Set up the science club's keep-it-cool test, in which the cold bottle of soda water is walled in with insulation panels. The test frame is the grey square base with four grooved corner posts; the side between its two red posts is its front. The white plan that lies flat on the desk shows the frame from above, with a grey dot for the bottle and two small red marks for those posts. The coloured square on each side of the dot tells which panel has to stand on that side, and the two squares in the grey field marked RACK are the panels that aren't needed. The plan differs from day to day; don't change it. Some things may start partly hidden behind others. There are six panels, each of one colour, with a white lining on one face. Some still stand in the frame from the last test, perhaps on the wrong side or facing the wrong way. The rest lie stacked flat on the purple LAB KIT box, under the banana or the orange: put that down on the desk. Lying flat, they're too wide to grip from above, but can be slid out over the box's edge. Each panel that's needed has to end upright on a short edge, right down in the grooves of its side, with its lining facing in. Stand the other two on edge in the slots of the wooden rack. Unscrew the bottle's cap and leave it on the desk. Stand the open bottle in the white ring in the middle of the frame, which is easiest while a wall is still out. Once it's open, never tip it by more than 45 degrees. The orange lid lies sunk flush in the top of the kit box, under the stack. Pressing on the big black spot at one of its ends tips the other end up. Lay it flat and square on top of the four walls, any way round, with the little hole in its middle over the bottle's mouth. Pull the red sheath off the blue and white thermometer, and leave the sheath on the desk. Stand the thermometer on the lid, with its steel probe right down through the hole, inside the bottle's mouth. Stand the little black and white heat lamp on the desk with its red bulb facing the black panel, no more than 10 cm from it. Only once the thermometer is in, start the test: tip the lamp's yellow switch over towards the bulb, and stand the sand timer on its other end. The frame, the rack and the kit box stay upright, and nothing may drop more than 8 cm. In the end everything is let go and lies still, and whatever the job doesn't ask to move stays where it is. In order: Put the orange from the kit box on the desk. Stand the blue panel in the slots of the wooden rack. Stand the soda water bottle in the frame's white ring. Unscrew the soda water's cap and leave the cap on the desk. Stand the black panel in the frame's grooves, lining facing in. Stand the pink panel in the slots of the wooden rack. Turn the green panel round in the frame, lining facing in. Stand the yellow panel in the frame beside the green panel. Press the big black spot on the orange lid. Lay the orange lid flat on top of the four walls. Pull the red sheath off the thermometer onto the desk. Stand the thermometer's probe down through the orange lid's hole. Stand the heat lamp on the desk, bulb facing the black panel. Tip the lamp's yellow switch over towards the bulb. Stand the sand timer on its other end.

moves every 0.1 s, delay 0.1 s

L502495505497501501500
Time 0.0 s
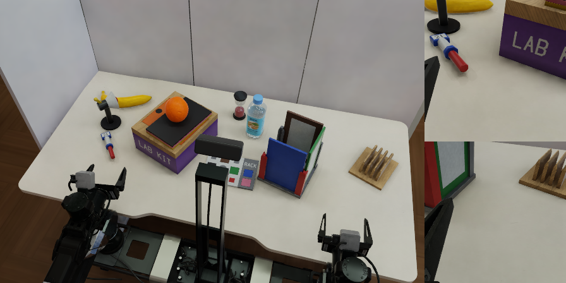C550 R585732384520496598597491480098 L424733425517499599598489483098

L504489511493503503500
L512482522488506505500
L523476529484510506500
L527479530483508505500
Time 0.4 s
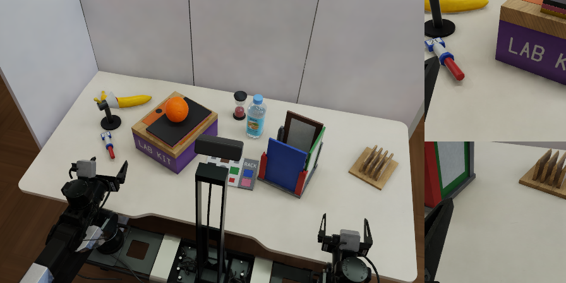C550 R585732384520496598597491480098 L426727430521508597597491479098

L524486522488504504500
L536484521489507506500
L543482519489508506500
L543480521489505506500
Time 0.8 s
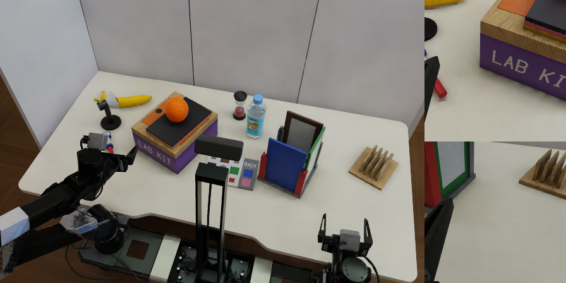C550 R585732384520496598597491480098 L435720438525524594597490476098

L537487518489503507500
L524492512494502506500
L525493512495501505500
L529492513494500505500
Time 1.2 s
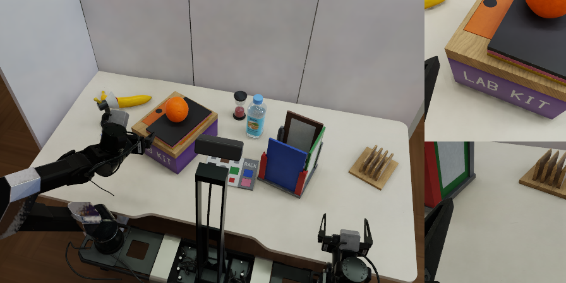C550 R585732384520496598597491480098 L446714444526536590597493475098

L537486516493501505500
L526494511494501505500
L524499511496501505500
L523500512496500504500
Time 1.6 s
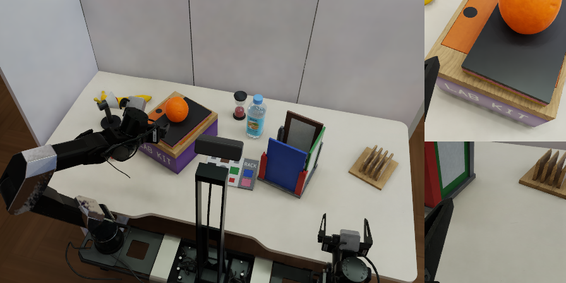C550 R585732384520496598597491480098 L456710449524544587597495475098

L525499513496500503500
L522501511497500504500
L517501508498501503500
L512503508
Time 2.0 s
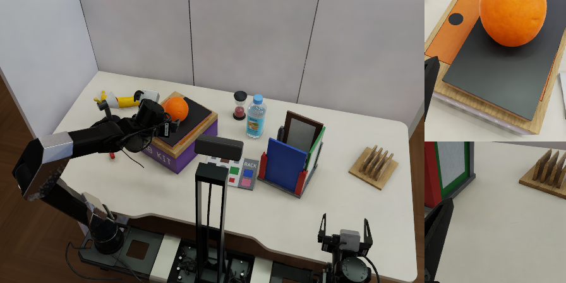C550 R585732384520496598597491480098 L463710453522548585597497476098

L509504508
L507503508499500501500
L506504507
L506503507
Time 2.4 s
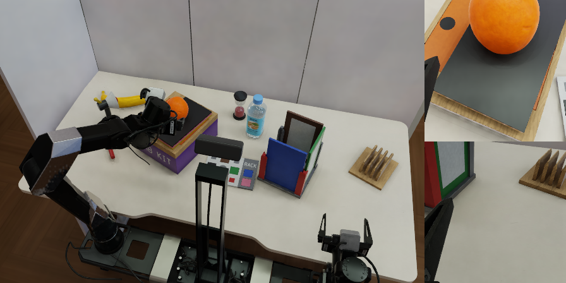C550 R585732384520496598597491480098 L466711456522549584597498476098

L507503506
L506503506
L505502504
L503501502
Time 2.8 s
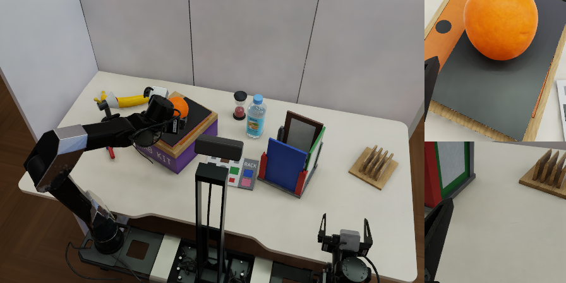C550 R585732384520496598597491480098 L467712458522550584597498476098

L502500501
L502499501
L502499501
L502500501
hold
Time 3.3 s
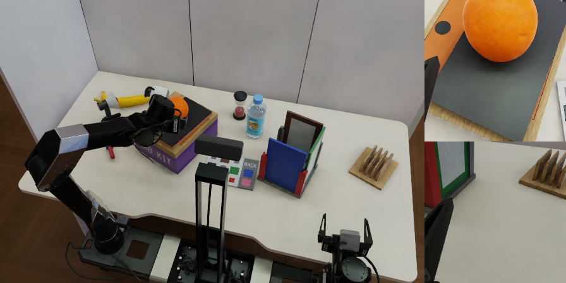C550 R585732384520496598597491480098 L468712458521550584597498476098

hold
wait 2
L502504507
L503508514
L503513519
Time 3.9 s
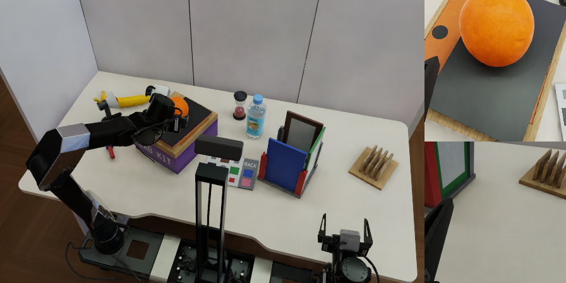C550 R585732384520496598597491480098 L469712460523549584597498475098

L503516520
L501512513
L501511512
L502510512
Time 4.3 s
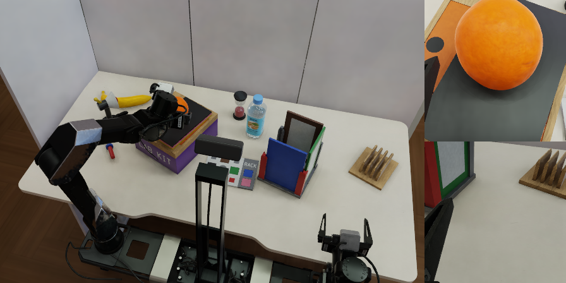C550 R585732384520496598597491480098 L470716466522549584597498475098

L502509512
L501509508
L500507506
L500506506
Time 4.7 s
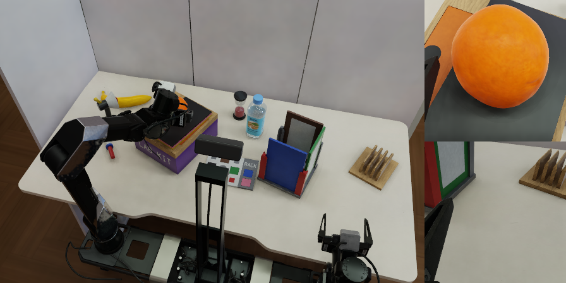C550 R585732384520496598597491480098 L471718470522549584597498476098

L500507507
L501507507
L501507506
L500506504
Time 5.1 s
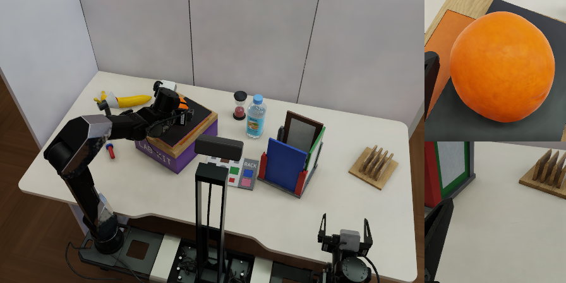C550 R585732384520496598597491480098 L471720473522549584597498476098

L500504502
L499503500
L499502500499500501494
L499501500499500501494
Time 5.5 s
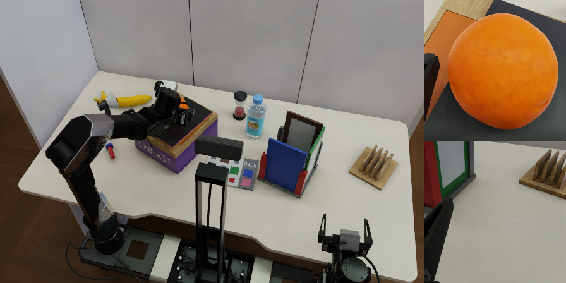C550 R585732384520496598597491480098 L472721473522549584597498476097

L500501500500500500488
L500500500500500500488
L500500500500500500488
L500500500500500500488
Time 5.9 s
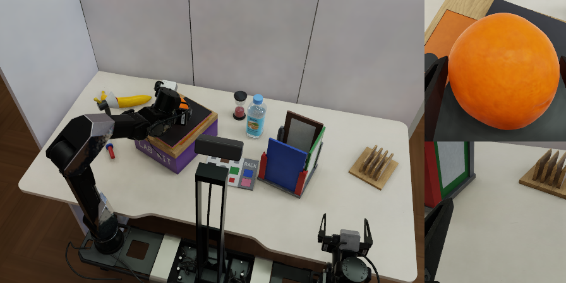C550 R585732384520496598597491480098 L471721474522549584597498476081

L500500499500500500488
L500500500500500500488
L500500500500500500488
L500500500500500500488
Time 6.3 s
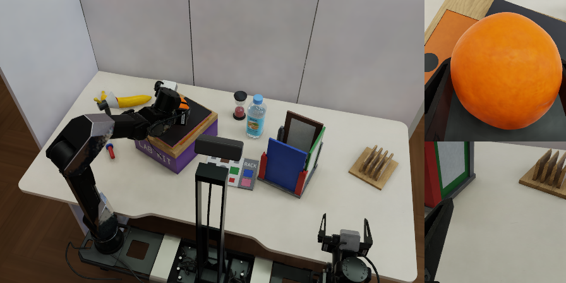C550 R585732384520496598597491480098 L471721474522549584597498476071

L500500500500500500488
L500500500500500500494
L500500500500500500494
L500500500500500500494
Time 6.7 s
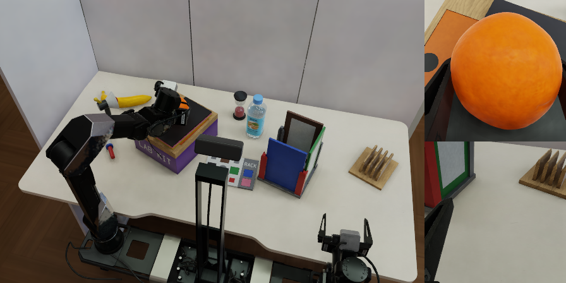C550 R585732384520496598597491480098 L471721474522549584597498476070

L500500500500500500504
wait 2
L500489500
L500478500
L497469493500499499500
L492465486501497499500
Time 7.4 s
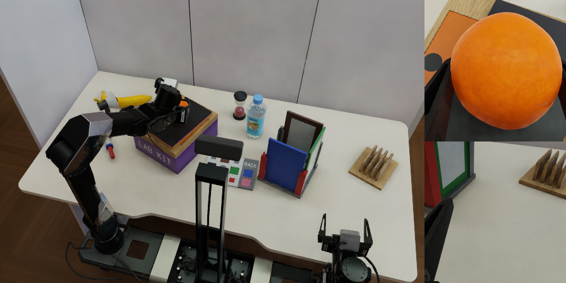C550 R585732384520496598597491480098 L471718473521552583597500476070

L485477476501495499500
L483489470501494499500
L481499468500494500500
L480505469501495500500
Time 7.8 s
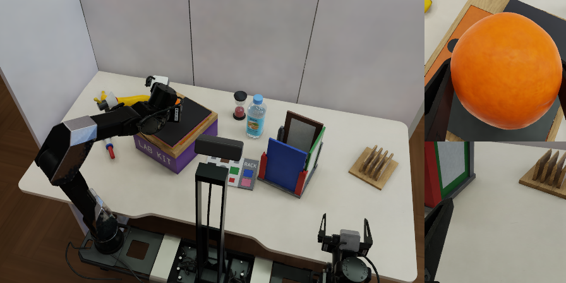C550 R585732384520496598597491480098 L465711465514551585599499484070

L478508470501495500500
L477510470501495501500
L478511472502496501500
L478514472502496501500
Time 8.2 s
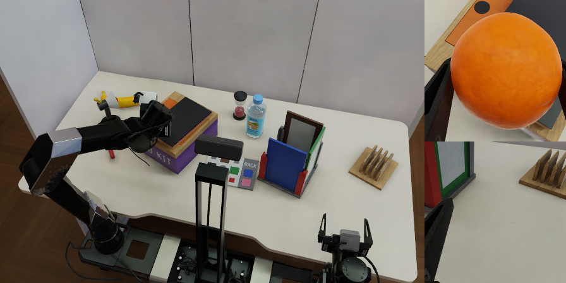C550 R585732384520496598597491480098 L457715454506551586600500492070

L478515473502496501500
L481520476501498502500
L483525479500499502500
L483527482500498502500
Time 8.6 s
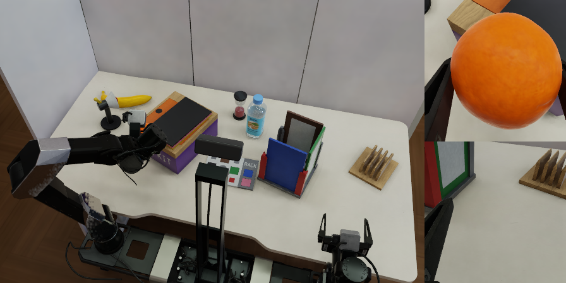C550 R585732384520496598597491480098 L449722444501549587600502498070

L485529485500499501500
L487532487499499499500
L487533489499499498500
L492531493499499498500
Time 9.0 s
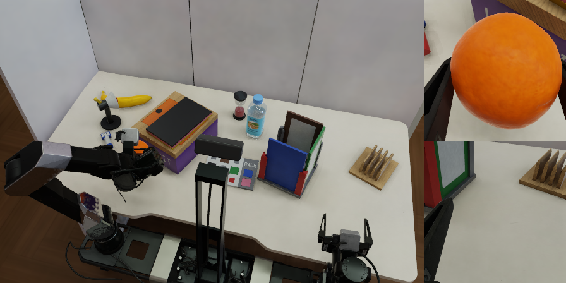C550 R585732384520496598597491480098 L443734438498551586600501501070

L496527496
L498523497
L498514498501500500500
L499512500
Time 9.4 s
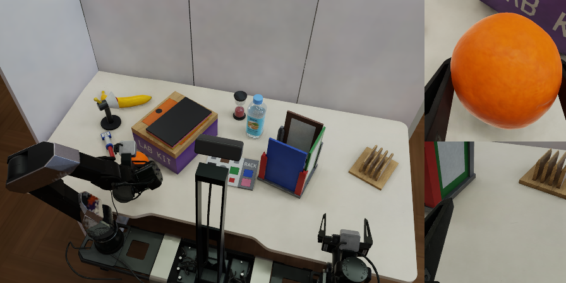C550 R585732384520496598597491480098 L441744437499551586600499502070

L500511500
L499512500
L500508500
L500507500
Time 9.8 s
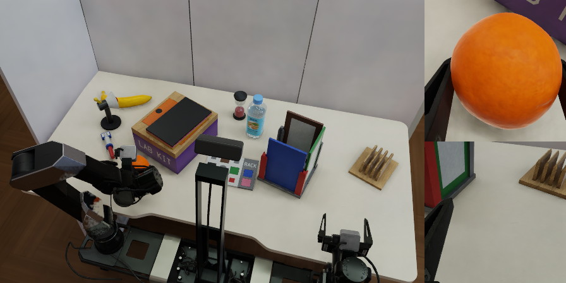C550 R585732384520496598597491480098 L441748436499551586600498502070

L500507500
L499508500
L499508500
L499507500
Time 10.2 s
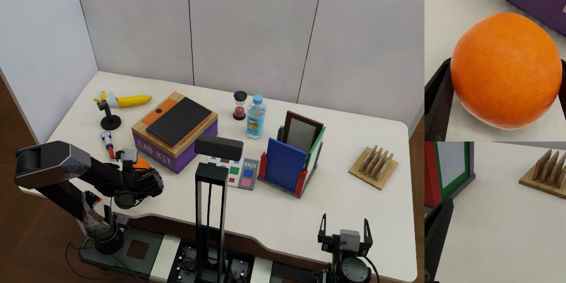C550 R585732384520496598597491480098 L441750436499551586600498502070

L499504500
L500501500
hold
hold
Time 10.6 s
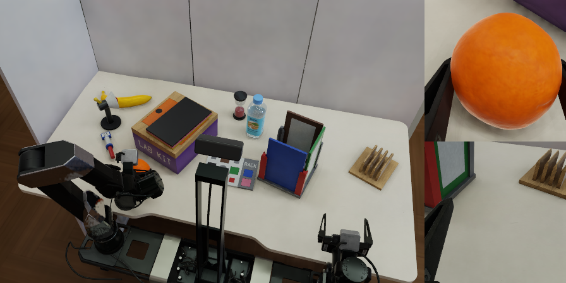C550 R585732384520496598597491480098 L441752436499551586600499502070

hold
hold
L500500500500500500528
L500500500500500500528
L500500500500500500519
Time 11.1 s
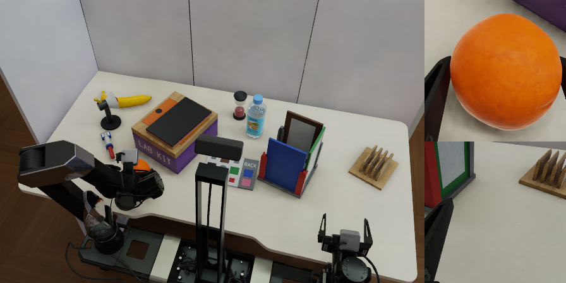C550 R585732384520496598597491480098 L441752436499551586600498502086

hold
hold
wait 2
R496495503498496500500 L500498497
R493490506496493500500 L500495493
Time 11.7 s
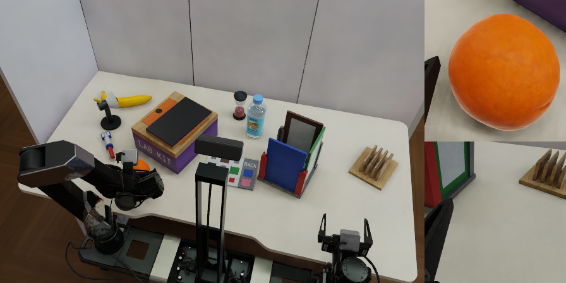C550 R585732384520496598598491480098 L441752436499551586600498503097

R486483513492488499500 L501493489
R483478517491485498500 L502492488
R480477521490484497460 L502492487
R476477523489482497460 L502492487
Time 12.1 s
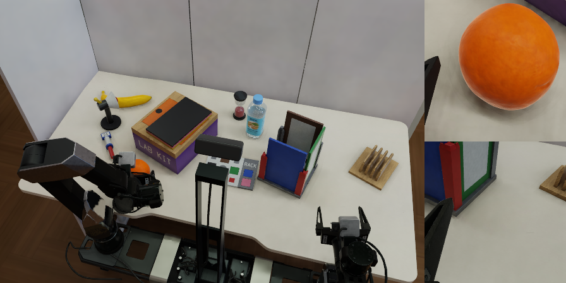C550 R579726389503506600599488497091 L440749432498551586600497504097

R489486515493491499460 L503495492
R488486515493491498463 L503495492
R480484517491485497475 L501494489
R485486514493489498489 L502496491
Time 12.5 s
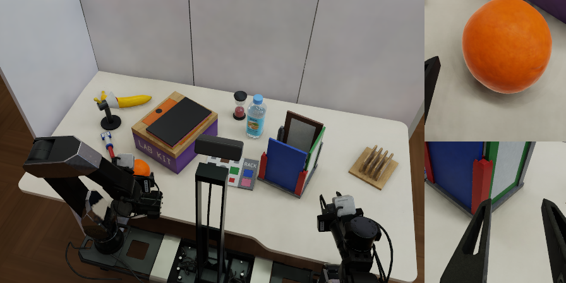C550 R573719395486517598597485516035 L440747429498550586600497504097

R489486515493491498500 L503496490499502503500
R484483517492486498500 L501494487
R483476524491484499500 L501492485
R487477525490485499500 L502492485
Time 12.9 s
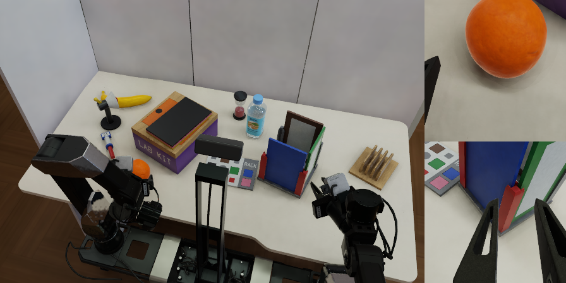C550 R565713401468527591592485537029 L441745425498551586600497504097

R488480527490484499500 L502495490
R490482529491484500500 L502498496
R491489529490484500500
R491493529490484499500
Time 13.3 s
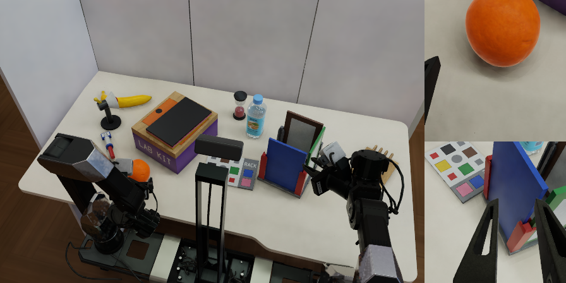C550 R560705410448538577580489560029 L441743422499550586600499502097

R491497527491483499500
R491500525491482499500
R490505523492484500500
R490507521494487501500
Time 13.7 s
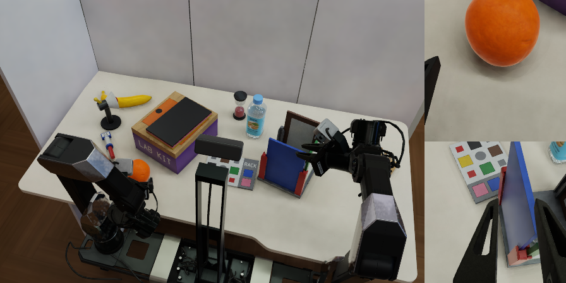C550 R556705419433547557563495578029 L441743422499551586600499502097

R489507515495489501500
R493504508497494500500
R493503506499497500500
R493503504
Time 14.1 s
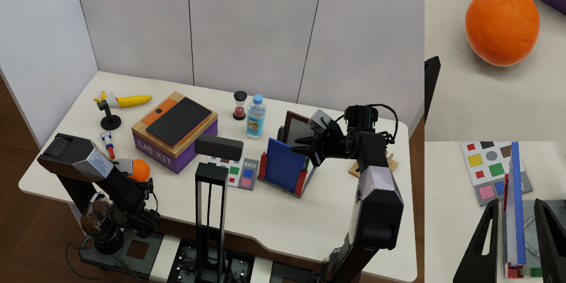C550 R553707424426549546553500585029 L441743421499551586600499502097

R492504504499498500500
R493506504
R494506505499498500500
R494505505
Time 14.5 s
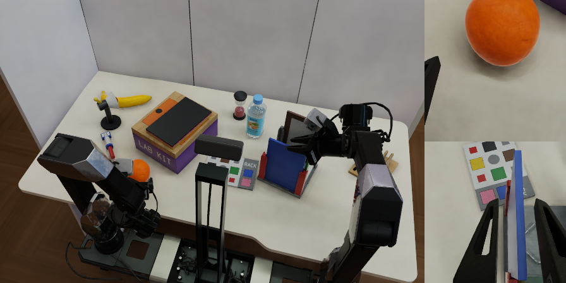C550 R550708426425549545552500586029 L441743421499551586600499502097

R494505505499498500500
R495504502
R497502501
hold
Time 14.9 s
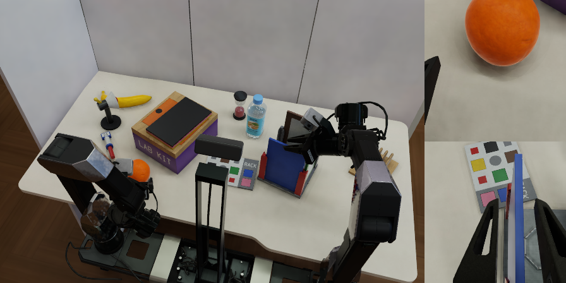C550 R549709427425550543550501587029 L441743421499551586600499502097

hold
hold
R494504504
R489507507
R487510507
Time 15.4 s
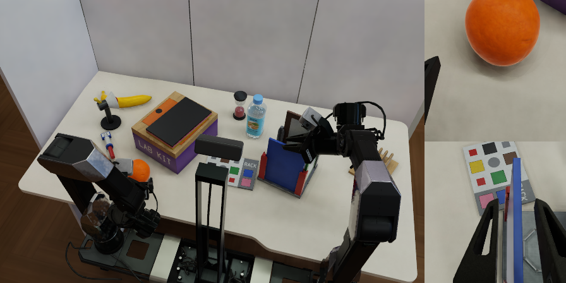C550 R548710428425549544550501586029 L441743421499551586600499502097

R488510507
R490509506
R493507504
R494506503
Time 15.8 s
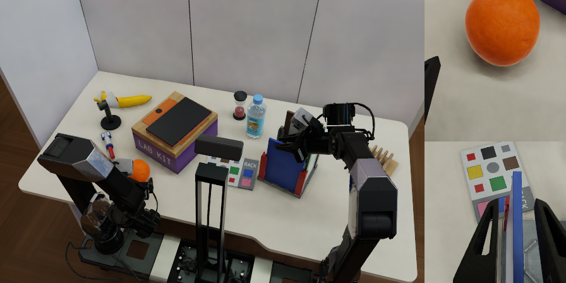C550 R543712431425549543550501587029 L441743421499551586600499502097

R494505503499500499500
R494505503
R494505504
R494505504
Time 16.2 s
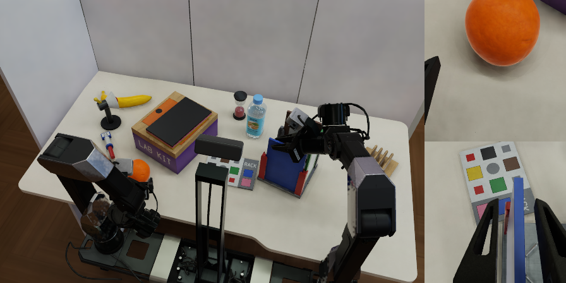C550 R541714432425550543550501587029 L441743421499551586600499502097

R496504502
R498502500
R500501500499500500472
R500501500499500500472
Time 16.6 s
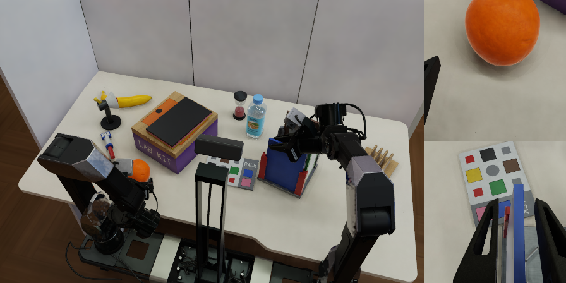C550 R540715433425550543550501587022 L441743421499551586600499502097

R500501500499500500485
R500502500499500500495
R500502500499500500495
R500501500499500500495
hold
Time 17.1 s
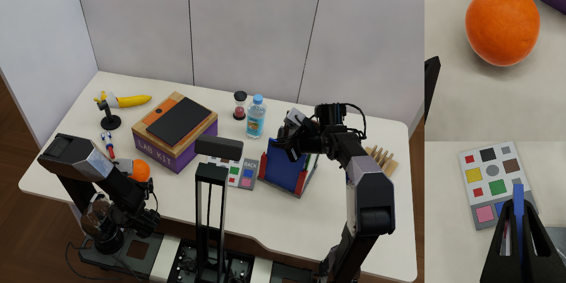C550 R540715433425550543550501587007 L441743421499551586600499502097

hold
hold
hold
R501499499
R502497499
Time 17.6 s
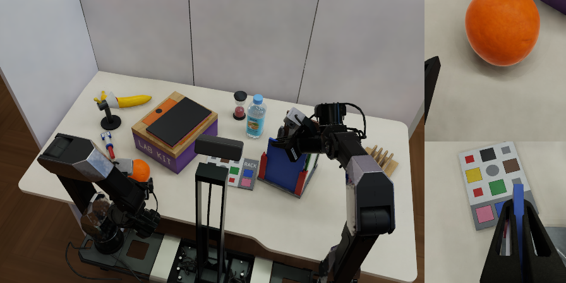C550 R540715433425551543550501587007 L441743421499551586600499502097

R502488499
R502478499
R502470499
R501467499
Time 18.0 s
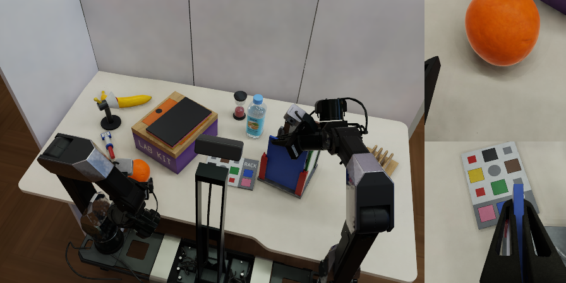C550 R540711433425552541550502587007 L441743421499551586600499502097

R501468500
R501468501
R501469501
R501470501
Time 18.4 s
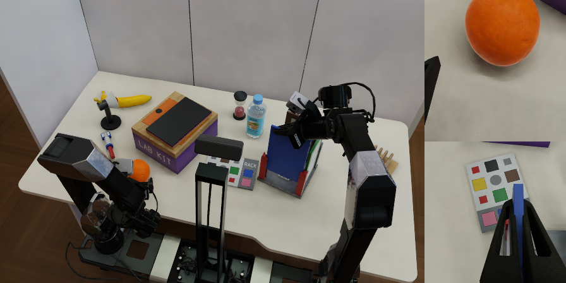C550 R540700433426552541550502587007 L441743421499551586600499502097

R501472501
R501474501
R501476500
R501477500
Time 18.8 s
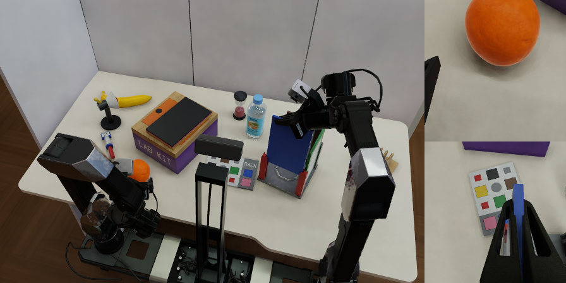C550 R540692433425552541550502587007 L441743421499551586600499502097

R501479500
R501480500
R501483501
R501484502
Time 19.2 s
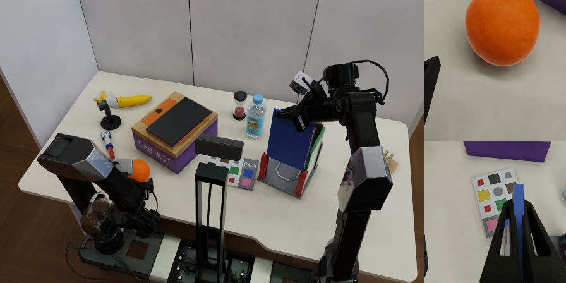C550 R540685432425552541550503587007 L441743421499551586600499502097

R497488493
R492489485
R493489473502503500495
R497488468502506499495
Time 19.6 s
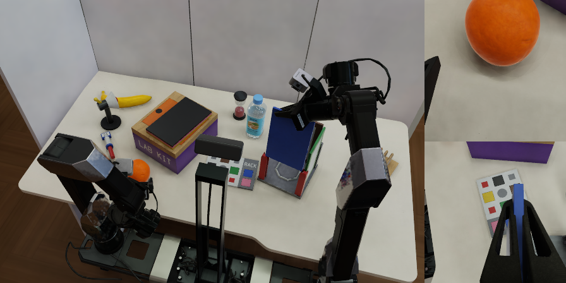C550 R539683430426553542551505586007 L441743421499551586600499502097

R511490469501511498495
R522493474499515498495
R530495480499518499495
R534497484499520499495
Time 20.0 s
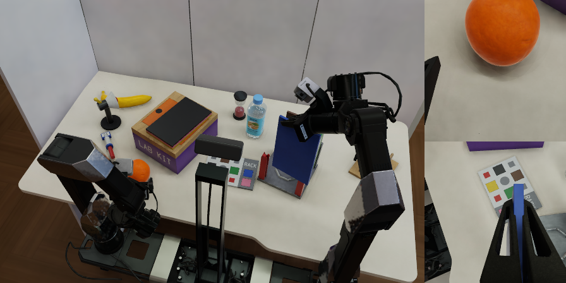C550 R544680420435556552565505576007 L441743421499551586600499502097

R537498488500520499495
R539498490500520499495
R541500495501520499495
R541500498502519499495
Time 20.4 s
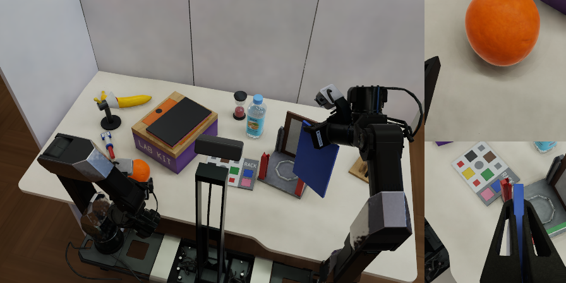C550 R557681416451558565583506556007 L441743421499551586600499502097

R529499500502513499495
R528499505503513499495
R533500509504515498495
R532501507503514498495
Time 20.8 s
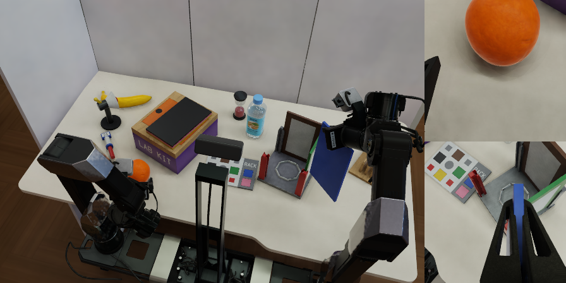C550 R569682417466558574592505539007 L441743421499551586600499502097

R531501510503513499495
R534502514504514498495
R532503514504514498495
R531504515503514499495
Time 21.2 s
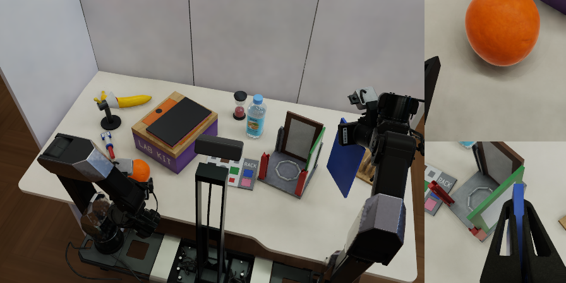C550 R581684422480557580597502522007 L441743421499551586600499502097

R532503517503514498495
R530503517503513498495
R530505519502513499495
R532504520502515499495
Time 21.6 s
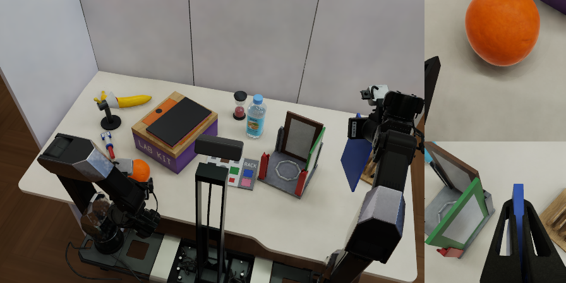C550 R592686428496555583600501504007 L441743421499551586600499502097

R529503518502513499495
R529503517502513499495
R533502518502515499495
R530500516502513499495
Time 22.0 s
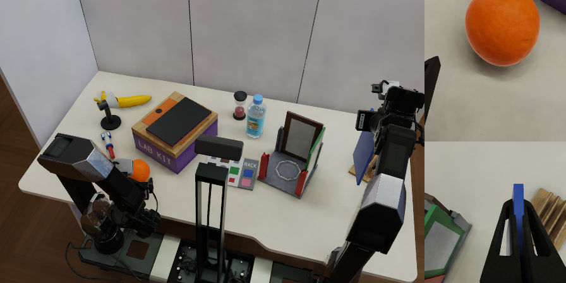C550 R604689436512555583599500485007 L441743421499551586600499502097

R530501517502513499495
R534500517502514499495
R530499515502512499495
R532501515502513499495
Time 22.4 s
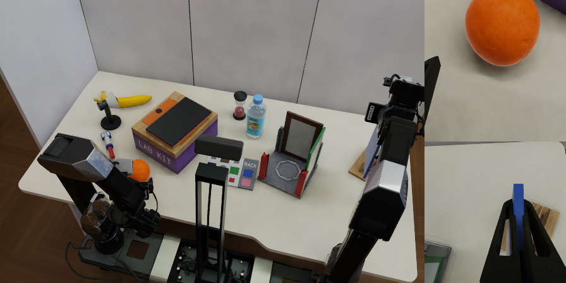C550 R615692442527555579595500468007 L441743421499551586600499502097

R534502515503515499495
R531501513503513498495
R528504512502511499495
R526505510502511499495
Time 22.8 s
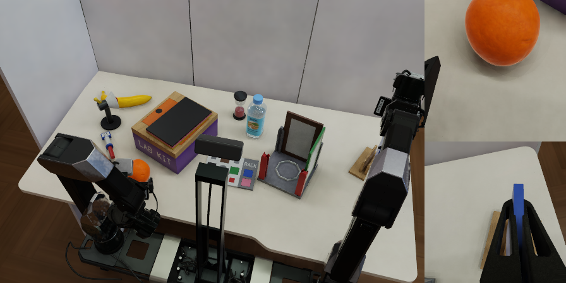C550 R626695448540554574588500452007 L441743421499551586600499502097

R524503508502510498495
R519502506502507499495
R513499504503505499495
R511499502503504499495
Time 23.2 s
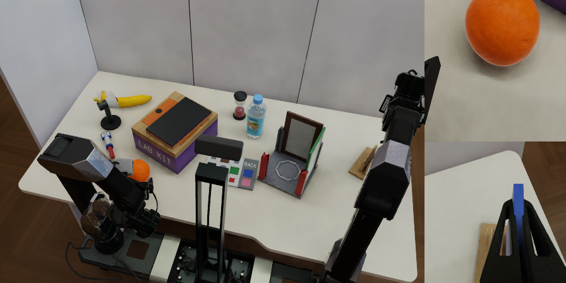C550 R633698451548554569582500442007 L441743421499551586600499502097

R508501501502503499495
R508503500501503499495
R507503500501503499495
R507502500502503499495
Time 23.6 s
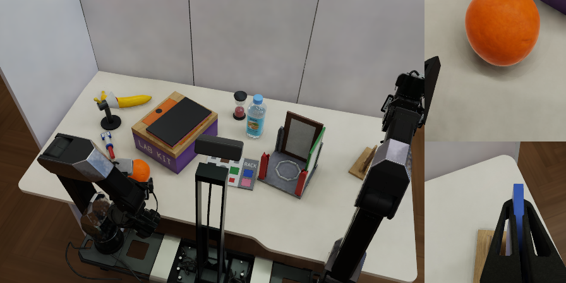C550 R635700452551553568580500440007 L441743421499551586600499502097

R507502500502503499495
R507501500502502499495
R506498499
R504496499
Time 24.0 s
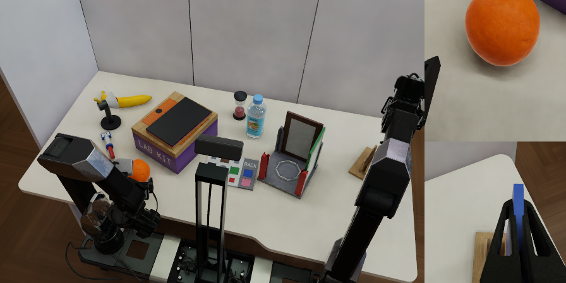C550 R637702453552553567578501438007 L441743421499551586600499502097

R503495499
R503494499
R503494499
R503495499
R502495499
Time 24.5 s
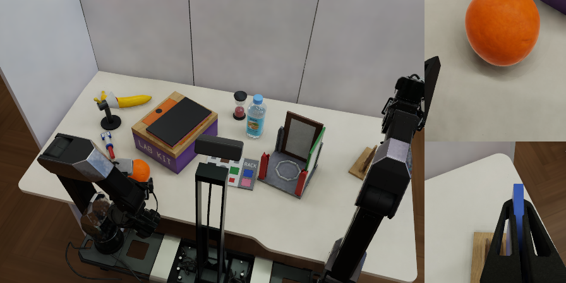C550 R637703452553553566578501438007 L441743421499551586600499502097

R501496499
R500498499
hold
hold
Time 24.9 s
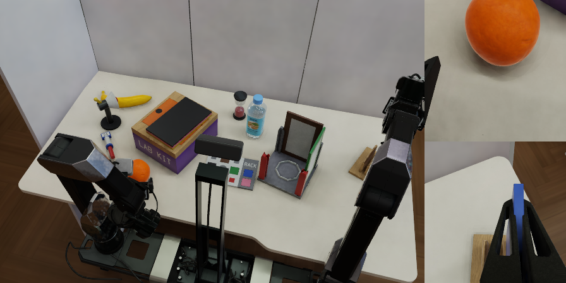C550 R638702452553552567578501437007 L441743421499551586600499502097

hold
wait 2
R500503501
R501506501
R501506501
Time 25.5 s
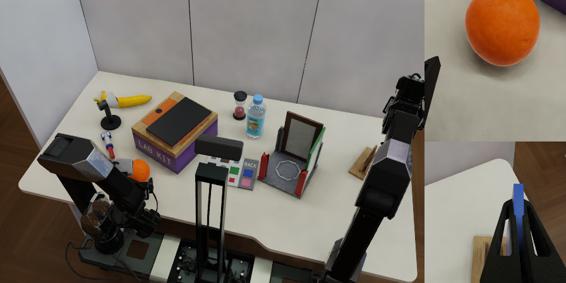C550 R638702453553551567578501437007 L441743421499551586600499502097

R501507500
R500508501
R500508500
R500509500
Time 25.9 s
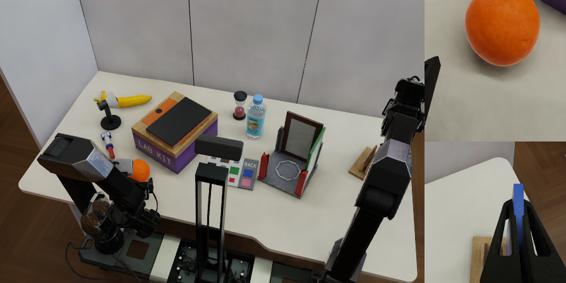C550 R638704453554551567578501437007 L441743421499551586600499502097

R499509500
R499509500
R499508501
R499507501
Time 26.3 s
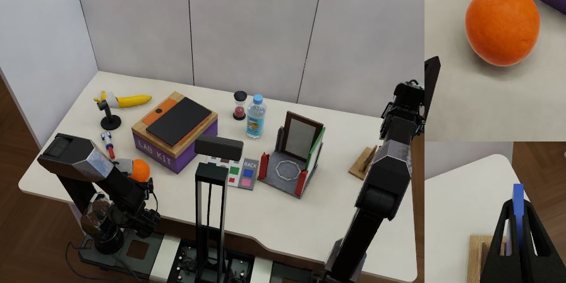C550 R638707452554552567578500437007 L441743421499551586600499502097

R499508501
R499507500
R498507500
R498507500
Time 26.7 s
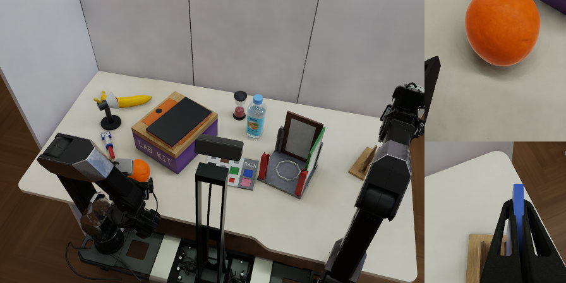C550 R638710453554551567578500437007 L441743421499551586600499502097

R499507501
R499507501
R499508501
R499507501
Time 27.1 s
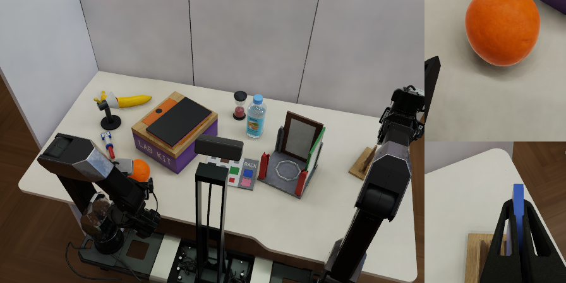C550 R638712453554551567578500437007 L441743421499551586600499502097

R498507500
R499508500
R499506501
R499507501
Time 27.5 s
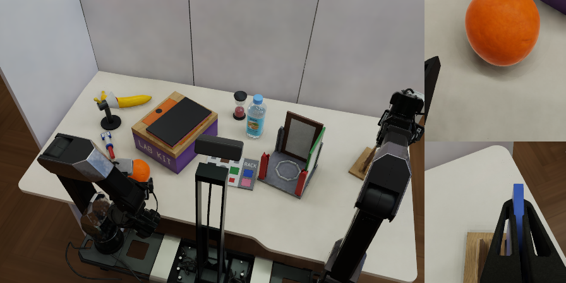C550 R638714452554551567578500437007 L441743421499551586600499502097

R499508501
R499508501
R499506501
R499505501
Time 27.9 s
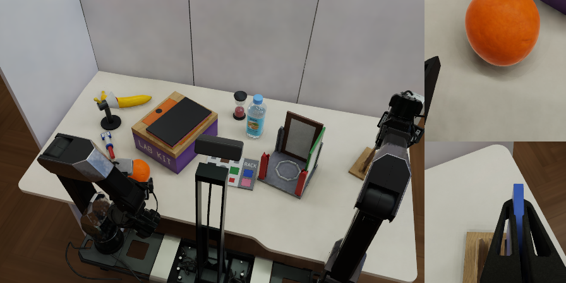C550 R638715452554551567578501437007 L441743421499551586600499502097

R499505501
R499505501
R499505501
R499505501
R500500500500500500495
hold
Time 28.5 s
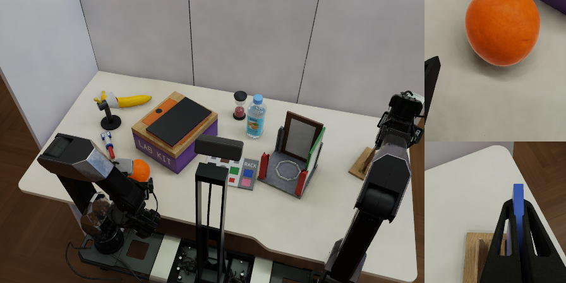C550 R638715452554550567578501437007 L441743421499551586600499502097

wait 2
R500501500500500500523
R500501500500500500523
R500500500500500500517
R500497499
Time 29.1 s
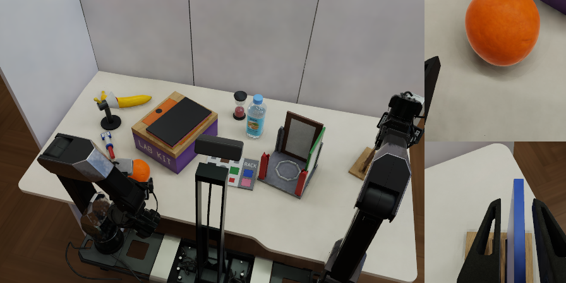C550 R638716452554551567578501437027 L441743421499551586600499502097

R500497499
hold
R500498500
R494492492 L509497502500501498500
R488487485 L518494504500503496500
R484484481 L525487508500502493494
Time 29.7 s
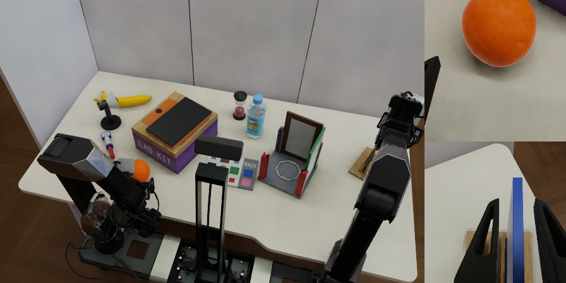C550 R637715451554551567578501437028 L443742422500551586600500500097

R484485483 L527481512501502492494
R487492487 L522483512502500492489
R493496494 L519482514503499493492
R497500498 L521479517503500496495
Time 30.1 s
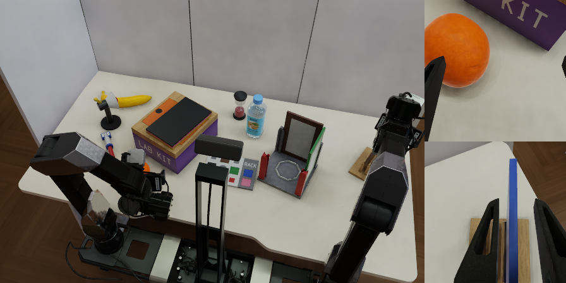C550 R633709445554549568578502437028 L453737426507549587600493496087

R499502500 L522477518503499494500
R499502501 L522478519503499495500
R499502501 L524480520502500497500
R499502501 L524482521502500497500
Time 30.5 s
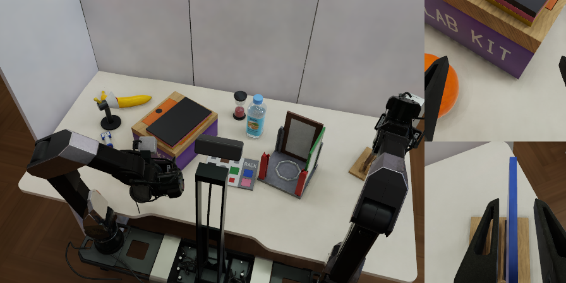C550 R633709445554549568578502437028 L462729432510545589599491493084

L525485522502501497500
L527488523502503498500
L528488524503503498500
L516493516
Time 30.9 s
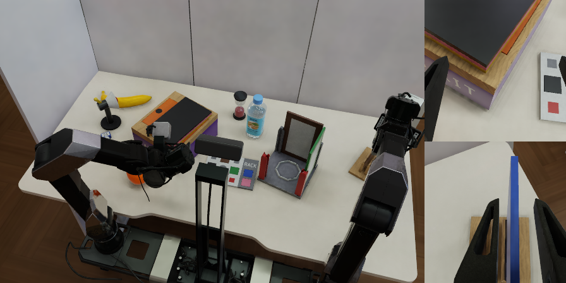C550 R632709445554550568578501437028 L472722441515542590599489488084

L517494516503501498500
L523493520504504498500
L528491524505504497500
L516496516503502499500
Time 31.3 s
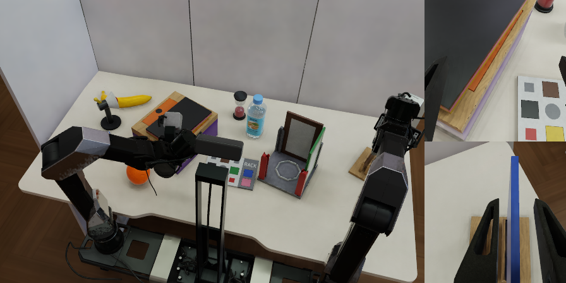C550 R632709445554550568578501437028 L481718447521536591598486483084

L519500513504502500500
L528499515506504500500
L534500518506504499500
L521504512503502500500
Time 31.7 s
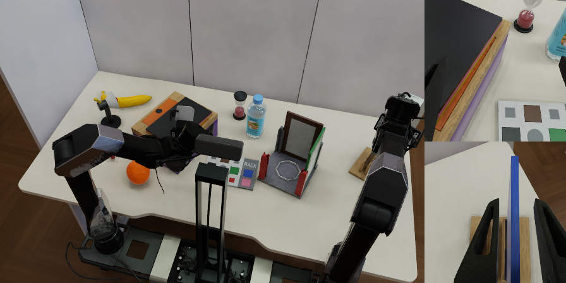C550 R632709445554550568578501437028 L490716453526529592596486477084

L522506509503502501500
L530506509505503502500
L538508511505504502500
L525510507502503502500
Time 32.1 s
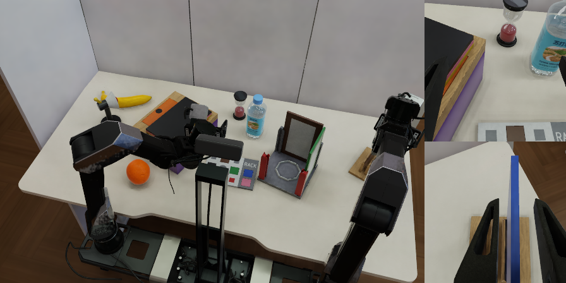C550 R632710445554550568578501437028 L500716457529523593596488473084

L524511505502503502500
L529510506504503502500
L537513507505504502500
L525514504502503503500
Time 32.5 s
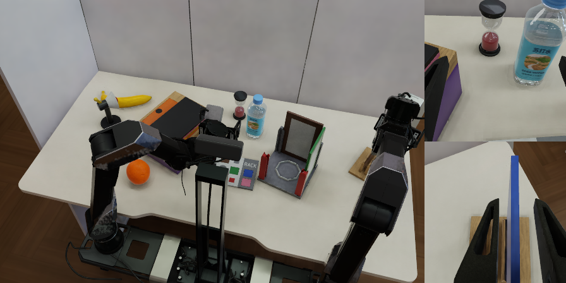C550 R632710445554550568578501437028 L511719460532519593595492469084

L522515504501502502500
L522512505502502502500
L524512505503502501500
L520515505502502502500
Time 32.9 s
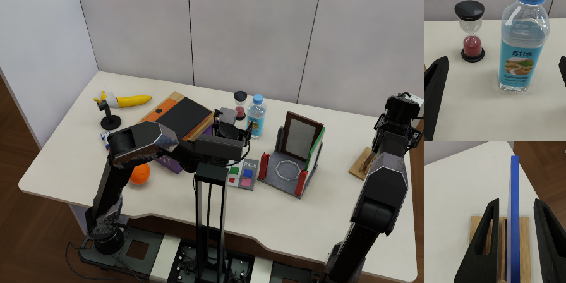C550 R632710445554550568578501437028 L519722462535517592594495466084

L515511503
L511508504
L509505505501501501500
L507504506
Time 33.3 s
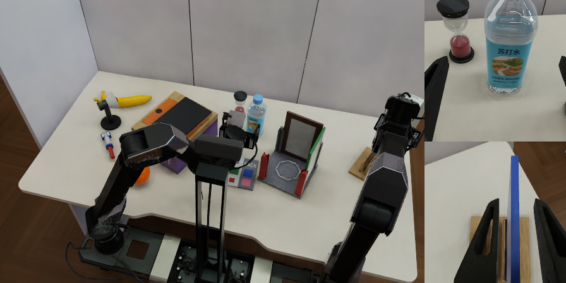C550 R632710445554550568578501437028 L525726464536516592593497464084

L506505506
L506504506
L506504506
L505504506
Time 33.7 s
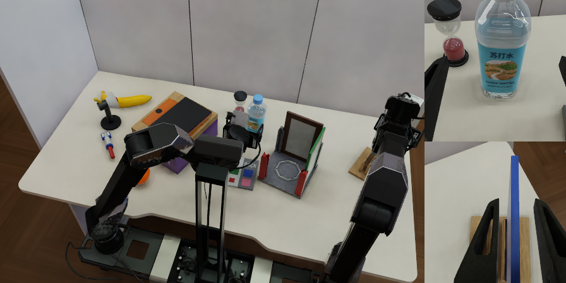C550 R632710445554550568578501437028 L527727465537515592593497463084

L503503504
L501502502
hold
hold
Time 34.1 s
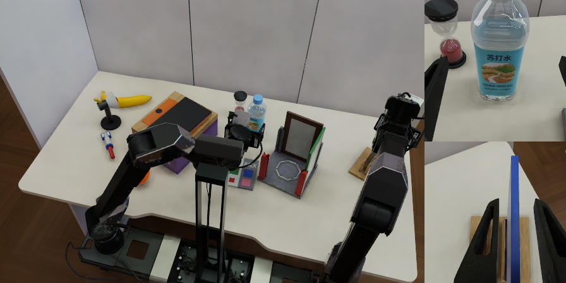C550 R632710445554550568578501437028 L528728467537515592593497463084

L502503509501503501500
L503506518500506501500
L503508524
L503507522
L506505516
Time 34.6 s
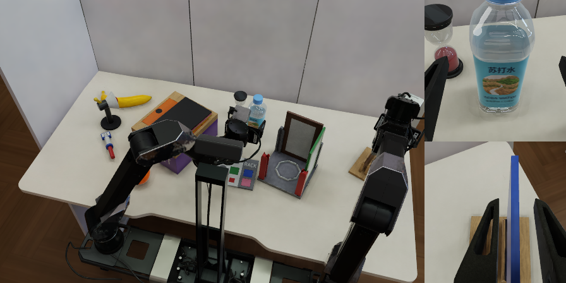C550 R632710445554550568578501437028 L530729473541515590591498459084

L505504511
L504503509
L503503509
L503502509
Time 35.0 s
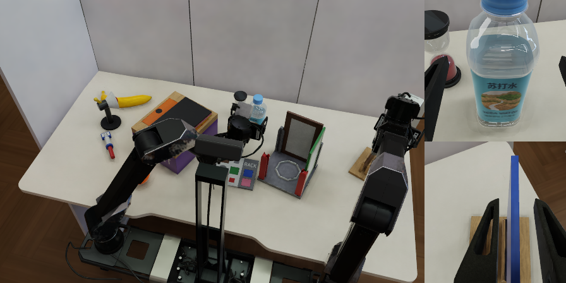C550 R632710445554550568578501437028 L532730477541515590591498458084

L503503508
L503503508
L503503508
L502503506
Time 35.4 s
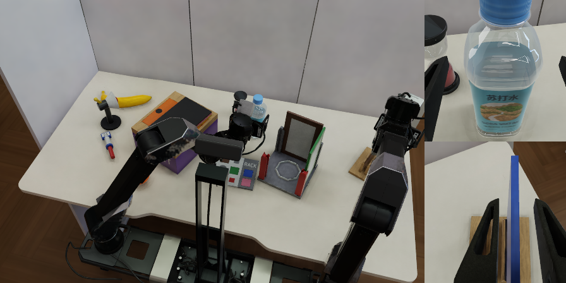C550 R632710445554550568578501437028 L533730479541515590591498458084

L500502503
hold
L500500500500500500460
L500500500500500500460
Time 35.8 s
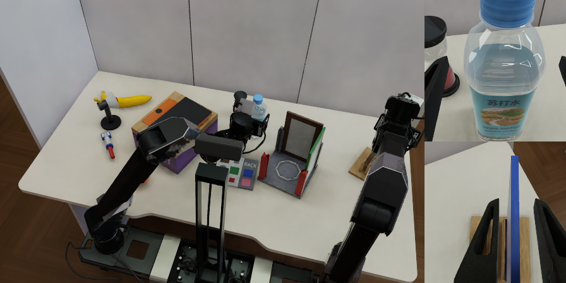C550 R632710445554550568578501437028 L533731480541515590591498459077

L500500500500500500460
L500500501500500500460
L500500501500500500460
L500500500500500500460
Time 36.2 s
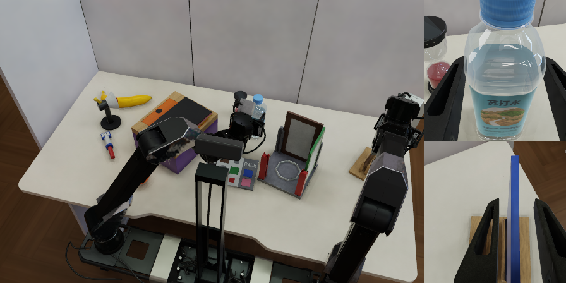C550 R632710445554550568578501437028 L533731480541515590591498459057

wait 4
R496495501500502504500 L500489500
R492490502501503507500 L500477500
R485480505503505510500 L499467493502502503490
R480476504503507513500 L498457485505504503490
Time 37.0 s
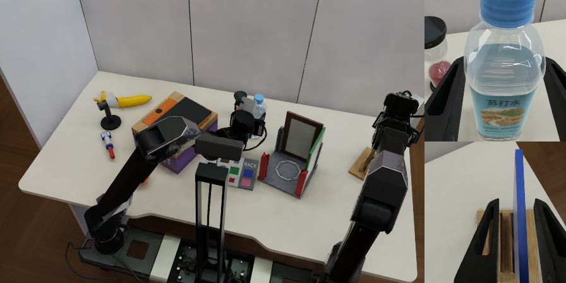C550 R630709445552555565575507434028 L533730480541520589591502458057

R474474502503508515520 L497459473508508504490
R472475499503508515520 L496465463510511505490
R482483499502504508512 L497477472506508502490
R479487497502504508500 L495485473506508503490
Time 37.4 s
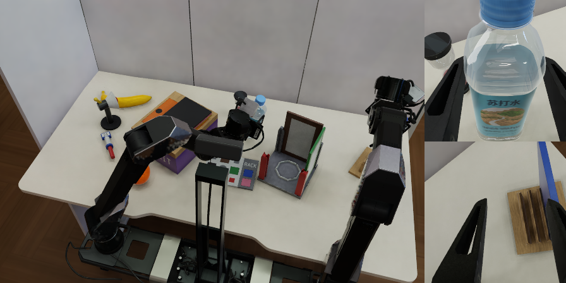C550 R621700444548562562564524426047 L532724471547519586585517450057

R472490493502507514500 L492488469509510505490
R477490497502503509500 L492488476507507502490
R476491496501503509500 L493486474507508501490
R470496493500505513500 L490486471509509503490
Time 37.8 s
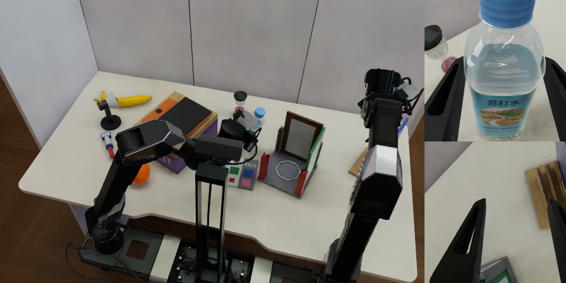C550 R612697442543568559553534422048 L530726462555519581576530442057

R474496496501503510500 L489487476507507502490
R472498496501502510500 L491487476507509500490
R467502494500504513500 L489486474509511500490
R470502496500502511500 L489488478508509500490
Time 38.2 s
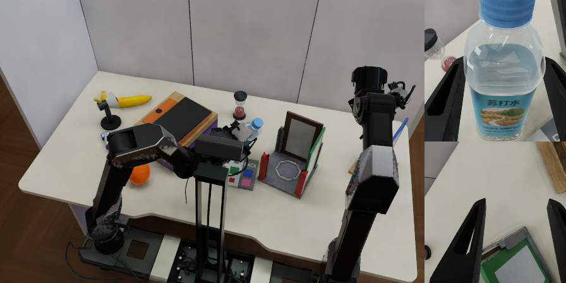C550 R602697439535575556541542419048 L526727453563518576565542436057

R469502497500502511500 L491489479508509500490
R465503495501504514500 L492488478508510500490
R469503497501502511500 L492489481507508500490
R469503496500502511500 L493487484506507499490
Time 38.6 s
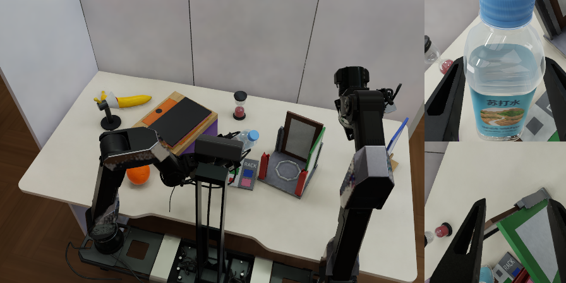C550 R589699437525580554528548417048 L522729445571517568552552433057

R465503496500503514500 L494486486506506498490
R471502498501502511500 L495486488504505497490
R471502498501503511500 L498486493503502496490
R466502497501505515500 L500485497502501496490
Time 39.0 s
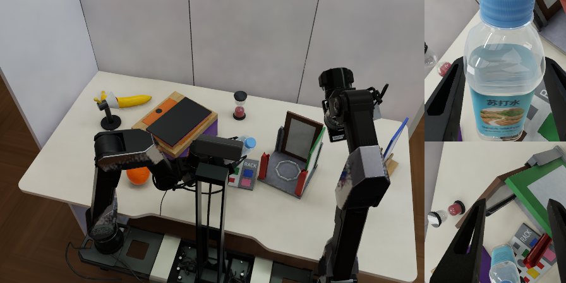C550 R578700436515583554515552416048 L520729441575517564545557431057

R472501498500502511500 L501485499502500495490
R472501498500502511500 L500485499502500495490
R467502498500505515500 L501485499502500495490
R474501498500502510500 L500487499501500496490
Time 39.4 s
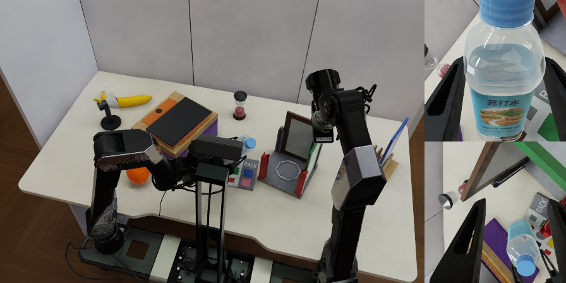C550 R567701435503585553499553415048 L520728441576516563545557432057

R474501498500503511500 L500489499501500497490
R467501498500506515500 L501492500
R475501498500503510500 L501495500
R475500497499502510500 L501498500
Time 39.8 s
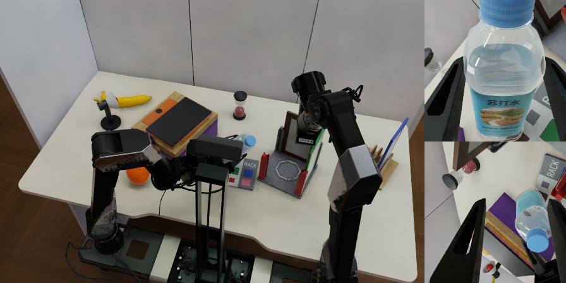C550 R556702434493585553484551415048 L520726440576513564547556432057

R469500496498506515500
R460501495497506517500
R461503495496505516500
R475502497498503510500
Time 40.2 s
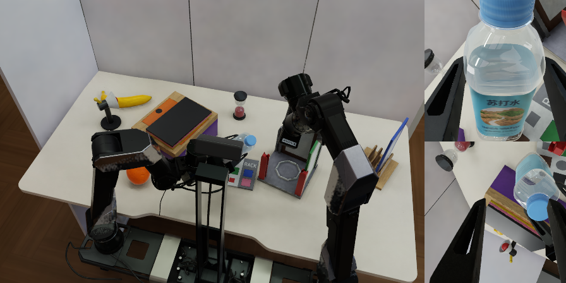C550 R544702432481584551467543416048 L520725440576513564547556432057

R480504498498502508500
R479505498497503509500
R479504497497502508500
R483503498498502506500
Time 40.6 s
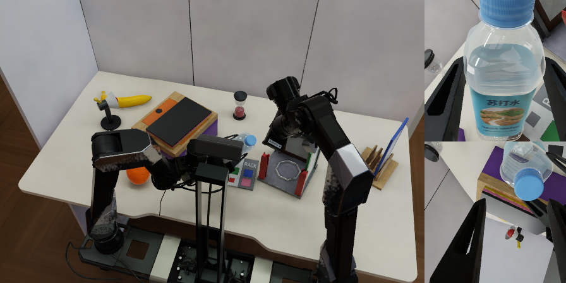C550 R535704431473583548457535416048 L520725440576513564547556432057

R487504500499501504500
R490505501499500503500
R492505502499500503500
R493504502
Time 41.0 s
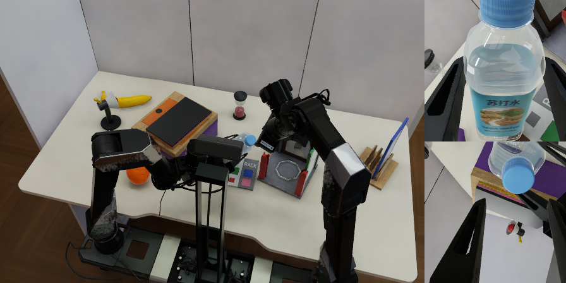C550 R531706431470583547454531417048 L520725440576513564547556432057

R494504502500501502500
R493504502500501502500
R494504501499500502500
R496501501
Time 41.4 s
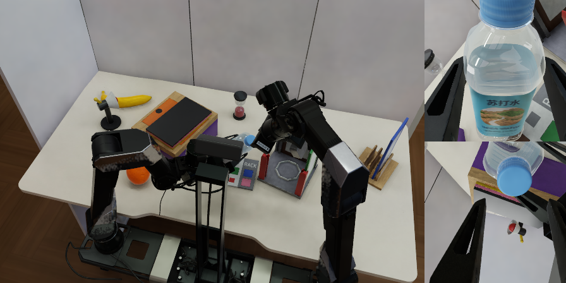C550 R529708432468583547452529417048 L520725440576513564547556432057

hold
hold
hold
hold
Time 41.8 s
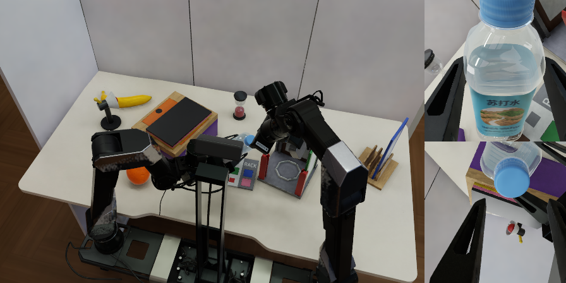C550 R528709432468583546453528417048 L520725440576513564547556432057

hold
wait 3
R497508505501501500500
R495516510
R495522510500501500500
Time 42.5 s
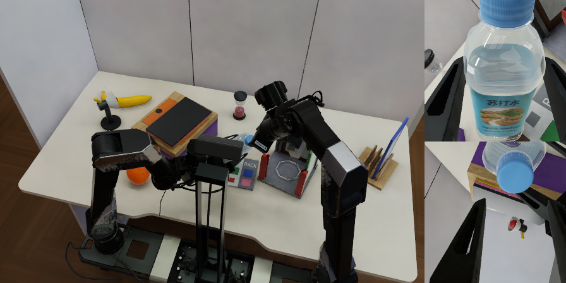C550 R527709433467581547452528417048 L520725440576513564547556432057

R495520509
R496516507500501500500
R498508504
R500504501
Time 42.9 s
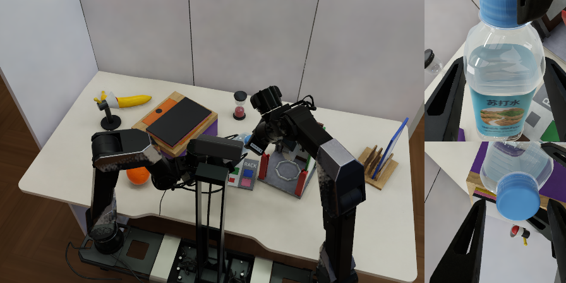C550 R525716437466581548451528418048 L520725440576513564547556432057

hold
R500501500500501499460
R500501500500501499460
R499501500500500500466
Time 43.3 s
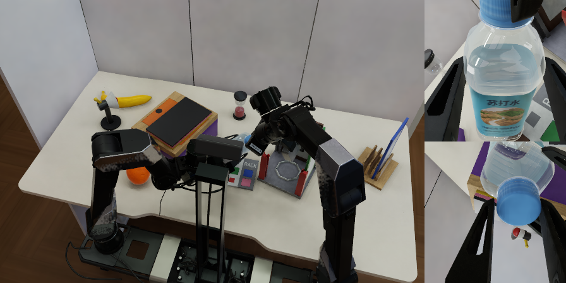C550 R525716437467581548450528418033 L520725440576513564547556432057

R500501500500500500471
R500500500500500500471
R500500500500500500471
R500500500508481489490
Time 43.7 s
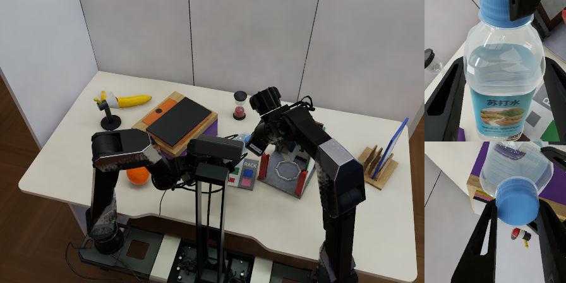C550 R525716437467581548450528418030 L520725440576513564547556432057

R500500500515462478490
R500500500517456474490
R501500500517458474490
R501501500517458474490
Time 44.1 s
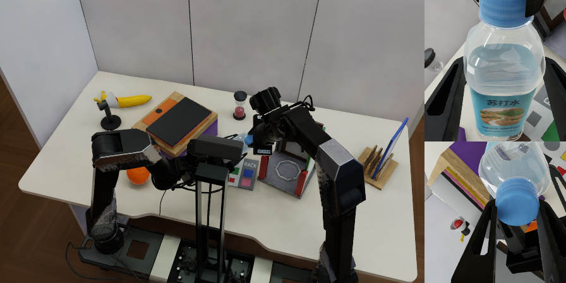C550 R525716437467581548508553416030 L520725441576513564548556433057

R501501500517457474490
R500500501518457474490
R500499501518458475490
R500499501517457475490
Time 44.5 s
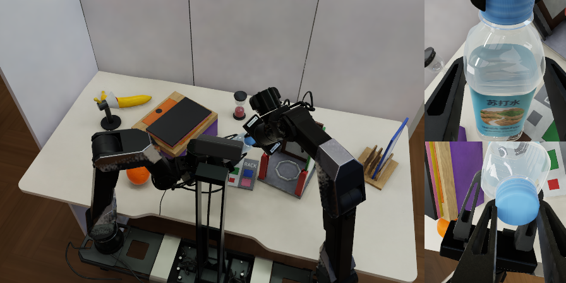C550 R525716436468582548573554458030 L520726441575513565548557433057

R499500502517457474490 L500499498
R499502502517457474490 L501498498
R499502502517457474490 L501498498
R499502502517457475490 L501498498
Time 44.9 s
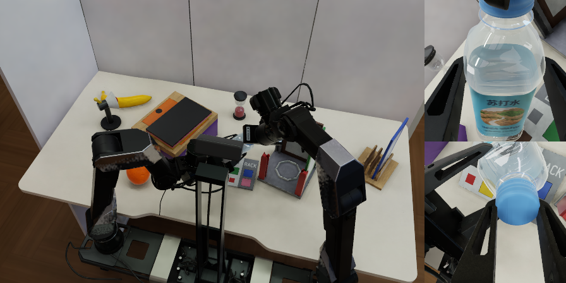C550 R525716436468582548594521526030 L520726441575514565548557433057

R498501503517457475490 L501498498
R498500503518457475490 L501498498
R498501503517457475490 L501498499
R500498499509475486490 L501498499
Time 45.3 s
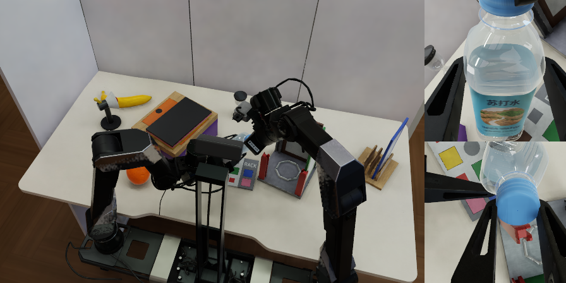C550 R526716436469582548558476578030 L520726441575514565548557433057

R503495496501493496490 L501498499
R504492495
R504490495 L499499503
R502493497 L498502504
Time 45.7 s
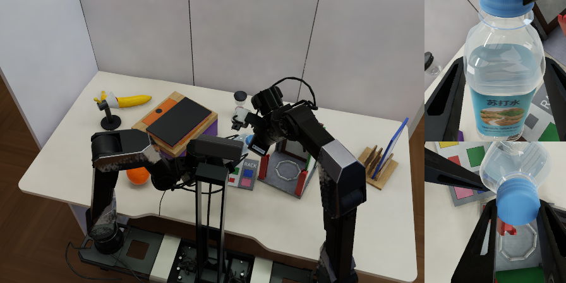C550 R527714434469582547544468584030 L521724440577512563547556432057

R501496499 L497505504
L498505503
L498504502
L499504502
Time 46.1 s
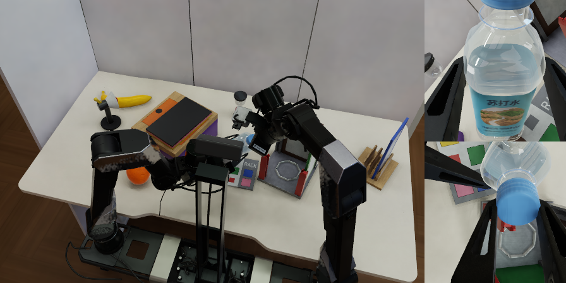C550 R527713434469583547544469584030 L521724440577512563547556432057

L499503501
L499503501
hold
hold
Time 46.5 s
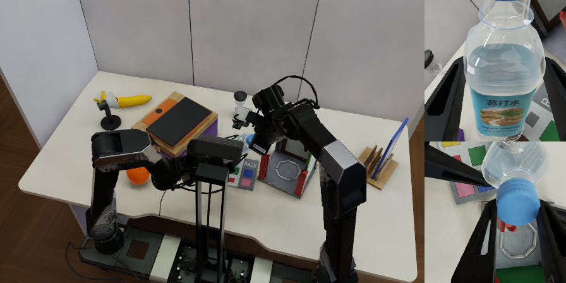C550 R527713434469583547544469584030 L520725440576513563547556432057

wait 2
R504492496
R507484491
R510486483497500498490 L503498502498504500490
R512492476494499497490 L506498505496507500490
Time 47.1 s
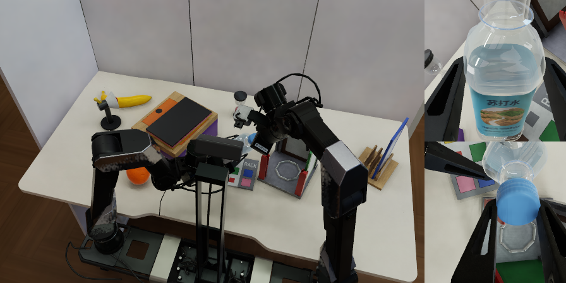C550 R529710431469583546544469584030 L521726440577514562546556431057

R511509473491498494490 L507495509493510499490
R509521474489498492490 L507492511492511498490
R506523479490498493490 L504492510494508498490
R505526479490497492490 L503492510494508499490
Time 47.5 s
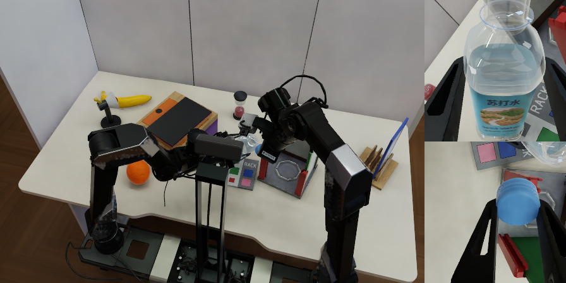C550 R533713422474590536541476588030 L523726442585519549534550420057

R506529477489497491490 L505493509492511500490
R506526477490497492490 L505492510493509499490
R507526478491496493490 L505492512494508499490
R508529477491495493490 L506495510493510500490
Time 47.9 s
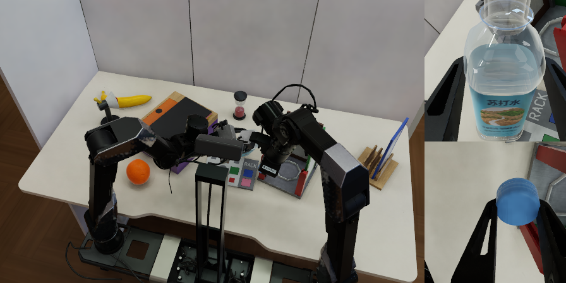C550 R535723415483596523536485592030 L525724444591523534522541412057

R507529478491495493490 L506497511492510500490
R506531480491496493490 L506497512493510500490
R505533481491496492490 L507497512493511501490
R504533482491496492490 L506498511493510501490
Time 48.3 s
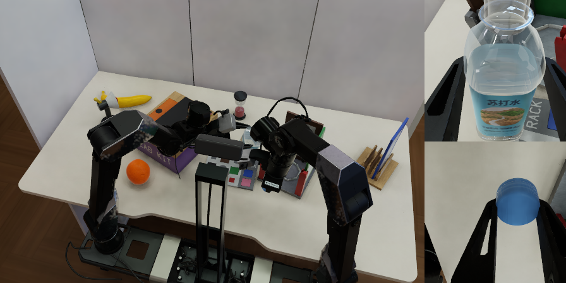C550 R538734407491599510530493595030 L527723447595526516507532405057

R503535486492497493490 L506497511492512501490
R502535490494498494490 L506498509492513501490
R502528492496498495490 L505498510494509500490
R500523495498498497490 L505500509493511500490
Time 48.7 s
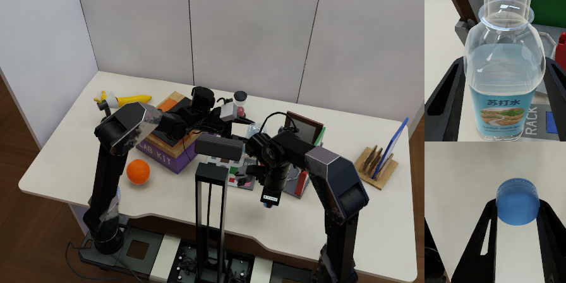C550 R539747403498600501526499596030 L530722450596528497491522403057

R500520498 L505500506492514501490
R500515498 L504500507494510501490
R501513498 L503502507494508500490
R500512498 L502503503494509500490
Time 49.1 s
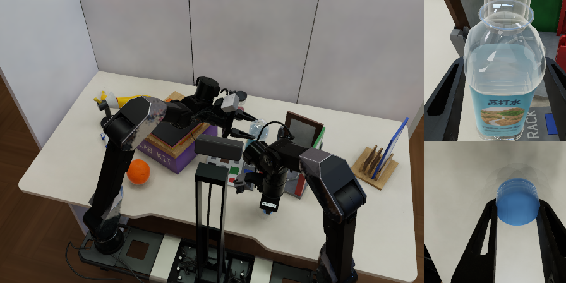C550 R539753402499600500526500597030 L531722452594527480476514404057

R500512498 L502503503494509500490
R500511498 L501503504494508500490
R500507499 L501502502496505500490
R500504499 L501503503494508500490
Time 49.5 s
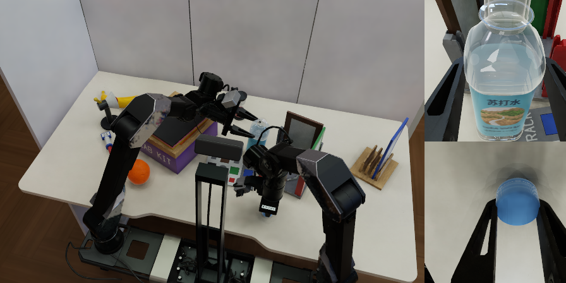C550 R539757402499600500525500597030 L532722453592524469466509406057

L500503502490513499490
L500504506490512498490
L499507507491509499490
L499506504494505500490
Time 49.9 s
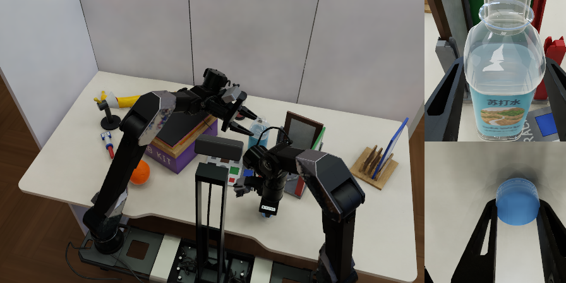C550 R539757402499600500525500597030 L532722454587518454453502412057

L499503501497502501490
L499500498
L499498497
L499498497
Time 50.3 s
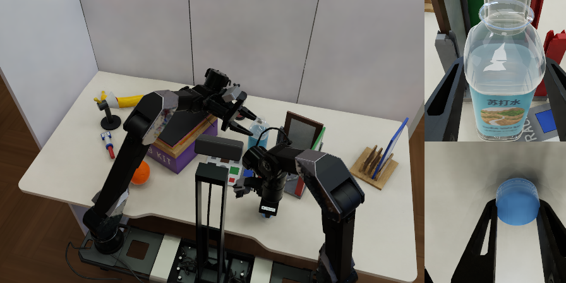C550 R539757402500600500525500597030 L532724455586517451451500413057

L499498498
L499499498
L500498499
hold
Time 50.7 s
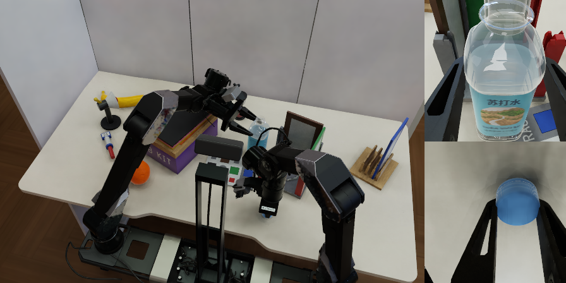C550 R539757402500600500525500597030 L532724455586517451450499413057

hold
hold
hold
R500500500500500500521
R500500500499500500521
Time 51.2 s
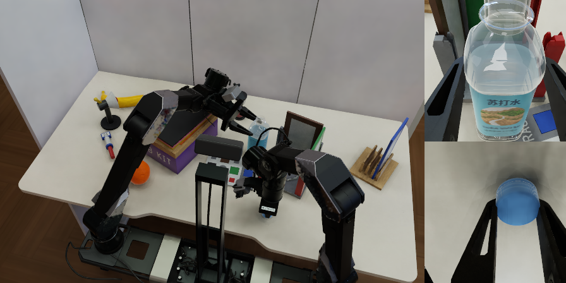C550 R539757402500600500525500597031 L532723455585516451450499413057

R500500500499500500518
hold
hold
hold
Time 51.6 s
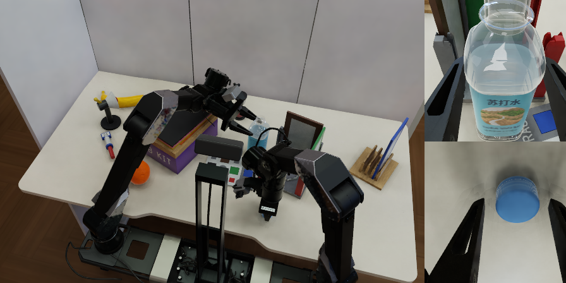C550 R539758402500600500525500597050 L532723455585516451450499413057

hold
R501491499 L508500496499501499490
R500482500 L516499492
R499477501 L523502486
R499475502 L527505483
R499484501 L528506482
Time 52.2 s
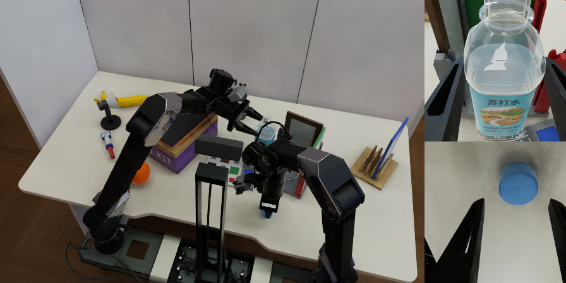C550 R540752402501600499525501597050 L538722452585515450450498413057

R499493502 L528506483
L528505484
L526504486
L519503489
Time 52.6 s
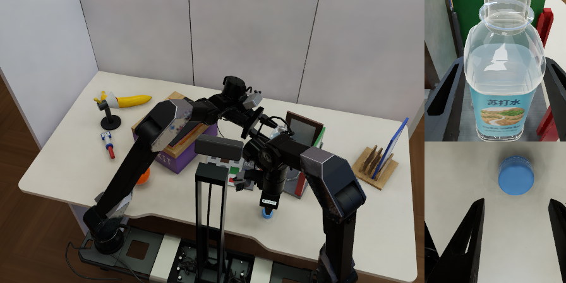C550 R539749402501600500525500597050 L548723446585515450450497414057

L516503492
L514502494
L513502495
L510502495
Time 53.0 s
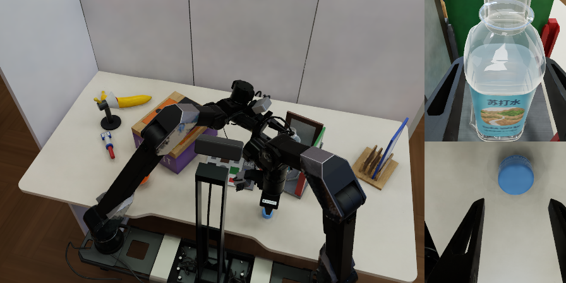C550 R539749402501600500525500597050 L553724443585515449449497414057

L509501496
L506500499
L504502501
L502505501
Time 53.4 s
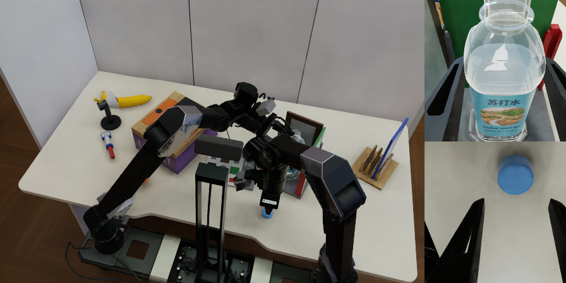C550 R539749402500600500525500597050 L556725441585515449449498414057

L502507501
L501509501
L501507501
L501504501
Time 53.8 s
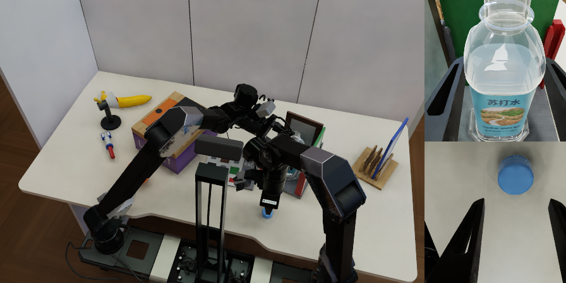C550 R539749402500600500525500597050 L556726441585515449449498414057

L501501501
hold
hold
hold
hold
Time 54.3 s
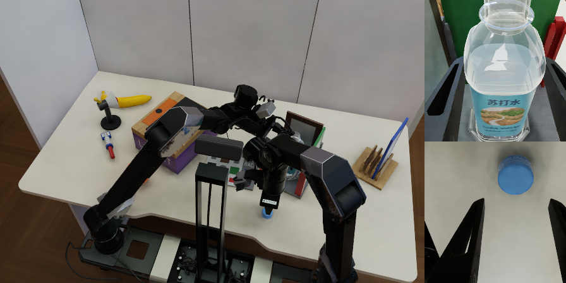C550 R539749402500600500525500597050 L556727442585515450449498414057

hold
hold
hold
L500500500500500500514
L500500500500500500514
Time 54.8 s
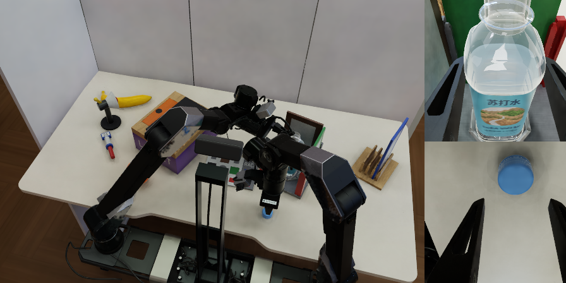C550 R539749402500600500525500597050 L556727442585515450450498414057

L500500500500500500512
L500507500
L501510501498500503500
L501509501
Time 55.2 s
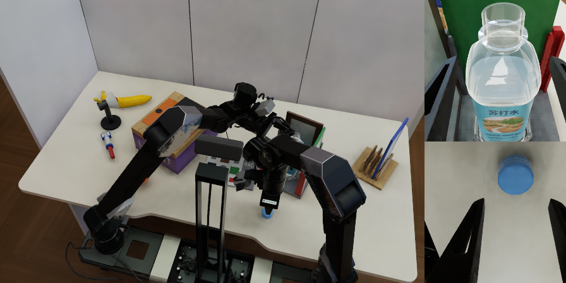C550 R539749402500600500525500597050 L556724441586514450450501414069

L501506500
L490500506
L480497512
L471494519
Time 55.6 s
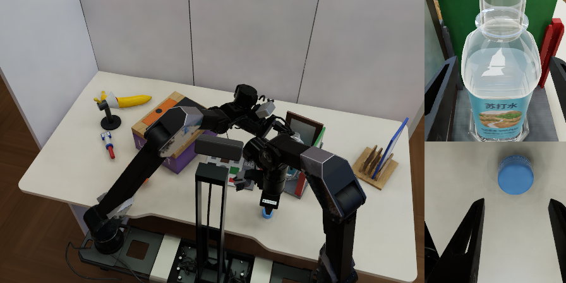C550 R539749402500600500525500597050 L555726441585515449448499414069

L467491524
L478493516
L478493514500498500500
L472492514499498500500
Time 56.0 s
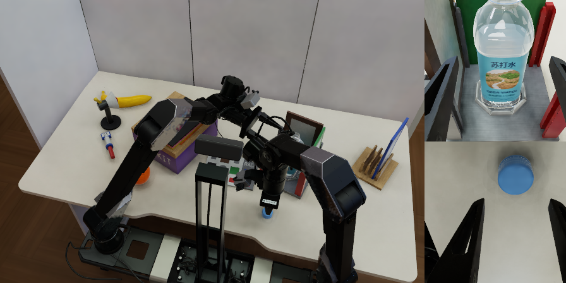C550 R539749402500600500525500597050 L545724448585515450449499414069

L473492515499497501500
L470489517499493502491
L468487514498491503491
L464485513497490503494
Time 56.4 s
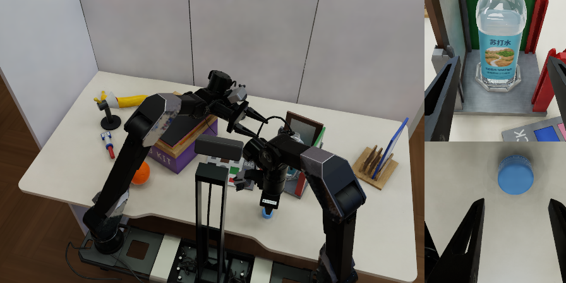C550 R539749402500600500525500597050 L535722453587516453453496412064

L476487510499493501500
L475490508499493501500
L469492508498492503500
L462492510496491503500
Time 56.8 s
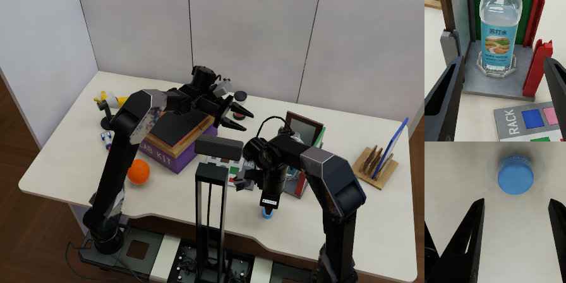C550 R539749402500600500525500597050 L524719456591517461462492408060

L474490509499493501500
L474492506499494501500
L469494506498494502500
L461495510497491502500
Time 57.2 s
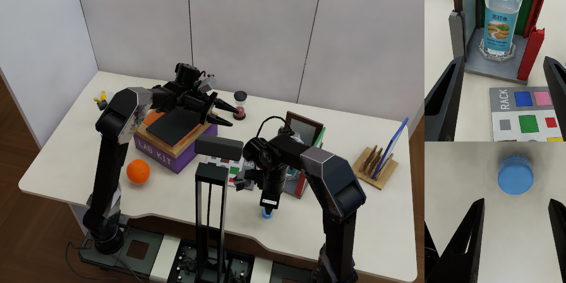C550 R539749402500600500525500597050 L513716459593518469470488405060

L473493508499494501500
L474494506499494501500
L469496508498492501500
L461496511498490502500
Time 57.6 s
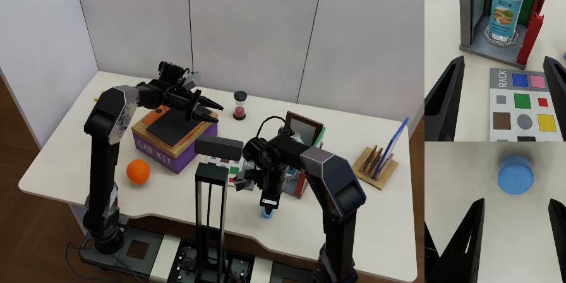C550 R539749402500600500525500597050 L502715462595520476479485403060

L474496507499493501500
L475496507498493501500
L469498508498491501500
L461498512497488502500
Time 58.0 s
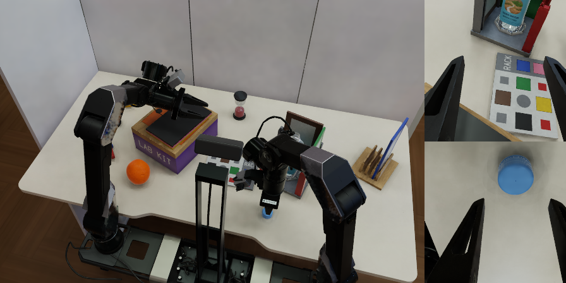C550 R539749402500600500525500597050 L491715465597521486489482402060

L474497508498492501500
L474498507498492502500
L468501508497490502500
L460501511497487502500
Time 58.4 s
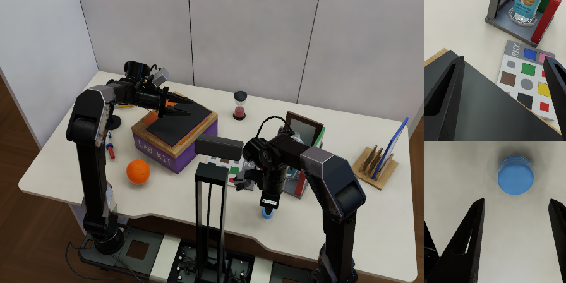C550 R539749402500600500525500597050 L480714468597523496501479402060

L474500507498492502500
L475504506497492502500
L472508506497491502500
L468509507497489502500
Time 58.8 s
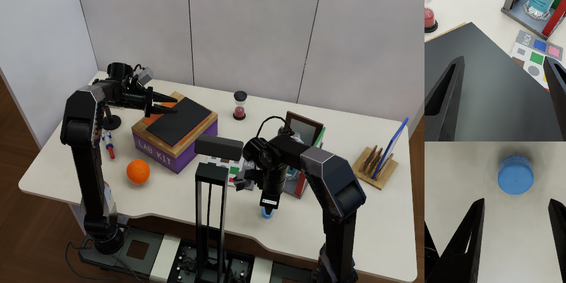C550 R539749402500600500525500597050 L470715470597525506513475404060

L478506504498492501500
L487509502499496501500
L492513501499497501500
L493514502499497501500
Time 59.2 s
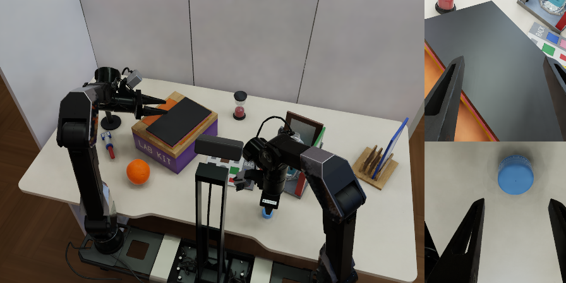C550 R539749402500600500525500597050 L462718472596526514521474406060

L494512501
L496510501
L497510501
L498510501
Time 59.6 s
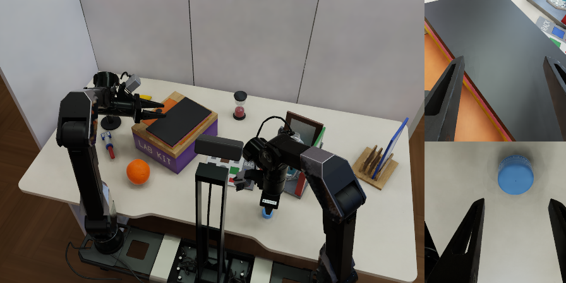C550 R539749402500600500525500597050 L461722472595526515523473406060

L498510501
L499510500
L499506500
L499503500
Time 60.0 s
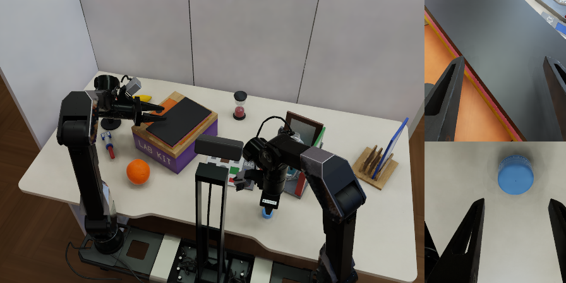C550 R539749402500600500525500597050 L461725472595526516523474406060

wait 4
L499502502
L500503503
L502502502
L503500500
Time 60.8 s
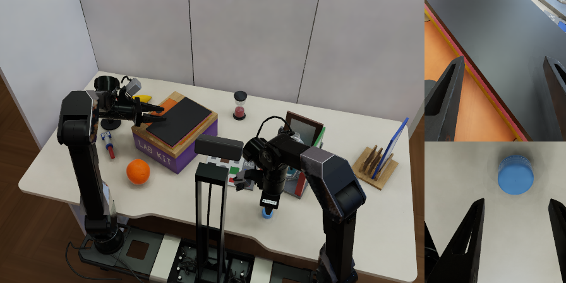C550 R539749402500600500525500597050 L460726472595527516523473406060

L504500497
L504500496
L505499496
L504499496500501500500
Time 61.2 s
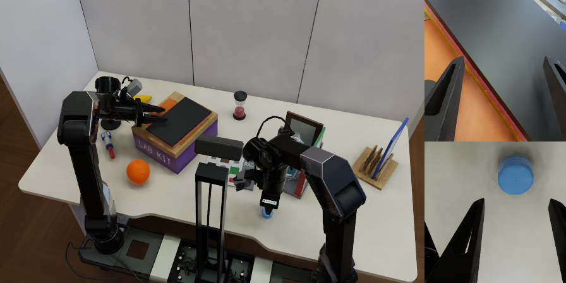C550 R539749402500600500525500597050 L461727472595527516524473407060

L505499496
L505499496
L505499495
L505499495
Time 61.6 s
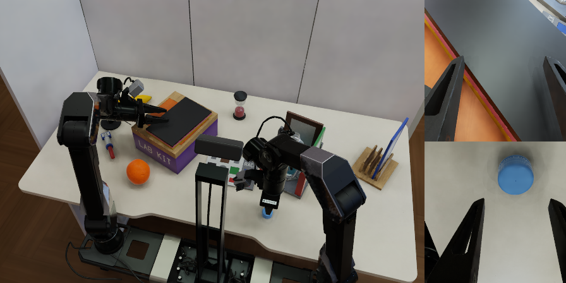C550 R539749402500600500525500597050 L463727471595527516523472407060

L505499495
L505499495
L505499495
L506499495
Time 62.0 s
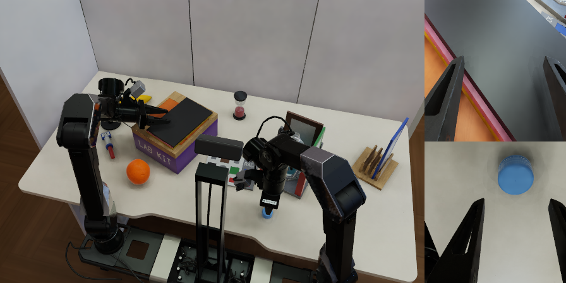C550 R539749402500600500525500597050 L464727470595527516524473407060

L506500495
L506500494
L506500494
L506499494
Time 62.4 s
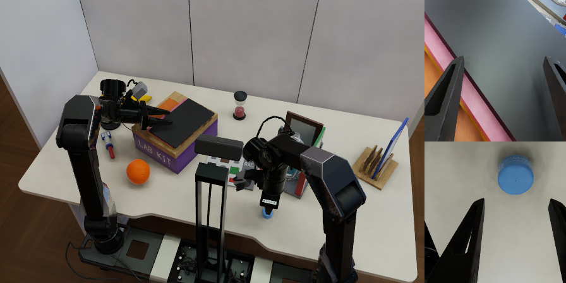C550 R539749402500600500525500597050 L466727469595527516524473407060

L506499494
L506499495
L506500494
L506500494
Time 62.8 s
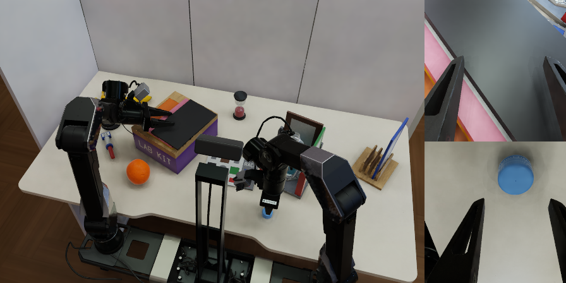C550 R539749402500600500525500597050 L467727468595527516524473407060

L506500494
L506499494
L506499494
L506499494
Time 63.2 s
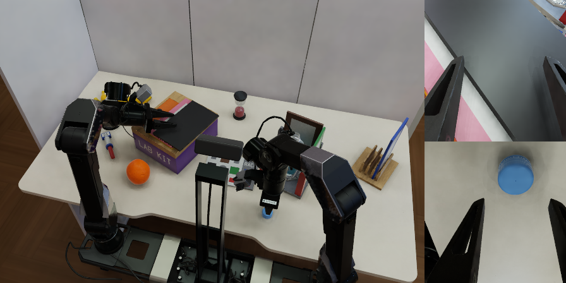C550 R539749402500600500525500597050 L469727466595527516524473407060

L504500495
L503500497
L502499498
L501499498
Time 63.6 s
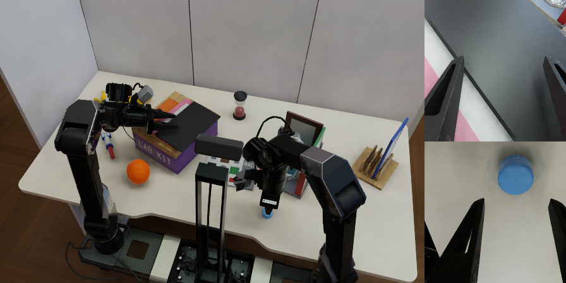C550 R539749402500600500525500597050 L470727465595527516523473407060

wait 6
R503497497502501503500 L497491503
R505494495503503505500 L493482506
R508489492504504507500 L490470511502500501500
R508488492505504509500 L488465513503499502500
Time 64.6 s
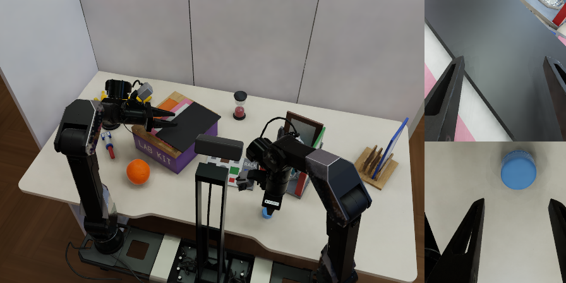C550 R540747401496600502527499596050 L469723466595528514523472407060

R507491494504503507500 L491473511
R507493495503503505500 L500487506506498507500
R506493495503503505500 L509498503510497513500
R504496496502502504500 L515500500514497514500
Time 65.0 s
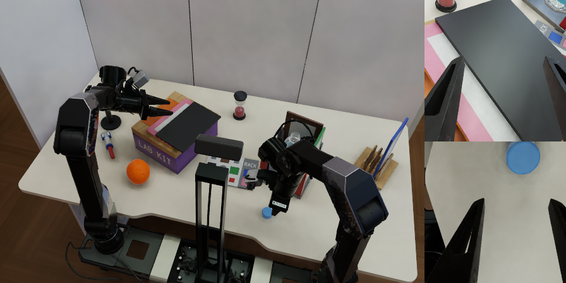C550 R543744398488599507531498595050 L467716469592535519527479406060

R501497498 L517500498516498514500
R500500500 L517502497515497513467
L517502497515496512467
L517500496516495511479
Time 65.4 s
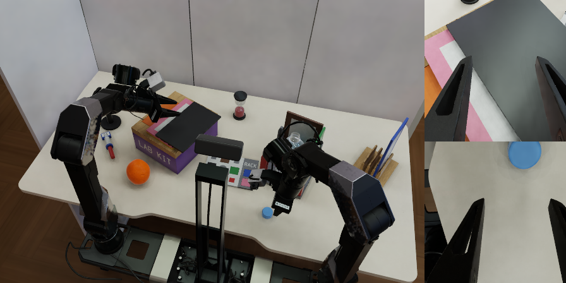C550 R544742398485599508532497595050 L473717470582548532535504406040

L517498495517495510500
L517496493517495509500
L517495492517495508500
L518495489517495508500
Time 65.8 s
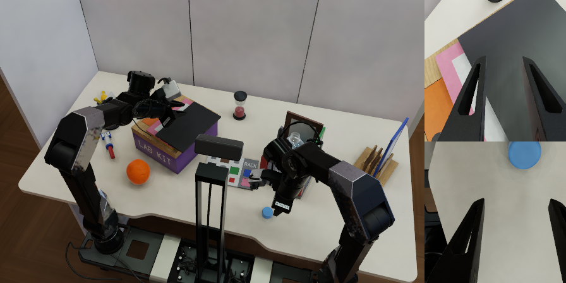C550 R544742398485599508532497595050 L478717469570550551541531414028

L518496487517494508500
L520499484517495508500
L522502482517496509500
L524506482516496510500
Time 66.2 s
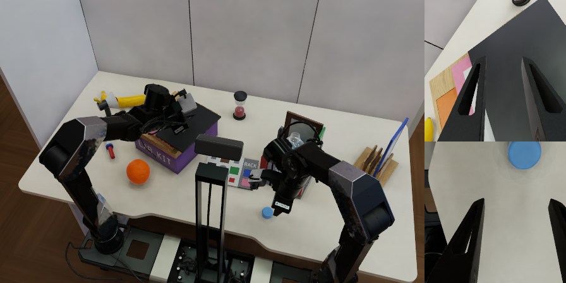C550 R544743398485599508532497595050 L484716466557543569544555429028

L527508482516496510500
L528510486515496509500
L528513490515495509500
L524512495515494510500
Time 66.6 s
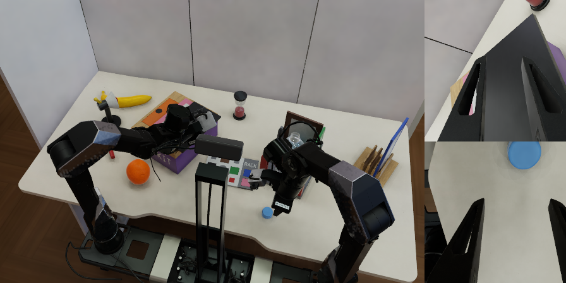C550 R544743398485599508532497595050 L492717461546531583542575449028

L522514497515494511500
L517513498514493512500
L514514498513492513500
L510514498512491513500
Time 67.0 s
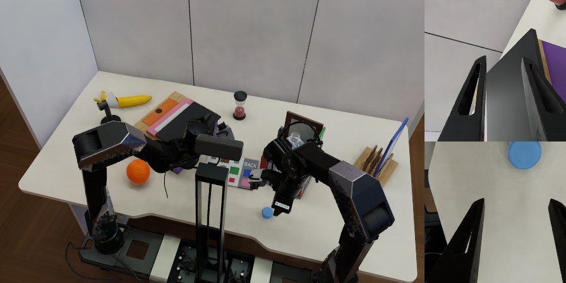C550 R544743398485599508532497595050 L499719460532518593534590471028

L508515498511491513500
L505517497510490514500
L503517497509489514500
L501519498507489513500
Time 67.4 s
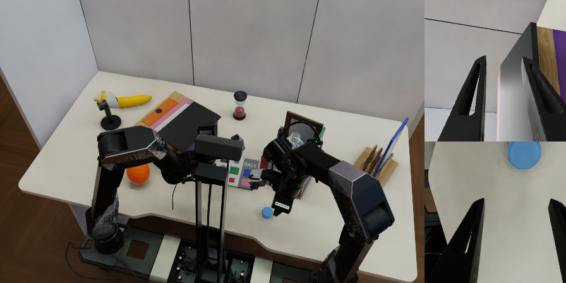C550 R544743398485599508532497595050 L500722459515506599519598491028

L499519500505490511500
L499516501503492509500
L500511504502495505500
L500506506501497503500
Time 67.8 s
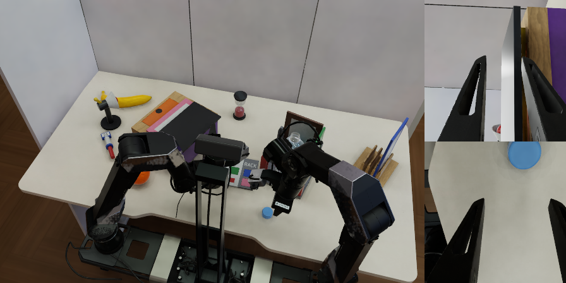C550 R544743398485599508532497595050 L500727459503501600506600499028

L499505508501497502500
L498504509501497503500
L498504510501497502500
L498503507
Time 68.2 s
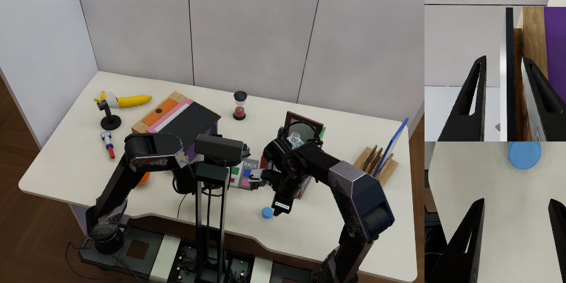C550 R544743398485599508532497595050 L500729461500500600502600500028

L499502504
L500501502
hold
hold
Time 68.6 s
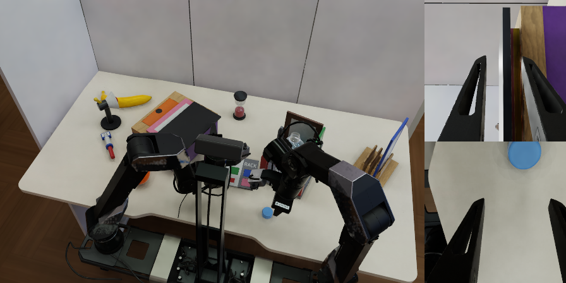C550 R544743398485599508532497595050 L500730462499499600502600501028

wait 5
L499500508
L499500515500499501500
L499501519
L500501517
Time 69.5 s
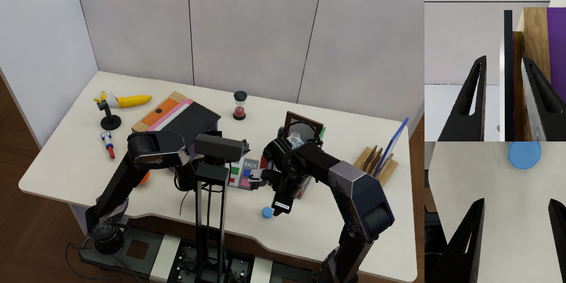C550 R544743398485599508532497595050 L499729466497499600502600501028

L500502514
L500501510
L500501508
L501501507
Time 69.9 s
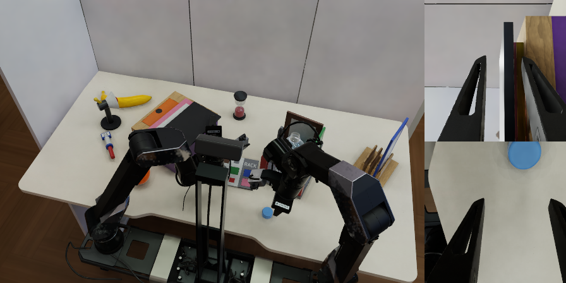C550 R544743398485599508532497595050 L499730470497499600502600501028

L501501508
L501501508
L500501508
L500501505
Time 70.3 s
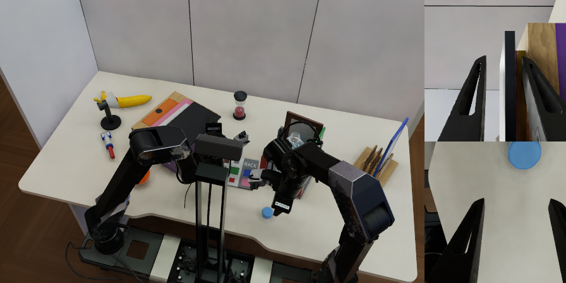C550 R544743398485599508532497595050 L499730473497499600502600501028

L500501502
hold
L501500500499500501472
L501500500499500500472
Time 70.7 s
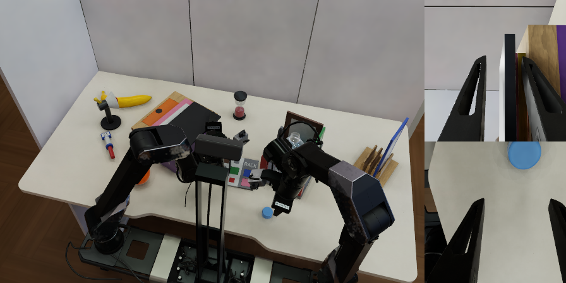C550 R544743398485599508532497595050 L499730474497499600501600501021

L500499500500500500485
L500500500500500500494
L500500500500500500494
L500500500500500500494
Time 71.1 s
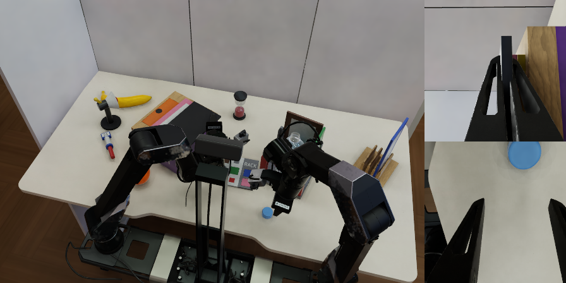C550 R544743398485599508532497595050 L499730474497500600501600501006

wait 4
L500488500
L500476500
L501462499499501495494
L501455497499501490494
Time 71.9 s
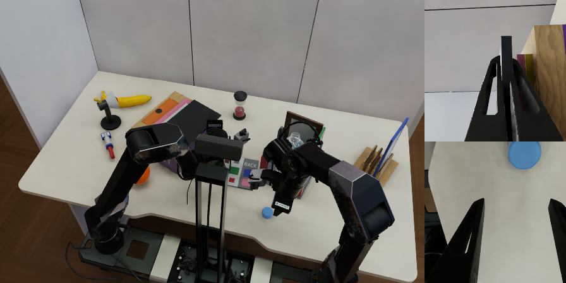C550 R544743398485599508532497595050 L499727474497501600499600499006

L500465497500501492494
L501470495498501488494
L502473493495501483494
L501471491495501482494
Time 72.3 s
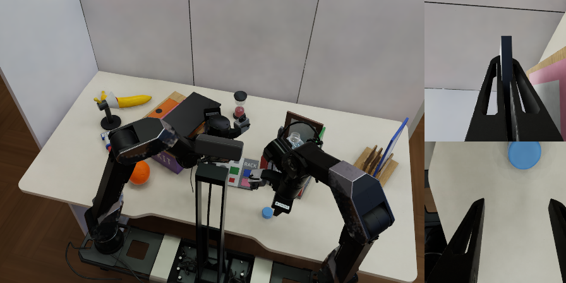C550 R544743398485599508532497595050 L499716474497506600514599495006

L501469490495502480494
L499475490494502481494
L498478491493501481494
L497481491492500482494
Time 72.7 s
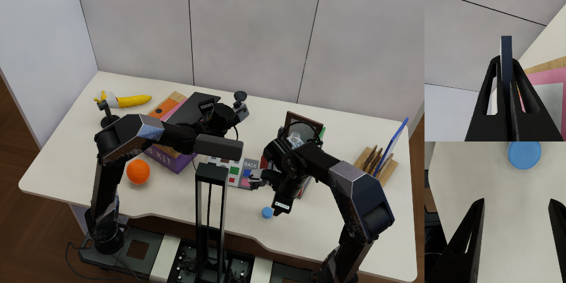C550 R544743398485599508532497595050 L499708471501514599540591486006

L497482492492500482494
L497484493491500483494
L497487494490500483494
L497489495490500484494
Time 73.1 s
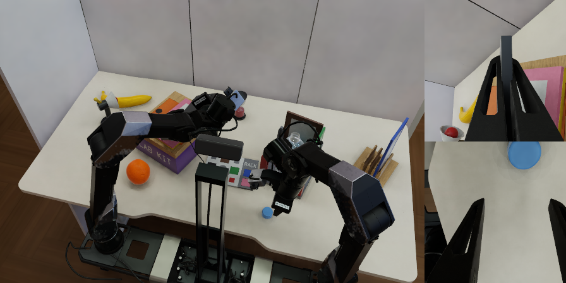C550 R544743398485599508532497595050 L498704468506527596561575476006

L497492495489499484494
L497494496488498484494
L498496496488498485494
L499499497488497486494
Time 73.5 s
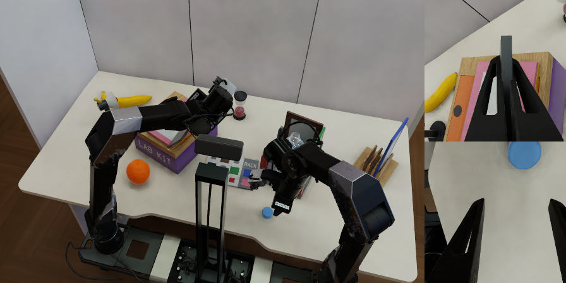C550 R544743398485599508532497595050 L497702466512540591577554466006

L500501496487497486494
L501503496486496487494
L500505497486496487494
L501506497486496488494
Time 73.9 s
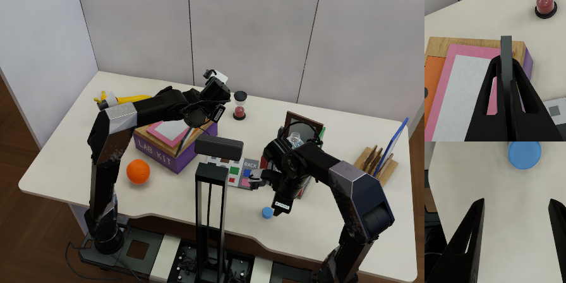C550 R544743398485599508532497595050 L497703464517554582587531461006

L501506496486495488494
L503506496486494488494
L503507496486494488494
L503508496486494488494
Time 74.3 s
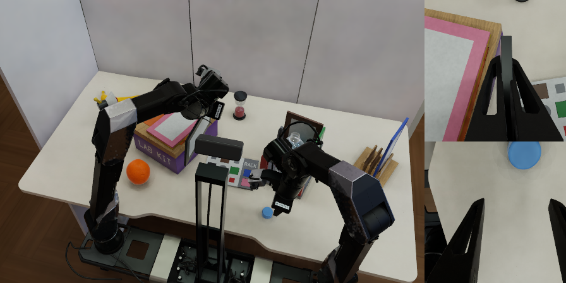C550 R544743398485599508532497595050 L497706461523567571593507464006

L503508495486493489494
L504507495486493489494
L505507495486493489494
L505508495486493489494
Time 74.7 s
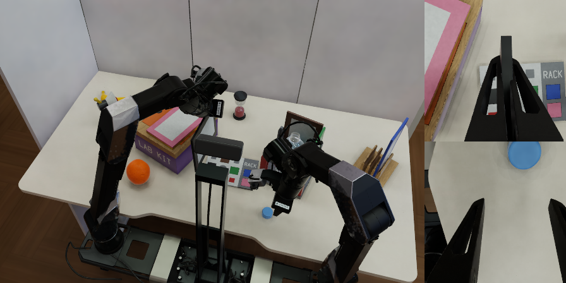C550 R544743398485599508532497595050 L499710459528576559595485474006

L506508495485492490494
L506507496485492490494
L508506496486492489494
L508507496486492490494
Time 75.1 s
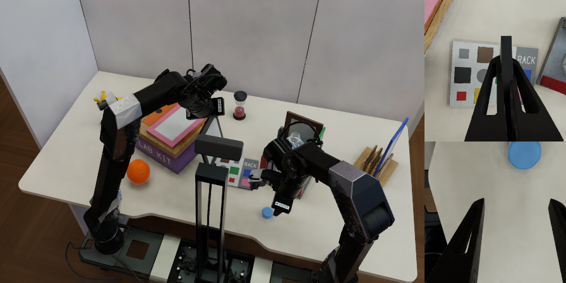C550 R544743398485599508532497595050 L501713456534582545594467490006

L508506495485492490494
L508505496485492490494
L508505497486492490494
R500491505502500503500 L509504497486492490494
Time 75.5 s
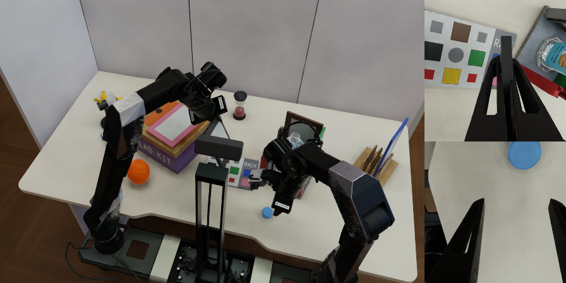C550 R544743398485599508532497595050 L504716454542585532588453510006

R500483510505500507500 L510504497485492490494
R502472516508499510478 L510504498486492491494
R504465517510499512478 L509504499487493491494
R503470514509500510487 L507502499491495493494
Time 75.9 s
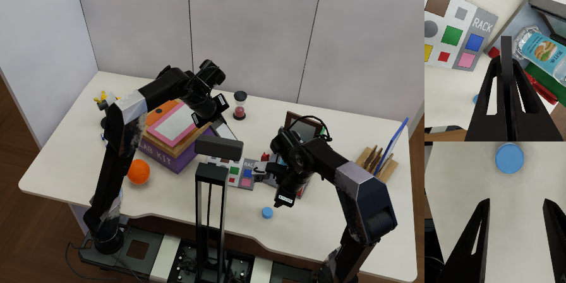C550 R544736402475596514531494595036 L508717453551584520579446529006

R503470513509500509500 L506502499491495494494
R501468514509498511500 L508500498489495493494
R502470514508499510500 L507501499490496494494
R500469514509501509500 L507501500491495494494
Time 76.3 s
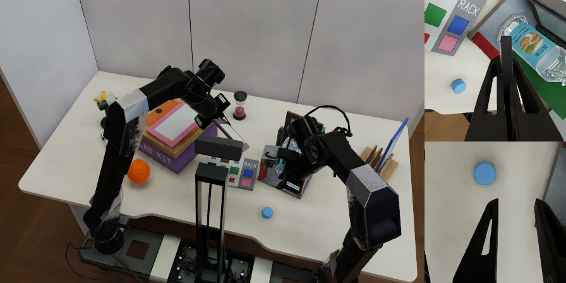C550 R544725407461589523530488595029 L511717452557581512571444543006

R496467516510502510500 L508501499489494493494
R494468515511502509500 L507501498490496493494
R494468515511502509500 L506500499490496493494
R492466515511502510500 L506500498488495493494
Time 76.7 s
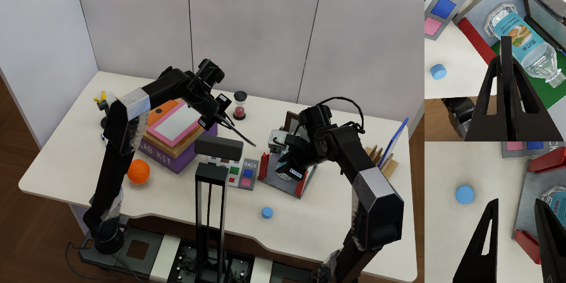C550 R542713413451580534534481592029 L514718451563577504563445555006

R493469515511502509500 L506499499490496494494
R493468513511501509500 L506498499490496494494
R492465513511500510500 L506498499488496493494
R493467512511500509500 L505500499490497494494
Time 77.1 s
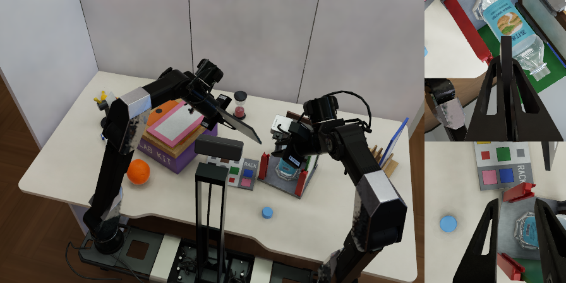C550 R539702418442568545538474589029 L516718450570571497554450567006

R493471511510500508500 L504500500491497495494
R493475509509500507500 L504499498491497495494
R493477508508500506500 L503498499492498495494
R494481506506499505500 L502498499494499496494
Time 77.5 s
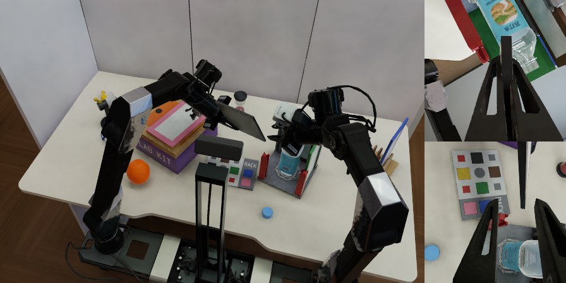C550 R536691423436555553542467585029 L518718450575566491548456576006

R495486503505499504500 L501497500496499498494
R494491504503500503500 L501498499497499498494
R493495505502500502500 L501498499497499498494
R492497504502499501500 L501498499497499498494
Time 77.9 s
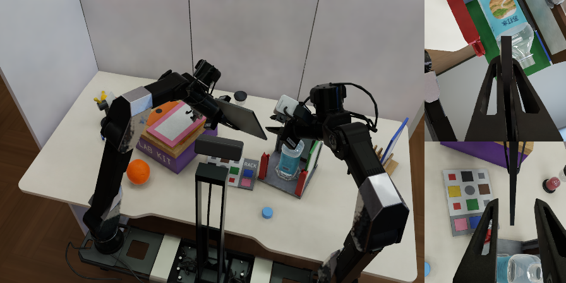C550 R535686425433548556544464583029 L518718450577563488545459579006

R492498504502499501500 L501497499497500498494
R493498504 L501498499498500498494
R493498504502499501500 L501498499498499498494
R493498504 L501499499498500498494
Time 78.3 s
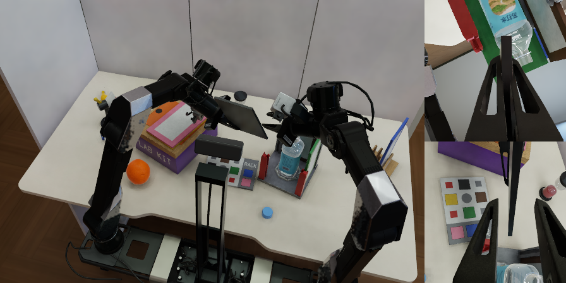C550 R532685427432546557544463582029 L519718450578561487544461581006

R495498502 L501497499
R497500500 L500497500
hold
hold
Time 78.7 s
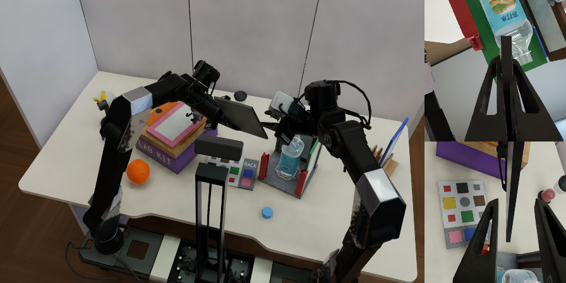C550 R531685428431545557543463582029 L519718450579560486543462582006

hold
hold
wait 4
R494504505
R488507509
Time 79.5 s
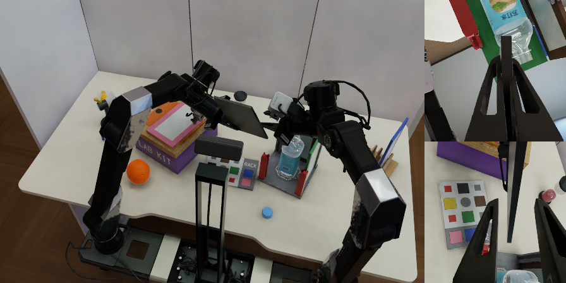C550 R531685428431545557543462582029 L519718450579560486543462582006

R486509510
R491509507
R493506505
R493505505
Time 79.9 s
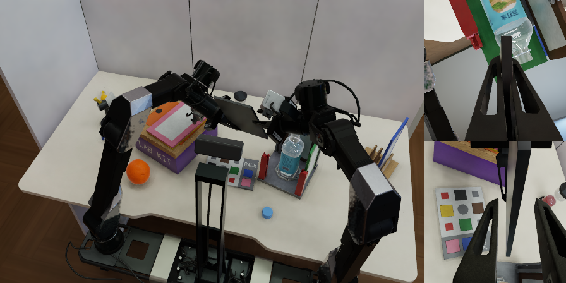C550 R527687431431545557543462582029 L519718450579560486543462582006

R493505505499500500500
R494507506
R494506505
R494505505
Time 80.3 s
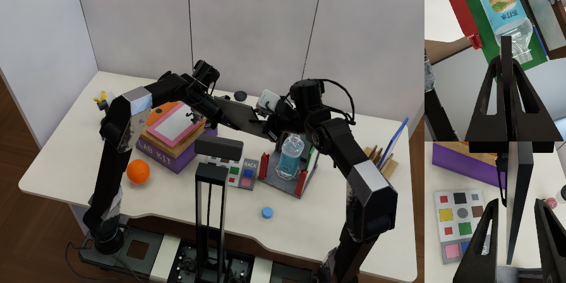C550 R525688433431545557544463582029 L519718450579560486543462582006

R494505504
R496504503
R498503501
R500502501499499499472
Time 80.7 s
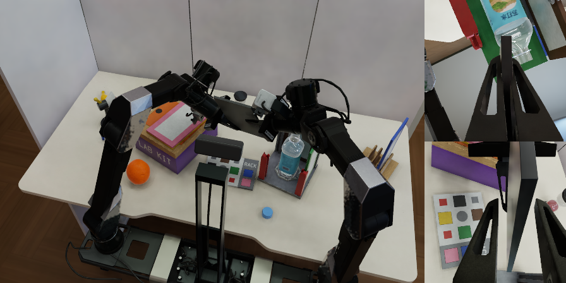C550 R523689434431545557544463582029 L519718450579560486543462582006

R500501500499499500472
R500502501499500500485
R500501500500500500495
R501501500500500500495
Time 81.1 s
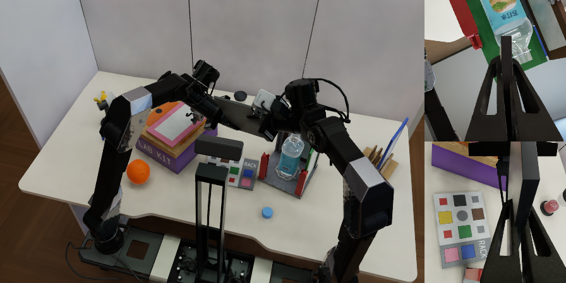C550 R523689434431545557543463582007 L519718450579560486543462582006

R501501500500500500495
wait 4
L501500499500500500522
L501500499500500500522
L500501500499500501517
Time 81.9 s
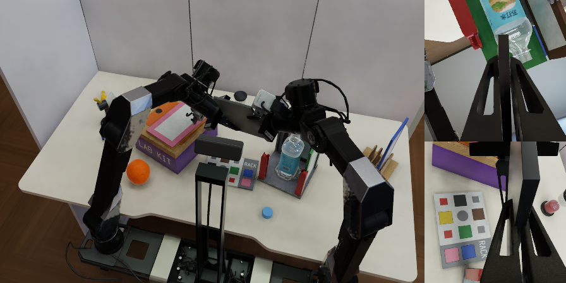C550 R523690434431546556543463582007 L519717450579559486543462582018

R500498501 L499502500
R500497501
R500497501 L500503500
L500502500
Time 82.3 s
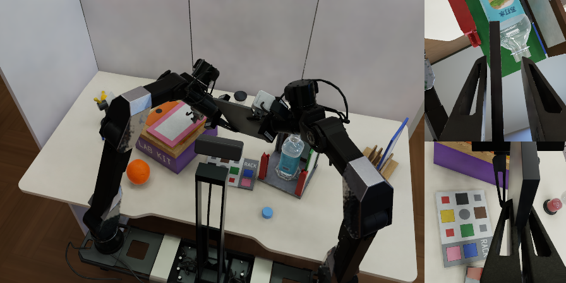C550 R523690434431546556543464583007 L519717450579559486543462582027

L491495502
L483488503
L475479507501499499500
L470474508
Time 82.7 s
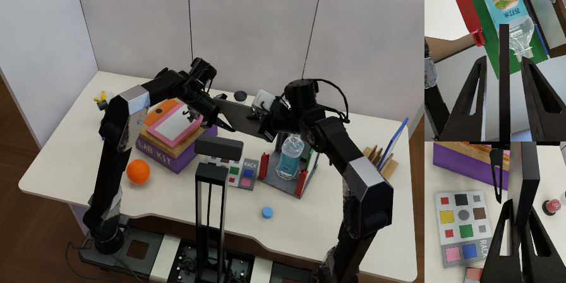C550 R522690434431546556543463583007 L515716450578560484544464582027

L477480506
R502500502498504500495 L478488513506495501500
R504499504498508500495 L475494518511492504500
R505496506498513501495 L477498520511492504500
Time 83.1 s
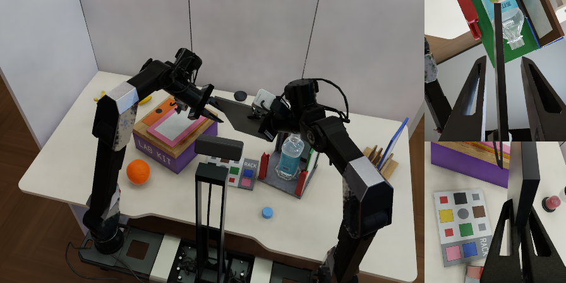C550 R524690435434547558546465581007 L506710454578562491541460582027

R505495506497515502495 L482499517509493501500
R505493506497516503495 L490501509505496500500
R505492506498517503495 L495501503
R504494506499517503495
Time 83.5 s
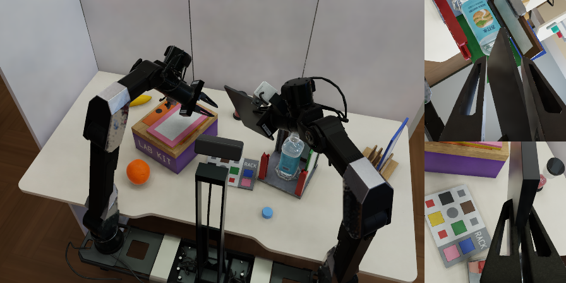C550 R527688438448548571566469569007 L500710459577564502536453581027

R503495505499517504495
R502496505499517505495
R501496505499517505495
R500498504500517505495
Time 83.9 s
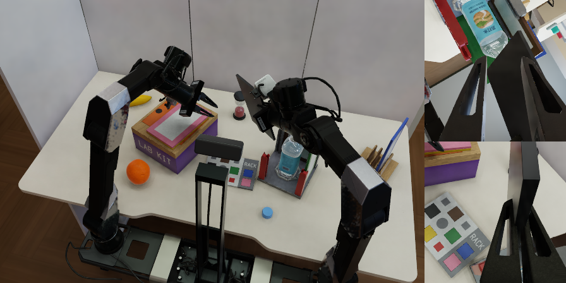C550 R530686441466547582584475549007 L500710459577564502536453581027

R498499504500517505495
R497500503501516505495
R497501503502516506495
R498503502502517505495
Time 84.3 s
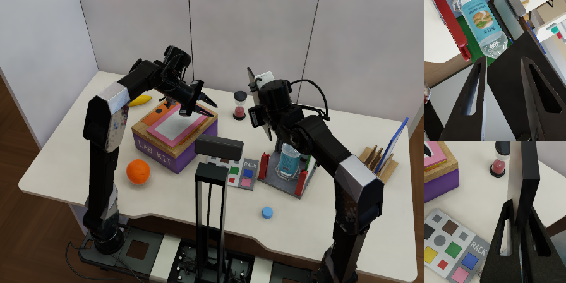C550 R531686444485544588595482525007 L500710459577564503536453580027

R498503501502517505495
R499505500502517504495
R500507499502517503495
R500508498502517503495
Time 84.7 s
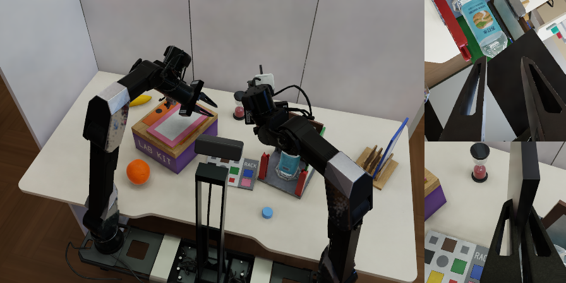C550 R533687444506541591599489498007 L500710459577564503536453580027

R500508498503517503495
R500508498504517502495
R499509497504517501495
R498507496505516501495
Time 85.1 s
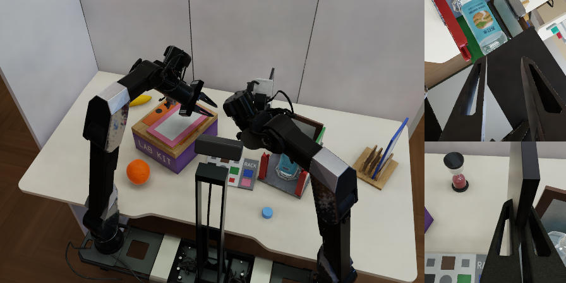C550 R535689444528536589596495471007 L500710459577564503536453580027

R498506496507516500495
R498504496507512499495
R498503496505508498495
R504503494503504499495
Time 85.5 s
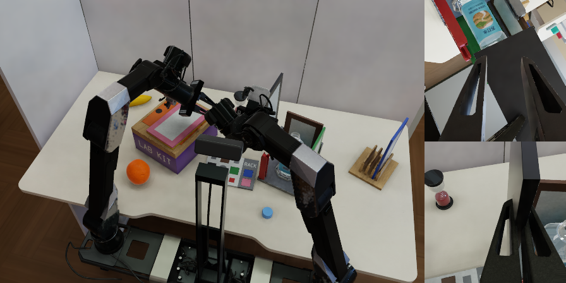C550 R536692443546529584588500452007 L500710459577564503536453580027

R508502493
R508501493
R507501494
R505504496
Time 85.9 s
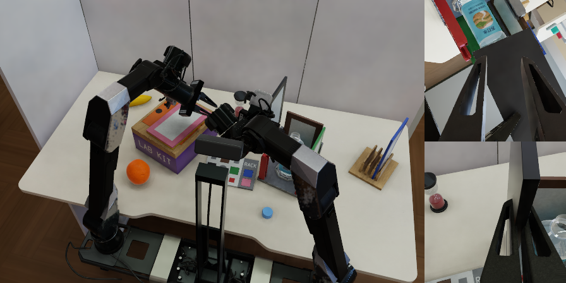C550 R538693441548527583587501450007 L500710459577564503536453580027

R504505496
R503505497
R501506498
R501507499
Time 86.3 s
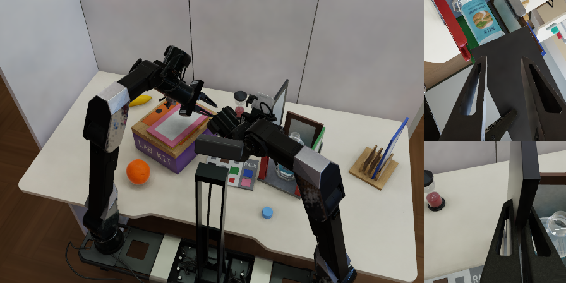C550 R539695440548527584587501450007 L500710459577564503536453580027

R501505499
R501501498
R501499499
hold
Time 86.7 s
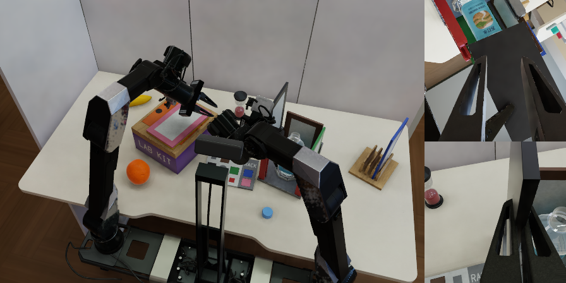C550 R539697440548527583587500450007 L500710459577564503536453580027

hold
hold
hold
hold
hold
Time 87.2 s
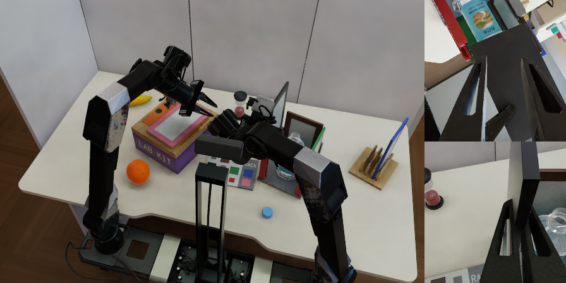C550 R539696440548527584587500450007 L500710459577564503536453580027

hold
R501501500
R502502500500500499495
R502503499
R502504499
R500505498
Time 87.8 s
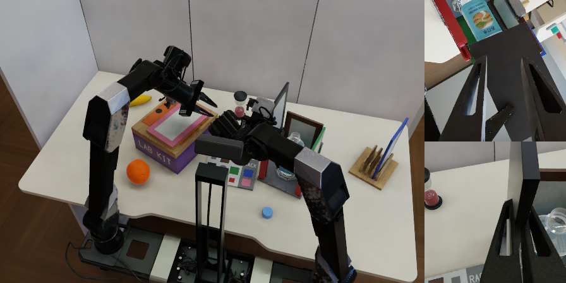C550 R539697440548527584587500450007 L500710459577564503536453580027

R499505498
R499505497
R497505496
R498506497
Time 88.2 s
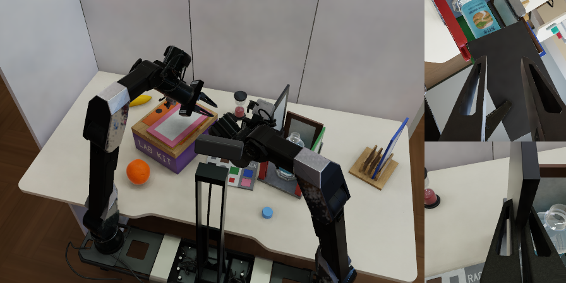C550 R540698439549526583586500450007 L500710459577564503536453580027

R499507499
R500507502498500500495
R501507503497500501495
R501507504496499502495
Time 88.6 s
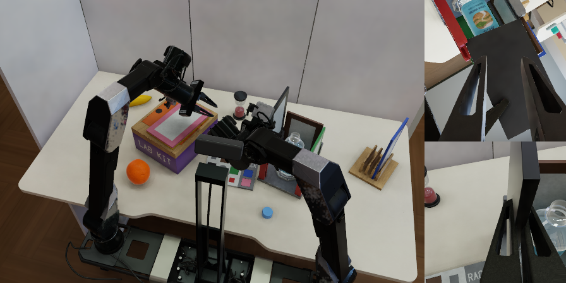C550 R540700439549526583586500450007 L500710459577564503536453580027

R501508505495499502495
R501508505495500502495
R502508505496500501495
R501510504497500500495
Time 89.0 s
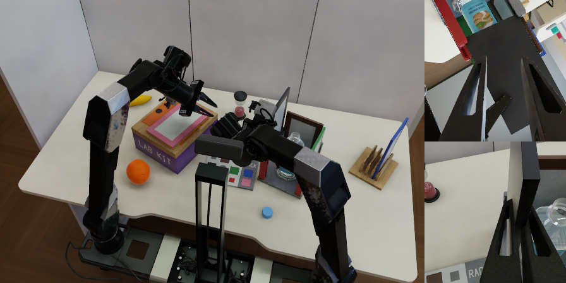C550 R540701440547531582587501450007 L500710459577564503536453580027

R501510502
R500509502
R500509501
R500509501
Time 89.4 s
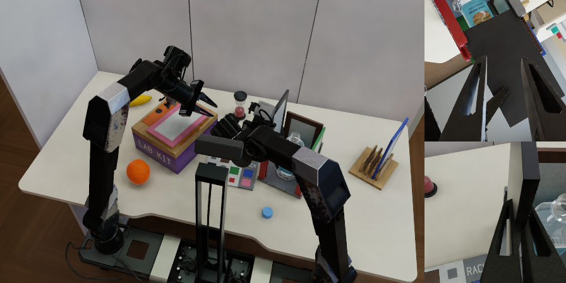C550 R540704441547533582587499450007 L500710459577564503536453580027

R501508501
R501508500
R501508500
R501508500
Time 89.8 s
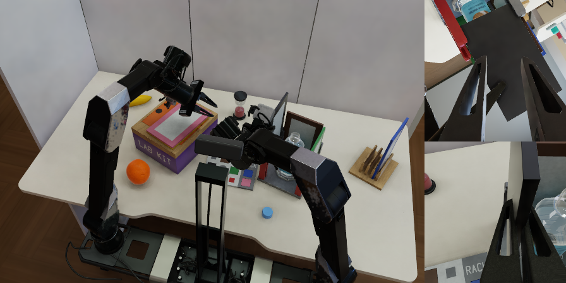C550 R540707441547533582587499450007 L500710459577564503536453580027

R501508500
R501508500
R500508500
R500508500
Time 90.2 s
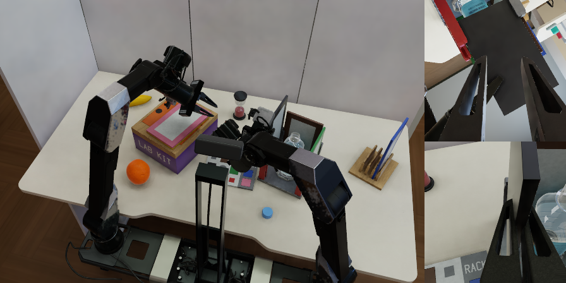C550 R540710441547533582587499450007 L500710459577564503536453580027

R500509500
R500508500
R500508500
R500508500
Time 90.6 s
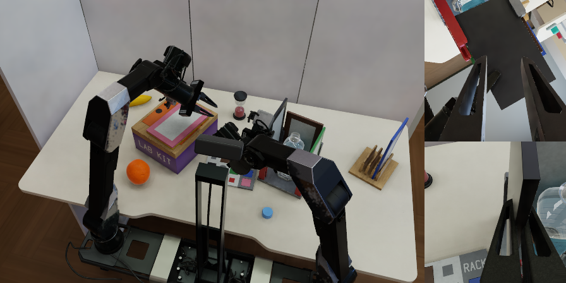C550 R540712441548533582587499450007 L500710459577564503536453580027

R500508500
R500508500
R500508500
R500508500
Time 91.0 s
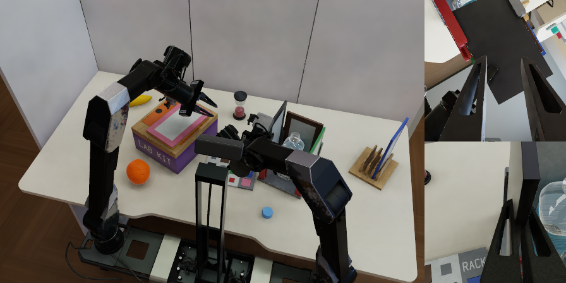C550 R540715441548533582587499450007 L500710459577564503536453580027

R500508500
R500509500
R500508500
R500508500
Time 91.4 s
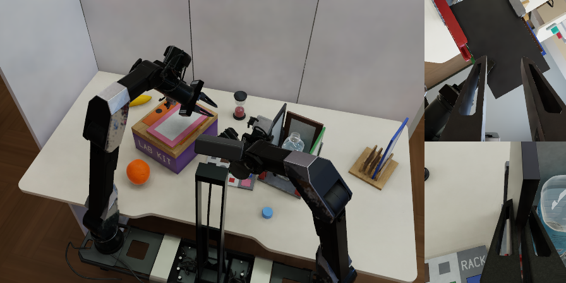C550 R540717441548533582587499450007 L500710459577564503536453580027

R500509500
R500508500
R500508500
R500509500
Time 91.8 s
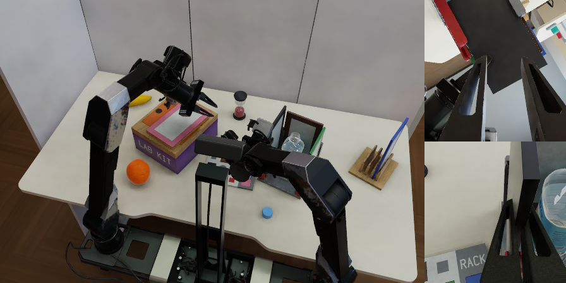C550 R540720441547533582587500450007 L500710459577564503536453580027

R500509500
R500510500
R499510500
R499509500
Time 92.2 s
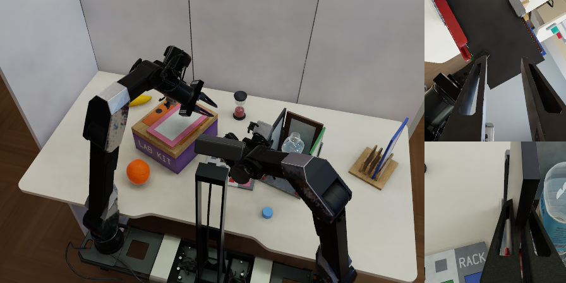C550 R540722441547533582587500450007 L500710459577564503536453580027

R500510500
R500510500
R500509500
R500507500
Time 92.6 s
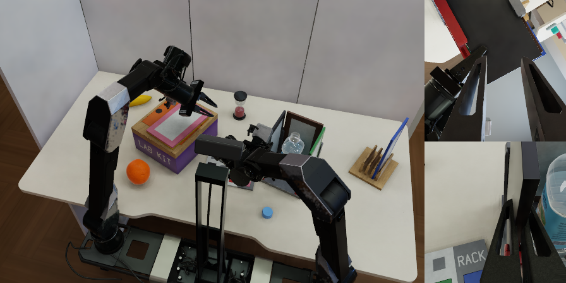C550 R540725441547533582587500450007 L500710459577564503536453580027

R500504500
R500503500
R500503500
R500503500
R500502500
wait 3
R500501500499500501523
R500501500499500501523
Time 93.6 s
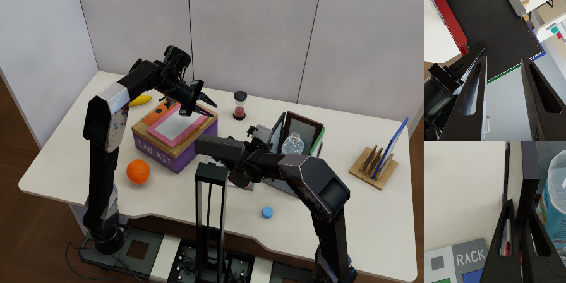C550 R540726441547533582586500450009 L500710459577564503536453580027

R500501500500500500517
hold
hold
hold
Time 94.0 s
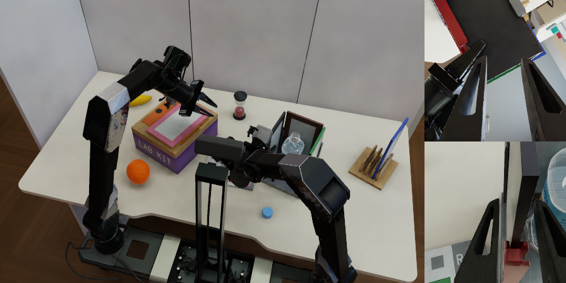C550 R540726441547533582586500450028 L500710459577564503536453580027

hold
R496497493 L494501503503502503500
R492494486 L487502507506504505500
R487491481 L478502514509506507532
R485490480 L473505518510508509533
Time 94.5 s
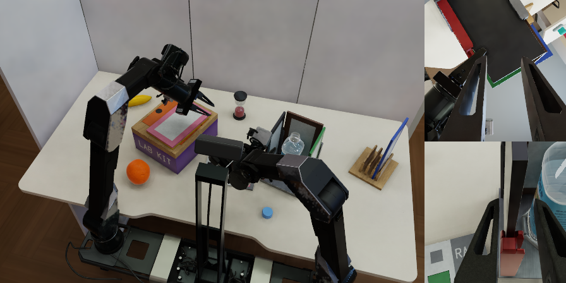C550 R540725438548534581586500449028 L496710460574567504543449575033

R483492482498497498500 L470508521510508509521
R481494484497496498500 L469510523511508509500
R486496490498497499500 L478508517507505506500
R485502505495492497500 L479506516508505506500
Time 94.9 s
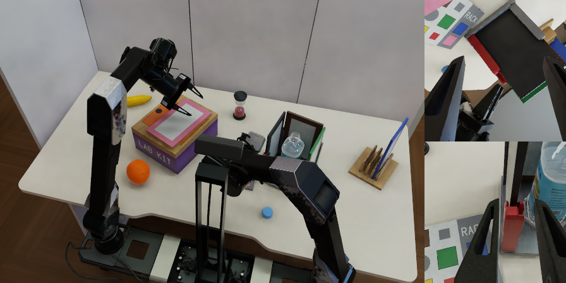C550 R534723431547534581587498451028 L485712467566574506557444560060

R483508518491488495500 L475507518512508507500
R485507525494487495500 L472507520514509508500
R489504528496487494500 L472507520514509508500
R491499528499486493500 L475507518513510509500
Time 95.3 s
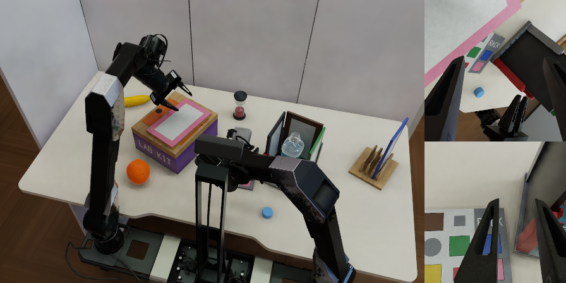C550 R527725438535539585594484468028 L476714474560579512570441541060

R493495528502486492500 L476508518513510509500
R495491525504487491500 L479515517511509508500
R496490522505487489500 L481521516509508508500
R495490517507488488500 L488522509504505505500
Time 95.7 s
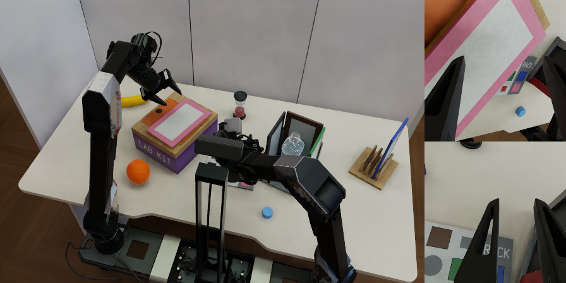C550 R522723448522534592595470488028 L467718480552583519581445519060

R495491513507489488500 L495519504
R493494509507490487500 L498517500
R492495507507491487500 L499516499
R488500502507491486500 L500509498
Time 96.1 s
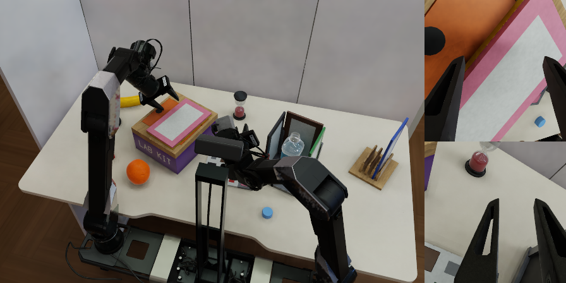C550 R519719453512521597588453500028 L465726483550585519583447516060

R486505499506491485500 L500503498
R481511495505490484500
R477514491504490484500
R475518489504490484500
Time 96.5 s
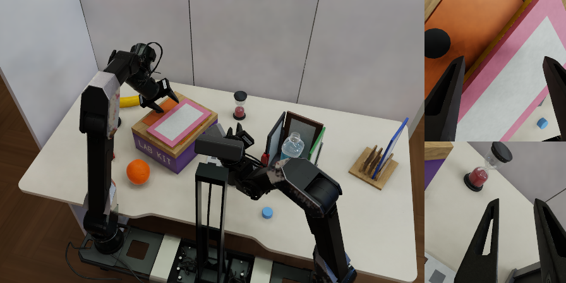C550 R514720453503511599575434505028 L464728482550585519583447516060

R474520489504489484500
R476520489503489484500
R479518489502490483500
R482513489503490484500
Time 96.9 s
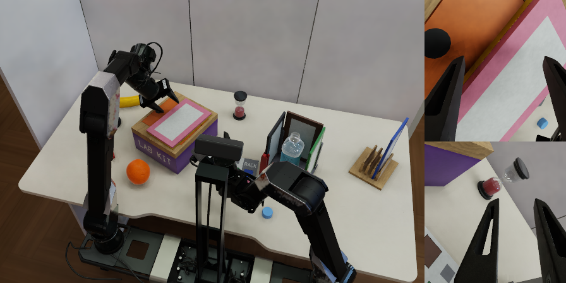C550 R505727449491506599556418510028 L464728482550585519583447516060

R484510490504490484500
R487508491505490484500
R488507491505491484500
R489505492505491484500
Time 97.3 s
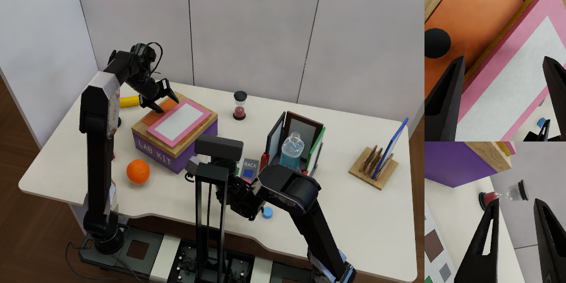C550 R499731446479504598534406511028 L464728482550585519583447516060

R488503493506491484500
R489501496507492485500
R489502499507492486500
R493502500504495492500
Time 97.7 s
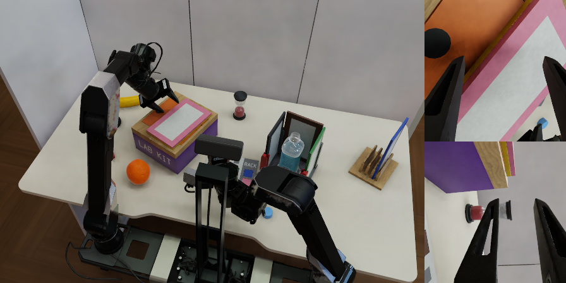C550 R495731444468501595510401504028 L464728482550585519583447516060

R497501504501499496500
R498499506501500498500
R497499508501499498500
R496500508501499498500
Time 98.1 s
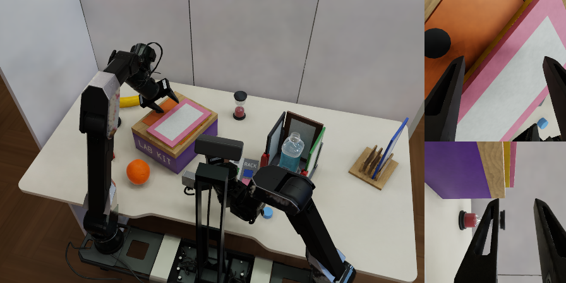C550 R493732445465500594504400502028 L464728482550585519583447516060

R497500509502499497500
R498499507
R500500505
R500498502
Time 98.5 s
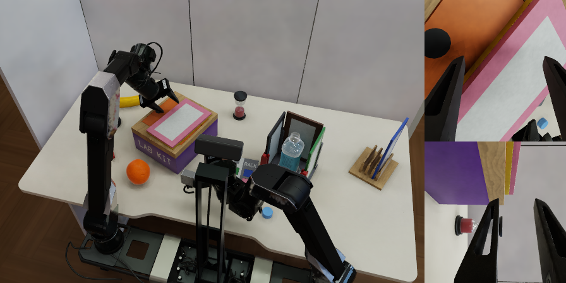C550 R491732447463500593501400500028 L464728482550585519583447516060

hold
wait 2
L502501499
L504501498
L505501496
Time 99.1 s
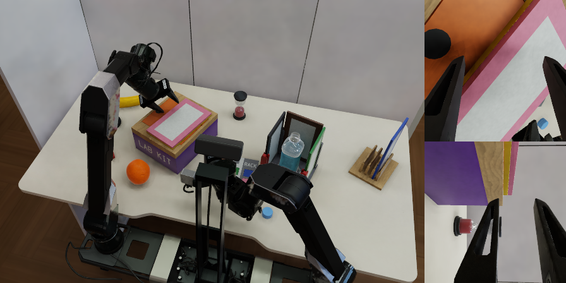C550 R491732447463500593501400500028 L464728482550585519583447516060

L506500496
L505500495
L505500496
L505500496
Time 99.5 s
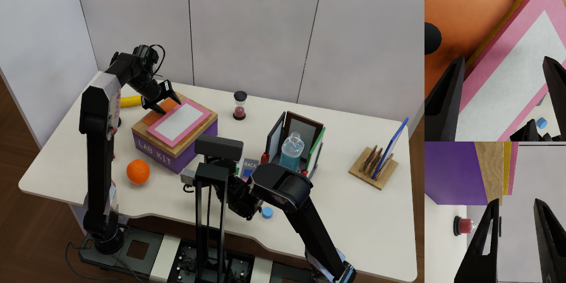C550 R491732447463500593501400500028 L466728481550584519583447516060

L505499496
L505500496
L506500495
L506500495
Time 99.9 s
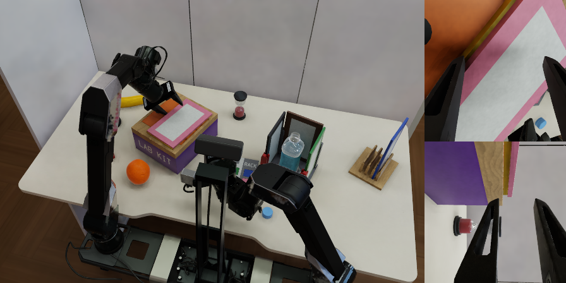C550 R491732447463500593501400500028 L468728480550584519583447516060

L506500494
L506500494
L506501494
L507501494
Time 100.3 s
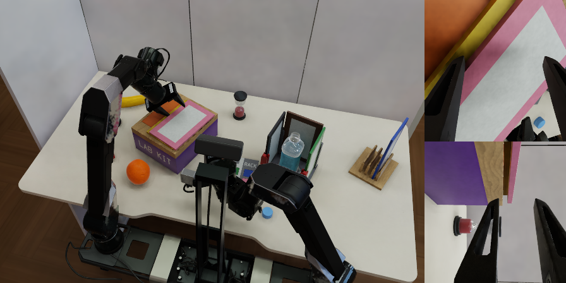C550 R491732447463500593501400500028 L470728478550584519583447516060

L507501495
L507501495
L506501495
L506501494
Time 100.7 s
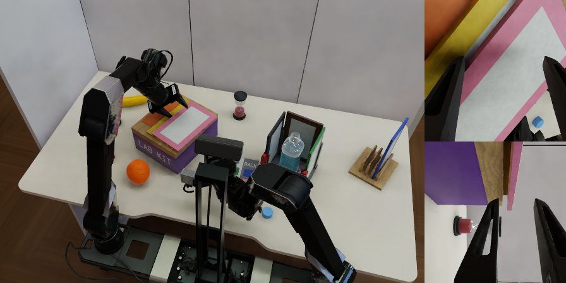C550 R491732447463500593501400500028 L472728477550584520583447515060

L506501494
L507501494
L507501494
L506501494
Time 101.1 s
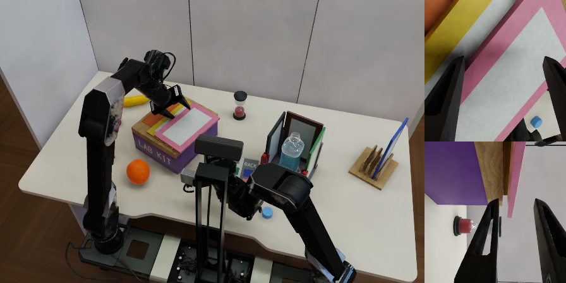C550 R491732447463500593501400500028 L474728475550584520583447515060

L506501494
L504501496
L503501497
L501501499
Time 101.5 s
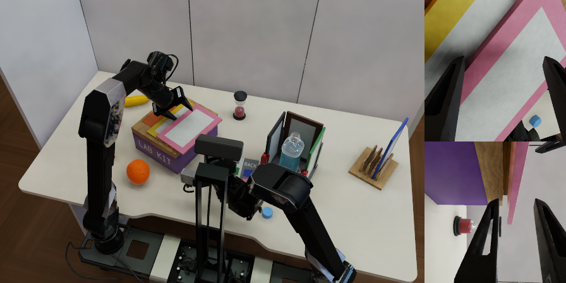C550 R491732447463500593501400500028 L476728474550584520583447515060

L501501499
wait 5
R497500511 L497494501
R494500519 L495489503
R496501518 L496489505
R496502514500501500500 L495489507
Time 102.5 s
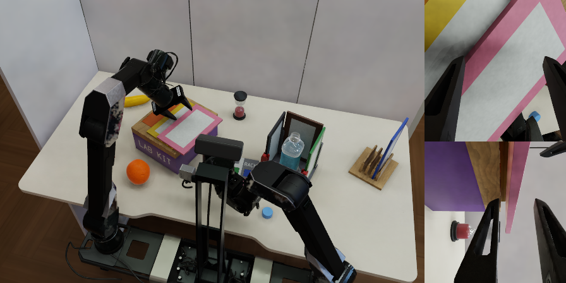C550 R490732451463500593501400500028 L475726473550585519584447516060

R495501513 L495490506
R495500513 L495489507
R497501511499501500500 L496491505
R497501509 L497493505
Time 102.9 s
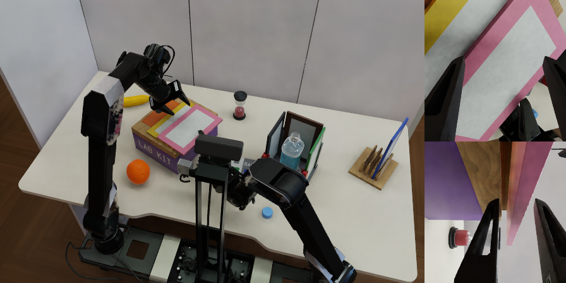C550 R488732456464500593501400500028 L474722474550585519584448516060

R498500505 L498496504
R499501502 L498495504
L497494504
L497492505
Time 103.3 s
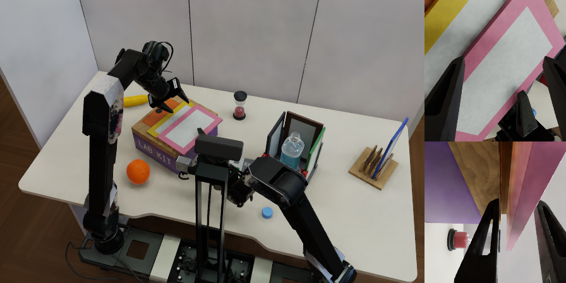C550 R488732458464500593501400501028 L473720475549585519584448516060

L497494505
R500501500500500500472 L498497504
R500500500500500500472 L499499503
R500500500500500500485 L499499502
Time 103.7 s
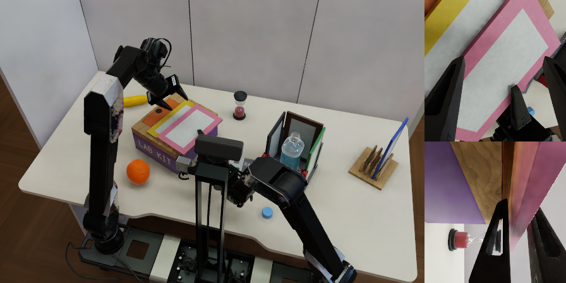C550 R488732458464500593501400501011 L472718476550585519584448516060

R500500500500500500495 L499499502
R500500500500500500495 L499499502
R500500500500500500495
hold
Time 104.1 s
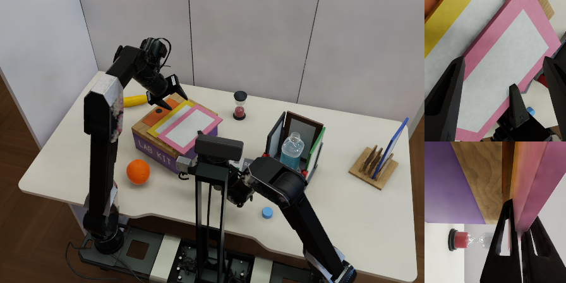C550 R488732458464500593501400501007 L472718476550585519584447516060

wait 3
R500488500 L492496502502498499500
R500476500 L484493503504495499500
R508465501500502503495 L476490503505493499500
R515457503501505508495 L474486502505492498500
R517460504501505509495 L477488502504493498500
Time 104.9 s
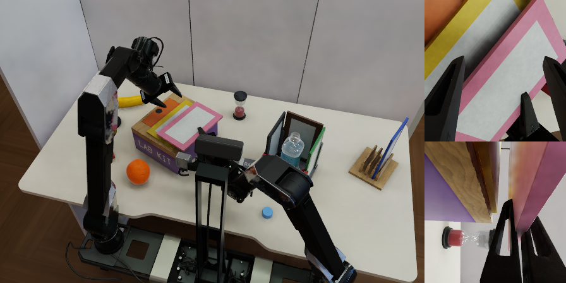C550 R489726458466503594501400503007 L466716478550583525582445518060

R522465504501507510495 L481491502504494499500
R528469505500508511495 L483493501503495500500
R529471505500508511495 L485493500502496499500
R532471504500509512495 L490496500502497500500
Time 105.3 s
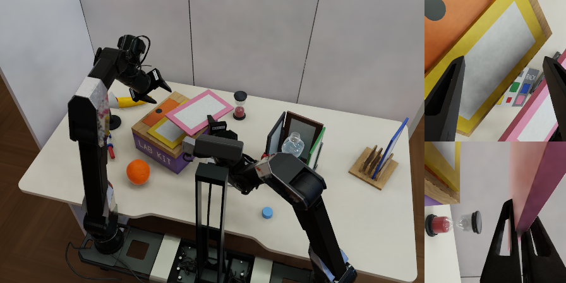C550 R497715460474500597514401504007 L459713479549581533579443521060

R533473503500509513495 L496499500
R529476502500508511495
R531478502500509511495
R534479501500509513495
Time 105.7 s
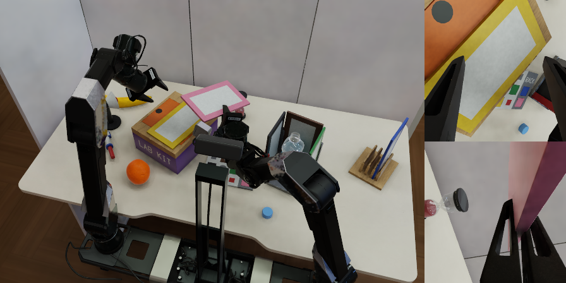C550 R508707462485499599530405503007 L458712479549580535579442522060

R531480501500508511495
R532480500500508511495
R534481500500509512495
R531482500501508511495
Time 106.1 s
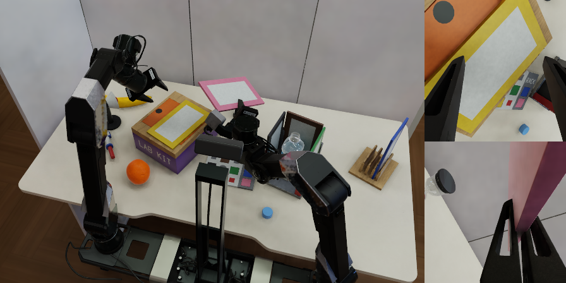C550 R519702462496499600545411501007 L457712479548580535579443522060

R533482499501508511495
R536484499500509512495
R534485499500509511495
R534485498501508511495
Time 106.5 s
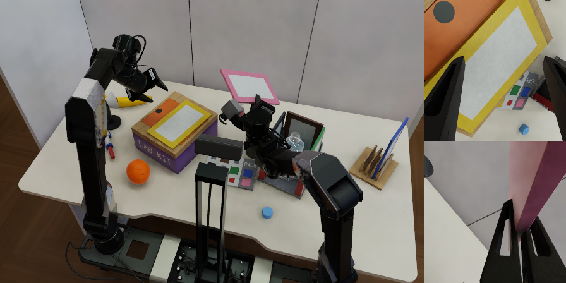C550 R531698463507501600558418497007 L457712479548580535579443522060

R536487498500508512495
R536488498500508510495
R537489497499509510495
R538491496499509512495
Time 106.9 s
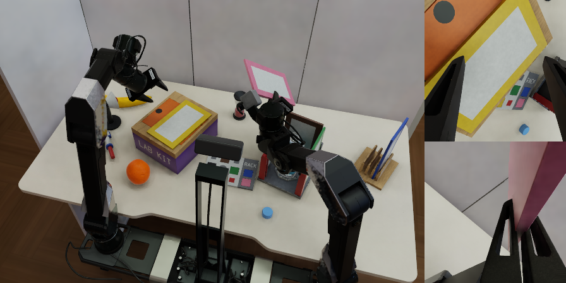C550 R544695463517505598569428492007 L457712479548580535579443522060

R537491496499509511495
R537492494499509510495
R538494493499509511495
R537495493499508510495
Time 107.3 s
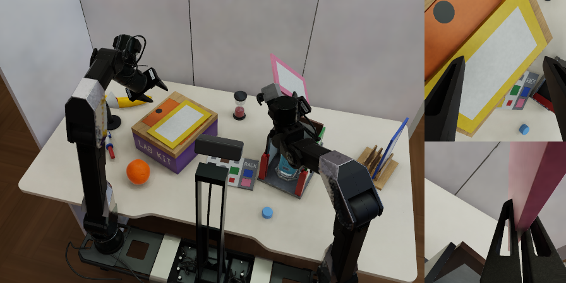C550 R558695461527512595578439486007 L457712479548580535579443522060

R537497493499508510495
R538499491499509511495
R536499491498509510495
R536500490499508510495
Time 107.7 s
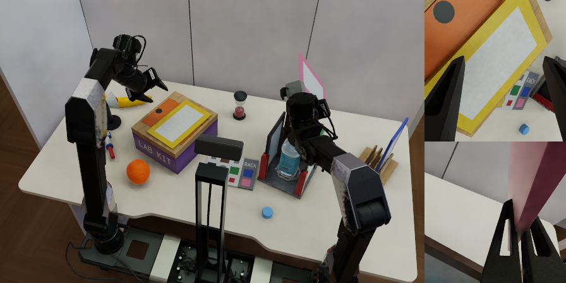C550 R571696459536520591584450478007 L457712479548580535579443522060

R537502489499509511495
R535503488499509510495
R533505488499509510495
R534506488500509511495
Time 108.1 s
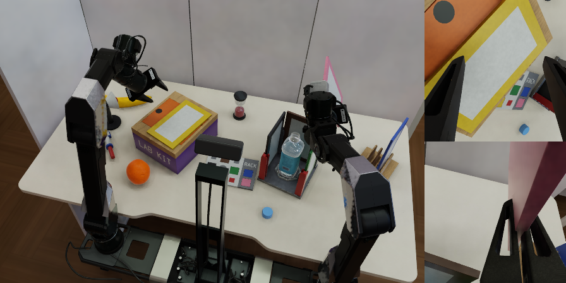C550 R584699455542529586587462470007 L457712479548580535579443522060

R532505489500509509495
R532508488500509509495
R532512487500510511495
R530510487500509510495
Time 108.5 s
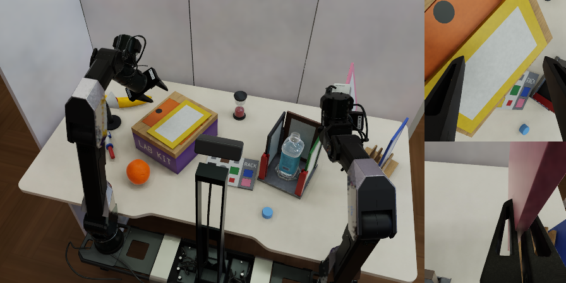C550 R596702452547536580588475460007 L457712479548580535579443522060

R529512487500509509495
R530514486501510510495
R527512486501509509495
R524514487500508508495
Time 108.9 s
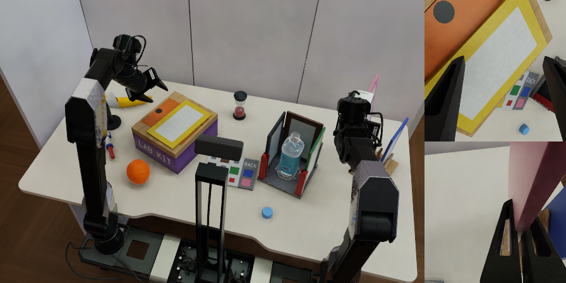C550 R607708447551543574585487449007 L457712479548580535579443522060

R521515489501508508495
R519514490501507506495
R515511492501505505495
R510507495501504503495
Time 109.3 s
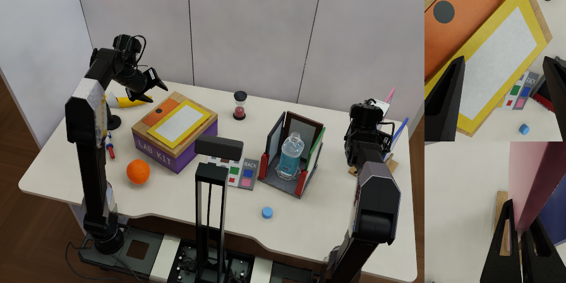C550 R614714444553549569581496441007 L457712479548580535579443522060

R507506497501503502495
R504506498
R504507498
R503507498501501501495
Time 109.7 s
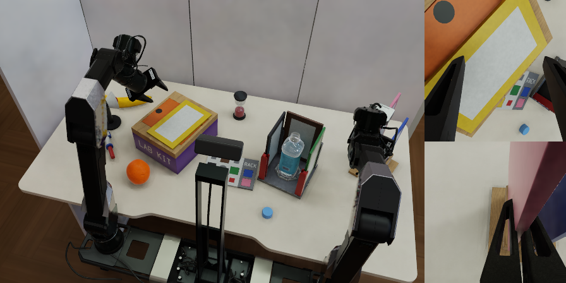C550 R617717442554550568579498439007 L457712479548580535579443522060

R503506499
R503505499501502501495
R504505499
R503503499
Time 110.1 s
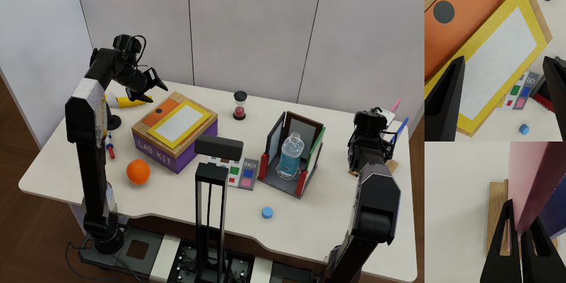C550 R618721442554551567578500438007 L457712479548580535579443522060

R502500499
hold
R501497500
R500497500
R500498500
R500498500
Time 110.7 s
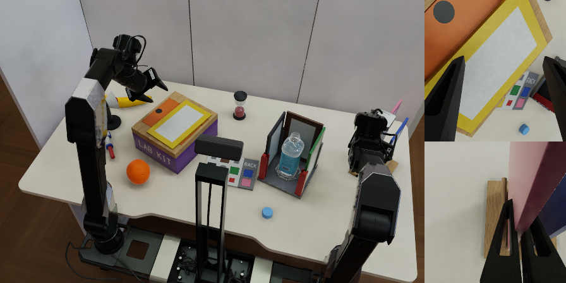C550 R618722442554551567578500437007 L457712479548580535579443522060

hold
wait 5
R501503501
R502505502499500501495
R503507502
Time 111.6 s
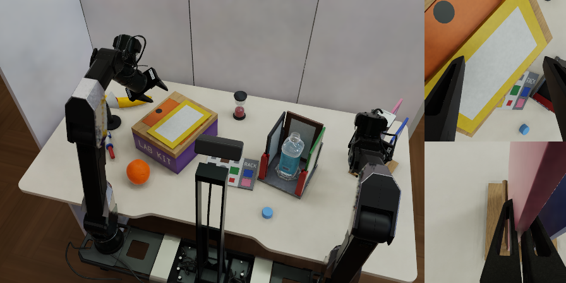C550 R618721442554550567578500437007 L457712479548580535579443522060

R502509501
R501509501
R501510500
R501511500
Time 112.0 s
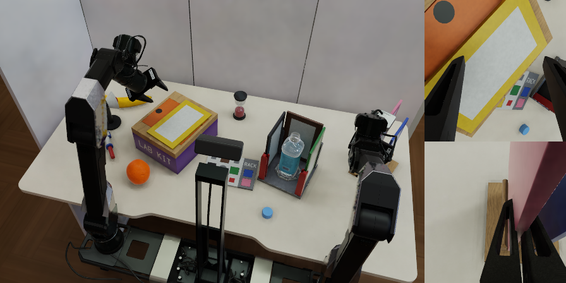C550 R619723442554551567578500437007 L457712479548580535579443522060

R501509500
R501509500
R501509500
R501509500
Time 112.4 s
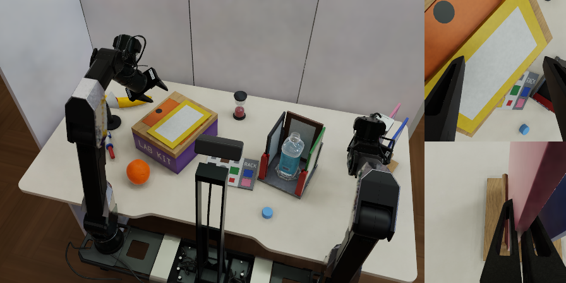C550 R619726442554551567578500437007 L457712479548580535579443522060

R500510500
R500510500
R500509500
R500509500
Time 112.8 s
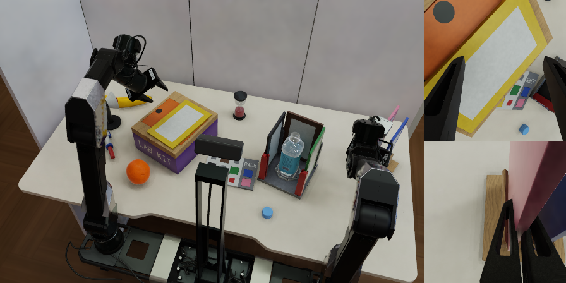C550 R619729442554551567578500437007 L457712479548580535579443522060

R501510500
R501510500
R500510500
R500510500
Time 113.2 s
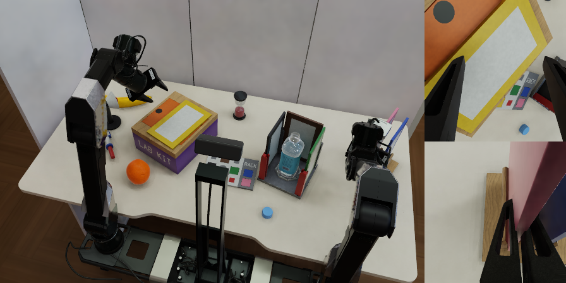C550 R619731442554551567578500437007 L457712479548580535579443522060

R501509500
R500509500
R500510500
R500509500
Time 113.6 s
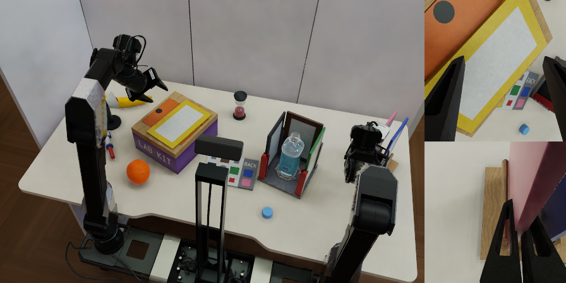C550 R619734442554551567578500437007 L457712479548580535579443522060

R500507500
R500504500
R500502500
hold
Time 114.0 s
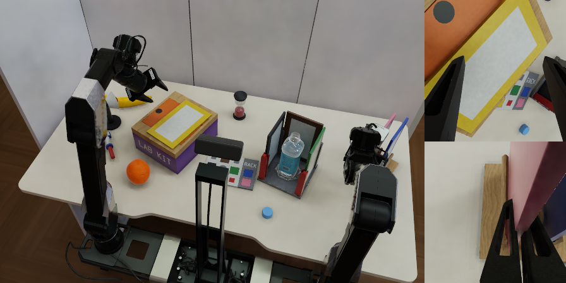C550 R619736442554551567578500437007 L457712479548580535579443522060

hold
hold
R501501500500500500523
R500501500500500500523
R500501500499500500517
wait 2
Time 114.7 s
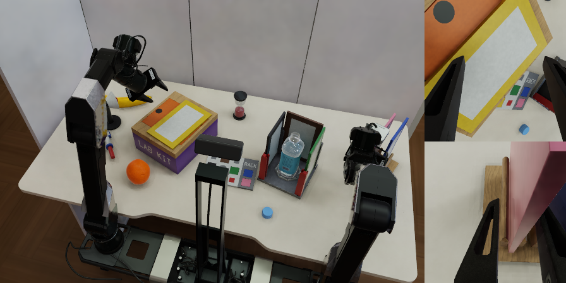C550 R619735442554551567578500437028 L457712479548580535579443522060

hold
hold
R494495492
R488489485
R482481479
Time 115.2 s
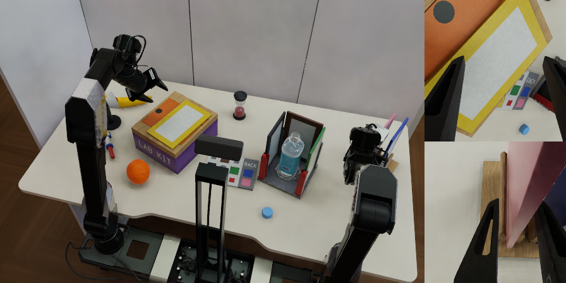C550 R618735441554552566578500437028 L457712479548580535579443522060

R478478477
R476481474502499501500
R475483473503498502500
R478486475503497502500
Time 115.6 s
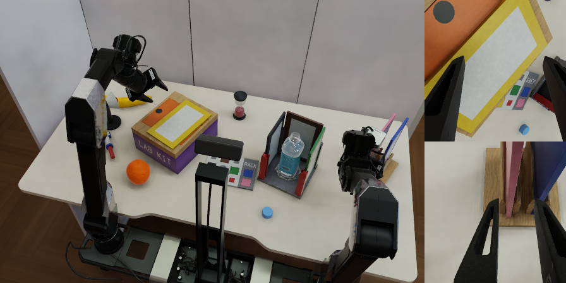C550 R611728431554552567577501437028 L457712479548580535579443522060

R475492476504499500500
R471496477506501500500
R466499478505500500500
R464502482503499500500
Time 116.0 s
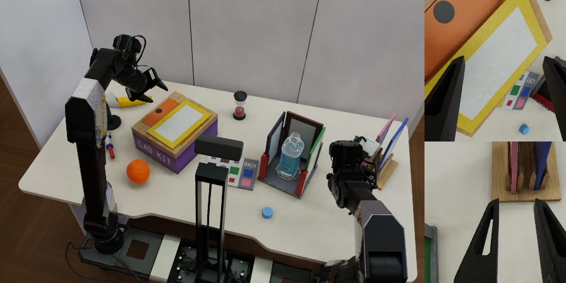C550 R602725422555547569576507435028 L457712479548580535579443522060

R461505487
R462507491500497500500
R461505493499496498500
R460502494498495496500
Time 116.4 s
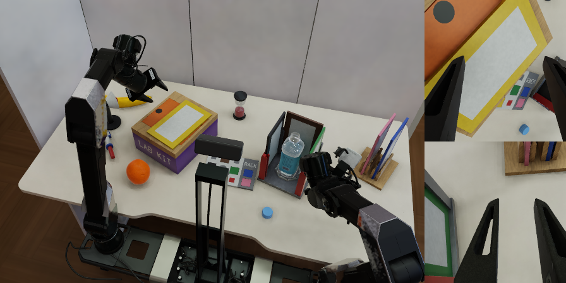C550 R589726416556546569575509434028 L457712479548580535579443522060

R466501496498495496500
R466497497500494495500
R465494495502493493500
R464493496502492493500
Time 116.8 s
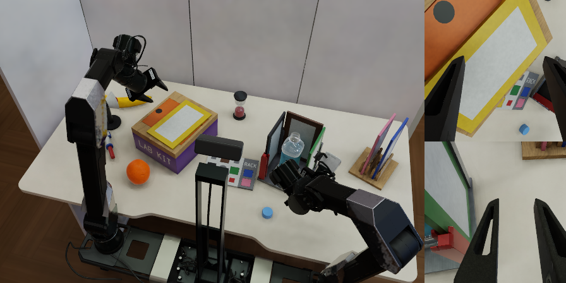C550 R577726413555542572577506437028 L457712479548580535579443522060

R476496498500494495500
R480497500501494496500
R482497501503494497500
R481497502503494496500
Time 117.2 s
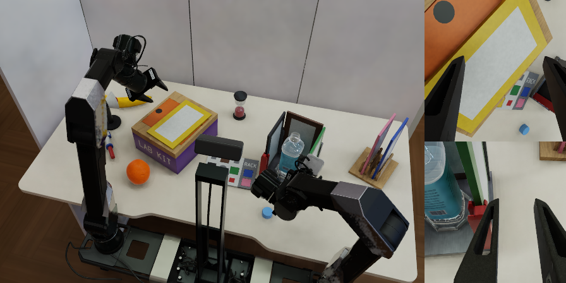C550 R568724412552537577582502443028 L457712479548580535579443522060

R484498501502495497500
R486499501502496498500
R489499501502497498500
R491499501501497498500
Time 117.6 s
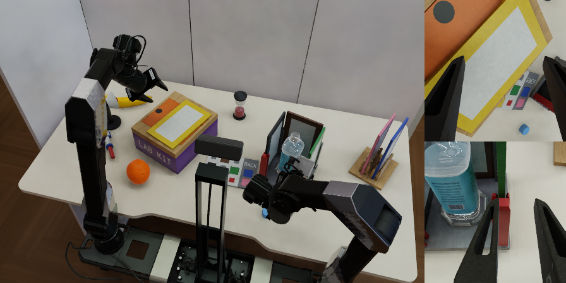C550 R563723413549533581585501448028 L457712479548580535579443522060

R495500503
R498501505
R500502506
R502502503
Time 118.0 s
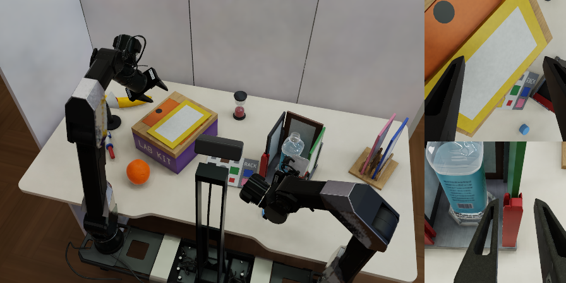C550 R560723414547532582587500450028 L457712479548580535579443522060

hold
hold
hold
R502502503
R504503506501500500500
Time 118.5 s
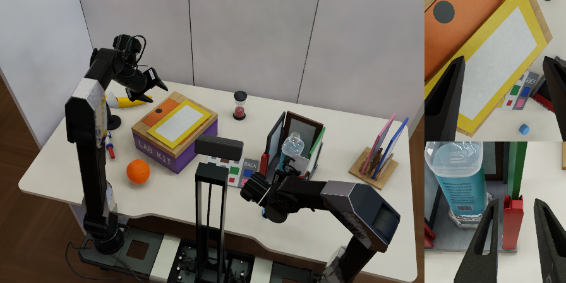C550 R561723415547532582587500450028 L457712479548580535579443522060

R506503507
R507504508
R507504509
R507505509501500501500
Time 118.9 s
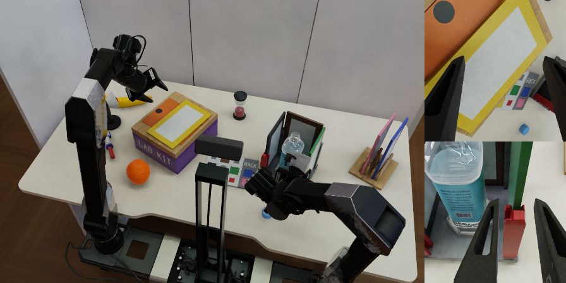C550 R562724418547531583587500450028 L457712479548580535579443522060

R507505508
R506504506
R505503506
R503502503
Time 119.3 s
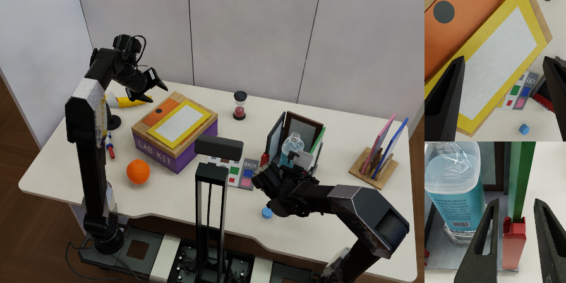C550 R565726421547530583587501451028 L457712479548580535579443522060

R503503503
R503503505
R505503506
R504503504
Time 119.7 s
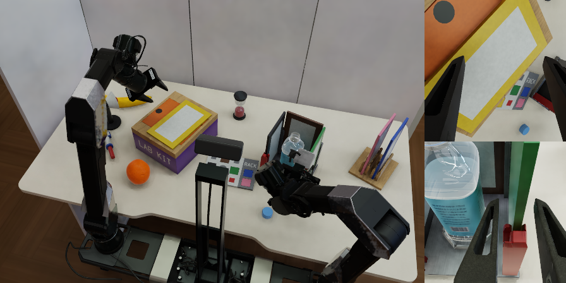C550 R566727423547530583587501451028 L457712479548580535579443522060

R502502501
hold
R499501500500499500472
R499500500500499500472
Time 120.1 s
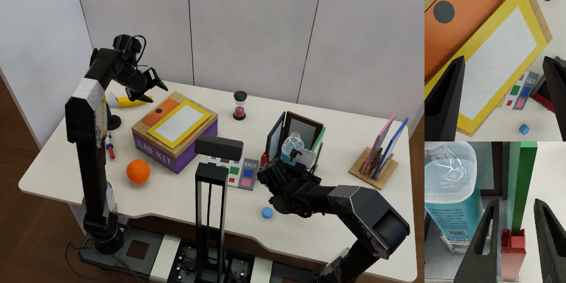C550 R566727424547530583587501450022 L457712479548580535579443522060

R500500500500499500485
R500500500500500500495
R500500500500500501495
R499500500500500500495
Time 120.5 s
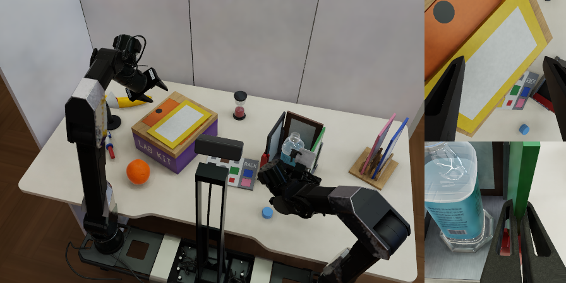C550 R566727424547530583587501451006 L457712479548580535579443522060

hold
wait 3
R500499499
hold
R499498498
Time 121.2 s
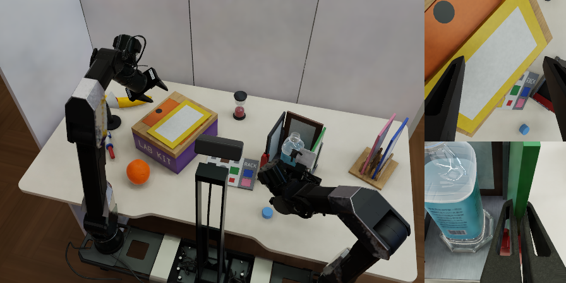C550 R566727424547530583587501451007 L457712479548580535579443522060

R499498498
R499490499
R499481499
R499473499
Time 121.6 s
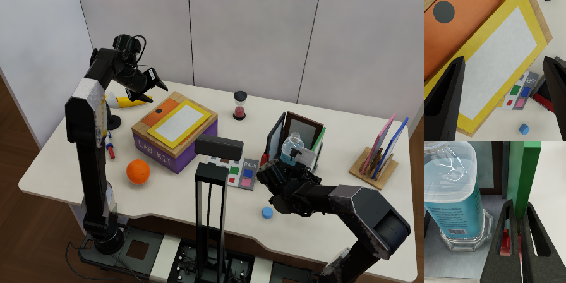C550 R566726423547531583587500451007 L457712479548580535579443522060

R499470499
R500470500
R500470501
R500469501
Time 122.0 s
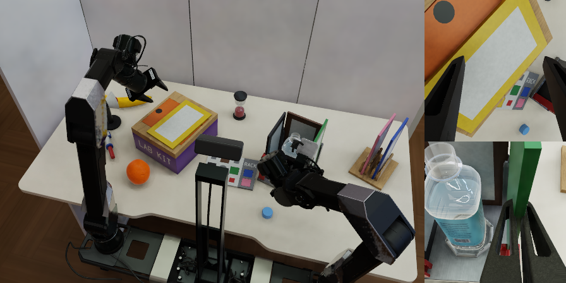C550 R566717423547532582587499451007 L457712479548580535579443522060

R500468500
R500468500
R500468500
R500470501
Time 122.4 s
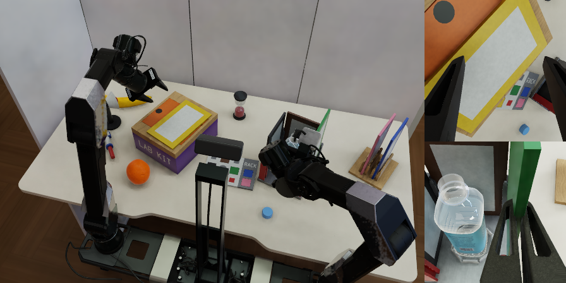C550 R566707423547532583587499451007 L457712479548580535579443522060

R500471501
R500472501
R500473501
R508481496
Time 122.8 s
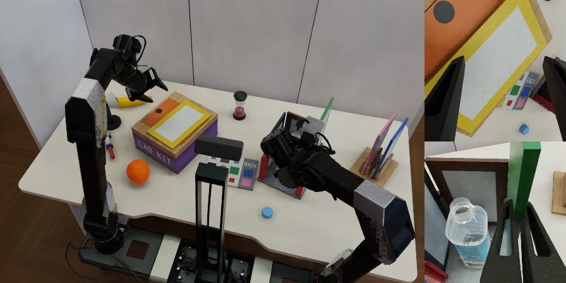C550 R566697423546531583587500451007 L457712479548580535579443522060

R516489492
R521486487501498500495
R522479484503495499495
R509468489506491497495
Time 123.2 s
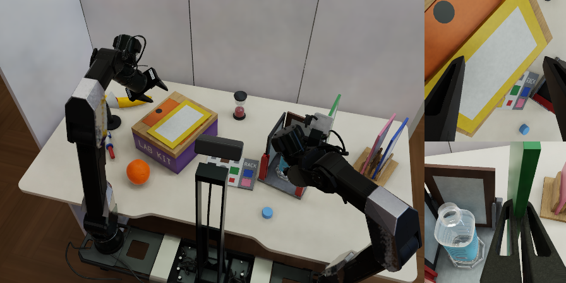C550 R570692420544531584589497455007 L457712479548580535579443522060

R497462494507488495495
R493473498505491497495
R486476503505492497495
R478474508506489493495
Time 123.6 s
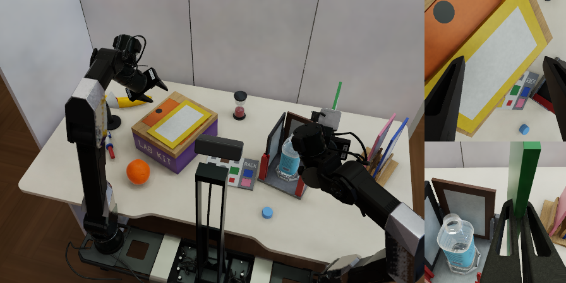C550 R570682418535524591594492466007 L457712479548580535579443522060

R479477508506490496495
R477486512505492497495
R472490517504492495495
R467492521504491495495
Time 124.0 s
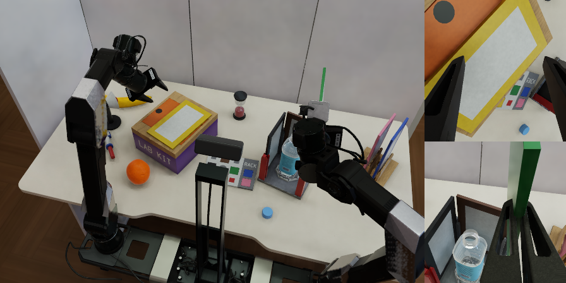C550 R562674422525515596596486477007 L457712479548580535579443522060

R467498523503491495495
R468500523504492497495
R468501523503493497495
R468503523503492497495
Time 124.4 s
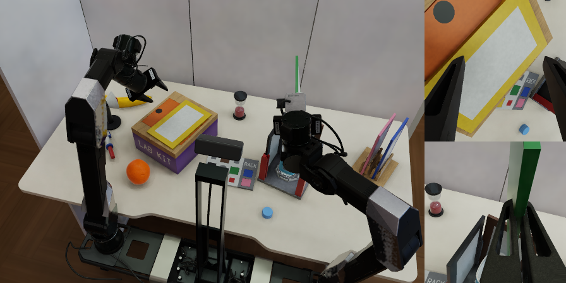C550 R550674431514510598597480488007 L457712479548580535579443522060

R467504523503491497495
R469503523503491497495
R471508522502492496495
R472511522501493496495
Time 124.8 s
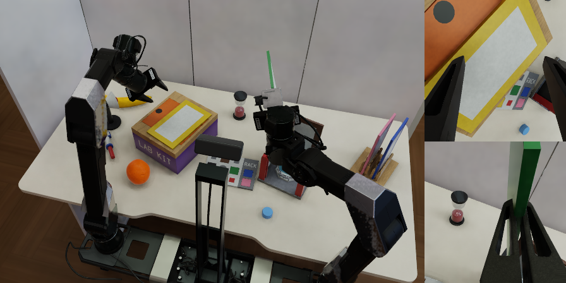C550 R537676439502507600597475500007 L457712479548580535579443522060

R474513522500494496495
R476518520499495495495 L505496495500500500468
R477521519499496494495 L510493490500499501468
R478523517498497494495 L514490487501499502479
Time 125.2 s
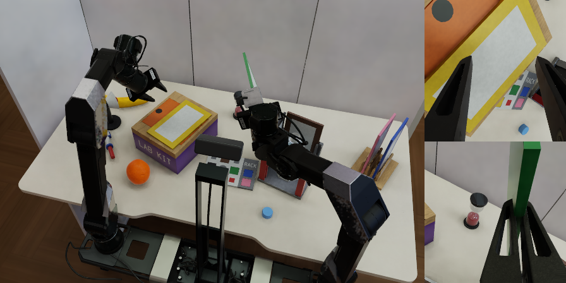C550 R526683447494508599594468509007 L458712478548581535579443523040

R478526515498497494495 L519485483502498502500
R479528513497498493495 L524483480502497502500
R478529511497497493495 L528482477502498501500
R479530509497498493495 L530484478503499500500
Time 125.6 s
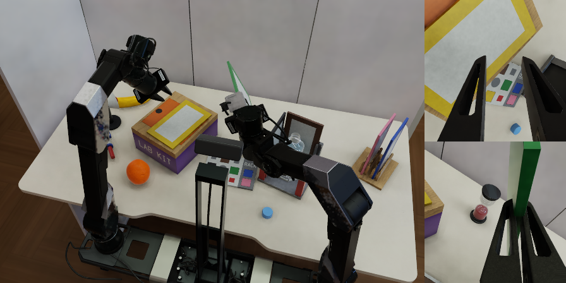C550 R519694453492513599590459513007 L466707472543582538579445527028

R481530508497498493495 L531486478504499500500
R482531506497498493495 L533487478504499500500
R489519504499499496495 L523490485503501500500
R490518503499499496495 L523494488503502499500
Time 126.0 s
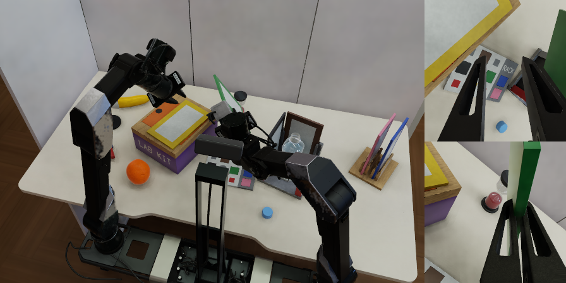C550 R512707455490520598585451518007 L477702464542580542579445527028

R490517502499499496495 L523498491503500499500
R489519502498499495495 L526498490503501498500
R491517502498499495495 L521500491
R494512502499500497495 L516501494501500499500
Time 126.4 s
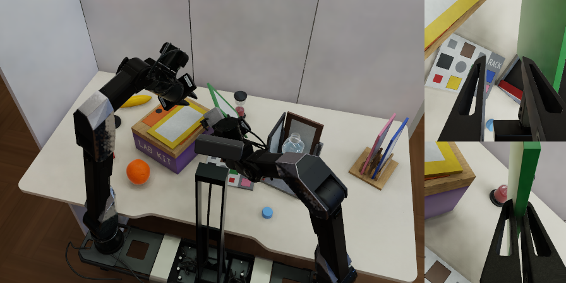C550 R508714457490523597582447521007 L485701460543578546578442525028

R495508501500500498495 L513504498
R495506500 L510505502
R496505500500500499495 L507507502501500500500
R496504500500500498495 L507507503
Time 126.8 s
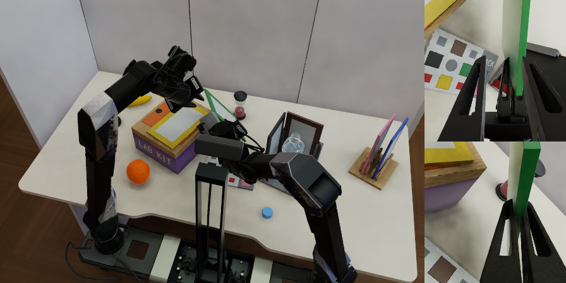C550 R507719457491525596580444522007 L489701460544576547577441523028

R497505500 L506507501
R496504500500499499495 L506505502
R496503500 L506505502
R497501500 L504503501
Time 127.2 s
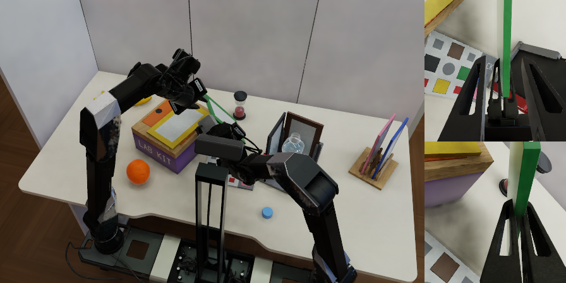C550 R506722457492526596579442523007 L492703460545576547577441523028

R498498500 L502503501
R498496499
R499496499
R498496499
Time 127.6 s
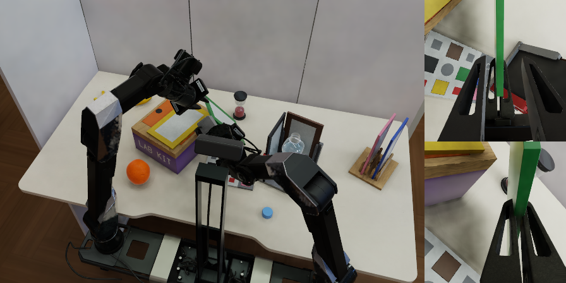C550 R506723457492527596578442523007 L492704460545576547577441523028

R499496500
R499496500
R500497500
R500497500
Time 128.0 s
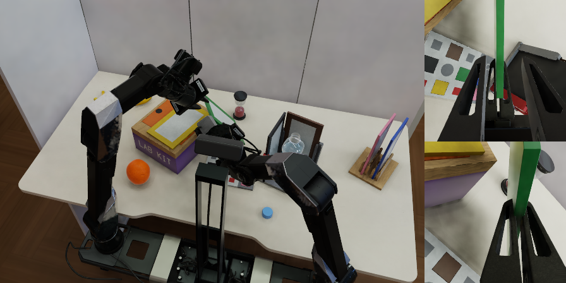C550 R506722457491526596578442523007 L492704461544576547577441523028

hold
hold
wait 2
L504507504
L507512507500501499500
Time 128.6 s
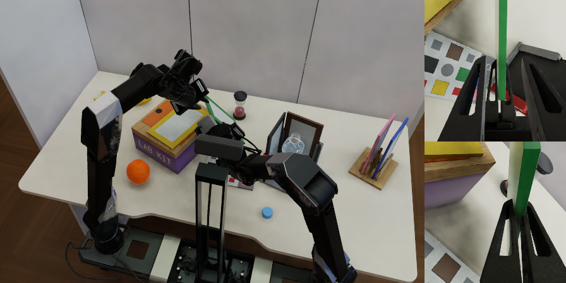C550 R506722457491526596578442523007 L493704461545576547577441523028

L507515507
L504509504
L503506503
L504506503500500499500
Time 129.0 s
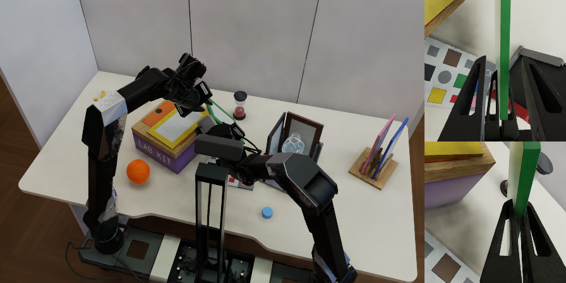C550 R506722457491526596578442523007 L495709463545576547577440523028

L504507503
L503507503
L503506503500501499500
L503506503
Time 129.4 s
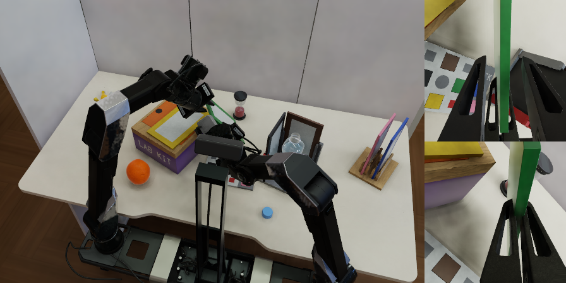C550 R506722457491526596578442523007 L496711464546575547576440523028

L502505503
L501502502
hold
L500500501500500499472
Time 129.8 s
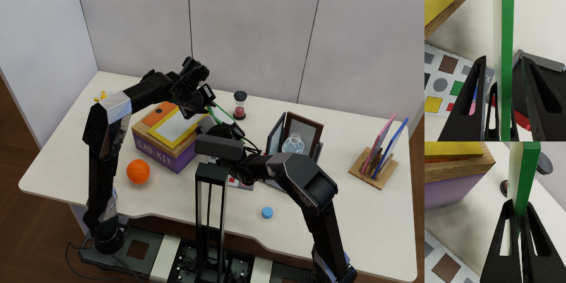C550 R506722457491526596578442523007 L497713465546575547576439522028

L500500501500500499472
L499500500499500500485
L499498500500500500494
L500498501500500499494
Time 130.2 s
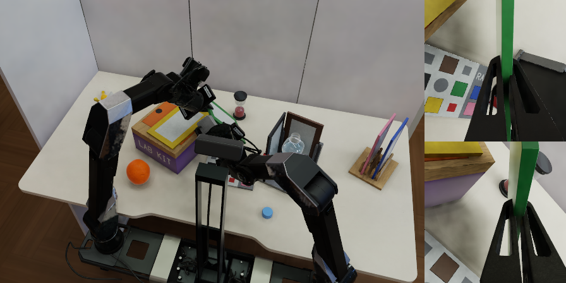C550 R506722457491526596578441523007 L497713465546575547576439523006

L500499501500500499494
hold
hold
hold
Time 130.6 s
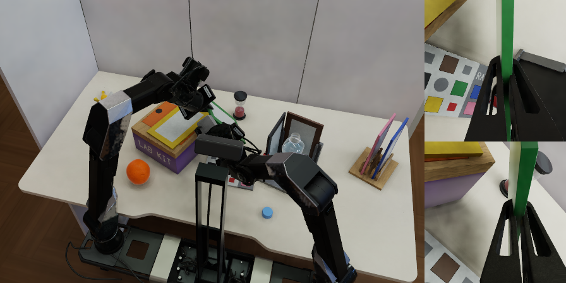C550 R506722457491526596578442523007 L497713465546576546576439523006

hold
R499500500500500499523
R500500500500500499523
R500501500500500499516
R500504499
R500504499
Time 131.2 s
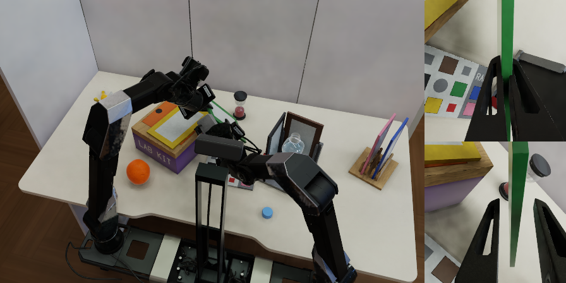C550 R505721457491525596579443522027 L497713465546575547576439523006

R500503500
R500502500
R501499488
R502495476
R504489467500500501500
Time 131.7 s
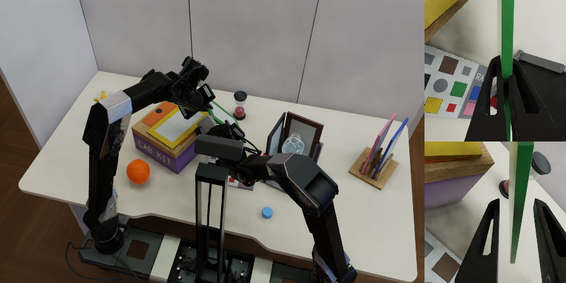C550 R506721455492525596578442522027 L497713465546575547576439523006

R507484464500500503500
R506488473500500503500
R513483483498502509500
R522479490496504515500
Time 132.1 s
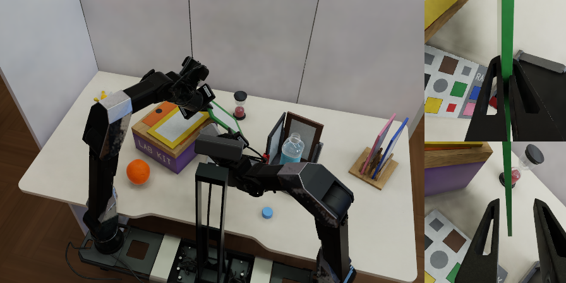C550 R508716444491525596581446522027 L497713465546575547576439523006

R528473494497505518500
R531470499498506520500
R531474500497506519500
R531476500496507519500
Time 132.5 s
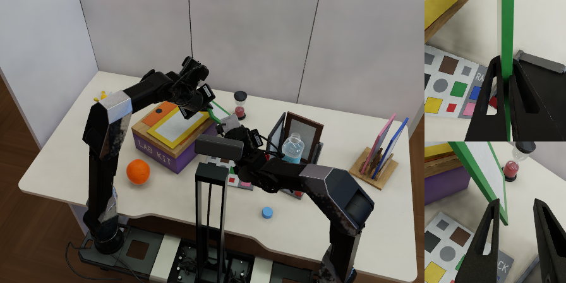C550 R517708441490529595593469520027 L497713465546575547576439523006

R530477498497507519500 L500497500499500496494
R530476498497506519500 L501494501499501493494
R530479496497506519500 L500489503498502487494
R532478495497507519500 L499486504498502484494
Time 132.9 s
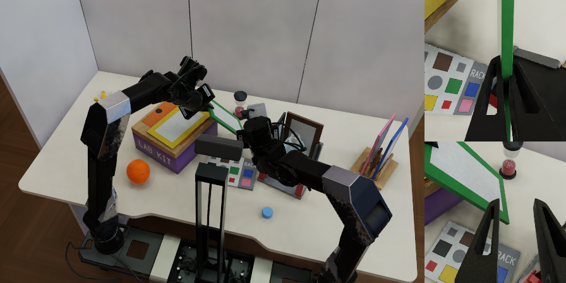C550 R527700440489532594599496513027 L498712465552573544572435522006

R530480494496506518500 L497484504498501482494
R530479494496506518500 L498483503498502481494
R528478495495505519500 L499483502498502481494
R527476497494505519500 L500483502498502482494
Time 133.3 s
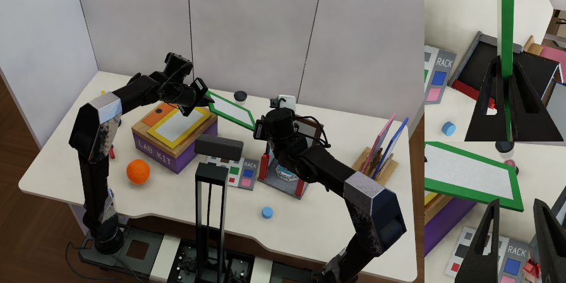C550 R537693437486535593597523506027 L499707466571559539555420523006

R526476499495506518500 L503485500497503482494
R525478500495507518500 L506486500497503481494
R524482500495507518500 L509488497496503482494
R523484500495508518500 L511489495496504482494
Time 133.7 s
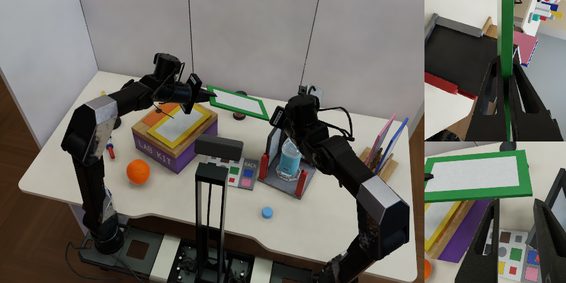C550 R545685437483539590588547496027 L501701466585541533533409525006

R522486499495508518500 L516490492496505482494
R521487498495508517500 L518491491496505483494
R521488498495508517500 L523493488496506483494
R521489497495508517500 L529494485496507483494
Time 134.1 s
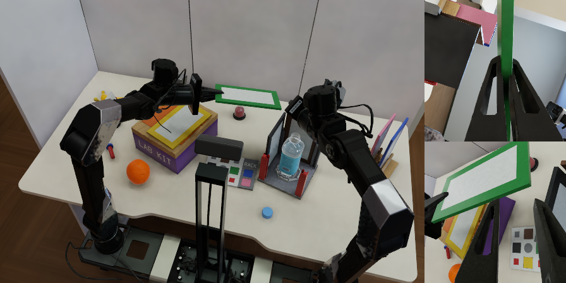C550 R552680436481542589573567484027 L507696463594519527511405530006

R520490497494509517500 L533496484496507483494
R519491497494509517500 L534498484495507484494
R512494499497506510500 L523502489497505491494
R511496500498505508500 L520503491498503493494
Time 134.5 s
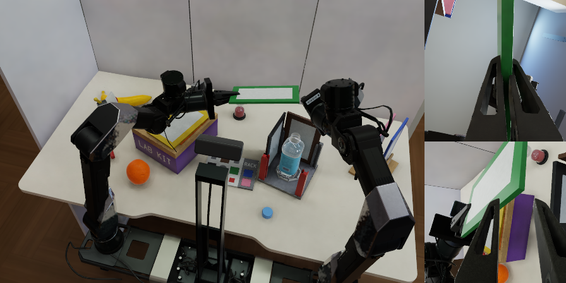C550 R558677434480544588553580472027 L519693457598498518492407535006

R510497499497505510500 L519499490497503491494
R512496499497506511500 L519498488497504491494
R508497499498504507500 L513502492498503495494
R508498501497504507500 L510502494498502496494
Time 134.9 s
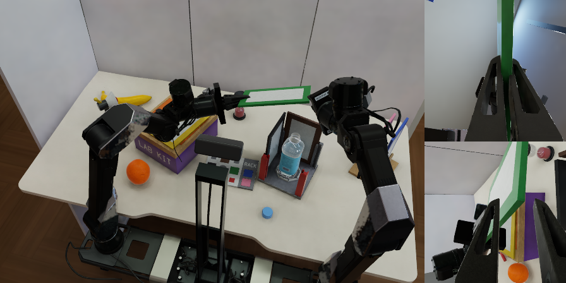C550 R561675434479544587541585467027 L525692454598488514483409538006

R508499501497505509500 L509500494498501495494
R509498502497505509500 L509499493498502495494
R507499501498503506500 L507501495498502497494
R506500504498503505500 L504502498
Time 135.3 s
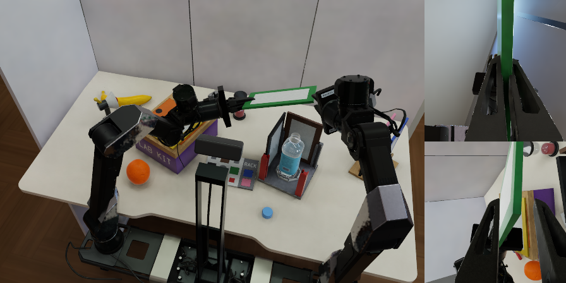C550 R563674434478545587530587462027 L528692452598482512479411541006

R504503506498503505500 L502501499
R503504508498503504500
R503503508499503504500
R503502505499502502500
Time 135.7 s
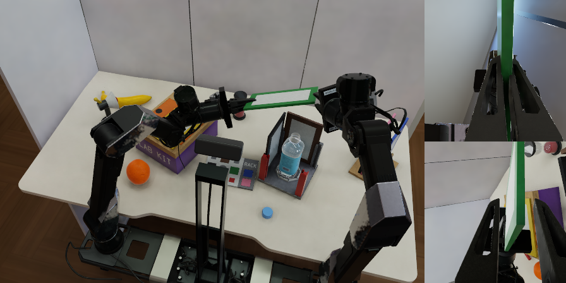C550 R564675435478546586524588459027 L528692451598481512478412542006

R503501502
R502501501
R502501501
R502500501
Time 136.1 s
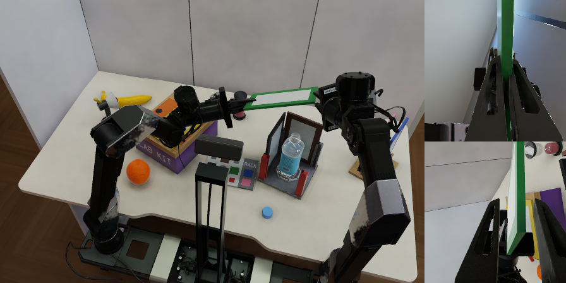C550 R564675436479546586522588458027 L529692451598481512478412542006

R502500501
hold
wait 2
R502504506500499501500
R503508512500499502500
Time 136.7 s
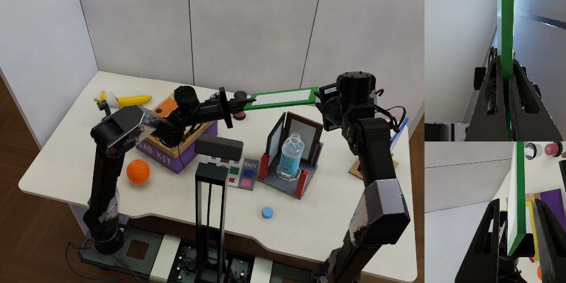C550 R565675437478546586522588459027 L529692451598481512478412542006

R503511516
R500511515
R498508512
R498505508
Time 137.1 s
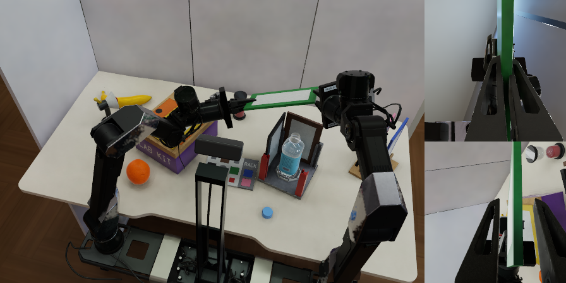C550 R565678442477546586521589458027 L529692451598481512478412542006

R498503506
R497503506
R497504507
R496505507
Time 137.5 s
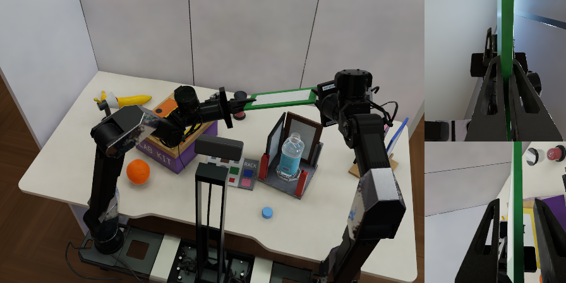C550 R565680444477545586521589459027 L529692451598481512478412542006

R496505507
R497502505
R498501502
hold
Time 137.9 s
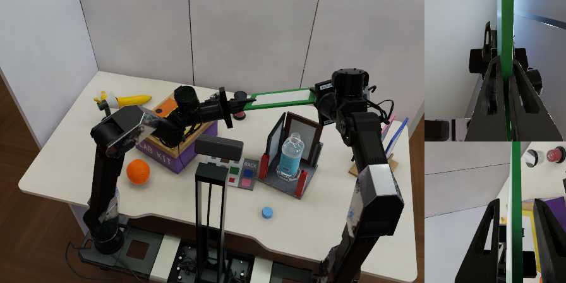C550 R564681446477546586521588458027 L529692451598481512478412542006

R498499500500500500473
R498499500500500500473
R498499500500500500486
R498500500500499500495
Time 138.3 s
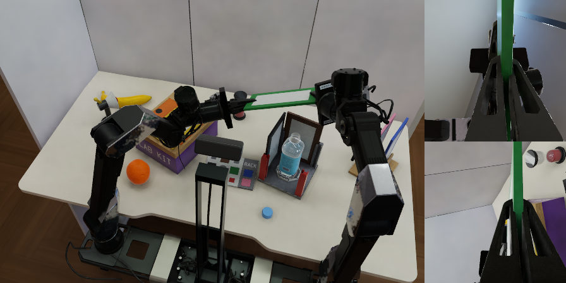C550 R564681447477546586521588458007 L529692451598481512478412542006

R499500500500499500495
R499500500500500500495
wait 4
L500500500500500500522
L500500500500500500522
L500500500500500500517
R502498500
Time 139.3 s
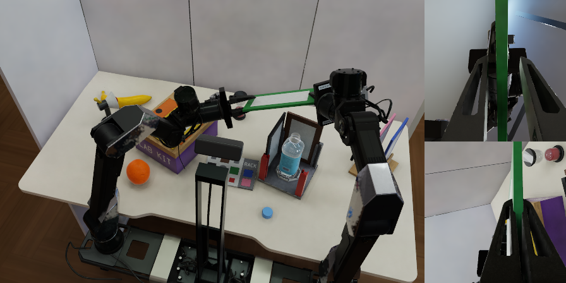C550 R564682447477547585521588457007 L529692451598481512478412542026

R502498499
R502498499
R501498499
L489503499
L478505497
L471506497
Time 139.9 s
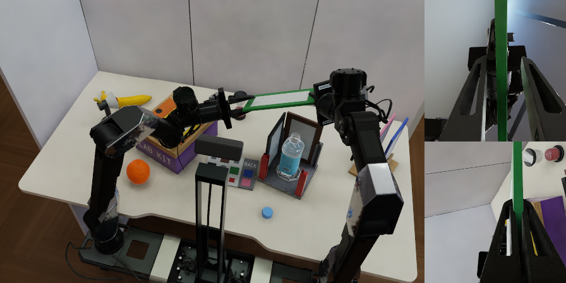C550 R564682447477547585521588457007 L527693450597481511478412542027

L470505498
R504497497500500496495 L481502499
R508495493501501492495 L492501500
R513492488501502487495 L498501500
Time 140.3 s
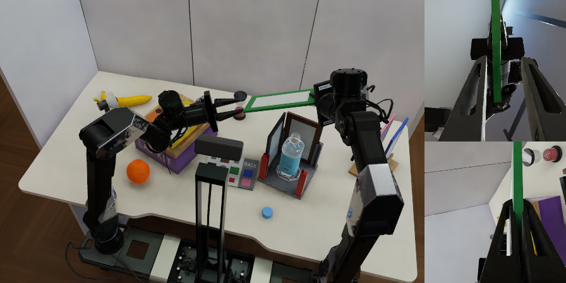C550 R564681446479547585524587457007 L518694449597481512477412541027

R516490483500502484495 L499502500
R516486480500502482495
R516485479500501481495
R513486478499500481495
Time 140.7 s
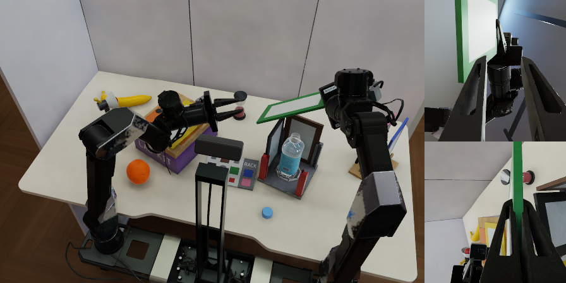C550 R571678439493551586542579456007 L518694449597481512478412542027

R511487477499500482495
R509489479499499482495
R508492479498499481495
R507494482498500481495
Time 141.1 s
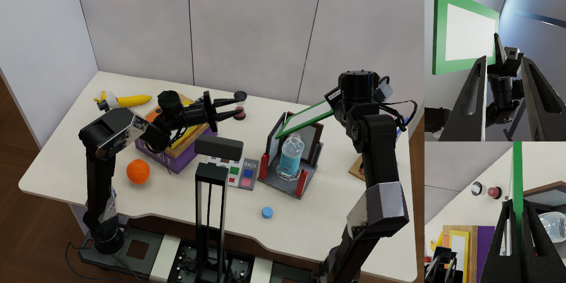C550 R577673431508553585562564454007 L518694449597481512478412542027

R505496485498499481495
R503500489497499481495
R503503492496499481495
R501506497496499481495
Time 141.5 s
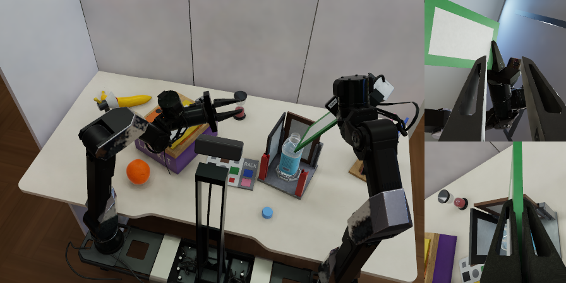C550 R580671425523550583576544453007 L518694449597481512478412542027

R501509500496500481495
R498510503495499481495
R497511505494499481495
R490513509495499482495
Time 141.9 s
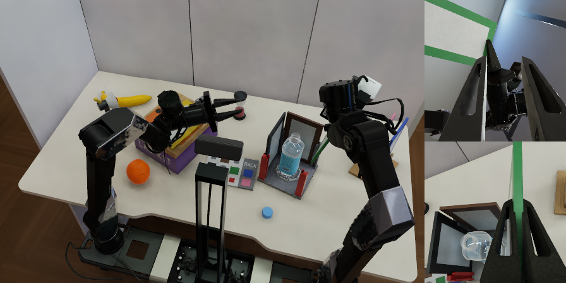C550 R582674425536547580584520450007 L518694449597481512478412542027

R484516513495499483495
R479515514495498489495
R479512514497498495495
R482508511
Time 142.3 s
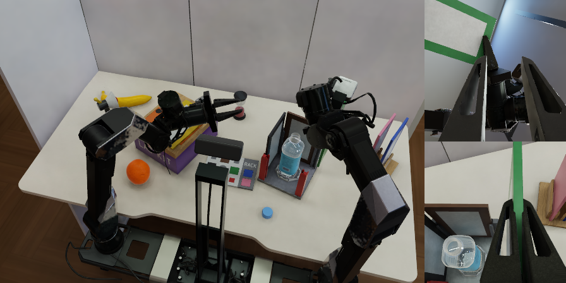C550 R577678429545543578586502450007 L518694449597481512478412542027

R487505507
R490505505
R492507505
R493508504
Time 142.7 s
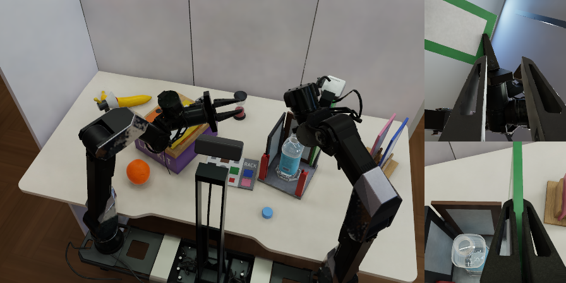C550 R573680431544543579587502450007 L518694449597481512478412542027

R494508503
R496508502
R497508502
R498508501
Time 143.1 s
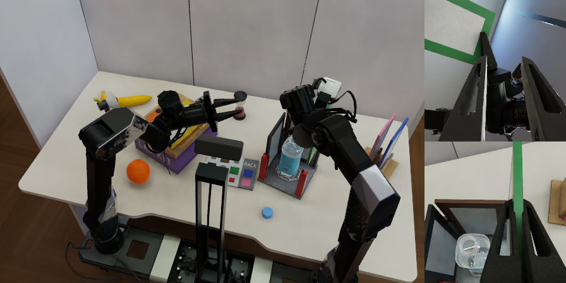C550 R571682432544543579587502450007 L518694449597481512478412542027

R499505500
R499502499
hold
hold
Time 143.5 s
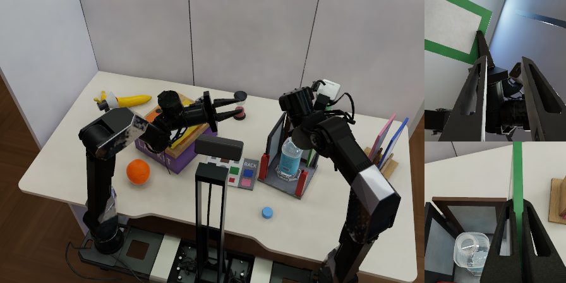C550 R571684432544543579587501450007 L518694449597481512478412542027

R498502500
R499502500
hold
hold
hold
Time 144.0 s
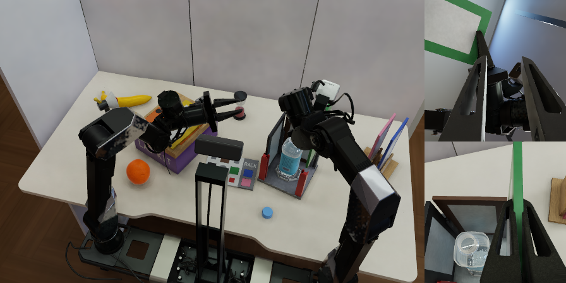C550 R571684432544543579587501450007 L518694449597481512478412542027

hold
R499503499499501499495
R498505498
R498507498
R498507499
R499505498
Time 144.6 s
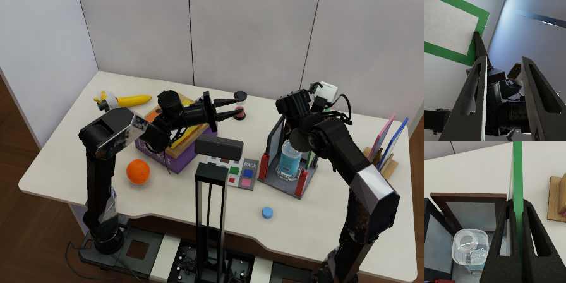C550 R570686431545543578587500450007 L518694449597481512478412542027

R498504497
R499504497
R499506498
R500507500499500501495
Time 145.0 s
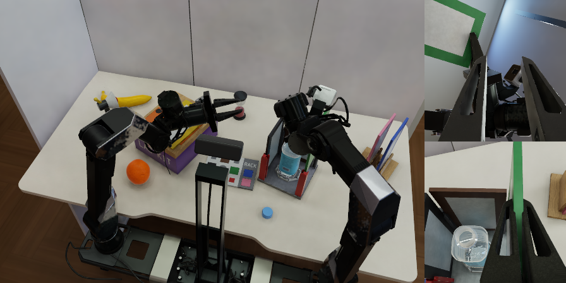C550 R570687431545543578586500450007 L518694449597481512478412542027

R500507501498500501495
R501507504497500502495
R502509505496500502495
R501508505496500502495
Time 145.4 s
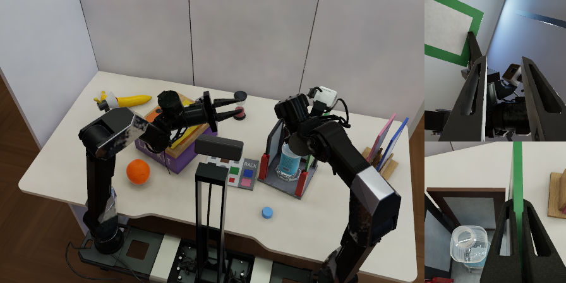C550 R571688431545544577586500449007 L518694449597481512478412542027

R501508505496500502495
R502508505496500502495
R502507504497499502495
R501509505497500501495
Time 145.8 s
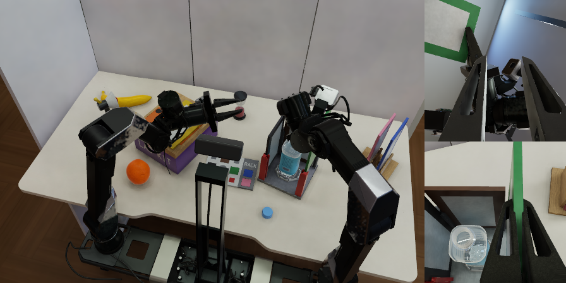C550 R571690432545547576586500449007 L518694449597481512478412542027

R502509504497500501495
R502508504497500501495
R501508502
R500509501
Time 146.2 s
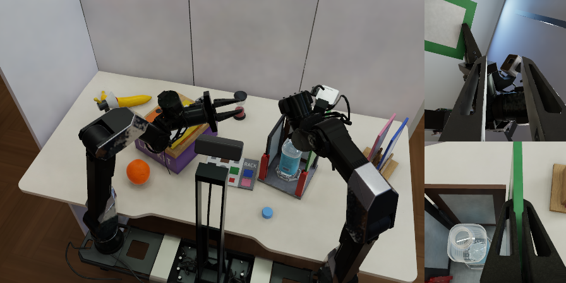C550 R572692433544549575586500449007 L518694449597481512478412542027

R500508501
R501507500
R501507500
R501507500
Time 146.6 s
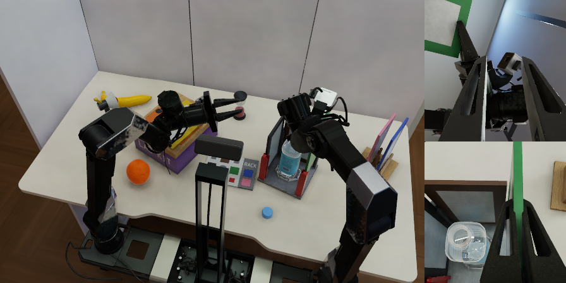C550 R572694434544550575586499450007 L518694449597481512478412542027

R500508500
R501508500
R501507500
R501508500
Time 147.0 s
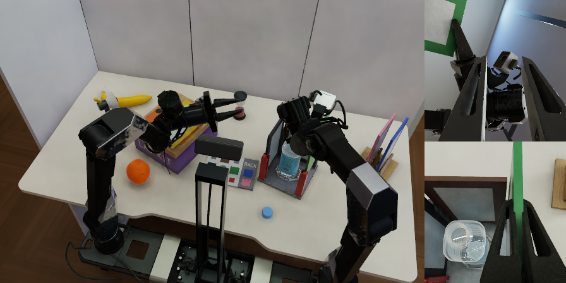C550 R572697434544550575586499449007 L518694449597481512478412542027

R500509500
R500508500
R500508500
R501508500
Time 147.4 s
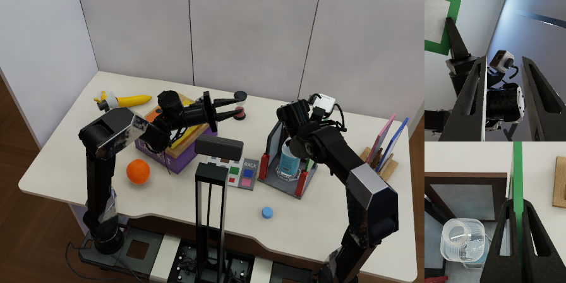C550 R572699434544550575586499449007 L518694449597481512478412542027

R501508500
R500509500
R500509500
R500509500
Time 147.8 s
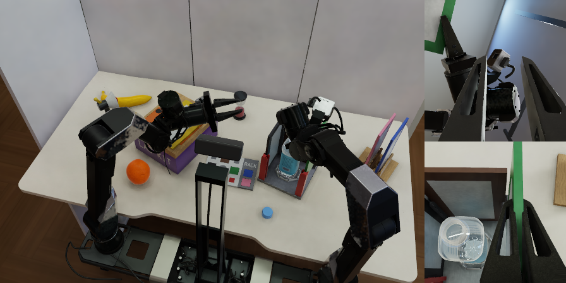C550 R572701433544550575586500449007 L518694449597481512478412542027

R500509501
R500510501
R500509500
R500509500
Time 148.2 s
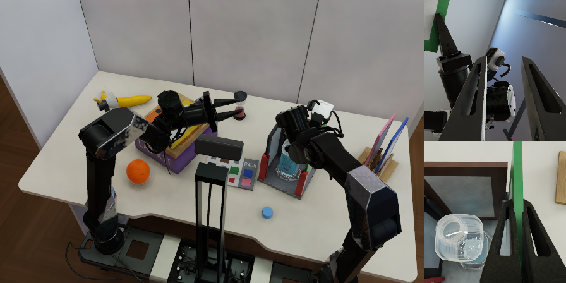C550 R572704434544550575586499449007 L518694449597481512478412542027

R500509500
R500509500
R500510501
R500510500
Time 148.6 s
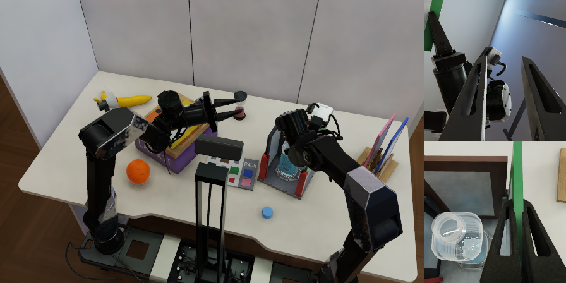C550 R572707433544550575586500449007 L518694449597481512478412542027

R500509500
R500509500
R500510500
R500509500
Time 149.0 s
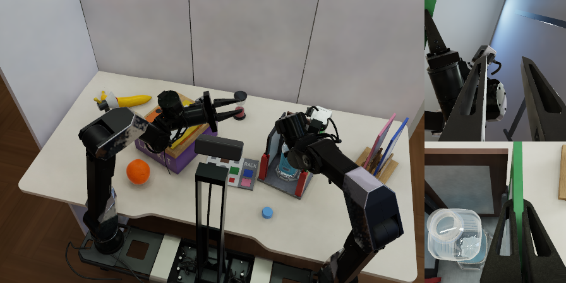C550 R572709434544550575586500449007 L518694449597481512478412542027

R500509500
R500509500
R500509500
R500509500
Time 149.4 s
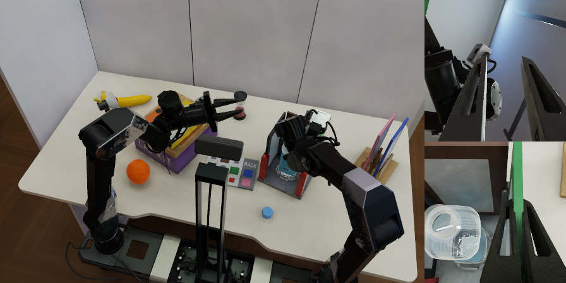C550 R572712434544550575586500449007 L518694449597481512478412542027

R500509500
R500509500
R500506500
R500504500
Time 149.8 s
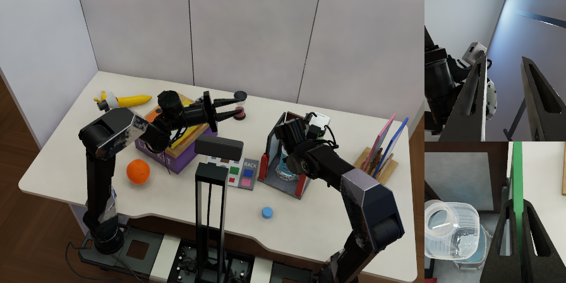C550 R572714434544550575586500449007 L518694449597481512478412542027

R500503500
R500503500
R500503500
R500503500
R500503500
R500503500
R500503500
R499503500
R499503500499500500523
R500502500499500500523
R500501501500500500517
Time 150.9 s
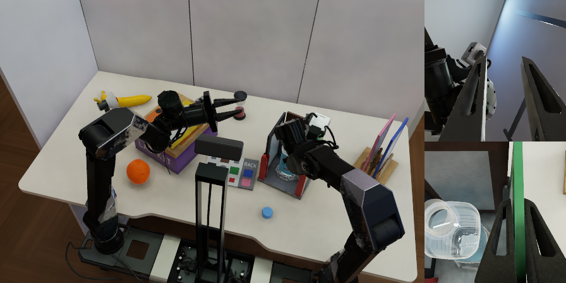C550 R572715434544550575586500449018 L518694449597481512478412542027

R501498500
R500498500
R500497500
R500497500
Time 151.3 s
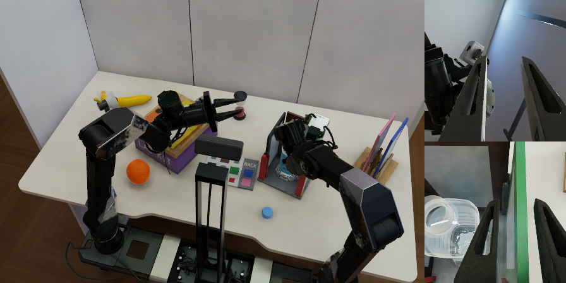C550 R572716434544551574586500449028 L518694449597481512478412542027

R495493491 L497503503502499504500
R490487482 L494505506504499507500
R486483479 L487507509506499511500
R485483480 L483506511508499513500
R490490488 L478507513509499514532
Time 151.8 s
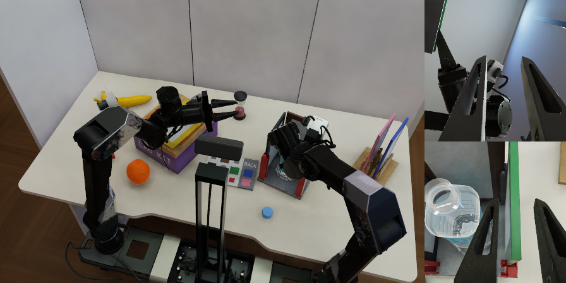C550 R569712427544551574586500448028 L515699452599493511489407536027

R495495496 L476507514509499515532
L474508516509498515521
L474507517510498514500
L474508518510498514500
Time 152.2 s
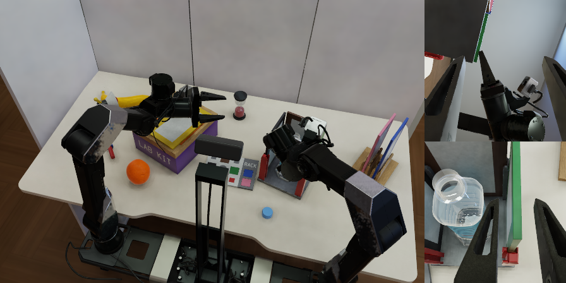C550 R567710425544551574586500449028 L506704457598513513510403523059

L474510519510498515500
L474511518510498516500
L474512517509498516500
L475513516508498516500
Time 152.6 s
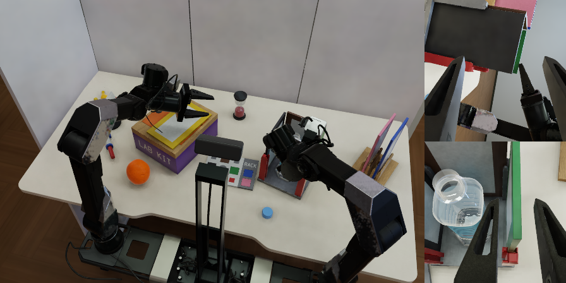C550 R567710425544550575586500449028 L496708463593532517531405509060

L475513517508498516500
L476512518507498517500
L477511519507497517500
L478509519507498517500
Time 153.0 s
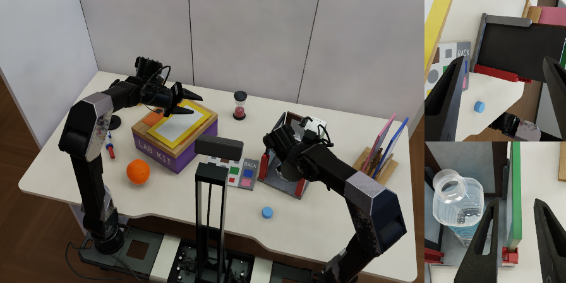C550 R567710425544550575586500449028 L486713469583550524552415498060

L477508518506498517500
L476508518505498517500
L476509517505499518500
L477513515504500517500
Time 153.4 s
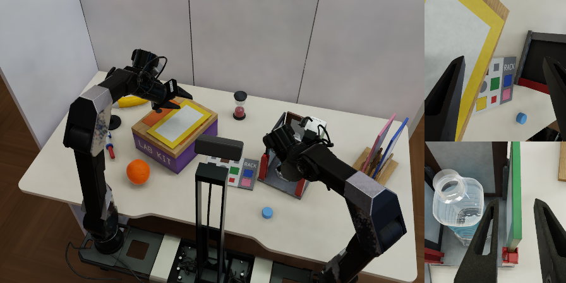C550 R567710425544550575586500449028 L476716475568566531571430492060

L480515513503500515500
L486512508501499510500
L493512505501500505500
L496513503501500503500
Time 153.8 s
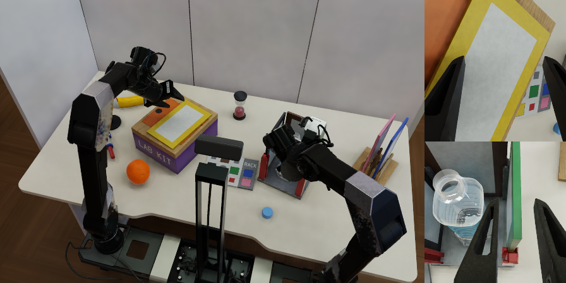C550 R567710425544550575586500449028 L470721479556576534582444490060

L496515502
L497512501500500502500
L498509501
L499508500
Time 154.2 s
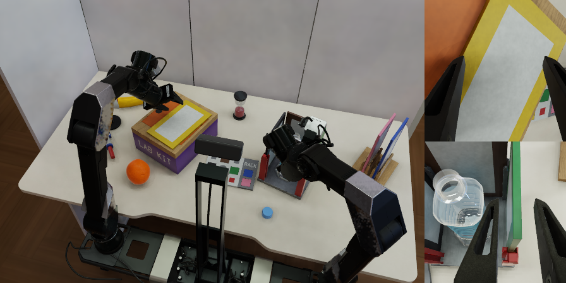C550 R567710425544550575586500449028 L468725480554577535584446490060

L499509500
L499509500
L500508500
L500505500
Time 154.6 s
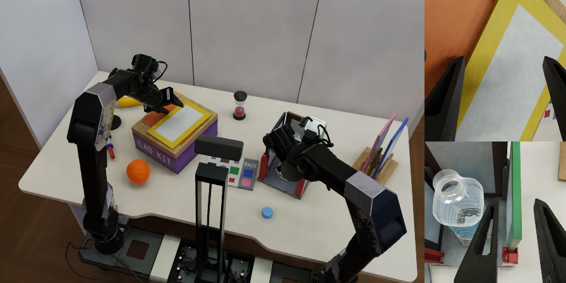C550 R567710425544550575586500449028 L468728480554577535584446490060

L500503500
hold
hold
hold
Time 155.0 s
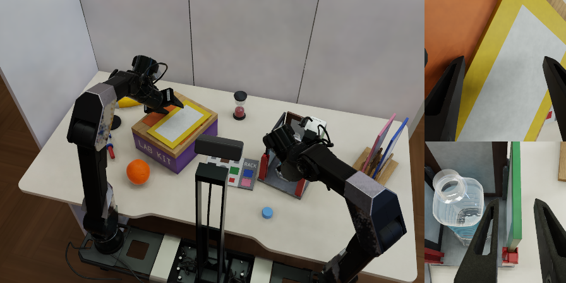C550 R567710425544550575586500449028 L468729480554577535584446490060

L499489500
L499476500
L500470506499502501500
L498473511497504502500
L496486513493505503500
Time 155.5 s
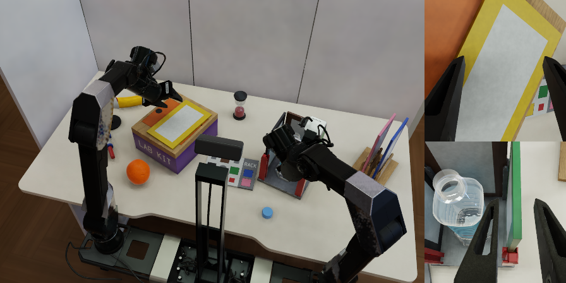C550 R567710425544550575586500449028 L468720480553578533585448489060

L496495512490505503500
L497503508495502500500
L498509505502499498500
L497514495505497498500
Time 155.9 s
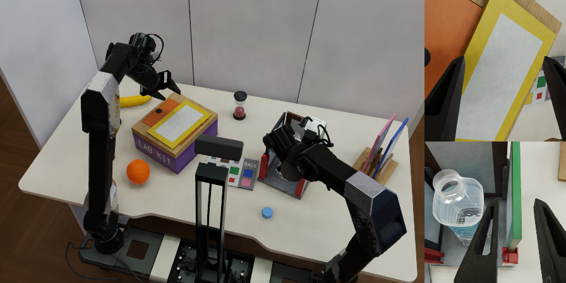C550 R567710425544550575586500449028 L466719484552581525585449488060

L496510489507495498500
L497505490505497498500
L498504491503498499500
L500506495503498499500
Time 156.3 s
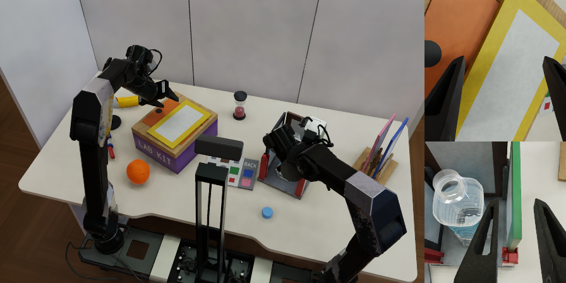C550 R567710425544550575586500449028 L465723482553578533584448489060

L500510494
L500508496
L500506498
L501506499
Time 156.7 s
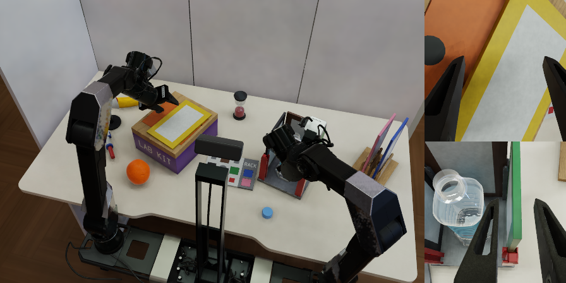C550 R567710425544550575586500449028 L465727480553578535584447490060

L501507499
L501508499
L501505500
L500502500
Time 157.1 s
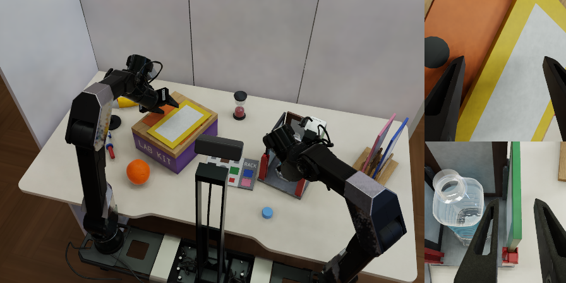C550 R567710425544550575586500449028 L465729480553577535584447489060

hold
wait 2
L503500498
L504500496
L506500495
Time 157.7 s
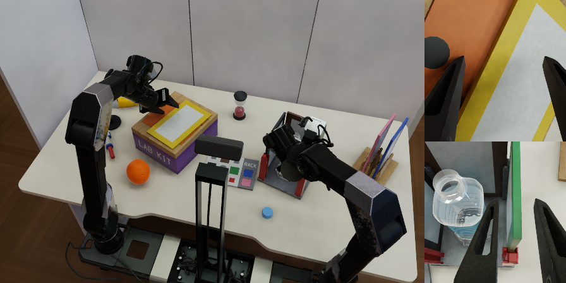C550 R567710425544550575586500449028 L465729480553577535584447490060

L506500495
L506500495
L506500495
L506500495
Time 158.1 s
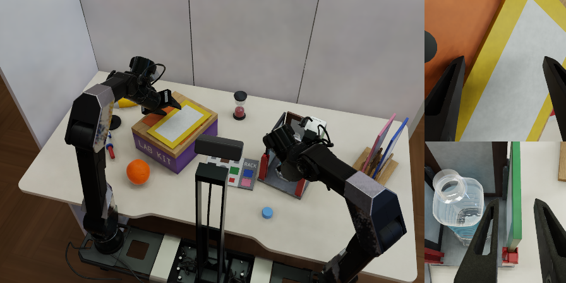C550 R567710425544550575586500449028 L467729479553577535584447490060

L506501495
L506501494
L506500494
L506500494
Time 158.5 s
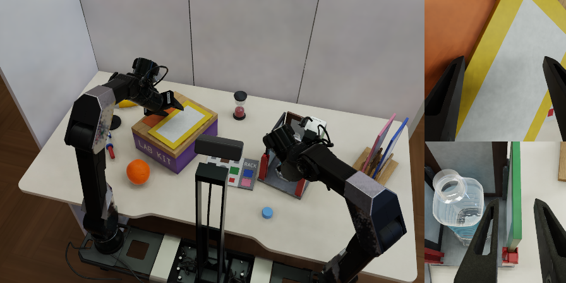C550 R567710425544550575586500449028 L469729478553577535584447489060

L506500494
L507500494
L507500494
L507500494
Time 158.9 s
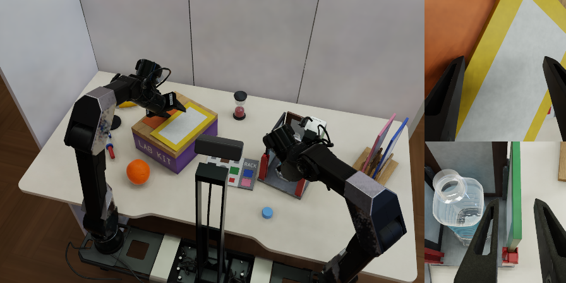C550 R567710425544550575586500449028 L471729476553577535584447490060

L507501493
L507501493
L507501493
L507501494
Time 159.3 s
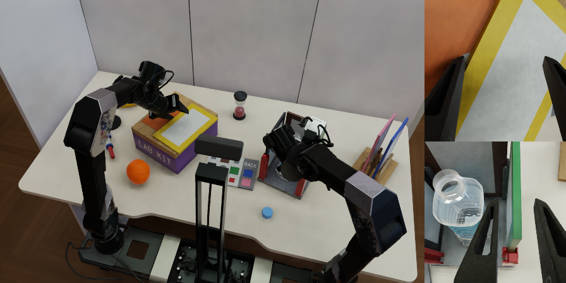C550 R567710425544550575586500449028 L473729474553577536584447489060

L507501494
L506501494
L506501493
L506501493
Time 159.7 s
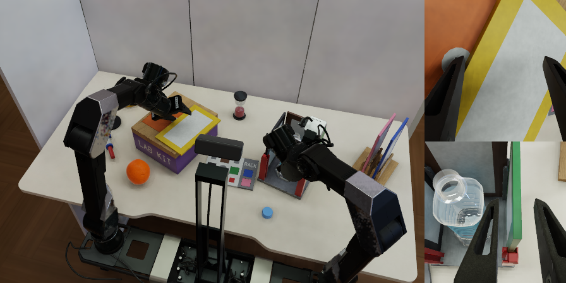C550 R567710425544550575586500449028 L475729473553577536584447489060

L507501493
L505501495
L503501497
L501501498
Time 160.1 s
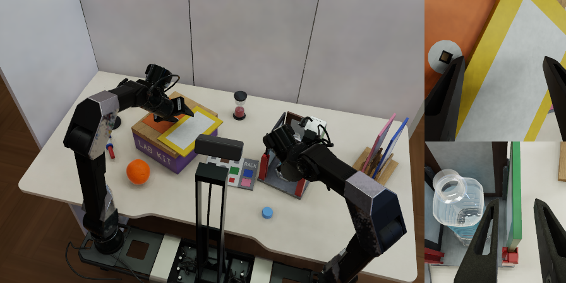C550 R567710425544550575586500449028 L477729471553577536584447489060

L501501498
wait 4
L496490503
L491479507
L488466513503501501500
L487460517506501503500
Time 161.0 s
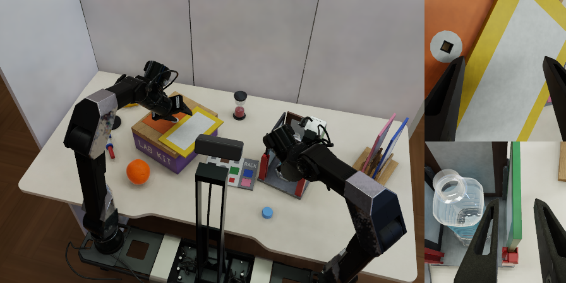C550 R567710425544550575586500449028 L475725471552579533585448489060

L494472513510503507500
L501487509514505511500
L506498503514506512500
L510499500514507512500
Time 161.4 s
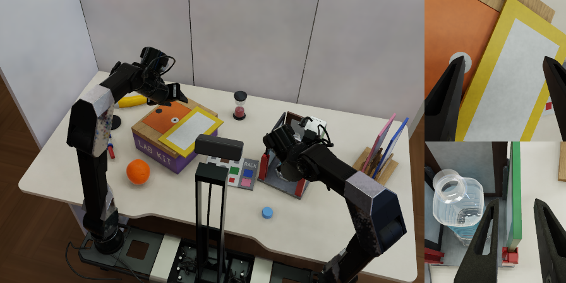C550 R567710425544550575586500449028 L473717475544579542590461479060

L510499499515507512468
L511498498516507512468
L511498496515507511479
L512498495515506511500
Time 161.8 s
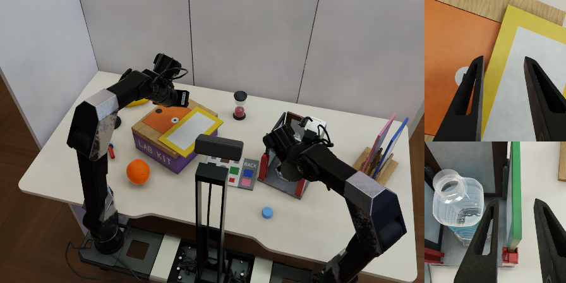C550 R567710425544550575586500449028 L476718475534577554592483466030

L511498495516506512500
L512498493516506512500
L512498492515506511500
L513498491515506511500
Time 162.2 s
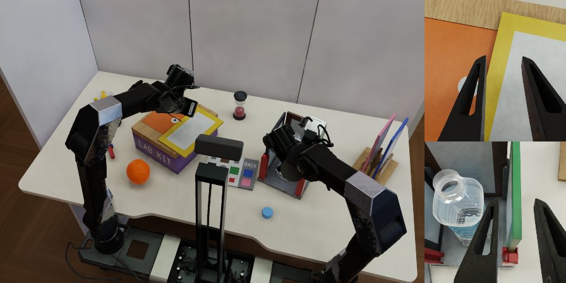C550 R567710425544550575586500449028 L480718473525569567590508458028

L512498489516505511500
L513500487516505511500
L513501485516505510500
L513502484516505510500
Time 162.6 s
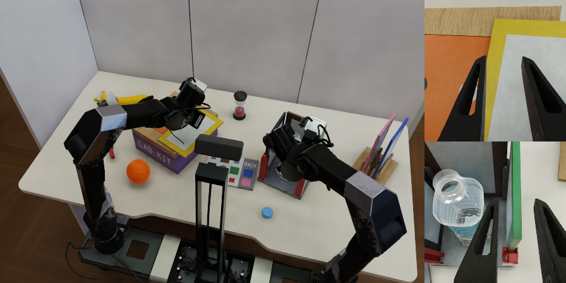C550 R567710425544550575586500449028 L484718469519557580585532457028

L513503482516505511500
L514504481516505511500
L515505481515505511500
L515507481514504512500
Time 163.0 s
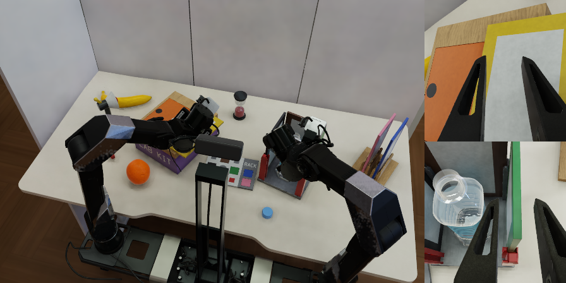C550 R567710425544550575586500449028 L488719463516540590575554463028

L515508483514504513500
L516510485513504514500
L514511488512503514500
L514511489512503515500
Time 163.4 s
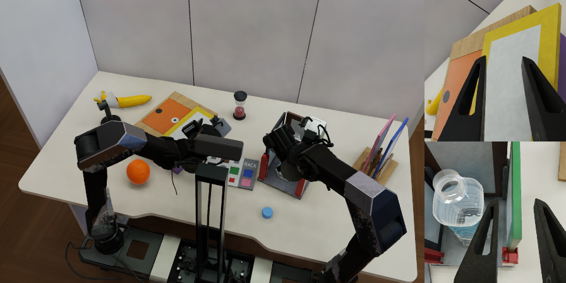C550 R567710425544550575586500449028 L493721457514525596561574472028

L511512490511502516500
L509513490510501517500
L507513491509499517500
L506514491509499517500
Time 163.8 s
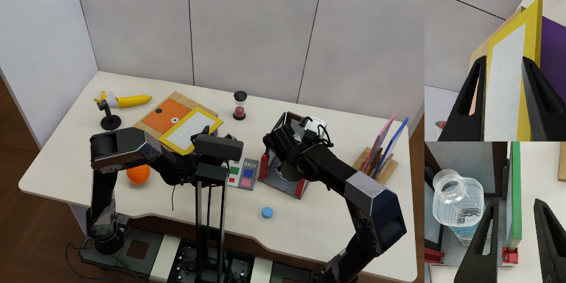C550 R567710425544550575586500449028 L497725453511513599542589483028

L503514492508498518500
L500516494507497518500
L498515497506496517500
L497514500505496514500
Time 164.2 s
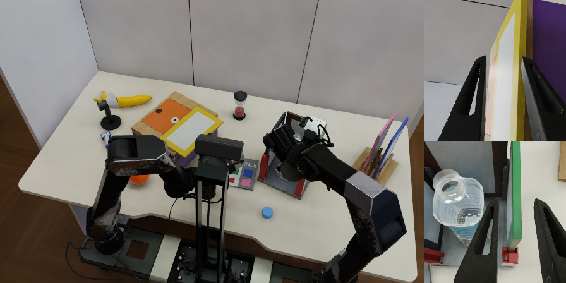C550 R567710425544550575586500449028 L497729450506504600518598495028

L498511501503497509500
L498507504501497505500
L498504506501498504500
L497501508501498503500
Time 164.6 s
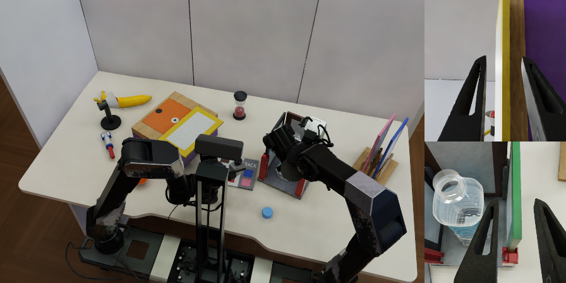C550 R567710425544550575586500449028 L497733450502501600505600499028

L496502509501497502500
L496503509501497503500
L498502507
L499502504
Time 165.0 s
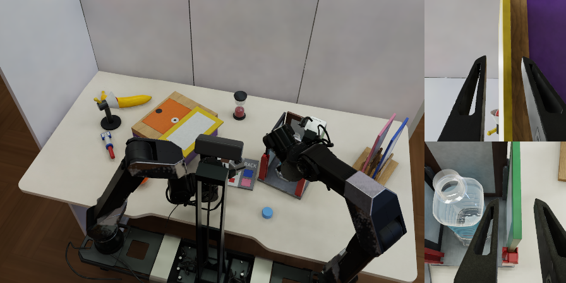C550 R567710425544550575586500449028 L496733452500500600502600500028

L499500502
L499499502
L500499502
hold
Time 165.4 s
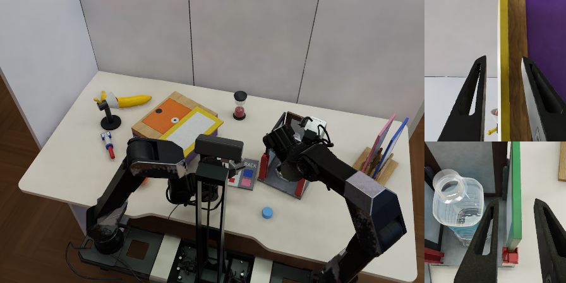C550 R567710425544550575586500449028 L495733453499500600501600500028

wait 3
L500500507
L500500514
L499500518
L499500517
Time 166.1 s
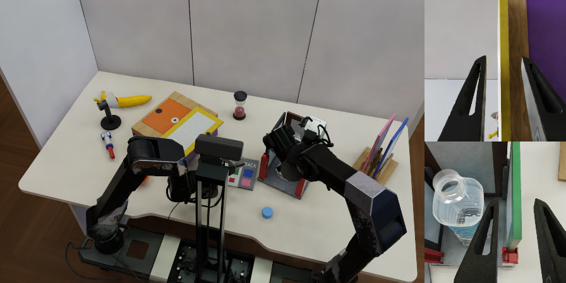C550 R567710425544550575586500449028 L495733456499500600501600500028

L499500514
L500500509
L500500507
L501500507
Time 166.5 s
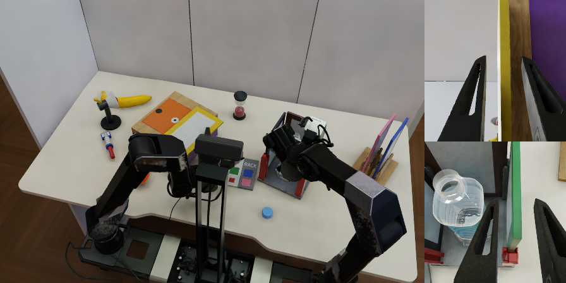C550 R567710425544550575586500449028 L495734461499500600501600500028

L500499508
L500499508
L500499508
L500500505
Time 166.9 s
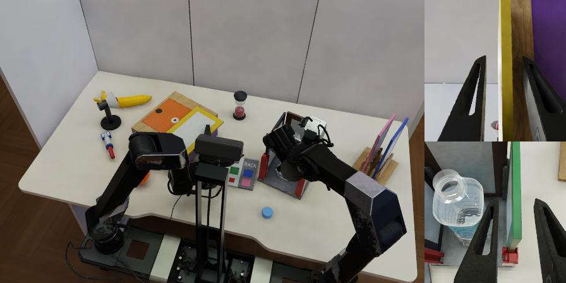C550 R567710425544550575586500449028 L495733464499500600501600500028

hold
L501500500500500500472
L501500500500500500472
L501499500500500500485
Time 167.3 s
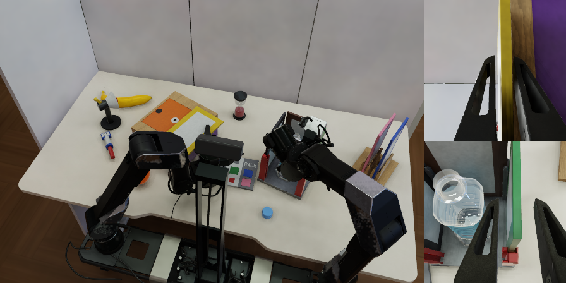C550 R567710425544550575586500449028 L495734465499500600501600500011

L501500500500500500494
L501500500500500500494
L500500499500500500494
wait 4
R498497500500496501500 L500488500
R496493499501492503500 L500476500
R496486498503489505500 L502464499500504496494
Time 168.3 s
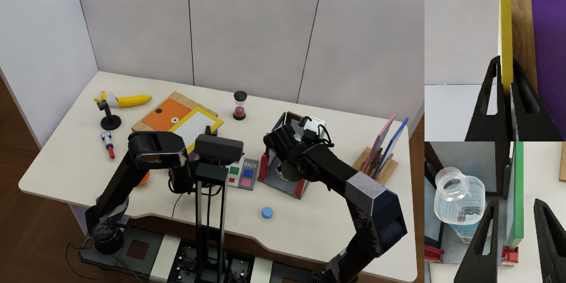C550 R566709425540551576588500453028 L495733465498501600498600499006

R496483497504487505500 L504456497499508491494
R499487498504492503500 L502465497499506492494
R498485498505490503500 L502468495499508491494
R495482498505485502500 L505472494497513489494
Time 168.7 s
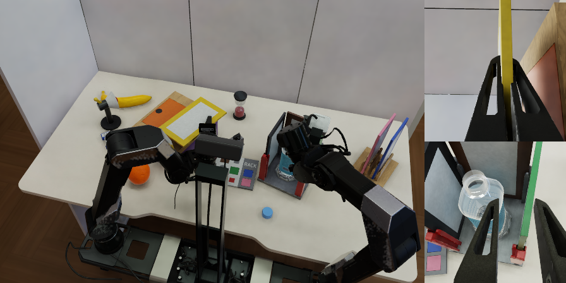C550 R563703424525549584595506468028 L497721464508502600506600497006

R496476496508484503500 L505473491496515488494
R496474496509485503500 L502470490495514487494
R495477497509484502500 L502475488494514487494
R495478497508484502500 L501476488494514487494
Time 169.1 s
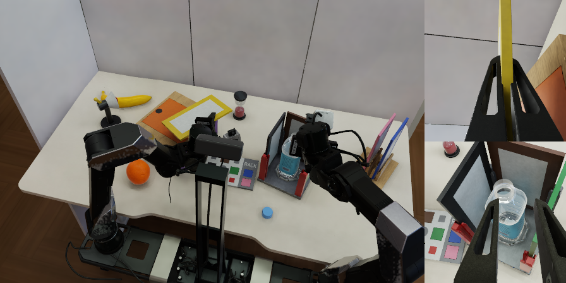C550 R560695423502541591599511493028 L500714460529508595518597487006

R496479497508485501500 L501478487493514488494
R495478498509485501500 L501479487492513488494
R493479498509484501500 L501479486492513488494
R493480498508485500500 L501479486492513488494
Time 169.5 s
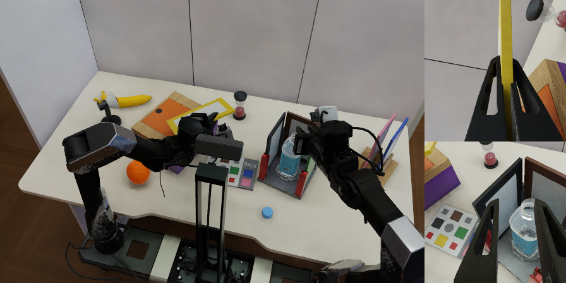C550 R555686422477531592597511520028 L502709455549513586528591470006

R493479498508485500500 L501478486492513489494
R491478498508485501500 L501477486492513489494
R491476498509485501500 L501476486492514489494
R489477498509484501500 L502476486492513489494
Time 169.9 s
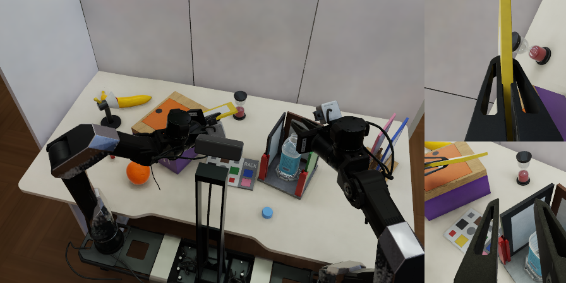C550 R550679420455522587589509544028 L504703449567516573532582452006

R489477499508485501500 L502474487492513488494
R488477500508485501500 L503473487492514488494
R487476500508484501500 L502473488492513489494
R487477501508484502500 L502473488492513489494
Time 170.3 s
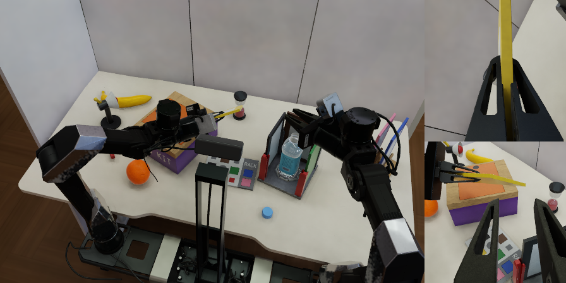C550 R544670418434511575575504566028 L506696443582514555531570436006

R487478501508484502500 L502473488492513489494
R487479501508484501500 L502474488492513490494
R487479500508484500500 L502474488492514490494
R487480500508484500500 L502474488492514489494
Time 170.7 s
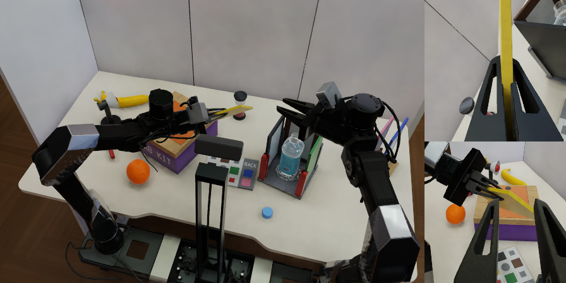C550 R538661417418502557557498582028 L508688437593509536525556421006

R487482500508484500500 L501474489493513489494
R487484500508484500500 L502474489493513490494
R485486501508484499500 L502474490492513490494
R483488501508484499500 L503474491492513489494
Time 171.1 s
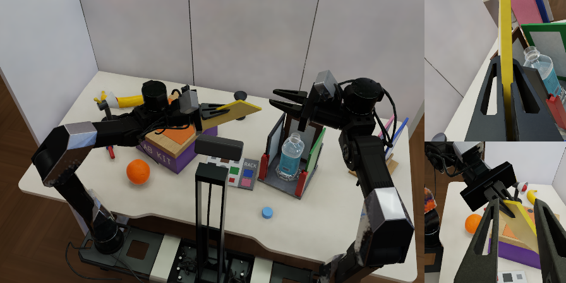C550 R532654415407497536536488593028 L509679431599499516515543411006

R479491502506488499500 L503475491493514489494
R476494504504492499500 L503475491493514490494
R484496502502495500500 L503476492493513491494
R493499501 L502478492494512492494
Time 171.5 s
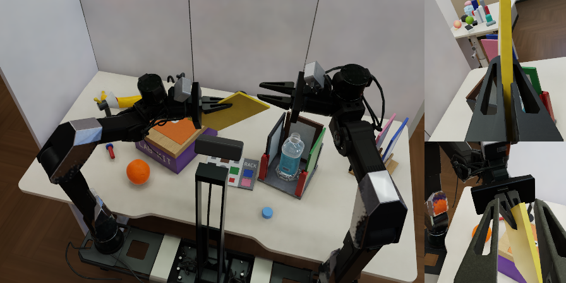C550 R525650416402496522522481596028 L511669427599486496501530404006

L501484495496509494494
L501488496498507495494
L500489495498507495494
L500489495498507496494
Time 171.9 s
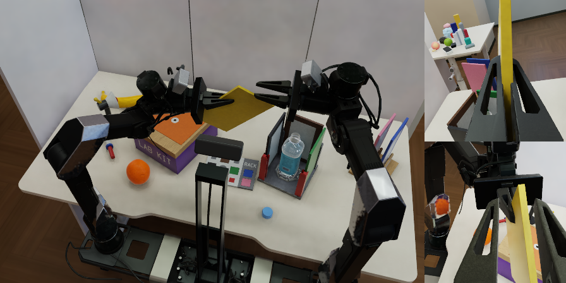C550 R524650416402496520521481596028 L511664424596478485490523403006

L500491496498506496494
L500493498499504497494
L499494497499504498494
L499493496498505498494
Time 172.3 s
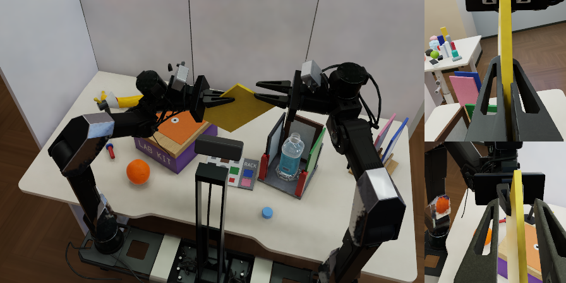C550 R524650416402496520521481596028 L512662422594474478483520404006

L498491495499505497494
L499494497500503497494
L500497499
hold
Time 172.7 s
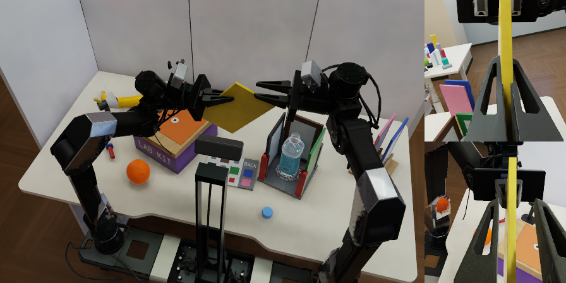C550 R524650416402496520521481596028 L511659421592471473478520404006

hold
hold
hold
hold
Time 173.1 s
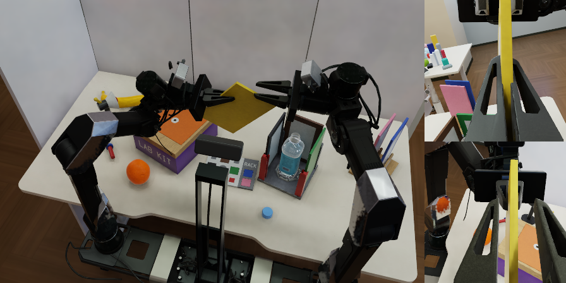C550 R524650416402496520521481596028 L511660421592471473478519404006

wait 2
R492500502
R485499503501501500500
R483500503
R489501502
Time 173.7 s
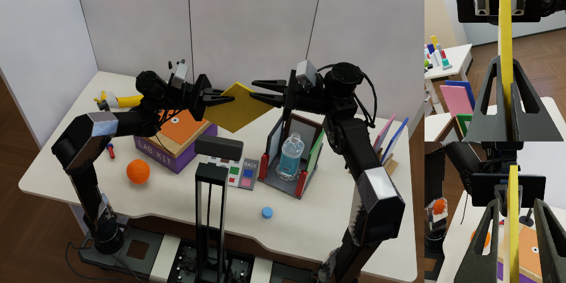C550 R521650417403495522522480595028 L511659421592471473478520404006

R491501502
R491501503501500500500
R491501502
R492501503
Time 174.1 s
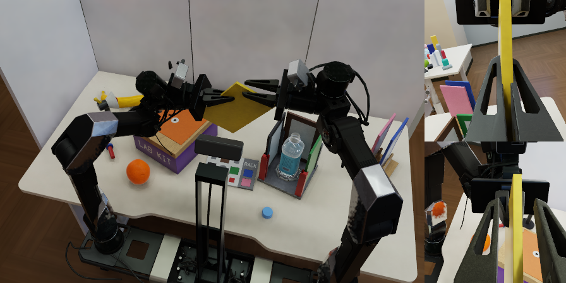C550 R517650417402495522522480595028 L511659421592471473478520404006

R492501503
R491500503501501500500
R492500502
R496500500
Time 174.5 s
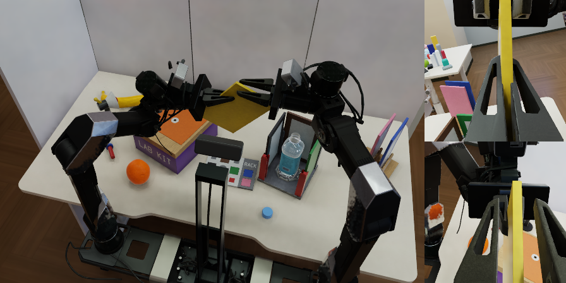C550 R514650418403495522523479595028 L511659421592471473478520404006

R499501501
R500501501500500500472
R500501501500500500472
R500500501500500500485
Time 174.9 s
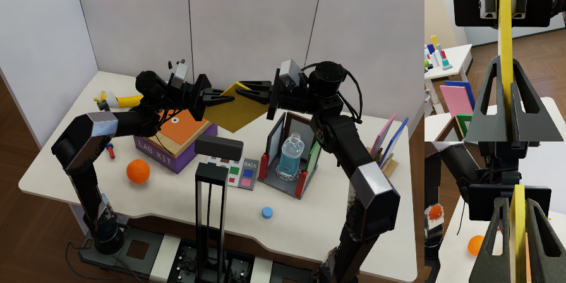C550 R513650418403495522523479595011 L511659421592471473478520404006

R500500501500500500495
R500501501500500500495
R500501501500500499495
hold
hold
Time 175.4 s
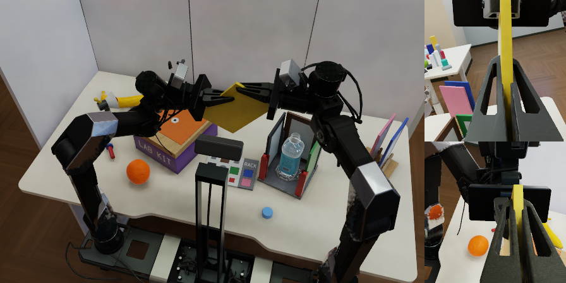C550 R513650418403495522523478595007 L511659421592471473478520404006

hold
hold
L500500501500500501522
L500500501500500501522
L499500500500500500517
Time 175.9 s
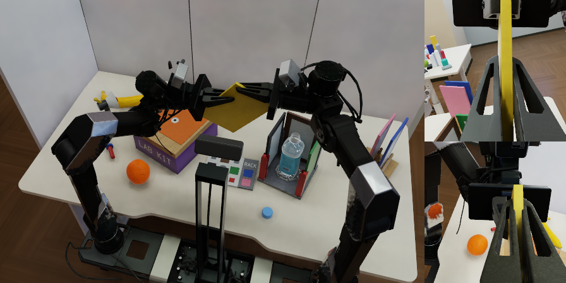C550 R513650418403496522522478595007 L511659421592471473478520404018

R500498498
R501497498
R501497498
R501497498
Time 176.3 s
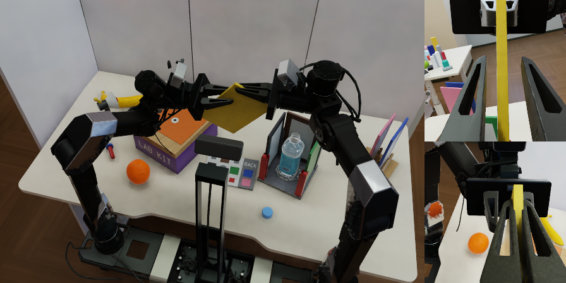C550 R513651419403496522523479595007 L511659421592470473478520405027

R500498498 L490504503
L480507506
L473508509
L472507509
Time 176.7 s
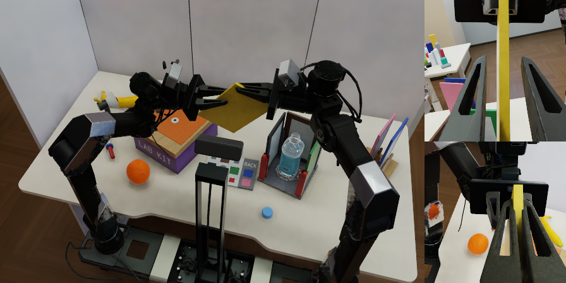C550 R513650418403496522523479595007 L506661422592471473478519404027

R505506501497502498495 L483505506
R509511502495504496495 L494502502
R517519502493506492495
R522524502491507490495
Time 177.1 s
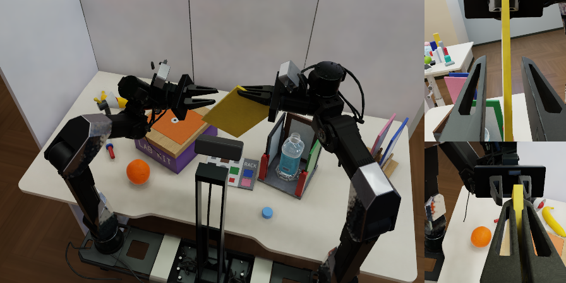C550 R515654418403501525524482595007 L501662424592470474479519404027

R526526502489508489495
R527527503489508488495
R526525504489510489495
R525524505488512490495
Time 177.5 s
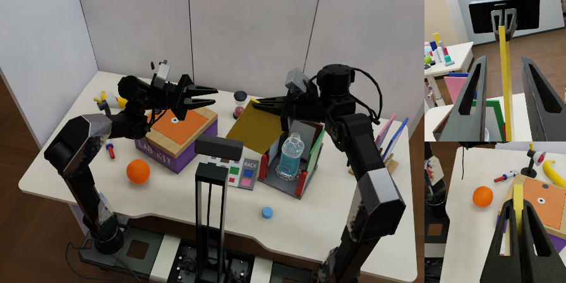C550 R525664419408520533532490594007 L501662424592470474479519404027

R525524506488512490495
R525523507489512491495
R524521514491510493495
R521517517493506495495
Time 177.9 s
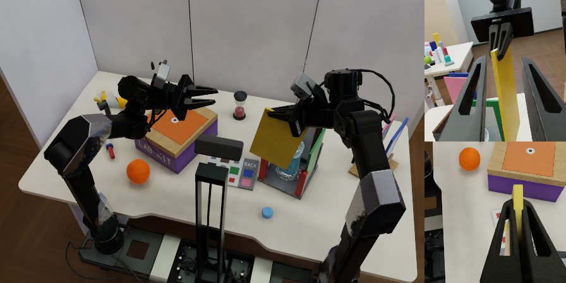C550 R534673421418537543546499589007 L501662424592470474479519404027

R518514518495504496495
R514510517497503498495
R510507515
R507505512
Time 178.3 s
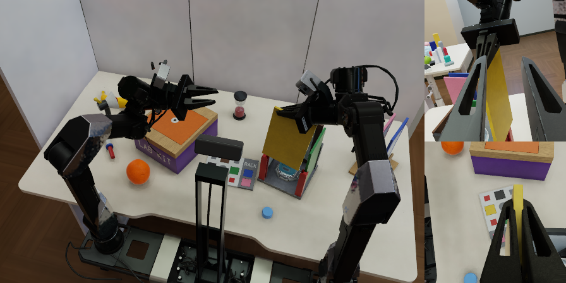C550 R540678427422543545551501586007 L501662424592470474479519404027

R505504509
R504506506
R503507505
R503508504
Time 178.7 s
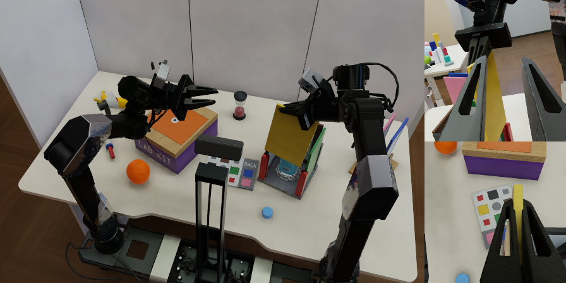C550 R542679430422543546551500586007 L501662424592470474479519404027

R502508502
R501508500
R500506499
R500503499
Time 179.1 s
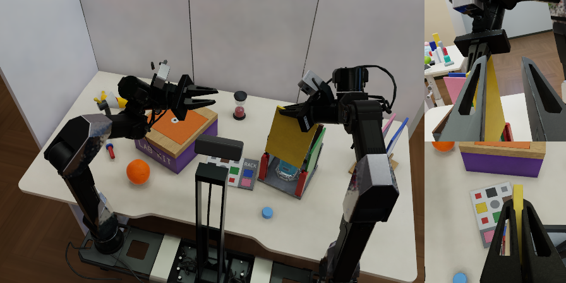C550 R542682431422543546551501586007 L501662424592470474479519404027

hold
hold
hold
R501503499
R503505499501499500495
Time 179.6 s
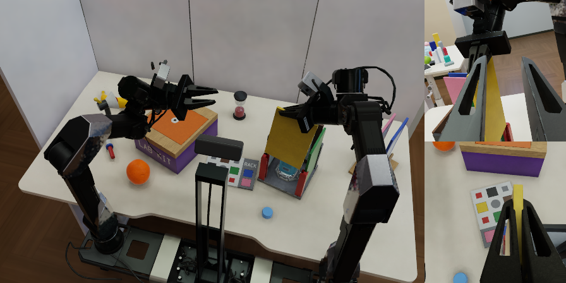C550 R542682431422543546551501586007 L501662424592470474479519404027

R503506499
R503505500
R503504499
R503504499
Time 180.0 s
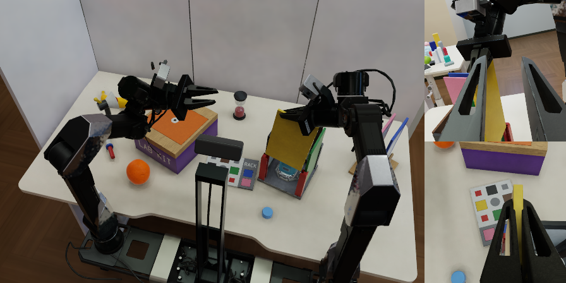C550 R543684431422543545550500587007 L501662424592470474479519404027

R503504498
R503504498
R502505499
R501507500500500499495
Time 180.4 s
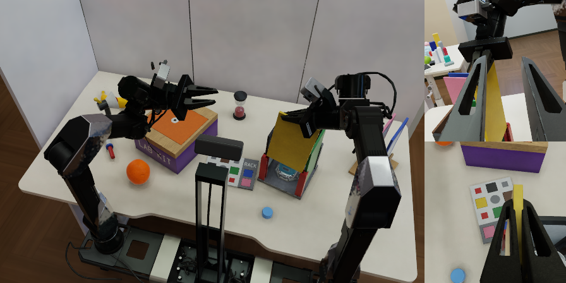C550 R544686430422543545550500587007 L501662424592470474479519404027

R499507501499499498495
R497507502498500498495
R497504502
R496506502498500498495
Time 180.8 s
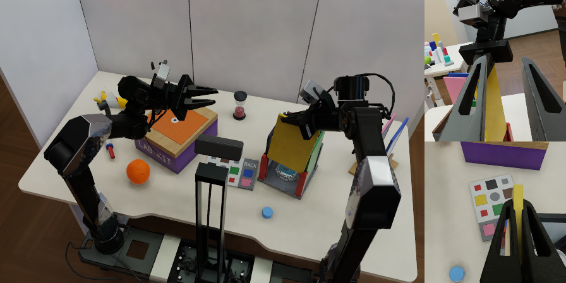C550 R544687430422544545550500587007 L501662424592470474479519404027

R495507503498500497495
R495507503498500498495
R495506503498500498495
R495507503498499497495
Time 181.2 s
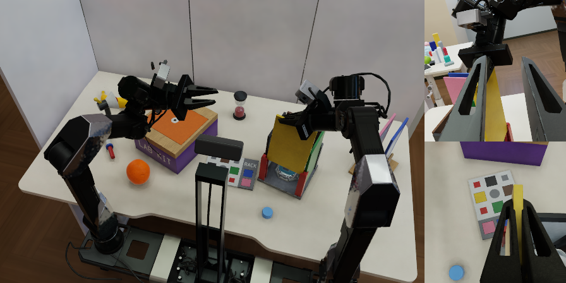C550 R542689431424547544550500586007 L501662424592470474479519404027

R495506502498499498495
R496507502
R497508501499500499495
R497506500
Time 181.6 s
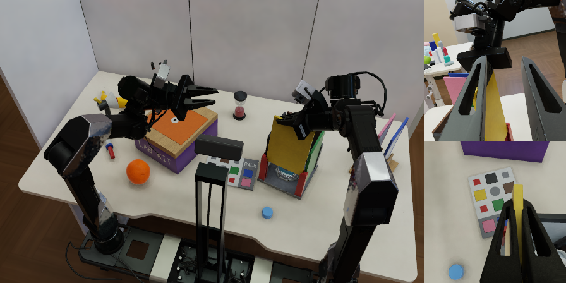C550 R541691432424549543550500587007 L501662424592470474479519404027

R498505500
R498506500
R498505500
R498506500
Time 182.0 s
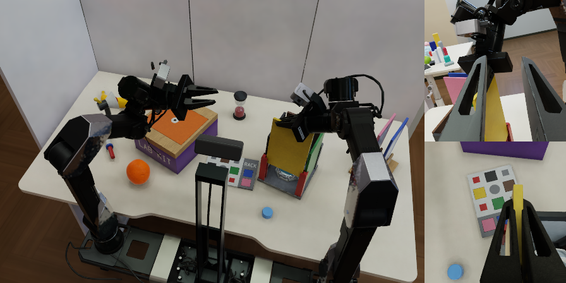C550 R541693432425550543550500587007 L501662424592471474479519404027

R498507500
R498506500
R498506500
R499507500
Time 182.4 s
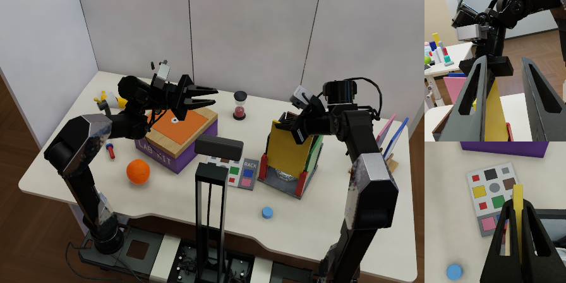C550 R541695432425550543550500587007 L501662424592471474479519404027

R499506500
R499507500
R499507500
R499506500
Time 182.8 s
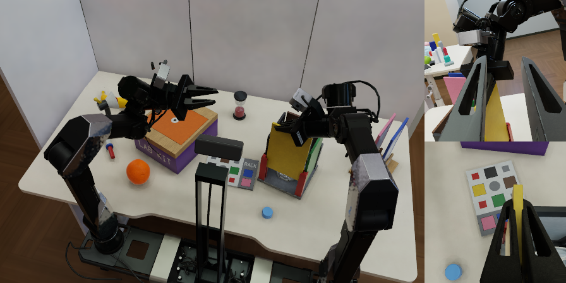C550 R541698432425550543550501587007 L501662424592471474479519404027

R499507500
R499508500
R499507500
R499507500
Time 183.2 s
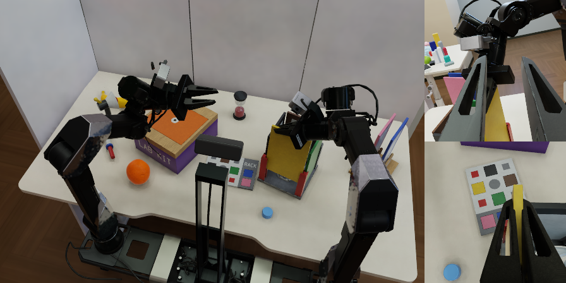C550 R541700432425550543550501587007 L501662424592471474479519404027

R499507500
R499506500
R499507500
R499508500
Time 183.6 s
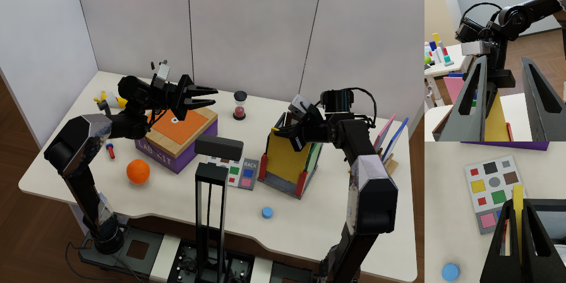C550 R541703432425550543550501587007 L501662424592471474479519404027

R499507500
R499508500
R499508500
R499507500
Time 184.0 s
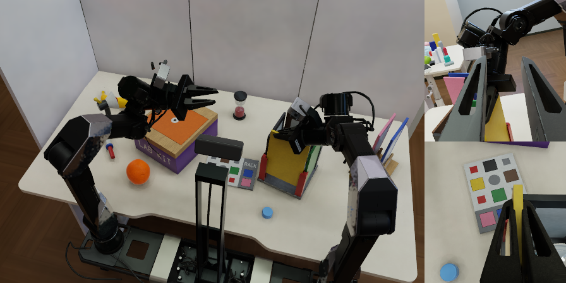C550 R541705432425549543550501587007 L501662424592471474479519404027

R499507500
R499508500
R499507500
R499508500
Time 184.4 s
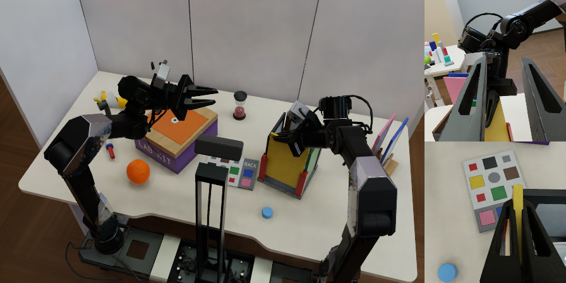C550 R541708432425549543550501587007 L501662424592471474479519404027

R499508500
R499507500
R499507500
R499508500
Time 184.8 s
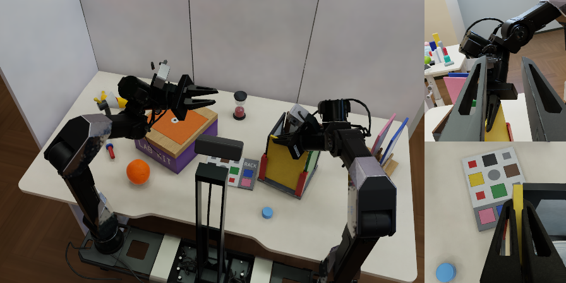C550 R541710432425549543550501587007 L501662424592471474479519404027

R499508500
R499508500
R499508500
R499507500
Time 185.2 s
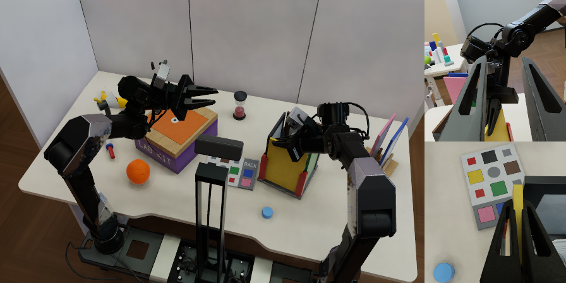C550 R541713432425549543550501587007 L501662424592471474479519404027

R499504500
R499503501
R499503501
R499503501
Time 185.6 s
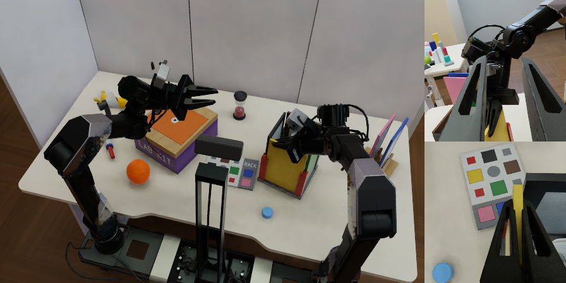C550 R541714431425549544550500587007 L501662424592471474479519404027

R499503501
R499503501
R499502501
R499502500
R500502500
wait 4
R500502500499500499523
R500501500499500499523
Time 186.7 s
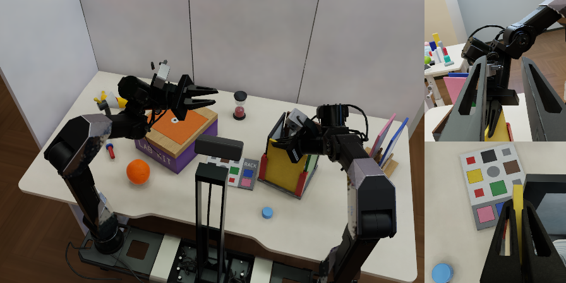C550 R541714432425549544550499587009 L501662424592471474479519404027

R500499500499500500517
R500496498
R500496499
R500497499
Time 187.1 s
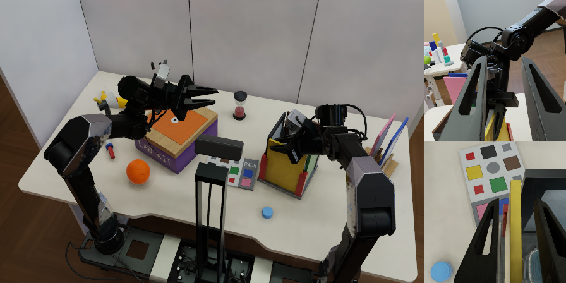C550 R541715432425551543550501587028 L501662424592471474479519404027

hold
R509493494 L497505507500497503500
R518488489 L494510513499495507500
R526481487501502501500 L489517520497492511500
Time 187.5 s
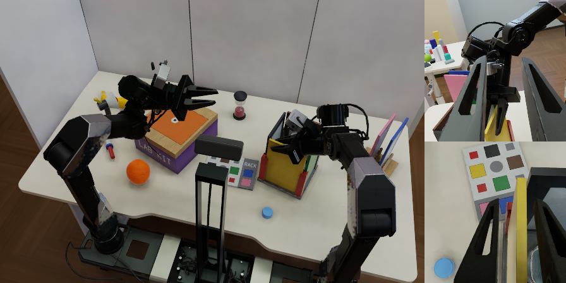C550 R542714430425551541548501587028 L501664425593473475480519404027

R529478486500503501500 L485521523497490512500
R521484491 L487514516498492508500
R511487497496507504500 L486514516497492508472
R504489498493510506500 L485520520497491510472
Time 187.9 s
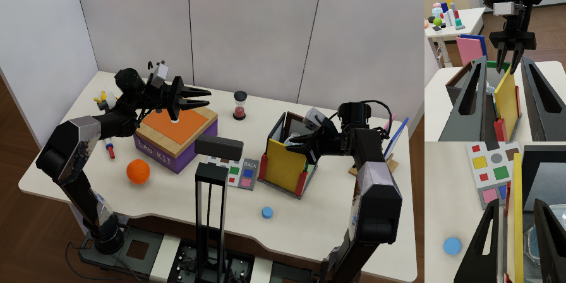C550 R550707425425550543551503586028 L496672432598486486488512402021

R503489498494508505500 L486518520496492509485
R499490500495508505500 L486516520496492509500
R495493503493510506500 L485519524497491510500
R493494503494508505500 L485519523497492510500
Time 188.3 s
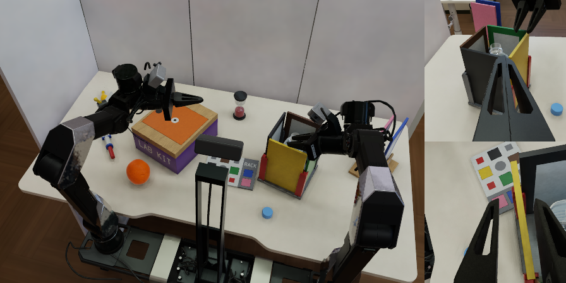C550 R551703425427549548561516577028 L491680440600500497497507400000

R490495502494507505500 L485519524496492510500
R489496504494508507500 L484520526495492511500
R488496503495507506500 L485521527495492510500
R486497503495508506500 L484521528496491511500
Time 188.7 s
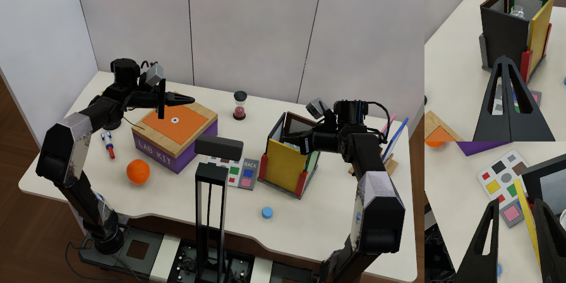C550 R547701427429547552568529567028 L485688448599514506506503400000

R484497504494509508500 L482523528496491512500
R484498503495507507500 L483521526496492511500
R481501505495507507500 L482521527496492511500
R476503507495509508500 L480522528496492513500
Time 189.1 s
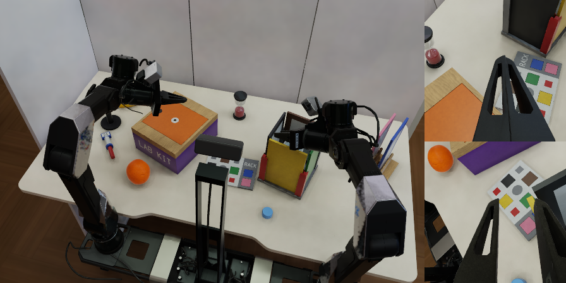C550 R542700429431544557573542555028 L479696457594529516516501401000

R476505506496507507500 L482519526496493511500
R472507506496507508500 L482519527495493512500
R468508509495510509500 L481520529495492514500
R471509507495506507500 L484516524496494511500
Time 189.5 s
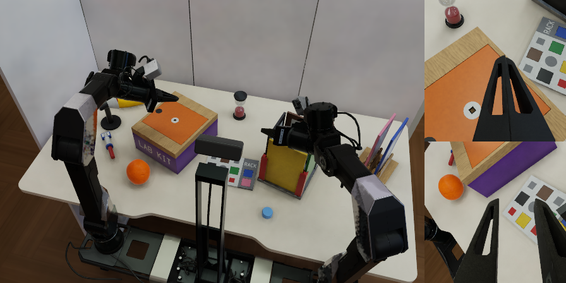C550 R533700432435540565574554541028 L472704466586546522525500403000

R470511508495506507500 L484517524496495512500
R469511512494510510500 L480520526495493515500
R473510506495506507500 L485514521496495511500
R474512507494506507500 L484517519495496511500
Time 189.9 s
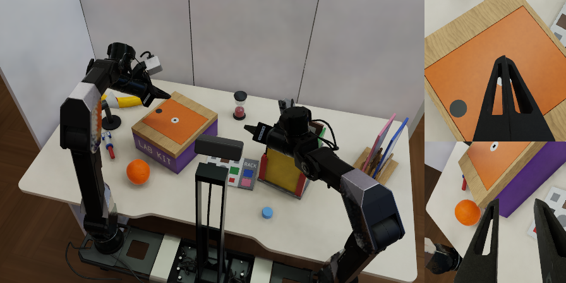C550 R522703436438537570570565527028 L465710475575561526533500406000

R472510511493510510500 L480521521494495515500
R477508508496506507500 L485516517495496511500
R477511508495505506500 L487522514495497509500
R476507512494509510500 L483528514495497512500
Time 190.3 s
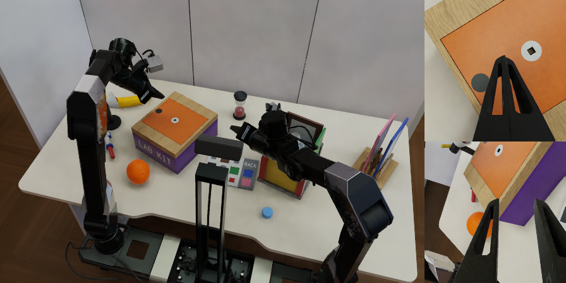C550 R513707439442536573565575514028 L460716481563574525538499407000

R478507509495506507500 L486522511496497509500
R476511510494507507500 L493521507497498504500
R473510513493511511500 L495523504498499503500
R466513514493511513500 L496523502
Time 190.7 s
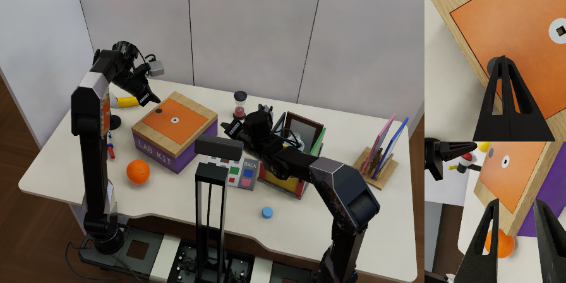C550 R506709443448535578555583499028 L456725484554581523540499408000

R465518515492510512500 L498520501
R477513509496506507500 L498512500
R480510509497504506500 L498508499
R482508510497506507500 L498506501
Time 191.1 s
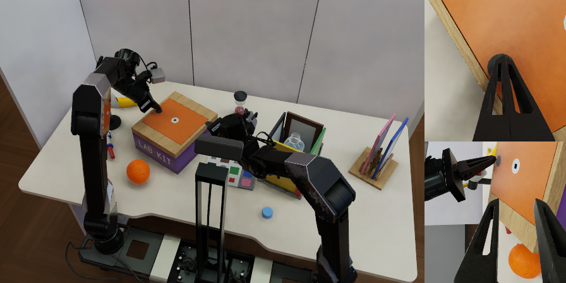C550 R495714448453535581542590486028 L455732484553582522540498409000

R481510511497506506500 L498506500
R483512508497504504500 L498505500
R488508508498502503500 L498505500
R491506508499501502500 L498505501
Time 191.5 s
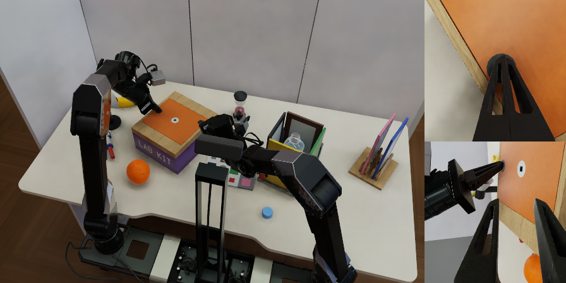C550 R489717451456535583534592480028 L455734484553582522540499409000

R493505507500502502500 L498505501
R494505506 L498505500
R494505506499501501500 L498506500
R494504506 L498507500
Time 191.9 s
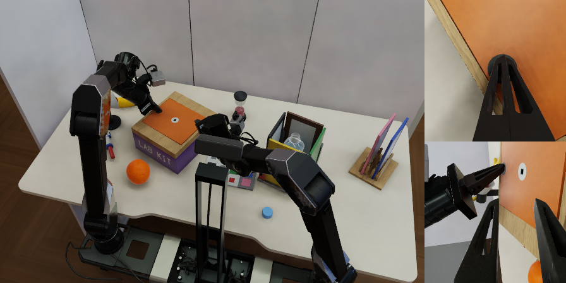C550 R487718454457534583531593478028 L455734484554581524540500409000

R494504506499501501500 L498508500
R497505504 L498507500
R499504502 L498506499
R500502501 L499505500
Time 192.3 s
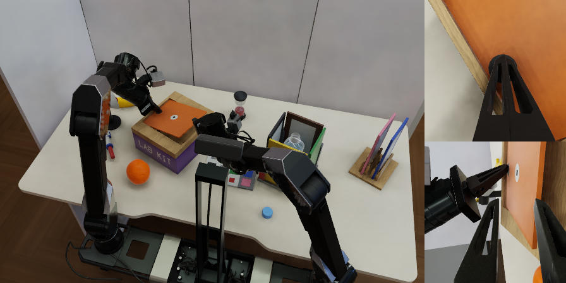C550 R485719455457534583530593478028 L455734484554581524541500409000

L499505500
L499505500
L499505500
L499504499
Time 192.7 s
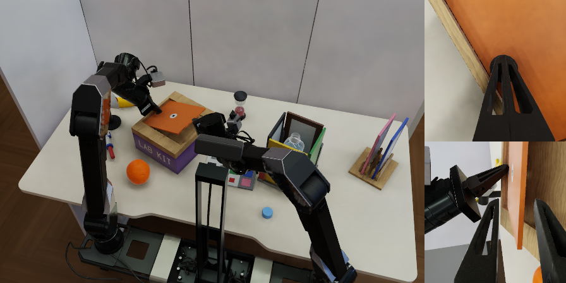C550 R485719456457534583530593477028 L455735485554581524541500409000

L499503499
L499503499
L499503499
R496504507 L499503499
R493507513501500501500 L499502499
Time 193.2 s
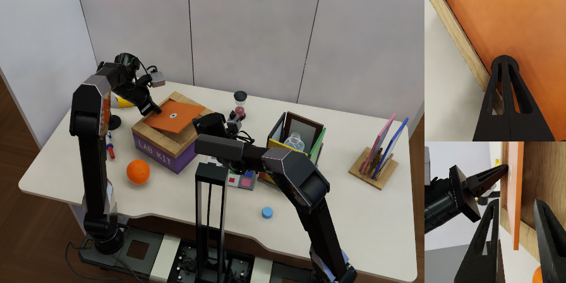C550 R485719456457534584530593478028 L455735485554581524541501409000

R493509515 L499503499
R497507511 L499503499
R498502509 L499502499
R497500508 L499502499
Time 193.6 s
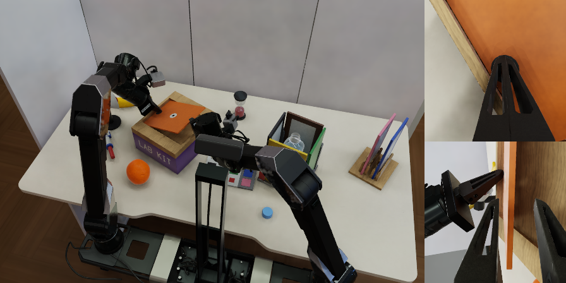C550 R483723460457534584529593477028 L455735485554581524540501409000

R497501509 L499503499
R498504509500500501500 L499503499
R498504508 L499503499
R498502508 L499502499
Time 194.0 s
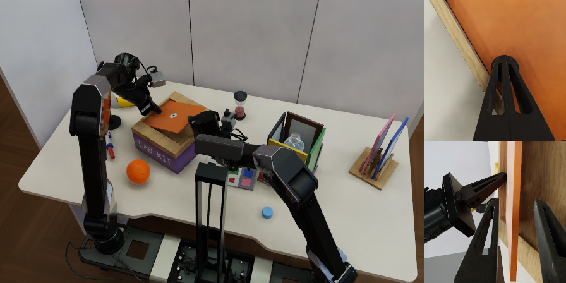C550 R481723462457534584529593478028 L455735485554581524540501409000

R498501508 L499502499
R500501506 L499502499
R501501503 L499503499
R501500501501500500472 L499503499
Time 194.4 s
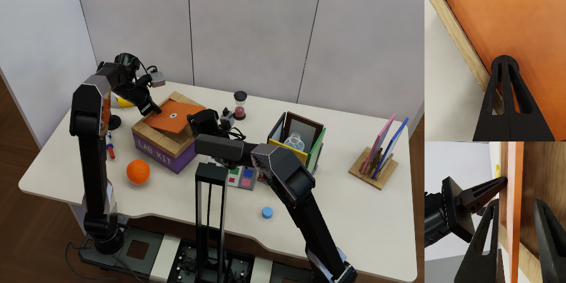C550 R480724464457533584528593478028 L455735485554581524540501409000

R501499501501500500472 L499503499
R500499501500500500485 L499502499
L499503499
L499503499
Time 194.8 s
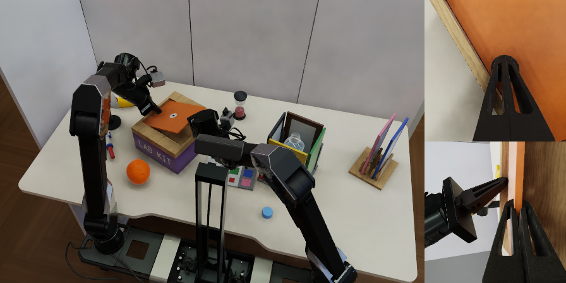C550 R480724464457533584528593478005 L455735485554581524541501409000

L499502499
L499502499
L499503499
L499502499
L499502499
L499503499
L499503499
L499502499
L499502499
L497493498
L494483496
R505497497 L491470496
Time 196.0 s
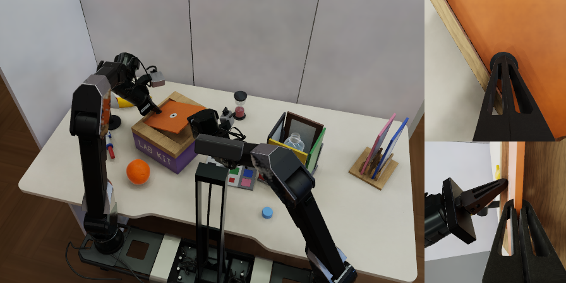C550 R480724465457533584528593478005 L454735484553582522540498409000

R509494493 L490458500503500499500
R509492493 L492462502505500498500
R510488492 L489465500508497498500
R510486492 L485465496510495498500
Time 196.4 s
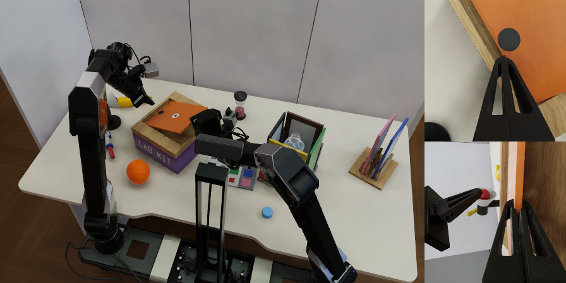C550 R483723463457533584528593478005 L450725483552582522541499409000

R508474494 L484467495512495498500
R505465496 L486473495513495498500
R512460496502499503496 L492484497509497498500
R521459495502498505496 L497489498505499498500
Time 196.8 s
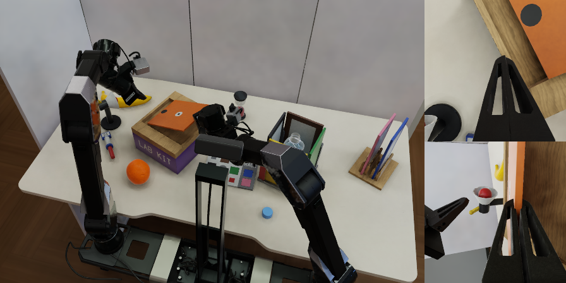C550 R486717461457535583530592476005 L445717481551579534546508411000

R525465495501498505496 L500491500503500499500
R528473492501498504496 L501492500
R531478489500497504496 L501492500
R534479488500497504496 L501492500
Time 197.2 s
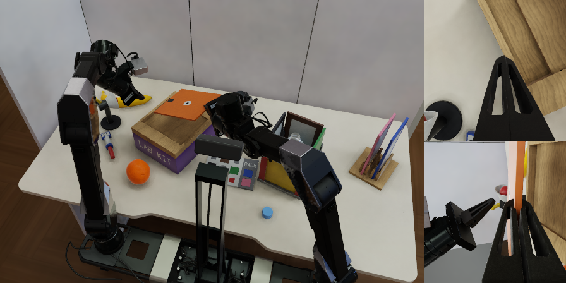C550 R495706460452533582525594477005 L444717481551579535546509412000

R536480488501498504496 L501494500
R536482486502498504496 L500495500
R537483485502498504496 L500497500
R537486485502499504496
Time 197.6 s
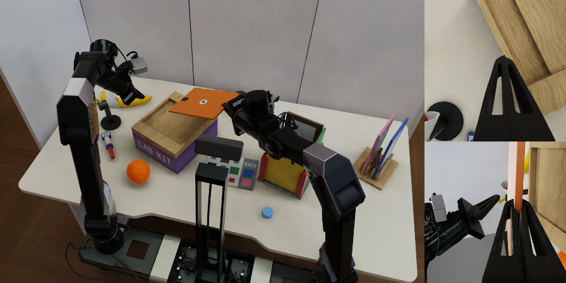C550 R508700456448531579522595477005 L445716480552578536546509412000

R537486484503499504496
R536487483503498504496
R523490489502499502496
R523491490503500502496
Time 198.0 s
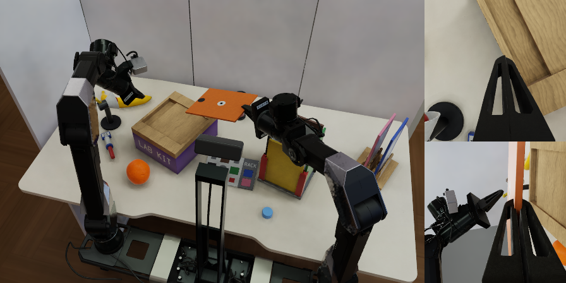C550 R521697451445528579518596479005 L445715480552578536546510412000

R527492487504499502496
R537491484504500503496
R524491488503500502496
R523492489504501502496
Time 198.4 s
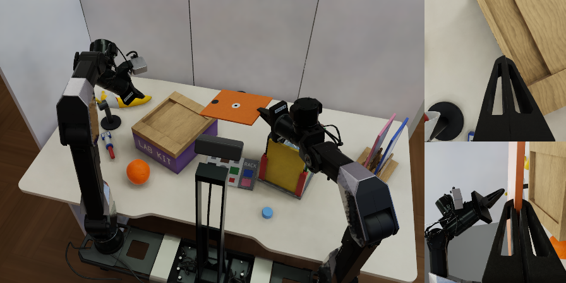C550 R532696447444524579516597481005 L445715480552578536546510412000

R528494487505499503496
R537495485506501503496
R539494485506502503496
R537496485506501504496
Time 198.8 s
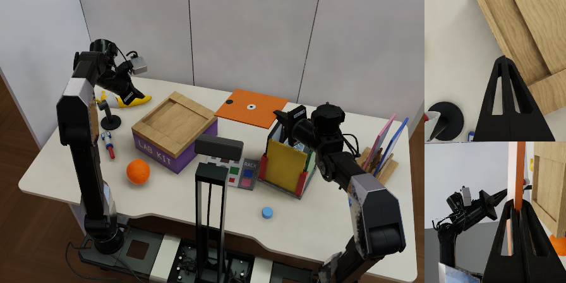C550 R543695442442519579512598486005 L445715480552578536546510412000

R538497486506501504496
R538501487506502504496
R538505488505502504496
R538507487505502504496
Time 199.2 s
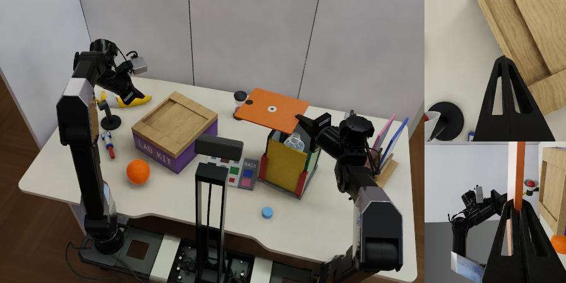C550 R557694438441509580506600493005 L445715481552578536546510412000

R533511488504502503496
R526513490503502503496
R519513492501501503496
R515511493
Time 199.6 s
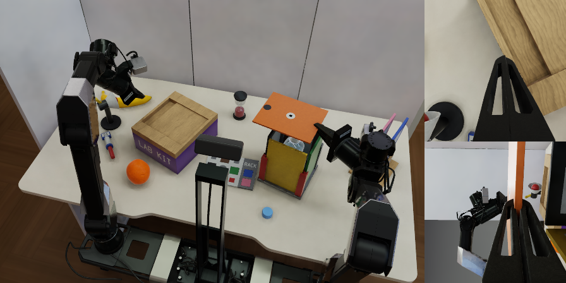C550 R568698434442502582501600498005 L445715481552578536546510412000

R512509495501501501496
R507508496
R503509497
R501509498
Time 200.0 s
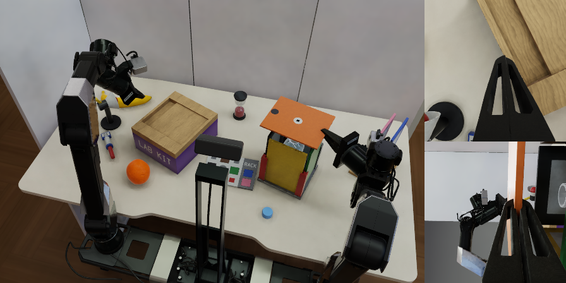C550 R573702432443501582500600499005 L445715481552578536546510412000

R501507498
R501507498
R500507498
R500506498
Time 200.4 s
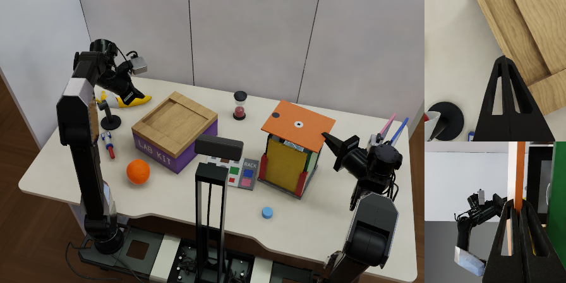C550 R574705432443501582500600499005 L445715481552578536546510412000

R499503498
hold
R498499499
R498499499
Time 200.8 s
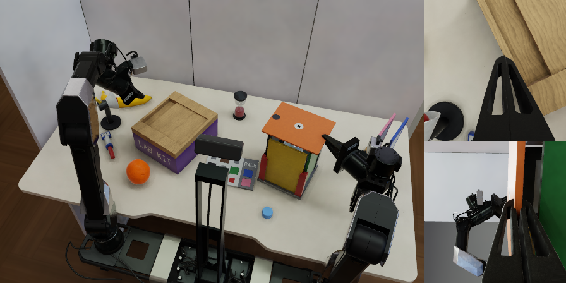C550 R574706432443501582500600499005 L445715481552578536546510412000

R498499499
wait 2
R498502499
R498505499501499500496
R498507499
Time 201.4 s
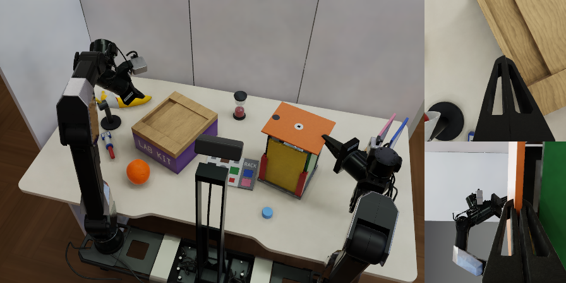C550 R574706431443500582500600500005 L445715481552578536546510412000

R498509500
R498509500
R499509500
R499506500
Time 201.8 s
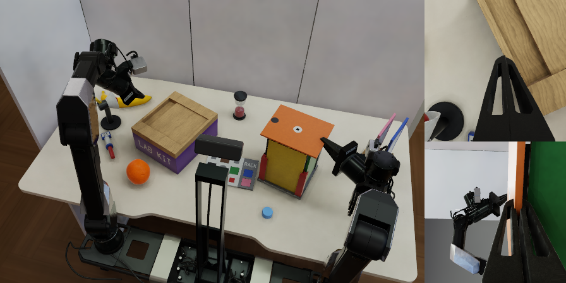C550 R574709431443500582500600500005 L445715481552578536546510412000

R499503501
hold
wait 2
R499500500501500500516
R499500500501500500516
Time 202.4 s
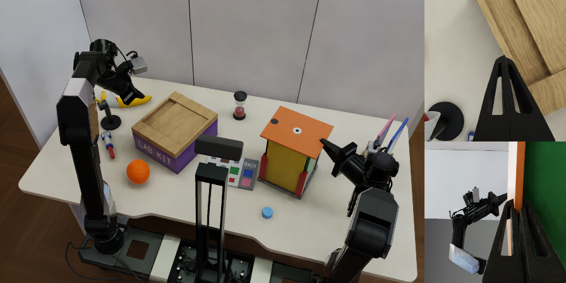C550 R573710431443500582500600500006 L445715481552578536546510412000

R500501500500500500512
hold
hold
hold
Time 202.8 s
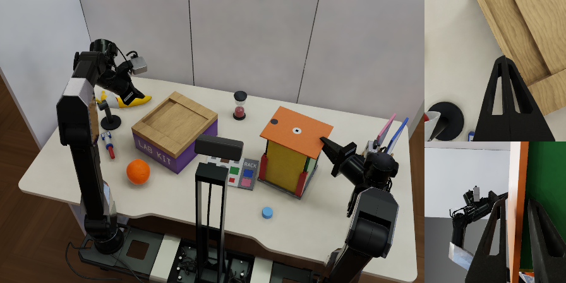C550 R573710431442499582500600501019 L445715481552578536546510412000

hold
R506500491 L498501497499496500500
R513500481 L496502494498492501500
R518500476 L493505488497487501500
R520499476 L492506485497484501500
R513500485 L491508481498482501540
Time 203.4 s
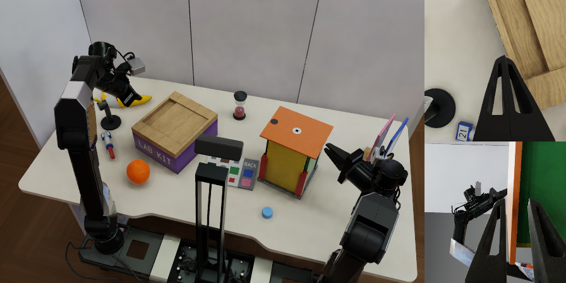C550 R577710425441499581500600501019 L442717479546579541559507420000

R507500495 L491507480499482501540
L492508478499482500534
L493508478499482500514
L493511478500482500500
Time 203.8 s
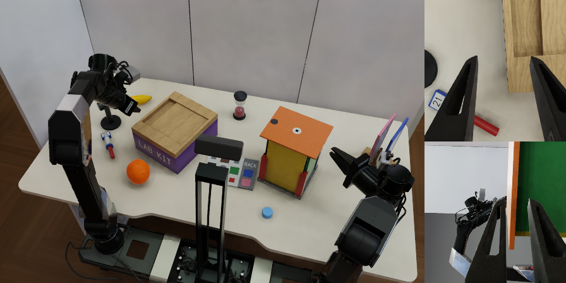C550 R579710422442499582500600501019 L438720472533580549579505439041

L493511479500482500500
L491513479499482500500
L490514480499482500500
L488517481498482500500
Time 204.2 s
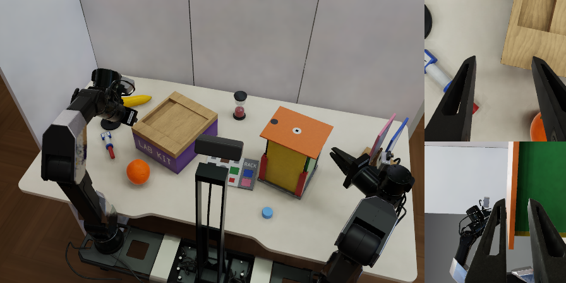C550 R580710422443499582500600501019 L434725465519581555593504463043

L488517482497482500500
L487517484496482499500
L487517485497482499500
L486518485497482499500
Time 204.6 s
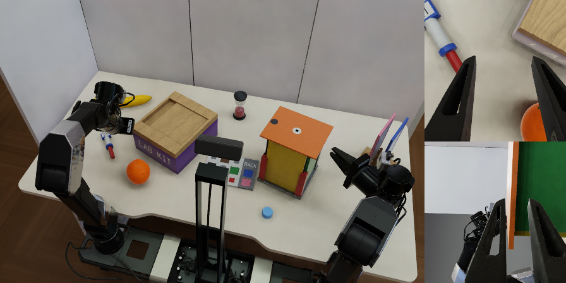C550 R580710422443499582500600501019 L429731459505583556599501489043

L487519485497482499500
L486519487497481500500
L486519487497482500500
L487520490498484500500
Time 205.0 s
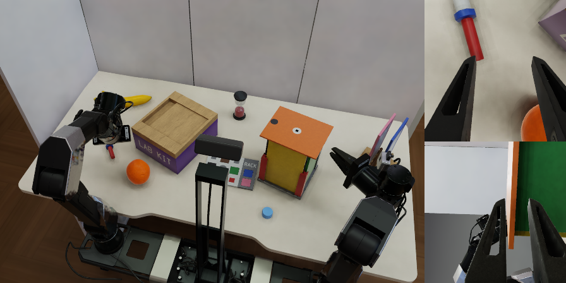C550 R580710422443499582500600501019 L423738454492585552599499517043

L488518493499487500500
L491516494499490500500
L494510496499494500500
L495509498499496501500
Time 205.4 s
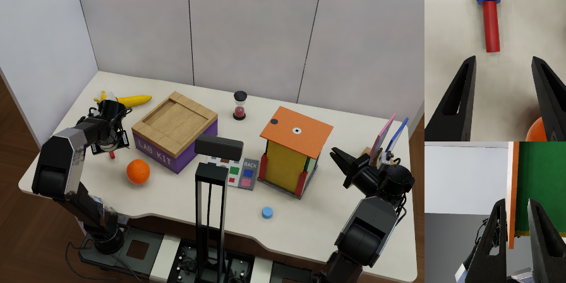C550 R580710422443499582500600501019 L419744452484585550595498532043

L496509501499497501500
L496511500498497500500
L496511500499497500500
L496510500
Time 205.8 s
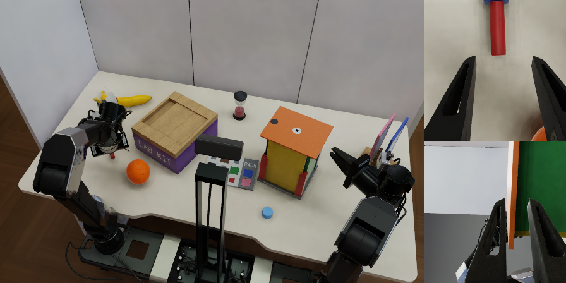C550 R580710422443499582500600501019 L418746452482585549593498536043

L496510500499498501500
L497508500
L498506499
L498503499
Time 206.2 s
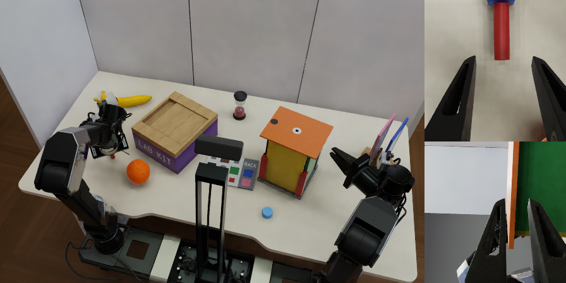C550 R580710422443499582500600501019 L417749453481585549593499538043

L499502499
L499502499
L499502499
L499502499
hold
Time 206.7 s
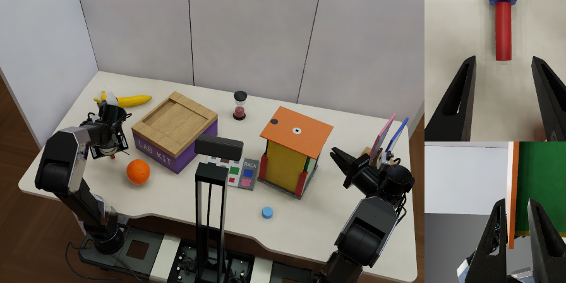C550 R580710422443499582500600501019 L417749453481585548592499538043

hold
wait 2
L499508504500499500500
L497514508
L497517507
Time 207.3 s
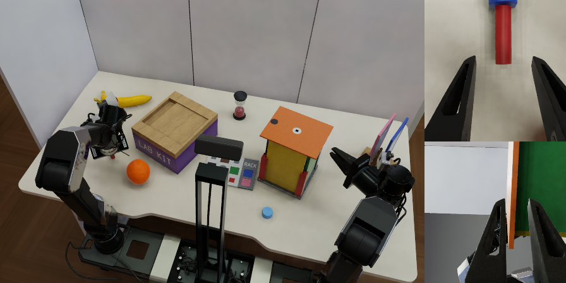C550 R580710422443499582500600501019 L417751454480585549592499539043

L498511504
L499508503
L499508504
L499509504
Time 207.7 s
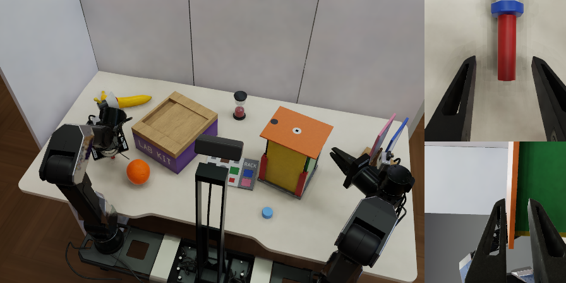C550 R580710422443499582500600501019 L415755456479585549592500540043

L499508503
L499507503
L500507504
L500507503
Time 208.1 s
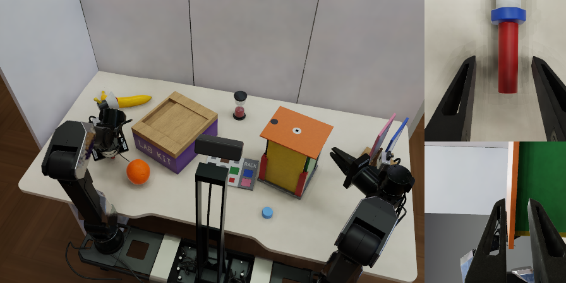C550 R580710422443499582500600501019 L415757457479585548592500540043

L500505502
L500503500
L501501500499500499460
L501500500499500499460
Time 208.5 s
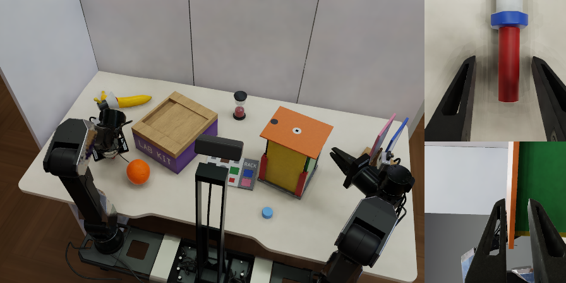C550 R580710422443499582500600501019 L414759458479585548592500540036

L501500500500500499470
L501499501500500499487
L501499501500500499487
L501499501500500500487
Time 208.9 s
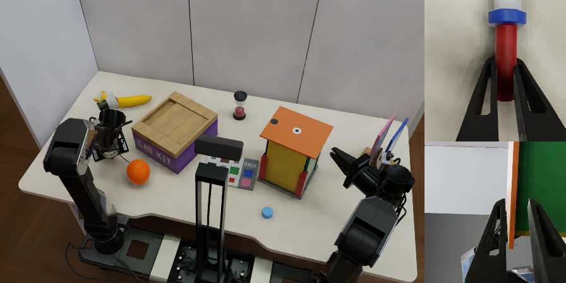C550 R580710422443499582500600501019 L415759458480586547592499540013

hold
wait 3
R501493502502500497500 L500489500
R501487504504499493500 L500478500
R497476507506499489531 L503463502504502500490
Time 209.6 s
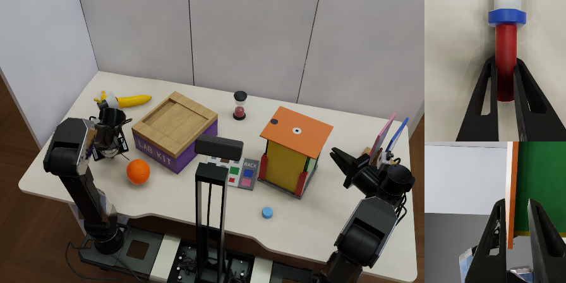C550 R580710422443500582503600502019 L415757457480587545592500540013

R493469509507498486531 L506455503507504500490
R479466512509495484519 L514456503513507501490
R469467514508493484500 L521462503516510501490
R462475512506492486500 L522472500515511501490
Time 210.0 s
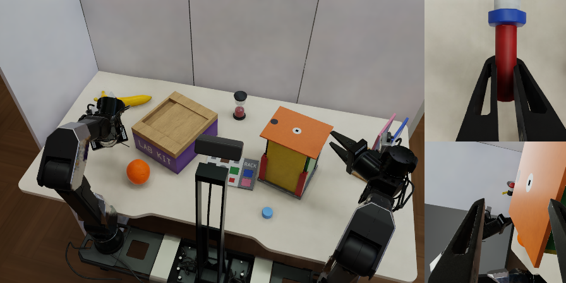C550 R576700427441504580522597512050 L418743459482581555594497535013

R461481511504493488500 L520479499513509501490
R461485510503493489500 L518484498512508501490
R460488509502493490500 L520486498512509500490
R460491509501494490500 L520487498511509500490
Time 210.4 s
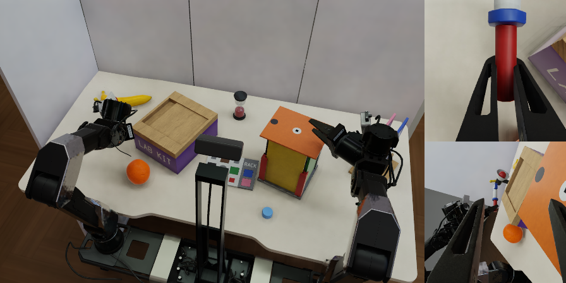C550 R563693431436510576538591519050 L426735459489570570597493523013

R459494509500494490500 L521488497511508501490
R458496509500494489500 L523489497511508501490
R458498509500495489500 L526491496511509501490
R458499508499495489500 L527491497511509500490
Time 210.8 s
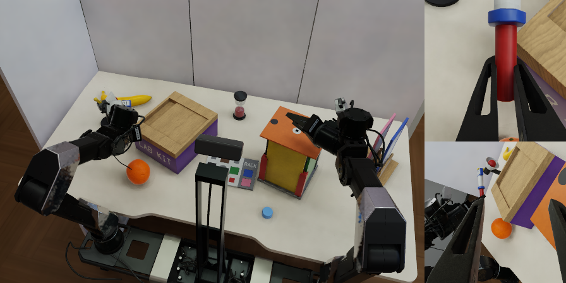C550 R548691435435520573550584522050 L434730459495558581599492511013

R458501508499495488500 L531493497510509501490
R458502509500495488500 L533495497510508502490
R458503509500496488500 L535497497510509502490
R459506510500497488500 L537501495510509503490
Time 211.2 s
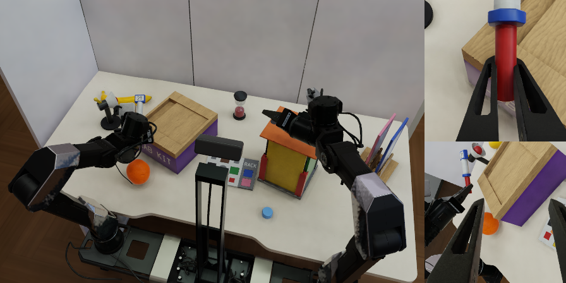C550 R534692438436531571563574524050 L445726459503545589600492500013

R459507511500496488500 L539501495510509503490
R459509511500496488500 L541503494509509504490
R462511513500498490500 L540502493508509504490
R464512513500498491500 L540502492508509504490
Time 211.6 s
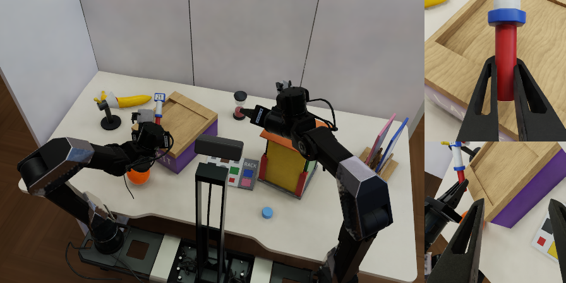C550 R520695443441540570573563526050 L459724457512532594599495489013

R466513513500498491500 L540501492509508504490
R472511512500498494500 L540500492508508504490
R478510511500498497500 L540499492507509504490
R483509510 L539496493508509504490
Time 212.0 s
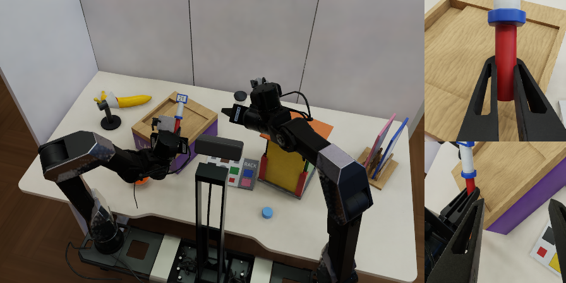C550 R510699448443546569579555528050 L474723455521521596598501479013

R489505506 L537494494508508503490
R493503502 L532495494507506502490
R497500500 L526496495505505502490
R497498499 L521497496504504502490
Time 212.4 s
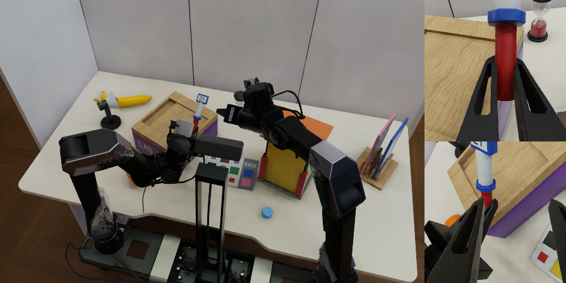C550 R507702450444547568579554528050 L487720453529512595595508470013

R497499499 L515497497503503501490
R497499499 L512497497503503500490
R498499500 L511497498503503501490
L510498498503502501490
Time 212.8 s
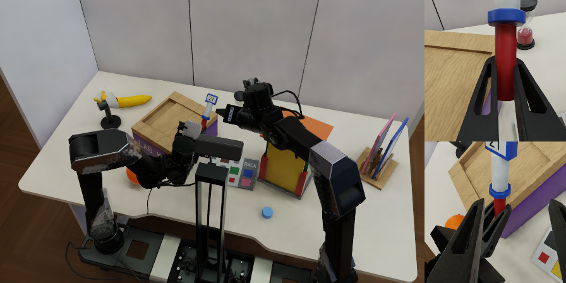C550 R506701450444547568579554528050 L492719452533508594594510467013

L509498498
L509499497502502501490
L509498497502502501490
L508498498502502501490
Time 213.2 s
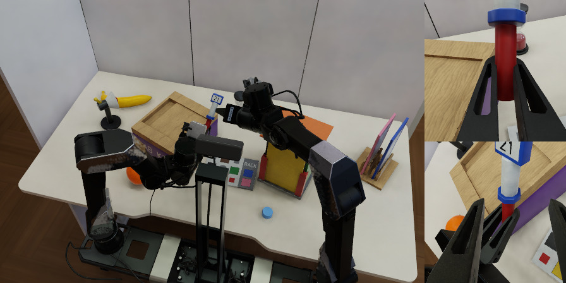C550 R506701450443546568579554528050 L495718452535506594593512465013

L505499499
L502499499
hold
hold
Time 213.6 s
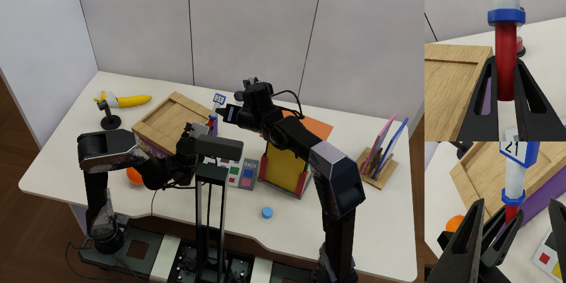C550 R506701450443546568579554528050 L497718451535505593593513464013

R496504505
R491508511
R488511514
R489511513
R492507510
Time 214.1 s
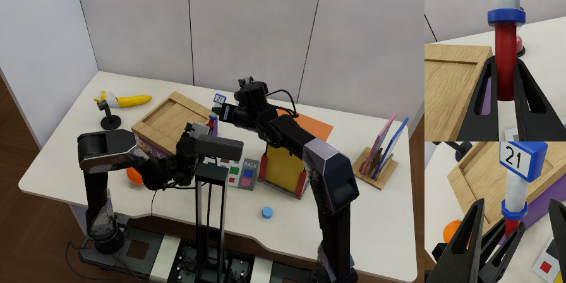C550 R503704453444547568579554528050 L497718451535505593592514464013

R494504507
R495503506
R495503505
R496503506
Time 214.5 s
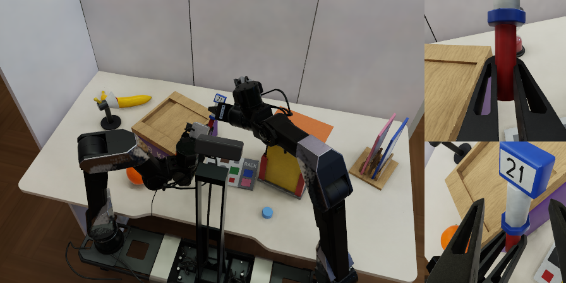C550 R501706456444547568579554528050 L497718451536505593592514464013

R496504506
R495504506
R497503504
R498501502
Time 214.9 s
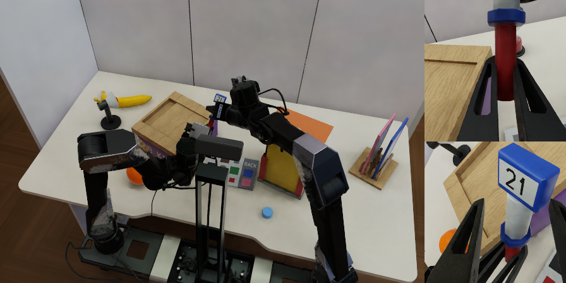C550 R499707458444547568579554528050 L497718451536505593592514464013

hold
R500499500500500501460
R500500500500500501460
R500500500500500501463
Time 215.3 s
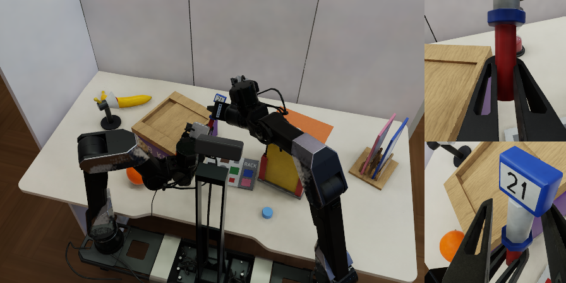C550 R499707459443546568579554529028 L497718451536505593592514464013

R500500500500500500482
R500500500500500500484
R500500500500500500484
R500500500500500500484
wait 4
R502497502 L498504498
R503493504 L497507496
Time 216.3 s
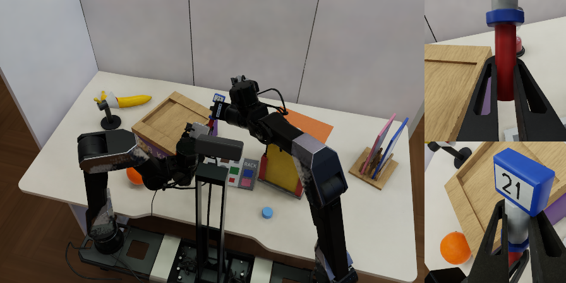C550 R499707459443546569579555528017 L497717451536504593592513464013

R504491506 L496508494
R506490509 L496512494
R508488510 L496512493
R509486511 L496514493
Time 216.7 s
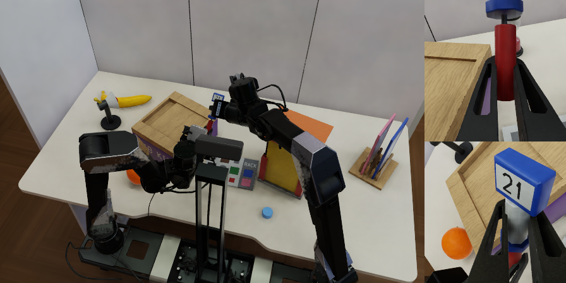C550 R498706459442549566579554529017 L496718449536502593593511464013

R512482514503503502490 L496516492
R514479517505504502490 L495518492499500503490
R522470519507505502490 L493525488498502505490
R521472513505503500490 L491525485497503504490
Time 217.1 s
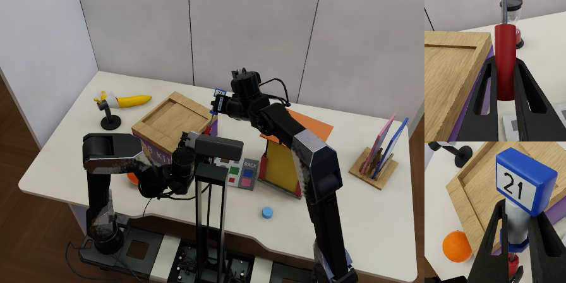C550 R500702462443547567579555529017 L495723447536503593592512463013

R527477504506504496490 L489522486495505505490
R532478498508505494490 L491519489493507506490
R535479493508505494490 L491514491493507506490
R536480489509505494490 L489510492492506505490
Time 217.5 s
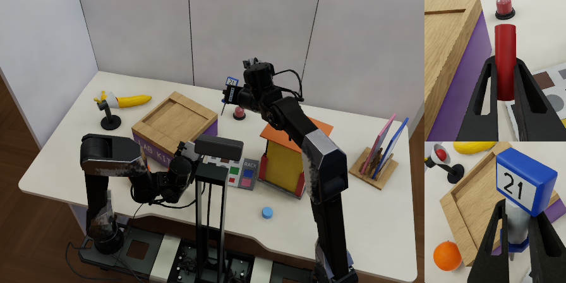C550 R510694463448544573583547530017 L492731442543513589588516455013

R537486486509505493490 L489510492491506504490
R537489484509505492490 L488508492491506504490
R527492489506504495490 L491504496495503502490
R527493489506503496490 L491503497495503501490
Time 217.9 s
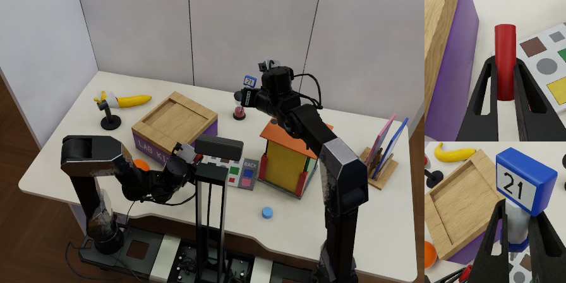C550 R522689458456540580588536531017 L489736438550526583582516445013

R532495489508502494490 L491506495492505502490
R540495486509503494490 L488507494490505504490
R529493490507502497490 L491501497494503501490
R528494489507503496490 L495499499495503501490
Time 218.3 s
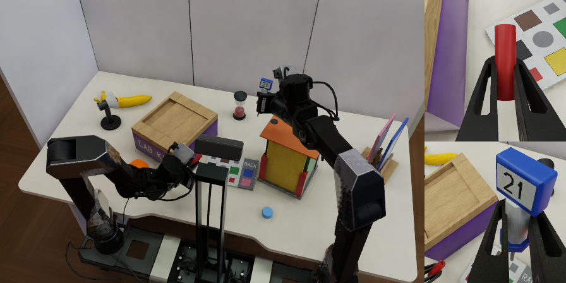C550 R533687453460534585591526532017 L486739436554537575577514438013

R531496488508503494490 L495503499493505504490
R539495485510505493490 L494504499491505505490
R527492489508504497490 L496500501495502502490
R526498488507504496490 L496501500495503504490
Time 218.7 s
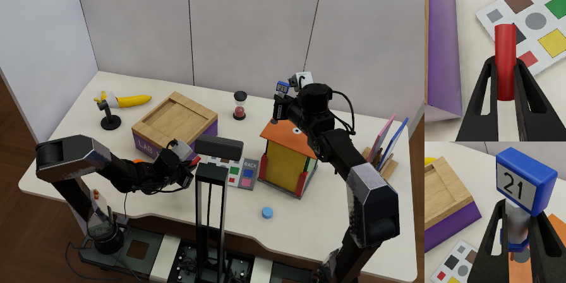C550 R544685449466527590594515531017 L485741434557547567572511431013

R530503486509505493490 L496505496492506507490
R531505484508506493490 L495504497492505506490
R524510487507504496490 L493504494491505507490
R518519491505503496490 L491506490489507509490
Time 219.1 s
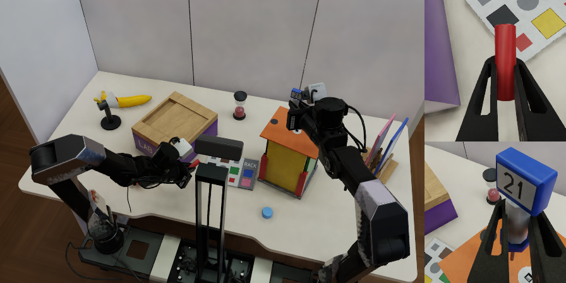C550 R553686444472520594596504528017 L484743432558559556565509424013

R511518495502503498490 L489505487488508510490
R505509498 L487506486487507509490
R503499500 L487511485487506508490
R502497500 L488514487489504507490
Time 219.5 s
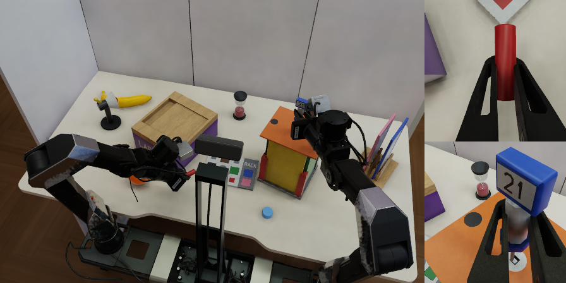C550 R556692442474519595596501526017 L480746426555575537554502416013

R502498500 L492511493493502504490
R502498500 L496512498497500502490
R502498500 L497515500
R502499500 L496517499
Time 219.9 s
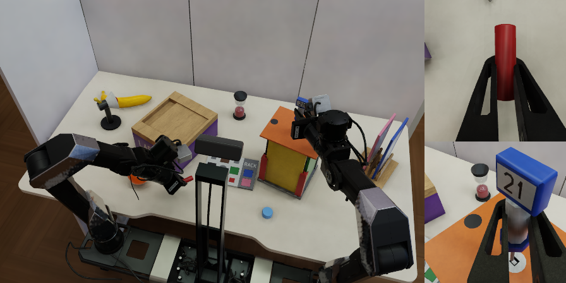C550 R556691442474518595597501526017 L478750423553580530551498414013

L497513499
L498511500
L498510500
L498511499
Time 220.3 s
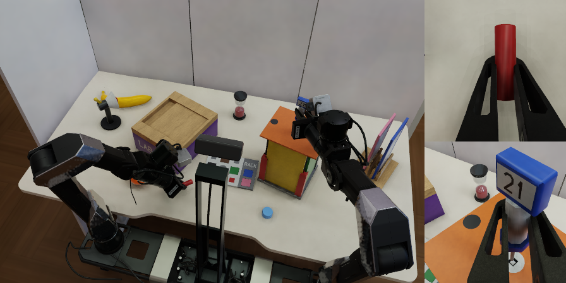C550 R557691442475518595597501526017 L478754423553580529551498414013

L498510500
L498511500
L497509500
L497505500
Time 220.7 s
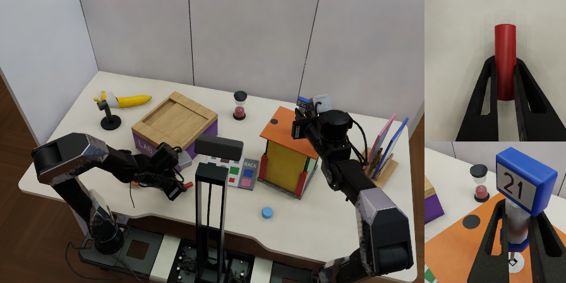C550 R557691442475518595597501526017 L478757423553580529551498414013

L498503500
L499502500
L499502500
L498502500
L498501500
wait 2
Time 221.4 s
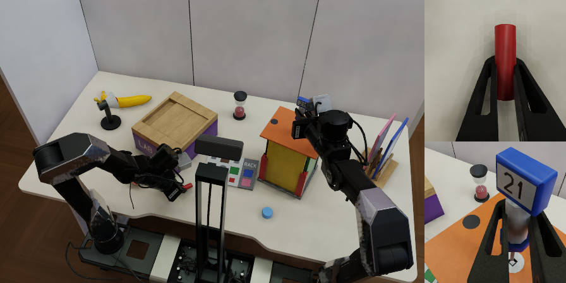C550 R557691442475517595597501526017 L477758423552580529552498414013

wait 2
R500501500
R500501500501500499490
R500501501
R500503500
R500504500
R500506500
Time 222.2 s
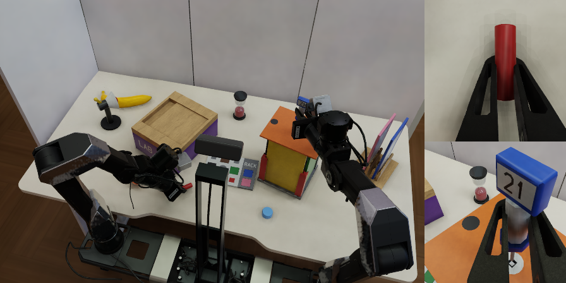C550 R557691442475516595597501525017 L477758423552580529552498414013

R500505500
R500505500
R500505500
R500506500
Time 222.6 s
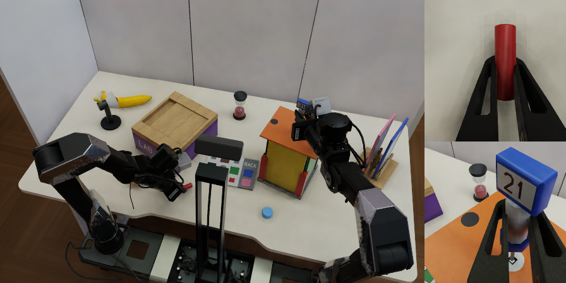C550 R557693442475517595597501525017 L477758423552580529552498414013

R500508500
R500508500
R500509500
R500507500
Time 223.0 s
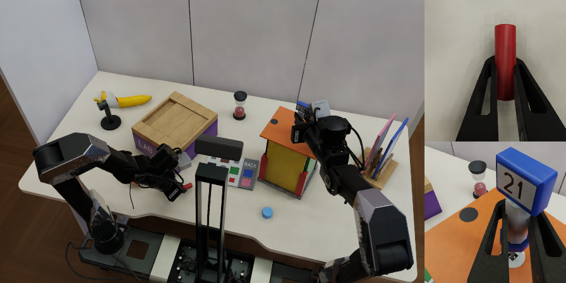C550 R557695442475516595597501525017 L477758423552580529552498414013

R500508500
R500508501
R500509501
R500509501
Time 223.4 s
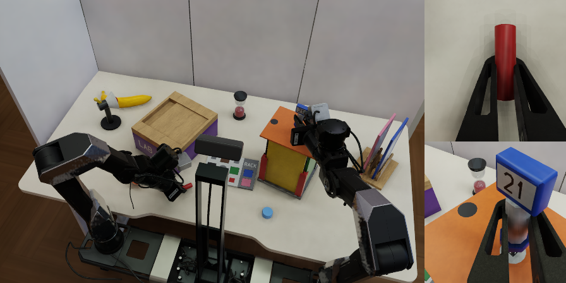C550 R557697442475516595597501525017 L477758423552580529552498414013

R500510501
R500509501
R500510501
R500510501
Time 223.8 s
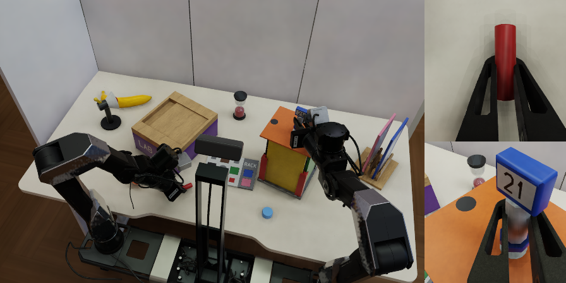C550 R557700442475516595597501525017 L477758423552580529552498414013

R500510501
R500507500
R500504500
R499502501
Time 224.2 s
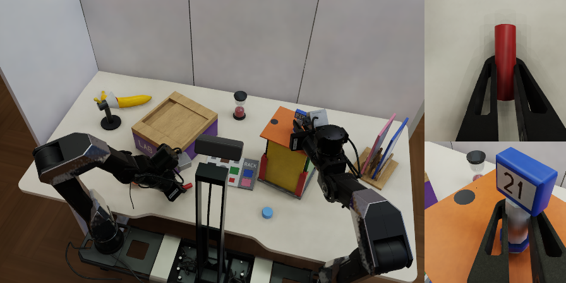C550 R557702442475516595597501525017 L477758423552580529552498414013

hold
hold
hold
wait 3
R500500500500500500534 L500500500500501500523
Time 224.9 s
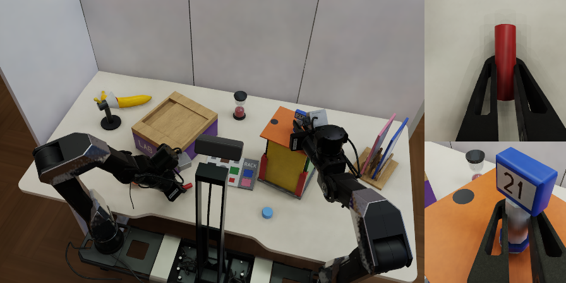C550 R557702442475516595597500525017 L477758423552580529552498414013

R500500500500500500534 L500500500500501500523
R500500500500500500527 L500500500500500500519
R500500500500500500508
hold
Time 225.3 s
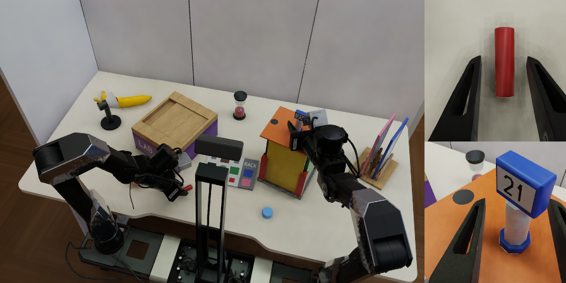C550 R557702443475516595597500525049 L477758423552580529552498414035

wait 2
R502499493 L495491497
R504498486 L489482494
R505495478 L484470495
R506494475 L481465498502498498500
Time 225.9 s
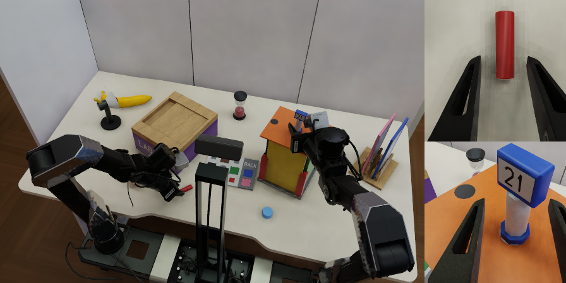C550 R558702440475516595597500525049 L474755421550582528552498414035

R505496482 L486474500502497497500
R504497487 L486479510503494497512
R503499489 L480482519504490499512
R504499488 L476480525505488498507
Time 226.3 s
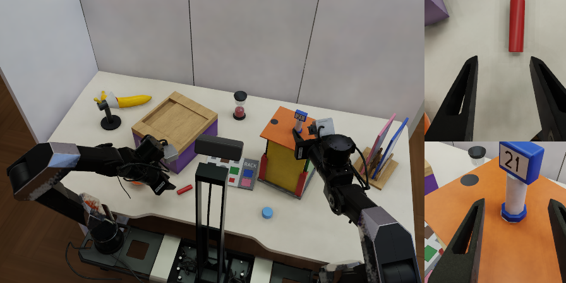C550 R559701433475516596597500525049 L467746423549581533556499417043

R503498491 L475482527505488497500
R502500496 L474486529505486498500
L474488528505486498500
L474492528506488498500
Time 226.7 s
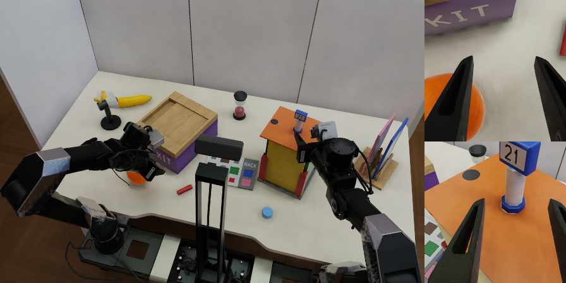C550 R560700431475515596597500525049 L458741433544577545569503427047

L473494529507488497500
L471496529507487497500
L480499517503491499500
L479501516504493498500
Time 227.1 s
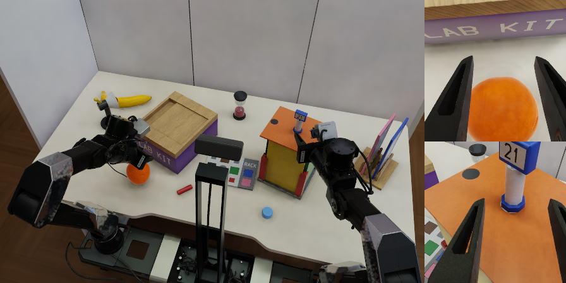C550 R560700431475516596597500525049 L448738443539572558579507438047

L475502520506494497500
L467504525506490497500
L478504516503493498500
L478504515502493498500
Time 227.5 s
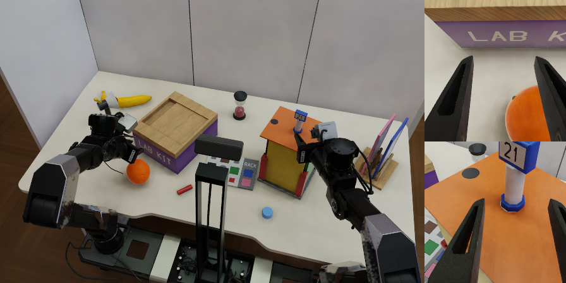C550 R560700431475516596597500525049 L439738450537565566583509445047

L474503519503493496500
L467503525503490495500
L478504516500493497500
L480503517500493498500
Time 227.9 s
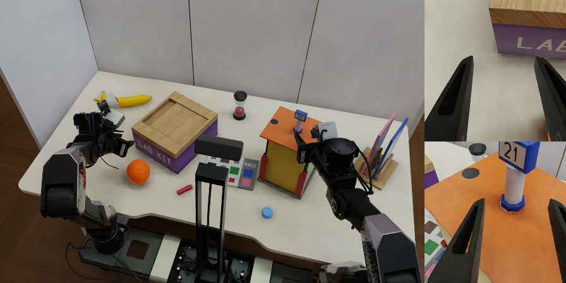C550 R560700431475516596597500525049 L430738458534560572588507453047

L478500522502493497500
L472500528503491496500
L481501519501494497500
L481502519501494497500
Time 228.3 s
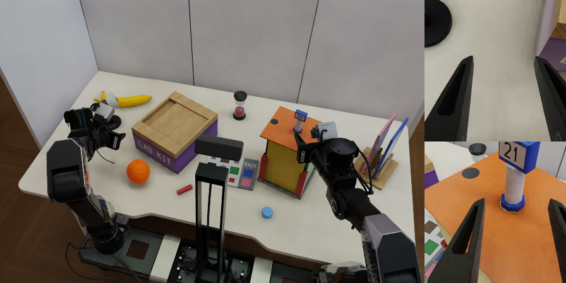C550 R560700431475516596597500525049 L422739465529557577592505461047

L478501523502493497500
L472502529503491497500
L483503518501495497500
L485505517500496497500
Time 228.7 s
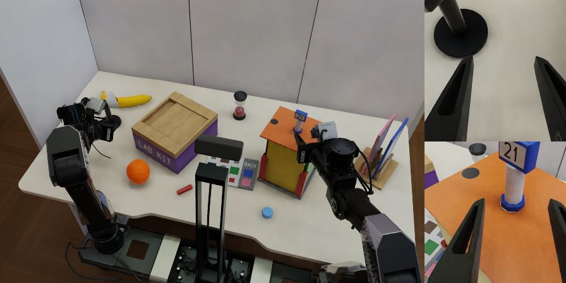C550 R560700431475516596597500525049 L414738473524553581595503470047

L485505519501495498500
L483505521501495498500
L486506516500496498500
L489504512501497499500
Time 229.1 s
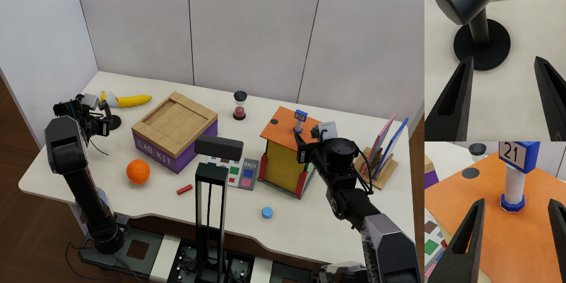C550 R560700431475516596597500525049 L409740480521551583597500475047

L493504511
L496505510500498499500
L497505509
L498504508
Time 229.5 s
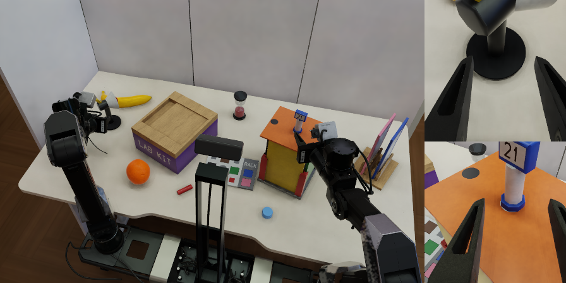C550 R560700431475516596597500525049 L406741484519550584597500478047

L498503508
L498503508
L498503508500499499500
L499502505
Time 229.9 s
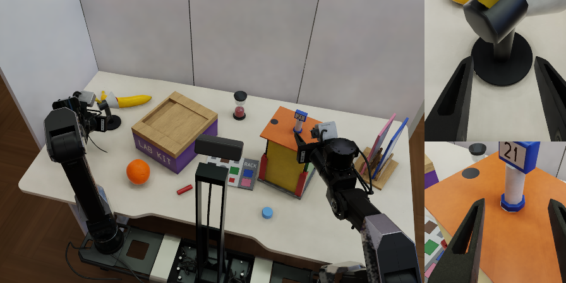C550 R560700431475516596597500525049 L405742486519550584598499478047

L500501503
hold
hold
L503503507500498501500
L506506512500497501500
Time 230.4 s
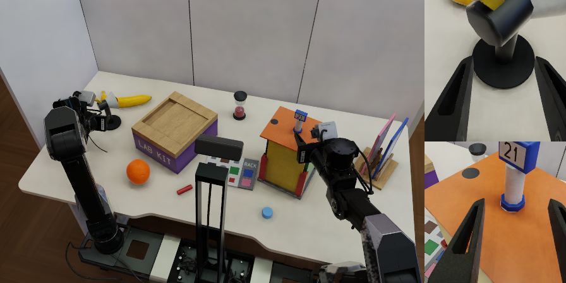C550 R560700431475516596597500525049 L405743487518550585598499480047

L509509514
L507511513
L504510511
L502507508
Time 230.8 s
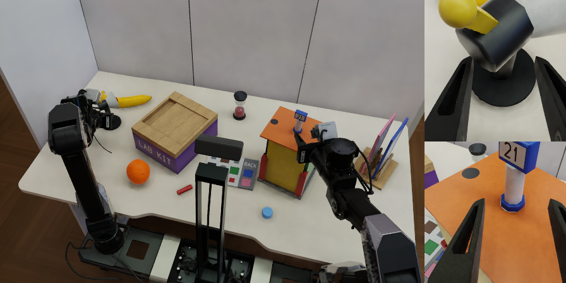C550 R560700431475516596597500525049 L407745492516550585598500481047

L502505507
L502504507
L502504508
L501504507
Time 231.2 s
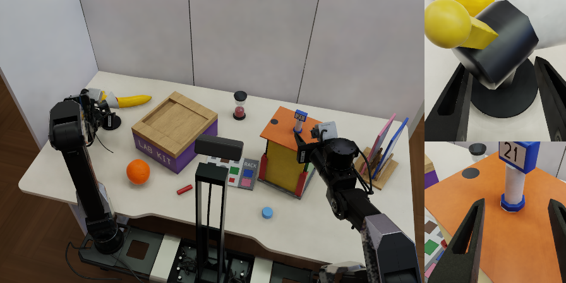C550 R560700431475516596597500525049 L408747495516550585598500481047

L501504507
L501503505
L501501502
L501500501500500500460
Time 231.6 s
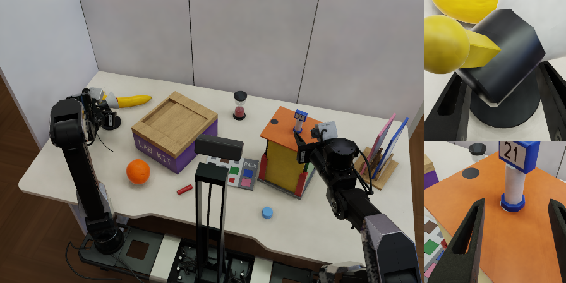C550 R560700431475516596597500525049 L408748497516550585598499481047

L500499501500500500460
L500499501500500500466
L500499501500500500483
L500499500501500500483
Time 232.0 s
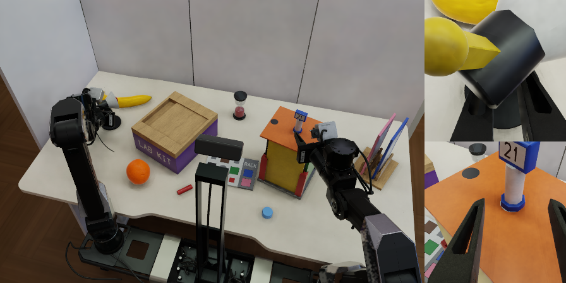C550 R560700431475516596597500525049 L408748497516551585598499481018

L500499500501500500482
hold
hold
hold
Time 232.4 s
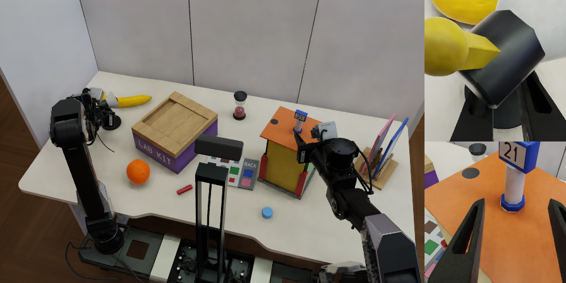C550 R560700431475516596597500525049 L408748497516550585598500481018

hold
L500488501
L500477501
L508461502501502501490
L514448505504504501490
L531443506507510501490
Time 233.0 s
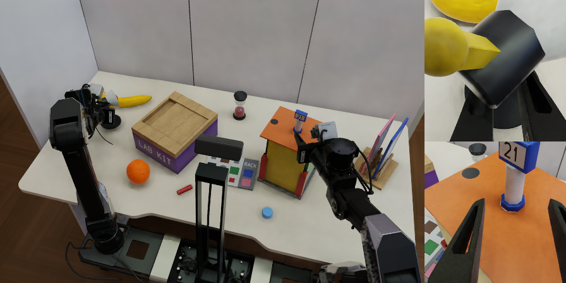C550 R560700431475516596597500525049 L410743496517555582598498481018

L543447504507514500490
L545459500506515500490
L539466499505513500490
L536471498504512500490
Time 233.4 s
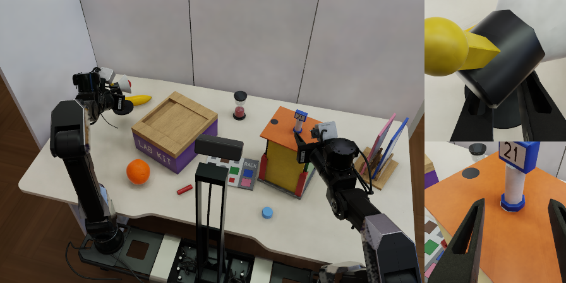C550 R560700431475516596597500525049 L424729497531551580594498466018

L524478500504508500490
L525478498505508500490
L530478496504510500490
L538475495504513500490
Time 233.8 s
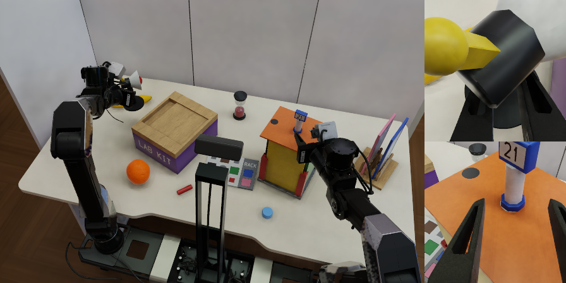C550 R560700431475516596597500525049 L434724496540551577589498455018

L526478497505509500490
L525481496504508500490
L531482493503510500490
L538478492504513500490
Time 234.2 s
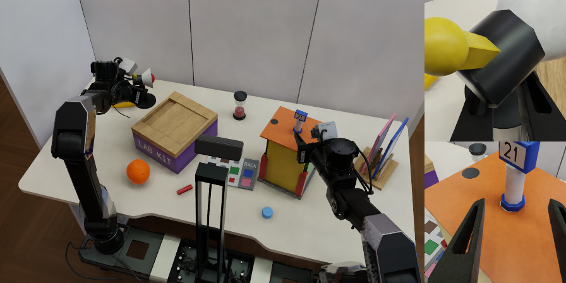C550 R560700431475516596597500525049 L445719494549550572583498445018

L527482495504509500490
L526486495503509500490
L532488493502511500490
L539486491502513500490
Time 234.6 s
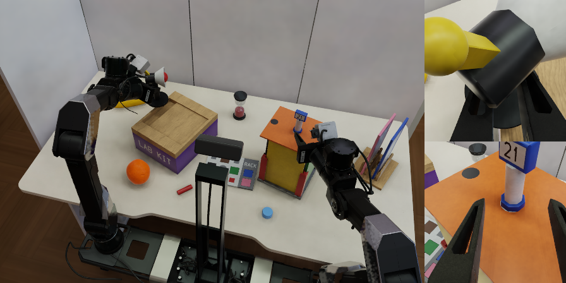C550 R560700431475516596597500525049 L456716492557549565576499435018

L527487494502509500490
L526489493502509500490
L531491491502511500490
L539490488502513500490
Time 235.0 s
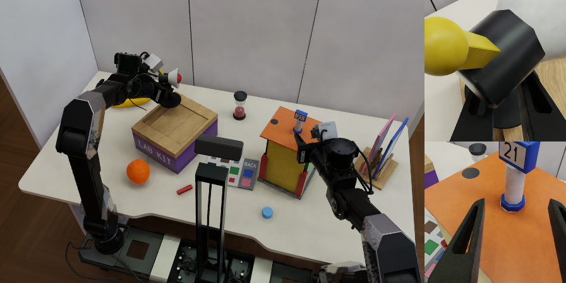C550 R560700431475516596597500525049 L467714489565550557567499426018

L528491492502509500490
L527493491502509500490
L531494489501511500490
L538494486501513500490
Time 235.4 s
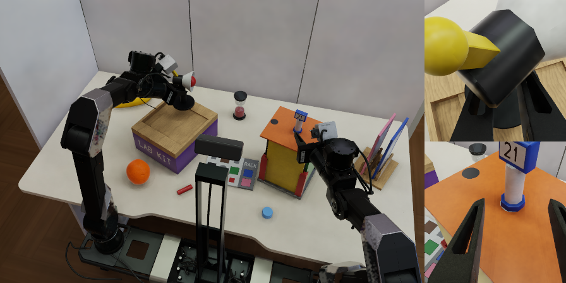C550 R560700431475516596597500525049 L478714485571552548557499418018

L527494491502509499490
L526496490502509499490
L530498488501511499490
L537498485501513499490
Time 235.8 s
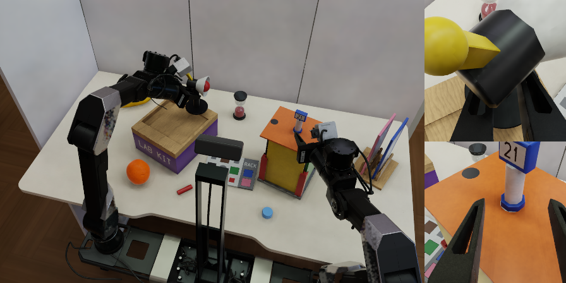C550 R560700431475516596597500525049 L489714481576552538546498411018

L526498489501509499490
L525500490502509499490
L529502488502510499490
L536504486501512498490
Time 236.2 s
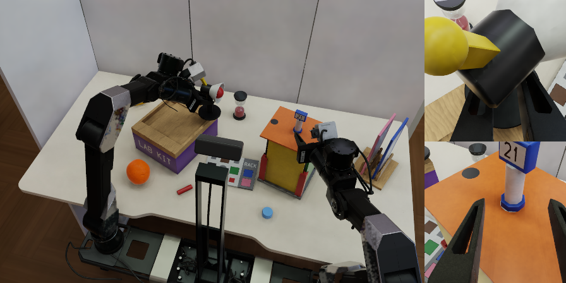C550 R560700431475516596597500525049 L500717477580553528535497406018

L526502490501509498490
L524504492502508499490
L528507491503509498490
L535510488502511498490
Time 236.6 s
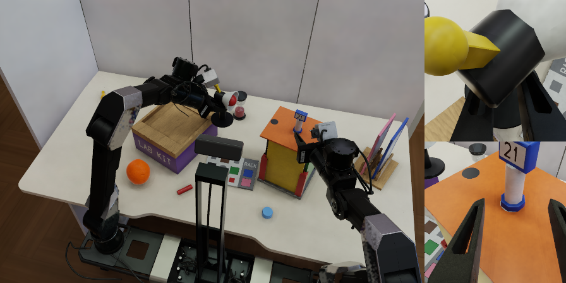C550 R560700431475516596597500525049 L510721473583553518524497403018

L524507491501508499490
L522509493502507498490
L524511492502508497490
L529517489502510498490
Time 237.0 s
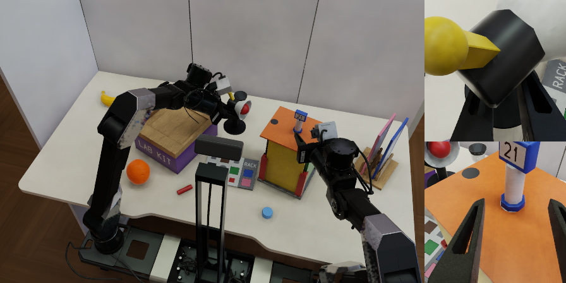C550 R560700431475516596597500525049 L520726470585552510514497401018

L521514490501507499490
L519514493501506498490
L519515492502506497490
L519520492502506498490
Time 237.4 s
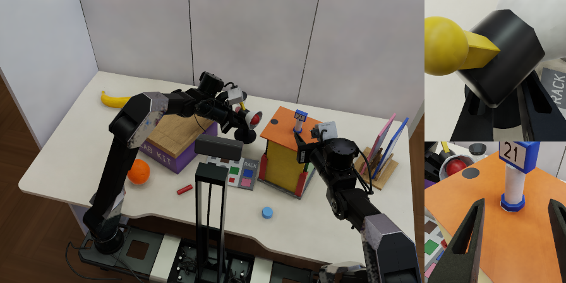C550 R560700431475516596597500525049 L528733466586551503505497400018

L514516492501505500490
L509511495501504499490
L506508498502503498490
L505508499502502498490
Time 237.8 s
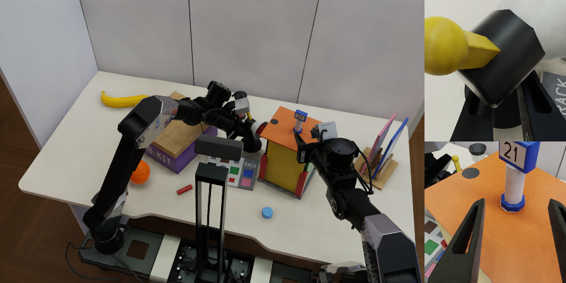C550 R560700431475516596597500525049 L533742464586551498500497400018

L504508498
L503505498
L502502499
L501501500
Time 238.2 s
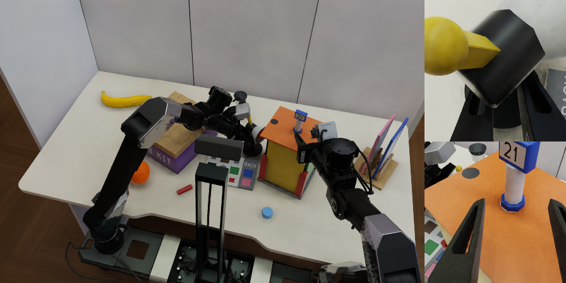C550 R560700431475516596597500525049 L533747464586552498499498400018

L501501500
L501501501
L501501501
hold
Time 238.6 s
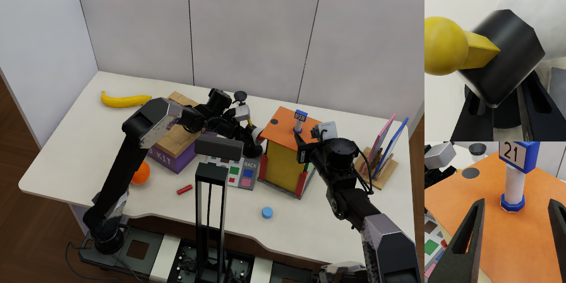C550 R560700431475516596597500525049 L534748464586550498499499400018

hold
hold
hold
L500500499500500500530
L500500499500500500530
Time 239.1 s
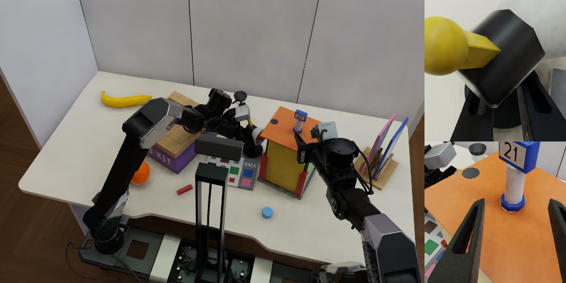C550 R560700431475516596597500525049 L534748464587550498499499400020

L500500500500500500525
L499501499499500500506
hold
hold
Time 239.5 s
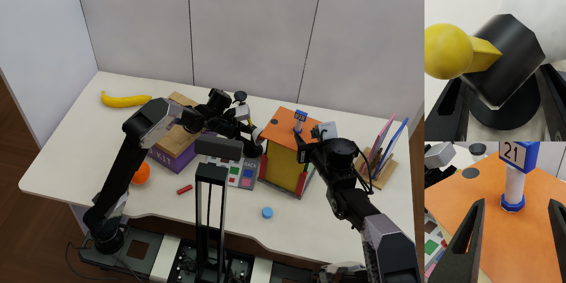C550 R560700431475516596597500525049 L534748464587549498498499400047

hold
L490494500
L479488501
L470478502
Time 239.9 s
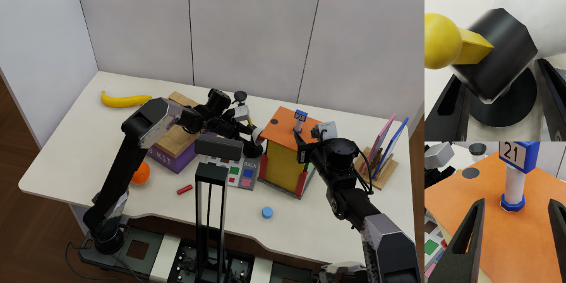C550 R560700431475516596597500525049 L532747463587550497497498400047

L466473503
L475459494503498499500
L484447487505497499500
L492437479507497498460
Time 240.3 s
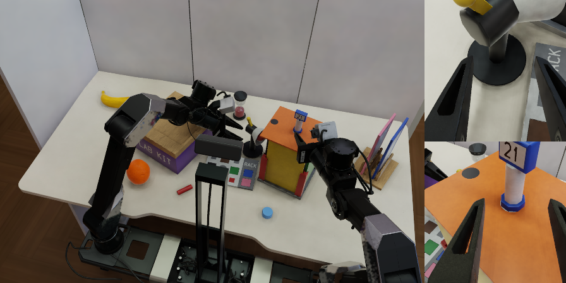C550 R560700431475516596597500525049 L521737462586550499499499400047

L496434476507496498460
L494437480507492497472
L491441486508488496492
L490464507506485496500
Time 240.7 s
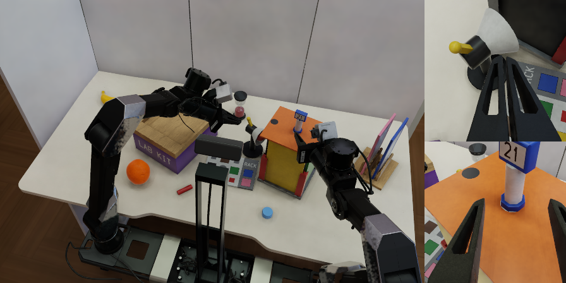C550 R560700431475516596597500525049 L518715456586549512510506401004

L492484525505483495500
L495499522502488498500
L498513522498492499500
L501517528496492497500
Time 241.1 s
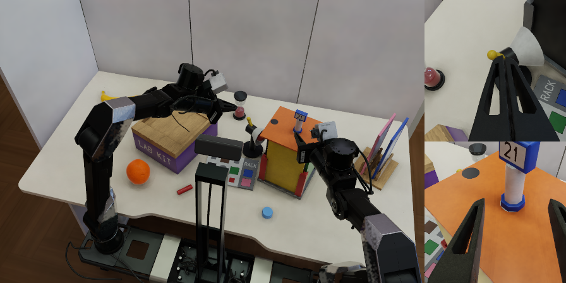C550 R560700431475516596597500525049 L516708461585543529527511404003

L501525537495490497500
L500520524497493499500
L504522517497496500500
L508523514496498500500
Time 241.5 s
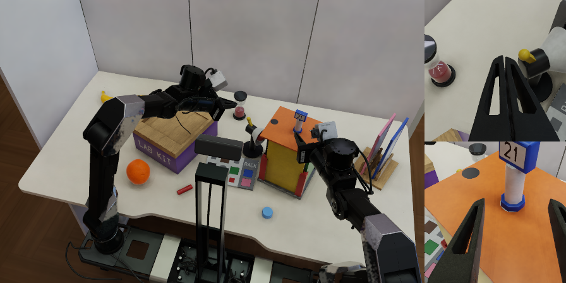C550 R560700431475516596597500525049 L516714471584542535537505407003

L509524514496498501500
L507525513496498502500
L505517510497498501500
L506511505
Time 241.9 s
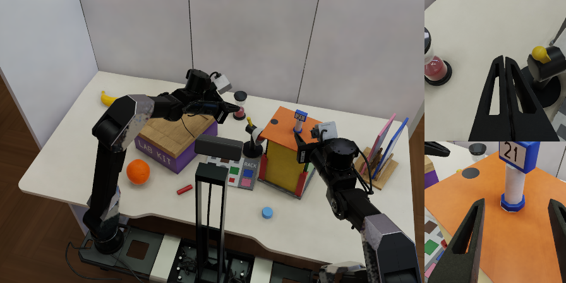C550 R560700431475516596597500525049 L519723475583545535538501408003

L506509502
L506508500
L506508498
L505509498498500501500
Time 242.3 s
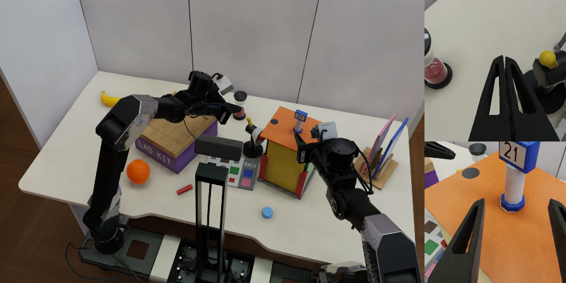C550 R560700431475516596597500525049 L521725476582544536540501408003

L505509498
L505508498
L504506499
L502504499
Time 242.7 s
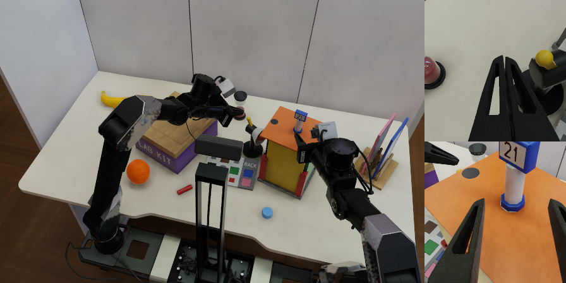C550 R560700431475516596597500525049 L523727475582545535539499408003

L501502501
hold
hold
hold
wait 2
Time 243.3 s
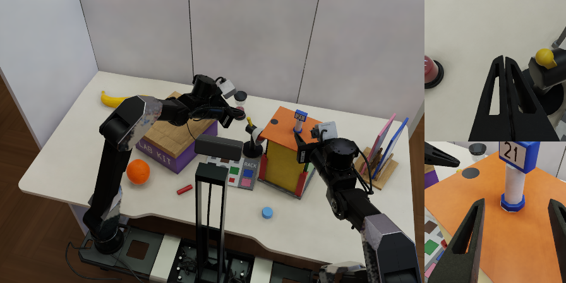C550 R560700431475516596597500525049 L523728475582545535540499408003

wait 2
L504500496500499500500
L507501492500498501500
L510500488
L510499488
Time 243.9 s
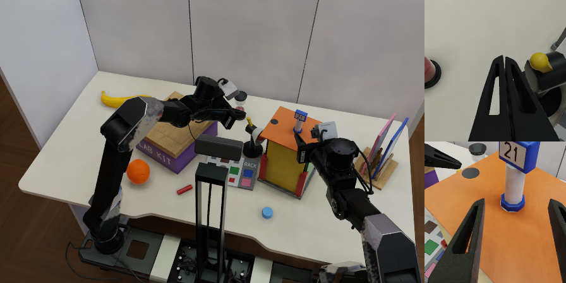C550 R560700431475516596597500525049 L525728474581546537542500409003

L509499490
L507499491
L507500492
L506499493
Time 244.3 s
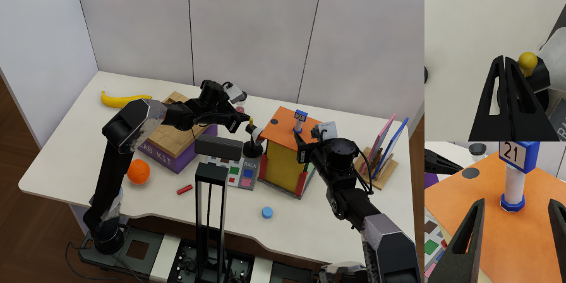C550 R560700431475516596597500525049 L528728470581546537542500409003

L506499493
L506499493
L505499494
L503499497
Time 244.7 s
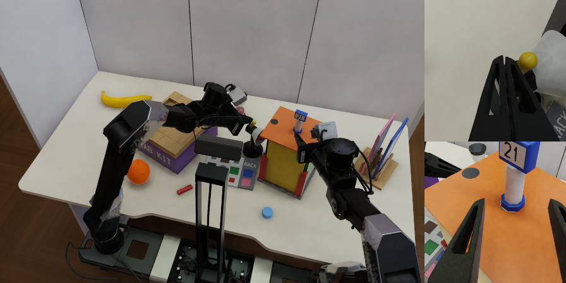C550 R560700431475516596597500525049 L529728468581546537542500409003

L502499498
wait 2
L495498503
L488497506
L482488502
L479479497
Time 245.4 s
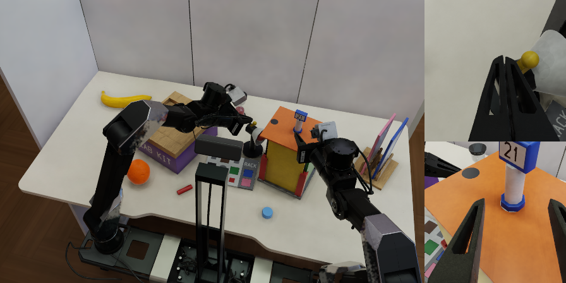C550 R560700431475516596597500525049 L528728468581546536541499409003

L474469497500497500500
L468465500500493501500
L469476513498487503540
L475486522497484504540
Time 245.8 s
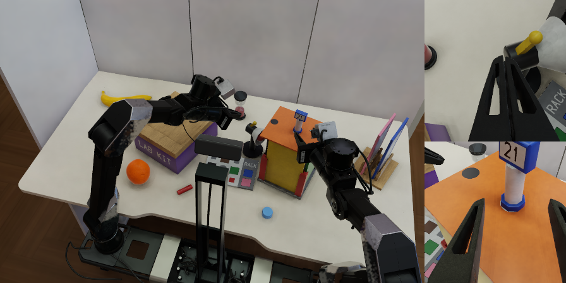C550 R560700431475516596597500525049 L518720468577549540547499412010

L482501527496483505540
L486511529495483506530
L494519531494484507518
L500523532494485507507
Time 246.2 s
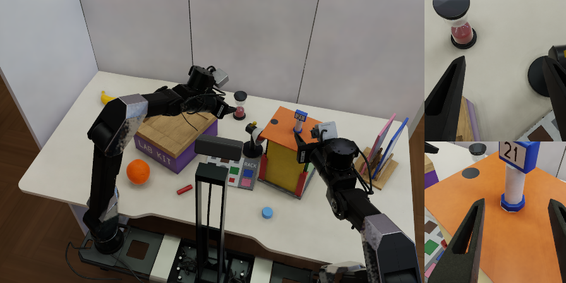C550 R560700431475516596597500525049 L512719477563556554566498425062

L503519523496490505500
L504519520497492503500
L505517519498491502500
L505514519499492502500
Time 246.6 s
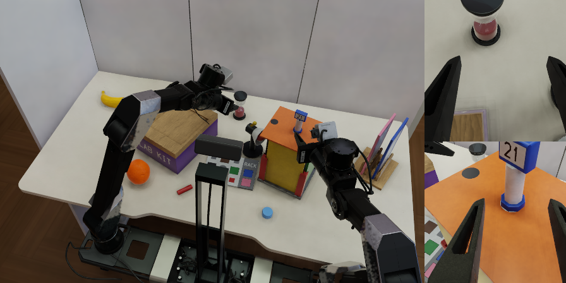C550 R560700431475516596597500525049 L512726486551562560577498436065

L505515515499494502500
L502510509499496501500
L502507507
L503505506
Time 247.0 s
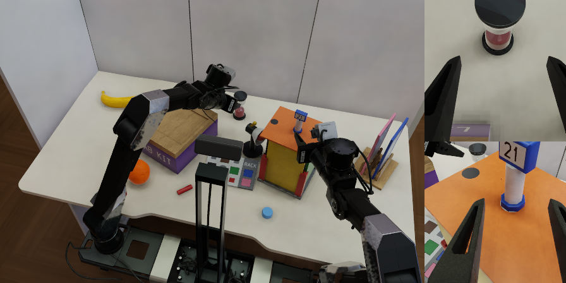C550 R560700431475516596597500525049 L514730491545564562582499442065

L503504507
L503506507
L502506507500499501500
L502506506
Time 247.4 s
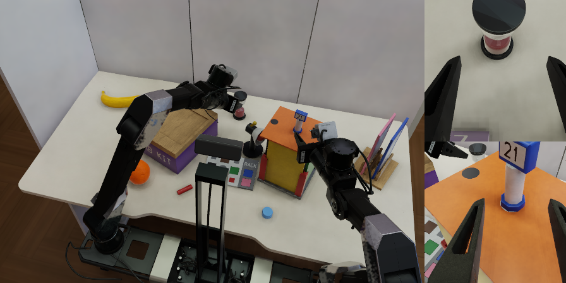C550 R560700431475516596597500525049 L515732493545564562582499443065

L502504506
L501503504
L500501503
hold
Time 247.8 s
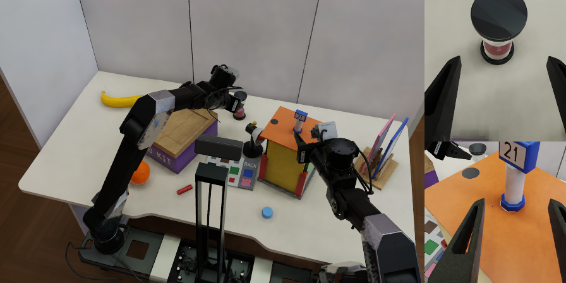C550 R560700431475516596597500525049 L517733494544564563582499443065

hold
L498499501
L498500501
hold
L503506507
L507512513
L509517515
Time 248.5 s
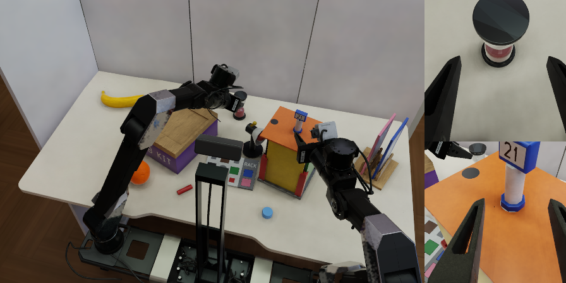C550 R560700431475516596597500525049 L517734496544564563582499443065

L508518514499499500500
L507514511
L505510508
L504508507
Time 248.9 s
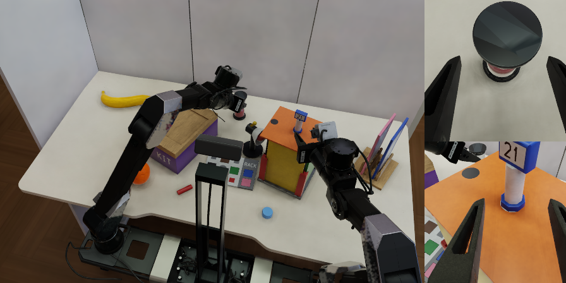C550 R560700431475516596597500525049 L520739501543564563583499444065

L504506506
L504505505
L504506505
L504506505
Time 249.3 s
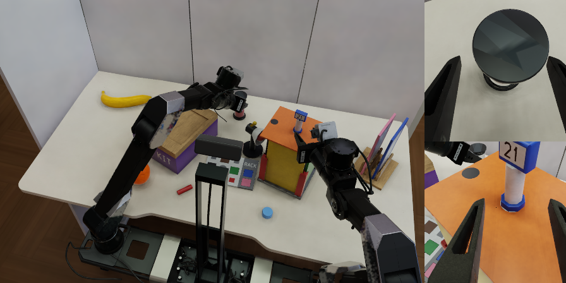C550 R560700431475516596597500525049 L521741503543564564583499444065

L504507505
L503505503
L502503501
L501500500500500500460
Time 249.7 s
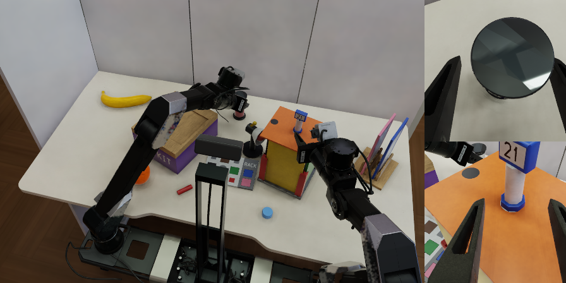C550 R560700431475516596597500525049 L522743505543564564583499445065

L501500500500500500460
L501500500500500500460
L500501500500500500466
L500500500500500500466
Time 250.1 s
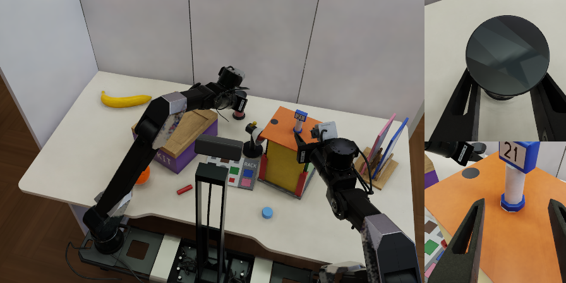C550 R560700431475516596597500525049 L522743505543564564583499444035

L500500500500500500466
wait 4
R500494502500499503500 L500488500
R501489505499497507500 L500477500
R504481509498496511517 L502465498499500496490
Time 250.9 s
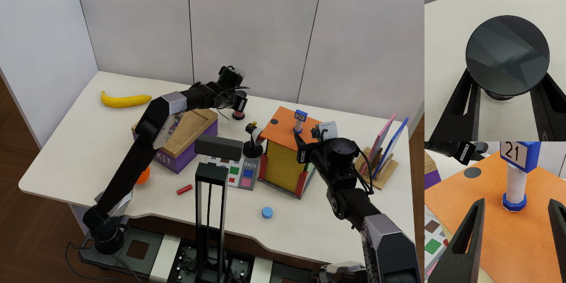C550 R560700431473516595596503527049 L522742504542565563583499445035

R506477512497495513517 L504457497499499491490
R507473515497495515510 L506461496497497486490
R508473517497495516500 L508467494495497482490
R508474522497494516500 L508473492493497481490
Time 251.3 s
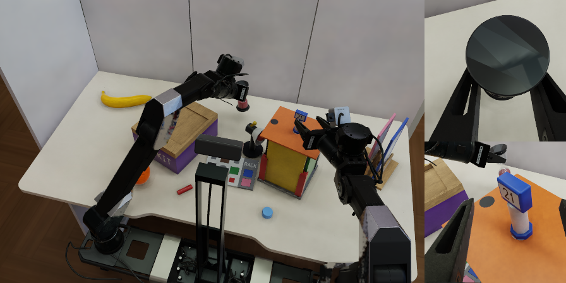C550 R561691434462513591591523535066 L524729503550562561584485447035

R507477525496494516500 L507473492493497481490
R506478530497494516500 L507474492493497482490
R505479533497493516500 L507476492493498482490
R504488523499496509500 L503483495497499489490
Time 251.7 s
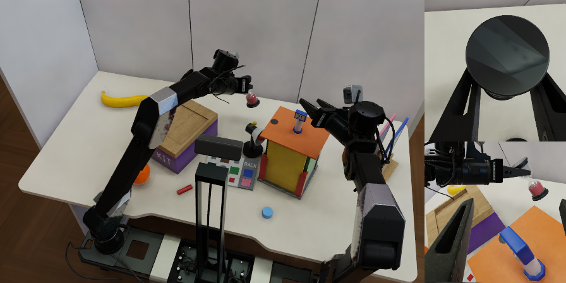C550 R562681443450508586579546541066 L528721499562554557579459454035

R502488524500497508500 L502484495496499489490
R499483527500495513500 L504482494493498485490
R500486523501496509500 L503484495496498489490
R498492525500496508500 L502483495497498489490
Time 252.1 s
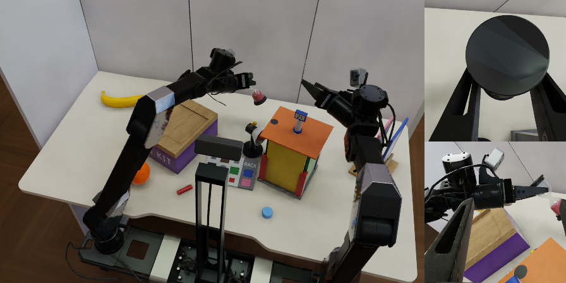C550 R562675453444500583568557545066 L529716497569548554571443460035

R493486528500495511500 L504481493494498485490
R493488525501496508500 L503484493496499488490
R489496522500497504500 L503482493496499488490
R485496521 L505479491493498484490
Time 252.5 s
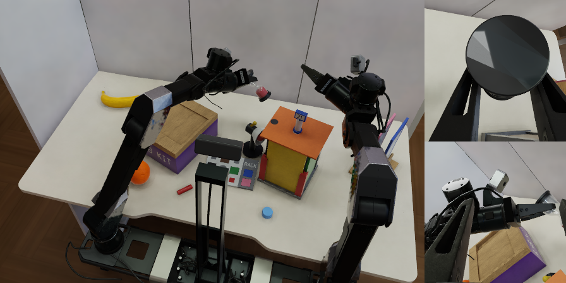C550 R562672462442494581559565547066 L531712496574540553562429467035

R487495514 L506477491493498482490
R493499506 L506476490494498481490
R498501502 L507477490494498481490
R498500501 L507478489493498481490
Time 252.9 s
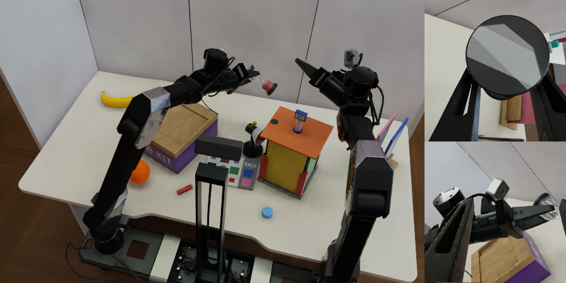C550 R559671466441493580558565549066 L533705494580527553544413478035

R498500500 L507478489493498482490
R498499500 L507478489494498482490
L507477489494497481490
L507478489494497481490
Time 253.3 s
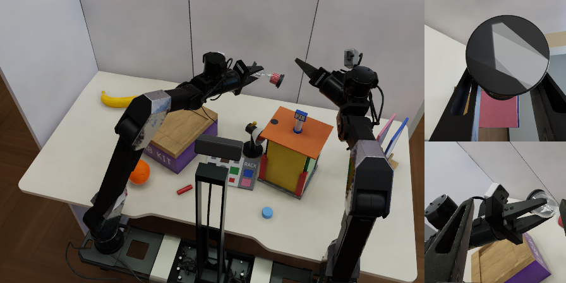C550 R558670466440493580558565549066 L535698490583512554520403490035

L507479488494498481490
L507480488494498481490
L507480488493498482490
L507480488493498482490
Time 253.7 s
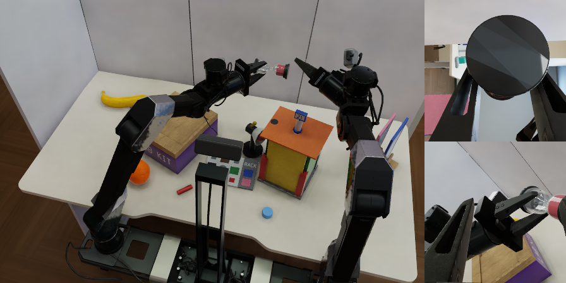C550 R558670466440493580558565549066 L538691487582496557494400501035

L507479488494498481490
L507481488494498481490
L507484489493498482490
L507486490494498484490
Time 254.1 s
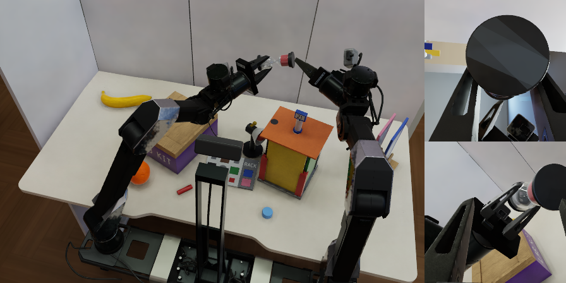C550 R558670466440493580558565549066 L540683483576481562468406510035

L505490492496499489490
L504490493497500490490
L502490494497499490490
L502488493497499490490
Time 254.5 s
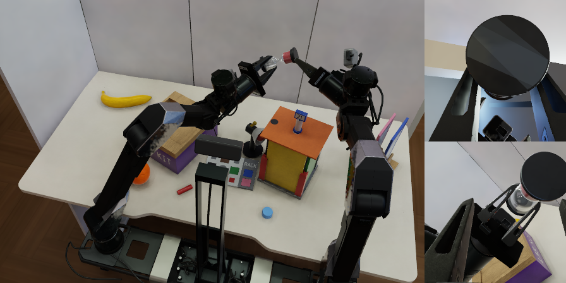C550 R558670466440493580558565549066 L542681481571474565454412516035

L502489493497500491490
L502490494497500491490
L501489494497499491490
L501492495498499493490
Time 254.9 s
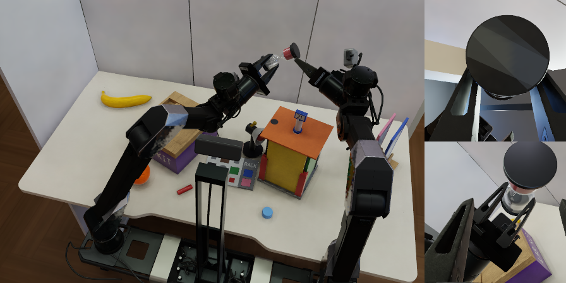C550 R558670466440493580558565549066 L542679480567470568444419519035

L501494496500500496490
L500496498
L499496499
L499495498
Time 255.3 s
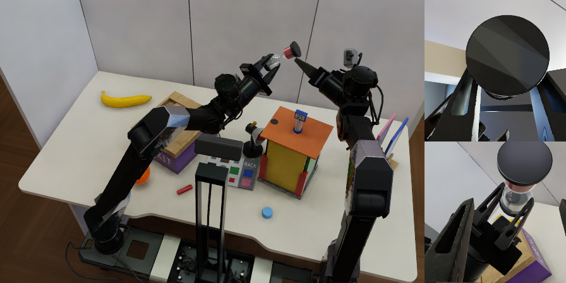C550 R558670466440493580558565549066 L543678479566468568441421520035

L499495499
L499496499
L499497499
L500498499
hold
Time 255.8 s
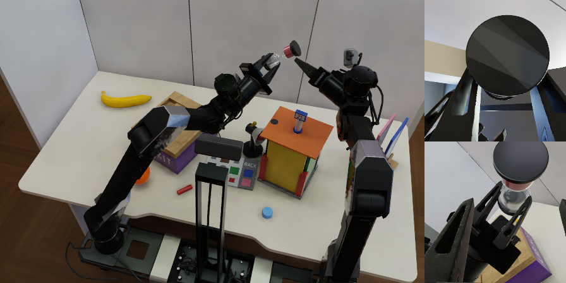C550 R558670466440493580558565549066 L543677479565467568441422519035

hold
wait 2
R495500508
R490500515501501500500
R486501519
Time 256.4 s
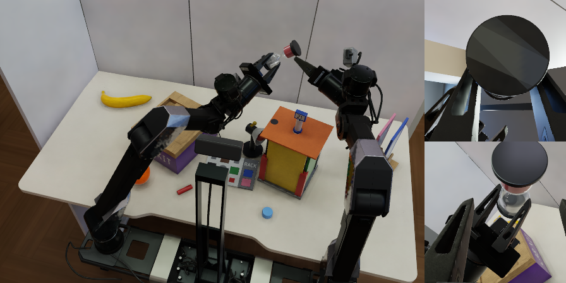C550 R557670468441493580558565549066 L543677479565467568441422519035

R487501517501500500500
R490499513
R493499508
R495499507
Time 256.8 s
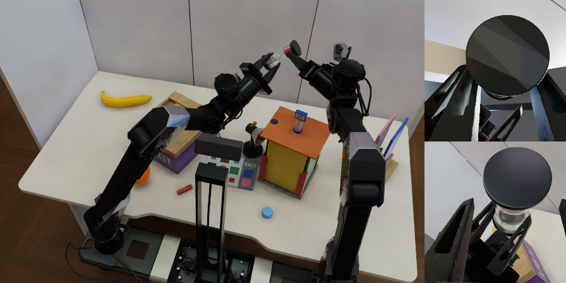C550 R553670474441492581558565549066 L543677479565467568441422519035

R495499507501501500500
R495499507
R495500506
R495499506
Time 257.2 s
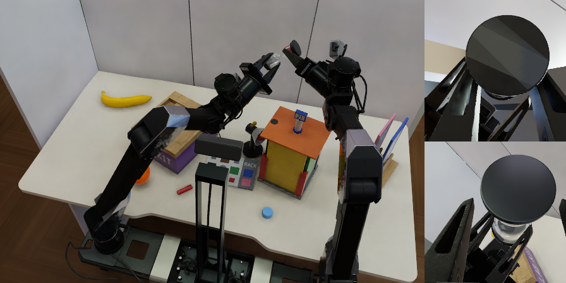C550 R551670476442491581558565548066 L543677479565467568441422519035

R496500506
R497500504
hold
R500500500501500500460
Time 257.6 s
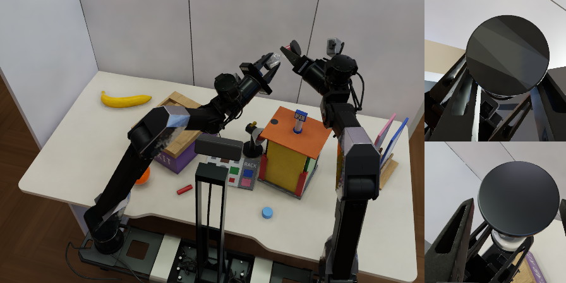C550 R550670478442491581558565549066 L543677479565467568441422519035

R500499500501500500460
R500499500501500500460
R500500500500500500466
R500500500500500500466
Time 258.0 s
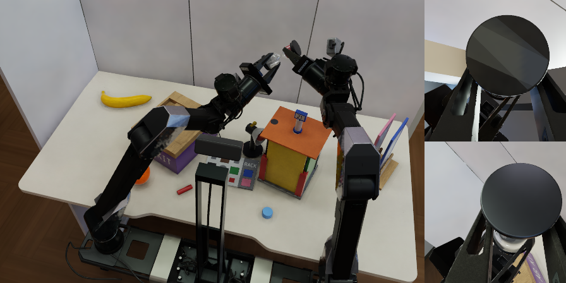C550 R550670478442491581558565549035 L543677479565467568441422519035

R500500500500500500466
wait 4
L500500500500500500532
L500500500500500500532
L500500500500500500527
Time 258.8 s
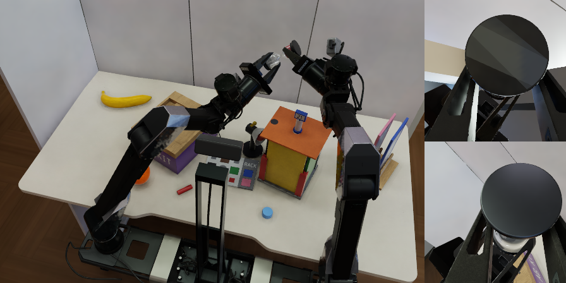C550 R550670478442491581558565549035 L543676479565467568440422519047

L501502500500500501508
L501503500
L501502500
L501502500
L495504495
L490506490
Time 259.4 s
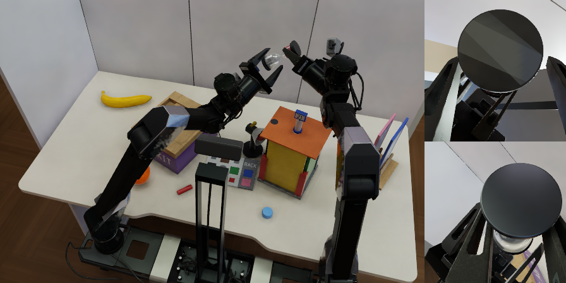C550 R550670479442491581558565549035 L542676478565466568440422519065

L483509483
L478509478
L479508478
L482505481
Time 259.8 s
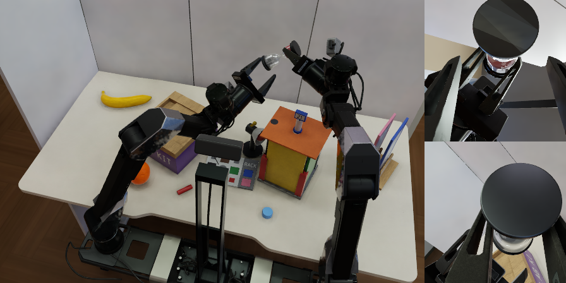C550 R550670479442491581558565549035 L537680472566467568440422520065

R503508502500499496490 L489502489
R506516504500498492490 L495500496
R511527508499497488490
R517535512499497486490
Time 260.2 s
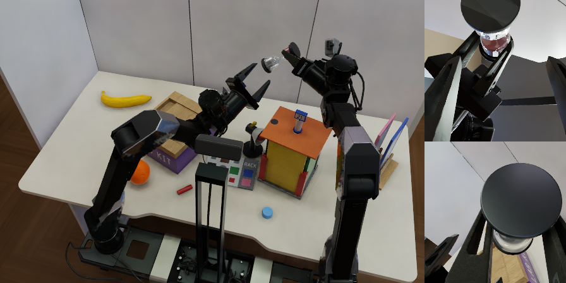C550 R550673479439494579562559552035 L533681468566466568440422520065

R515527510498498491490
R515525508499498491490
R515526507501496487490
R515524507500497489490
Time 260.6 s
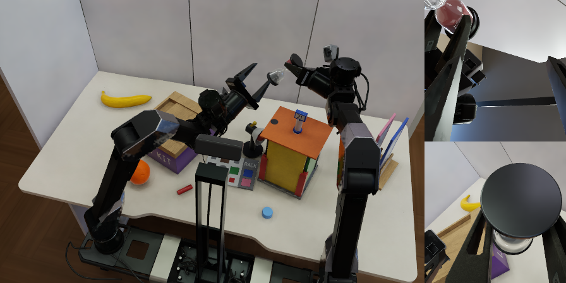C550 R554685482435506576569549554035 L533681468566467568440422519065

R517528509499497490490
R516531508499496488490
R516527508499497490490
R515528508499497490490
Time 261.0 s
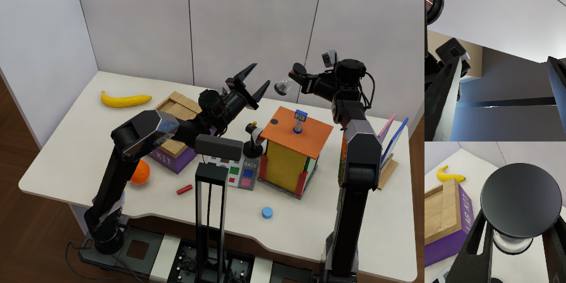C550 R559697485433517572573537558035 L533681468566467568440422519065

R516531509500496488490
R515529509500496489490
R516530510499497489490
R516532510499496487490
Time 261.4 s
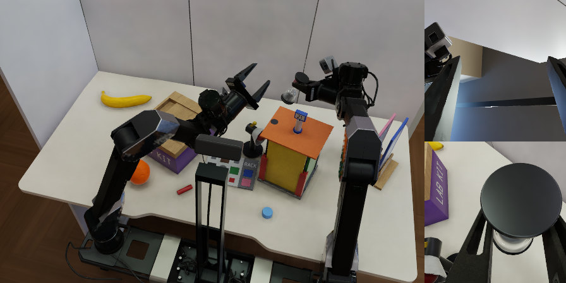C550 R563708488433528568574524563035 L533681468566467568440422519065

R515526509499497490490
R516527510499497489490
R517531510500496486490
R514524508500497490490
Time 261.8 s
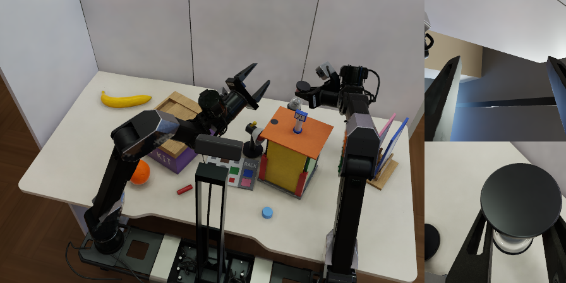C550 R568720491434540564573511568035 L533681468566467568440422519065

R512527506499498493490
R511528505499498493490
R510526504499498494490
R508516503499499497490
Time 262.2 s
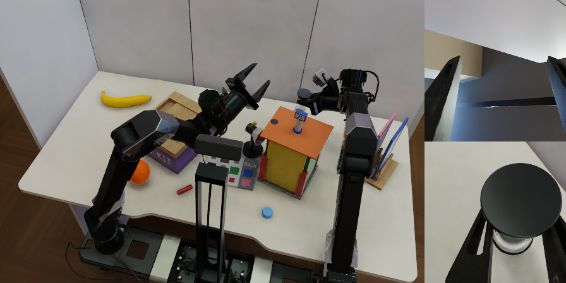C550 R571730493437548561570502571035 L533681468566467568440422519065

R506514501
R505512501
R504512500501500499490
R504510500
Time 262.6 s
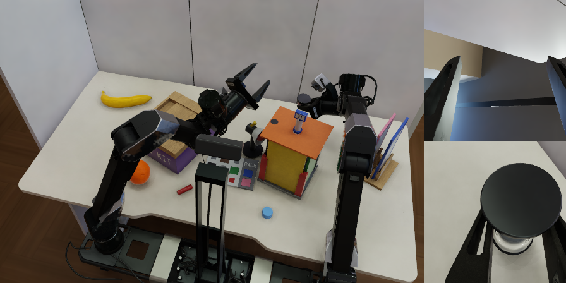C550 R572736493437550560569502572035 L533681468566467568440422519065

R504507500
R504506500
R504506500
R504506500
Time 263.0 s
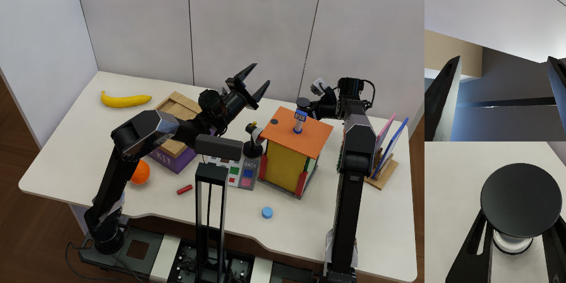C550 R572740493437550559569502572035 L533681468566467568440422519065

R504506500
R504505500
R504501500
R504499500
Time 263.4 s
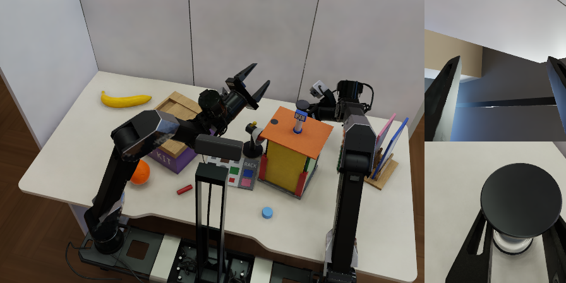C550 R572742493437550559569501572035 L533681468566467568440422519065

R504499500
R504499500
R504499500
R503499500
hold
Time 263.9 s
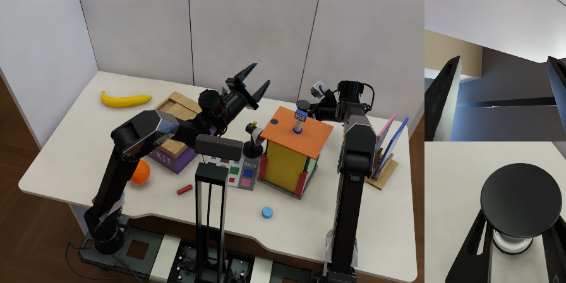C550 R572742493437550560569501572035 L533681468566467568440422519065

hold
hold
R500500501500500500532
R500500501500500500532
R500501500500500500527
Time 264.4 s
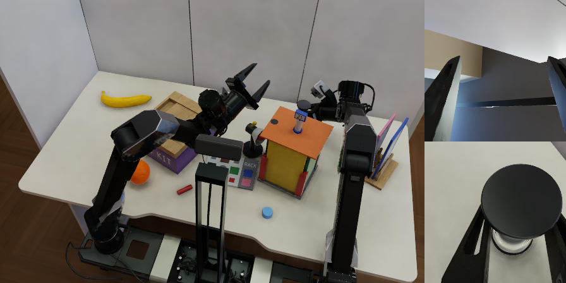C550 R573742493437550560570501572048 L533681468566467568440422519065

R500502500500500500508
hold
hold
hold
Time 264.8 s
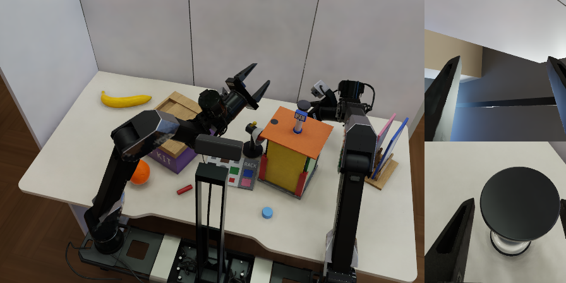C550 R573742493437550560570501572065 L533681468566467568440422519065

R506496494
R511492489
R515488486
R514487487
R510490489
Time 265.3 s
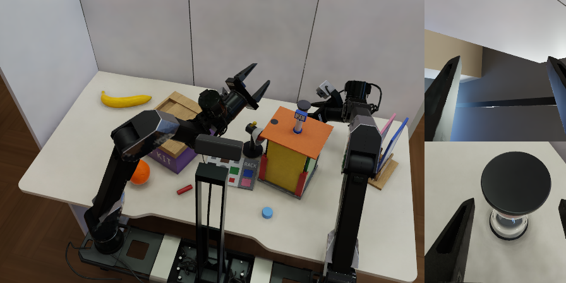C550 R577739490438550561570500572065 L533681468566467568440422519065

R508493491
R506494492
R505495494
R505495495
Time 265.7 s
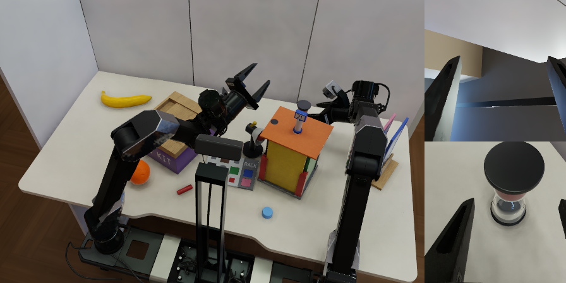C550 R580737487438550561570500572065 L533681468566467568440422519065

R504496495
R505495494
R504494495
R502496497
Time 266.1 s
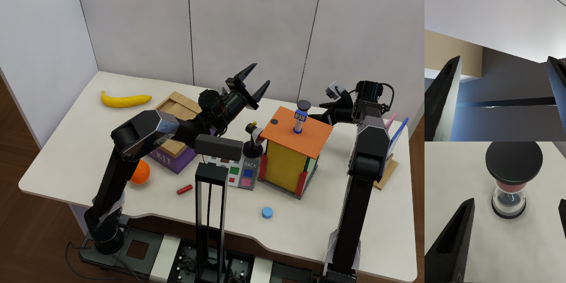C550 R582735485438550560570500572065 L533681468566467568440422519065

hold
hold
hold
hold
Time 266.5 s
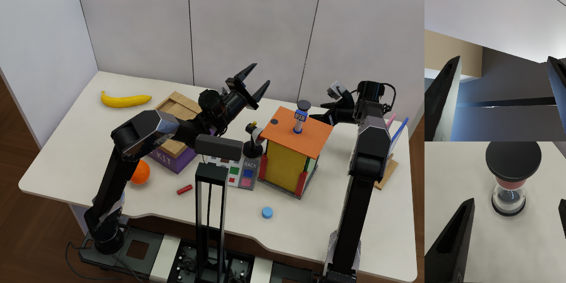C550 R582735485438550560570500571065 L533681468566467568440422519065

hold
hold
hold
hold
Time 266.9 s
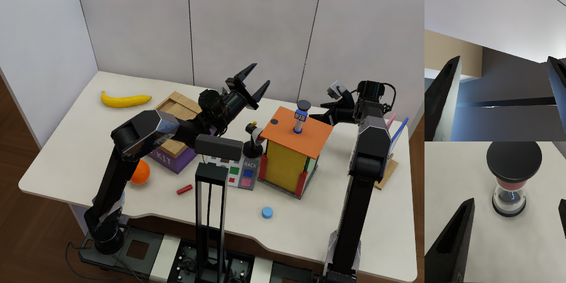C550 R582735484438550560570500572065 L533681468566467568440422519065

hold
hold
hold
hold
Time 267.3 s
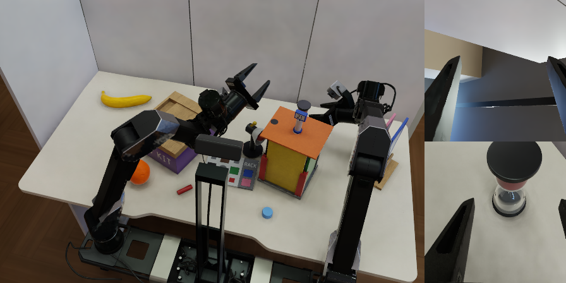C550 R582735484438550560570500572065 L533681468566467568440422519065

hold
hold
hold
hold
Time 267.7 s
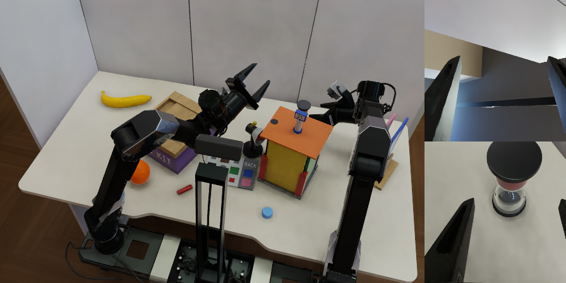C550 R582735484438550560570500572065 L533681468566467568440422519065

done
